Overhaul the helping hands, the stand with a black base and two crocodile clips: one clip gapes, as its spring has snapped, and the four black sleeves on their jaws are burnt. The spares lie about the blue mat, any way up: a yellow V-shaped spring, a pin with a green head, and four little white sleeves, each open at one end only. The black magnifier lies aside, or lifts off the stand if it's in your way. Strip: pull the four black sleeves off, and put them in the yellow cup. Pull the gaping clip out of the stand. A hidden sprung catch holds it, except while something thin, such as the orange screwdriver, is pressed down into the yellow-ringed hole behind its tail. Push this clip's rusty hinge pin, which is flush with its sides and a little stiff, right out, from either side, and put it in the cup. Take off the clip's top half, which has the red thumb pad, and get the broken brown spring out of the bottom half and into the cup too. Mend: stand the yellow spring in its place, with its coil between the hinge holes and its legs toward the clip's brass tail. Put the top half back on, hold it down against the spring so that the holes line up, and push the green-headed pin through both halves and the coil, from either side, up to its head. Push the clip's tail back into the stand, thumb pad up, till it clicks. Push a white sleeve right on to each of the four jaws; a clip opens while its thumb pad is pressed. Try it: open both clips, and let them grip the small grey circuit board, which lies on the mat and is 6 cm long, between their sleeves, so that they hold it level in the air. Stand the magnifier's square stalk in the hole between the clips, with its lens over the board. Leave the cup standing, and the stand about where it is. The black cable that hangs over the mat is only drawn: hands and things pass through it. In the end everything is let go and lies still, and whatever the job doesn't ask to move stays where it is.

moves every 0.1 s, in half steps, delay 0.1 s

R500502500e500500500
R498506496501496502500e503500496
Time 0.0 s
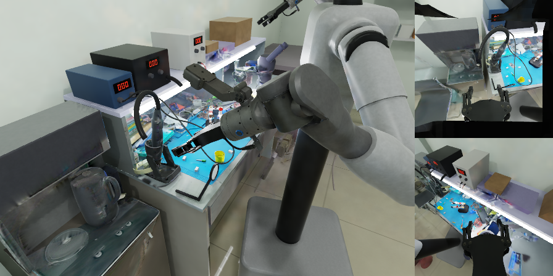C533 R558540569419558489488502599072e667546541 L479577366436560548560499580072e587578338

R499514494503492501500e506500493
R500522491503490501500e507500488
R500526487504488503500e512500483
R501532479504486505500e514500478
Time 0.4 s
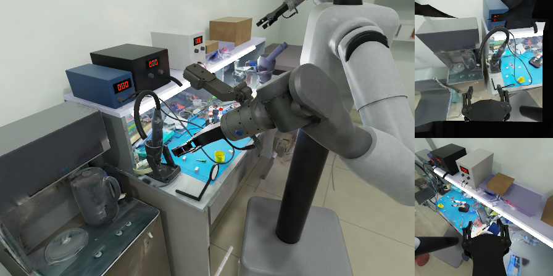C533 R557543568419557485482499598072e668546540 L479577366436560548560499580072e587578338

R501536475504484505500e515500475
R502538471505480506500e515498475
R503538465504478509500e518496472
R508538461503478512500e518496467
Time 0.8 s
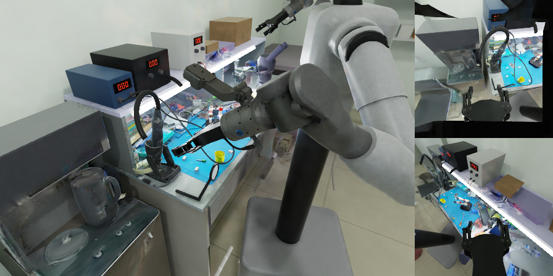C533 R557549562419553477469493595072e671546535 L479577366436560548560499580072e587578338

R509538458503478512500e519496465
R511534453502478514500e517494466
R513530448502478519500e518492463
R515528447500480520500e519492460
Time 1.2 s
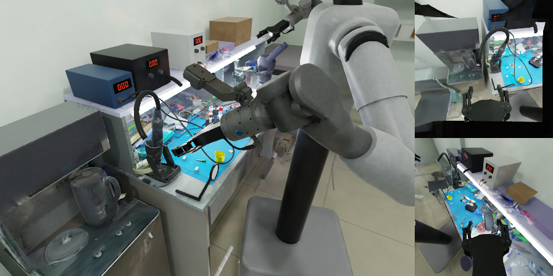C533 R559556553418545465454485588072e674545528 L479577366436560548560499580072e587578338

R516522448501482522500e517492461
R517516448502484523500e515490462
R519510447500486524500e514488460
R520506449501486526500e513488463
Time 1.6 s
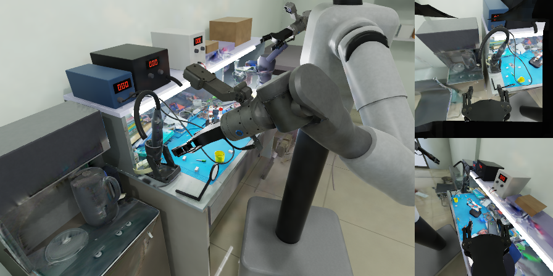C533 R562559542417531454446474580072e677543521 L479577366436560548560499580072e587578338

R521502450501488526500e510490464
R521498455501492526500e510490464
R520496458501494526500e508488465
R520494462500496524500e508488470
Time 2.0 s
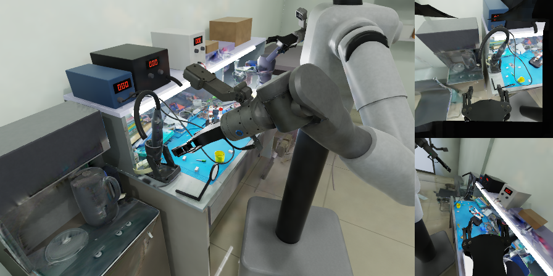C533 R566559532416515448446461575072e680541513 L479577366436560548560499580072e587578338

R518492467501496522500e505490473
R516492473502498519500e504492476
R515492475501498517500e503492479
R512492479500500513500e503492483
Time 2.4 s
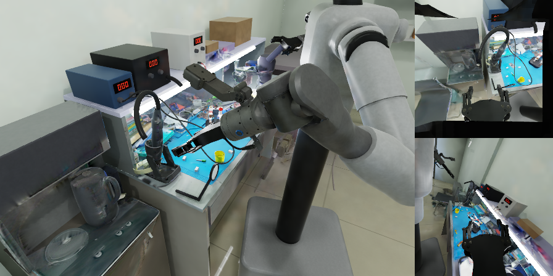C533 R570557526416503446452451573072e681539508 L479577366436560548560499580072e587578338

R508494485500500509500e502494486
R506496493e501498493
R501500497e501498497
hold
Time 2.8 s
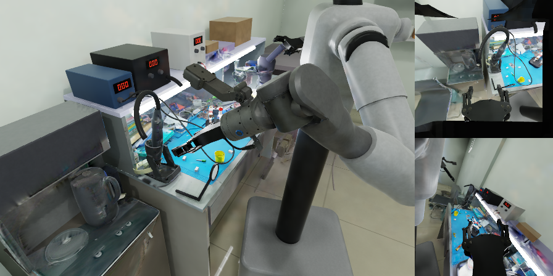C533 R571556524416498446454449573072e681539506 L479577366436560548560499580072e587578338

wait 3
R497506499497502499500e499502498
R487522506490508494500e498508496
R476544514478516486500e497516493
R464570517471522481500e496524491
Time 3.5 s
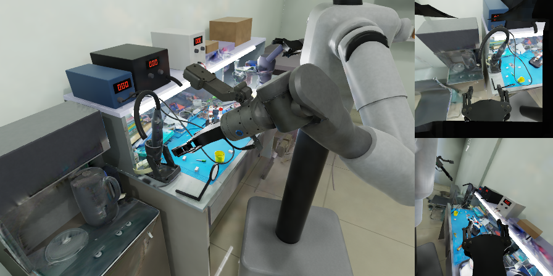C533 R569560524414499449455454577072e681539505 L479577366436560548560499580072e587578338

R457600516466528474500e495532489
R452626511464532466500e493536486
R453648500466532461500e491538485
R459662484471532458500e490540483
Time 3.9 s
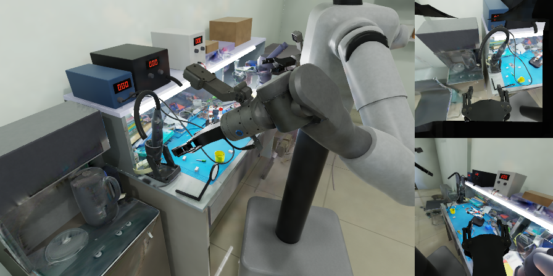C533 R560583527406510468467483593072e680545503 L479577366436560548560499580072e587578338

R467670467477530456500e487540482
R477666451484526457500e486540484
R485650441492520460500e486538484
R493630439498516463500e486536484
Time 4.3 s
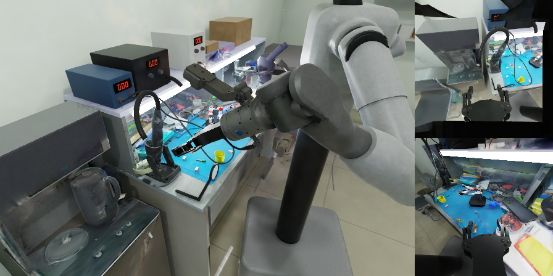C533 R554619521409539485485503599072e677553500 L479577366436560548560499580072e587578338

R497604442504512467500e487532486
R498580450505506473500e489526490
R497550461506504484500e490520494
R499530478505502491500e493512494
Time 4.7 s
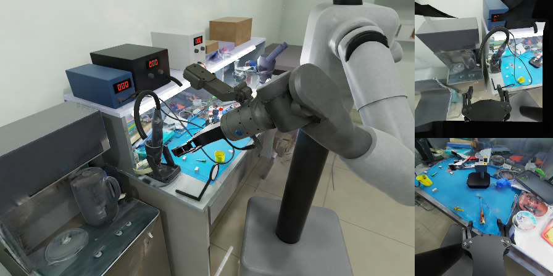C533 R554640511419559494493501600072e675558498 L479577366436560548560499580072e587578338

R501512488e498506496
hold
hold
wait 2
R496502500500500500486
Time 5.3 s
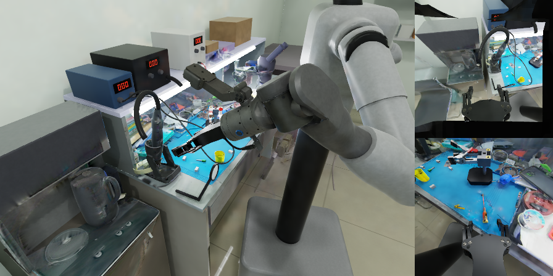C533 R554642509421561495494500600072e674560497 L479577366436560548560499580072e587578338

R491500500500498500486
R487500501500496500476
R487500501500496500483
R486502502500496500479
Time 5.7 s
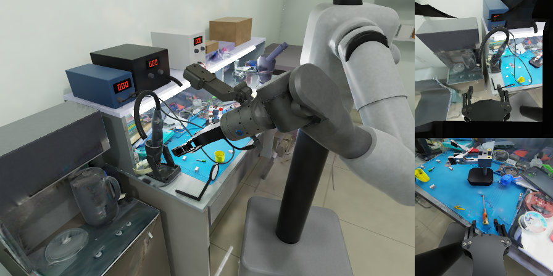C533 R553642509421561494492500600050e674561498 L479577366436560548560499580072e587578338

R487504501500498500486e494512520
R487504501500498500492
R493504499
R493504499
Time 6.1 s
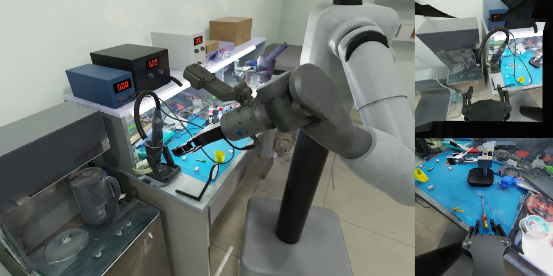C533 R550643509421561493491500600033e672563501 L479577366436560548560499580072e587578338

R495506498
R493504499
R493504499
R495504498
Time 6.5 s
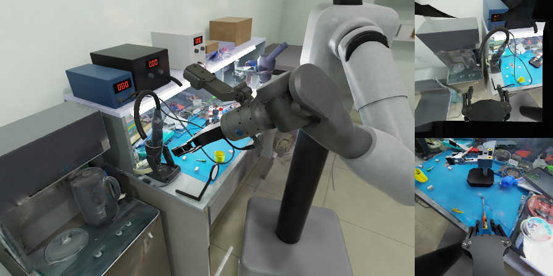C533 R549644509421561493491500600033e672565501 L479577366436560548560499580072e587578338

R495504498
R496504500
R496504500
R496504500
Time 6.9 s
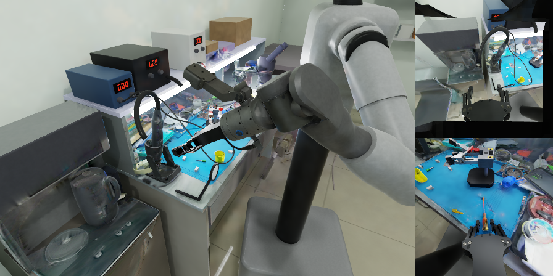C533 R548645509421561492491500600033e671566502 L479577366436560548560499580072e587578338

R496504500
R496504500
R496504500
R494504501
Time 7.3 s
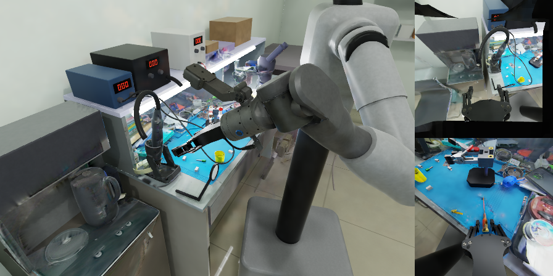C533 R547645509421561492490500600033e670567502 L479577366436560548560499580072e587578338

R496502500
R497504499
R500506500
R500504500
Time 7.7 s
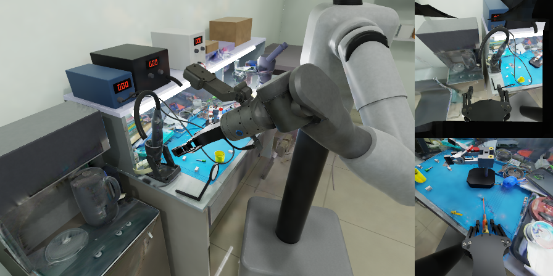C533 R547646509421561492490500600033e670568502 L479577366436560548560499580072e587578338

R503504501
R503504501
R503504501
R503504501
R503504501
R503504501
R503504501
R503504501
R503504501
R503504501
R503504501
R503504501
R502502499500500500493
R500498500500500500493
R500498500500500500469
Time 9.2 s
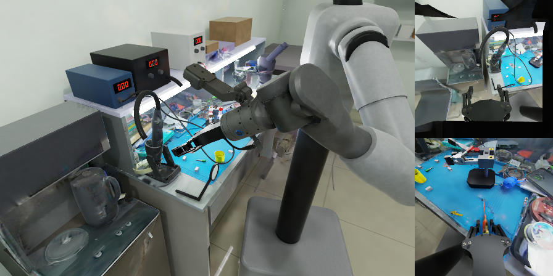C533 R546646508421561492490500600029e670568502 L479577366436560548560499580072e587578338

R501498502500500500473
R498496501501500502485
R498496501501500502486
R500496500500500500486
hold
R497488499
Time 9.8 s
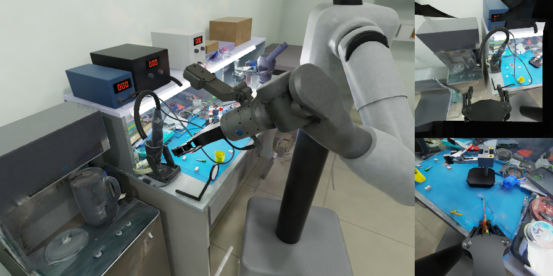C533 R547646509421561492490500600015e670568502 L479577366436560548560499580072e587578338

R497478499
R497472499
R498474501
R498474501
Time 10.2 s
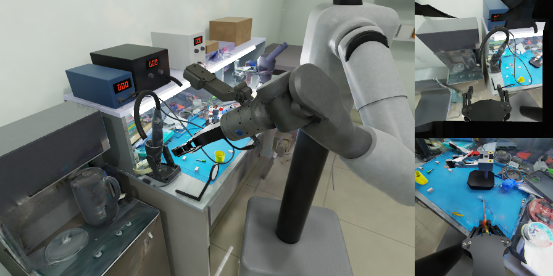C533 R547642509421562493491500600015e671566502 L479577366436560548560499580072e587578338

R497474499
R499482498
R499492498
hold
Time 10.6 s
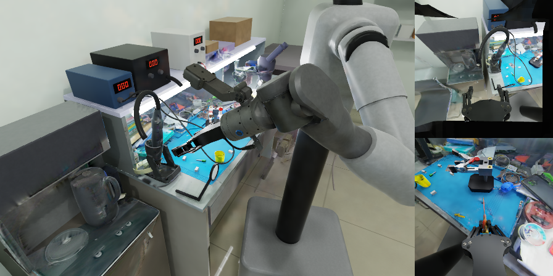C533 R547639509421561493491500600015e671565502 L479577366436560548560499580072e587578338

R497496499
R497496499
R497496499
hold
R496498495499498503490e498504501
R483498482499494503490e491514500
R467498463499488503490e480530500
R449494442498482505490e469544499
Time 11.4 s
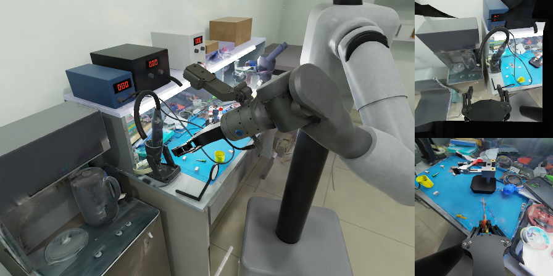C533 R544638506421561490487500599015e670567502 L479577366436560548560499580072e587578338

R435488427497476508490e457556498
R422482413498472510490e444566498
R413474404501468511490e431572499
R408464393503464512490e419574503
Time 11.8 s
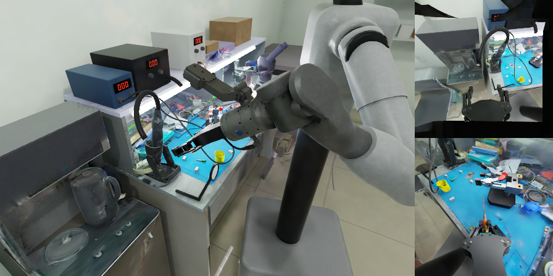C533 R532636490422557474468500595015e661578502 L479577366436560548560499580072e587578338

R406456390508460512490e407572504
R410446388510458513490e394568506
R411438391513460514490e384560508
R416432396518460514490e375552508
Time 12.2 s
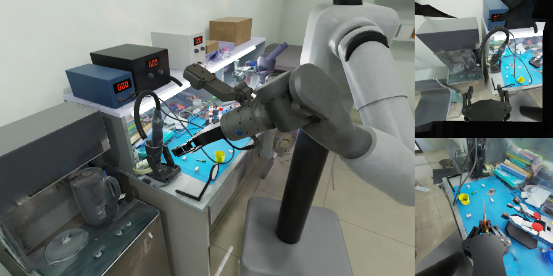C533 R515629467429555456442491581015e642592503 L479577366436560548560499580072e587578338

R424428403523462516490e369540509
R428424412527466516490e367528509
R437424422529470515490e367516509
R442422432530474517490e372502510
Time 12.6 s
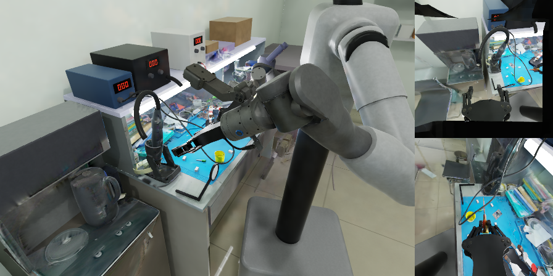C533 R501616449437559449425472560015e616599505 L479577366436560548560499580072e587578338

R449426444533476518490e379492511
R456428454531482519490e387484509
R461432463528486518490e398478508
R466440470527490514490e410474505
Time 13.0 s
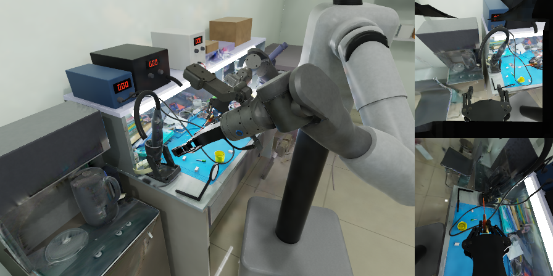C533 R492602439438563454422452540015e593598507 L479577366436560548560499580072e587578338

R472446478524494513490e422472504
R478454482519494513490e439476502
R483466488513496509490e459480502
R489480492507498506490e476488500
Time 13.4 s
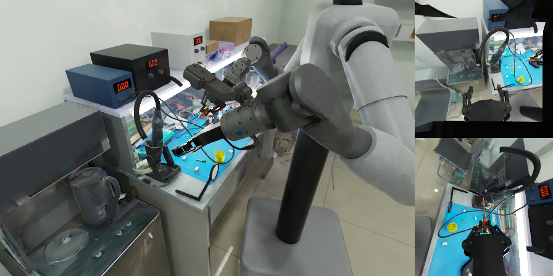C533 R487593436434565461425441528015e579593508 L479577366436560548560499580072e587578338

R496492495e489494501
hold
hold
hold
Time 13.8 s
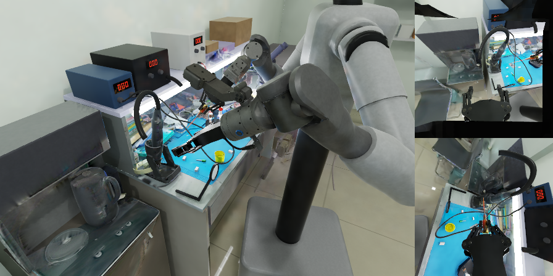C533 R486591435434564462426439526015e576592509 L479577366436560548560499580072e587578338

hold
R497496499504498503490e495498504
R492488502512492512490e486490518
R486478507525482526490e475480541
R481470511539474535490e463466562
R478466515549466543490e454450575
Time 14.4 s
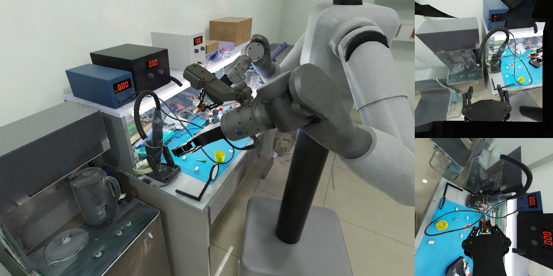C533 R484589435429561464432428511015e573588514 L479577366436560548560499580072e587578338

R476464520558460548490e451434589
R481472529567456548490e454416599
R485482543572452546490e461398605
R488498563577452541490e475382607
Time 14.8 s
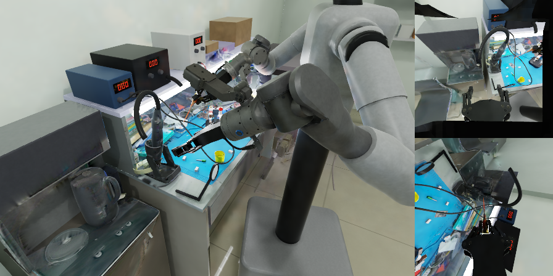C533 R480583440422551465464416459015e564574532 L479577366436560548560499580072e587578338

R489510589580456533490e491372604
R495522615579460522490e510366597
R500526641574464512490e534366590
R509528664570472503490e554372581
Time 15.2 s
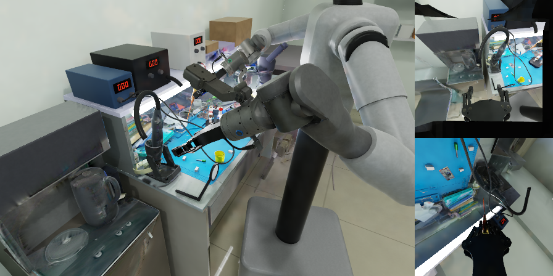C533 R479588459423555467501450414015e564549553 L479577366436560548560499580072e587578338

R519522677562480495490e569382567
R534516676551488487490e582400556
R547510670541494483490e589418544
R557506650529496482490e591436534
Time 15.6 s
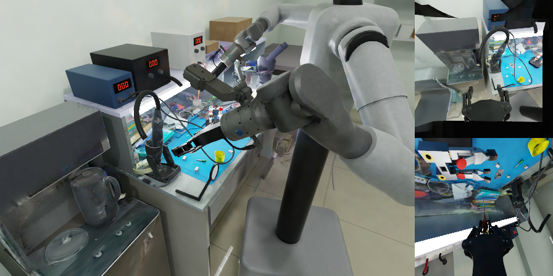C533 R485594494431571483513488402015e578527566 L479577366436560548560499580072e587578338

R561504626520500482490e587456525
R559502598514502482490e575472518
R553500570508500485490e561484511
R540500547504500489490e545490507
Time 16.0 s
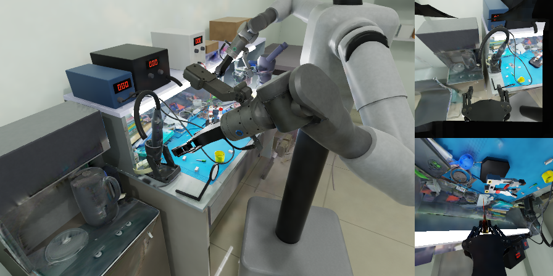C533 R498595518442581492513500401015e594518571 L479577366436560548560499580072e587578338

R524500526501502493490e528496502
R509498509e510498502
hold
hold
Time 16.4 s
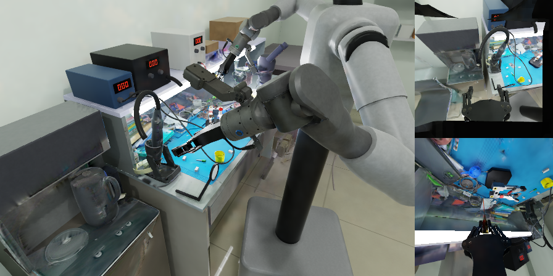C533 R502595523446584493512500401015e600517572 L479577366436560548560499580072e587578338

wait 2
L498502505e498502501
L496508520504504498500e492504502
L492514539509510496500e482508504
L487520557513514494500e470512507
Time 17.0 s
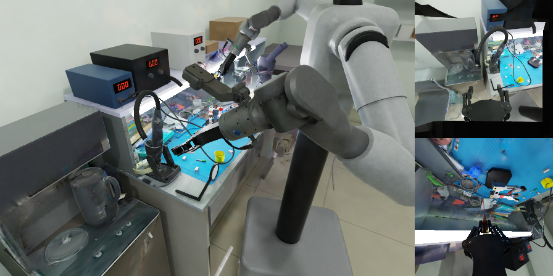C533 R502595523446584493512500401015e600517572 L478578369438559551561497579072e586578339

L487524577515518491500e463514511
L489526594517520490500e455514512
L488526605516524488500e450512515
L492528614516528486500e441510517
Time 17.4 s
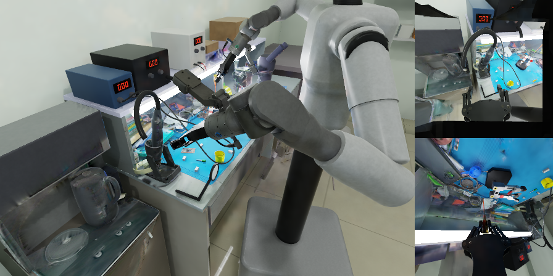C533 R502595523446584493512500401015e600517572 L476583386449557565571484569072e578581341

L498526623514530487500e440508517
L506526625511530486500e438504518
L512526625508532485500e434500520
L518524618506532484500e432496521
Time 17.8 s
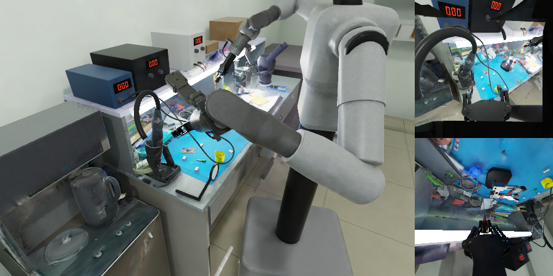C533 R502595523446584493512500401015e600517572 L476589411471554579581471550072e566582344

L523524611501532484500e434490520
L528526602498530486500e436486519
L531526589496528486500e441484517
L530528574492524488500e446482517
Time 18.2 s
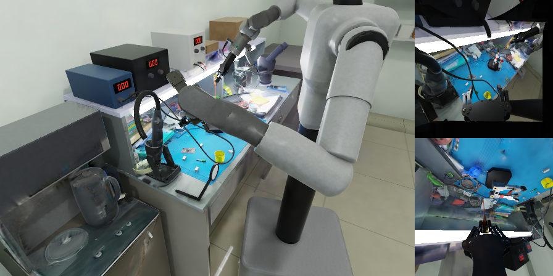C533 R502595523446584493512500401015e600517572 L483595435498556583587460529072e552580349

L528528560490522489500e451480514
L524528546491520491500e457480512
L521524534490516494500e465480510
L517520523491512495500e472484507
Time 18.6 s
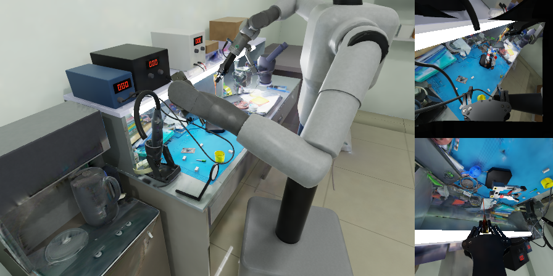C533 R502595523446584493512500401015e600517572 L488600445512560579587455520072e544577351

L511516515494508496500e480486505
L505510506495504498500e488492503
L501504502e495496503
hold
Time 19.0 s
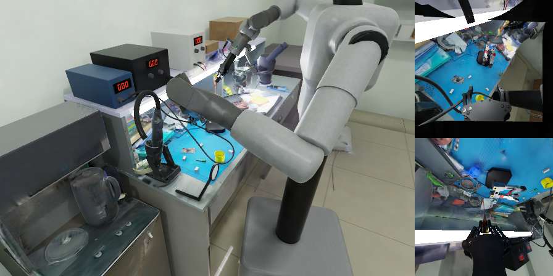C533 R502595523446584493512500401015e600517572 L490603448517563576587454518072e540575352

hold
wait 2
L500502509e495500504
L503506530497504504500e484498514
L509510556494510507500e469494528
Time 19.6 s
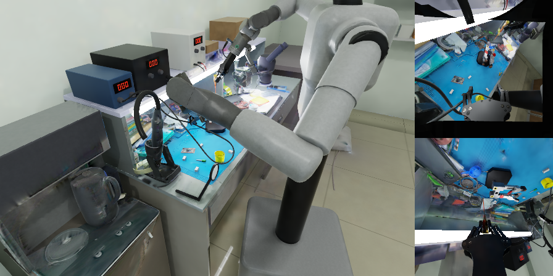C533 R502595523446584493512500401015e600517572 L490603449517564575588455518072e539574353

L518512580490516511500e455488541
L523516591485518516500e445480552
L527518595481520520500e439472558
L527522589477522526500e439462562
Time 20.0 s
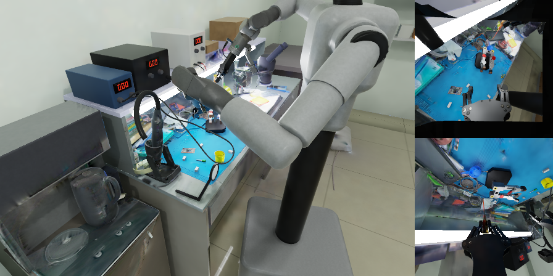C533 R502595523446584493512500401015e600517572 L494606465518571567593465512072e530571362

L523524577476524529500e439454564
L517526559474522530500e447448560
L508526540473518532500e455446554
L501524526477516531500e464450546
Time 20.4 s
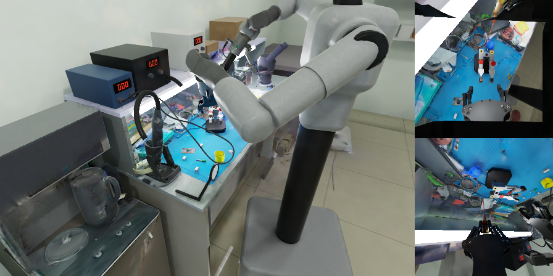C533 R502595523446584493512500401015e600517572 L498612480511585551599486502072e519563374

L498518514482512524500e474460534
L496508506489508514500e485474520
L496502502494504507500e494488510
hold
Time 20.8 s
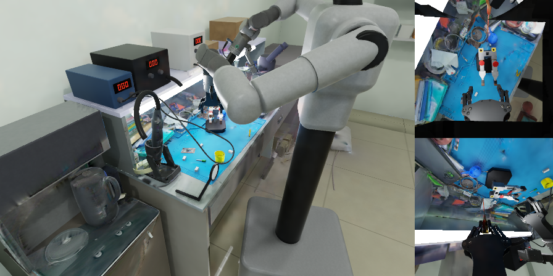C533 R502595523446584493512500401015e600517572 L498615482502591541600500495072e514555380

hold
hold
hold
L498502501500500500485
L498504501500500500485
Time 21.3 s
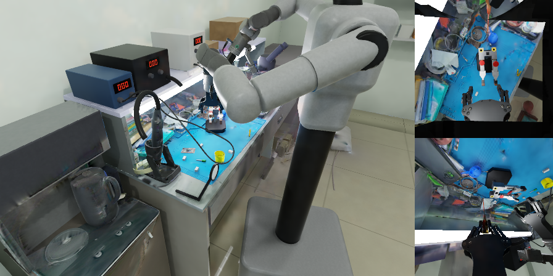C533 R502595523446584493512500401015e600517572 L497615482501591541600501495070e514555380

L497506504500502500476
L497506504500502500484
L497508504500500500475e492480502
L496510506502500499482e493478503
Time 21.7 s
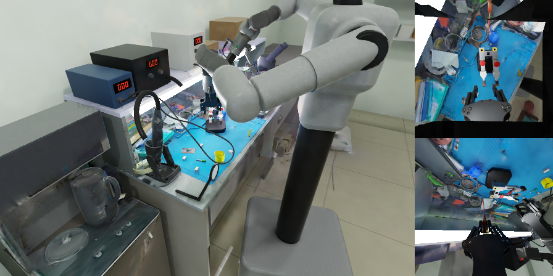C533 R502595523446584493512500401015e600517572 L497616483502591541600500495041e514555381

L491516504498500501484
L495518504498500501492
L501516506
L503516505
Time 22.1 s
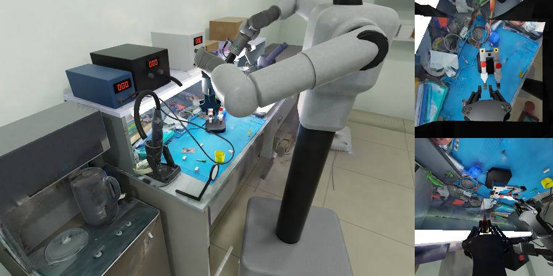C533 R502595523446584493512500401015e600517572 L496619484501591541600501494022e513552382

L503516505e496488506
L502512504e493480503
L495504498500500500479
L497500499500500500479
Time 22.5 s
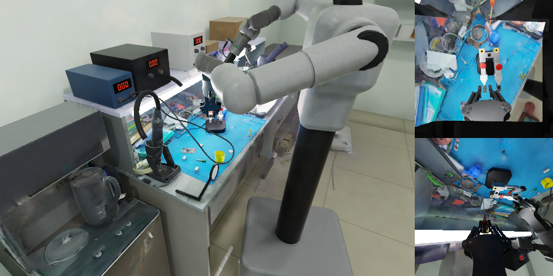C533 R502595523446584493512500401015e600517572 L497621485502591541600500494016e512551383

L500500500500500500490
L500500500500500500492
L500500500500500500492e494478501
L500500500500500500492e494474501
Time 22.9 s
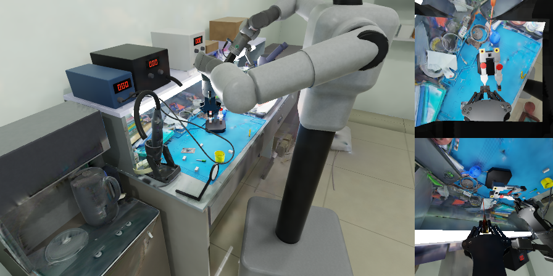C533 R502595523446584493512500401015e600517572 L497621486502591541600500494009e512550383

L494498492
L499496489
L504496489
L505496496
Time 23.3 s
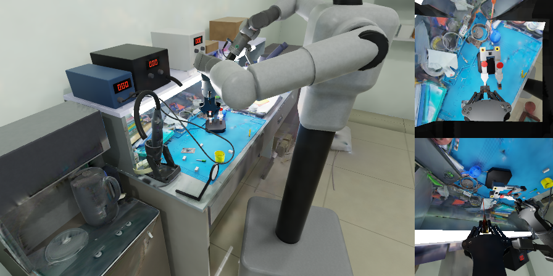C533 R502595523446584493512500401015e600517572 L496621484501591541600501494009e511547382

L503496496e493468499
L502496495e492464497
L495496489
L500496491
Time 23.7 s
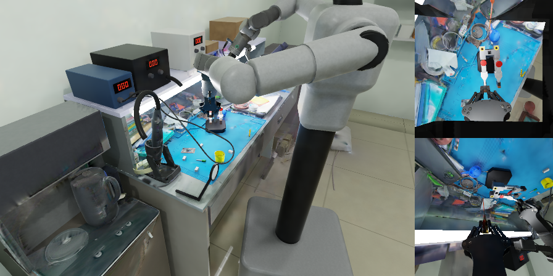C533 R502595523446584493512500401015e600517572 L496620483502591541600501494010e511544381

L503496492
L504498494
L505498496e495470498
L504496494e495466498
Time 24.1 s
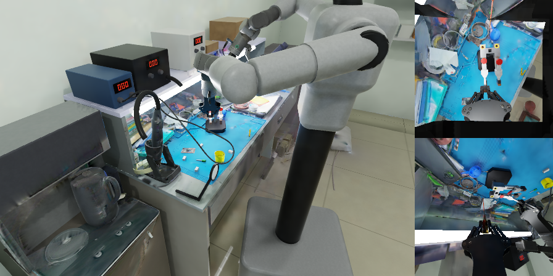C533 R502595523446584493512500401015e600517572 L496620482502591541600500494010e511543380

L498496490
L500496491
L501496493
L501496493
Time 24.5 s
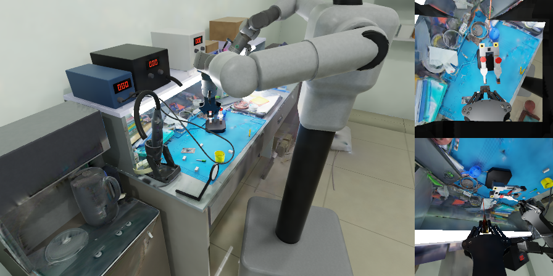C533 R502595523446584493512500401015e600517572 L496619480501591541600501494010e510540379

L503498496e497478499
L504500498e498478501
hold
hold
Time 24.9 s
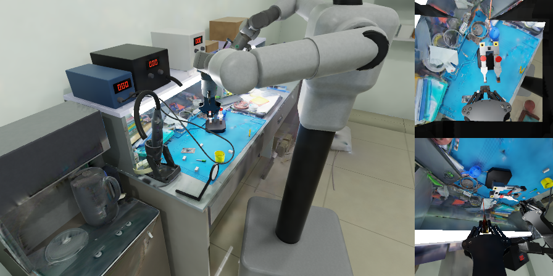C533 R502595523446584493512500401015e600517572 L496619479502591541600501494010e510538378

L498508481e502492486
L488528428499500503492e512488446
L488552366495498504492e528486400
L509564332e548484376
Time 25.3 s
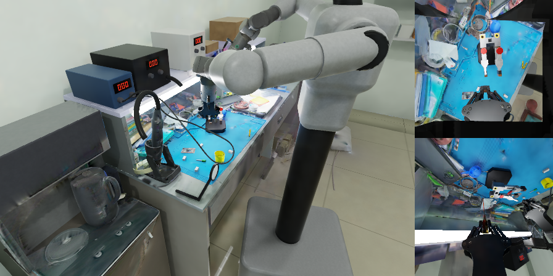C533 R502595523446584493512500401015e600517572 L494622470500591541600503494010e513536371

L539558334498498496492e563482375
L558544364501498493491e563484395
L549526417503498492491e546490434
L525510468e520496473
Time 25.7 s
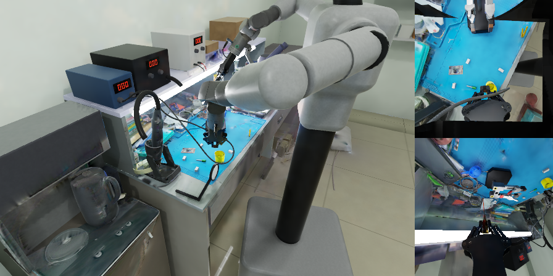C533 R502595523446584493512500401015e600517572 L501633441501592540600502494010e523534349

L506500495
hold
hold
hold
hold
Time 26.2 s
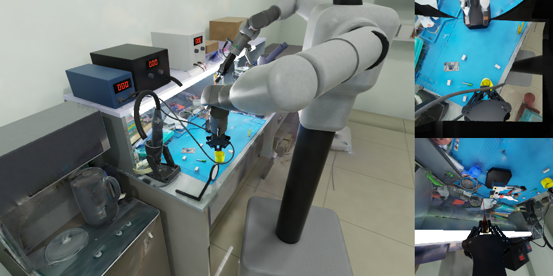C533 R502595523446584493512500401015e600517572 L503633438502591540600500494010e525534347

hold
hold
L501504502
L500510504
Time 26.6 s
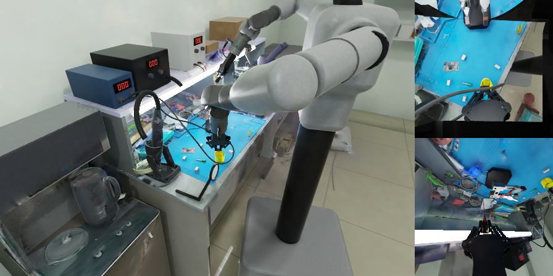C533 R502595523446584493512500401015e600517572 L503633438502591541600500495010e525534347

L502512504
L501512502
L502512504
L502512504
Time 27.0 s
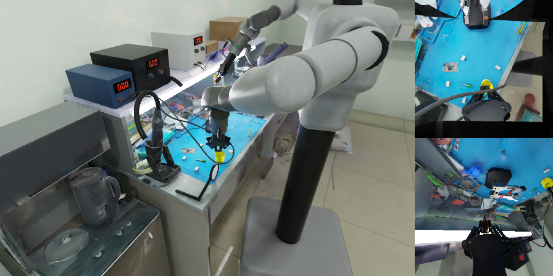C533 R502595523446584493512500401015e600517572 L503635439502591541600500495010e524534347

L501508502
L500506500500500500514
L500504500500500500509
L499504498500500500506
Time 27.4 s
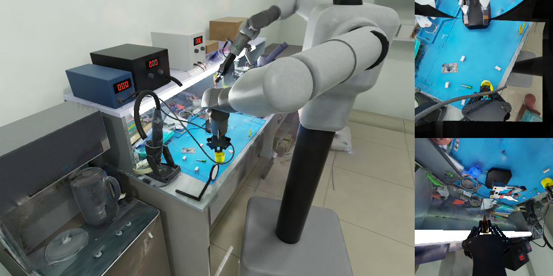C533 R502595523446584493512500401015e600517572 L503636440502591541600500495019e524535348

hold
L499496498
L500488500
L500482500
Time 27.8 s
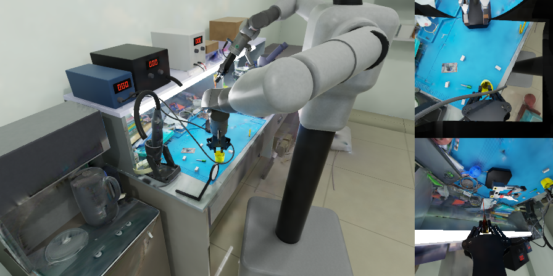C533 R502595523446584493512500401015e600517572 L503636439502591541600500495019e524535348

L501478502
L501486502
L499494503
hold
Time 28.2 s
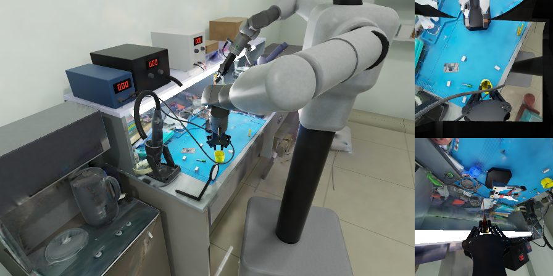C533 R502595523446584493512500401015e600517572 L503633439502591541600500495019e524534347

hold
L494496510e494500510
L479492534498500501500e477502531
L462486569497500504500e458506562
L458478604498502505500e450510586
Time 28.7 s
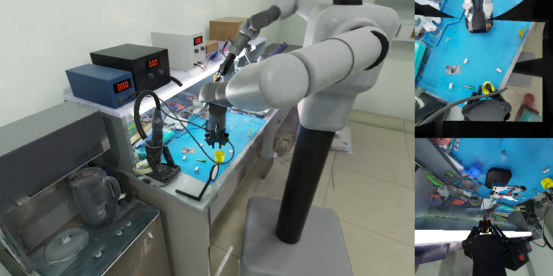C533 R502595523446584493512500401015e600517572 L500632444502592540600500495019e521534352

L466470624e448512602
L481464637e455512607
L495466631504500498500e468512601
L507470609e479510583
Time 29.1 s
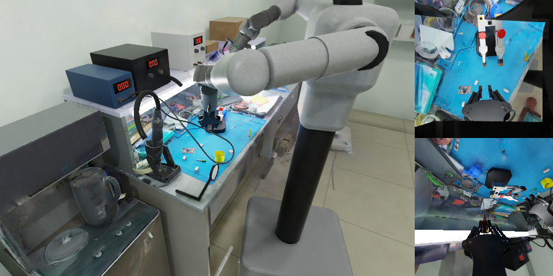C533 R502595523446584493512500401015e600517572 L495626469501592539600501494019e512536371

L507482567502500499500e489506552
L505492529e497504521
L498500505
hold
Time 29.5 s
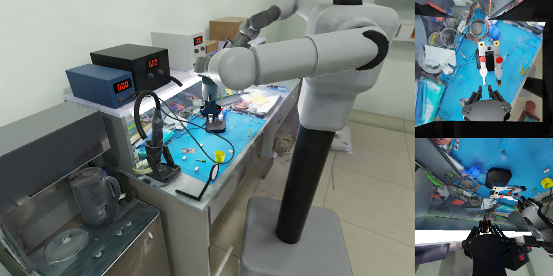C533 R502595523446584493512500401015e600517572 L496623481502591541600501494019e510537381

hold
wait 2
L502510504
L502518508
L501514506
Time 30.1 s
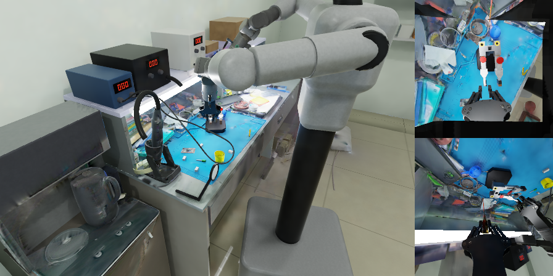C533 R502595523446584493512500401015e600517572 L496624481502591541600501494019e510538381

L500514504
L501516506
L503516505
L500514504
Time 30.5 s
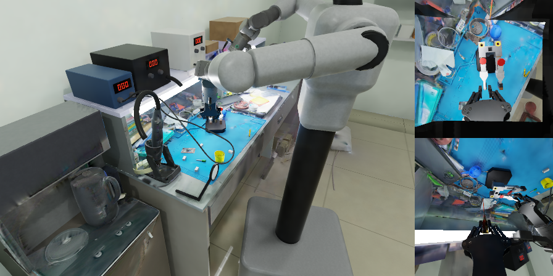C533 R502595523446584493512500401015e600517572 L497627483502591541600501494019e510540383

L498514505
L499508503500500500482
L500504500500500500482
L500502500500500500492
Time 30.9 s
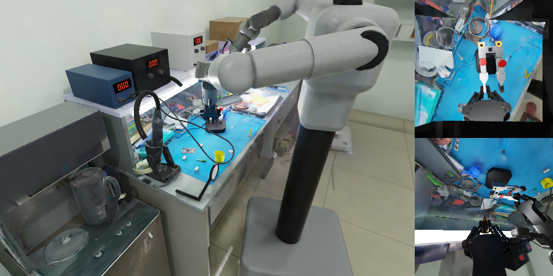C533 R502595523446584493512500401015e600517572 L497629483502591541600501494010e510540384

L500502500500500500492
L500502500500500500492e499490503
Le499490503
L499500494
L499502489
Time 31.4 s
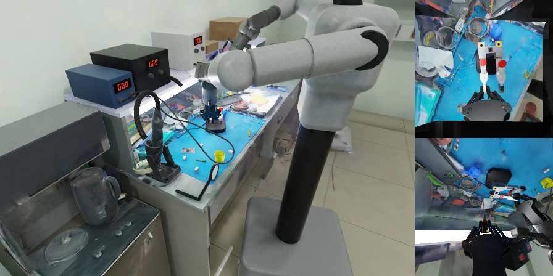C533 R502595523446584493512500401015e600517572 L497629483502591541600501494010e510539384

L500502487
L500502491
L500502491
L501502488
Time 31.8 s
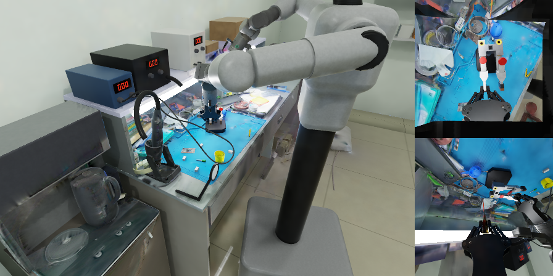C533 R502595523446584493512500401015e600517572 L496629482502591541600501494009e510539383

L500502487
L500502487
L500502487
L500502491
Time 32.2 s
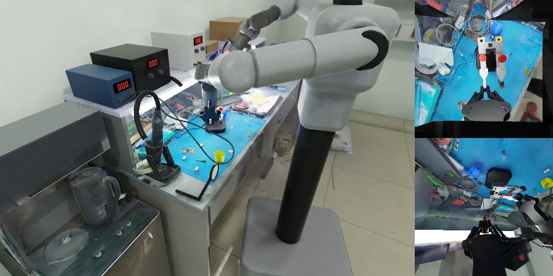C533 R502595523446584493512500401015e600517572 L496629480502591541600501494009e510539381

L500500491
L502500490
L500500491
L501498493
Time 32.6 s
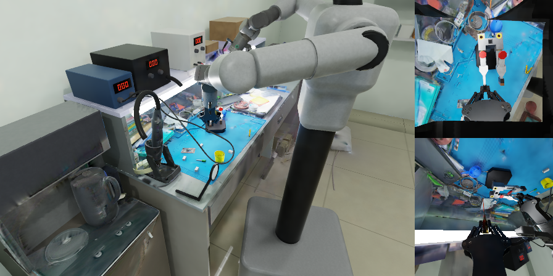C533 R502595523446584493512500401015e600517572 L496629478502591540600501494009e510539380

L500498491
L501498493
L500496496
hold
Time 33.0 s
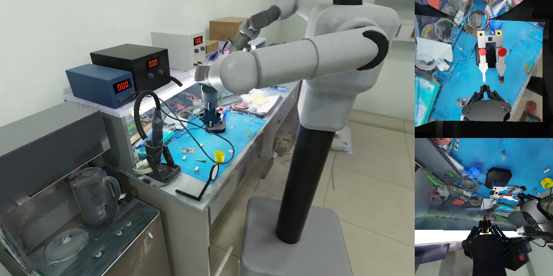C533 R502595523446584493512500401015e600517572 L496629477502591540600501494009e510539378

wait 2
L498500481e502490486
L491504429497500504492e510476447
L490506372495500504492e526460406
L510504343e543452380
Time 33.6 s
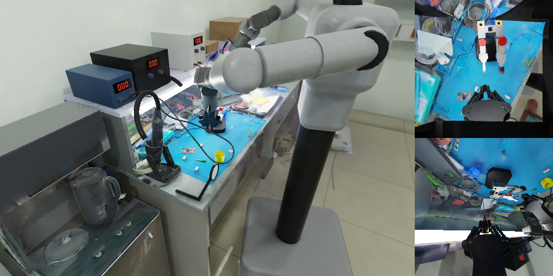C533 R502595523446584493512500401015e600517572 L495630467501592540600502494009e512535371

L533498350e558456380
L549494384502498495492e560466401
L543492436504498494492e544480437
L519496475e519492474
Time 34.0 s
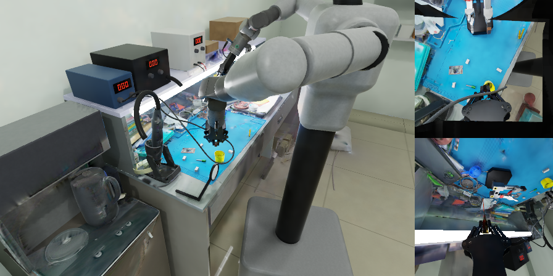C533 R502595523446584493512500401015e600517572 L502630439502592540600500495009e522528350

L505498497
hold
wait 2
L500508500
L500516500
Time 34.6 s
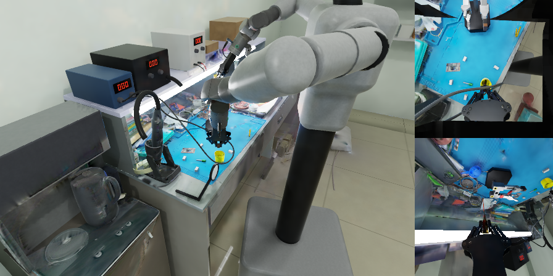C533 R502595523446584493512500401015e600517572 L503630439502591540600500495009e524528348

L500516500
L500516500
L499516498
L499518498
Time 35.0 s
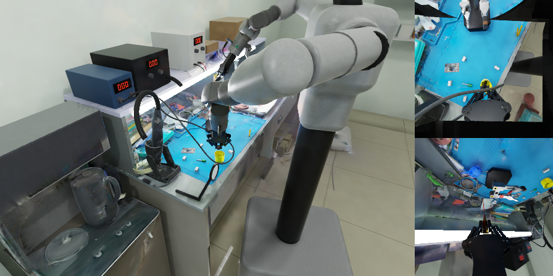C533 R502595523446584493512500401015e600517572 L503632439502591541600500494010e523528349

L497512499
L500510500
L500512500
L499512498
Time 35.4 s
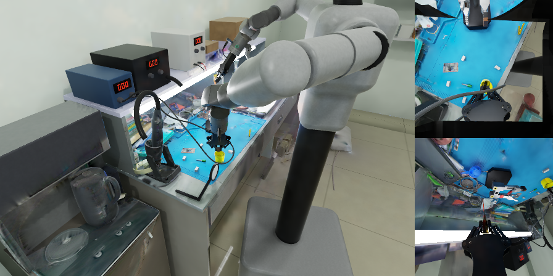C533 R502595523446584493512500401015e600517572 L503634439502591541600500495010e523529350

L499512498
L499510498
L500506500500500500514
L498502501500500500510
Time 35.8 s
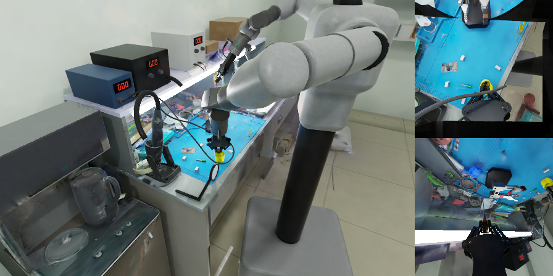C533 R502595523446584493512500401015e600517572 L503636439502591541600500495010e522530350

L498502501500500500507
hold
L499496498
L500488500
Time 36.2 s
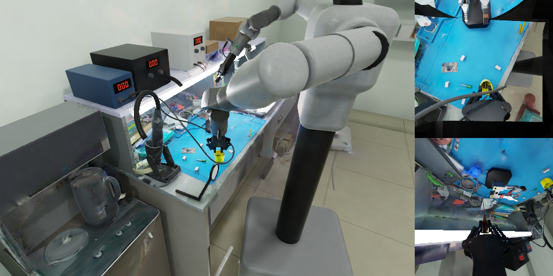C533 R502595523446584493512500401015e600517572 L503636439502591541600500494019e522530350

L500482500
L501480502
L500486500
L498494501
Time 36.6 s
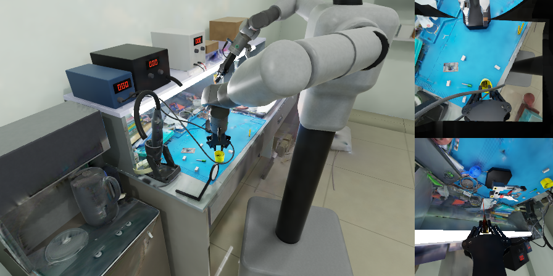C533 R502595523446584493512500401015e600517572 L503634439502591540600500494019e523529349

hold
hold
L495494518e491500513
L485484562499498503500e469502546
L484474616498498505500e448508586
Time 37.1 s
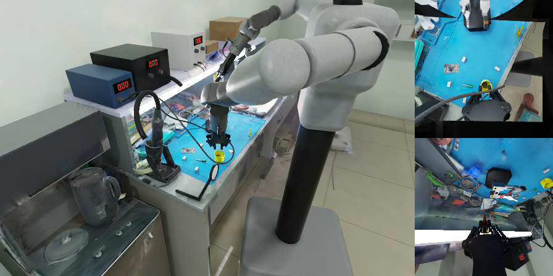C533 R502595523446584493512500401015e600517572 L502632442502592540600500495019e521529353

L503464656e443514613
L527458666503504501500e452516622
L543462648504504498500e467516608
L537474597e482512575
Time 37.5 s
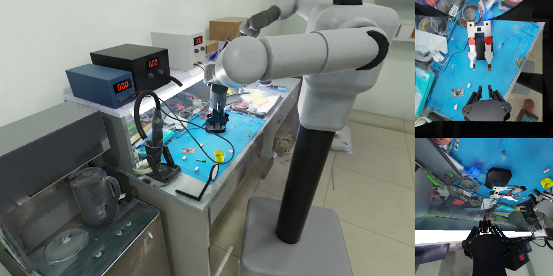C533 R502595523446584493512500401015e600517572 L504625471501592540600501496019e511531372

L517490541e495506531
L502498508
hold
hold
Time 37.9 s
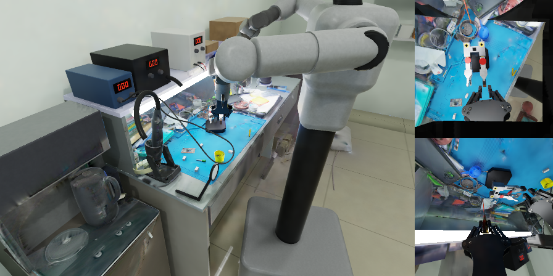C533 R502595523446584493512500401015e600517572 L508623480501591541600501495019e509533380

hold
L500510504
L502518508
L501514506
L500514504
L501518506
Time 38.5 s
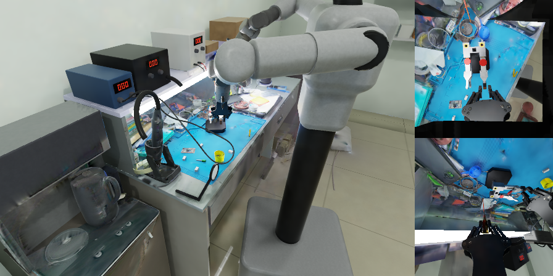C533 R502595523446584493512500401015e600517572 L508625482501591541600501495019e509534382

L503518505
L500514504
L500514504
L502510504
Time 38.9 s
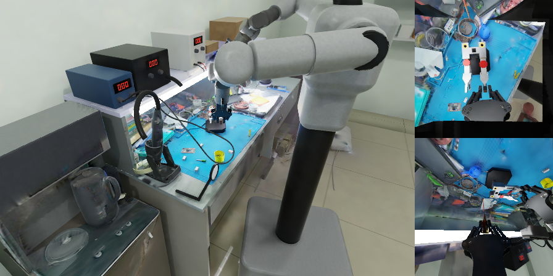C533 R502595523446584493512500401015e600517572 L508628483501591541600501495019e509535383

L501504502500502500482
L500502500500502500482
L500502500500500500492
L500500500500500500492
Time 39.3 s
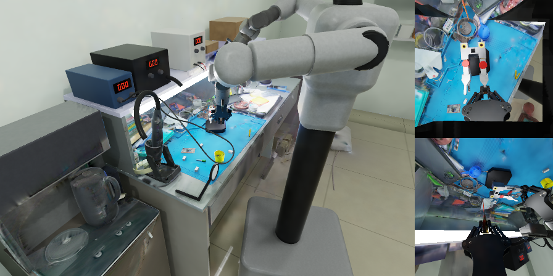C533 R502595523446584493512500401015e600517572 L508629483502591541600501494010e509536384

L500500500500500500491
hold
L499502494
L499502489
L499502485
L499502489
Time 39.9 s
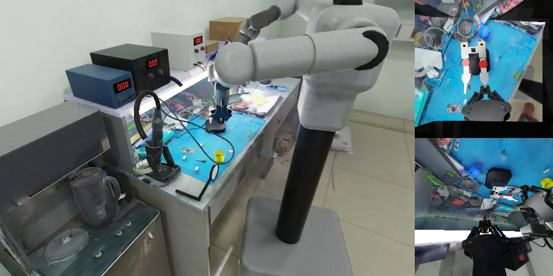C533 R502595523446584493512500401015e600517572 L508629482501591541600501494010e509536383

L500502491
L499502489
L500502487
L500502487
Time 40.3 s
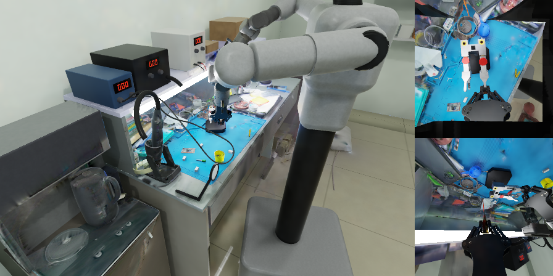C533 R502595523446584493512500401015e600517572 L508629481502591541600501494010e509535382

L500502487
L500502491
L500502491
L500500491
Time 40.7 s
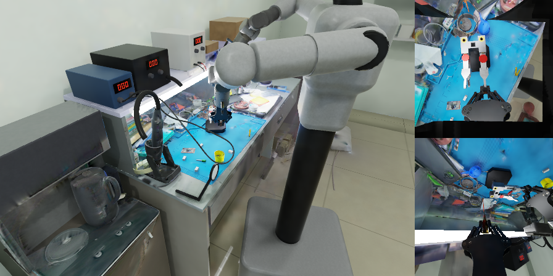C533 R502595523446584493512500401015e600517572 L508629479501591541600501494010e510535381

L501500488
L500498491
L500500491
L501500493
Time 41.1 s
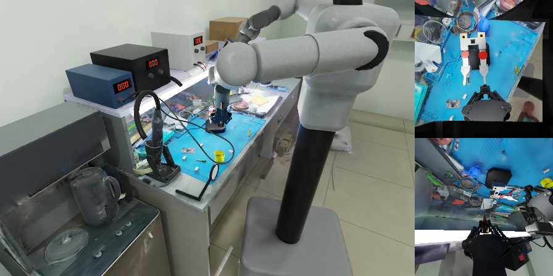C533 R502595523446584493512500401015e600517572 L507630477501591541600501495010e510535379

L502498495
hold
hold
hold
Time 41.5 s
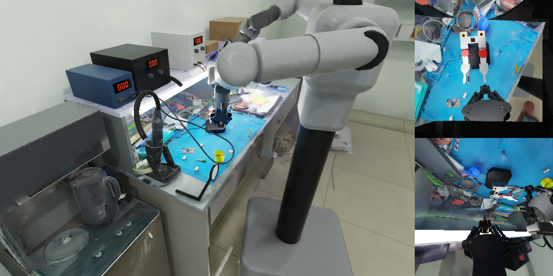C533 R502595523446584493512500401015e600517572 L508630476501591541600501494010e511534376

L494502483e504496485
L479510437e511490448
L470518384499498503491e527484408
L478522351e545480384
L503518352e556482385
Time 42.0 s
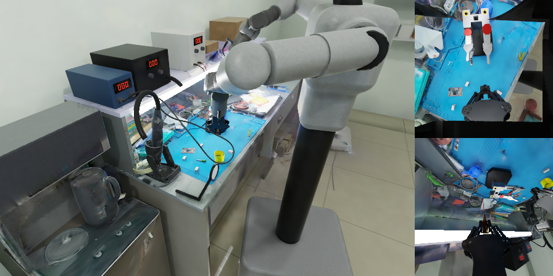C533 R502595523446584493512500401015e600517572 L503632460500591541600503494010e514533366

L519512376500498496491e556486403
L520506424e540492439
L509502472e518498476
L505500496
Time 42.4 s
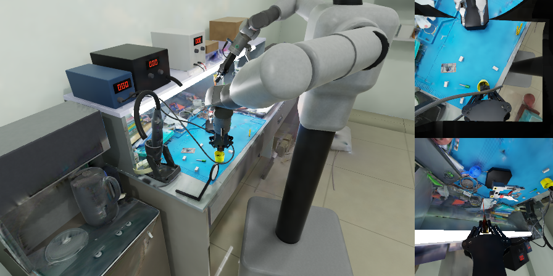C533 R502595523446584493512500401015e600517572 L505634439501591541600501495010e523530349

hold
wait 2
R496504491 L500506500
R491506482 L500514500
R492506484 L497514499
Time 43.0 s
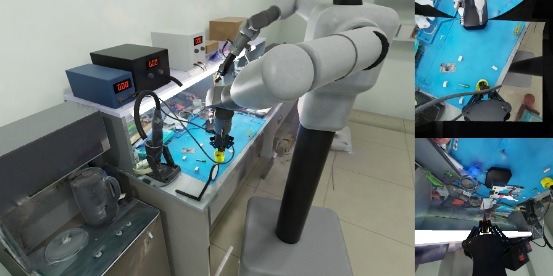C533 R502596522446584493512500401015e599517572 L506635439502591541600501495010e523530348

R491504486 L498508496498500501514
R491506485 L497504499498500501509
R491506482 L499502498500500500506
R495504489
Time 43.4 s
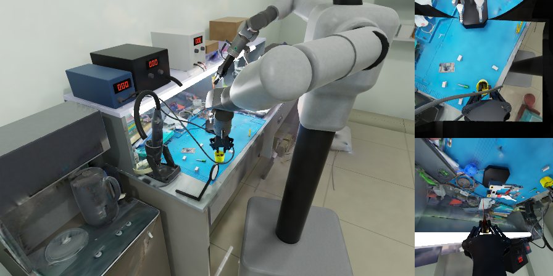C533 R500597519446584493512500401015e594516571 L506636439501591541600501494019e523531349

R496504491
R495504489
R494504487
R493504490
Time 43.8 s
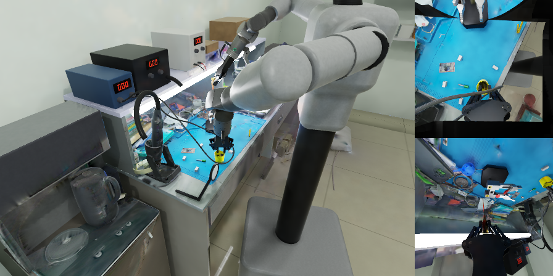C533 R499597516446584493512500401015e592516571 L505636439501591541600501495019e523531349

R494502492
R497502493 L500498500
R496502491 L500496500
R496504491 L498494501
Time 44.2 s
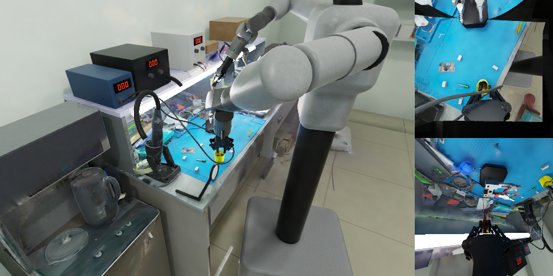C533 R498598515446584493512500401015e590515570 L506636439501591541600501495019e523531349

R497504493 L499494503
R497502495 L501494502
R495502494 L501492502
R495502494 L499492503
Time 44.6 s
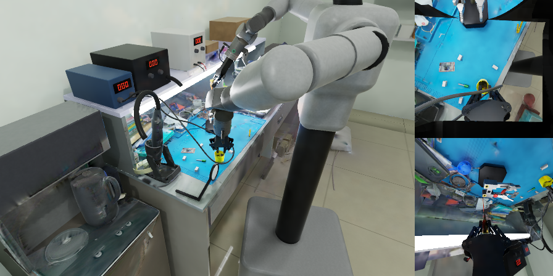C533 R498598514446584493512500401015e588515569 L506636438502591541600501495019e523531348

R497502495 L499492503
R497502495 L501494502
L502492504
L502492504
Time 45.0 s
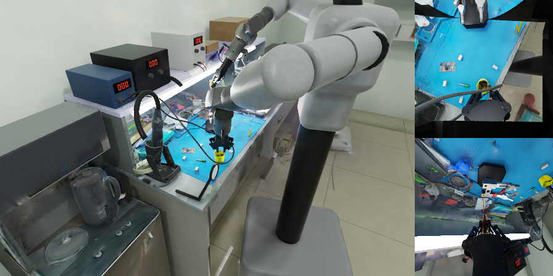C533 R497598513446584493512500401015e587515569 L506635438502591541600501495019e524530348

L499490503
L499490503
L499490503
L501490502
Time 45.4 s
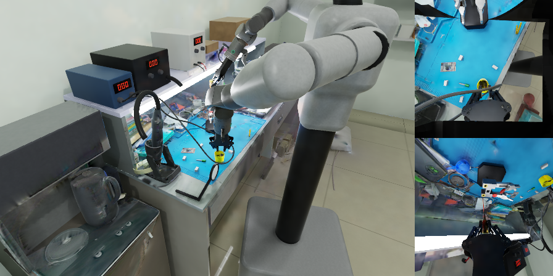C533 R497598513446584493512500401015e587515569 L505634438501591541600501495019e524530348

L501492502
L500494504
L500496504
L499498503
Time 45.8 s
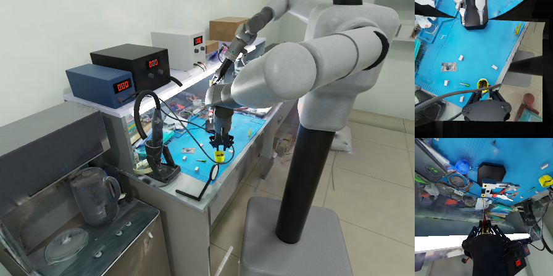C533 R497598513446584493512500401015e587515569 L506633438501591541600501495019e523530349

L501498502
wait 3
L489494523503500501500e491504513
L466486578510502502500e468516544
L448474644519502502500e451534578
L454458688527502501500e448548600
L474454685529500495500e461552596
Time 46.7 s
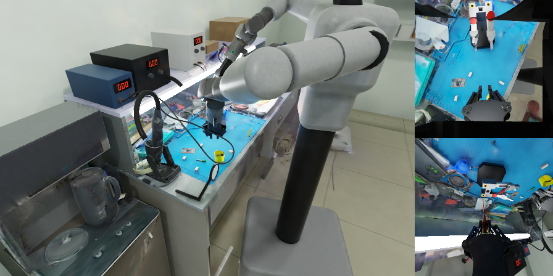C533 R497598513446584493512500401015e587515569 L498627465501586552600502493019e517534360

L490466629522498494500e478540566
L497488555510500498500e491518528
L498500510
L499504498
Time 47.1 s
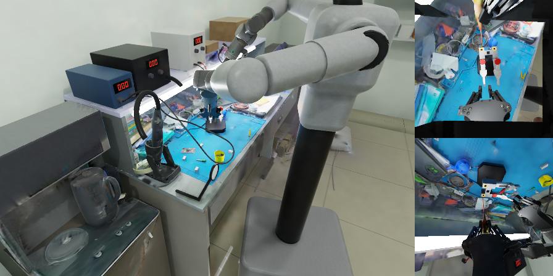C533 R497598513446584493512500401015e587515569 L496622481503580560600501494019e513540370

L499504498
L499504498
L499504498
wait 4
R498506501498500501490 L502506504
R497510499496500502490 L501510506
R498512501 L499512507
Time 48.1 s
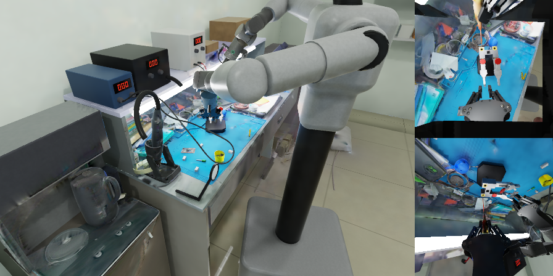C533 R497599512445583493513499401015e587516569 L497623481503580560600501493019e513540370

R499510503496500502490 L498508505
R500510500 L501508506502498499500
R502510504 L501508506
R501508502 L500508504
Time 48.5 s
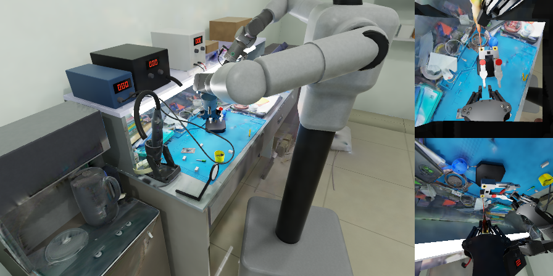C533 R496601512445583491513498401015e587517569 L497625483503580560600500494019e512542372

R501506502 L498506505
R501506502 L498506505
R500506500 L499506503
R502506499 L499504503
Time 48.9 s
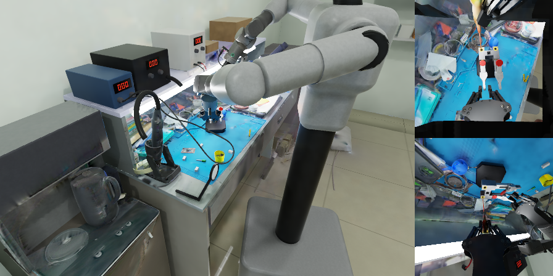C533 R496602512445583491512498401015e587517569 L497627484504580560600500494019e512543373

R502508499 L497504504
R502508499 L497504504
R502508499 L499504503
R500506500 L499506503
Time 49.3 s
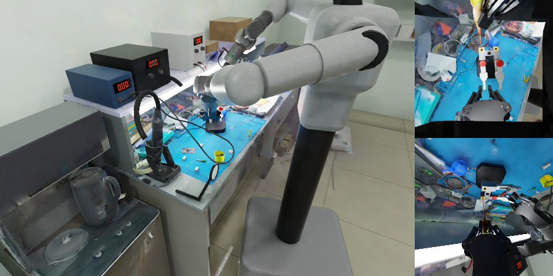C533 R496603512445583491512498401015e587517569 L497628484504580560600500494019e512543373

R500506500 L499504503
R500506500 L498502501500498500482
R503506501 L498500501500498500482
R503506501 L500498500500500500493
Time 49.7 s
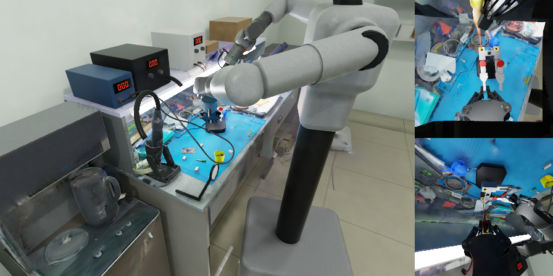C533 R496604512445583491512498401015e586518569 L497628485503580560600500495007e512543374

R502508499 L500498500500500500495
R502510499 L500498500500500500495
R502508499 L500498500500500500495
R503504501
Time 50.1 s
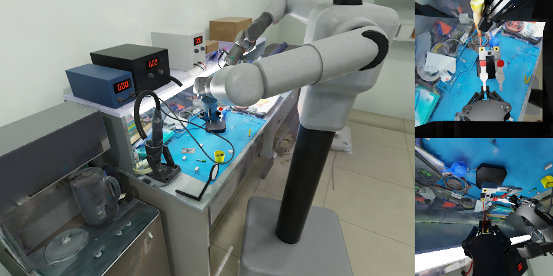C533 R496605512444583491512498401015e586518569 L497628485503580560600500495006e512543374

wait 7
R502504499
R502508499
R503508501
R503506501
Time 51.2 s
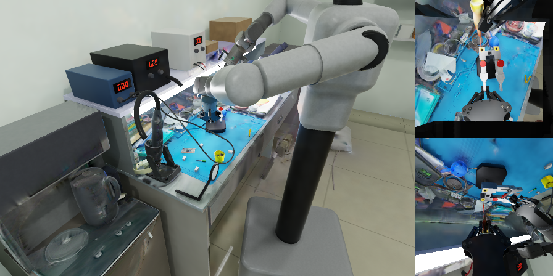C533 R496605512444582491513498401015e586518569 L497628484503580560600500495006e512543373

R503506501 L499500494
R504506500 L499498487
R504506500 L500498482
R504506500 L499500478
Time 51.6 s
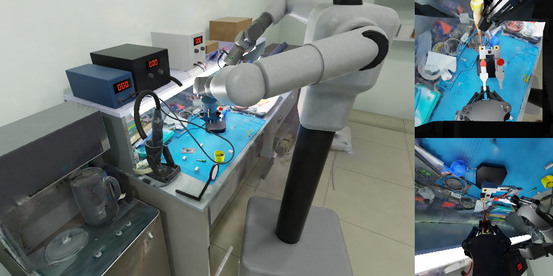C533 R496605512444582491513497401015e586518569 L496628483503580560600500495006e513543372

R504506500 L501502478
R504506500 L501502478
R504506500 L500502482
R504500500 L499504485
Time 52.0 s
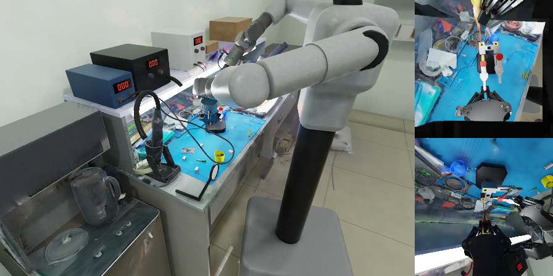C533 R496605512444582491513497401015e586518569 L496627479503579561600500495006e514542369

R504494500 L499504485
R503490501 L499504483
R499486498 L498502486
R497484499 L497502488
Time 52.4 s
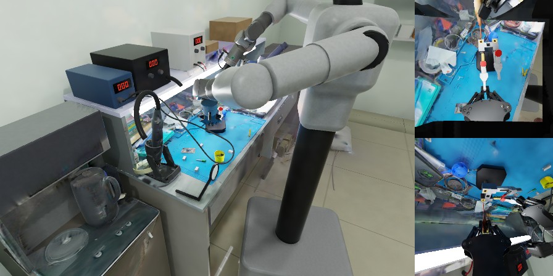C533 R497604512445583491513497401015e586518569 L497627476503579561600500495006e514542366

R497484499 L497502488
R495484498 L497502488
R495482498 L498502490
R495482498 L498504490
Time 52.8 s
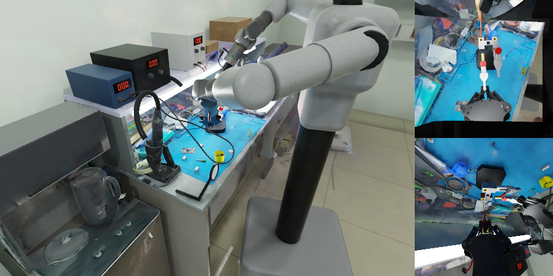C533 R497603512446583491513497401015e587517569 L496627475503579561600500495006e515541365

R495484498 L498504490
R493486499 L498504492
R493486499 L498502496
R493484499 L498502496
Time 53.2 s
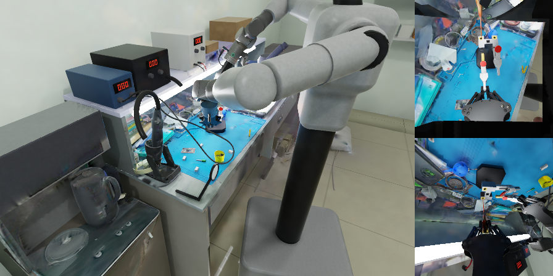C533 R497602512446583491513497401015e587517569 L496627473503579561600500495006e515541364

R493484499 L498502496
R495484498 L498502496
R495484498
R493484499
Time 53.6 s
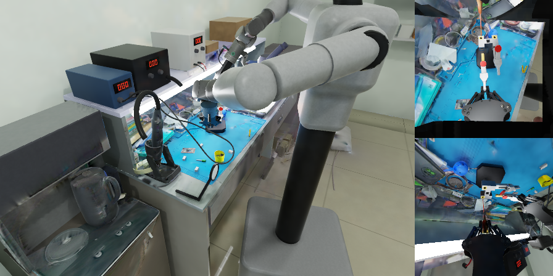C533 R497600512446583491513497401015e588516569 L496627473503580560600500495006e515541364

R493484499
R493484499
R495484498
R495488498
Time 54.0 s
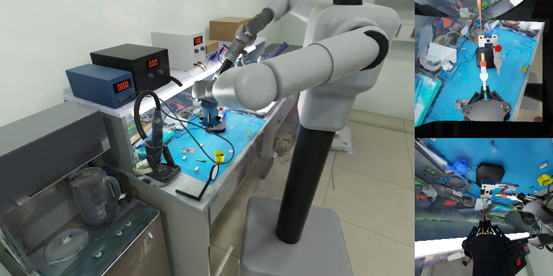C533 R497599513446583491513497401015e588516569 L496628473503580560600500495006e515541364

R495490498
R495490498
R493490499
R493490499
R495494498
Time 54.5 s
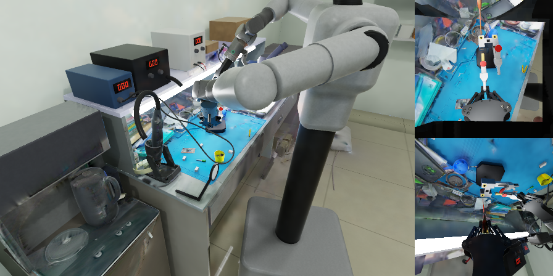C533 R497598512445583491513497401015e588516569 L496628473503580560600500495006e515541364

R497496499
hold
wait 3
R503496492501498497490e495498498
R515488475506494490490e481496493
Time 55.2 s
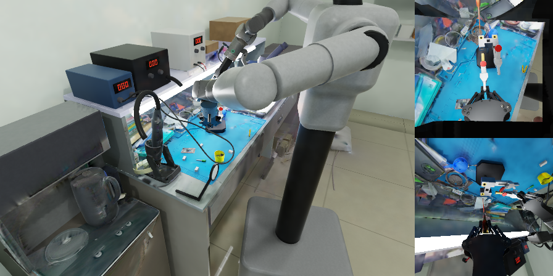C533 R497598512445583491513498401015e587516569 L496628473503580560600500495006e515541364

R531474454515486484490e465494486
R547460431521476479490e451494481
R554448422524466480490e444496475
R554440422524458486490e445498473
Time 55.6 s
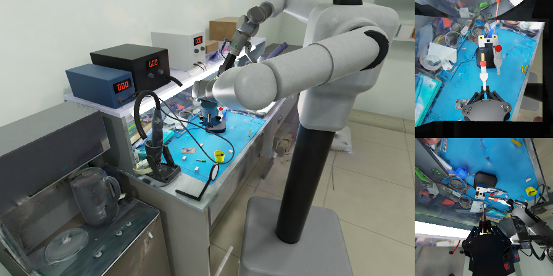C533 R505592503458591496524507403015e580515566 L496628473503580560600500495006e515541364

R547442431523458492490e452498474
R535450444518462496490e460500477
R520468466511474499490e475502485
R506488484503490501490e491502495
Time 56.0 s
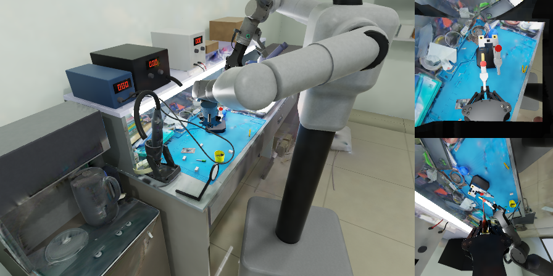C533 R514581491464593500550519415015e572514562 L496628473503580560600500495006e515541364

R503500496
R504502498
hold
hold
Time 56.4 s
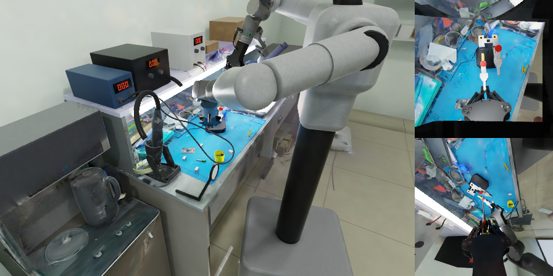C533 R514580490464593500552520417015e571515561 L496628473503580560600500495006e515541364

R502504495e496504497
R502510481496498497490e489514494
R505516458489496494490e479528492
R509522438482496491490e472544487
R513526421478496486490e465558481
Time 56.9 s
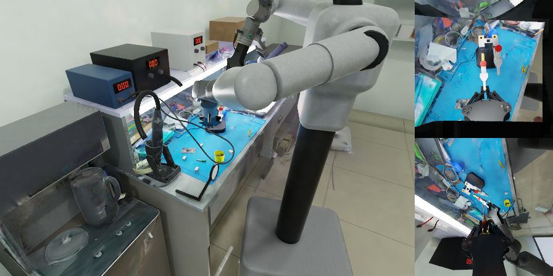C533 R515582484466594494554514417015e568519560 L496628473503580560600500495006e515541364

R517528406472498482490e461574474
R520526393466498479490e466588470
R528524385460500477490e472602464
R530516380456504472490e480614458
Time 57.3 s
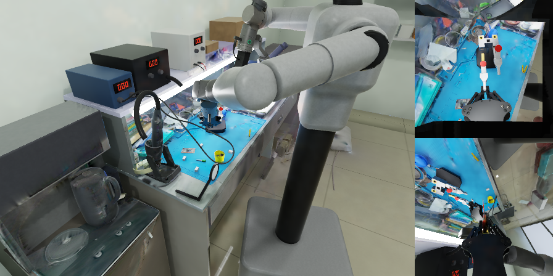C533 R518586464477594473555490417015e561534554 L496628473503580560600500495006e515541364

R530508382452508469490e490620451
R529498387451512466490e506624446
R524492396450514464490e518624440
R516488408451516461490e532620436
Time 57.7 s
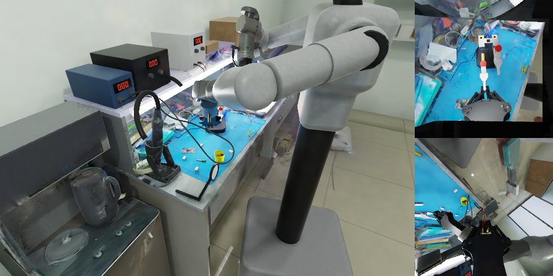C533 R524586441494583444544452424015e560557544 L496628473503580560600500495006e515541364

R511486424452520459490e544612435
R504486438454522460490e554600437
R497490455459522460490e560586439
R492494468462522462490e559572441
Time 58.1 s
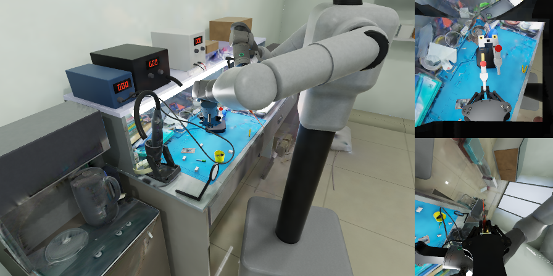C533 R525583426504560420516421441015e568579532 L496628473503580560600500495006e515541364

R490500478469520466490e558558449
R491504486476518472490e548544457
R492504493483514477490e537530467
R496504495490508487490e524518480
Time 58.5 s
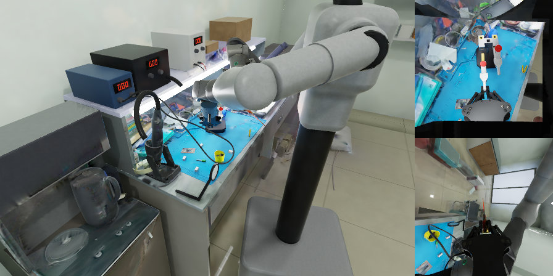C533 R523582422503542409490410458015e578589522 L496628473503580560600500495006e515541364

R499502498496502495490e509506491
hold
hold
hold
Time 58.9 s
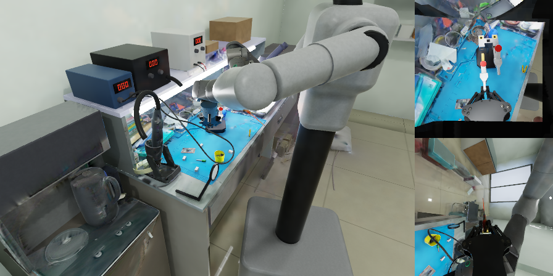C533 R523583422503539408486409461015e581592520 L496628473503580560600500495006e515541364

hold
R502500499496500497490e504502498
R505498496492504493490e516508497
R508496494486508484490e531514494
R513494494478512477490e549520490
R514492496471518472490e566524489
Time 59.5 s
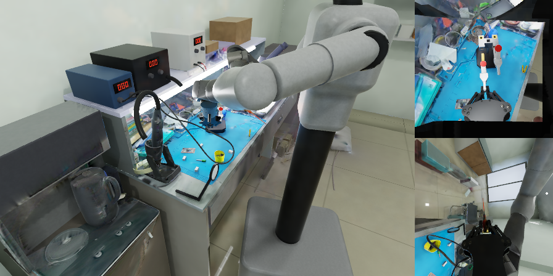C533 R524582421502531405478408469015e585593519 L496628473503580560600500495006e515541364

R513492500468524464490e582526486
R511498508465528459490e593522482
R504504518463532455490e603518480
R497514530464536453490e613510478
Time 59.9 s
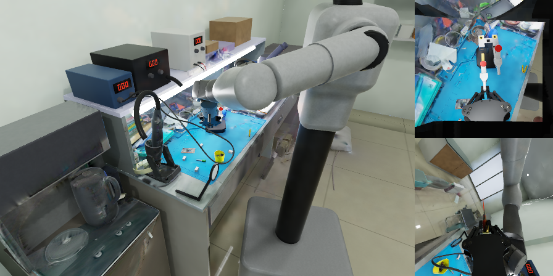C533 R525580421489508401451413499015e602598516 L496628473503580560600500495006e515541364

R493526541465540450490e621500476
R492542554466544447490e628488477
R496560566470548446490e631474478
R503576576475550443490e630462476
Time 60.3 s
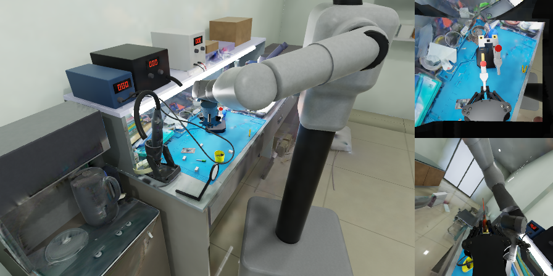C533 R522585431459492409430440537015e626597511 L496628473503580560600500495006e515541364

R515590584480550443490e626450476
R529602590485550445490e620438479
R544612594491550444490e612428480
R561614593496546444490e602420481
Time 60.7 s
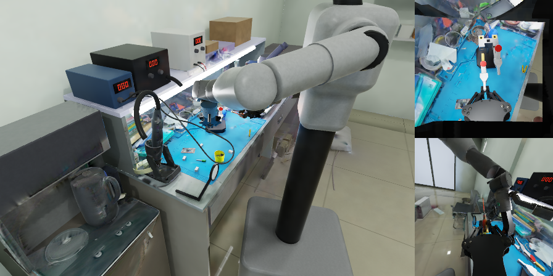C533 R524603449427504432433475570015e650587506 L496628473503580560600500495006e515541364

R576608590498542450490e588418485
R585602586502540453490e576416488
R592592578506534455490e564418490
R591576567508528461490e552424493
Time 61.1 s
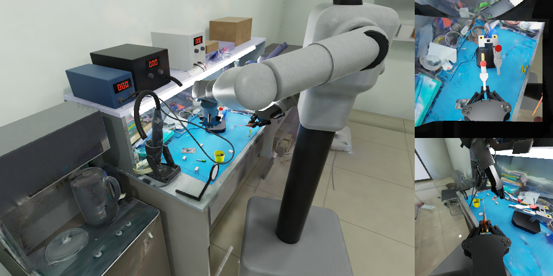C533 R538625468416533457454496589015e667571503 L496628473503580560600500495006e515541364

R585562559509522467490e540432496
R572546546505518473490e530444497
R556532534504512480490e520460500
R534518520504506489490e512476501
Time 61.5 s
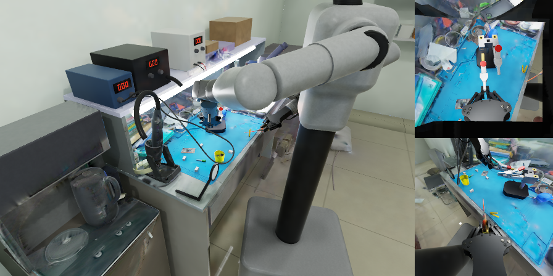C533 R554637480420553473468500595015e675559502 L496628473503580560600500495006e515541364

R513506509e504490500
hold
hold
hold
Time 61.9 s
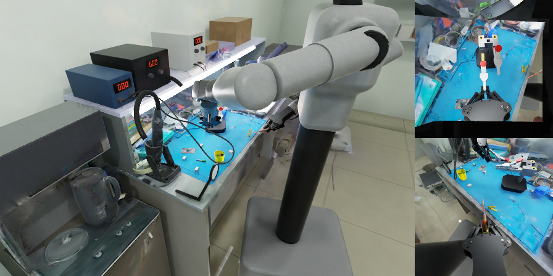C533 R557639481421556475470500595015e676556501 L496628473503580560600500495006e515541364

hold
L503510496498500505495e502502499
L510528489495502518495e504508494
L525542482494506529495e508514489
L537542480495508536495e509518487
L544528486497510537495e511518486
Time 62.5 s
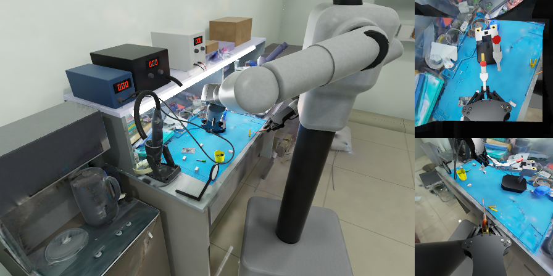C533 R557639481421556475470500595015e676556501 L497633470489581558598518493006e516542362

L547512496503508530495e510516489
L536502501504506518495e506510493
L520502500502504504495e503504496
L506500499
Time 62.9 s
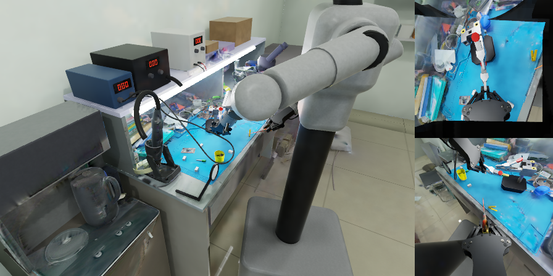C533 R557639481421556475470500595015e676556501 L503635469477577559592536488006e518545360

hold
hold
hold
L511504504501496497495e503508501
L532510507506488490495e508524498
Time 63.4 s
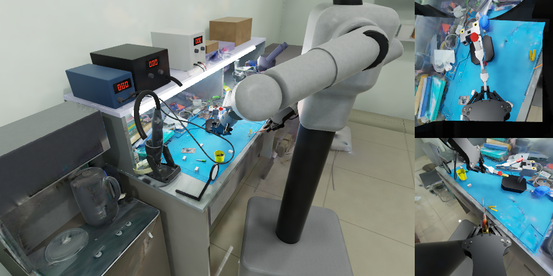C533 R557639481421556475470500595015e676556501 L503635469478577559593536489006e518546360

L562520509510478480495e515542495
L581528504511468471495e523558492
L591534492506462466495e531566490
L596536483502462466495e536564487
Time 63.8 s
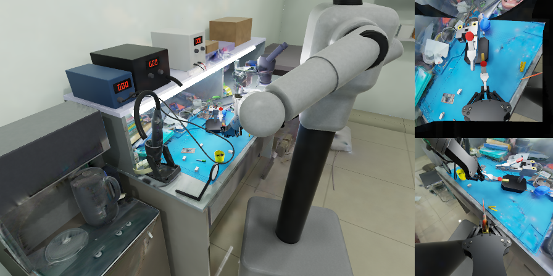C533 R557639481421556475470500595015e676556501 L515639470478577560597521510006e521554359

L591532477498468468495e536558487
L577526477496474473495e532544489
L549516481495484485495e522528494
L523506493499496494495e510512498
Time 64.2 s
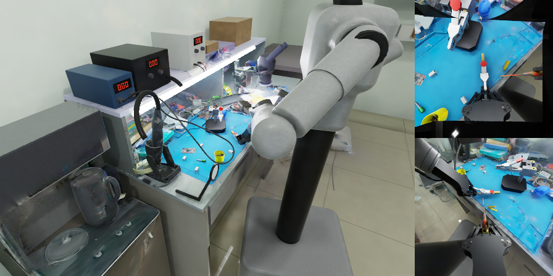C533 R557639481421556475470500595015e676556501 L531645465481582553595502531006e528564357

L507500501
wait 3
R497504499
R495508498498500501490
R494510496
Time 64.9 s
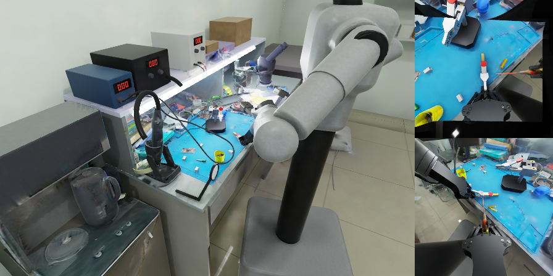C533 R556639481421556475470500595015e676557501 L533646465482583553595500532006e529565356

R495508494497500504490
R495506494
R494508496
R494506496
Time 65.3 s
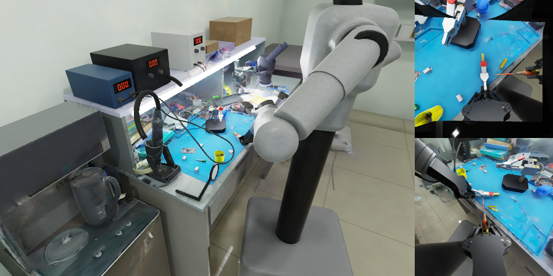C533 R556641481420555474469500595015e675558501 L533646465482583553595500532006e529565356

R496506495496502502490
R496506495
R495506498
R495502498
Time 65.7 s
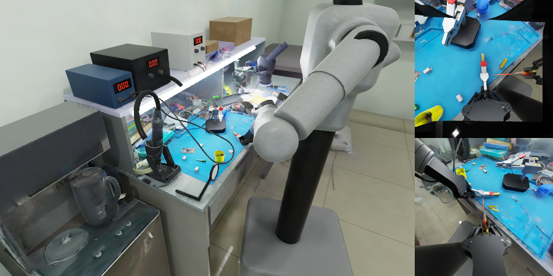C533 R555642481420554474470501595015e674560501 L533646465482583553595500532006e529565356

R496502495
R496504495
R496506495496500502490
R496506497
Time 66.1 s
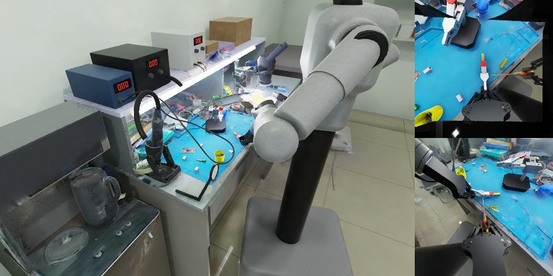C533 R555643480420553474470501595015e674561501 L533646465482583553595500532006e529565356

R496504497
R495504498
R494504496
R496504495
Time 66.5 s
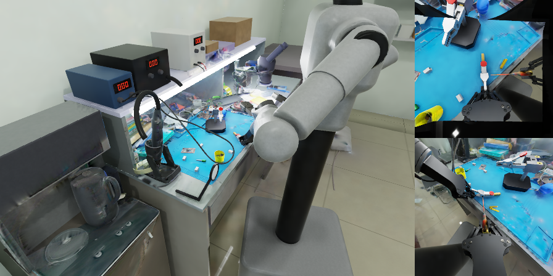C533 R554644480419553473470502595015e673562501 L533646465482583553595500532006e529565356

R498502496
hold
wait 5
R496498497
R494498496
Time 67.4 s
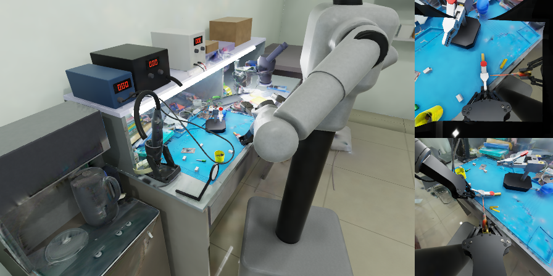C533 R554644480419553473470502595015e673563501 L533646465482583553595500532006e529565356

R491498495
R489498496
R485498496
R482498495
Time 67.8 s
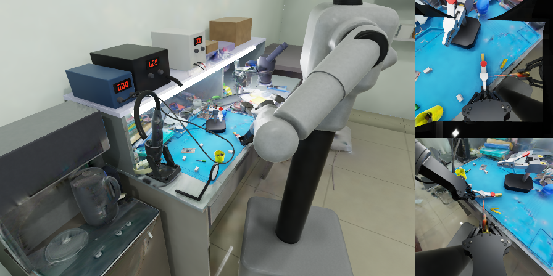C533 R552644479419553473470503595015e672564500 L532646465481583553595500532006e529565356

R480496494
R480496494
R478496495
R480498494
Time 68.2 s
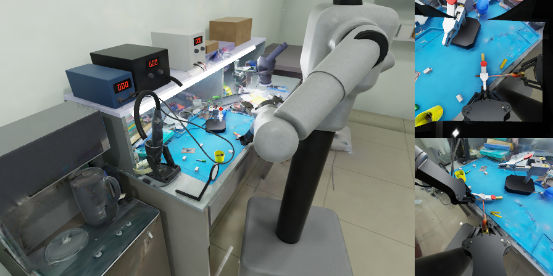C533 R548644478419553473470502595015e671566500 L533646465482583553595500532006e529565356

R497500499
R516500506
R527500510e512480516
R527502510
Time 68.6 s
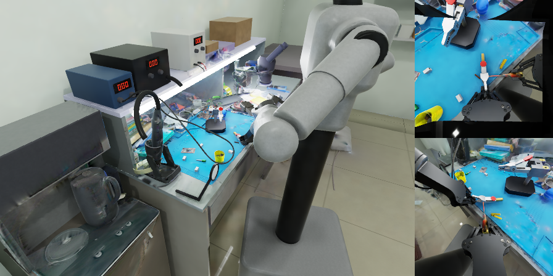C533 R549644478419552473470503595015e671566499 L533646465482583553595500532006e529565356

R516500506
R516500506
R519500507
R519500507
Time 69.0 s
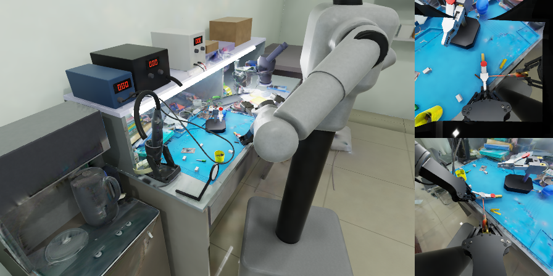C533 R552644479419552473470503595015e672564501 L533646465482583553595500532006e529565356

R517500508
R515498508
R512496507
R511496506
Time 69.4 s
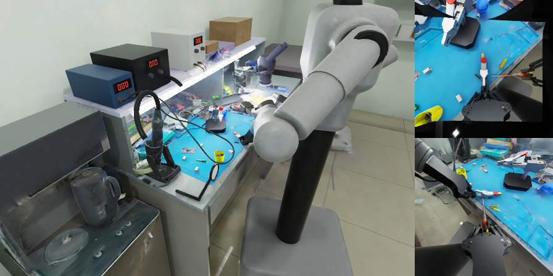C533 R555644480419553473470503595015e674561502 L533646465482583553595500532006e529565356

R510494506
R510494506
R509494505
R509496505
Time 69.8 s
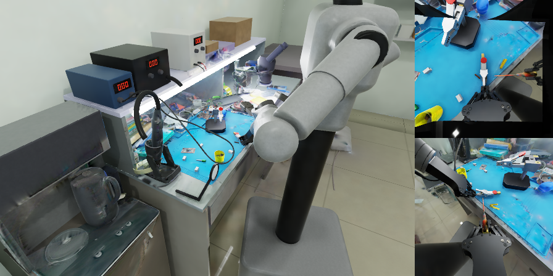C533 R557643480419553473470503595015e675559503 L533646465482583553595500532006e529565356

R507496506
R505496506
R504496505
R504496505
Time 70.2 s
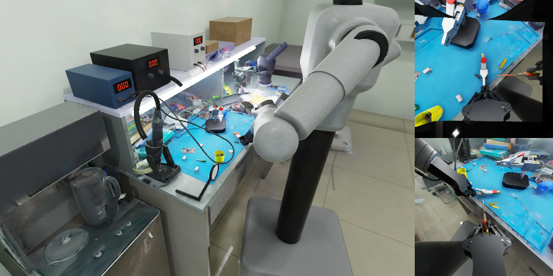C533 R558642481419553473470503595015e675558503 L533646465482583553595500532006e529565356

R506496504
R506496504
R506496504
R504496505
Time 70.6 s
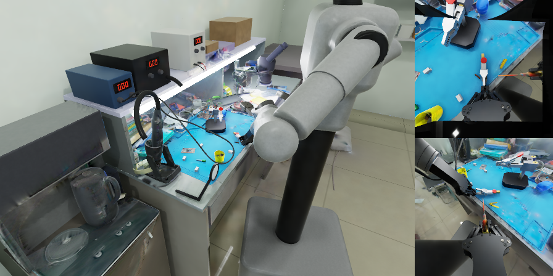C533 R559641481419553473470503595015e676556503 L533646465482583553595500532006e529565356

R504496505
R504496505
R506496504
R506496504
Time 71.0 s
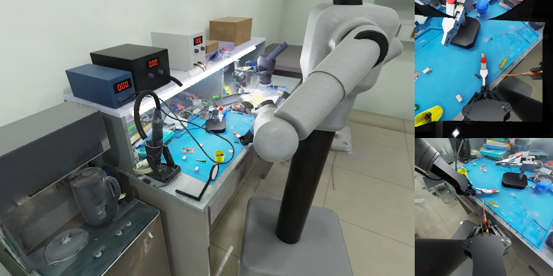C533 R560641481419553473470503595015e676555503 L533646465482583553595500532006e529565356

R504496503
R502498504
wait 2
L502500508
L503500516
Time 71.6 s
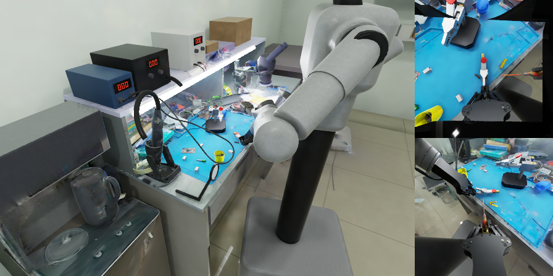C533 R561641482419553473470503595015e677555504 L533646465482583553595500532006e529565356

L507500519
L508502516502500499495
L507502514
L507500514
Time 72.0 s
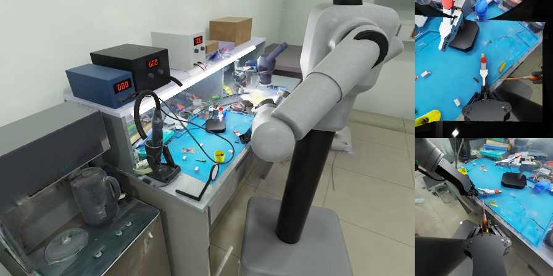C533 R561641482419553473470502595015e677554504 L533646468481582554595500532006e528567359

L506500513502500499495
L506500513
L505502511
L505500511502500499495
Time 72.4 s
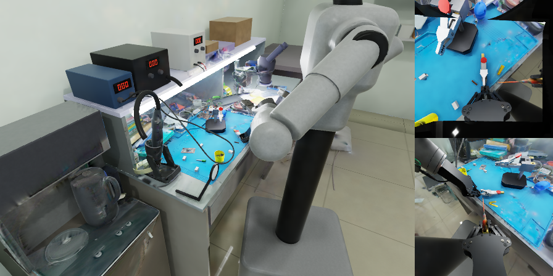C533 R561640482419553473470502595015e677554504 L534646471481582554595500532006e528568361

L504500509
L504500509
L504500509
L506502508
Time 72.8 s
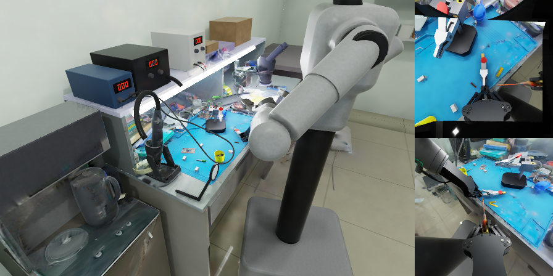C533 R561640482419553473470502595015e677554504 L534646472481582555595500533006e528569362

L504504509502500499495
L506506508
L506504508
L506506504
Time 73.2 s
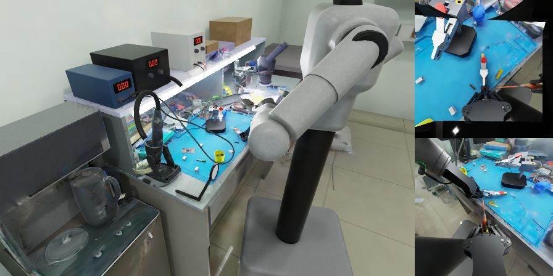C533 R561640482419553473470502595015e677554504 L534646474481581555594500533006e528570363

L503508501
L504508500
L506506499
L506506499
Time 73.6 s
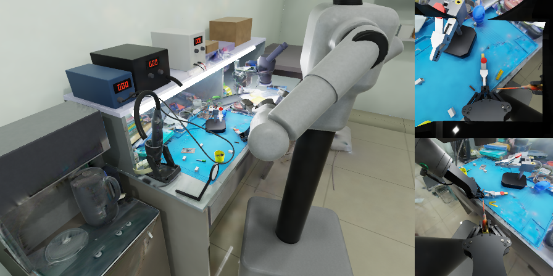C533 R561640482419553473470502595015e677554504 L534647474481581556594500533006e528570364

L506506499
L507506497
L505506497
L505506497
L505506497
L505506497
L505506497
L505506496
L505506496
L505506496
L505506496
R492480517509490505490e501494517 L505506496
R480442542527470514490e502482552 L505506496
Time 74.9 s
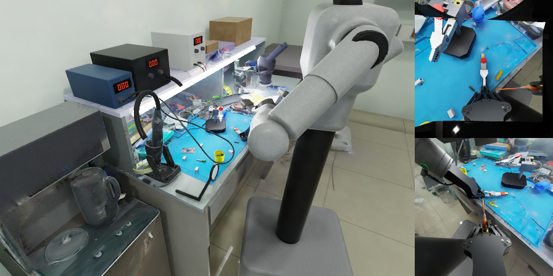C533 R561640482419552473469501595015e677554505 L534647475481581556594500533006e528570364

R477432544532466516490e501478559 L505506496
R489462523518482509490e501488530 L505506496
R500492504505496502490 L505506496
L505506496
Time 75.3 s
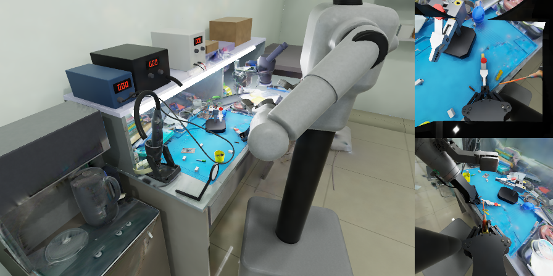C533 R557630489420551468454484588015e677551512 L534647475481581556594500533006e528570364

L505506496
L505506496
L505506496
L505506496
L505506496
L505506496
L505506496
L505506496
L505506496
L505506496
L505506496
R491506513497508499490e497510499 L505506496
R470522549492526493490e491528495 L505506496
R452540582489546485490e481548491 L505506496
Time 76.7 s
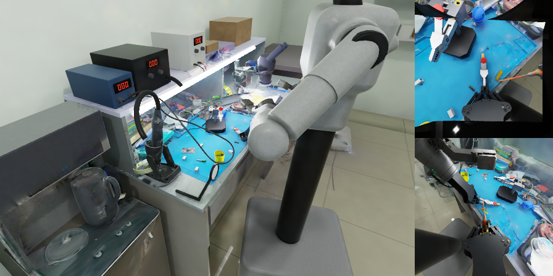C533 R556632491419552471459487590015e676553512 L534647475481581556594500533006e528570364

R450548592486552484490e475558490 L505506496
R462546573484544485490e475554490 L505506496
R476534547490528489490e481538493 L505506496
R488512517496510497490e490518498 L505506496
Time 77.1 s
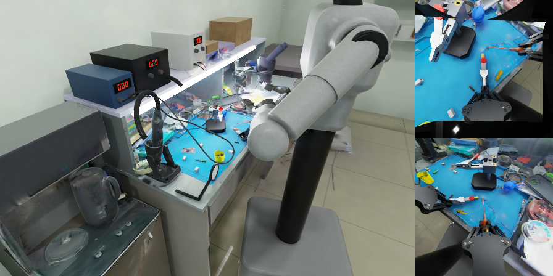C533 R548642508420560494492499600015e672562510 L534647475481581556594500533006e528570364

R495502503 L505506496
L505506496
L505506496
L505506496
L505506496
L505506496
L505506496
L505506496
L505506496
L505506496
L505506496
L505506496
L505506496
L504502498500500500514
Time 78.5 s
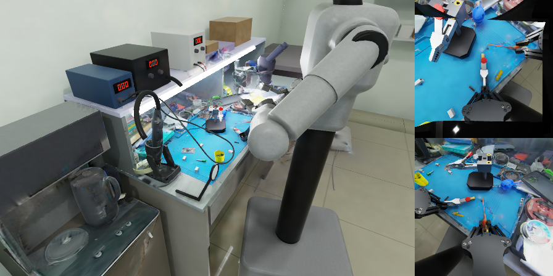C533 R547642509420560494493500600015e672564510 L534647475481581556594500533006e528570364

L500498500
L500498500500500500506
L498502496
L498502496
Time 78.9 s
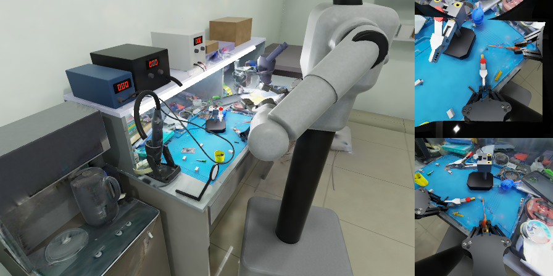C533 R547642509420560494493500600015e672564510 L534646475481580556594499533016e528570364

hold
L500492491498500501508
L504482485498500501508
L505474487500500500510
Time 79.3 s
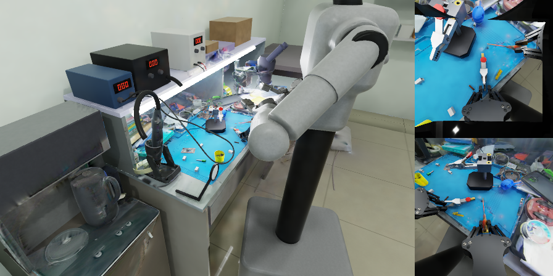C533 R547642509420560494493500600015e672564510 L535646473481581555594500533021e528570363

L503468492502500499506
L498466496503500501506
L497466499
L492468502494512501500
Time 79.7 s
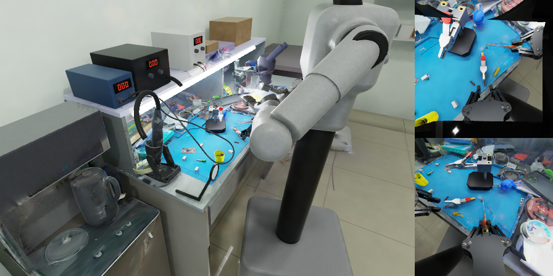C533 R547642509420560494493500600015e672564510 L536641471481581555594499533028e527567361

L486470504486522502500
L477472508483526506500
L479482508480530505500
L475488507480530505500
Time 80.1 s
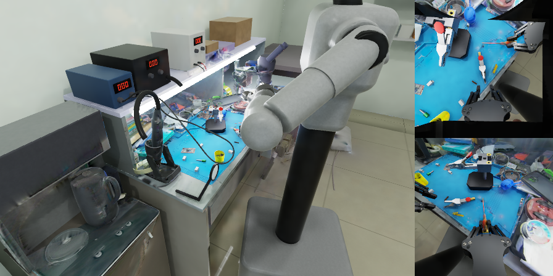C533 R547642509420560494493500600015e672564510 L535637470490588547599502517029e522562365

L475492507480530505500
L476496505479530503500
L478496504481528502500e456428563
L482496504488516503500e467434547
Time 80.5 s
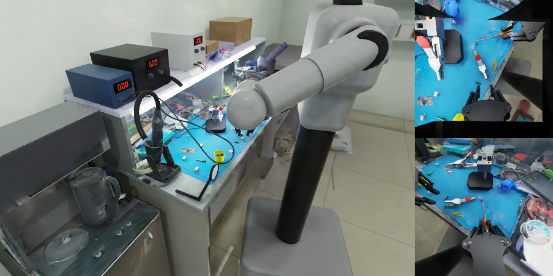C533 R547642509420560494493500600015e672564510 L532637471499594535600503494029e515555374

L479496503489516505500
L487500501486520502500
L484500503486520504500e482440555
L486500504488518503500e485438553
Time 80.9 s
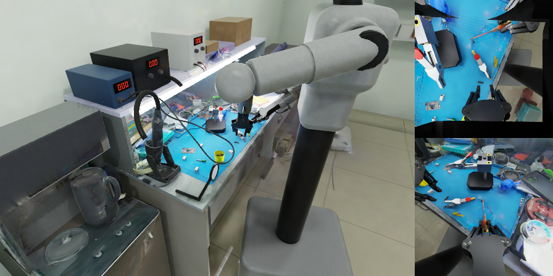C533 R547642509420560494493500600015e672564510 L529638470502597525598503480029e511544383

L483500501489516505500
L487502501491514504500
L492502502492512502500
L492502502494510501500e499454540
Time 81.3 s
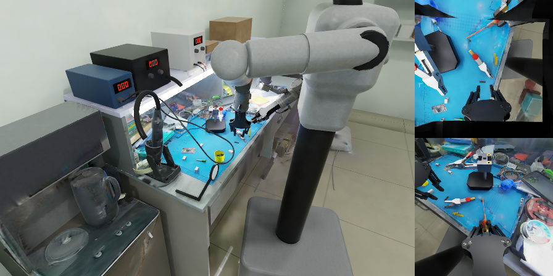C533 R547642509420560494493500600015e672564510 L527638470503598517595503470029e509536392

L493502503494508501500e500454542
L487504500493508503500
L492506502495508503500
L495506503496508502500
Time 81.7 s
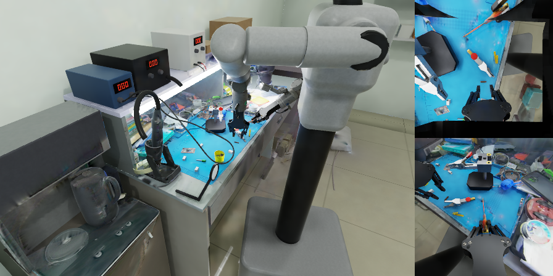C533 R547642509420560494493500600015e672564510 L526640470503599512593501464029e509530399

L497504504496508502500
L495504503496508500500e504480527
L496504502496508500500e504480527
L492500502
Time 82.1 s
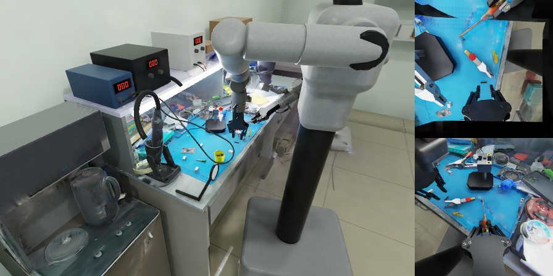C533 R547642509420560494493500600015e672564510 L525641470504600509591500459029e509528403

hold
L500498504
L502498504
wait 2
R500508500 L501510502
R500518500 L504520503
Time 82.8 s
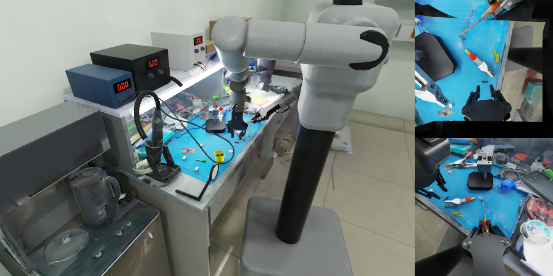C533 R547642509420560494493500600015e671564510 L525641470504600508591500458029e510527405

R502518499 L504526500
R500514500 L504524500500502500500
R500508500500500500514 L503520501
R500502500500500500512 L502518499
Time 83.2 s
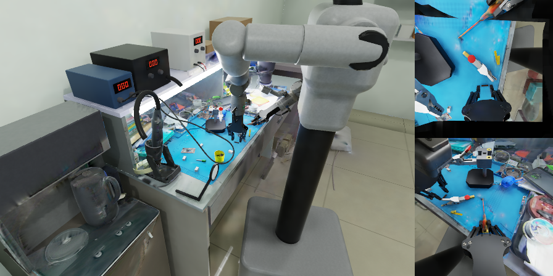C533 R547645509420560494493500600015e671565510 L525645471504600508590500457029e510529406

R500500500500500500509 L502510499500500500482
L502504499500500500482e498514492
R500492500502500499510 L502502499500500500489e498514492
R500484500502500499510 L504502498499498498491
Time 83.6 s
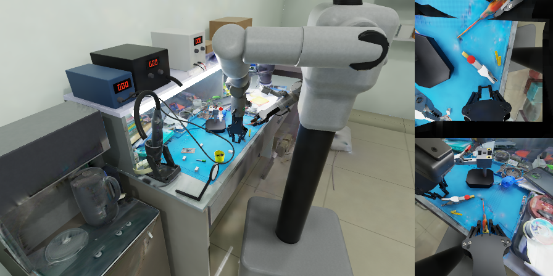C533 R547645509420560494493500600027e671565510 L525647471503600508590501457021e510531406

R500480500500500500506 L504502498499500498491
R503482501500500500510 L502502499500500500492
R503484501500500500510
R503486501500500500506
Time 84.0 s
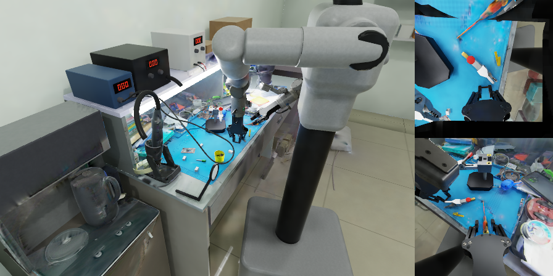C533 R547642509420560494493500600040e672564509 L525647471503600508590501457021e510532406

R501488502
R503492501
L501496497
L501492497
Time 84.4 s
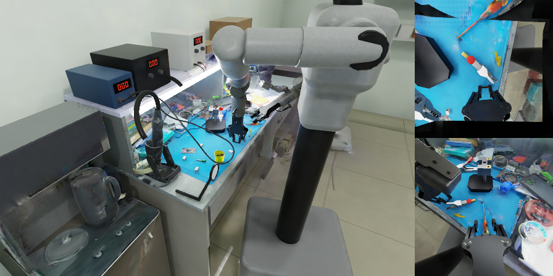C533 R547640509420560494493500600043e672563509 L526647471503600508590501457021e510532406

L500490500
L497488504
L498490501
L500490500
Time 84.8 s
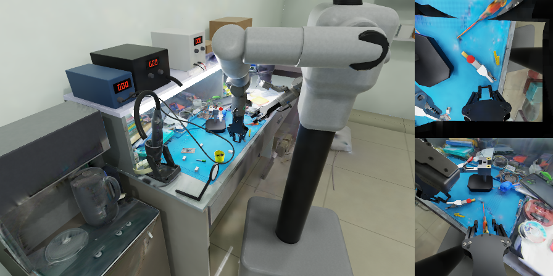C533 R547639509420560494493500600043e672563509 L526646471503600508590501457021e510531405

L500492500
L499492503
L498490501
L498490501
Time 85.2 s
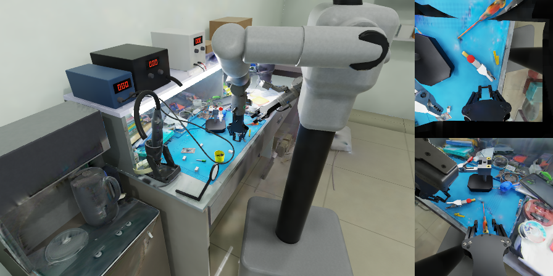C533 R547639509420560494493500600043e672563509 L526645471503600508590501457021e510530405

L498490501
L501492502
L501492502
L498490501
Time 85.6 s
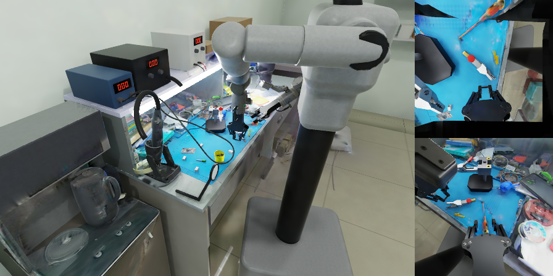C533 R547639509420560494493500600043e672563509 L526643471503600508590501457021e509530405

L498490501
L498490501
L501492502
L498496501
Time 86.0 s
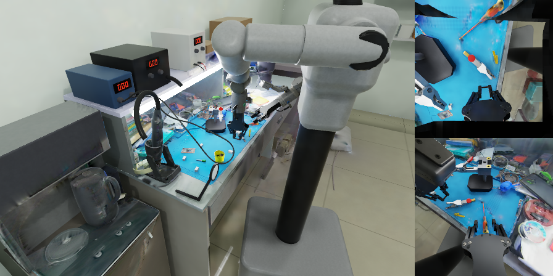C533 R547639509420560494493500600043e672563509 L526642471503600508590501457021e509529404

L498498501
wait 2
L490494494e499496489
L472488473e496490462
L449478449502498499490e494484430
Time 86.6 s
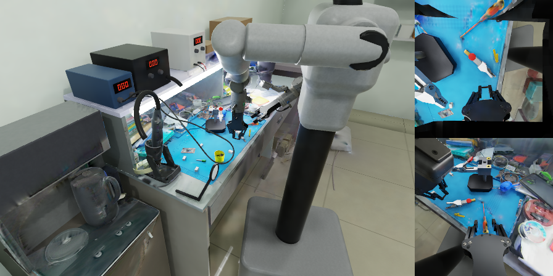C533 R547639509420560494493500600043e672563509 L524641469503600508590501456021e509528401

L434468425e498478402
L431462409e506476387
L439460403e514478385
L451464406e521482395
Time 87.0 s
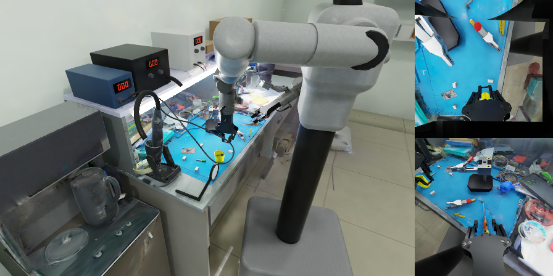C533 R547639509420560494493500600043e672563509 L511635453503600508590501457021e509525383

L465470421e523488416
L481482449e516494448
L495492480e507498481
L501498497
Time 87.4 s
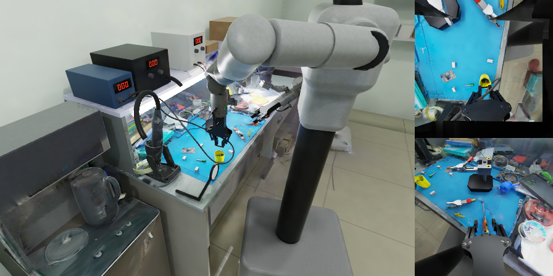C533 R547639509420560494493500600043e672563509 L504630440503600509591501458021e513522368

hold
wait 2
L500510500
L499518498
L500524496
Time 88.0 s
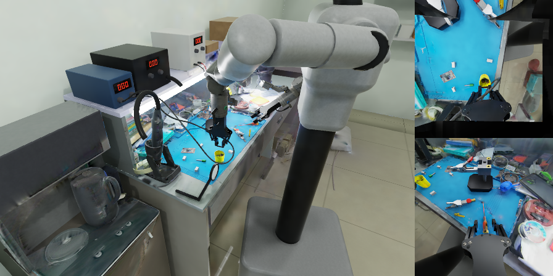C533 R547639509420560494493500600043e672563509 L505631439503600509590501457021e513522368

L500526496
L500526496
L498524496
L499516498
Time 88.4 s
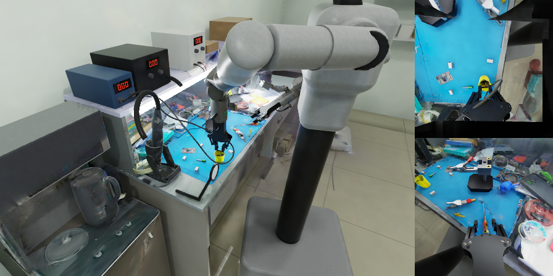C533 R547639509420560494493500600043e672563509 L505635439504600509590501457021e513525368

L499508498500500500514
L500502500500500500510
L499502498500500500506
hold
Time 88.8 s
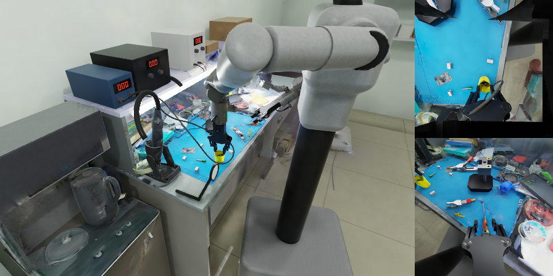C533 R547639509420560494493500600043e672563509 L505636439504600509590501457030e513526368

L497496499500498500511
L498488501500498500511
L498482501501500502518
L501480502501502502513
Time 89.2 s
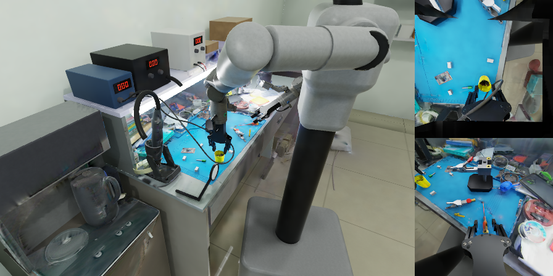C533 R547639509420560494493500600043e672563509 L504635438503600509591501458042e513525368

L500476500500500500508
L500474500
L498472501
L501474502
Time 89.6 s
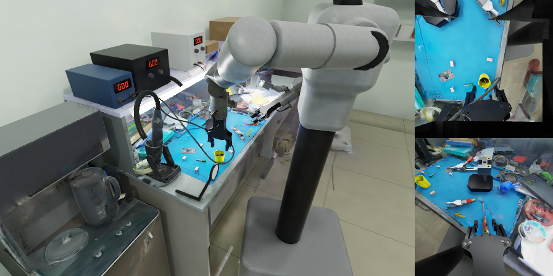C533 R547639509420560494493500600043e672563509 L504630438503600509591501458052e514522367

L499484503
L501492502
hold
hold
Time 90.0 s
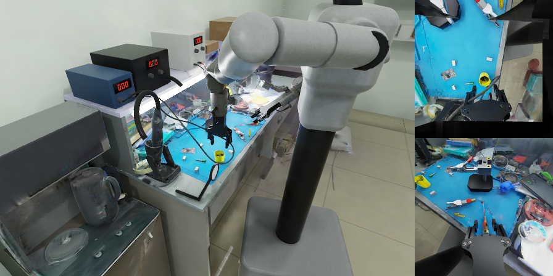C533 R547639509420560494493500600043e672563509 L504628438503600509591501458052e514522367

hold
L489502505e499508503
L459514512503500501500e494528507
L428528516504496500500e492552511
L418540508501492497500e494566511
L428542497498492496500e496564511
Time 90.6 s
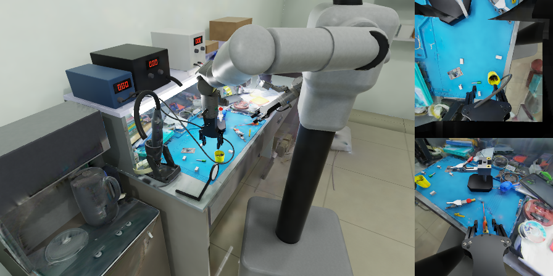C533 R547639509420560494493500600043e672563509 L494632440503599510591502458052e513527367

L455532493498494496500e499544507
L483516497e501518502
L498506501
hold
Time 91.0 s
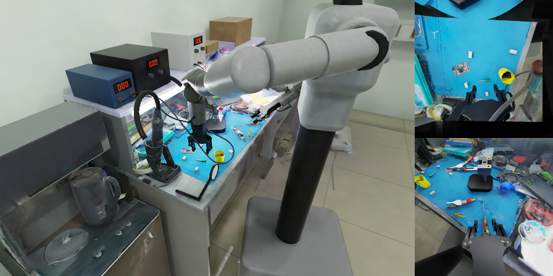C533 R547639509420560494493500600043e672563509 L486637439504599509592500462052e513535369

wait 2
L499512498500494500500
L498522496500490500500
L500528496500490500500
L499526498500492500500
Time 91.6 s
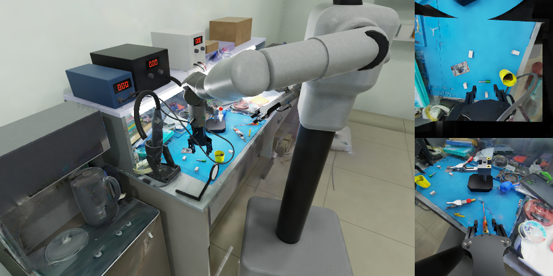C533 R547639509420560494493500600043e672563509 L486639439503599510594500466052e513537369

L500518500500494500500
L500516500
L501518502
L501520502
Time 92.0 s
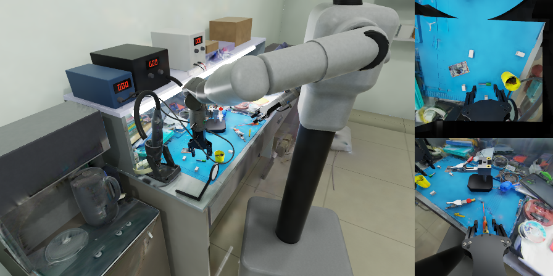C533 R547639509420560494493500600043e672563509 L486643439503599510595500469052e513540369

L501512502
L500510500
L500512500
L500512500
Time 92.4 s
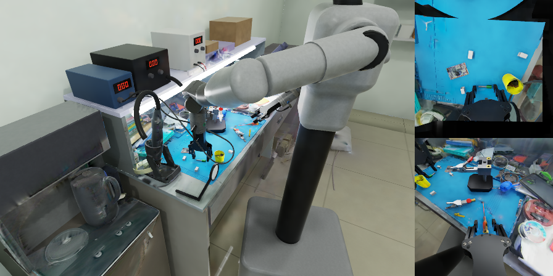C533 R547639509420560494493500600043e672563509 L486646439503599510595500469052e513541370

L500508500500500500480
L499502498500500500480
L499502498500500500488
L499502498500500500492
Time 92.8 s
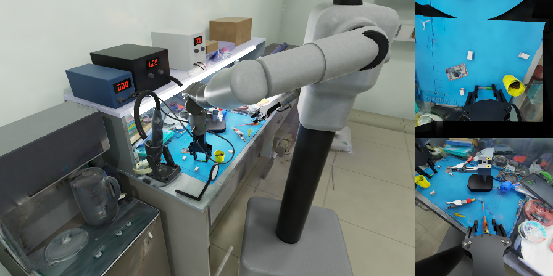C533 R547639509420560494493500600043e672563509 L486647440503599510595500469041e513542370

L499500498500500500492
L499500498500500500492
L499490498
L499478498
L500472500
L501470502
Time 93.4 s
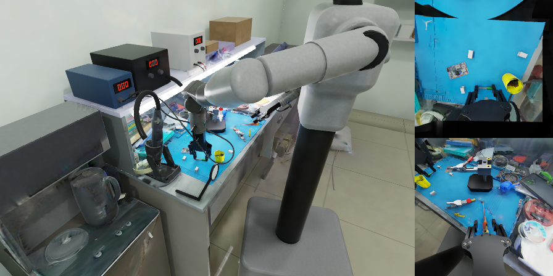C533 R547639509420560494493500600043e672563509 L486644439503599510595500469041e513540370

L501480502
L499490503
hold
hold
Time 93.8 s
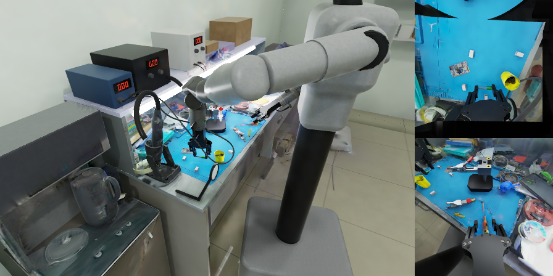C533 R547639509420560494493500600043e672563509 L486642439503599510595500469041e513539369

hold
L502500504e500500500
L502500510503498501490e499498503
L505500520506494499490e498498505
L507500528508492498490e496496511
L505500535508490498490e495494513
L504498538509486500490e494494516
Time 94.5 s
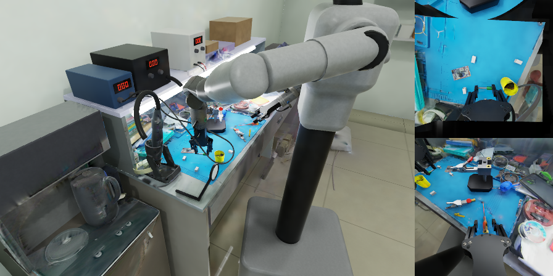C533 R547639509420560494493500600043e672563509 L487641444504599516597500474041e512538370

L504498540509484500490e494492516
L507498539508482498490e495492518
L504500538508480498490e493490519
L502500532506478499490e493488519
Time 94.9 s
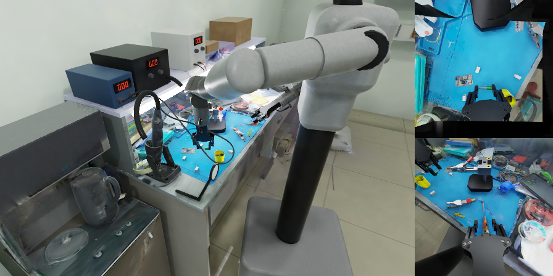C533 R547639509420560494493500600043e672563509 L489641453503597523599500488041e511537374

L500500529504476500490e494488520
L499502522502474499490e494488520
L501504515499474498490e495488522
L500504509497474499490e495488522
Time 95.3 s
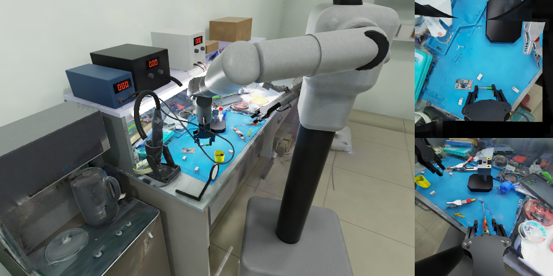C533 R547639509420560494493500600043e672563509 L490641459500596527600498508041e510534378

L498504501494474501490e497488521
L499506494491476500490e497488521
L504506489490478498490e497488521
L502506486488478499490e498490519
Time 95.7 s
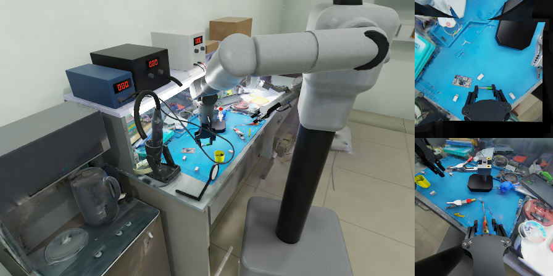C533 R547639509420560494493500600043e672563509 L490642459497597522596497527041e509532382

L501506484487480500490e498490519
L503504483489484501490e499490516
L502504481489486501490e499490512
L503504483491490500490e498494510
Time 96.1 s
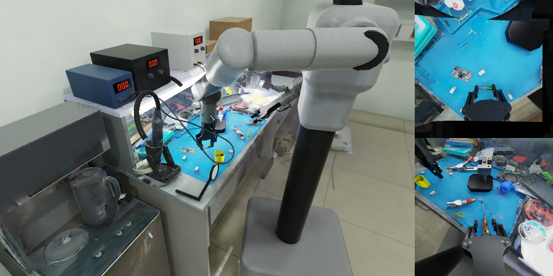C533 R547639509420560494493500600043e672563509 L492643455495599514591499541041e509530385

L502502490494494501490e499496507
L498500492496496500490e500496504
Le500498504
hold
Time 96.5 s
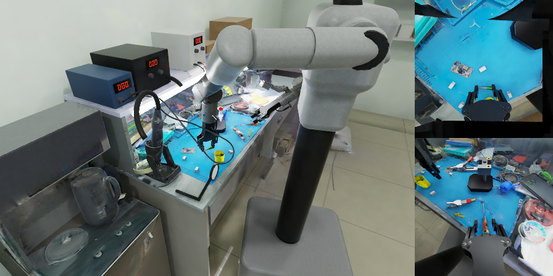C533 R547639509420560494493500600043e672563509 L492643453495599510589500545041e509529386

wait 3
L500510500
L500518500
L502518499
L502516499
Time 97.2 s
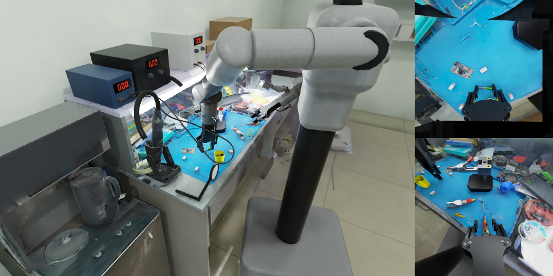C533 R547639509420560494493500600043e672563509 L492645453495599509589500545041e509530387

L502516499
L504510498500500500514
L503504501500500500510
L503502501500500500506
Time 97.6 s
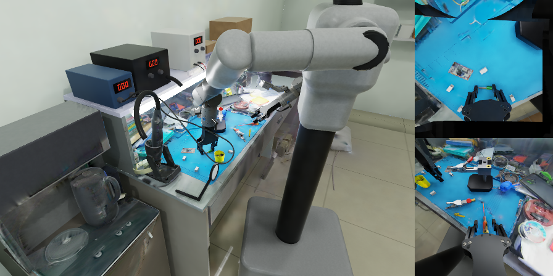C533 R547639509420560494493500600043e672563509 L492647453495599509589500545047e509531387

hold
L502494499
L502484499
L500476500500500500493
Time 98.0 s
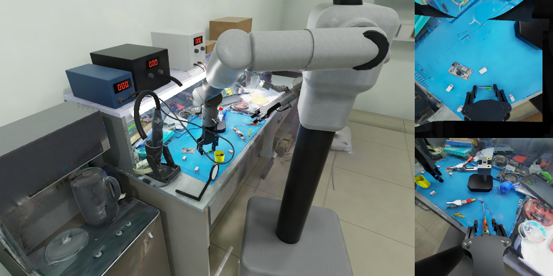C533 R547639509420560494493500600043e672563509 L492646453495599509589500545050e509531387

L498474501500500500493
L498474501500500500483
L498476501501500502486
L498486501501500502492
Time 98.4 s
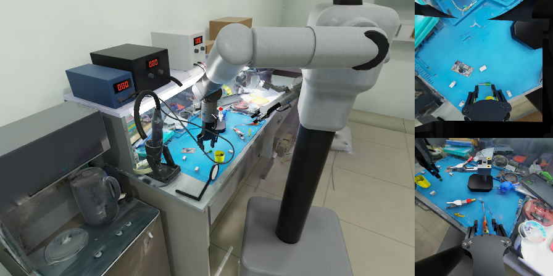C533 R547639509420560494493500600043e672563509 L492641453495599509589500546036e509528386

L500494500
hold
hold
L516498519498506501500e500504513
L558496566498518505500e498514547
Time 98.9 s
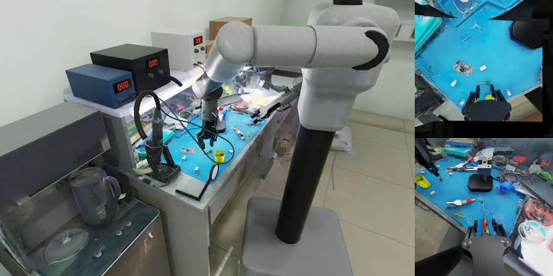C533 R547639509420560494493500600043e672563509 L492640454494599509589501545031e509528387

L615494618500534509500e498526585
L653488638502542508500e505534604
L655482622503540505500e511534599
L613484580502528504500e512524567
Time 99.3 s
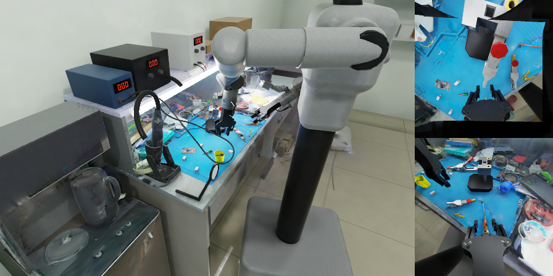C533 R547639509420560494493500600043e672563509 L518637478489599510597509521031e509532402

L553492533503512501500e507510528
L511500506
L500502500
hold
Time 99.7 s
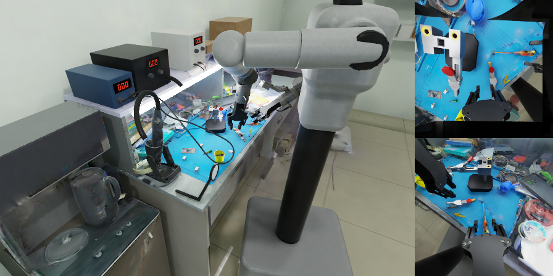C533 R547639509420560494493500600043e672563509 L524636482489599512598509516031e511536408

hold
L506502517501494497500e503522505
L518508551506482493500e512574512
L528514569507472488500e526612517
L530516550504476485500e526596512
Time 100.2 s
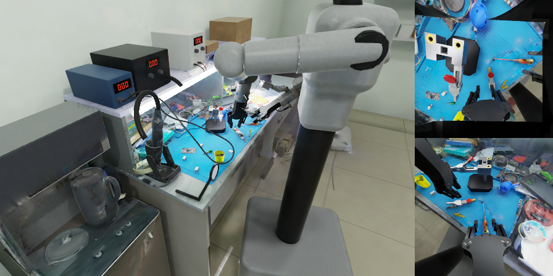C533 R547639509420560494493500600043e672563509 L525637488490599513597507525031e512542409

L519510522502488490500e514546507
L508502507
hold
hold
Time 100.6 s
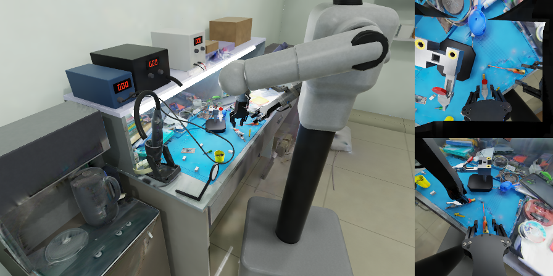C533 R547639509420560494493500600043e672563509 L528639493494599514595501532031e514553411

hold
L499512503499502498500
L500524504499504498500
L499528503499504498500
L501528502496506497500
L501524502
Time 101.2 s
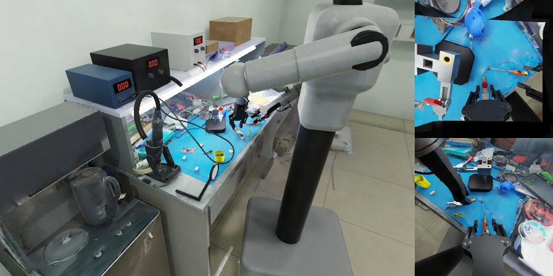C533 R547639509420560494493500600043e672563509 L528643494496599514596500529031e515554412

L501520502
L500512500500500500469e498492505
L501506497500500500469e495486504
L497500499501502502483
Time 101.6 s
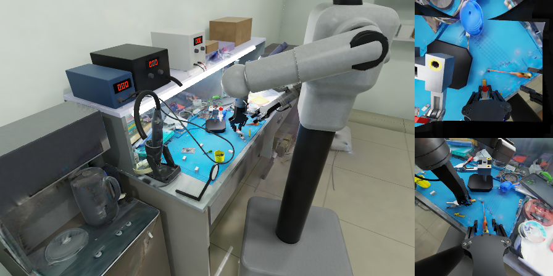C533 R547639509420560494493500600043e672563509 L528646494496599513596500529018e516555413

L500500500500502500483
L499500498500500500483
hold
L497492499
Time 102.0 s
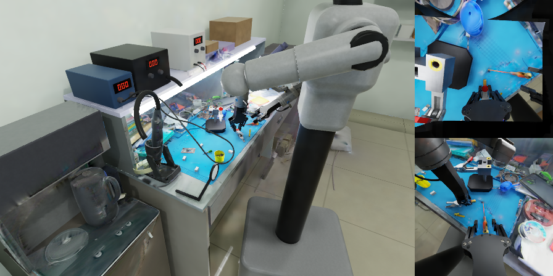C533 R547639509420560494493500600043e672563509 L528646494496599513596500528018e516554413

L500484500
L498474501e492476502
L498470501e492474502
L496482502
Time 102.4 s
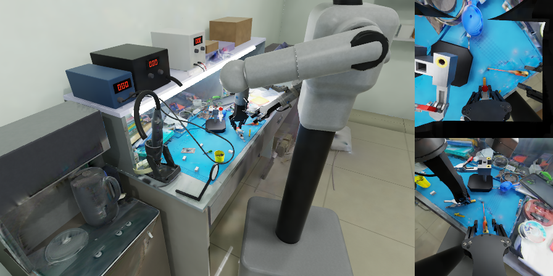C533 R547639509420560494493500600043e672563509 L528642494496599513596500529018e515551413

L499482498
L502474495
L503480488
L506490480
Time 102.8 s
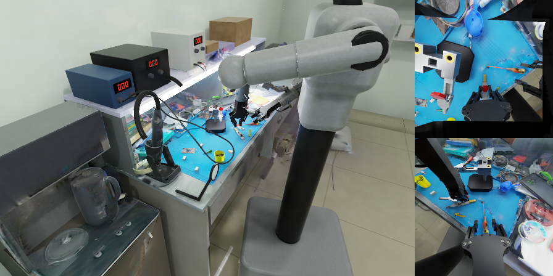C533 R547639509420560494493500600043e672563509 L528638493496599513596500528018e514549412

L504498485
L503498483
L507498477
L505498482
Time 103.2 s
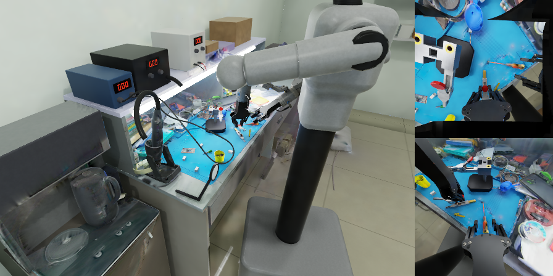C533 R547639509420560494493500600043e672563509 L529638489496599513596500529018e513548409

L504500485
L505498482
L504498480
L506498484
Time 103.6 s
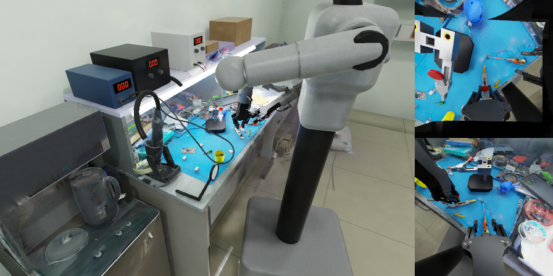C533 R547639509420560494493500600043e672563509 L530638485496599513596500528018e512548405

L504500485
L504500485
L502498486
L503498488
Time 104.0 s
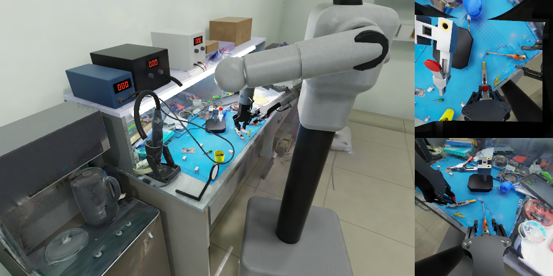C533 R547639509420560494493500600043e672563509 L531637482496599513596500528018e511547403

L504500489
L504500489
L502498490
L502498490
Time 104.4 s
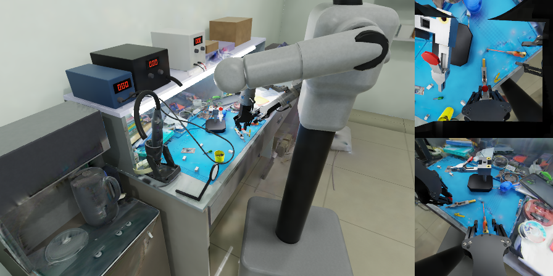C533 R547639509420560494493500600043e672563509 L532637480496599513596500528018e511547401

L503500492
L502500495
L502500495
L501500493
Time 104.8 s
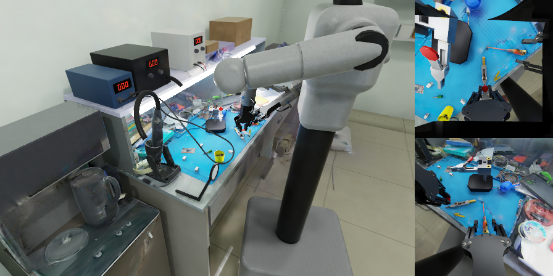C533 R547639509420560494493500600043e672563509 L532637479496599513596500528018e511547400

L502500490
L500498491
L501498493
L501498493
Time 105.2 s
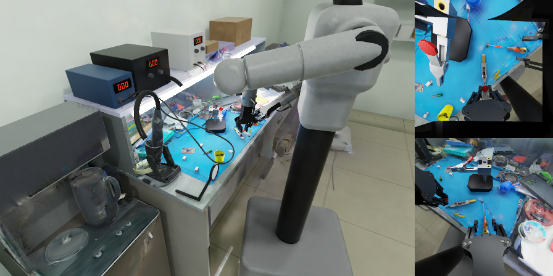C533 R547639509420560494493500600043e672563509 L533637477496599513596500528018e511547399

L503500492
L502500495
hold
hold
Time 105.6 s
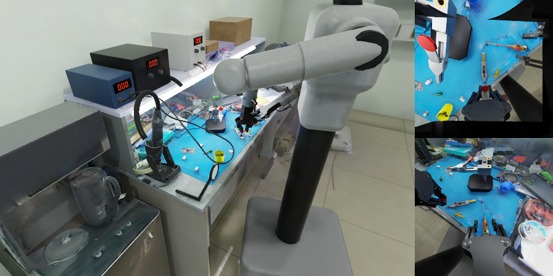C533 R547639509420560494493500600043e672563509 L533637476496599513596500528018e510547397

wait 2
L482500491498498501490e497490493
L435496464495494503490e493464475
L373486432491484504490e487430449
L323466400490474507490e492404426
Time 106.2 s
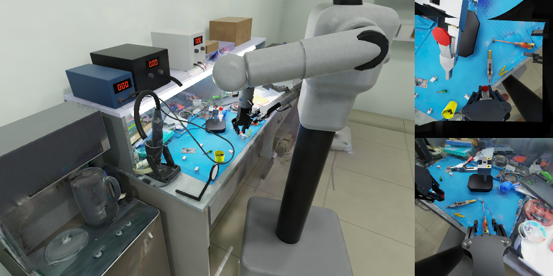C533 R547639509420560494493500600043e672563509 L525637471496599511595501531018e510541393

L302438376493468508490e503388412
L307412363498464505490e518386403
L330396365504460503490e533396405
L366394380507462501490e540416415
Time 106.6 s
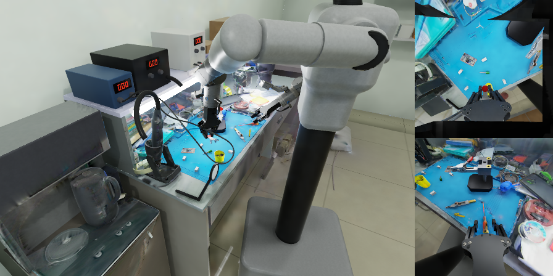C533 R547639509420560494493500600043e672563509 L489624446493600506586503551018e511521377

L405408406510470502490e537440434
L444440442507482501490e527464459
L478476477503492501490e510486484
L496494495
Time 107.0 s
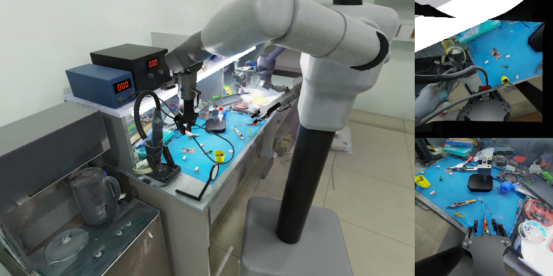C533 R547639509420560494493500600043e672563509 L473608430491599510575500566018e517510365

hold
hold
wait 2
R496500495e498504501
R483496482498494501500e492514502
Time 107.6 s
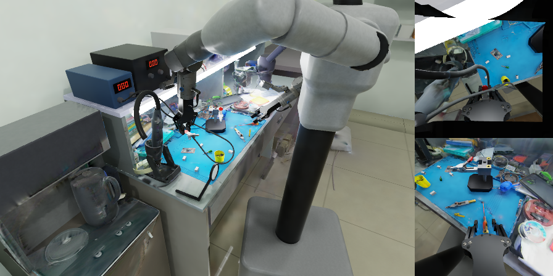C533 R547640509420560494493500600043e672563510 L473608430491599510575500566018e517510364

R463488460495488504500e482528504
R446478441493484508500e473542504
R432470421490478511500e463552506
R421458407491472513500e452562507
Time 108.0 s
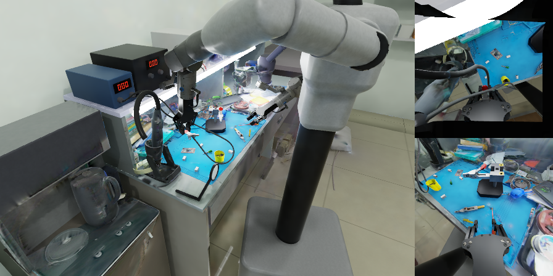C533 R540637499420557484483504598043e668569510 L473608430491599510575500566018e517510364

R417450395492468515500e440568508
R417436384491464518500e428570512
R421428374492458517500e416570513
R428420370497456517500e402568517
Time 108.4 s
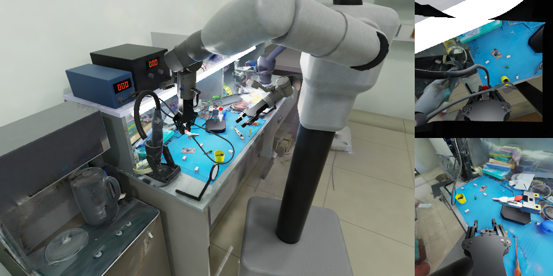C533 R525627476422548460458507590043e655582513 L473608430491599510575500566018e517510364

R439412370500454520500e392562520
R456410368505450520500e382554522
R470412375511450519500e373544522
R484418386516450519500e367532523
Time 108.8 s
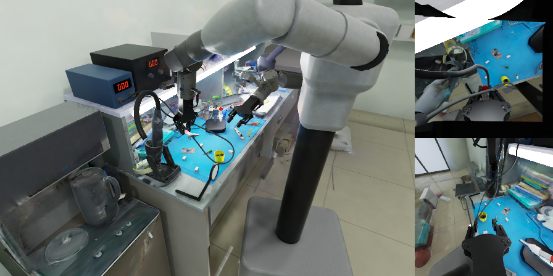C533 R515611449436541435429499570043e634593517 L473608430491599510575500566018e517510364

R498426397519450517500e363518525
R507438412526454517500e362504525
R512450428530458517500e363490525
R517464443532462516500e368478525
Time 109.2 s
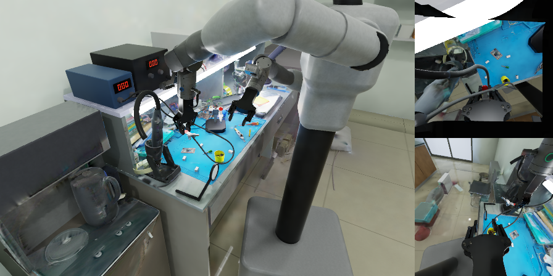C533 R517598429456547423410482540043e607596522 L473608430491599510575500566018e517510364

R517474461534466515500e376466523
R518484476536470512500e383458520
R512490488536476512500e393450517
R507494497533480513500e406446516
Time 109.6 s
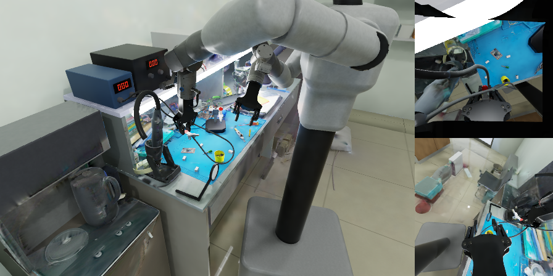C533 R521595422470563429406469512043e583590527 L473608430491599510575500566018e517510364

R503498505532484511500e420446513
R500500513529490511500e432448510
R497498512524492509500e444452509
R497500512520494506500e457460507
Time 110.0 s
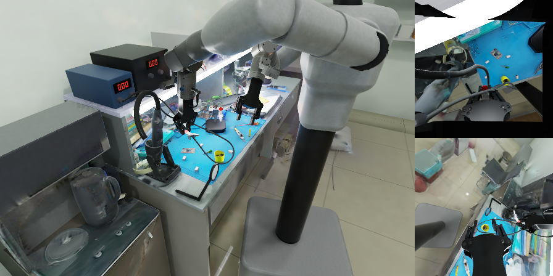C533 R523596424472576441408462495043e568580529 L473608430491599510575500566018e517510364

R494500511514498507500e469470504
R498498505509498505500e484482503
Re492492502
hold
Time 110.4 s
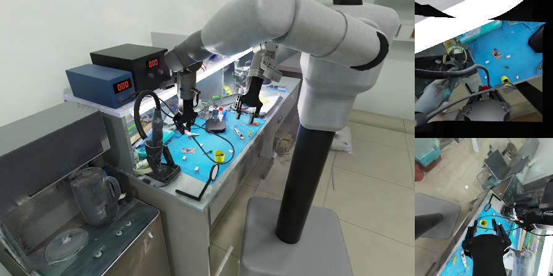C533 R522596426471580448409460489043e562574530 L473608430491599510575500566018e517510364

hold
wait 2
R503508501502498499500e499498503
R508532512510492498500e493484514
R511564532522486496500e487466528
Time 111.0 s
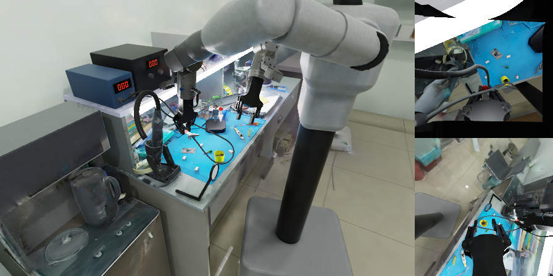C533 R523597426472581448409461487043e561573531 L473608430491599510575500566018e517510364

R510592559533484495500e481448540
R510608588539484493500e481434549
R507616618541486489500e485422553
R500612646542492485500e490414553
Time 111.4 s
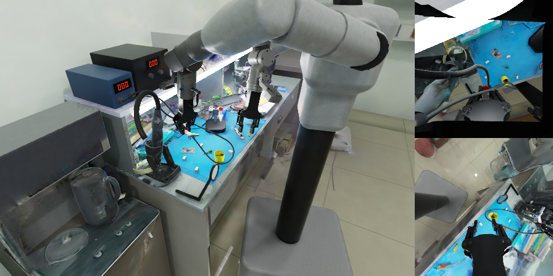C533 R527616439483592465410471468043e558562538 L473608430491599510575500566018e517510364

R493600664539500484500e496412553
R490580671535506486500e502416547
R490560666529510486500e508424540
R490542644524512489500e512436534
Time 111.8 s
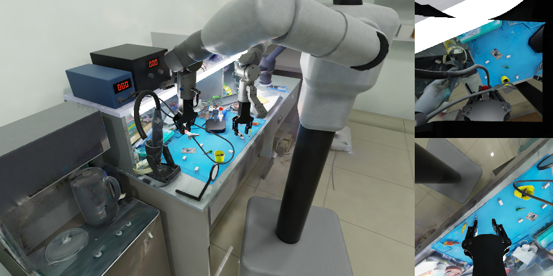C533 R528636470496599489407492463043e557546548 L473608430491599510575500566018e517510364

R492526614517512494500e511452524
R495512569509508496500e509470515
R497504530e503488507
R497500508
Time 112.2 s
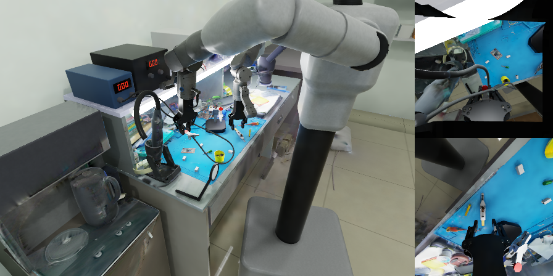C533 R527641489500600499405500469043e559537553 L473608430491599510575500566018e517510364

hold
hold
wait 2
R505508502500504500488
R510516502500506500488
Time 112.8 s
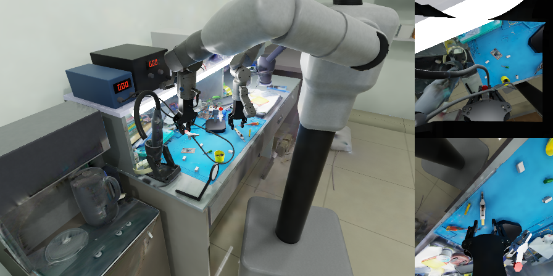C533 R527641490500600500405500469041e559537553 L473608430491599510575500566018e517510364

R511524499500504500489
R508528498500502500495
R504526500
R502522499
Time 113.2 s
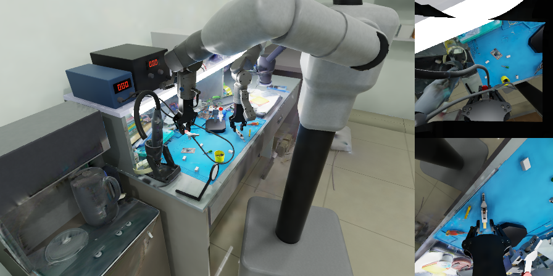C533 R528645490500600500404500472029e560540553 L473608430491599510575500566018e517510364

R501512497500500500471
R501504497500500500471
R501500497500500500484
R499502498500500500485
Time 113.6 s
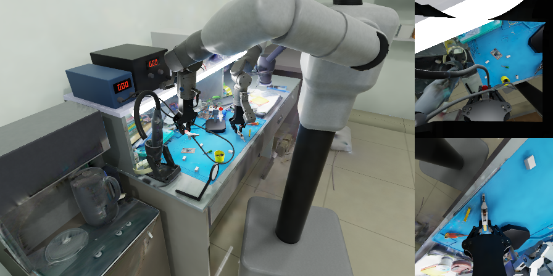C533 R528647490500600500404500472016e561541553 L473608430491599510575500566018e517510364

R499502498500498500485
R501500497500498500485
R503494492485500496490
R505486487472500491490
R501484493469502490490
R500486491467502491490
R500490491467502491490
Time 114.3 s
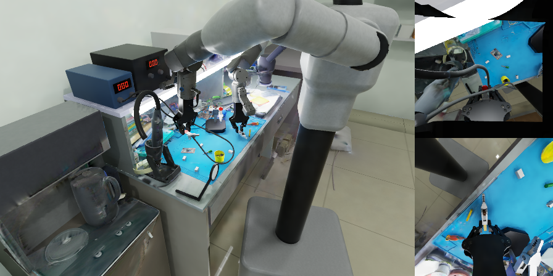C533 R529645487506598480404500471016e566542557 L473608430491599510575500566018e517510364

R500490491467502491490
R500490491466502489490
R501490493466502489490
R500496500482502495490
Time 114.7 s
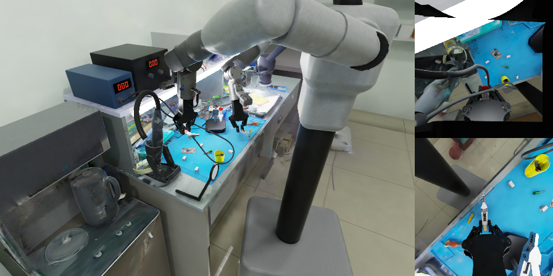C533 R530642484513589456404500471016e571543561 L473608430491599510575500566018e517510364

R498500505
R497502508512502503490
R497506512526502508490
R496506506529498511490
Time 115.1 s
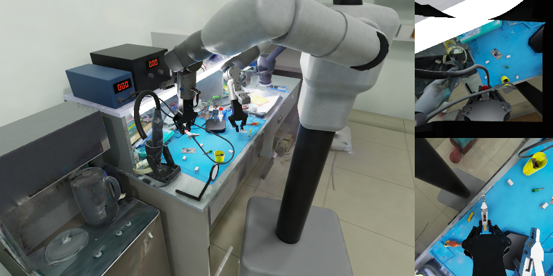C533 R529643486512590458404501473016e572544561 L473608430491599510575500566018e517510364

R498506505528496509490
R496504506528498509490
R497504508531498510490
R499506507530498508490
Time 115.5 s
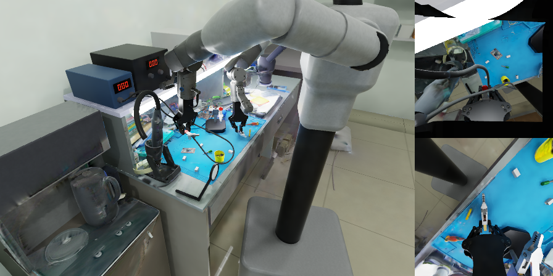C533 R528645488506598479404500473016e567542558 L473608430491599510575500566018e517510364

R501508506528498509490
R498508505521498508490
R501508502515496504490
R498504501507498501514
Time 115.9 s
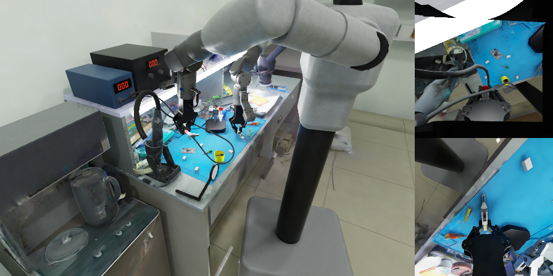C533 R528647490501600498404500473016e561541553 L473608430491599510575500566018e517510364

R500502500502500499510
R501502502500500500507
hold
R502490499
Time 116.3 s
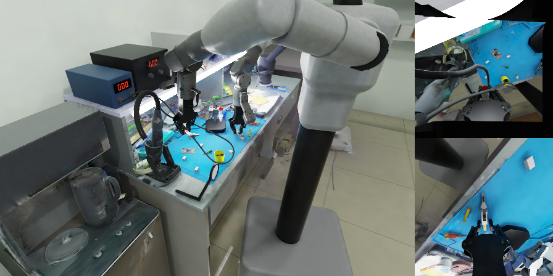C533 R528647490500600500404500472025e560541552 L473608430491599510575500566018e517510364

R502480499
R500476496
R501478488
R503480483500500500493
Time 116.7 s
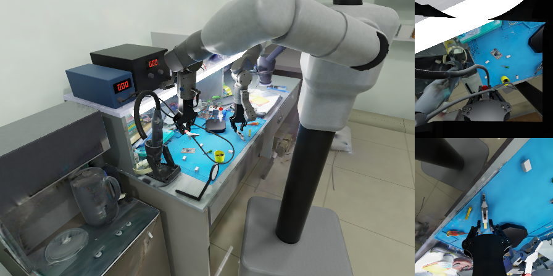C533 R528644489500600500404500472025e560540552 L473608430491599510575500566018e517510364

R505482478500500500493
R504480480500500500493
R504480485
R498486492
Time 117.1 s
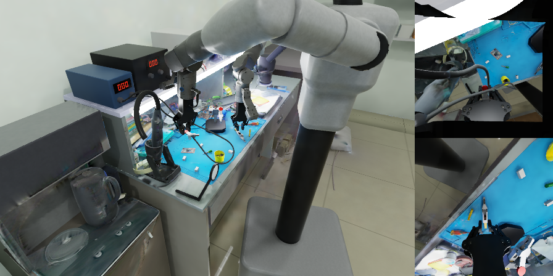C533 R530641486501600500404501472017e558539551 L473608430491599510575500566018e517510364

R498494496
hold
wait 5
R501508497
R501518497
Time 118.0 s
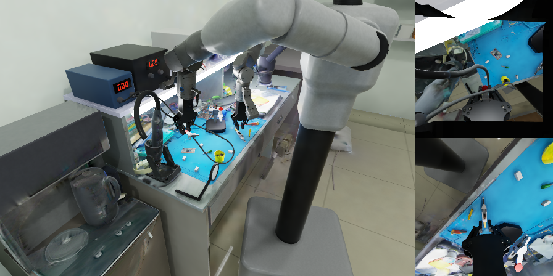C533 R529640485501600500404500472016e558539551 L473608430491599510575500566018e517510364

R500516500
R501518502500498500500
R498520501
R501516502
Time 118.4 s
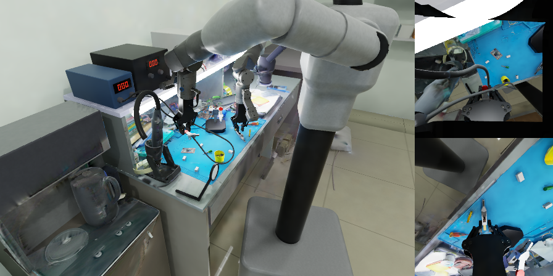C533 R529643485500600500404500472016e558540550 L473608430491599510575500566018e517510364

R501514502
R500516500
R501510502500498500484
R501504502500498500484
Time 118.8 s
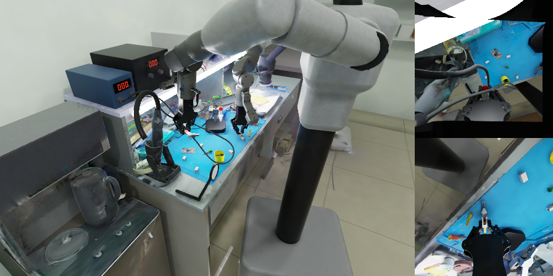C533 R530645484501600499404500471007e558542550 L473608430491599510575500566018e517510364

R499502503501500502493
R499502503
hold
R499504503
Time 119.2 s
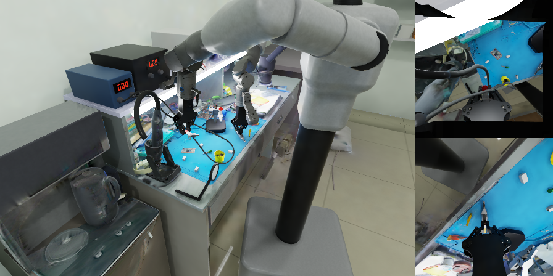C533 R529645484500600500404500471005e558541550 L473608430491599510575500566018e517510364

R499496503
R501488502
R501478502
R498474501
R496472500
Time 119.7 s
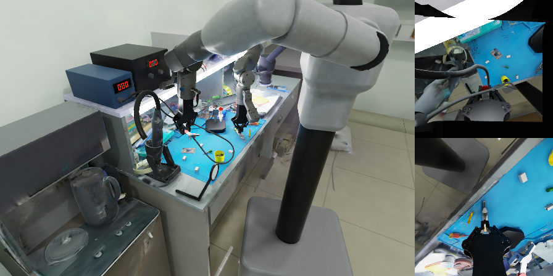C533 R530643485500600500404500470005e558540550 L473608430491599510575500566018e517510364

R497472499
R498482501
R498494501
hold
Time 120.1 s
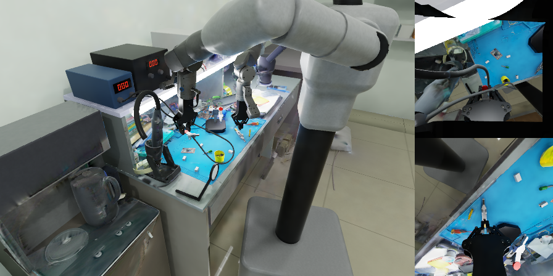C533 R530639485500600500404500470005e558538551 L473608430491599510575500566018e517510364

hold
R488496488497502499496e495504494
R460492457492506502496e483516477
R428486412485512505496e468534455
R412476374478518504496e460550435
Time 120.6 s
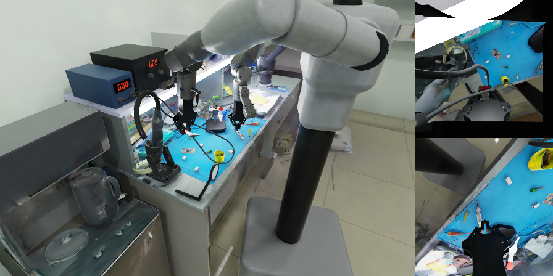C533 R524637479499600496404498474005e556540548 L473608430491599510575500566018e517510364

R411468349471524500496e461560421
R423462342466526494496e467562416
R443460355466524489496e478556420
R461466384472522487496e486544433
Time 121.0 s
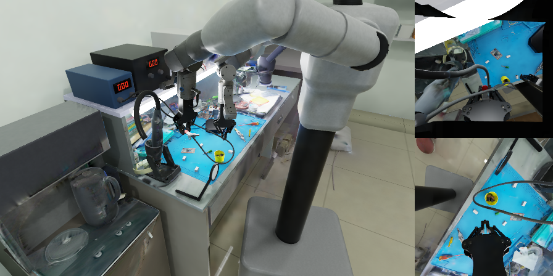C533 R507630450498597476401495491005e549551534 L473608430491599510575500566018e517510364

R480478425482514491496e493528457
R493492470492506497496e498512481
R499500494
hold
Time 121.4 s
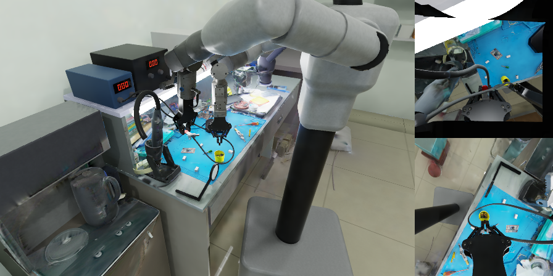C533 R503627437500594466400500499005e547556526 L473608430491599510575500566018e517510364

hold
hold
R500508500
R500516500
R500520500
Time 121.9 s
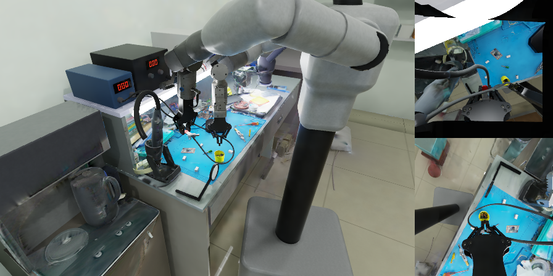C533 R503627437500594465400499499005e547556525 L473608430491599510575500566018e517510364

R502522499
R503522496
R503522496
R501520497
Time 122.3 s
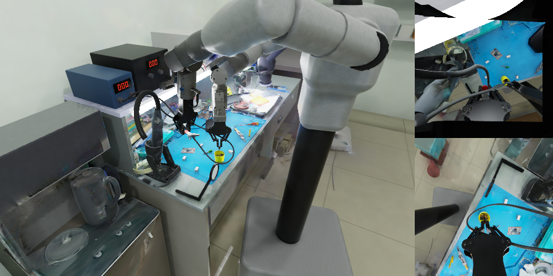C533 R503632437500594465400500500005e548558525 L473608430491599510575500566018e517510364

R502520499
R502522499
R501522497
R501512497500498500514
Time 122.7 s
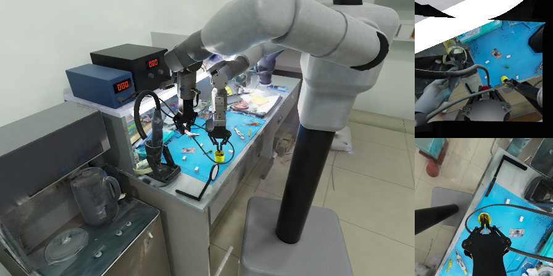C533 R503636437500594465400500500005e549560524 L473608430491599510575500566019e517510364

R501504497500498500511
R502502499500500500508
hold
R501494497
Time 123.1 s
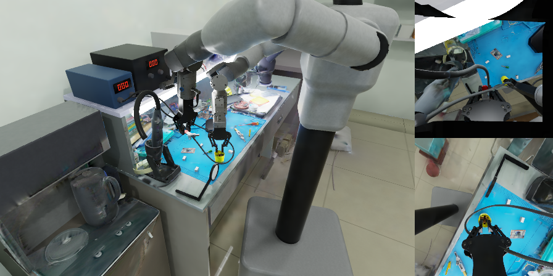C533 R503637437500594465400500499015e549560524 L473608430491599510575500566019e517510364

R500486500
R499480498
R498480501
R498476501
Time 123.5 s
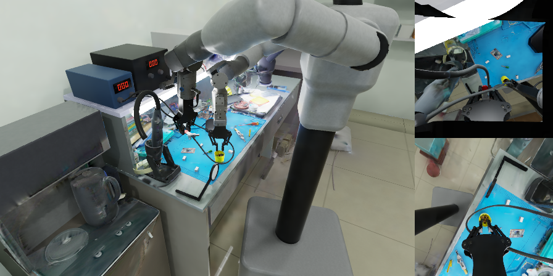C533 R503634436500594465400500499015e549560524 L473608430491599510575500566019e517510364

R498472501
R500470500
R500470500
R498470501
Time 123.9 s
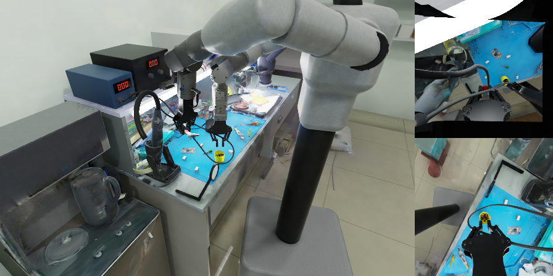C533 R503629436500594465400500499015e548557525 L473608430491599510575500566019e517510364

R498470501
R498470501
R498470501e491474504
R498482501e493478503
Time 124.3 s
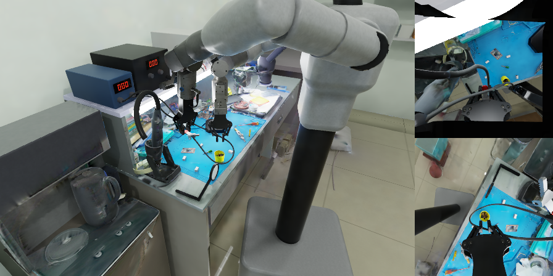C533 R503623436500594465400500499015e547555526 L473608430491599510575500566019e517510364

R495496504
hold
hold
hold
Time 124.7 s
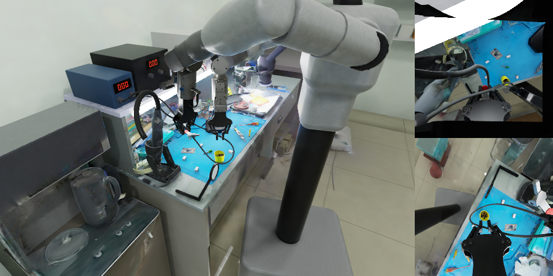C533 R503622436500594465400500499015e546551528 L473608430491599510575500566019e517510364

R501502513504500503500e500492509
R503510545507498506500e506478531
R511520585511494510500e516458561
R524526621514496511500e528440587
R549528645515498508500e544428599
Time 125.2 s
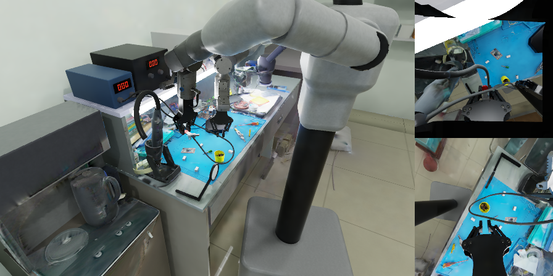C533 R505625448496595470400495497015e549546535 L473608430491599510575500566019e517510364

R572526654512504503500e563422605
R597520645507510497500e580422599
R611510622500516496500e591428590
R614500592494520492500e596438576
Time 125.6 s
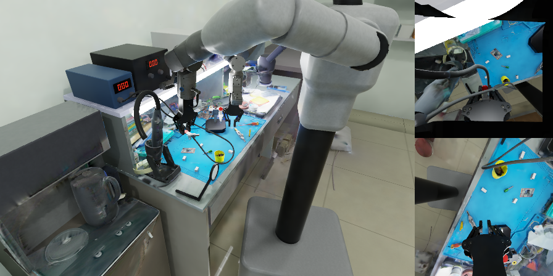C533 R521630477494597476400494503015e562532555 L473608430491599510575500566019e517510364

R607492558489522492500e589454558
R583488530489520494500e573470538
R552492511494512496500e545484521
R519496502e517494508
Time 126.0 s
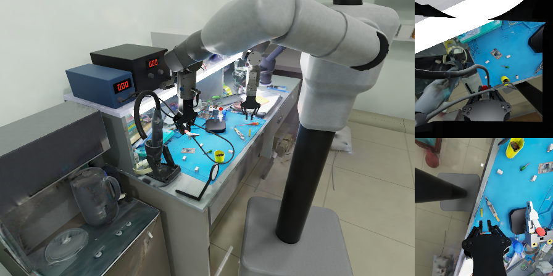C533 R540629488494595470401500517015e578523566 L473608430491599510575500566019e517510364

R504498500
hold
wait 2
R502512499
R499524498
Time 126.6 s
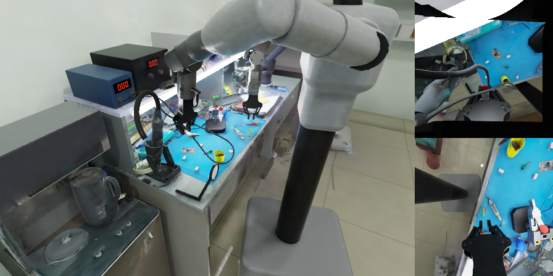C533 R541629488494595470402500519015e579523567 L473608430491599510575500566019e517510364

R501530497
R501532497
R501532497e495528498
R503532496e497530499
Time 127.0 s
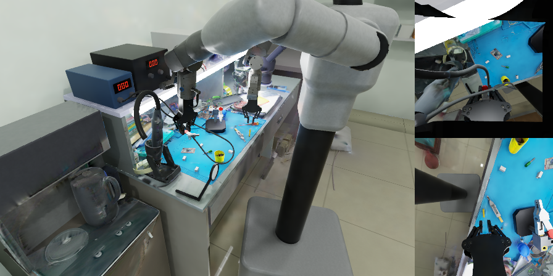C533 R541634488494595470402499518015e577526566 L473608430491599510575500566019e517510364

R502530495
R500530496
R499518494
R499516494
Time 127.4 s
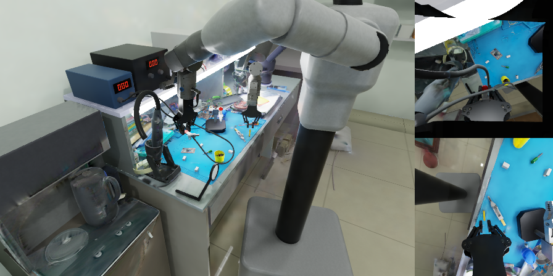C533 R541640487494595470402500519015e576530565 L473608430491599510575500566019e517510364

R498520492
R498518492
R498516492
R498516492e498520496
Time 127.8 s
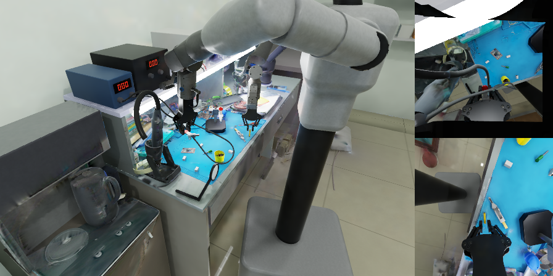C533 R541643486494595470402500518015e574532564 L473608430491599510575500566019e517510364

R499510494497500499485e502516499
R501504497499500498485
R498502501500500500494
hold
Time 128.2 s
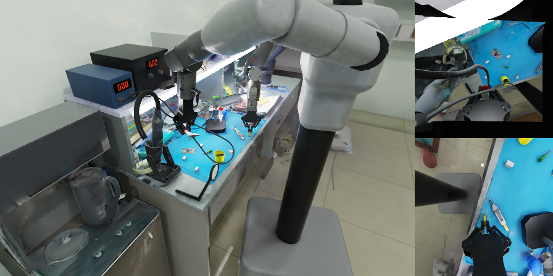C533 R541645485495595469402500518005e574534564 L473608430491599510575500566019e517510364

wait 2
R499490498
R500478500
R497470499
R497470499
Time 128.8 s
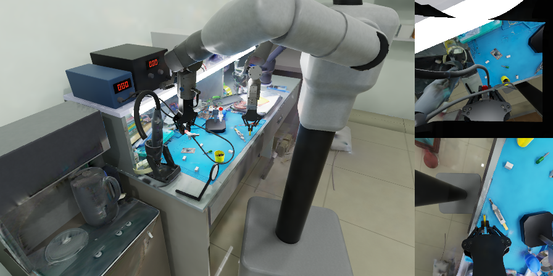C533 R541642485495595469402501518005e575533565 L473608430491599510575500566019e517510364

R498470501
R500470500
R497482499
R497492499
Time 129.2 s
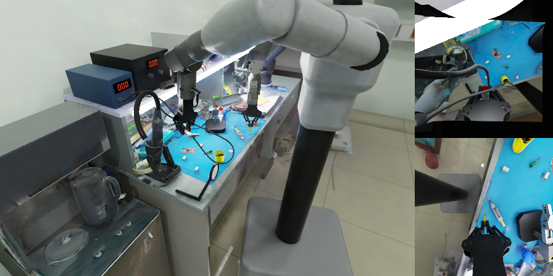C533 R541637485495595469402500518005e576531565 L473608430491599510575500566019e517510364

hold
hold
R494500496503492501496e488498493
R480504490508472503496e452490474
R458508487517450503496e417480446
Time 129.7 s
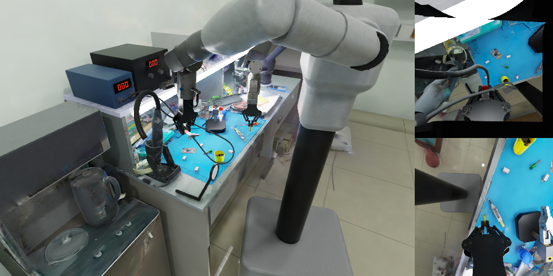C533 R540637485496595470401500512005e573530564 L473608430491599510575500566019e517510364

R447508492526440503496e401474427
R445502500529444504496e413472424
R459498502521464503496e445480444
R478498501510486502496e477492475
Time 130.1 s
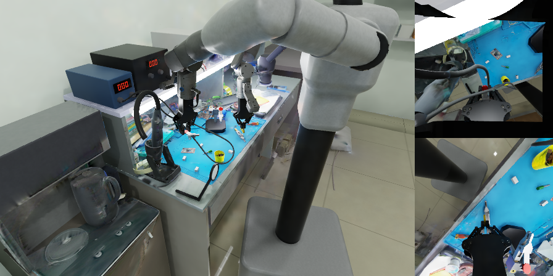C533 R531638484503599487403500474005e558525552 L473608430491599510575500566019e517510364

R494500501
hold
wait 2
R499506498
R499512498
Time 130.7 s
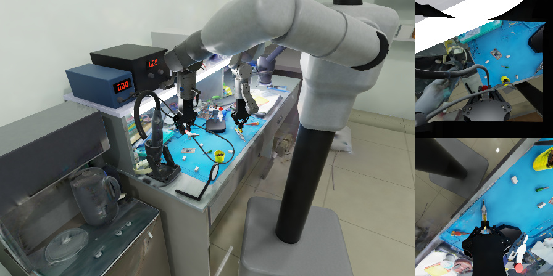C533 R530638484503599490404500471005e555525549 L473608430491599510575500566019e517510364

R500516500
R502516499
R502516499
R502516499
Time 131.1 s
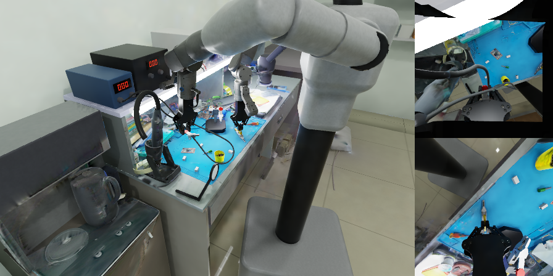C533 R529641484503599490404500471005e555526549 L473608430491599510575500566019e517510364

R504514498488500497496
R504512494478500495496e526520527
R500512504474502492496
R501512506473502489496
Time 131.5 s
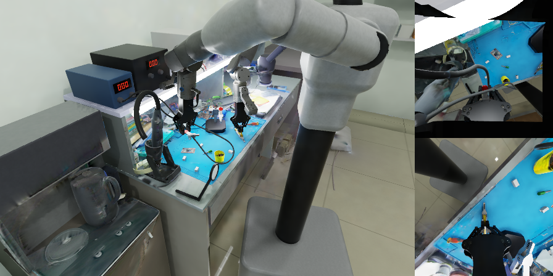C533 R530643482506598479405499470005e557529552 L473608430491599510575500566019e517510364

R501510511486502493514
R502508508497502499511
R503502501500500500507
hold
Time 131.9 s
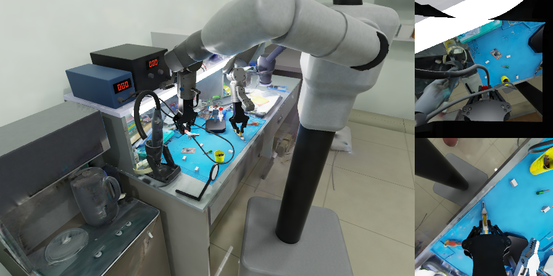C533 R529644483509595470405499470015e561531555 L473608430491599510575500566019e517510364

R503492501
R503484501
R498478501
R497476499
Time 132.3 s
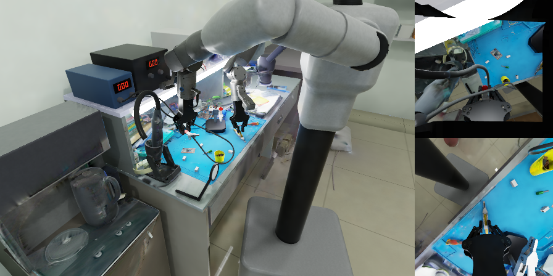C533 R530642483509595470405500470015e561530555 L473608430491599510575500566019e517510364

R498476501
R500478500
R498486501
R497494499
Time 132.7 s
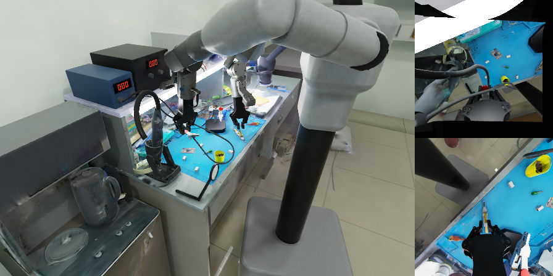C533 R530638483509595470405500470015e562528556 L473608430491599510575500566019e517510364

hold
hold
R500498491498502501500e501504502
R496496464492504502500e496512497
R492492426482508504500e492526493
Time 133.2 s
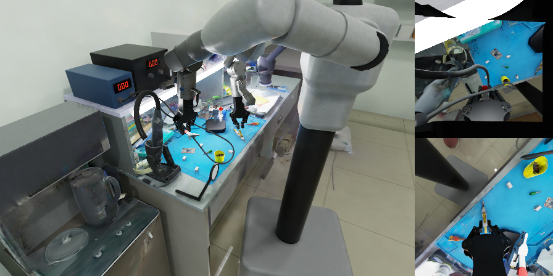C533 R529637482508595469404499471015e562529556 L473608430491599510575500566019e517510364

R488486391477510507500e487540486
R492476360469514506500e483554479
R491462336463518506500e483564473
R492448327460524504500e487576468
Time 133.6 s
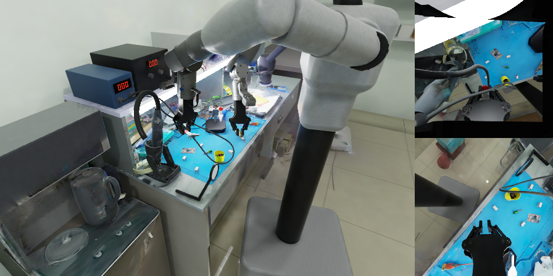C533 R525633458499587451402489482015e560537553 L473608430491599510575500566019e517510364

R492430324458528500500e492586464
R490414334456532496500e500594458
R487400349455536493500e509598454
R478394373455542488500e518602449
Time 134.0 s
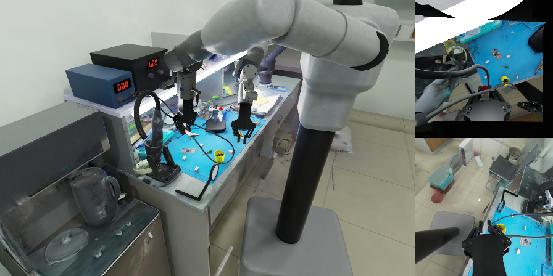C533 R521617424484569429401487509015e559554545 L473608430491599510575500566019e517510364

R473392400457544485500e529602444
R468398431461546479500e538600440
R462410462465546472500e548594438
R458426491470546470500e556588436
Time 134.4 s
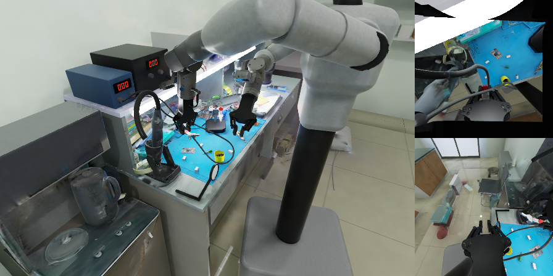C533 R513596407465551421410506543015e565574534 L473608430491599510575500566019e517510364

R457444516474546468500e562578435
R461464534476542467500e569568439
R466484549481538469500e570558443
R474500557484534470500e567548446
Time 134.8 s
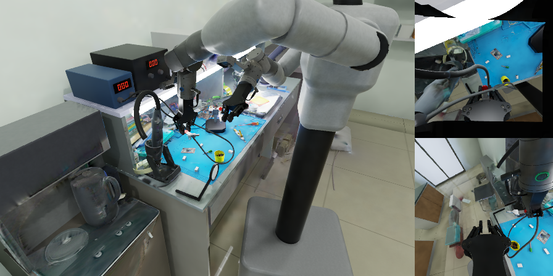C533 R504587412451548427433533566015e577589522 L473608430491599510575500566019e517510364

R481512558486530471500e563538450
R487520557490526474500e555528457
R492520548492520479500e546520465
R497518535495514485500e534514473
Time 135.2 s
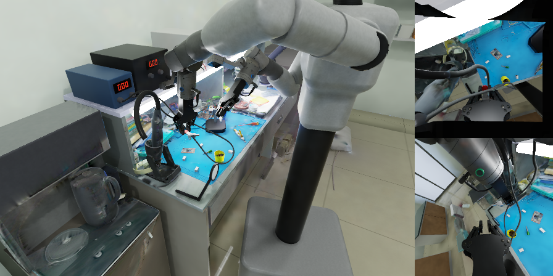C533 R500590424446552434455549575015e588596512 L473608430491599510575500566019e517510364

R500510520496508491500e521508483
R501502506e510504493
hold
hold
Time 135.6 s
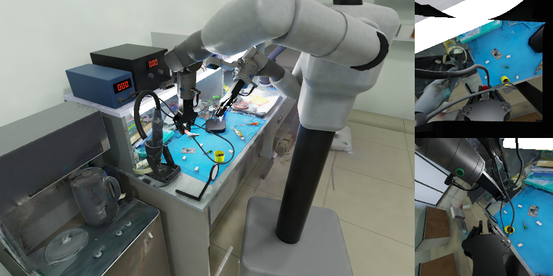C533 R500592428446554435462553576015e592597510 L473608430491599510575500566019e517510364

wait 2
R499510503503502501500e502500504
R491532513507506501500e506500513
R481564526512510501500e513500527
R475594541517514503500e518498538
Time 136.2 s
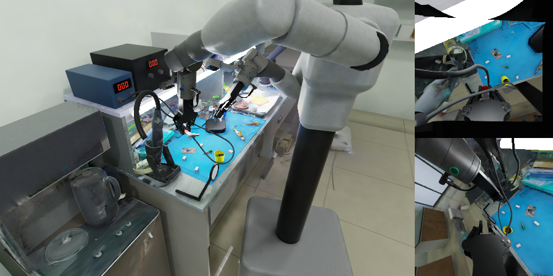C533 R498595430443555439464551578015e593597511 L473608430491599510575500566019e517510364

R476612551523514507500e522496547
R482620560527512511500e527492552
R489620565530506517500e528490555
R501618564531498519500e529486557
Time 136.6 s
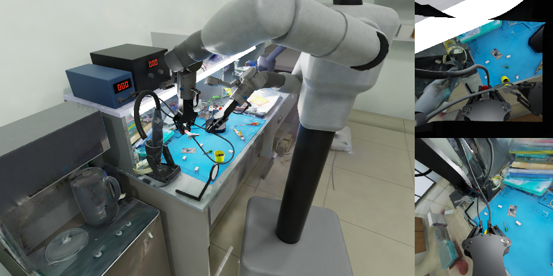C533 R492616441432558454469534589015e597596520 L473608430491599510575500566019e517510364

R513610560531492519500e527484553
R522596552531486519500e527484547
R528582540527484516500e521486539
R528564527520486510500e516488530
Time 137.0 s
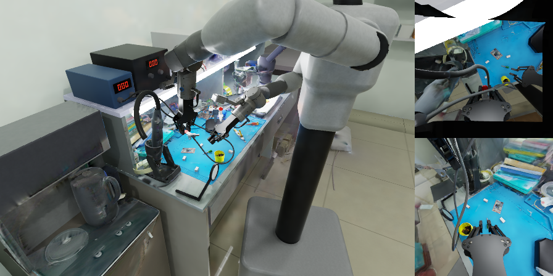C533 R494636452426556462459508591015e603594530 L473608430491599510575500566019e517510364

R521540517511490506500e510492517
R510518506505496502500e504496509
R504506503
hold
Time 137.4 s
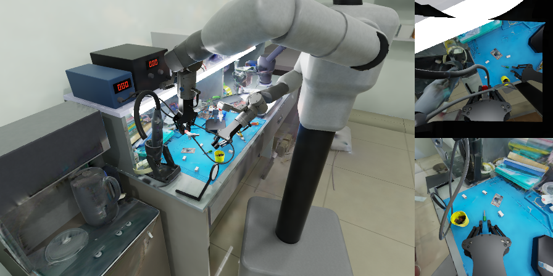C533 R497642454426556462454500589015e605592534 L473608430491599510575500566019e517510364

hold
hold
R493506499500502500505
R489510496500502500505
R490508494
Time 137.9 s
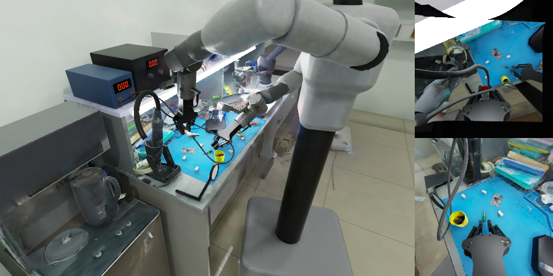C533 R496643454426556463455500589017e604592533 L473608430491599510575500566019e517510364

R490506494500502500500
R488508493
R488508493500502500500
R489506494
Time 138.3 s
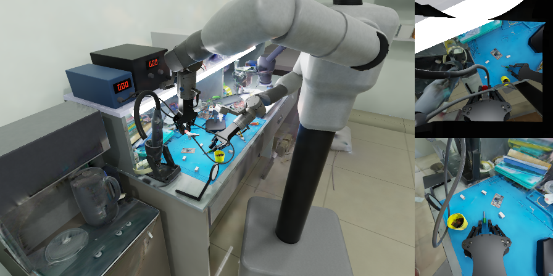C533 R494645453426556464456500590019e603593531 L473608430491599510575500566019e517510364

R491504495
R494502496
R496500497499500503481
R498498496499500503481
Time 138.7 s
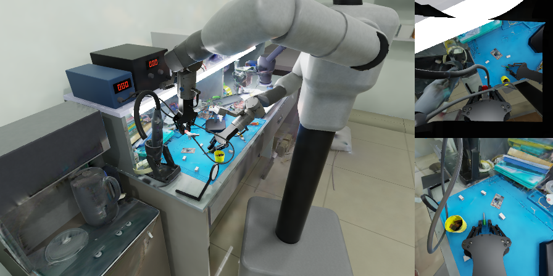C533 R493646453425556464457500590014e602594530 L473608430491599510575500566019e517510364

R501502497500500500491
R501502497500500500492
R501502497500500500492
R502502499500500500492
R500492500
R500482500
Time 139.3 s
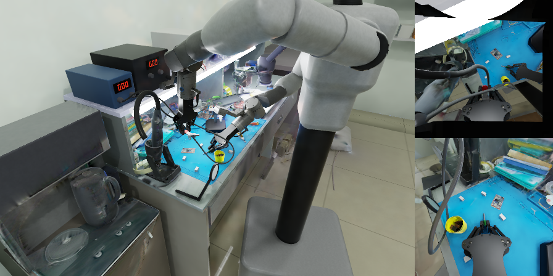C533 R493646452425556464457500590009e602594530 L473608430491599510575500566019e517510364

R500476500
R499476503
R499486503
R497494504
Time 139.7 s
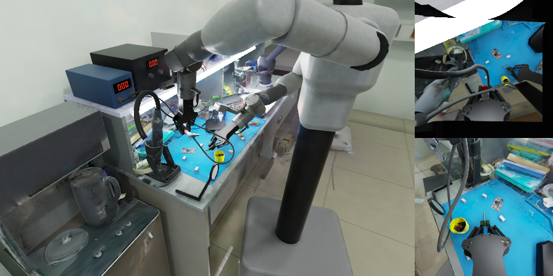C533 R493642452425556464456500590009e602594530 L473608430491599510575500566019e517510364

R498498505
R498498505
hold
R502498504e506500499
R513498505494502501492e525504497
R528496509490504502492e551504496
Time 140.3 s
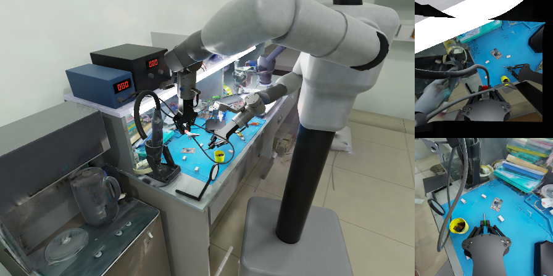C533 R493641453425555464457500590009e604594530 L473608430491599510575500566019e517510364

R544496519488506503492e575504495
R556496529486506504492e596498492
R567496539486508504492e611490492
R578496549489508505492e619478490
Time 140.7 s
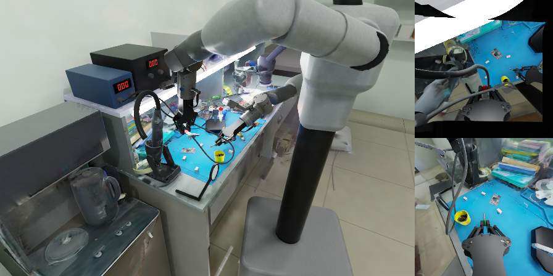C533 R502639457421549462460507591009e619593529 L473608430491599510575500566019e517510364

R587494554496506506492e624464490
R595494557503502505492e624452490
R598490553504498505492e616440492
R599490551509496505492e606432494
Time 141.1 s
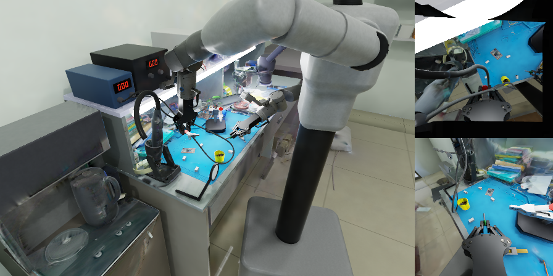C533 R521636469418543462461505592009e645584527 L473608430491599510575500566019e517510364

R595488542512492503492e591428497
R589490529512490501492e574430498
R575488522512490501492e557438500
R558492515508492498492e540452501
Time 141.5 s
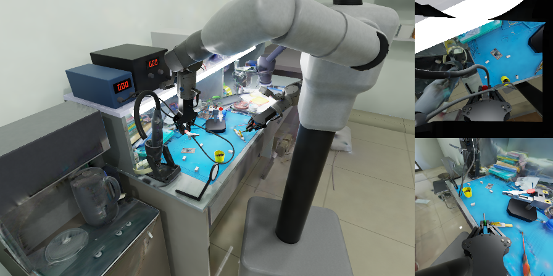C533 R536633475419544461455496589009e660573526 L473608430491599510575500566019e517510364

R534494506504494500492e522470501
R514498502e509488500
hold
hold
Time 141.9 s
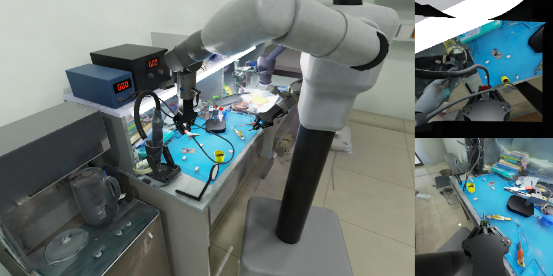C533 R542633476420545460452494588009e664568526 L473608430491599510575500566019e517510364

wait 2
R498524519507510501492e502504486
R500564551520526504492e506514457
R506574550520528504492e507516450
R509542520507514501492e502510472
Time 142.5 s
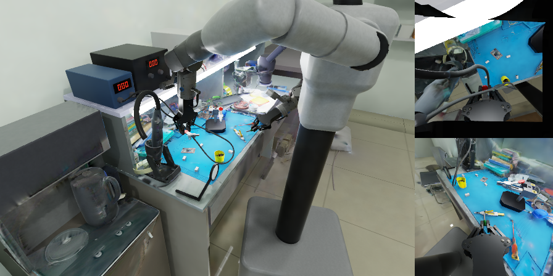C533 R542640483415546473462484591009e665569522 L473608430491599510575500566019e517510364

R504512500
hold
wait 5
L503510505501504502490e496506502
L512536525499510507490e492516511
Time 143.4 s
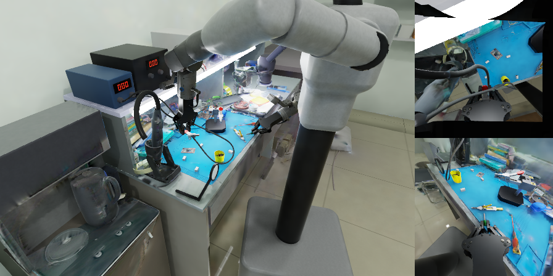C533 R543643484414546477466483592009e666570519 L472608430490599510575501566019e517510365

L534568553500520513490e482532522
L561588582502530519490e475548532
L592596607511534519490e475562536
L625588629521536517490e477574540
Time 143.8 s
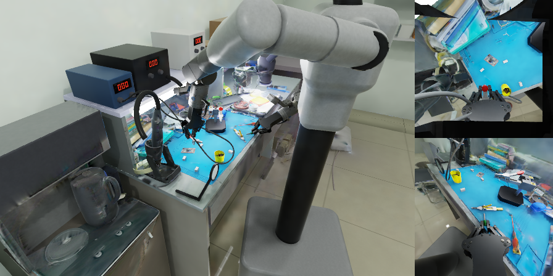C533 R543643484414546477466483592009e666570519 L478622443478597514583511554018e514517369

L655568637528532513490e480580542
L678540637537528507490e487582542
L682514624540522501490e493580537
L667492601538514496490e499570531
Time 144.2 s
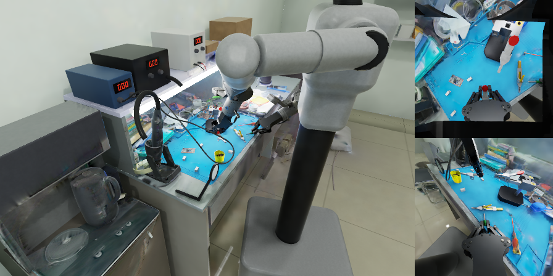C533 R543643484414546477466483592009e666570519 L507632470473587541592511539018e510532377

L633482572530510493490e502556523
L583484540519506493490e502534514
L536494516507502497490e501514506
L511498504
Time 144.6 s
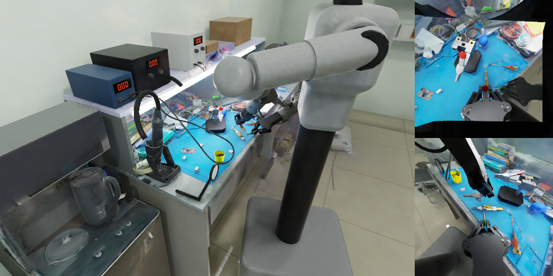C533 R543643484414546477466483592009e666570519 L529629483478579558594501534018e510542381

L505500502
hold
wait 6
R493504499 L500510500
R485508496 L500520500504502500490
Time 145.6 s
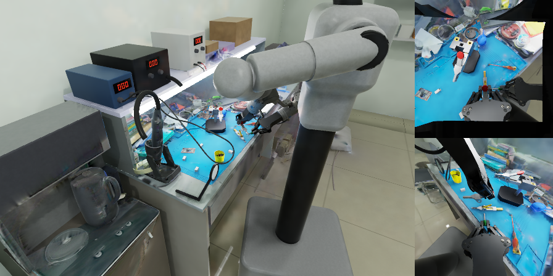C533 R543643484414546477466483592009e665570519 L530629484478578558594501534018e510543381

R489506496 L501530497
R497502499 L499532494503500501490
L501530497
L502530495502500499490
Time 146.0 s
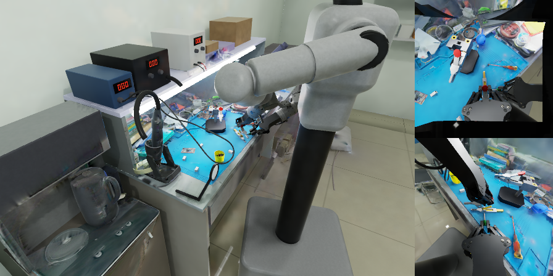C533 R541644484414545477466482592009e664572518 L530634484478576561594501533018e511546381

L499526498
L496526497
L495516504
L494508511
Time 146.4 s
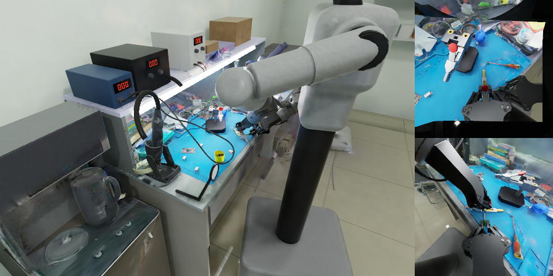C533 R541644484414546477466483592009e664572518 L530638484478575562594500533018e512548382

L492498517
L492494517
L494496510
L491498509
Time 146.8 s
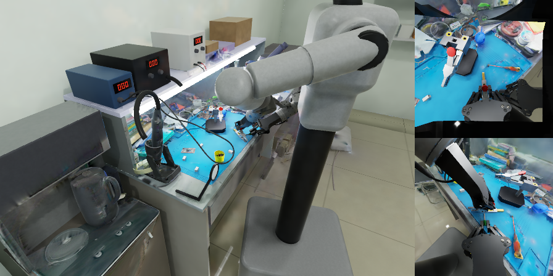C533 R541644484414546477466483592009e664572518 L530638487479576562594500533018e511549384

L492498511497500499490
L492502511487500495490
L493508508477500493490
L489502510486500498490
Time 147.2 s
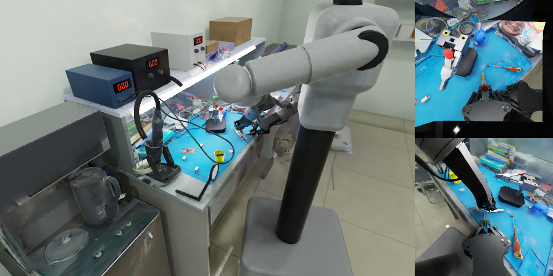C533 R541644484414546477466483592009e664572519 L530640488482582554594499533018e511548388

L489502510488500499490
L494510501482500495490
L491508504482500495490
L491506504485500496490
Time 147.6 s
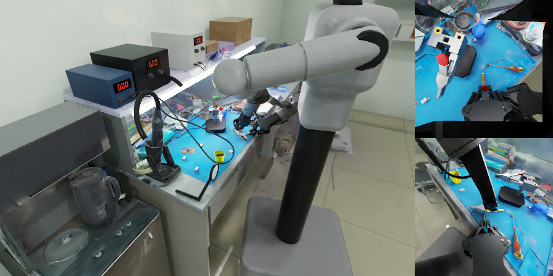C533 R541644484414546477466483592009e664572519 L529641489485588545595499533019e510546395

L492506502485500496490
L492506502485498496490
L492506502488498497490
L492506502490500498490
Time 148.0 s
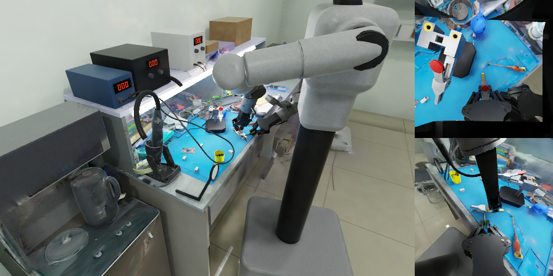C533 R541644484414546477466483592009e664572519 L529642489488592536594499533019e510545400

L492506502488500497490
L492506502488500497490
L492506502490500498490
L494506501489498496490
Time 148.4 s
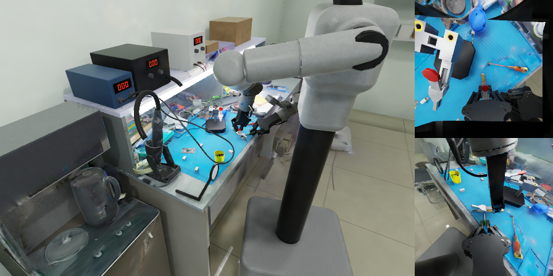C533 R541644484414546477466483592009e664572519 L529643490491595529595499532019e511545404

L494506501488498497490
L492506502488500499490e508516516
L492506502489500496490e508520512
L496508500489498494490
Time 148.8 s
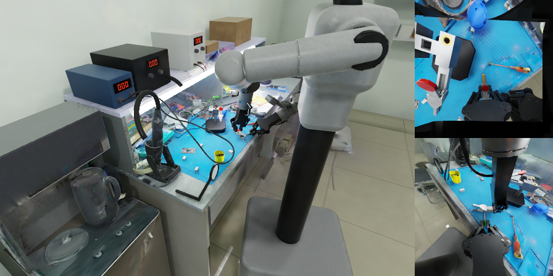C533 R541644484414546477466483592009e664572519 L529644490493598521595500532018e512545408

L496506502490498498490
L496504502
L497502499e502512495
L498502496e500512491
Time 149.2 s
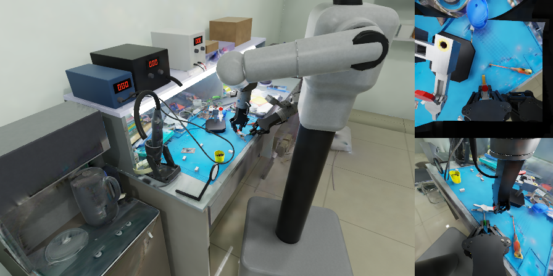C533 R541644484414546477466483592009e664572519 L529645491494599516595500533018e513547411

L498504496
L496502497
L496502497
hold
hold
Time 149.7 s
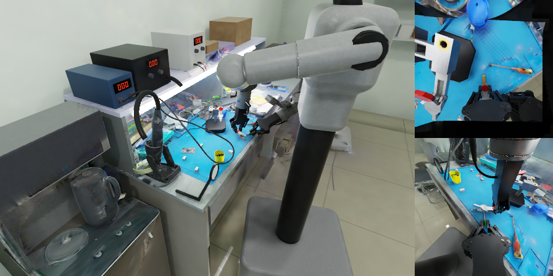C533 R541644484414546477466483592009e664572519 L528645490495599516594500533019e513548410

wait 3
R498500501
R495500503
R495500503500498500492
R492500502
R492500502
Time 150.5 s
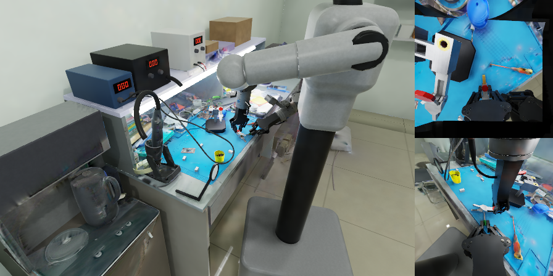C533 R541644484414546476465483592009e664572519 L528645490495599516594500533019e513548410

R496500500
R495500498
R495502498
R495502498
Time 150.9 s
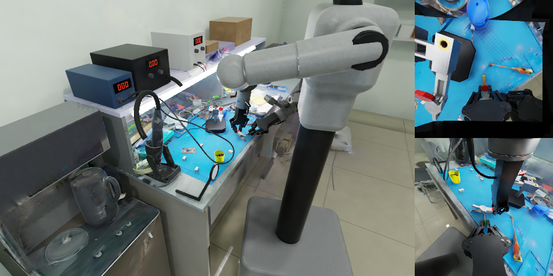C533 R540644484414546476465482592009e663573519 L528645490495599516594500533019e513548410

R494500496
R493500494
R493498494
R496500497
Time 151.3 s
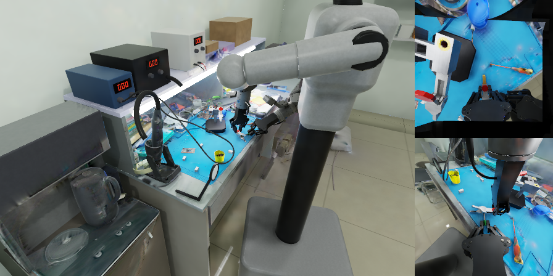C533 R539644484414546476465483592009e663573519 L528645490495599516594500533019e513548410

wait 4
R503500501
R505500502
R506500504
R506500504
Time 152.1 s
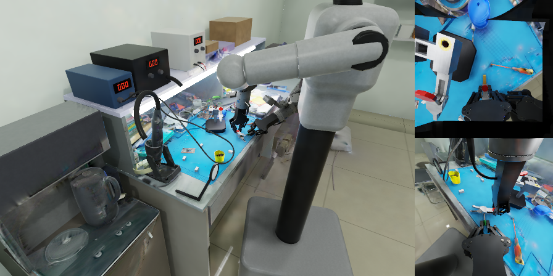C533 R539644484414546476465483592009e663573519 L528645490494599516594500533019e513548410

R506500504
R507498506
R504498505
hold
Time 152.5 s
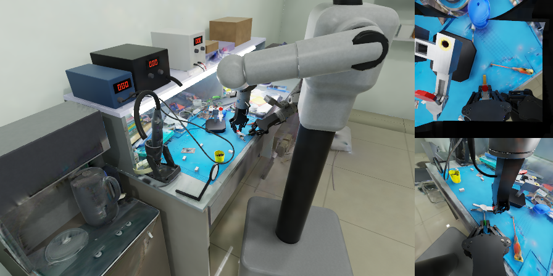C533 R540645484415546476465483592009e663573519 L528645490494599516594500533019e513548410

hold
hold
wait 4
R499498498
R498496496500504500492
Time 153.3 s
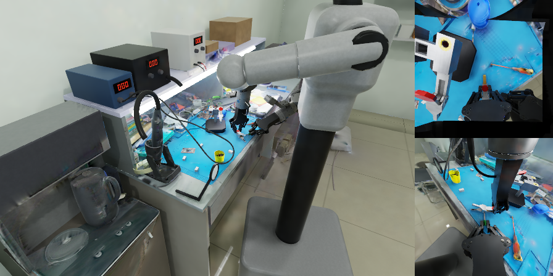C533 R540644484414546476465483592009e664572519 L528645490494599516594500533019e513548410

R496496495
R495498494
R496500495
R496500495
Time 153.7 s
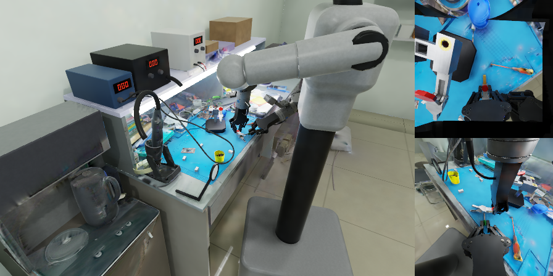C533 R540644484414546478467483593009e664572518 L528645490494599516594500533019e513548410

R496502495
R496502497
R494502496
R494502496
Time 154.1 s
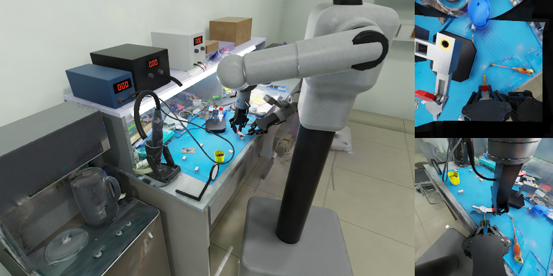C533 R539644484414546478467483593009e663573518 L528645490494599516594500533019e513548410

R494502496
R494500496
R496500497
hold
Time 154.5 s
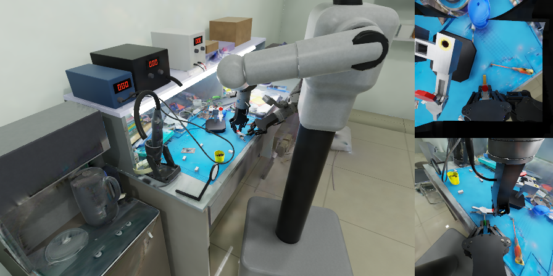C533 R538644483414546478467483593009e663574518 L528645490494599516594500533019e513548410

hold
R494500496
R491500495
R489500496
R490500498
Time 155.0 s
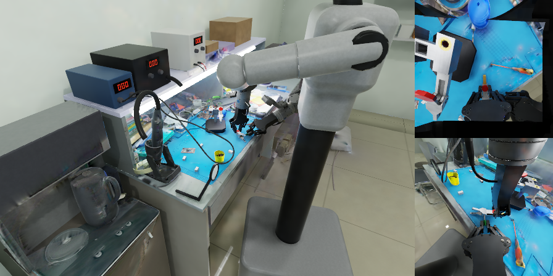C533 R537644483414546478467483593009e662575517 L528645490494599516594500533019e513548410

R492500497
R492500497
R492500497
R494500496
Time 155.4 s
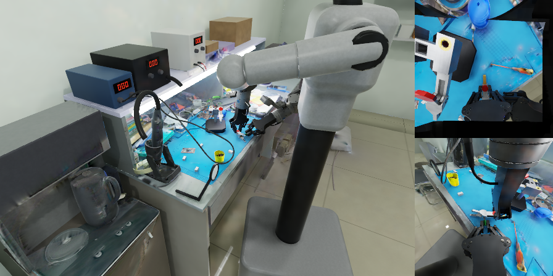C533 R535644482414546478467483593009e661576517 L528645490494599516594500533019e513548410

R496500497
R496500497
R495500498
R494500496
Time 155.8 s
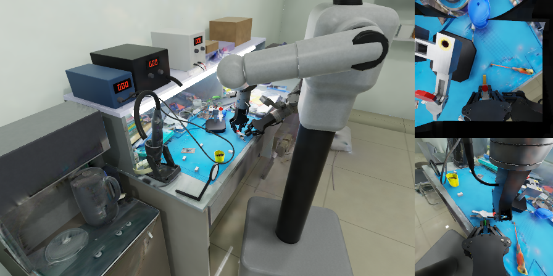C533 R535644482414546478467483593009e661576516 L528645490494599516594500533019e513548410

R494500496
R494500496
R494500496
R494500496
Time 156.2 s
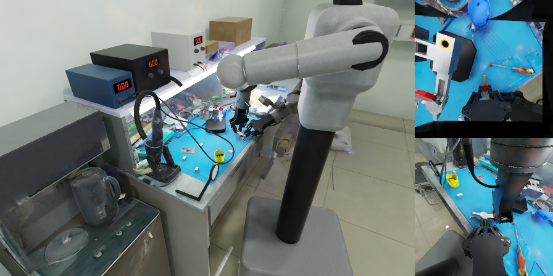C533 R534644482414546478467483593009e660577516 L528645490494599516594500533019e513548410

R494500496
R495500498
hold
hold
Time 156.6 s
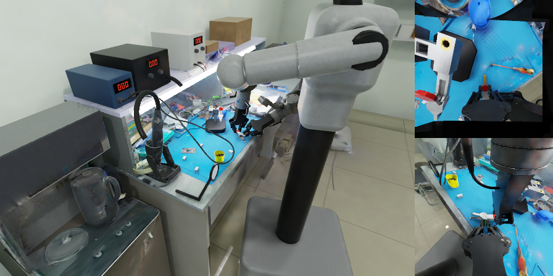C533 R533644481414546478467483593009e660578516 L528645490494599516594500533018e513548410

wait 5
L503498501
L503498501
L503498501
L505498502
L505498502
L505498502
R500500500500500500514 L503500501
R500500500500500500507 L500500500
hold
R497498504 Le504520494
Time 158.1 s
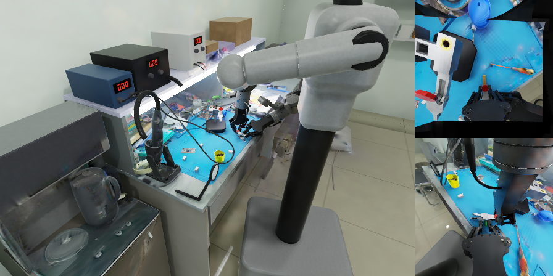C533 R533644481414546477466483593016e660578516 L528645490495599516594500533018e513548410

R508496507 Le505524491
R518494509
R522490509 L498492496511500506490
R524490504 L498482496525500510490
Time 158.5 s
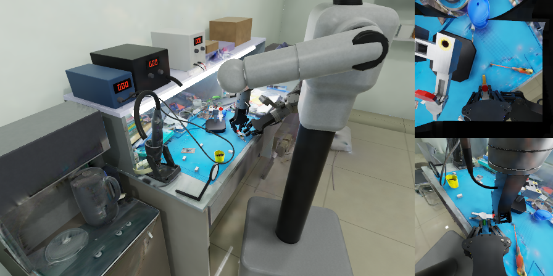C533 R534643482414546478467482593015e661576516 L528645490494598518594500533018e513550408

R523486502499498498492 L499476494529500511490
R521484503499498498492 L499474494528500509490
R519482502500500500488 L499474494529500511490
R521482501500500500494 L499474494529500511490
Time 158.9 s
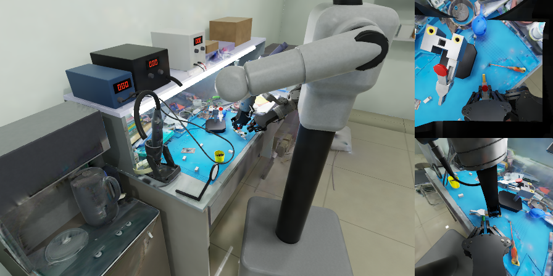C533 R537640484414545478467482593003e664572518 L528640490487592538595500532018e512551396

R515490499 L499482494519500509490
R508500498 L496488495511498506490
R504502498 L493488499511498504490
R504502498 L491488500511498504490
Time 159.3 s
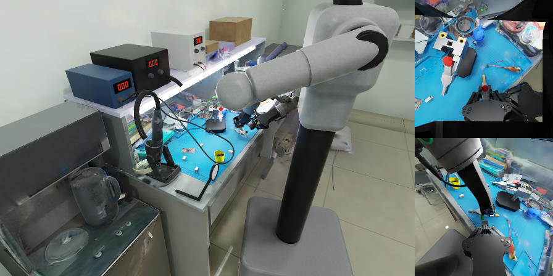C533 R539638484414545478467482593000e665570519 L529637489484585550595499532018e512552387

R504502498 L491488500510498506490
R504502498 L492490502507498506490
R504502498 L491492500506498504490
R504502498 L487490501507498506490
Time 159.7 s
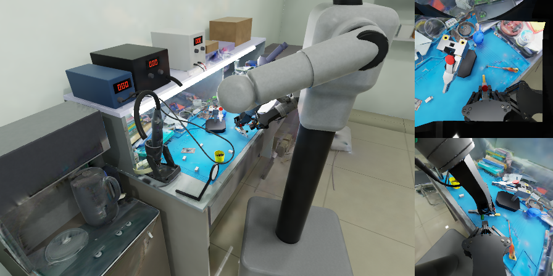C533 R539638484414545478467482593000e665570519 L530636489483582555595499531018e513553384

L489490501507498506490
L491490500509498505490
L491490500509498505490
L491490500507498506490
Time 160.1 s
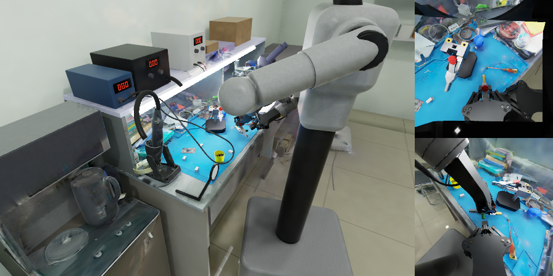C533 R540638484414545478467482593000e666570519 L530634489481578559595499531019e513553381

L489490501507498506490
L489490501509498505490
L489490501509498505490
L489492501506498504490
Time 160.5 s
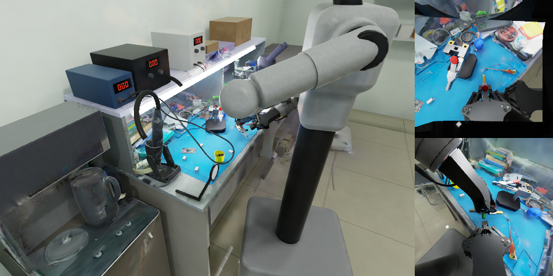C533 R540638484414545478467482593000e666570519 L530633488480575563595499531019e514553379

L489494501
L487494501
L487494501
L487494501
L487494501
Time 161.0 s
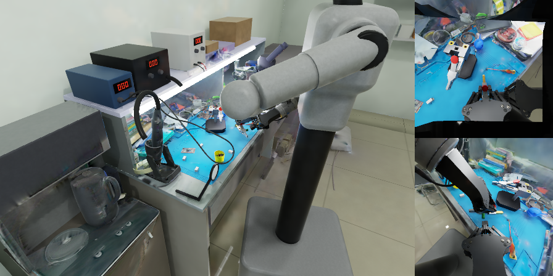C533 R540638484414546478467482593000e666570519 L530633488480574565595499530019e514553378

L490496502
L494498501
L496500500
hold
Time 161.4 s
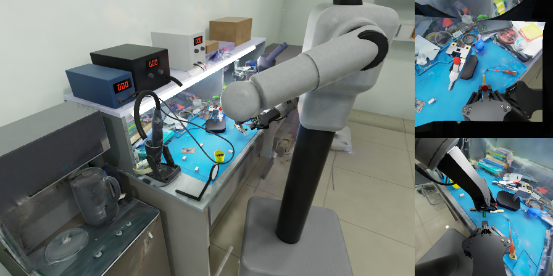C533 R540638484414546478467482593000e666570519 L529632489479573565595500531019e514553376

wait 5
L480494485495506504490e499486485
L438484448485520516490e500456449
L403472411478526524490e506432420
L412474417480518518490e510442431
L459486460491506509490e505472469
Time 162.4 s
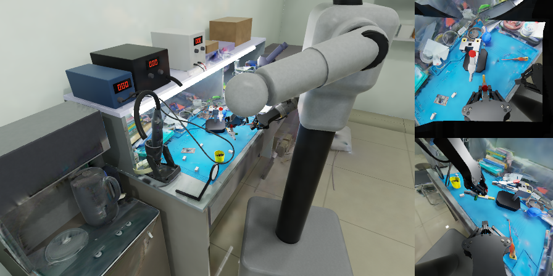C533 R540638484414546478467482593000e666570519 L516630476479578559598513517018e515546367

L493492494
L505498502
L504498503
L505498502
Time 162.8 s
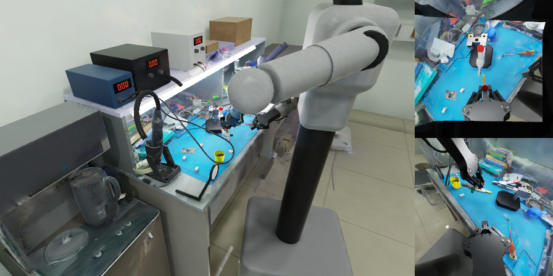C533 R540638484414546478467482593000e666570519 L513629473478579557597516515018e515543364

L505498502
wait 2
L494500501497502499490e495492504
L474496501491506495490e489472514
L447486501486510493490e484450523
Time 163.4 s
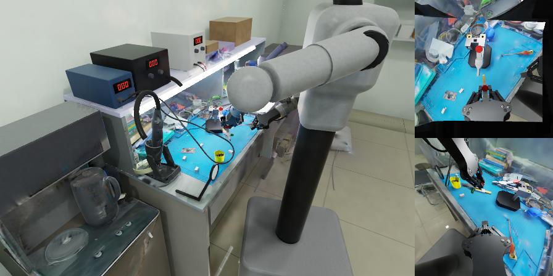C533 R540638484414546478467482593000e666570519 L513629473481580556598514513018e515541365

L429472500485508496490e484436527
L430464497488504497490e488438526
L450470497492502497490e492456517
L472486498e497480508
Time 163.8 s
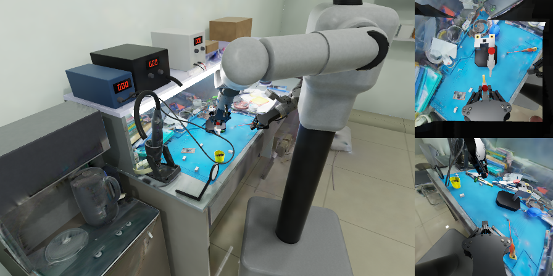C533 R540638484414546478467482593000e666570519 L502624473488586549599510506018e512531370

L491498500
hold
hold
hold
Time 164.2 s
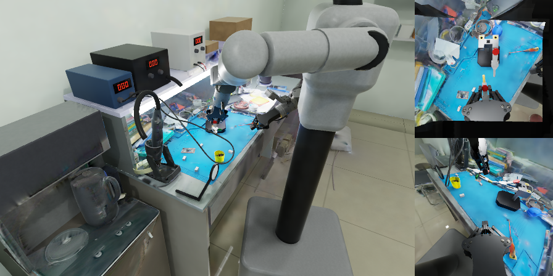C533 R540638484414546478467482593000e666570519 L500623473488587549599510506019e512529371

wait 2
L498500510504502498490e498500505
L492498539514506493490e496504515
L483492568525512488490e492510526
L480490576527516487490e491514533
L482490564524516489490e493514532
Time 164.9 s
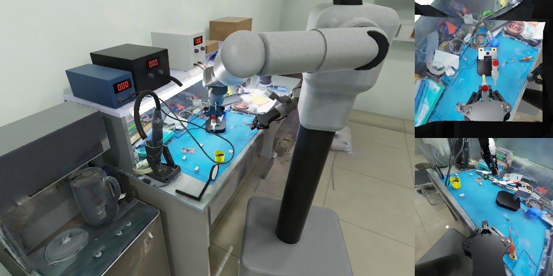C533 R540638484414546478467482593000e666570519 L499621483498580560600503500018e511529374

L487494539515512495490e495510522
L493500512506504499490e499506507
hold
hold
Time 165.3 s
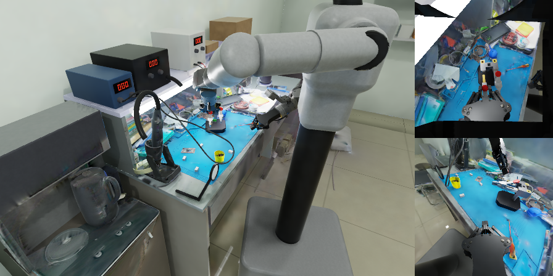C533 R540638484414546478467482593000e666570519 L497620490505574567600500493019e510531378

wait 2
R486486504495504504500e497504495
R453452522483514519500e494516478
R421410548471526538500e488528457
R415392573469534548500e484534448
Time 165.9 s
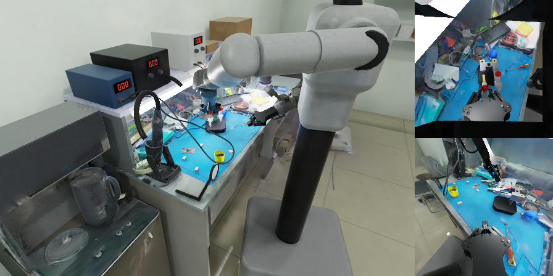C533 R534631487408535480475488596000e665572516 L497620490505574567600500493019e510531378

R432398581474534543500e483532450
R460432561482524528500e486520467
R484470527493510512500e493510486
R495494509
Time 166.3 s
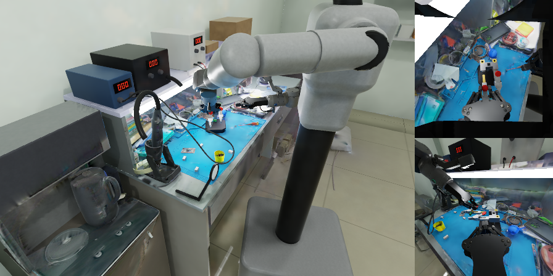C533 R523614499400508494494501600000e662577508 L497620490505574567600500493019e510531378

R497498504
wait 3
L500496504
L500492509503502501490
L500492513
L497496517
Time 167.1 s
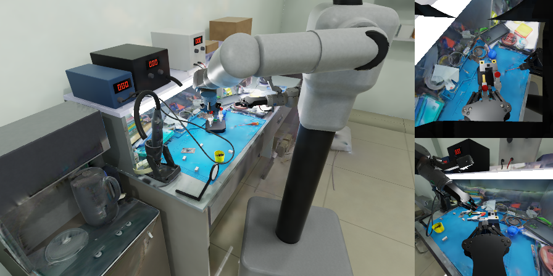C533 R522613500400507495495501600000e662577508 L497619491505573568600500493019e510531378

L500498518
L501500515
L499500516
L499500516
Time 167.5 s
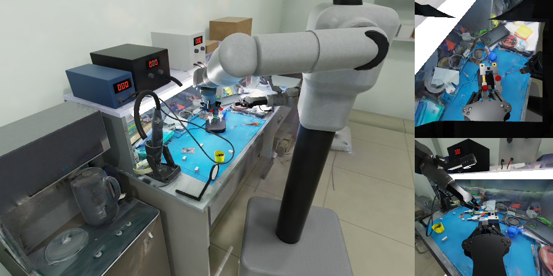C533 R522613500400507495495501600000e662577508 L497619494505573568600500492019e509532381

L499498516
L499498512
L499500512
L499500512
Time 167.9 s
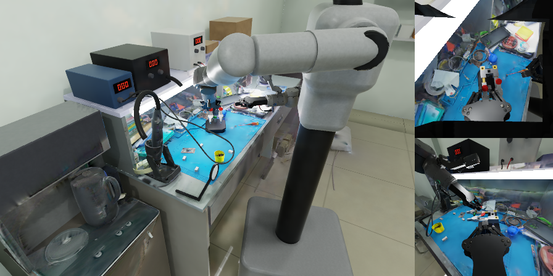C533 R522613500400507495495501600000e662577508 L497619496505573568600500492019e509532382

L499500512
L499498512
L501500511
L500498509
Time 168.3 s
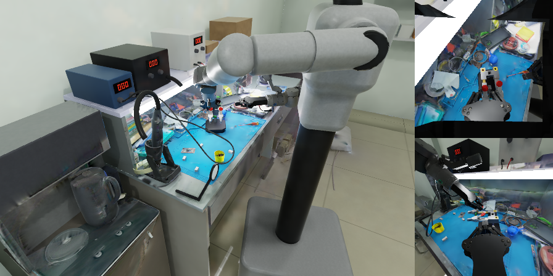C533 R522613500400507495495501600000e662577508 L497619498505573568600500492019e509532384

L500500509
L501500511
L501500511
L500500509
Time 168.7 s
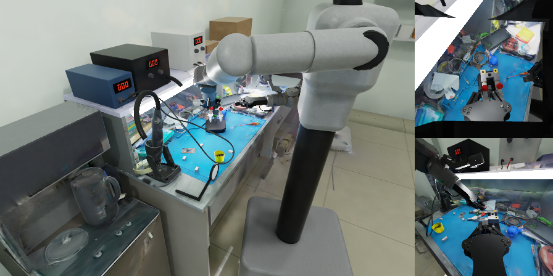C533 R522613500400507495495501600000e662577508 L497619500505573568600500492019e509533385

L501500502
L500498496
L499498494
L499498494
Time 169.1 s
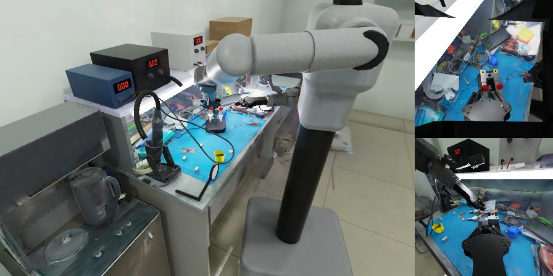C533 R522613500400507495495501600000e662577508 L498619500505573568600500492019e509533385

L499500494
hold
hold
hold
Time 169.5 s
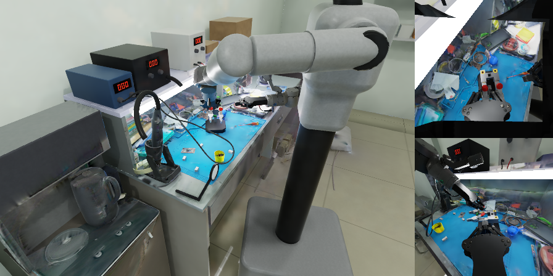C533 R522613500400507495495501600000e662577508 L497619499505573568600500492019e509533385

L500500500500500500514
L500500500500500500511
L500500500500500500508
hold
L499492494
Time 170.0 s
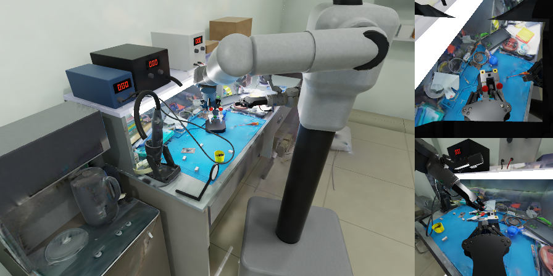C533 R522613500400507495495501600000e662577508 L497619499505573568600500492028e509532384

L500484487
L499480483500500500494
L499478485500500500494
L498476490500500500494
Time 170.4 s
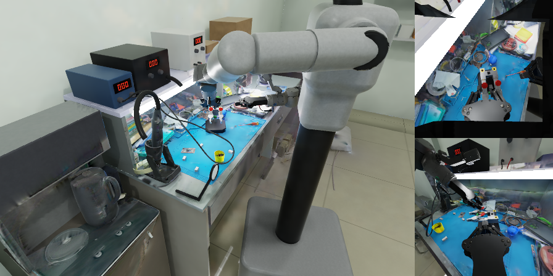C533 R522613500400507495495501600000e662577508 L497616496505573568600500492025e509530382

L500474496
L500472500
L501470502
L499482503
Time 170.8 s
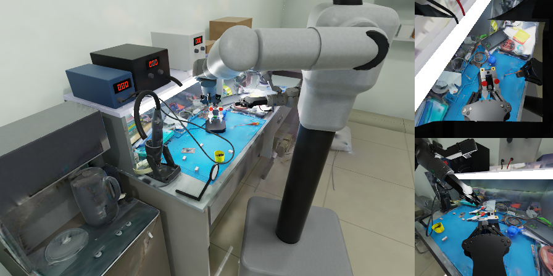C533 R522613500400507495495501600000e662577508 L497611495505573568600500492021e510528380

L499492503
hold
hold
L495508494498502501500e500502500
L482532471487508506500e498502505
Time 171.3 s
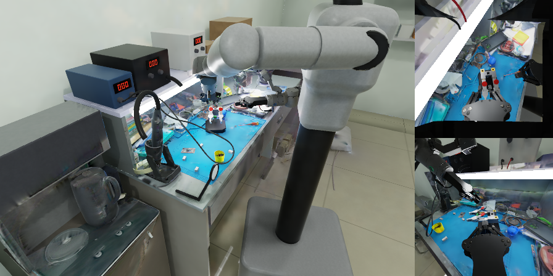C533 R522613500400507495495501600000e662577508 L497610495505573568600500492021e510527380

L461566436472516511500e497502512
L444588405458520513500e497502521
L428594375449518513500e496502524
L418586353442514512500e496504524
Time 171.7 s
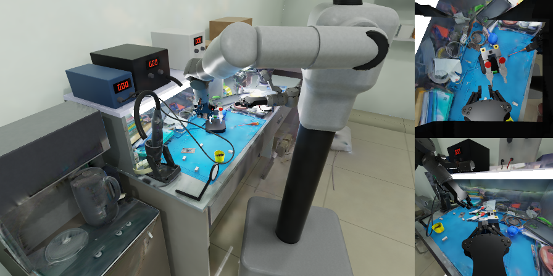C533 R522613500400507495495501600000e662577508 L489623479507588548597505478021e509527382

L413568344440510513500e496504524
L420544354447504509500e498502523
L437524381457500507500e498502519
L457510427474500506500e499502512
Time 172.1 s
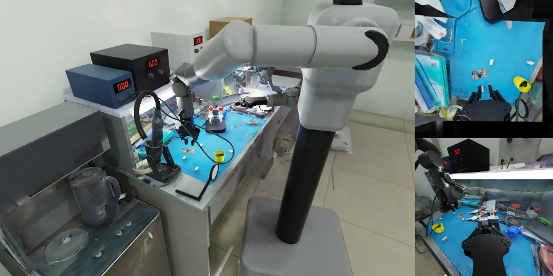C533 R522613500400507495495501600000e662577508 L473636448501600508595501470021e509527386

L484502475490500502500e499502507
L497502495
hold
hold
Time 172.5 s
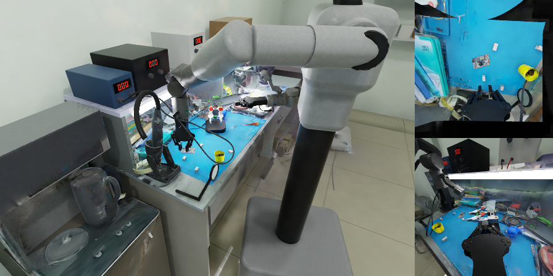C533 R522613500400507495495501600000e662577508 L469636441500600500595500470021e509528387

hold
R489500501 L501512502
R478500499 L500520500
R471500500500502500500 L498524501
R471500500 L498526501
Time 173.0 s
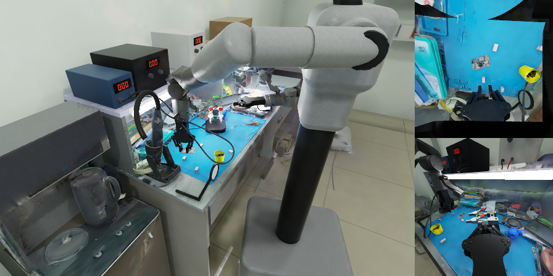C533 R519613500400507495496501600000e660579508 L469639442500600500595500470021e509529388

R471500500501502502500 L498526501
R471500500 L497526499
R472502498502502499500 L497526499
R472502498 L498526501
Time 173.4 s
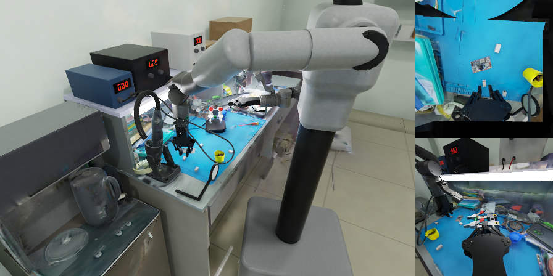C533 R514613500400507497497501600000e656583507 L469643442500600500595500470021e509532389

R473500499500502500500 L498522501
R471500500 L500516500
R471500500500502500500 L499508498500500500480
R471500500 L498504501500500500480
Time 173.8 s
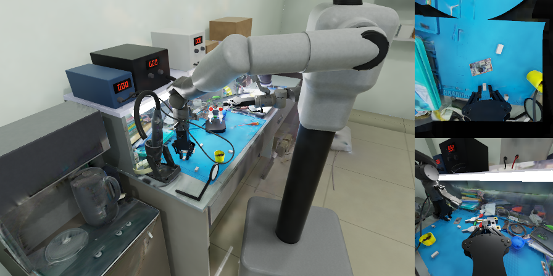C533 R508613500400507498498501600000e652586505 L469647442500600500595500470015e509535391

R471500500501502502500 L497502499500500500491
R471500500 L500502500500500500492
R472502498502502499500 L500502500500500500492
R472502498
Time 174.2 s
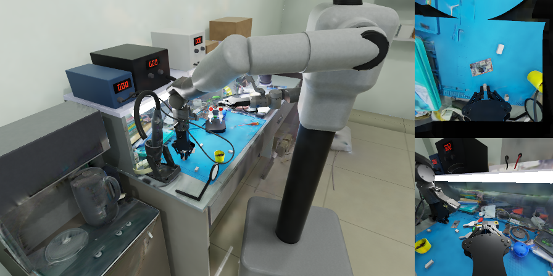C533 R502614501400506500500500600000e646590505 L469647442500600500595500470010e509535391

R473500499500502500500e475514512 L499490498
R474500501e475512516 L499478498
R483500497 L498480501
R487506500 L501482502
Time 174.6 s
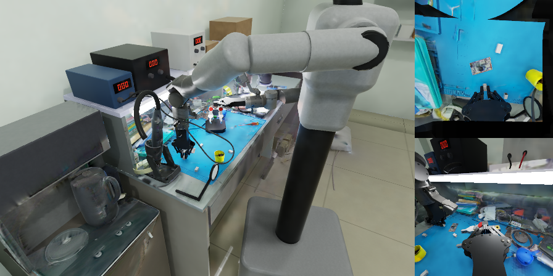C533 R497613501400506501501500600000e642592506 L469645442500600500595500470010e509533390

R485512501502502499500 L508480503
R487510500 L505480502
R492510497 L509488505
R497514499e494502516 L513492505
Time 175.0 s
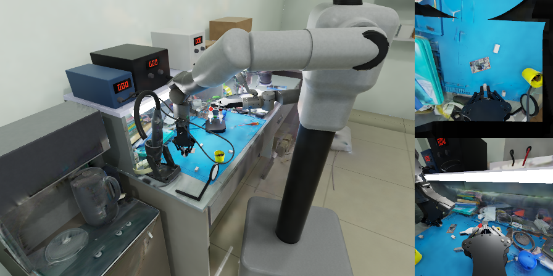C533 R494615501400506502502499600000e639593506 L470643442500600500595500470010e509531389

R501518497e495500518 L514494507
R503520496 L511494506
R504520498 L511496504
R504520498 L509496505
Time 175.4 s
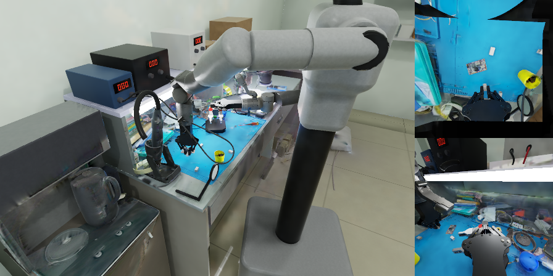C533 R494616501400505502502499600000e638594507 L473642442500600500595500470010e509531388

R504520498 L509494505
R503520496 L509494505
R503518496 L506496504
R503516496 L506496504
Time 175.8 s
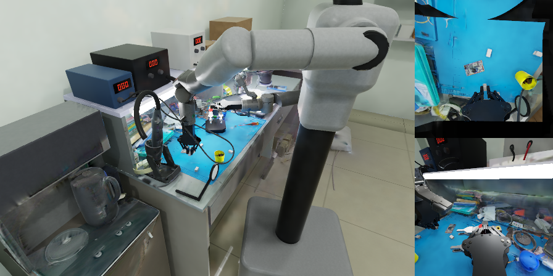C533 R494617501400505502502499600000e638594508 L475642443500600500595500470010e509530387

R503514496 L504496503
R505512496 L504496503
R505512496 L504496503
R505512496e500498513 L504494503
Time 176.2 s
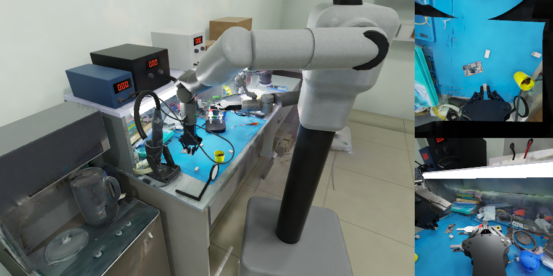C533 R494617501400505502502499600000e638594508 L476642443500600500595500470010e509530387

R503512496e500498513 L504494503
R501506497 L504496505
L504496505
L504496503
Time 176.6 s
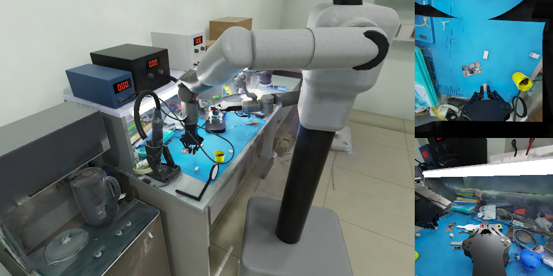C533 R494619501400506502502499600000e638594509 L477642443500600500595500470010e509530387

L504496503
L504496503
L504496505
L502496504
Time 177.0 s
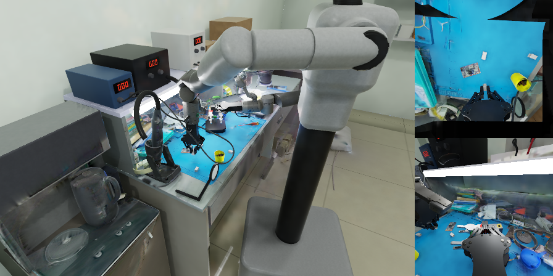C533 R494619501400506502502499600000e638594509 L478642443500600500595500470010e509530386

L499496503
L499496503
L499496503
hold
hold
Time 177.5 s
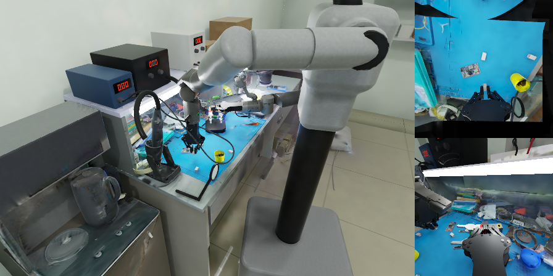C533 R494619501400506502502499600000e638594509 L479641444500600500595500470010e509530386

L503498505e500498500
L508494521504498500492e501494506
L517490545509494500492e500490513
L525484561512494501492e499486522
L533480571512492501492e498482529
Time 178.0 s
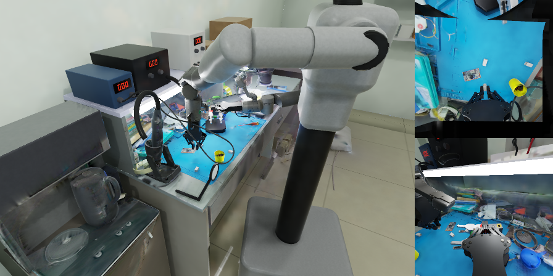C533 R494619501400506502502499600000e638594509 L481640450500600505596502474010e509528388

L539478572509490500492e499478536
L547478571508490498492e501476539
L550478565506488499492e504474540
L552480553503488501492e505474539
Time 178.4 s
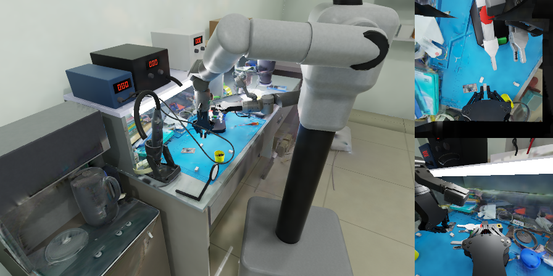C533 R494619501400506502502499600000e638594509 L490635465500599513599502483010e509524395

L554482543500490500492e505474539
L552484531496490500492e507476539
L549486519493490499492e508478536
L545490512493492499492e508480532
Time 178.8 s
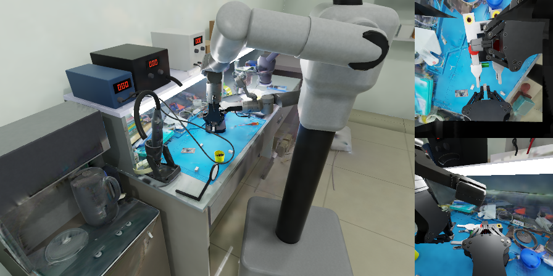C533 R494619501400506502502499600000e638594509 L501631474500599512600501493009e510519403

L536492505492494502492e508484527
L527494501494496501492e507488519
L518498500e503492512
L505500497e503496505
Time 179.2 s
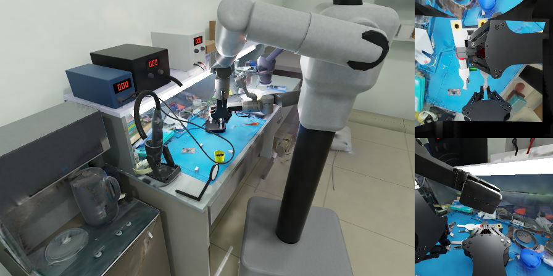C533 R494619501400506502502499600000e638594509 L508630475499600508600501498009e511516407

hold
hold
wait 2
L501498506498502501492
L501494511
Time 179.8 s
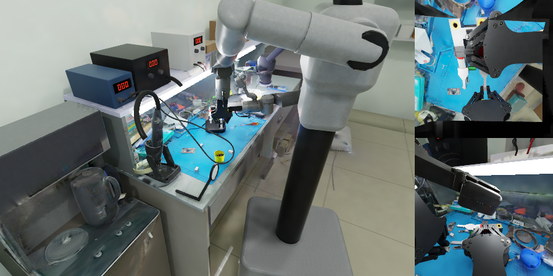C533 R494619501400506502502499600000e638594509 L508630475499600507600501498010e512516408

L497494512
L497496512
L499498512
L501500511
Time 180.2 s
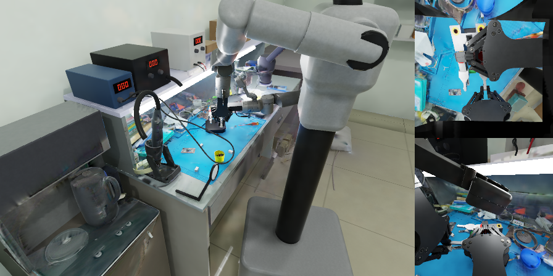C533 R494619501400506502502499600000e638594509 L508629477499600507600502497010e512515410

L501500506
L501500506
L500500509
L502500510
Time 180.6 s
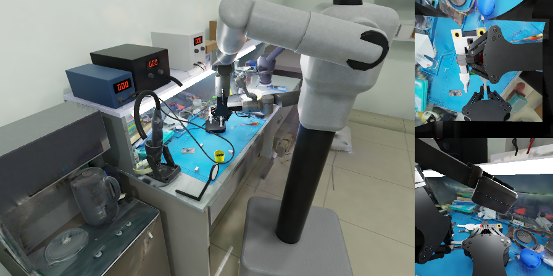C533 R494619501400506502502499600000e638594509 L508629478499600507600502497010e512516411

L501500511
L501502511
L501502513
L501500517
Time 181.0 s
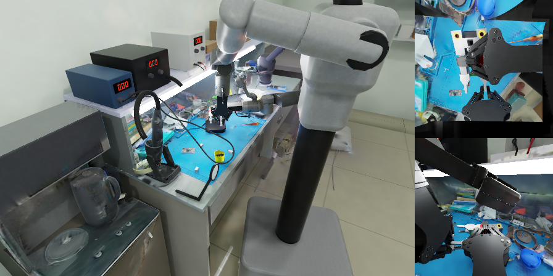C533 R494619501400506502502499600000e638594509 L508629478499600505600501497010e513516412

L500500520
L501500522
L500500524
L500500524
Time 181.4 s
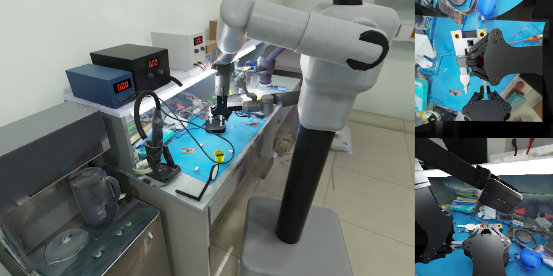C533 R494619501400506502502499600000e638594509 L508629479499600504600501497009e513516413

L500500524
L501502511
hold
hold
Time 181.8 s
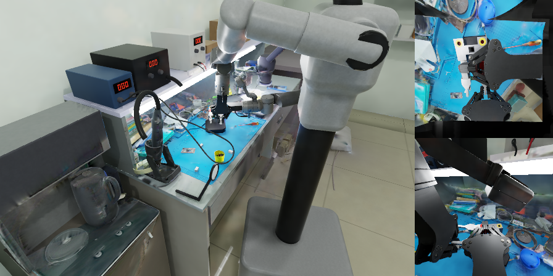C533 R494619501400506502502499600000e638594509 L508628482499600507600501497009e513516414

hold
L501500502500500500518
L500500500500500500518
L500500500500500500514
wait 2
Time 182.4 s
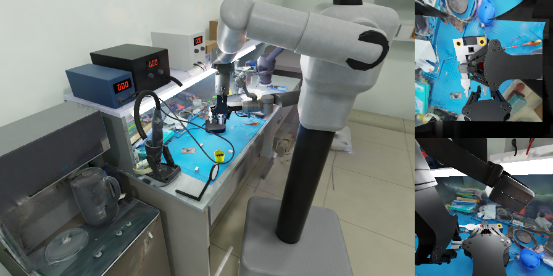C533 R494619501400506502502499600000e638594509 L508628482499600507600501497026e513516414

hold
L499490494
L499482487
L497480479
L499484474
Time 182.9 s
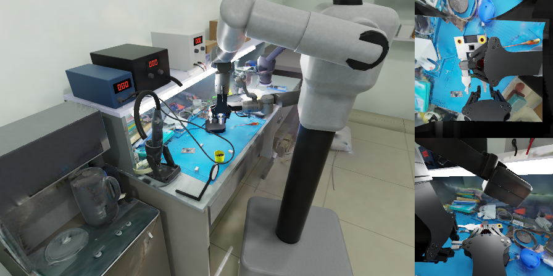C533 R494619501400506502502499600000e638594509 L508627480499600507600501497026e513515412

L501488473500500500495
L501488473500500500495
L500490471
L502492472
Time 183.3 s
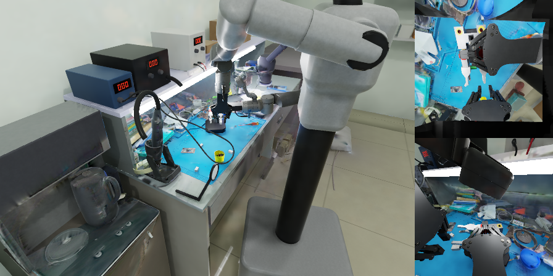C533 R494619501400506502502499600000e638594509 L508624475499600507600501497022e512512407

L504496471
L506498471
L508498470
L507496472
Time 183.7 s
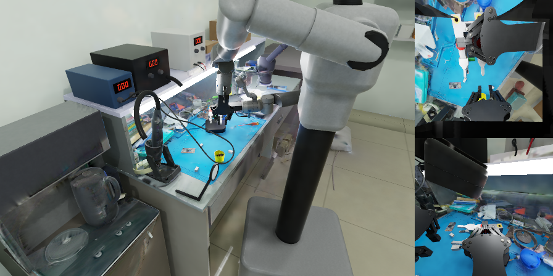C533 R494619501400506502502499600000e638594509 L509623470499600507600501497022e512511403

L505498482
L504498485
L507498481e503486492
L504498480e505486491
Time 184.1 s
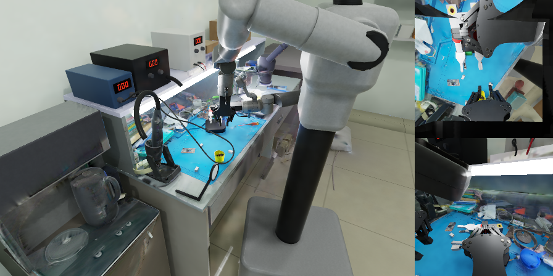C533 R494619501400506502502499600000e638594509 L510623466499600507600501497022e512509400

L502498481
L503498483
L503498483
L502498486
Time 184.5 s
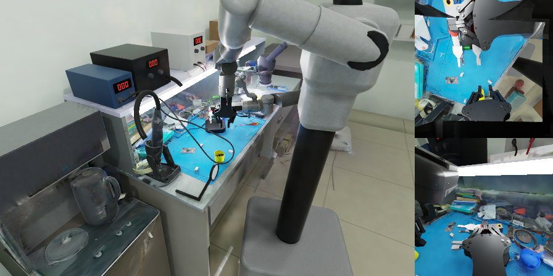C533 R494619501400506502502499600000e638594509 L511623463499600507600501497022e512508397

L502498486
L503498488
L501500488
L502500490
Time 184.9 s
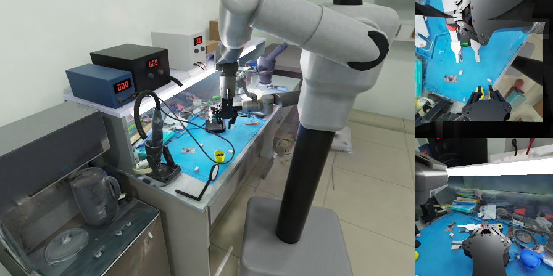C533 R494619501400506502502499600000e638594509 L511623461499600507600501497022e512507395

L502498490
L502498490
L501498493
L501500493
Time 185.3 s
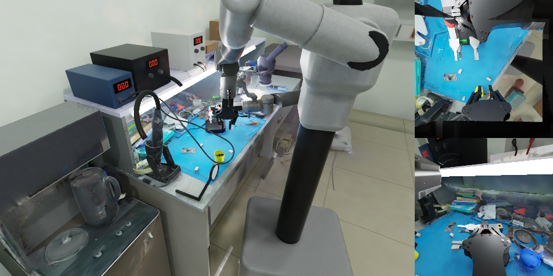C533 R494619501400506502502499600000e638594509 L512623459499600507600501497022e512507394

L502500490
L501498488
L501498488
L502498490
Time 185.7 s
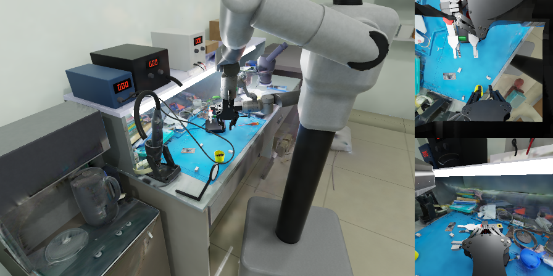C533 R494619501400506502502499600000e638594509 L512623458499600507600501497022e512506393

L502498490
L500498491
L499500494
hold
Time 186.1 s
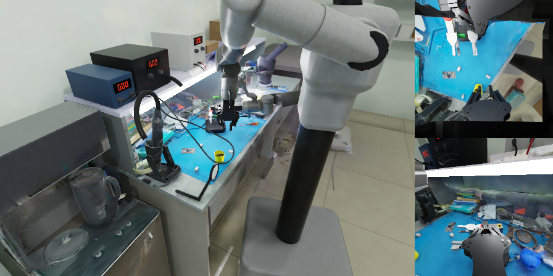C533 R494619501400506502502499600000e638594509 L512622457499600507600501497022e513506392

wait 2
L499500503e499502498
L494500516508500498500e498510490
L487500533518500496500e493522477
L478500543525500493500e493532466
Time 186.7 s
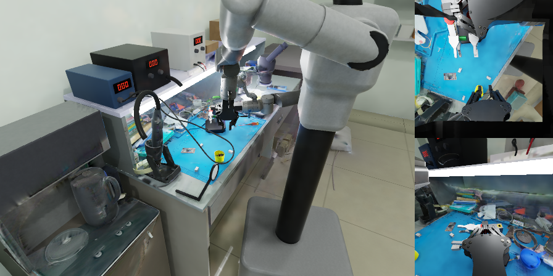C533 R494619501400506502502499600000e638594509 L511622459499599511600501497022e512508390

L470500549530500493500e491544458
L461500543532502494500e494552450
L454500533534502493500e497556442
L443504516531502496500e501560437
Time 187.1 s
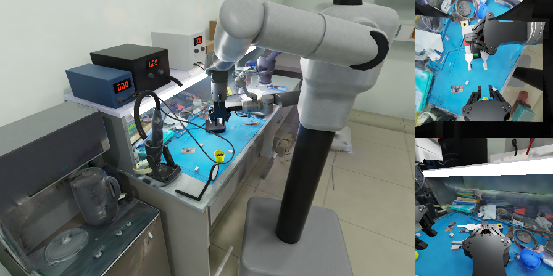C533 R494619501400506502502499600000e638594509 L504622468504594533600498493022e511516381

L438510494528504498500e509562434
L438518467523506498500e515562433
L439528440516506501500e523558432
L446538417508506503500e528554434
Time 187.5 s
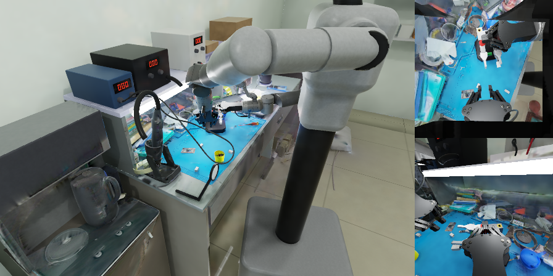C533 R494619501400506502502499600000e638594509 L491624465506587549599500487022e513528367

L457546399501508502500e531548439
L465552384496508502500e534540442
L475552377491508500500e533534449
L486550381488508499500e532526456
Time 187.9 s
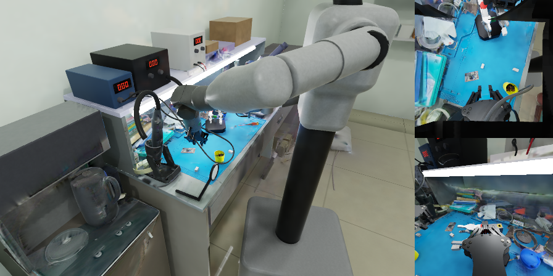C533 R494619501400506502502499600000e638594509 L483633443508587548598503479022e519537355

L492542398490506498500e528520465
L499532419490502498500e521512475
L499518452493500499500e513506485
L500506482e506504493
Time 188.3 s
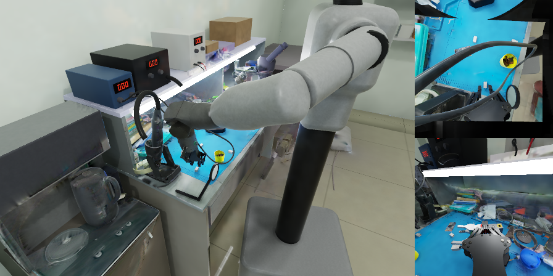C533 R494619501400506502502499600000e638594509 L482641424510590541597501474022e524541349

hold
hold
hold
hold
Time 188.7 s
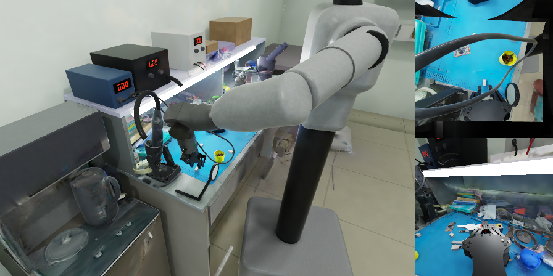C533 R494619501400506502502499600000e638594509 L482641423511591541597500474022e525541348

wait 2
L500508504500510500500
L500516509500518500500
L502514508500512500500
L503514505
L503514505
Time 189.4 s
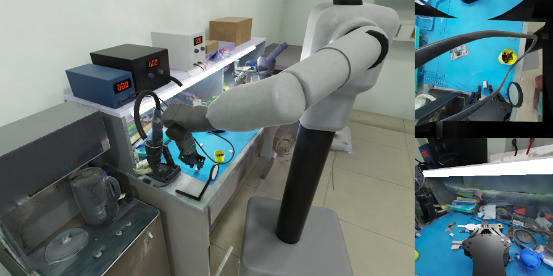C533 R494619501400506502502499600000e638594509 L481644424514591540594501467022e523542351

L503514507
L503514507
L503514507
L503508505
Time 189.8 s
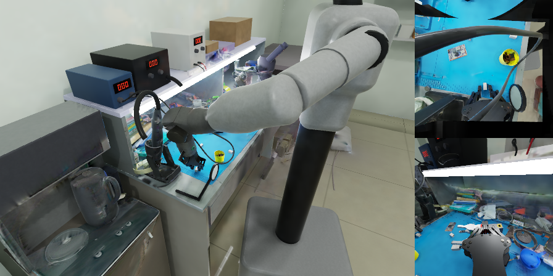C533 R494619501400506502502499600000e638594509 L482646425514591540594501467022e522544352

L501502502500502500479
L501500502500502500479
L501502502500500500490
L501502502500500500492
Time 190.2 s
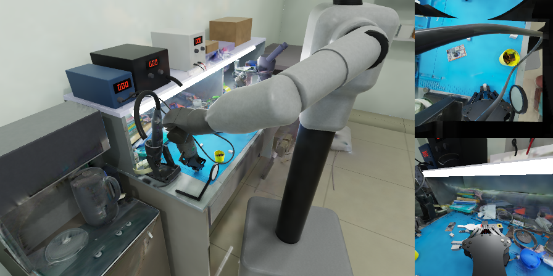C533 R494619501400506502502499600000e638594509 L482647425514591540594501466009e522544352

L501500502500500500492
L501500502500500500492
L500490500
L500478500
L500470500
L498470501
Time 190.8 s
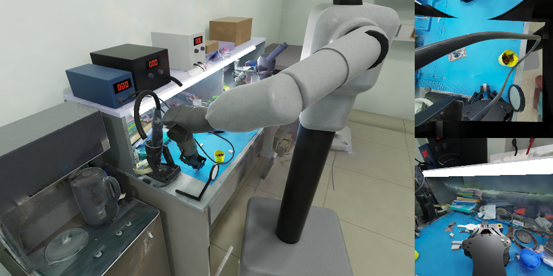C533 R494619501400506502502499600000e638594509 L482645425514591539594500466009e522543352

L498480501
L498490501
L499496503
L499496503
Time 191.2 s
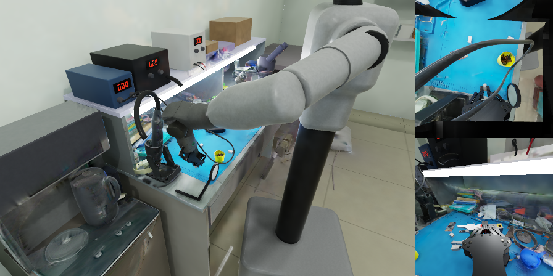C533 R494619501400506502502499600000e638594509 L482642425514591540594500466009e523542351

L498496501
hold
L499496512e499502503
L499492545505494502492e494506511
L502488585510486502492e488514521
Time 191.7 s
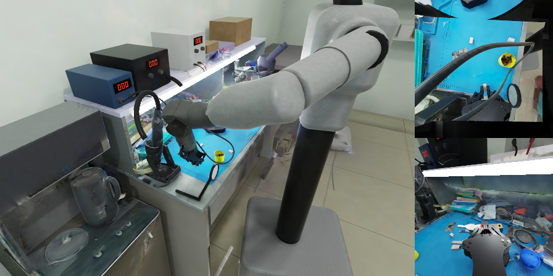C533 R494619501400506502502499600000e638594509 L481640429512590541595502469009e522543352

L510484615510482502492e484522532
L519478630510480502492e483528539
L532472633509478500492e485532543
L543470624507480497492e486534544
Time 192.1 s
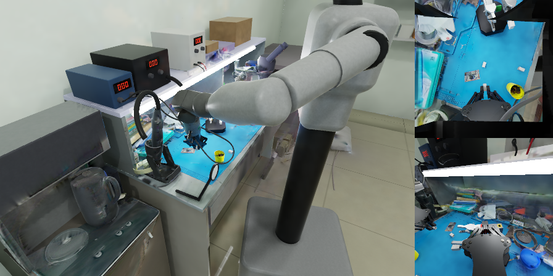C533 R494619501400506502502499600000e638594509 L483637450504588548598505483009e520546358

L552470610505484496492e488534545
L555472589500486496492e491532542
L555476569498490496492e494528538
L543480548499494498492e498522528
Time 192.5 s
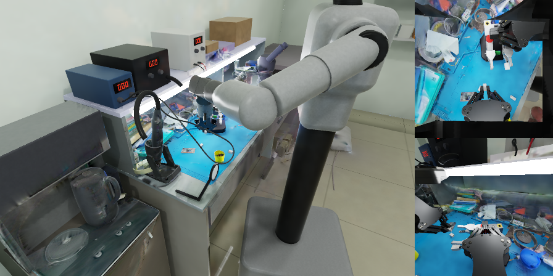C533 R494619501400506502502499600000e638594509 L493630472500587549600502497009e517553366

L529488528e500514518
L512496512e500508509
L504502503
hold
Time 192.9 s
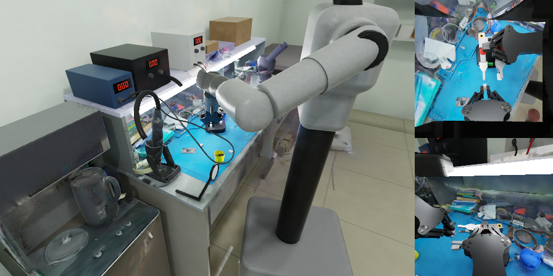C533 R494619501400506502502499600000e638594509 L497628475499587549600502498009e517555369

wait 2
L501498506499502498492
L501494511
L497494512
L496498511
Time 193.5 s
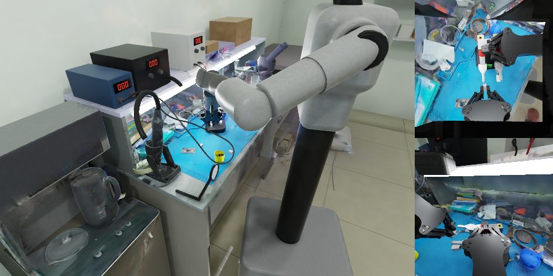C533 R494619501400506502502499600000e638594509 L497628477501587548600501497009e516555370

L496498511
L495498509e493486512
L496498506e491484509
L495500504
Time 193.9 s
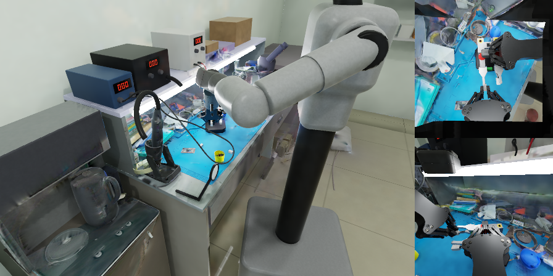C533 R494619501400506502502499600000e638594509 L497628479501587549600500497009e515554372

L496500506
L497500508
L497498508
L496498506
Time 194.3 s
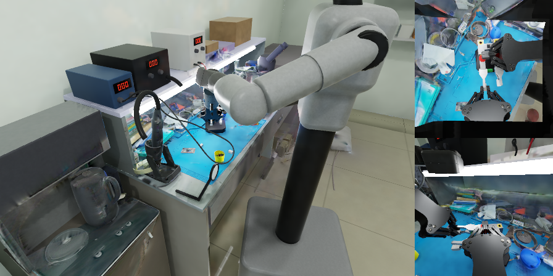C533 R494619501400506502502499600000e638594509 L497628480501587548600501497009e515553374

L497498508
L497498508e492486511
L497498508e492484511
L494500505
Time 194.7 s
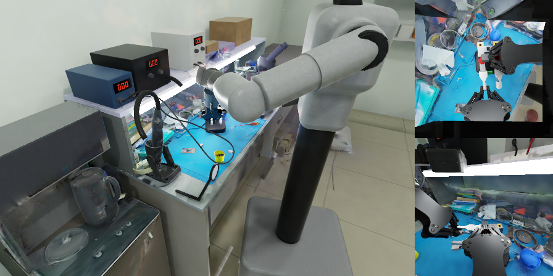C533 R494619501400506502502499600000e638594509 L498627482501587548600500497009e514552375

L496500506
L497500508
L499498507
L498498505
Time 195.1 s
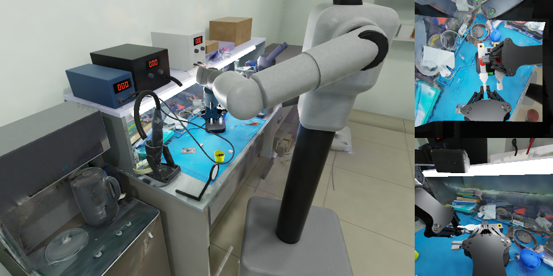C533 R494619501400506502502499600000e638594509 L497628483501588548600501497009e514551376

L498498505
L500498504
L500496504
L500496504
L500498504
L500498504
L500498504
L500498504
L502498504
L502498504
L502498504
L502498504
L501498502500500500518
L500500500500500500518
L499502498500500500514
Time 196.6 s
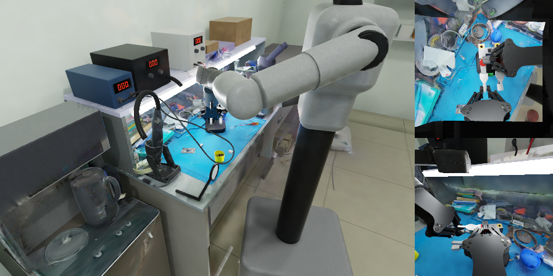C533 R494619501400506502502499600000e638594509 L497627483501588548600501498018e513552377

L497504495
L497504495
L499504494
L499494487
L498486481
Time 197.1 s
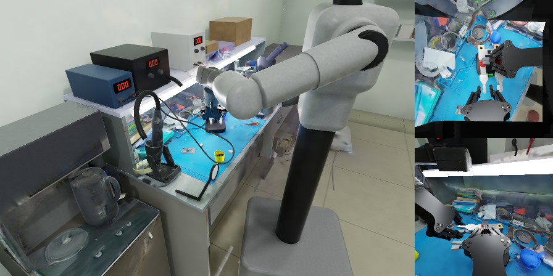C533 R494619501400506502502499600000e638594509 L497627483501588548600501497026e513551376

L498484481e497476484
L500488480e497476484
L497492479
L499494483498500501495
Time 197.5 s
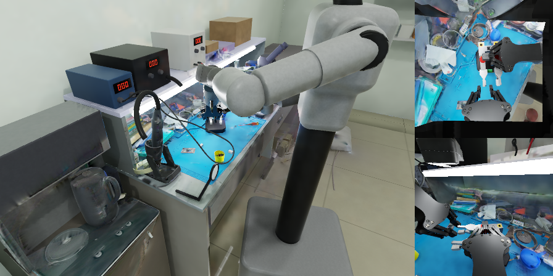C533 R494619501400506502502499600000e638594509 L497625480501588548600501498026e513548373

L499494485500500500495
L500494487
L500496487
L501488488
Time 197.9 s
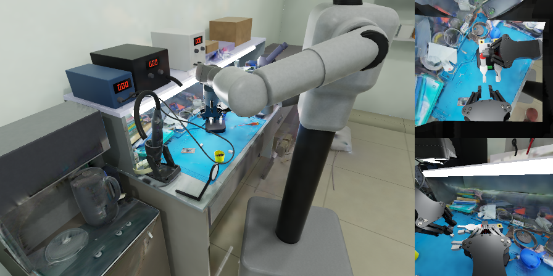C533 R494619501400506502502499600000e638594509 L497623477500588548600501498022e514546371

L501480488e498476490
L499472494e497472493
L496472495
L498484496
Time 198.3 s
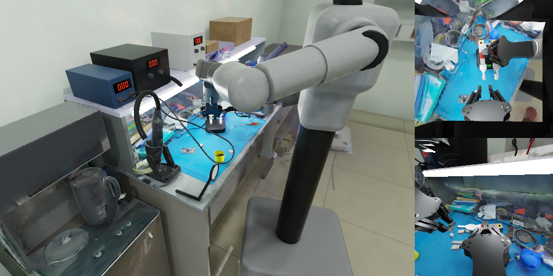C533 R494619501400506502502499600000e638594509 L497619476501588548600501498022e514543369

L499494498
hold
hold
L498502501500502500500e499498503
L491512509501510502500e494494511
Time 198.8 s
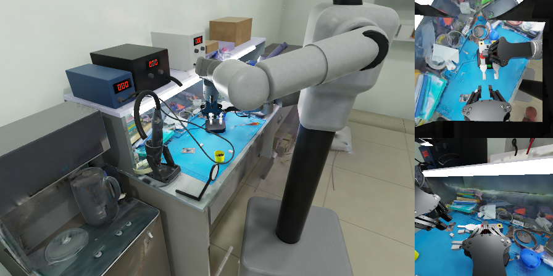C533 R494619501400506502502499600000e638594509 L497618476501587548600501497022e513542369

L480526514502518504500e490490525
L472538507499528503500e487486533
L466548489494538505500e487482539
L463554469486542509500e487478542
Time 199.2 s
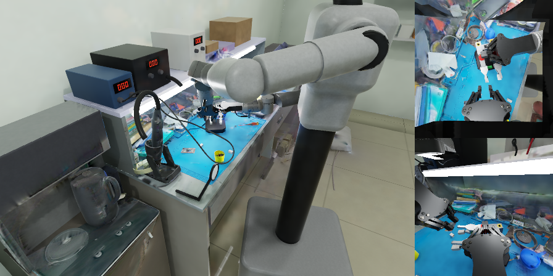C533 R494619501400506502502499600000e638594509 L494623478508587548598503479022e512540374

L465552446479544508500e488478541
L463544431477542507500e491480537
L464532433477534507500e494484529
L475518452482520504500e496490520
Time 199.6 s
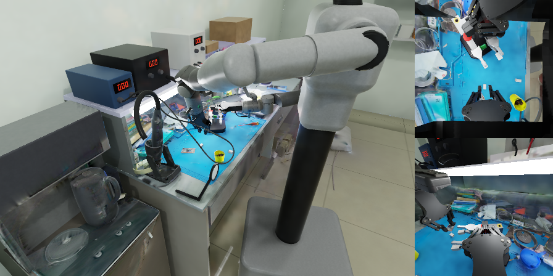C533 R494619501400506502502499600000e638594509 L487633467517593532586502448022e510536381

L489506481494506501500e498496510
L496502495
hold
hold
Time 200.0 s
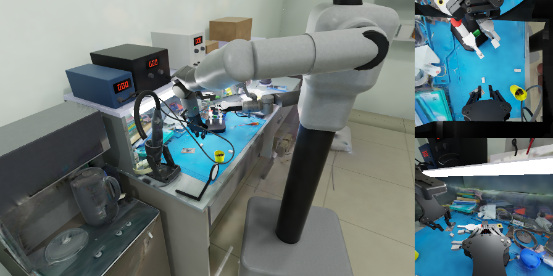C533 R494619501400506502502499600000e638594509 L486635462518595526583500444022e509535384

hold
L498512501
L499522503
L504530503500498500500
L501530502
L503530501497498499500
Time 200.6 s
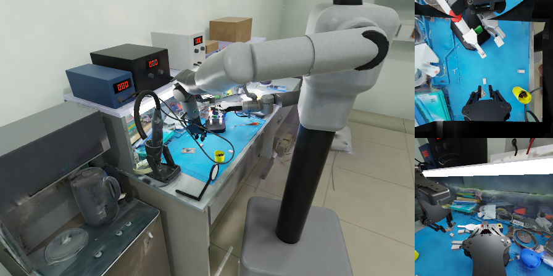C533 R494619501400506502502499600000e638594509 L485638463517595527583501445022e509537385

L504528503
L504520503
L504518503
L504518505
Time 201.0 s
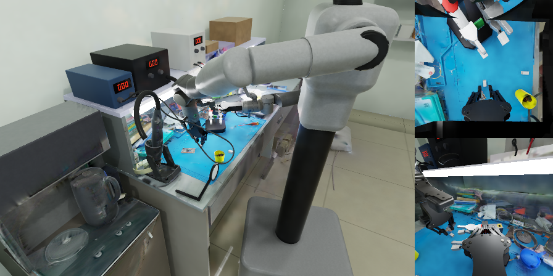C533 R494619501400506502502499600000e638594509 L485643463517595526584500445022e509540387

L506520504
L505512502
L505512502
L504514505
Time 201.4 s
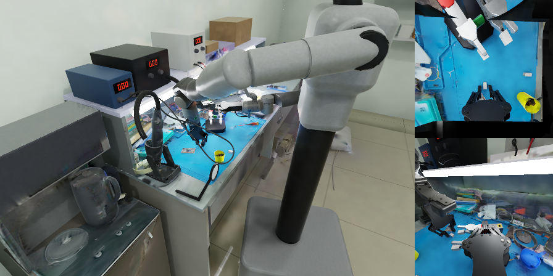C533 R494619501400506502502499600000e638594509 L485645464517595526584500445022e509541388

L504512503
L503506501500500500479
L502502499500500500479
L504504500500500500490
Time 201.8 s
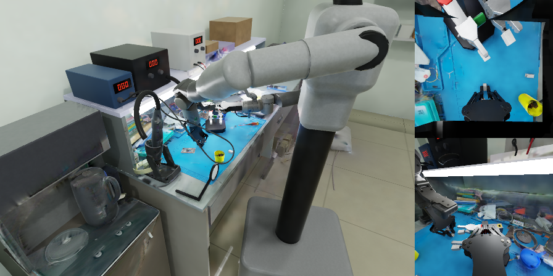C533 R494619501400506502502499600000e638594509 L485647465516595526584501445009e510542388

L504504500500500500492
L504502498499500498492
L504502498499500498492
L502492499
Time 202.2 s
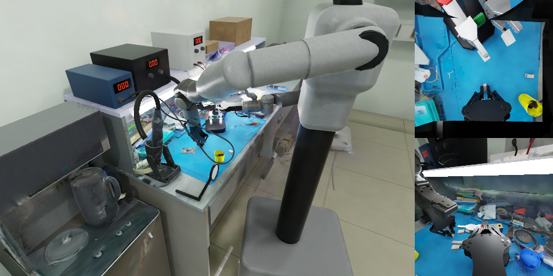C533 R494619501400506502502499600000e638594509 L485647465516595526584500445010e510542388

L502480499
L500470500
L497468504
L497478504
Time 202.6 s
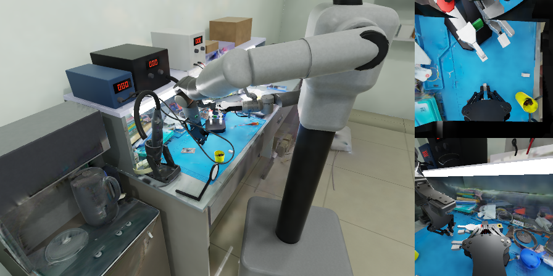C533 R494619501400506502502499600000e638594509 L486644464517595525584500445010e509540387

L497490504
L498494501
L498496501
L498496501
L496496502
L498496501
hold
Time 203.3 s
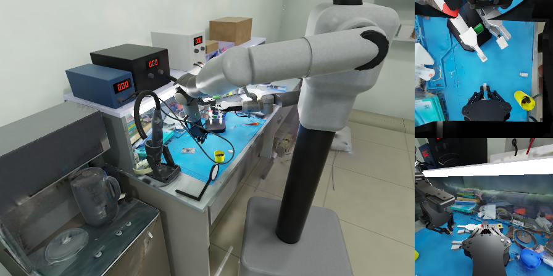C533 R494619501400506502502499600000e638594509 L486642464517595526584500445010e509539387

L502492508503496501492e499494498
L511476528505488502492e497482499
L522458543504480505492e496466502
L536444543503476505492e497452504
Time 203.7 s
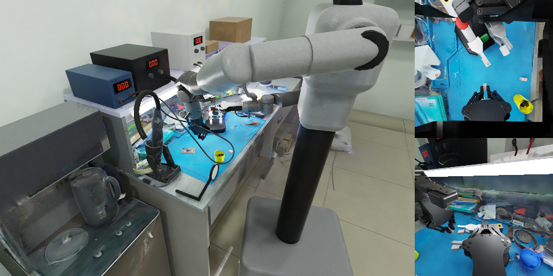C533 R494619501400506502502499600000e638594509 L487638469514595529588502452010e509536387

L548444526495476504492e499444503
L553452499487478506492e500444504
L552462480484484508492e504446503
L546472467483490506492e503456501
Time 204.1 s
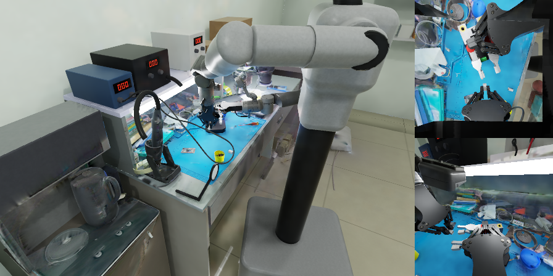C533 R494619501400506502502499600000e638594509 L497628472505596527595503470009e509526387

L529484473486494504492e503474501
L510494489495498503492e501490502
hold
hold
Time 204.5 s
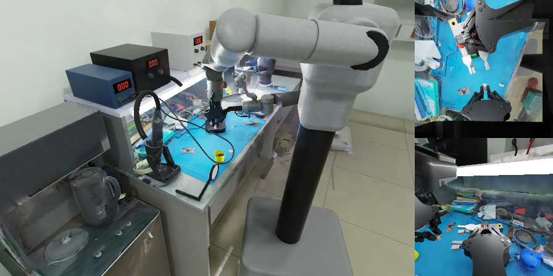C533 R494619501400506502502499600000e638594509 L501625468502598520596503474009e509521387

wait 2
L504500503e501496506
L508496512499496498492e500490518
L510492522497490499492e501482530
L508488527496484500492e504476540
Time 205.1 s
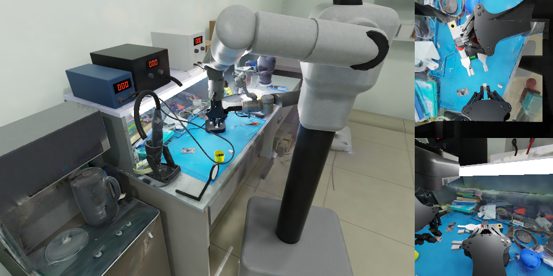C533 R494619501400506502502499600000e638594509 L503624470503598520597502476009e509519389

L510486526494482501492e506470546
L508488523492482502492e509468547
L508488516492484502492e511470546
L505490511491484504492e511472541
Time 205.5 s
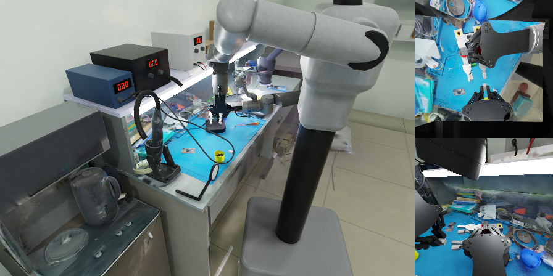C533 R494619501400506502502499600000e638594509 L507622475502599516599500489009e511514398

L503492507491488504492e510478535
L502494504495494503492e508486521
L496498500e503494507
L495500498
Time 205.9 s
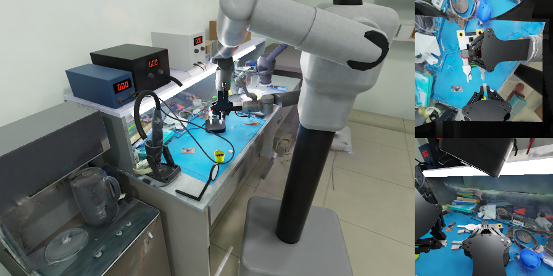C533 R494619501400506502502499600000e638594509 L508621476500599511600501497009e512510404

hold
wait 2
L497498508503500501492
L497498512504502500492
L500500513
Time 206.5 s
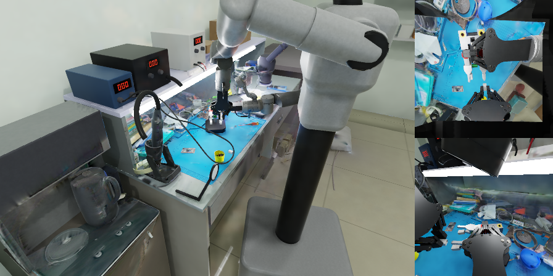C533 R494619501400506502502499600000e638594509 L508621477499599512600501497009e512510405

L503502512
L505504511
L502504510
L503502505
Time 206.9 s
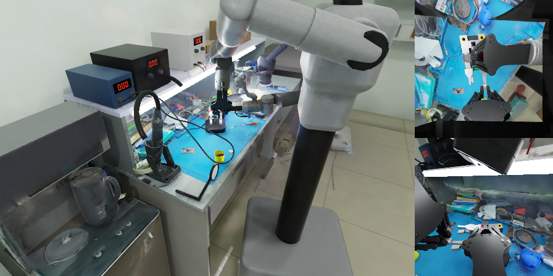C533 R494619501400506502502499600000e638594509 L507621479499599513600502496010e512511406

L503502505
L504502509
L504502509
L502502510
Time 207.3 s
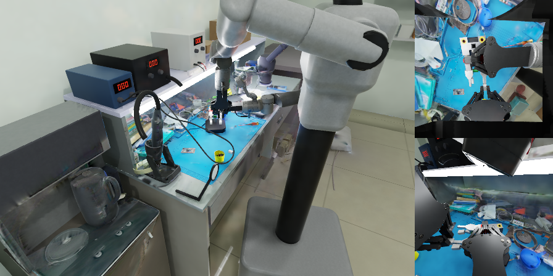C533 R494619501400506502502499600000e638594509 L508621480499599513600502496010e512511407

L503502507
L503502507
L502502508
L502502510
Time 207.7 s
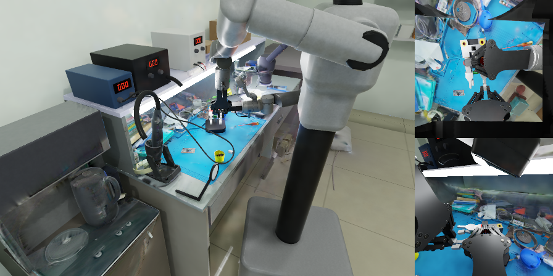C533 R494619501400506502502499600000e638594509 L508621482499599513600502496010e513512408

L503502507
L503502507
L502502508
L502502508
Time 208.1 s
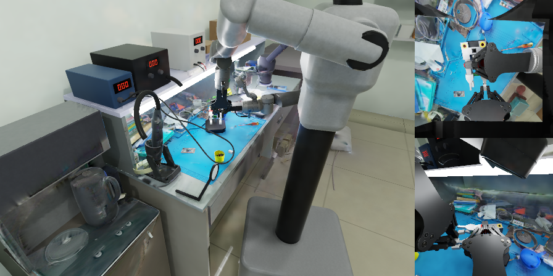C533 R494619501400506502502499600000e638594509 L507622483499599513600502496010e513512410

L503500505
L503500505
L503500505
L503500505
L503500505
L503500505
L503498505
L503498505
L503498505
L503498505
L502498504
L502498504
L503498505
L501500502500500500518
L500500500500500500518
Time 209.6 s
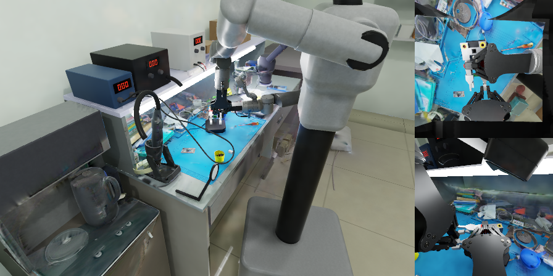C533 R494619501400506502502499600000e638594509 L508622483499599512600501496011e513513410

L501500497500500500513
L499502494
L499502494
L499502494
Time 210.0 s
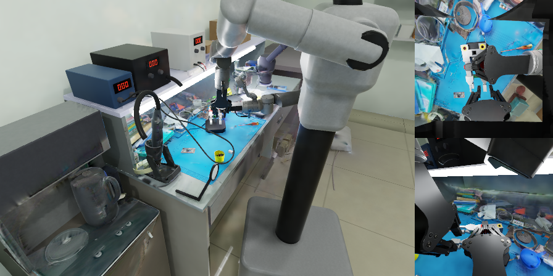C533 R494619501400506502502499600000e638594509 L508622484499599513600502496026e513512410

L499492487
L499482483
L499484489
L500486487
L501484478
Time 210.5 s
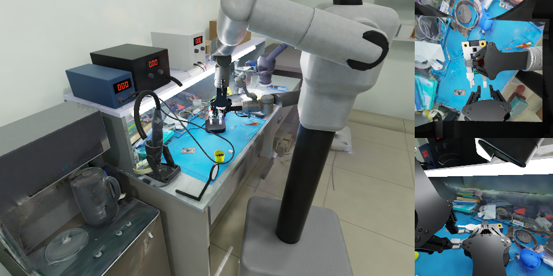C533 R494619501400506502502499600000e638594509 L507619482499599513600502496026e513511408

L499488483
L499490483
L501486478
L499488483e506478493
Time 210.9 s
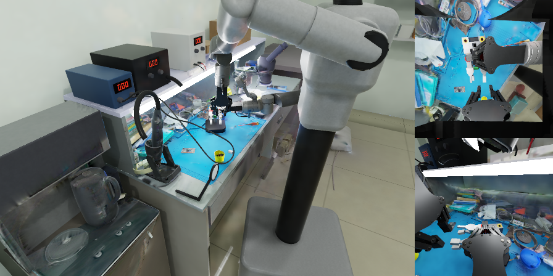C533 R494619501400506502502499600000e638594509 L507617478499599513600501496026e513508405

L499484487498500501495e508474498
L499478487498500501495
L500472491
L500470496
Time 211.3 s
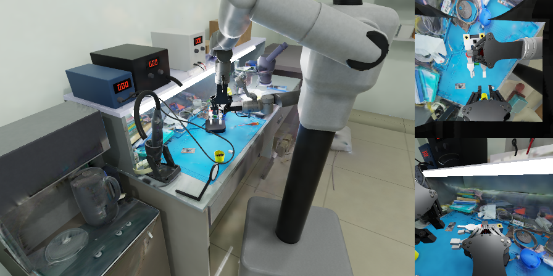C533 R494619501400506502502499600000e638594509 L507613476499599512600501496022e514504403

L499482498
L499482498e511476504
L501476497e515470504
L496482497
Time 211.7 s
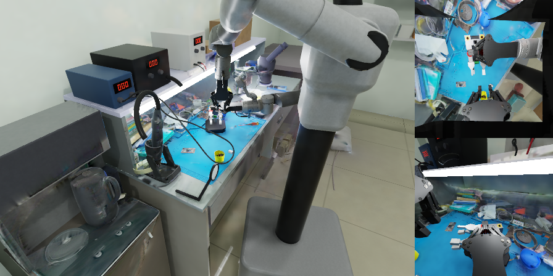C533 R494619501400506502502499600000e638594509 L507608476499599513600501497021e516500402

L499482498
L501476497
L502482499
L501492497
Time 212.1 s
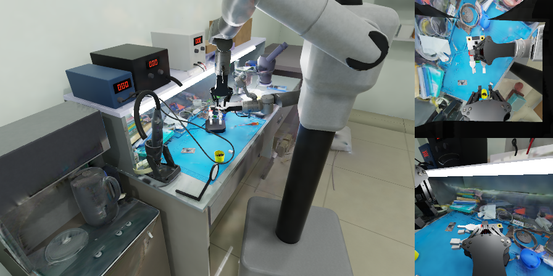C533 R494619501400506502502499600000e638594509 L507604476499599512600501496021e517497402

hold
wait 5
L500504500e497504499
L499516503505500502500e494512492
L501530506512500503500e486524480
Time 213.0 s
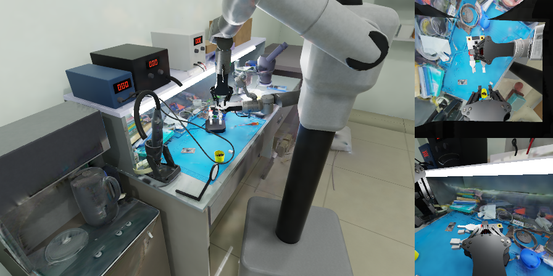C533 R494619501400506502502499600000e638594509 L507604476498599513600502496021e517498401

L507544506516498501500e480536472
L511552506521494501500e477548465
L516556506523490502500e477556456
L523554502526484503500e478564448
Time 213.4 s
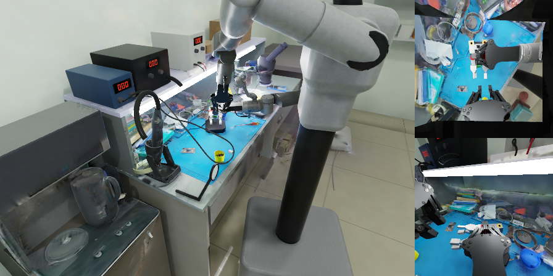C533 R494619501400506502502499600000e638594509 L507614478493596529600507502021e513507393

L527552496528478502500e482570442
L530546488529472500500e489572439
L528540476526464499500e494574436
L527536463522458499500e501574437
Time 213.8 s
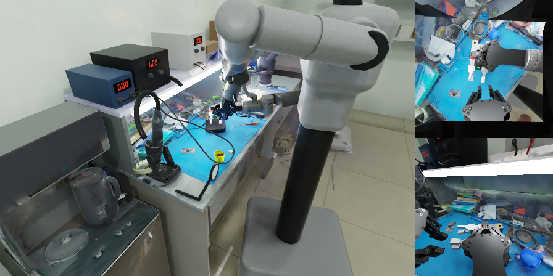C533 R494619501400506502502499600000e638594509 L510621478483588544598508521021e510518383

L530532451516456497500e509572438
L530528437513454494500e514564440
L528524429508454494500e519556442
L530522424503456492500e520550449
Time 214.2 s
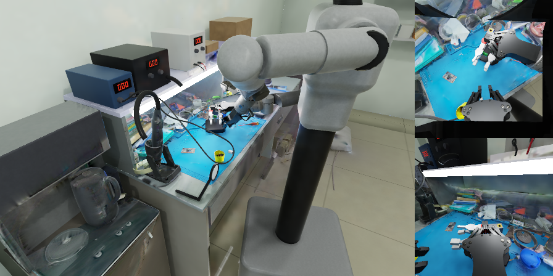C533 R494619501400506502502499600000e638594509 L513626467468583546585504553021e512532371

L532518427500462491500e521542455
L527514434499468494500e519532465
L523512450497476495500e515524475
L519510469498486496500e509516487
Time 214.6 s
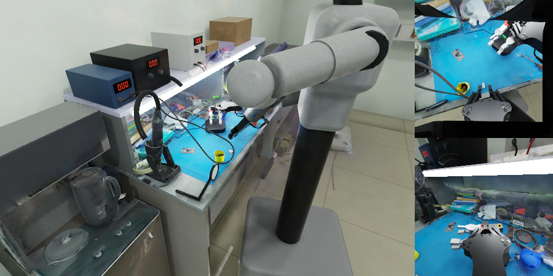C533 R494619501400506502502499600000e638594509 L517629453460584537568501573021e516539362

L508504489499494498500e505508496
L505502496
hold
hold
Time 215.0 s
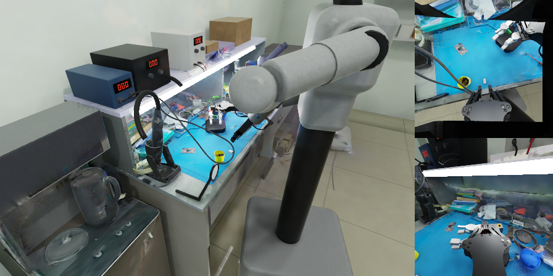C533 R494619501400506502502499600000e638594509 L519630450459585534565501576021e517541361

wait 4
L498512501
L499522503
L498528501
L499528503
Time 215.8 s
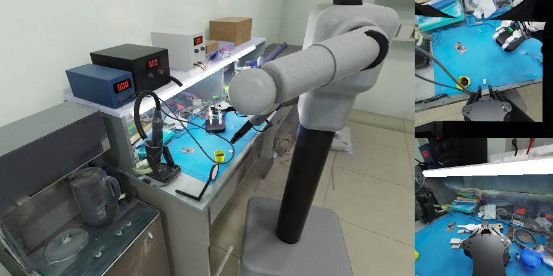C533 R494619501400506502502499600000e638594509 L519632450459585534565501576021e517542361

L498528501
L498530501500502500500
L498530501
L500530500
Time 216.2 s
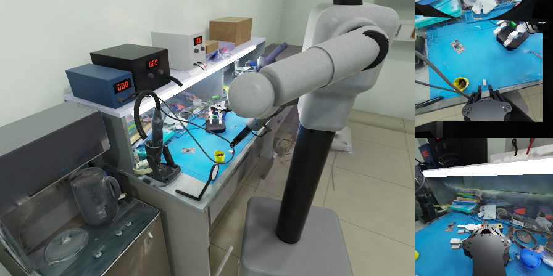C533 R494619501400506502502499600000e638594509 L518638451459584535565501576021e516545363

L497528504
L495528504
L492526506
L491524509
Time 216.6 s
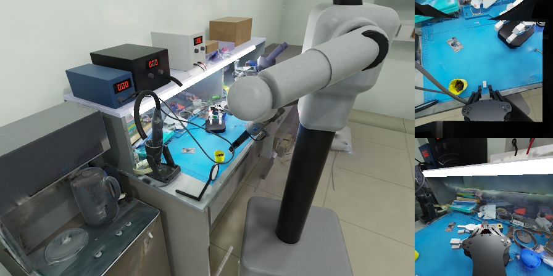C533 R494619501400506502502499600000e638594509 L518643452459584535565501576021e516547365

L490520507
L492516506
L495508504500502500479
L499504503500502500479
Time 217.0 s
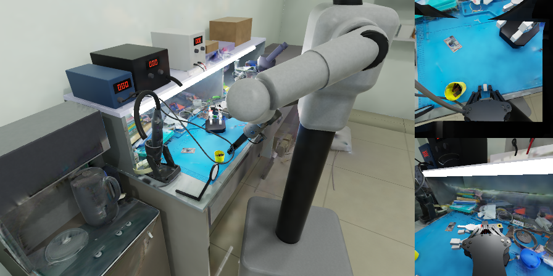C533 R494619501400506502502499600000e638594509 L516646453459585534565501576016e516549366

L498502501500500500491
L498502501500500500492
L498502501500500500492
L498500501500500500492
L500490500
L500478500
L496470502
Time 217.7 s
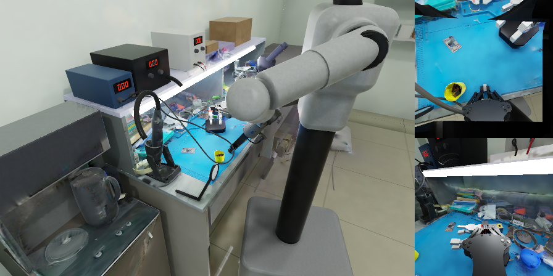C533 R494619501400506502502499600000e638594509 L516645453460585534566500575009e516548366

L495468504500504500492
L490472511498510501492
L486476518497516499492
L483480519497518499492
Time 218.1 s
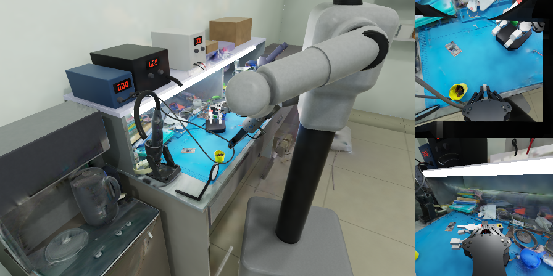C533 R494619501400506502502499600000e638594509 L516641454463586535570501572009e515544366

L476480520496518502492
L478480519496518502492
L478480519498516501492
L480480518498516501492
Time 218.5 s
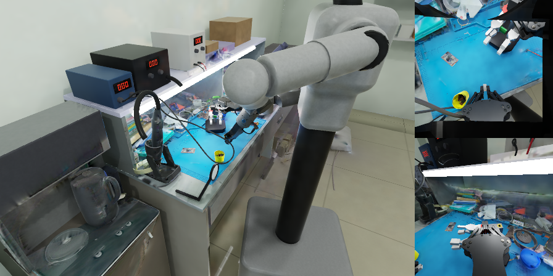C533 R494619501400506502502499600000e638594509 L513637458468587538579502562009e514539367

L480480518496518500492
L481480520496518500492
L477480522496518502492
L478480519496518502492
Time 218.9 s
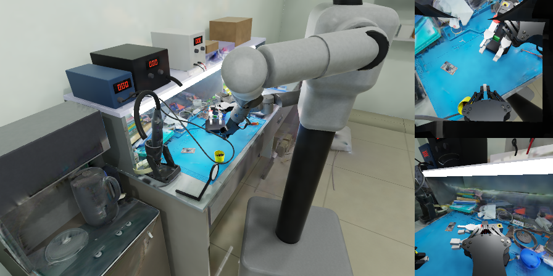C533 R494619501400506502502499600000e638594509 L510634461475588539586503550009e513534369

L478480519496516502492
L480480518498516501492
L481480520498518501492
L478482519496518500492
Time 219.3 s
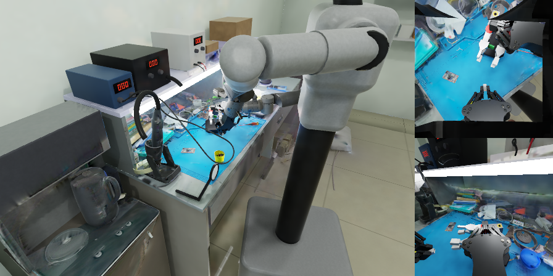C533 R494619501400506502502499600000e638594509 L507631465480590540592503539009e512530371

L478480519496518500492
L478480519496518502492
L480480518496518502492
L481480520496516502492
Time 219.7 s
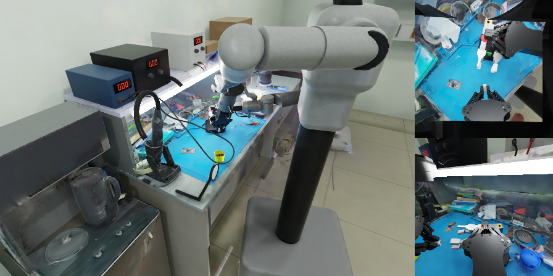C533 R494619501400506502502499600000e638594509 L504628468487591539597503525009e511526375

L478480519498516501492
L481482520497518499492
L479482517496518500492
L480482518496518502492
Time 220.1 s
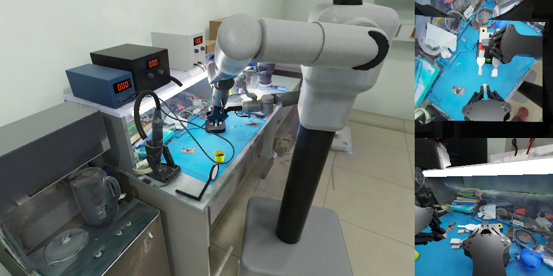C533 R494619501400506502502499600000e638594509 L501624472493592539599503512009e510522379

L479482517496516502492
L481484516496516500492
L479484517496518500492
L485490511496510502492
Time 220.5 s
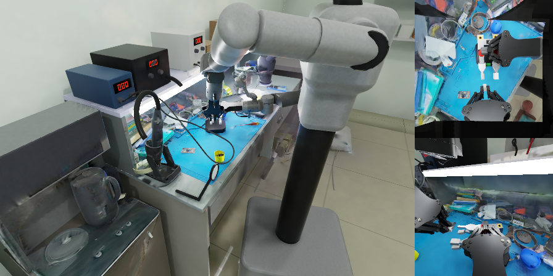C533 R494619501400506502502499600000e638594509 L498621476499593537600502498009e510519384

L491494504
hold
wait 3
L497500504501498497492
L497502508500498496492
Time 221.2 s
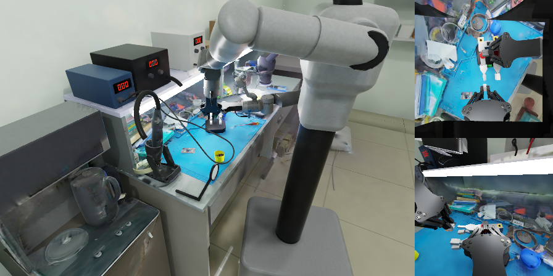C533 R494619501400506502502499600000e638594509 L496620477499593536600503496010e510518387

L499504512
L501504513
L503502512
L503502512
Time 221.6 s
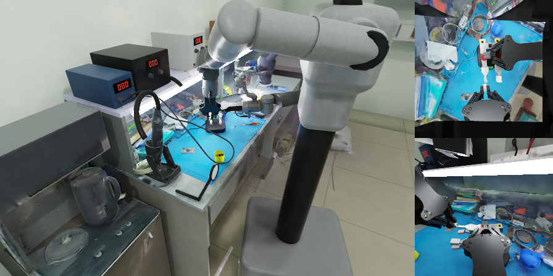C533 R494619501400506502502499600000e638594509 L496621479500593536600501497010e510518389

L503502507
L503502507
L502502510
L501502513
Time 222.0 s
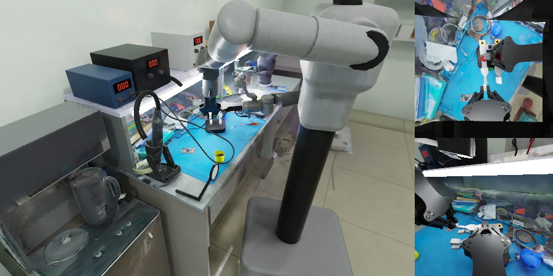C533 R494619501400506502502499600000e638594509 L496621480500594535600501497010e509518390

L503500516
L506498517
L507498519
L508498521
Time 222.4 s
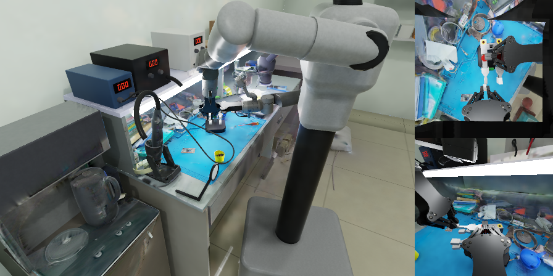C533 R494619501400506502502499600000e638594509 L495622480500594534600501497009e509519391

L509498524
L508498523
L510498522
L513498523
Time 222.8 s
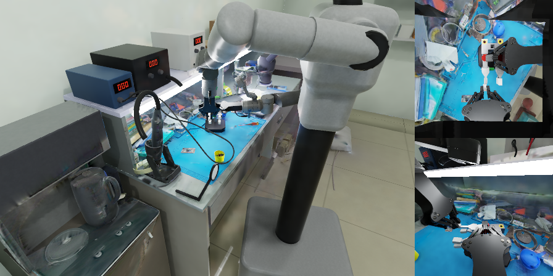C533 R494619501400506502502499600000e638594509 L495622481499594534600502498009e509519392

L514498524
L515496522
L515496517
L512496516
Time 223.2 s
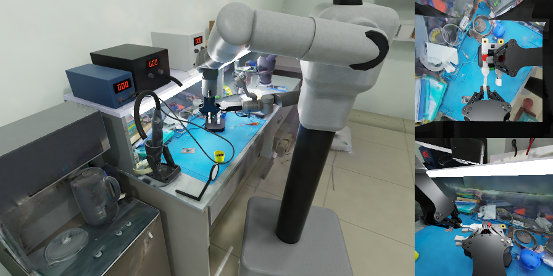C533 R494619501400506502502499600000e638594509 L495622482499594534600502498009e509519393

L512496516
L512496516
L514496516
L514496516
L514496516
L514496516
L514496516
L514496516
L514496516
L514496516
L508496507504502498492
L504498498502502499492
L501498493500500500492
L500500491
R500490500 L500498491500504500492
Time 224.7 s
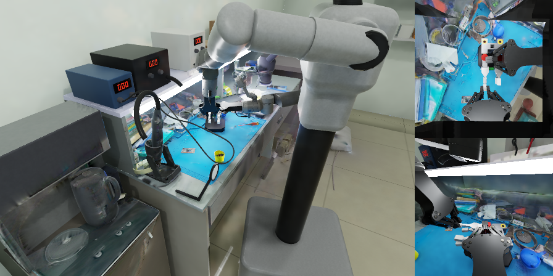C533 R494619501400507502502499600000e638594509 L495622482499594534600502498009e509519392

R500484500 L502496495500506500492
R500480500 L504494494500506500492
R499484503 L505496496
R500486509501504502500
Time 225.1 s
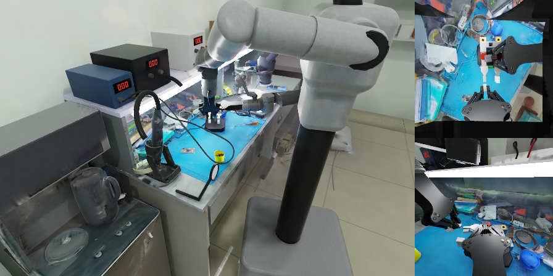C533 R494617500400507501501499600000e638594509 L495621480500594534600502494009e509518392

R498488514501506502500
R499488516502506504500
R497486517502508504500
R497488512501506502500
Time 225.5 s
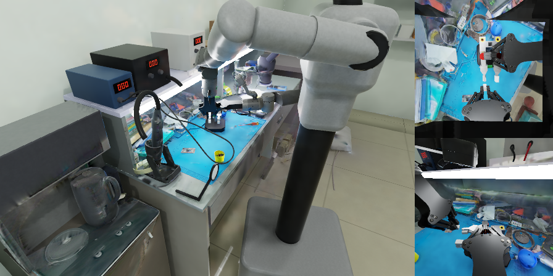C533 R494616502400507505505498600000e639594509 L495621480500594534600502494010e509518391

R497494508
R499496507501504502500
R499498507
R499498507
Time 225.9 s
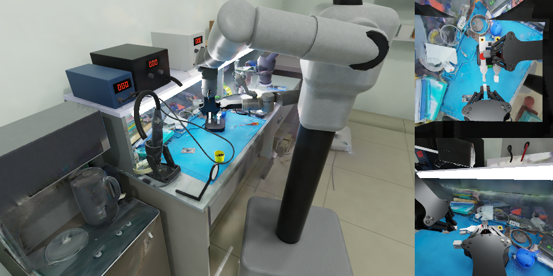C533 R494617503400507507506498600000e638594508 L495621480500594534600502494010e509518391

R498500505
R498500505
R498500505499502503500
R498498505
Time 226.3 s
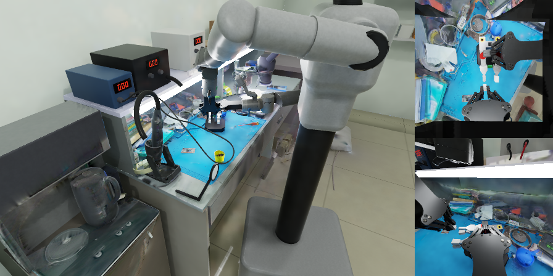C533 R494618503400507507507498600000e638594508 L495621480500594534600502494010e509518391

R497498504e495502509
R497500504e494502511
R496500502
R498500501
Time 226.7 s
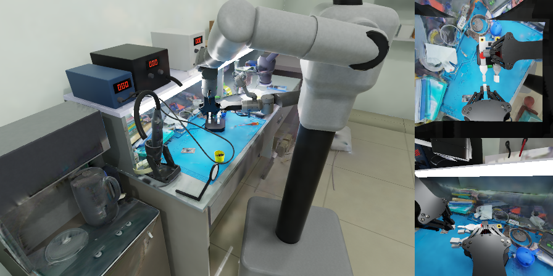C533 R494619504401507508508498600000e638594509 L495621480500594534600502494010e509518391

R498500501
hold
hold
R498494501
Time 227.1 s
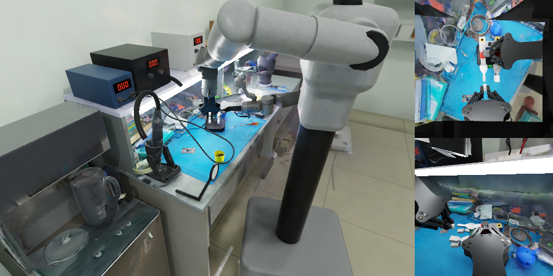C533 R494620504401507508508498600000e637594509 L495621480500594534600502494010e509518391

R498494501
R498496501
hold
hold
hold
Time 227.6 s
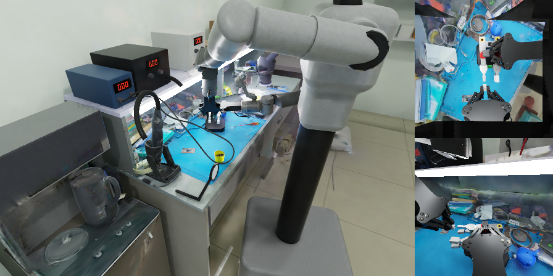C533 R494619504400506508508498600000e637594509 L496621480500594534600502494010e509518391

hold
L499498503
L500496504
L499494507502502499492
L499492507
L498494505
L497498504
L499500503
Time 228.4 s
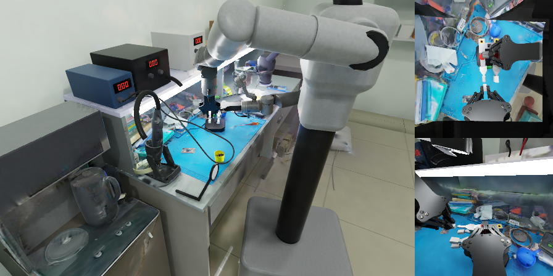C533 R494619504400506508508498600000e637594509 L496620481501594535600501493010e510517391

hold
L500500504
L500500509501498502492
L501502511
L502504510
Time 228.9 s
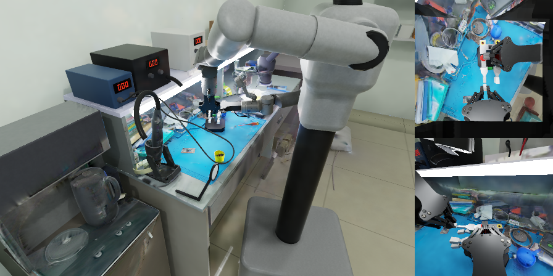C533 R494619504400506508508498600000e637594509 L495620482500594535600502494010e510518392

L501504506
L501502506
L502502508
L500502509
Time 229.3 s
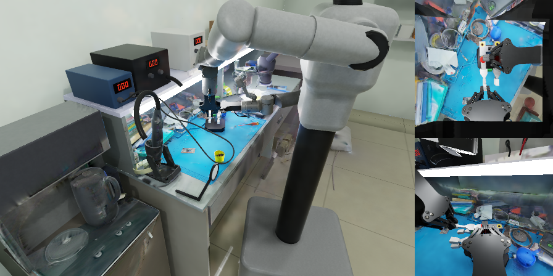C533 R494619504400506508508498600000e637594509 L496621483500594535600502494010e509518393

L500502509
L501502506
L502502508
L500504509
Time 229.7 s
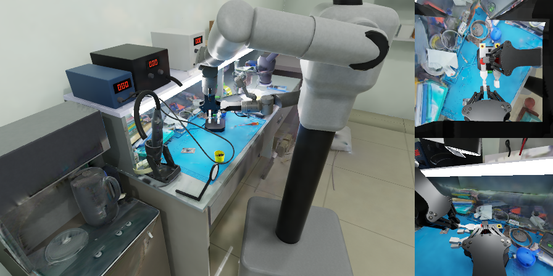C533 R494619504400506508508498600000e637594509 L496621485500594535600502493010e509519395

L501504511
L501502506
L501502506
L502502508
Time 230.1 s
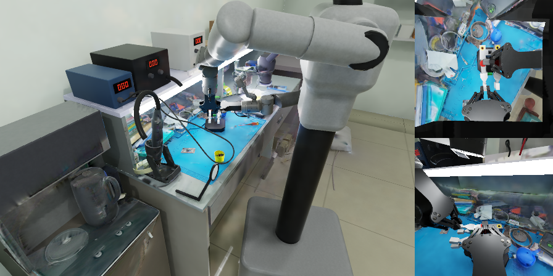C533 R494619504400506508508498600000e637594509 L496621486500594535600502493010e509519396

L502502508
L501500506
L502500504
L502500504
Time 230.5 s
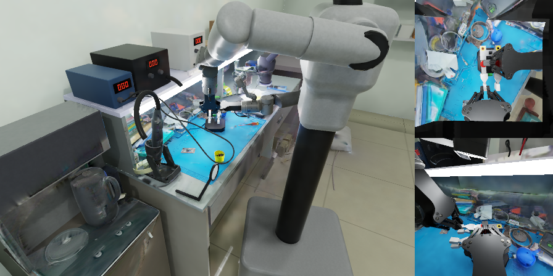C533 R494619504400506508508498600000e637594509 L496622487500594535600502494010e509519397

L503500505
L502500504
L502498504
hold
hold
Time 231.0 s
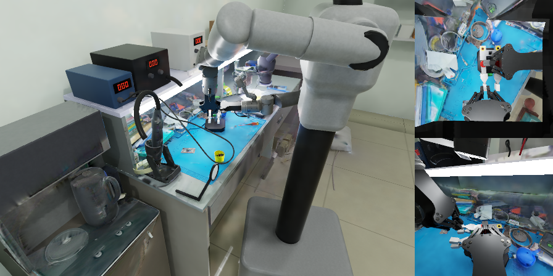C533 R494619504400506508508498600000e637594509 L496622487500594535600502494010e509519397

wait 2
L501500502500500500518
L500500500500500500518
L499502498500500500513
L496504491
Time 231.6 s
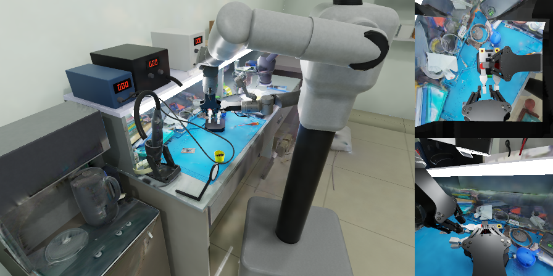C533 R494619504400506508508498600000e637594509 L496621488500593536600502493025e509519397

L497504493
L499504494
L499492489
L498480486
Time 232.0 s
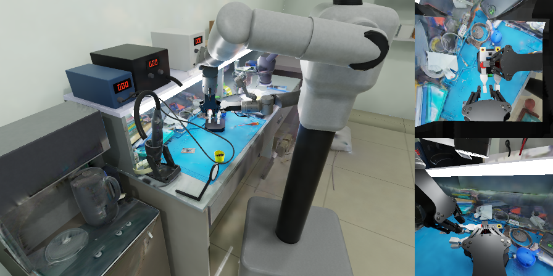C533 R494619504400506508508498600000e637594509 L496621487500594535600502494026e509519396

L496478482
L498482477
L503490474
L503494474
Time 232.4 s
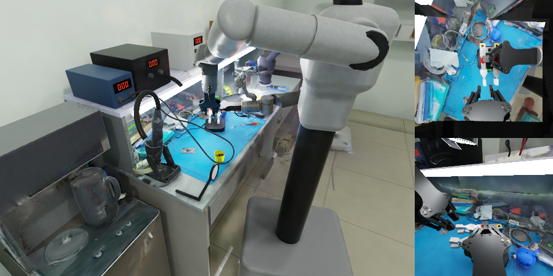C533 R494619504400506508508498600000e637594509 L496618483500594535600502494026e510517392

L509506482498500501493
L515516489499500503493
L521520492500500500490
L521522492501500497494
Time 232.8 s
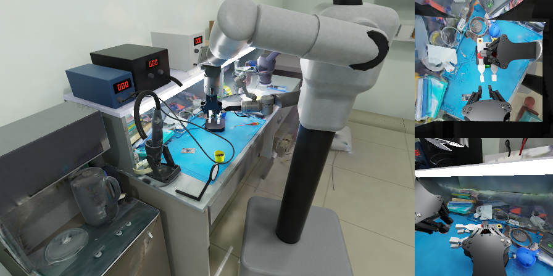C533 R494619504400506508508498600000e637594509 L498620480499594535600503494019e510517390

L511514495
L511514495500500500495
L511514495500500500495
L515514495
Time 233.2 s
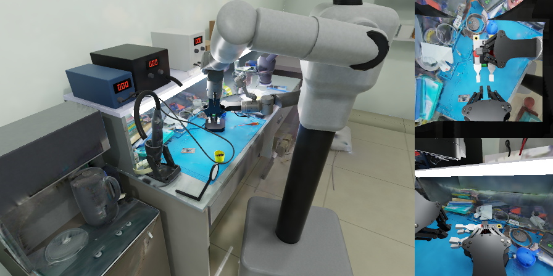C533 R494619504400506508508498600000e637594509 L500623479500594535600503494011e509518389

L507508497
L507508497
L509510496
L512512497
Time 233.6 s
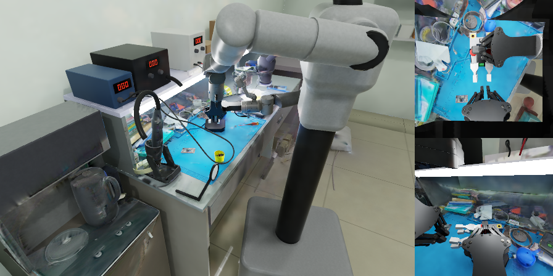C533 R494619504400506508508498600000e637594509 L502625478500594535600502494009e509520388

L510510498
L507506497
L506508499500500500492
L505508502500500500492
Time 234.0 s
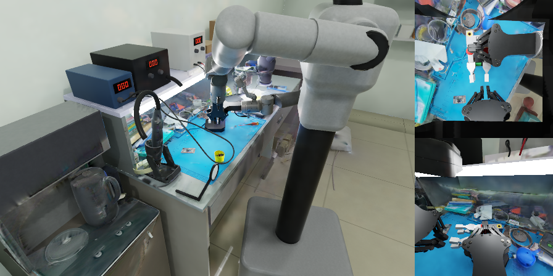C533 R494619504400506508508498600000e637594509 L503626477500594535600502494006e509521388

L505508502
L504508503
L504510503
L501508502
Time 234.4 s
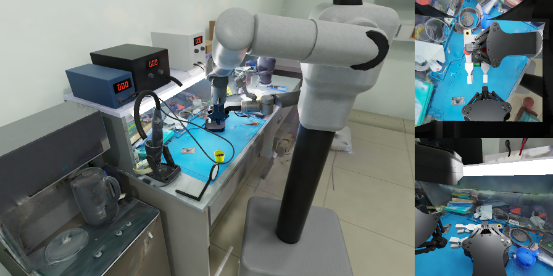C533 R494619504400506508508498600000e637594509 L505628477500594535600502494000e509522389

L502508504
L500508504
L501508506
L498506505
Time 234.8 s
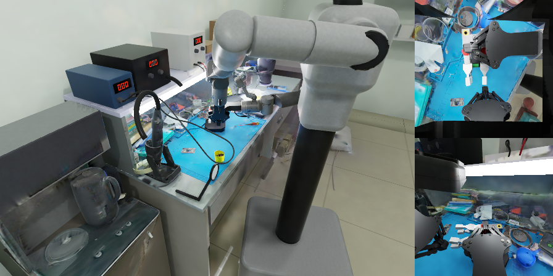C533 R494619504400506508508498600000e637594509 L505629478500594535600502494000e509523390

L498506505
L498506505
L499504503
hold
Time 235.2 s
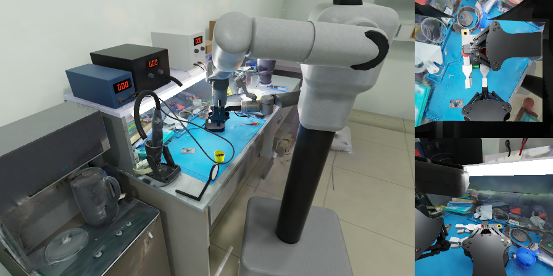C533 R494619504400506508508498600000e637594509 L505631479501594535600502494000e509523391

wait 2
L498500505
L499498507
L502498508
L501498506
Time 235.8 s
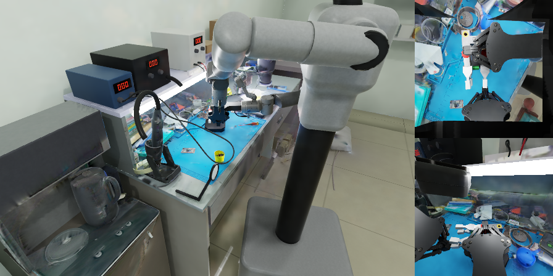C533 R494619504400506508508498600000e637594509 L505631480500594535600502494000e509524391

L501498506
L501498506
L500500504
L500498504
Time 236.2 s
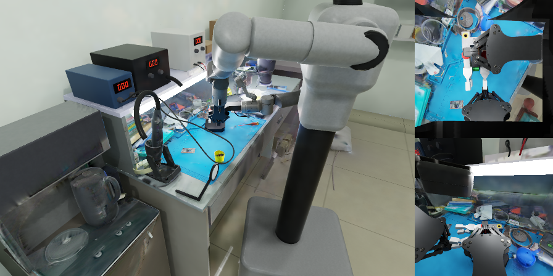C533 R494619504400506508508498600000e637594509 L505631480500594535600502494000e509524392

L499498494
L498500486
L491494485
L484488490
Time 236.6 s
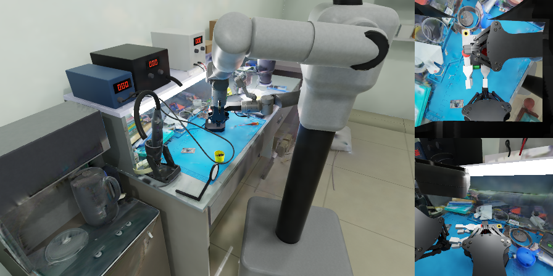C533 R494619504400506508508498600000e637594509 L504631478500594535600502494000e509523391

L477482498
L474480501
L472480502
L472480502
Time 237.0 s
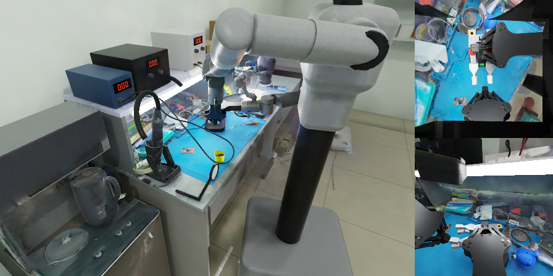C533 R494619504400506508508498600000e637594509 L501628478501594535600502494000e509521390

L473480504
L475480503
L482486509
L490492516
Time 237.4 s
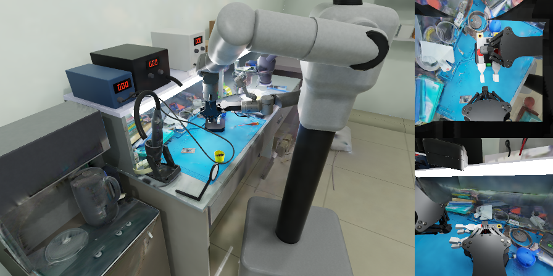C533 R494619504400506508508498600000e637594509 L496624479500594535600502494000e509519390

L497496517
L500500513
L502502508
L503500507
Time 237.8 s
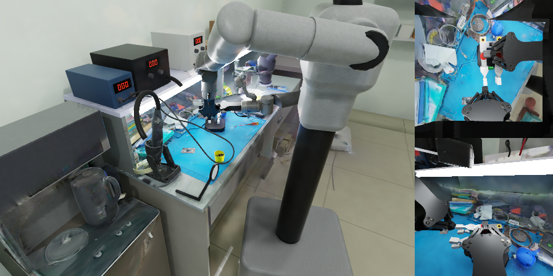C533 R494619504400506508508498600000e637594509 L495624481500594535600502494000e509519393

L503498505
L500498504
L499498498
L500496491
L501496488
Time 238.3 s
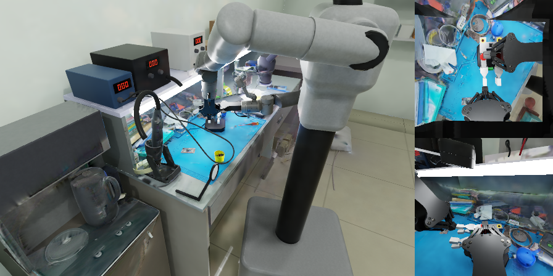C533 R494619504400506508508498600000e637594509 L495624481500594535600502494000e509519393

L499496489
L500496491500500500523
L500496491500500500523
L500496491500500500517
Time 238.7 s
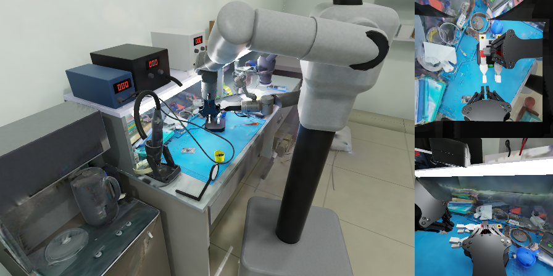C533 R494619504400506508508498600000e637594509 L495624479500594535600502494013e509519391

L498494492
L498494492
L499496494
L500492487500500500540
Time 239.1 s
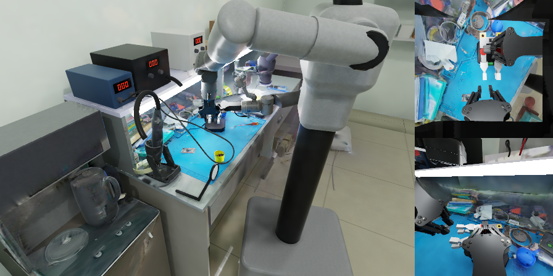C533 R494619504400506508508498600000e637594509 L495623478500594535600502494023e510518389

L500486480500500500540
L499490487500500500532
L500496496500502500514
L502498499500502500505
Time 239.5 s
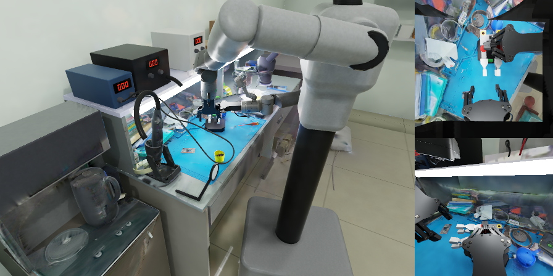C533 R494619504400506508508498600000e637594509 L495622475500594535600502494065e510517387

hold
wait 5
L502500490
L506500480
L505500473
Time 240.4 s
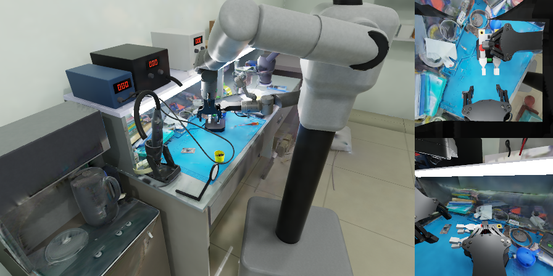C533 R494619504400506508508498600000e637594509 L495621474500594535600502494068e510516386

L505500473
L505498473
L506498475
L502500486
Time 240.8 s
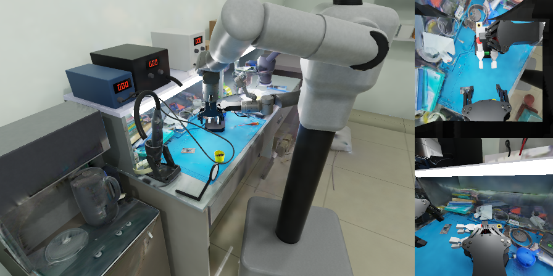C533 R494619504400506508508498600000e637594509 L497621469500594535600502494068e511515381

L503500488
L503500483
L503500483
L502500486
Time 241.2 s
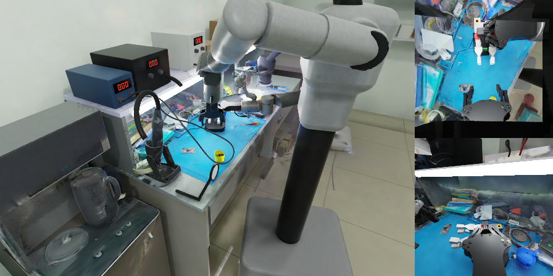C533 R494619504400506508508498600000e637594509 L497621466500594535600502494068e512515378

L502500486
L502500486e504508480
L503500488e502510481
L505500491
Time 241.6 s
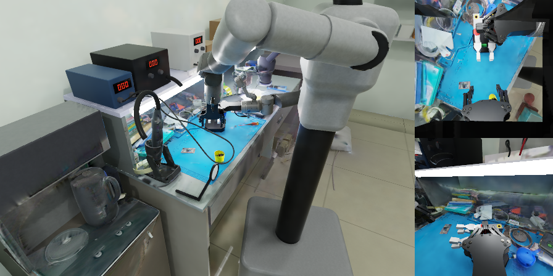C533 R494619504400506508508498600000e637594509 L498621463500594535600503494068e512515375

L505500491
L504500489
L502500490
L500500491
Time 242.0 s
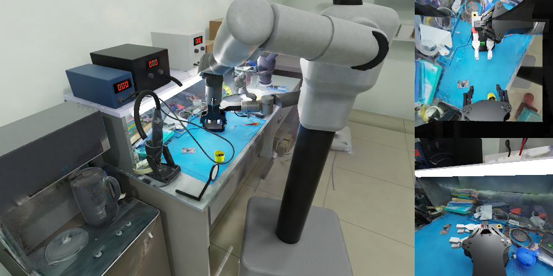C533 R494619504400506508508498600000e637594509 L499621461500594535600502494068e513515373

L500500491
L502502490
L503502492
L503500492
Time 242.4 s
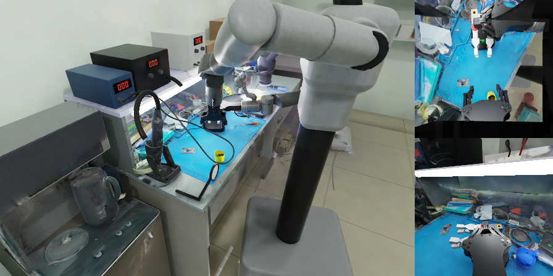C533 R494619504400506508508498600000e637594509 L499621459500594535600502494068e513515371

L502500490e502508486
L502500490e504510485
L506500493
L505500496
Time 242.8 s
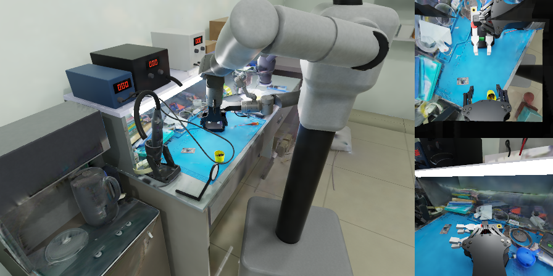C533 R494619504400506508508498600000e637594509 L499620458500594535600503494068e514516369

hold
hold
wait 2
L493506499e498504505
L471520500496502500500e491510519
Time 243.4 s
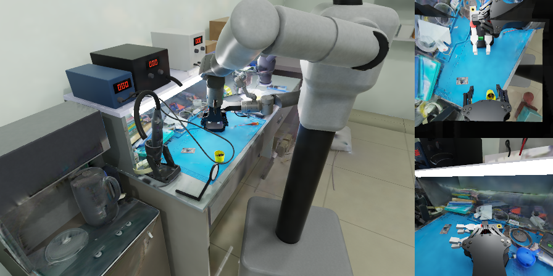C533 R494619504400506508508498600000e637594509 L499621457500594535600502494068e514517369

L447538501489506501500e484520541
L429552500486508502500e480530556
L420558498483506501500e480538565
L420560495480506500500e483542568
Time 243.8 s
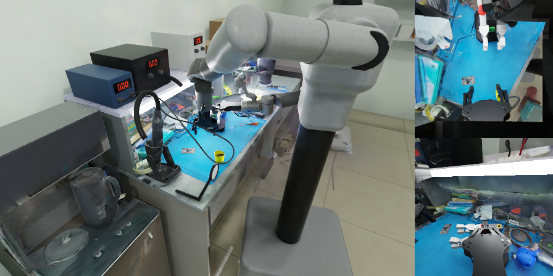C533 R494619504400506508508498600000e637594509 L486630456501597525599502487068e511522379

L428556492481506502500e488544568
L441548492483506501500e492542559
L457538489484504499500e496536548
L476522496491500500500e499522531
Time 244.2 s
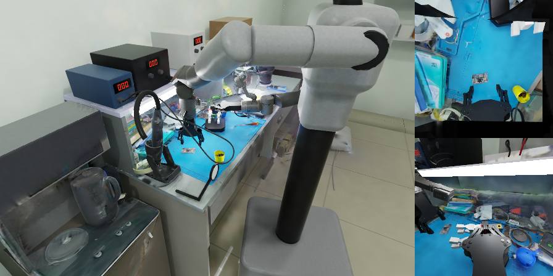C533 R494619504400506508508498600000e637594509 L475639454501599513598501482068e509528389

L489508501e500508513
L498504501
hold
hold
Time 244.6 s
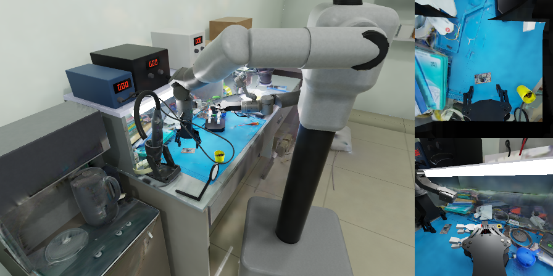C533 R494619504400506508508498600000e637594509 L473640454501599511598501483068e508531392

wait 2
L495510504500504500500
L492518506
L495514503
L498514501
L499516503
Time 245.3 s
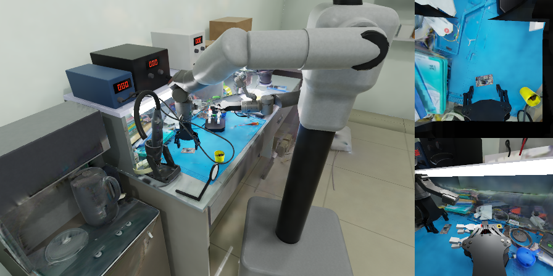C533 R494619504400506508508498600000e637594509 L472643455501599511598501481068e509532394

L501518502500502500500
L500516500
L500516500
L500510500
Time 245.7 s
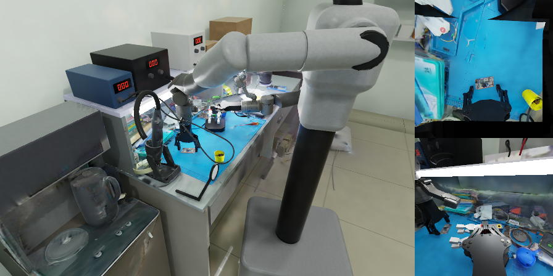C533 R494619504400506508508498600000e637594509 L472646455502599511598501480068e509534396

L500504500500500500474
L498500501500500500474
L498500501500500500484
L500500500500500500487
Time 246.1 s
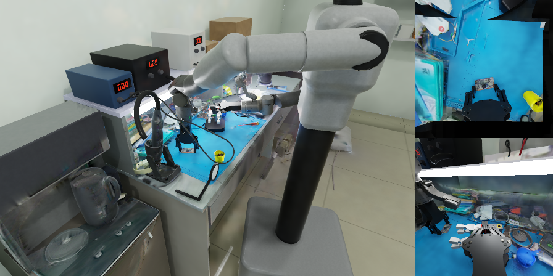C533 R494619504400506508508498600000e637594509 L472647455502599511598501480056e509535396

L502500499500500500487
L502500499500500500487
L500488500
L500476500
L498468501
L498468501
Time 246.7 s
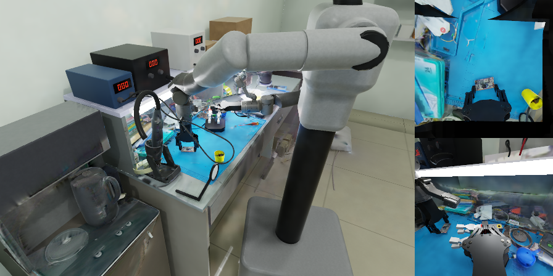C533 R494619504400506508508498600000e637594509 L472645455502599510598500480056e509534395

L498480501
L499490503
L501496502
hold
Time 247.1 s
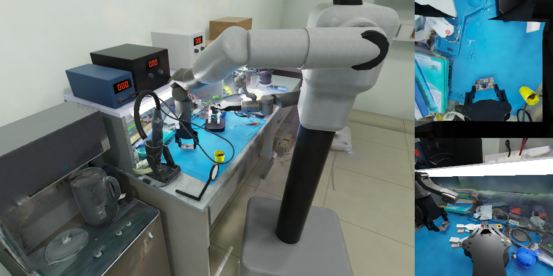C533 R494619504400506508508498600000e637594509 L472641455501599511598501480056e508531394

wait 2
L512494512e500498500
L546482536502498499490e501498497
L583464563505498497490e501496493
L606444574505500497490e499494489
L608430564e499494489
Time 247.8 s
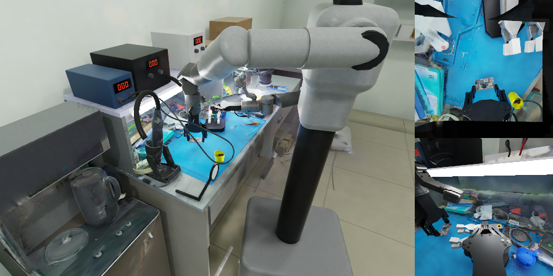C533 R494619504400506508508498600000e637594509 L483636463502599512598500483056e508531393

L593432547504506503490e499494489
L557452526502506504490e500496491
L523480511e501498497
L502496504
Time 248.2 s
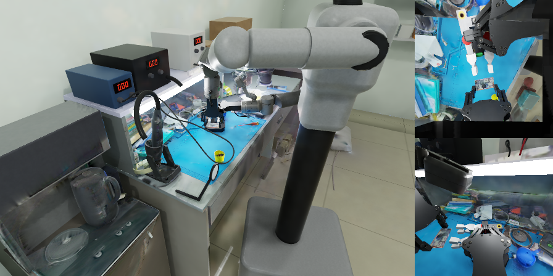C533 R494619504400506508508498600000e637594509 L499625471501599512598501480056e508530392

hold
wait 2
L501500506
L501500511
L500498513
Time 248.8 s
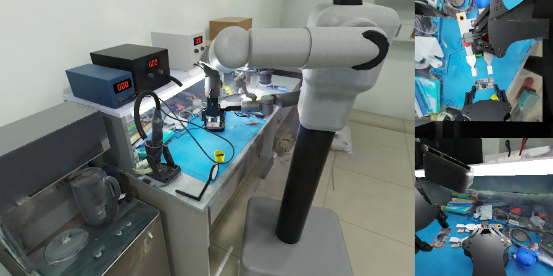C533 R494619504400506508508498600000e637594509 L499625472501599513598501480056e508529392

L500500513e500478520
L500500513e501474522
L490498507
L494500507500502500490
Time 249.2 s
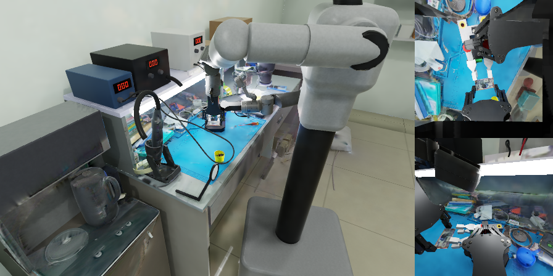C533 R494619504400506508508498600000e637594509 L499625474502599513598501480056e509527396

L499500507
L498500505
L499500507e503478516
L500500509e502474519
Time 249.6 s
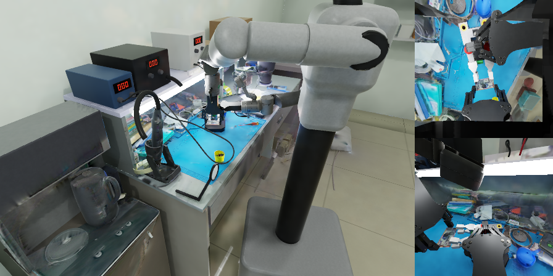C533 R494619504400506508508498600000e637594509 L500625476503599513598500479056e509526397

L492500506
L496500506
L498500505
L499502507
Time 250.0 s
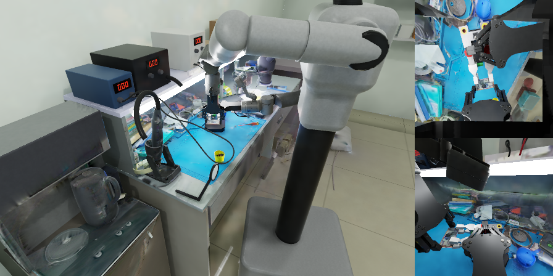C533 R494619504400506508508498600000e637594509 L499625477502599513598501479056e509523400

L500502509e503486516
L502504508e504484518
L494502505
L495500503
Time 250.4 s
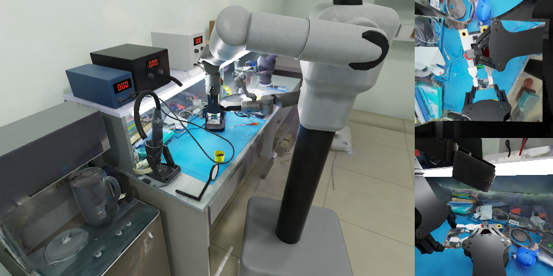C533 R494619504400506508508498600000e637594509 L500625479502599513598500479056e510521403

hold
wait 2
R500494500
R500486500
R502482499
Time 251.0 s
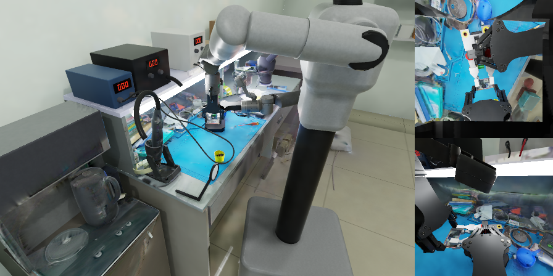C533 R494618504400506508508498600000e637594509 L499625479502599513598501479056e510521403

R503482501
R502480504500500500514
R502474504500500500506
R507470501501500502508
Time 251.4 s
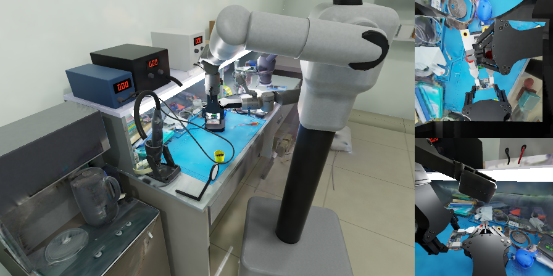C533 R494615503401507508508499600005e639593509 L499625479502599513598501479056e510521403

R512470501 Le503486505
R516476501501500502517 L500500500500500500514e503486507
R518476500501500502515 L496500500501500502513
R511484499501500502509 L500500500501498502509
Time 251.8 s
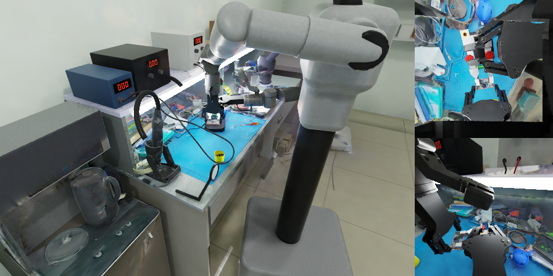C533 R497611503401507508508499600018e641592510 L499625479502599513598501479063e510520404

R503490501
R501492502 L506502499
R501492502 L501496493
R499492503 L499488489
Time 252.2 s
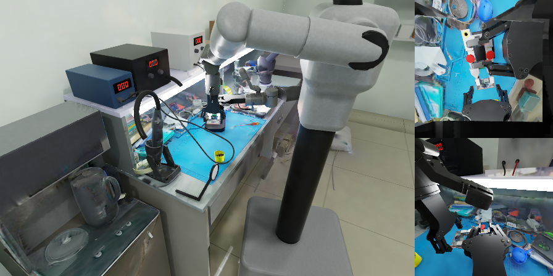C533 R498610503401507508507499600023e642592510 L499625479501599513598501480068e510520403

R498494501 L497486488e504478494
R498494501 L499488487e505478496
R500496500 L494488487
L498488490
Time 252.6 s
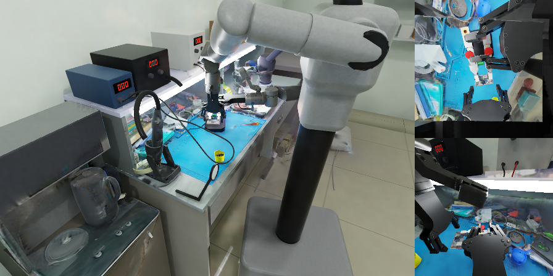C533 R498609503400506508508498600023e642592510 L499623477502599513598501480068e510516402

L498490492
L498492492
L498492492
L498492492
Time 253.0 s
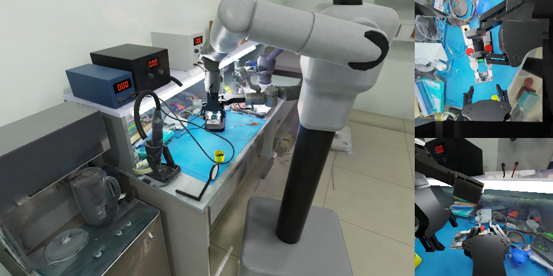C533 R498609503400506508508498600023e642592510 L499621475501599513598501480068e510515400

L498494492
L498494492
L498494492e504482500
L499496494e504482503
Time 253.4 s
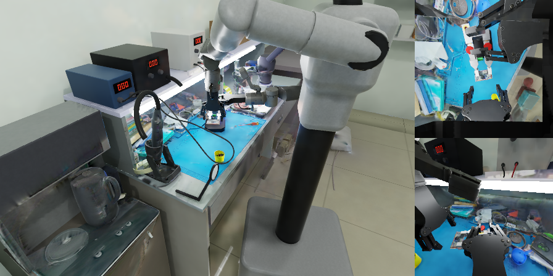C533 R498609503400506508508498600023e642592510 L499620474502599513598501480068e511514399

L497496495
L498496496
L498494496
L499494494
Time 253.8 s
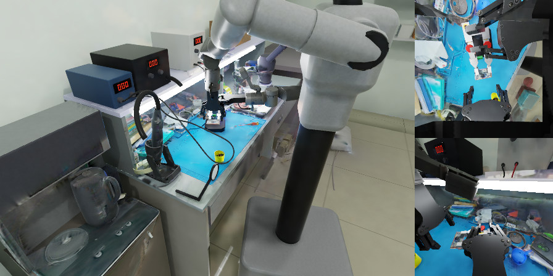C533 R498609503400506508508498600023e642592510 L499619473501599513598501480068e511512399

L499496494
L499496494
L499496494
L499494494
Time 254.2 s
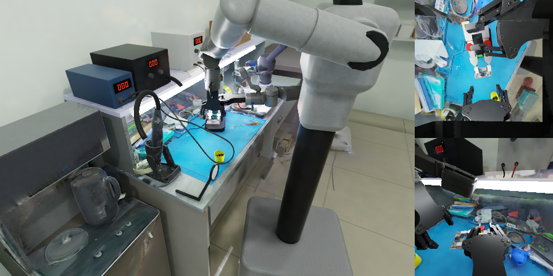C533 R498609503400506508508498600023e642591510 L499618472501599513598501480068e511511398

L497494495
L498496496
hold
hold
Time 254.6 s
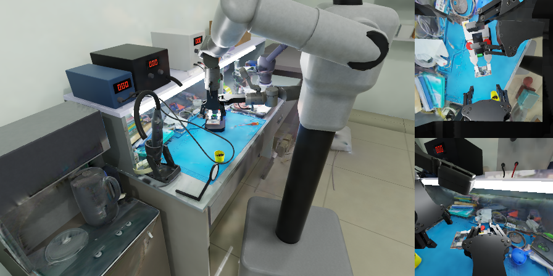C533 R498609503400506508508498600023e644591511 L499617472501599513598501480068e511510398

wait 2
R525502510e519488509
R577504528502502499500e565456529
R614504535e591428543
R597502523e575434538
R546504509e534466517
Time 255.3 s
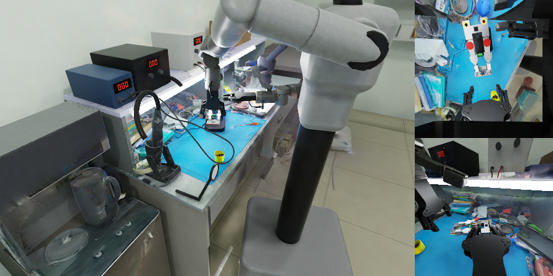C533 R513609508401505509509497600023e654583516 L499617472501599513598501480068e511510398

R512502501
hold
hold
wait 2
L500490500500500500490
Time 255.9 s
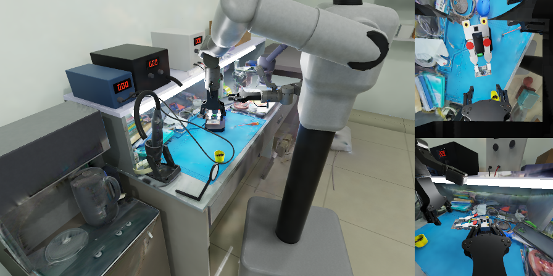C533 R516609509401506508508497600023e658579517 L499617472501599513598502480068e512510397

L501478502500500500490
L502472504500500500482
L502470504502502499487
L501470502502502499482
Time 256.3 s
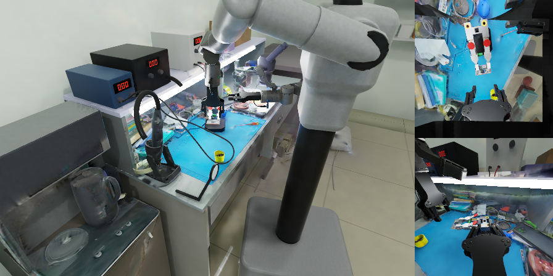C533 R516609509401506508508497600023e658579517 L499613471501599513598501480051e512507397

L499470503500500500488e510472502
L501470502500500500482e511470506
L498472501501502502487
L501484502500500500493
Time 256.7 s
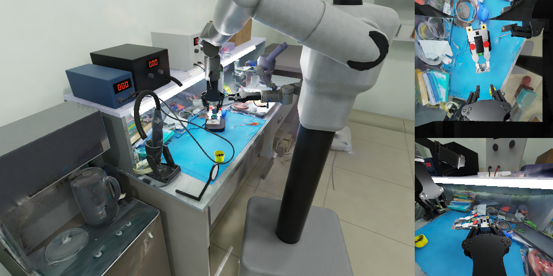C533 R516609509401506509508497600023e658579517 L499607471501599513598501480029e514503397

L501494502
hold
hold
hold
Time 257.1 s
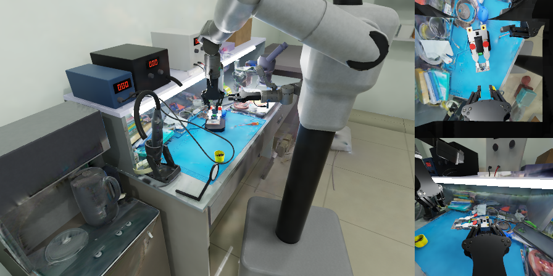C533 R516609509401506509508497600023e658579517 L499606471502599513598501480025e514502396

L499502498e500500500
L498508486496504502500e497504495
L493516466493506503500e496510486
L494524450489506501500e494514478
L493532433486508502500e492518473
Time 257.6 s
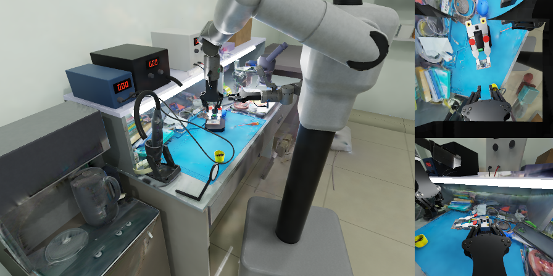C533 R516609509401506509508497600023e658579517 L497608467499600510597503477025e514503394

L491538420484510503500e492522468
L493540410481510502500e492526464
L492540404479510503500e493528461
L494542399477512502500e494530459
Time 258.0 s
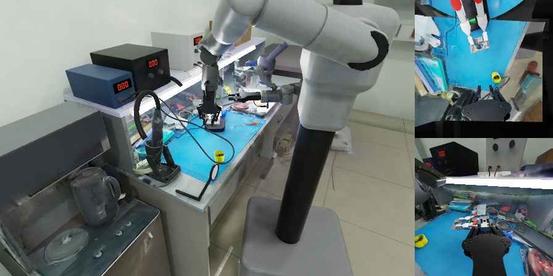C533 R516609509401506509508497600023e658579517 L493615450495600497595504469025e513507388

L495542396477512502500e496532458
L498538397478510504500e498532454
L499534399478510506500e500530453
L503532403480508505500e503530454
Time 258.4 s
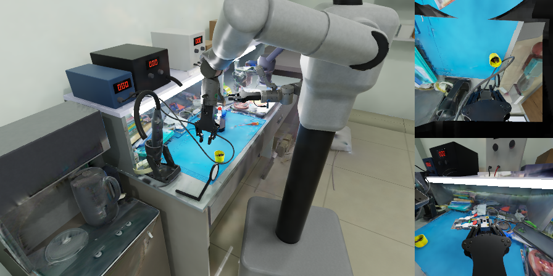C533 R516609509401506509508497600023e658579517 L490622429489597481592502460025e512513379

L506530409481508502500e506530455
L507526417482508504500e507528459
L507522426485506505500e507526463
L510518436486504502500e508522465
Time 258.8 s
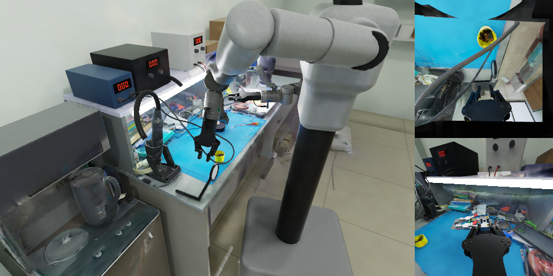C533 R516609509401506509508497600023e658579517 L489626411482593469589502454025e513518371

L509514445487504501500e509520472
L511512457492504502500e508514474
L510510469494502501500e507510481
L509506481e504506489
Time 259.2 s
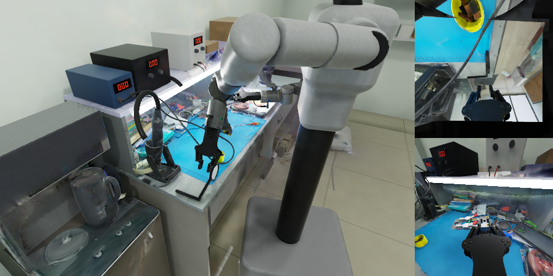C533 R516609509401506509508497600023e658579517 L489628401478590462587501451025e514522365

L507504492e502502495
L505504497
L504502498
hold
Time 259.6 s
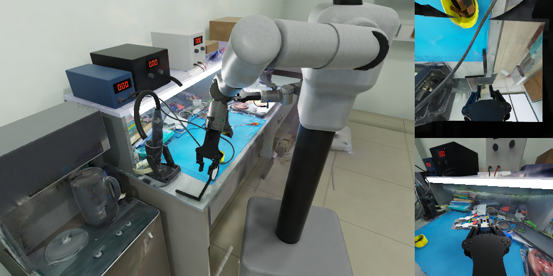C533 R516609509401506509508497600023e658579517 L490629399478590461587500451025e515522364

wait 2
L502512499
L502522499
L499526498
L497526499
L500526500
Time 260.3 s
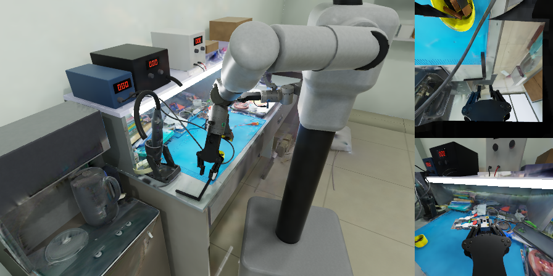C533 R516609509401506509508497600023e658579517 L490633399479590461587500451025e514525365

L500526500
L500528500
L500528500
L499526498
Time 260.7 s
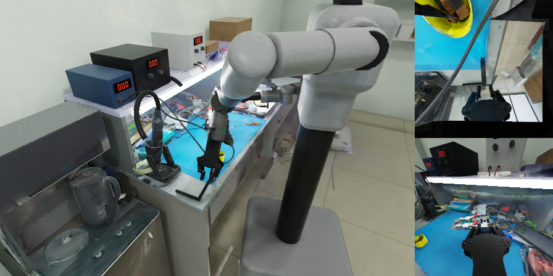C533 R516609509401506509508497600023e658579517 L491638398479590461587500451025e514529365

L496522497
L496516497
L496514497
L494514496
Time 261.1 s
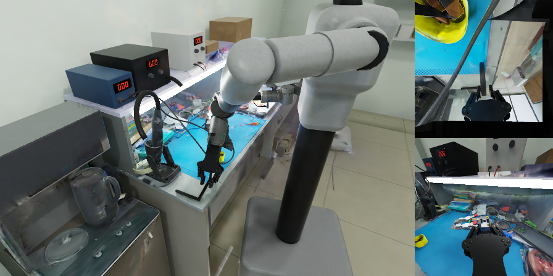C533 R516609509401506509508497600023e658579517 L490643397479590461587499451025e514532365

L493516494
L493514494e505518491
L496512495e506518490
L501510497
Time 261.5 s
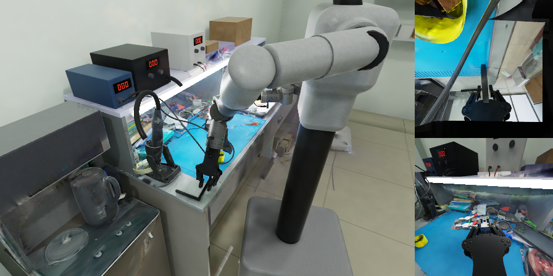C533 R516609509401506509508497600023e658579517 L489645397478589461587500451025e514534365

L499504498500498500476
L497500499501500502476
L498500501501500502488
L500502500500500500493
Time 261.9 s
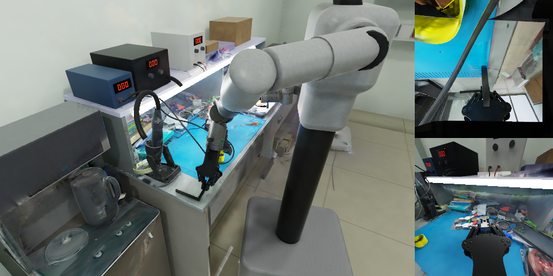C533 R516609509401506509508497600023e658579517 L489646396478589461587500451008e514535364

L501502502500500500493
L501500502500500500493
L500490500
L500478500
L498472501
L497470499
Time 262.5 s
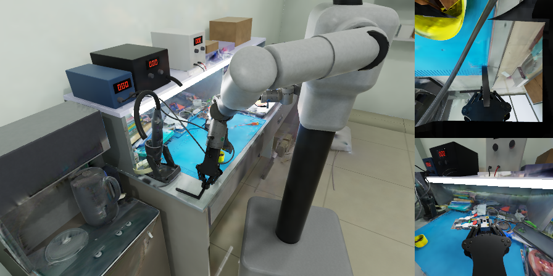C533 R516609509401506509508497600023e658579517 L489643396478590461587500451008e515534364

L499482498
L499494498
hold
hold
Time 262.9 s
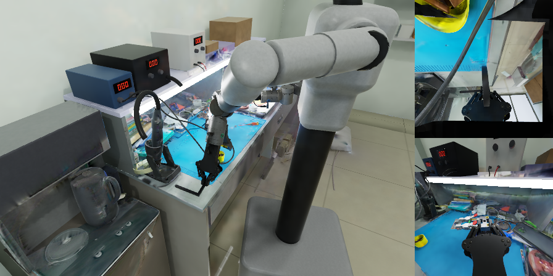C533 R516609509401506509508497600023e658579517 L489641396478590461587500451008e515532362

L501498497504498498493e504496489
L504496494512492497493e514492469
L506494493524486495493e530488442
L508488498539478495493e549484417
L504478509552470498493e568482404
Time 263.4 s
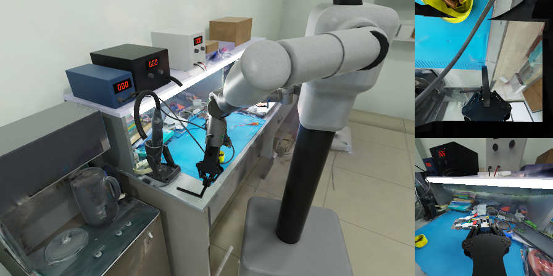C533 R516609509401506509508497600023e658579517 L491640395484595472591503458008e520530355

L494462525561466502493e582486402
L482444537566462509493e595492406
L468426540568458517493e602498416
L457416536564456518493e602504430
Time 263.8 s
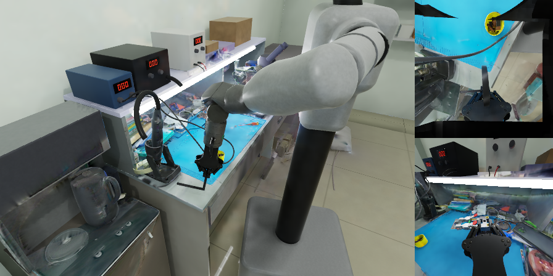C533 R516609509401506509508497600023e658579517 L490632402484598512598518487008e536528336

L455414526555460518493e591510448
L458424515543468517493e573510463
L474450506527480511493e546506480
L487478501510492506493e518502491
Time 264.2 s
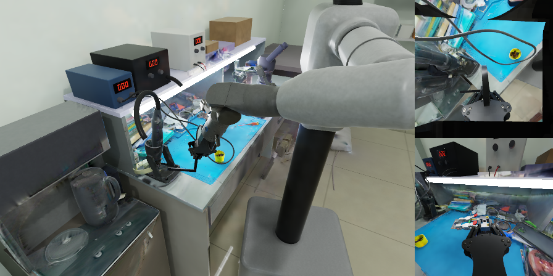C533 R516609509401506509508497600023e658579517 L482617406466586539594528521008e552530326

L496494502
hold
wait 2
L502498510504500498493e496500502
L513502536511504495493e486498507
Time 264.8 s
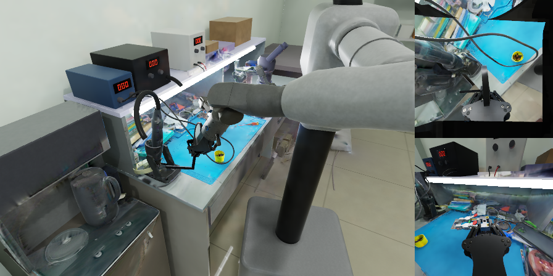C533 R516609509401506509508497600023e658579517 L481615407464584541593528524008e554530325

L525506572517512490493e468500513
L541510602525516484493e455504521
L559506634535518481493e445510528
L574498657544518475493e436520537
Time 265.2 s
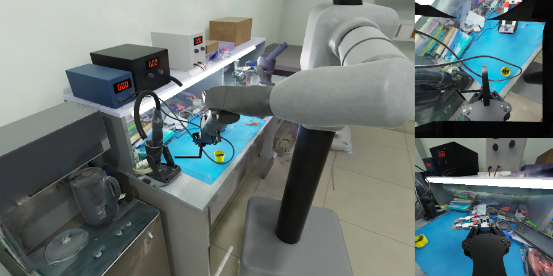C533 R516609509401506509508497600023e658579517 L488616425475578557597516519008e547531329

L590486677554514468493e431536546
L594468686562508462493e433554554
L597448687567502455493e439572562
L584430679569494450493e450590568
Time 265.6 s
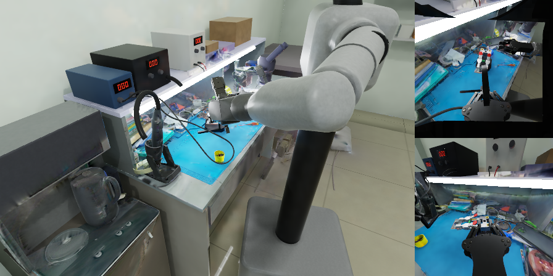C533 R516609509401506509508497600023e658579517 L506609463497550587598485512008e534539338

L567418661570484443493e467604571
L538414637569472436493e486614573
L506426608564462430493e508620574
L479446578556456427493e527618571
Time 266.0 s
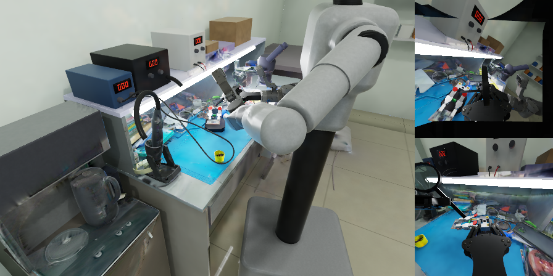C533 R516609509401506509508497600023e658579517 L516590494491501600580440507008e529559353

L459476550547452427493e544612565
L450508526537452427493e556600562
L451536508528454432493e563586554
L459552497520458440493e562570548
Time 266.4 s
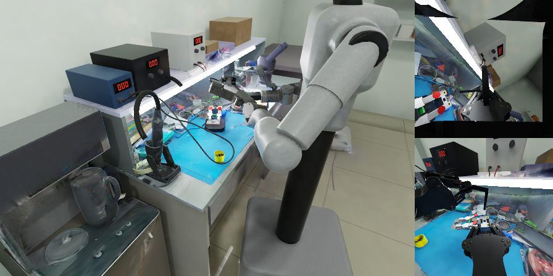C533 R516609509401506509508497600023e658579517 L506586503452484586536407503008e537581366

L473558490515464447493e555554538
L484550490508474461493e544538528
L493532494505486478493e527522516
L496514497502494490493e511508506
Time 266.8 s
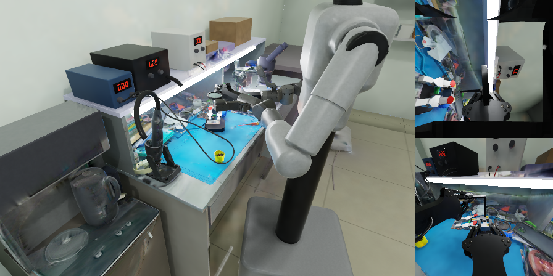C533 R516609509401506509508497600023e658579517 L501596501431497572503400498008e546591373

L499504498
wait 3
L500502500
L500506500
L498508501
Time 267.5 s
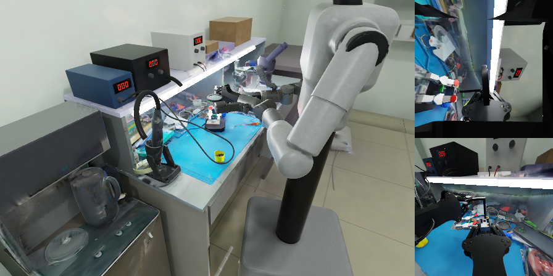C533 R516609509401506509508497600023e658579517 L501597501429498571500400498008e548592373

L497512499497500499493
L497508499
L498508501
L497510499
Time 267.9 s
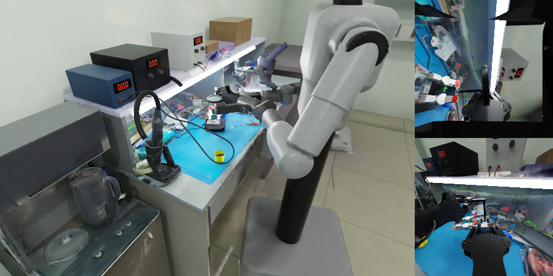C533 R516609509401506509508497600023e658579517 L500598501429499571500400499008e548592373

L500510500498502501493
L500510500
L497508499
L497506499
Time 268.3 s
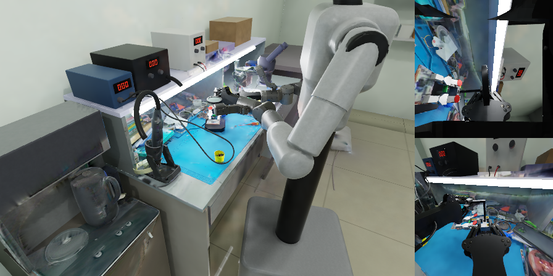C533 R516609509401506509508497600023e658579517 L500600501430499571500400499008e548592373

hold
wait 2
L499506498
L500506500498500501493
L502510499
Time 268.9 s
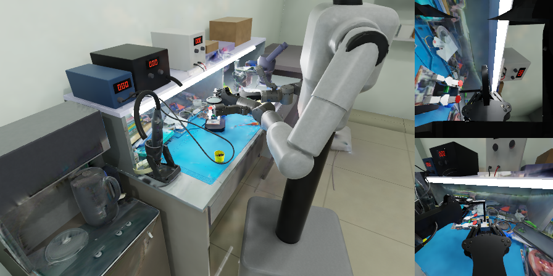C533 R516609509401506509508497600023e658579517 L500600501430499571500400499008e548592373

L502512499
L501512502
L501512502
L500510500
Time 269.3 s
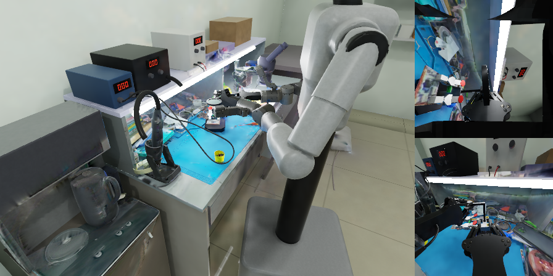C533 R516609509401506509508497600023e658579517 L500602501430500571501400500008e548592373

L500508500
L501508502
L501508502
L501508502
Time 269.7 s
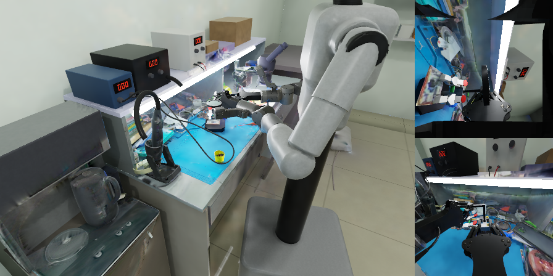C533 R516609509401506509508497600023e658579517 L500604501430500571501400500008e549592373

L500508500
L500508500
L501508502
L501508502
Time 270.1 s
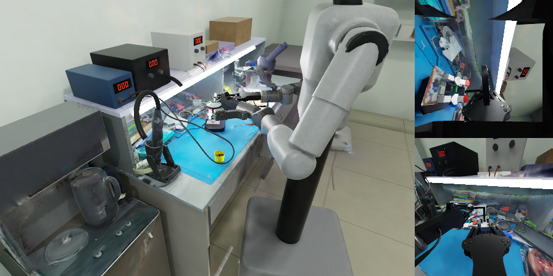C533 R516609509401506509508497600023e658579517 L500606501430500571501400500008e550593374

L500508500
L500506500
L500504500
L500504500
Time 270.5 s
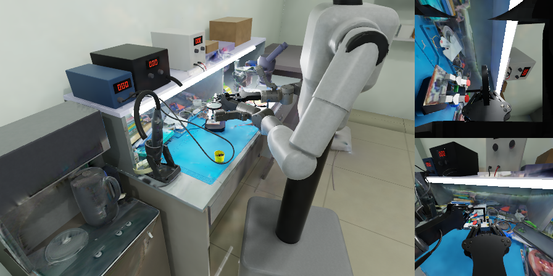C533 R516609509401506509508497600023e658579517 L500606501430499571501400500008e550593374

L500504500
L500504500
L500504500
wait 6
L500502500500500500514
L500500500500500500513
L502498499500500500510
L503492501
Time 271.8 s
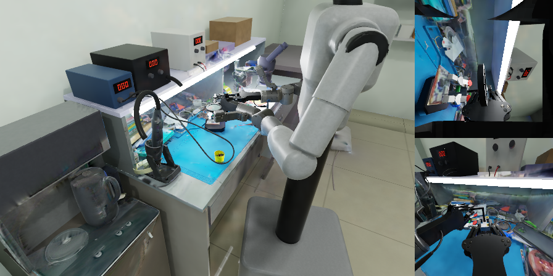C533 R516609509401506509508497600023e658579517 L500607501430500571500400501019e550593374

L507492497
L511492490
L513494490
L513494490
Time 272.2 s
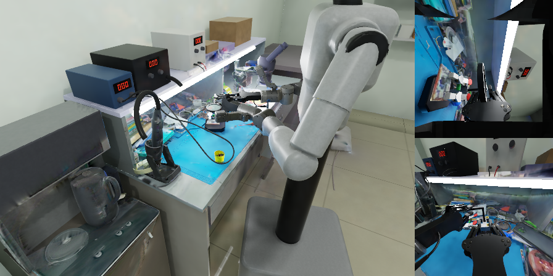C533 R516609509401506509508497600023e658579517 L501607500430501571500400501020e551593373

L511492490
L511492490
L510492493
L508492494
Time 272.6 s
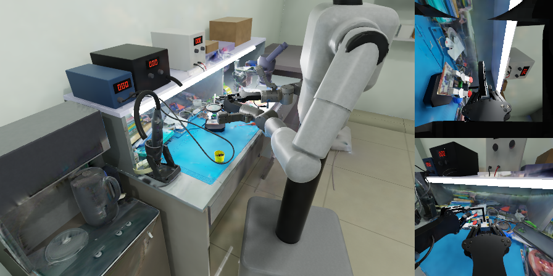C533 R516609509401506509508497600023e658579517 L503607498430501571500400501020e552593371

L508490494
L508490494
L508492494
L506492495
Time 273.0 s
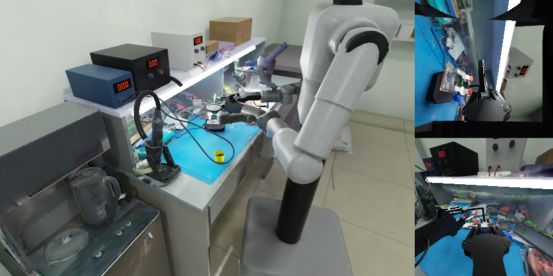C533 R516609509401506509508497600023e658579517 L504607496430501571500400501020e552593370

L506492495
L506492495
L508492494
L508492494
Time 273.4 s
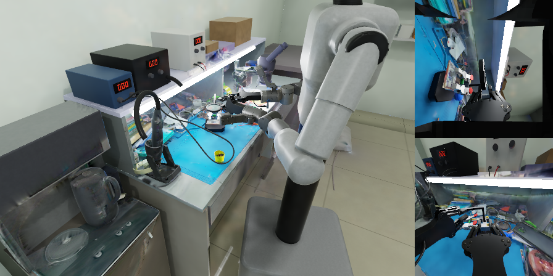C533 R516609509401506509508497600023e658579517 L505607495430501571500400501020e553592368

L508492494
L506492495
L506492495
L505490497
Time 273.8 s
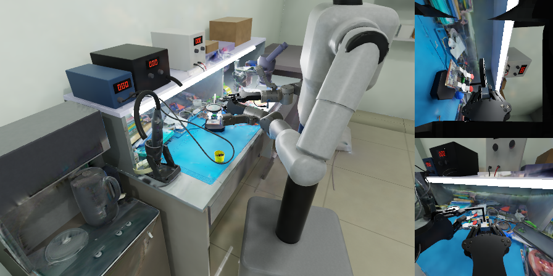C533 R516609509401506509508497600023e658579517 L507608494430501571500400501020e553592367

L503492501
L501492502
L500492500
L500492500
L501492502
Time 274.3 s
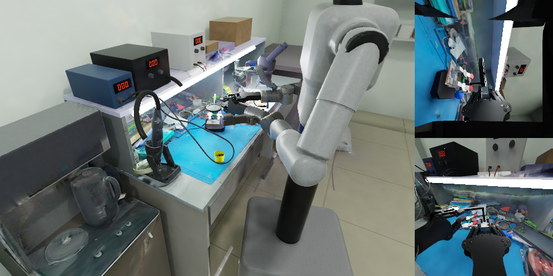C533 R516609509401506509508497600023e658579517 L507607494430500571500400500020e553592367

L500496500
hold
hold
hold
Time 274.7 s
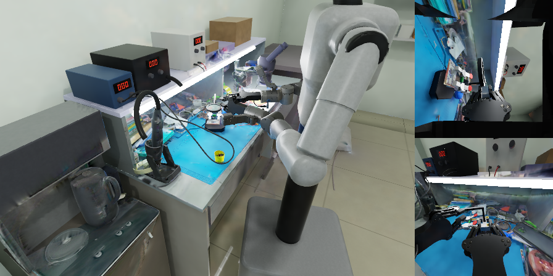C533 R516609509401506509508497600023e658579517 L507607494430500571501400500020e553592367

hold
hold
hold
hold
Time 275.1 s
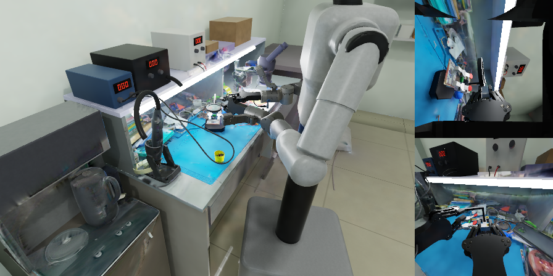C533 R516609509401506509508497600023e658579517 L507607494430500571501400500020e553592367

hold
hold
hold
hold
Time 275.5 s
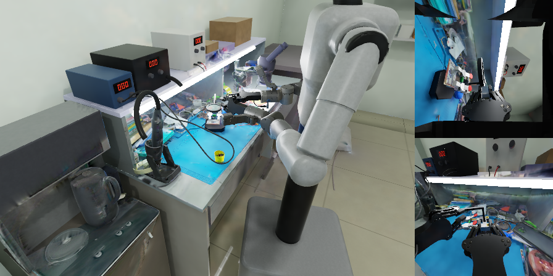C533 R516609509401506509508497600023e658579517 L507607494430500571501400500020e553592367

hold
hold
hold
hold
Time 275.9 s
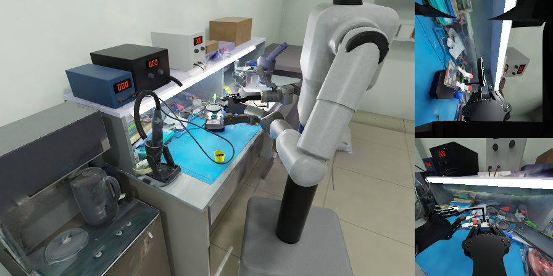C533 R516609509401506509508497600023e658579517 L507607494430500571501400500020e553592367

done
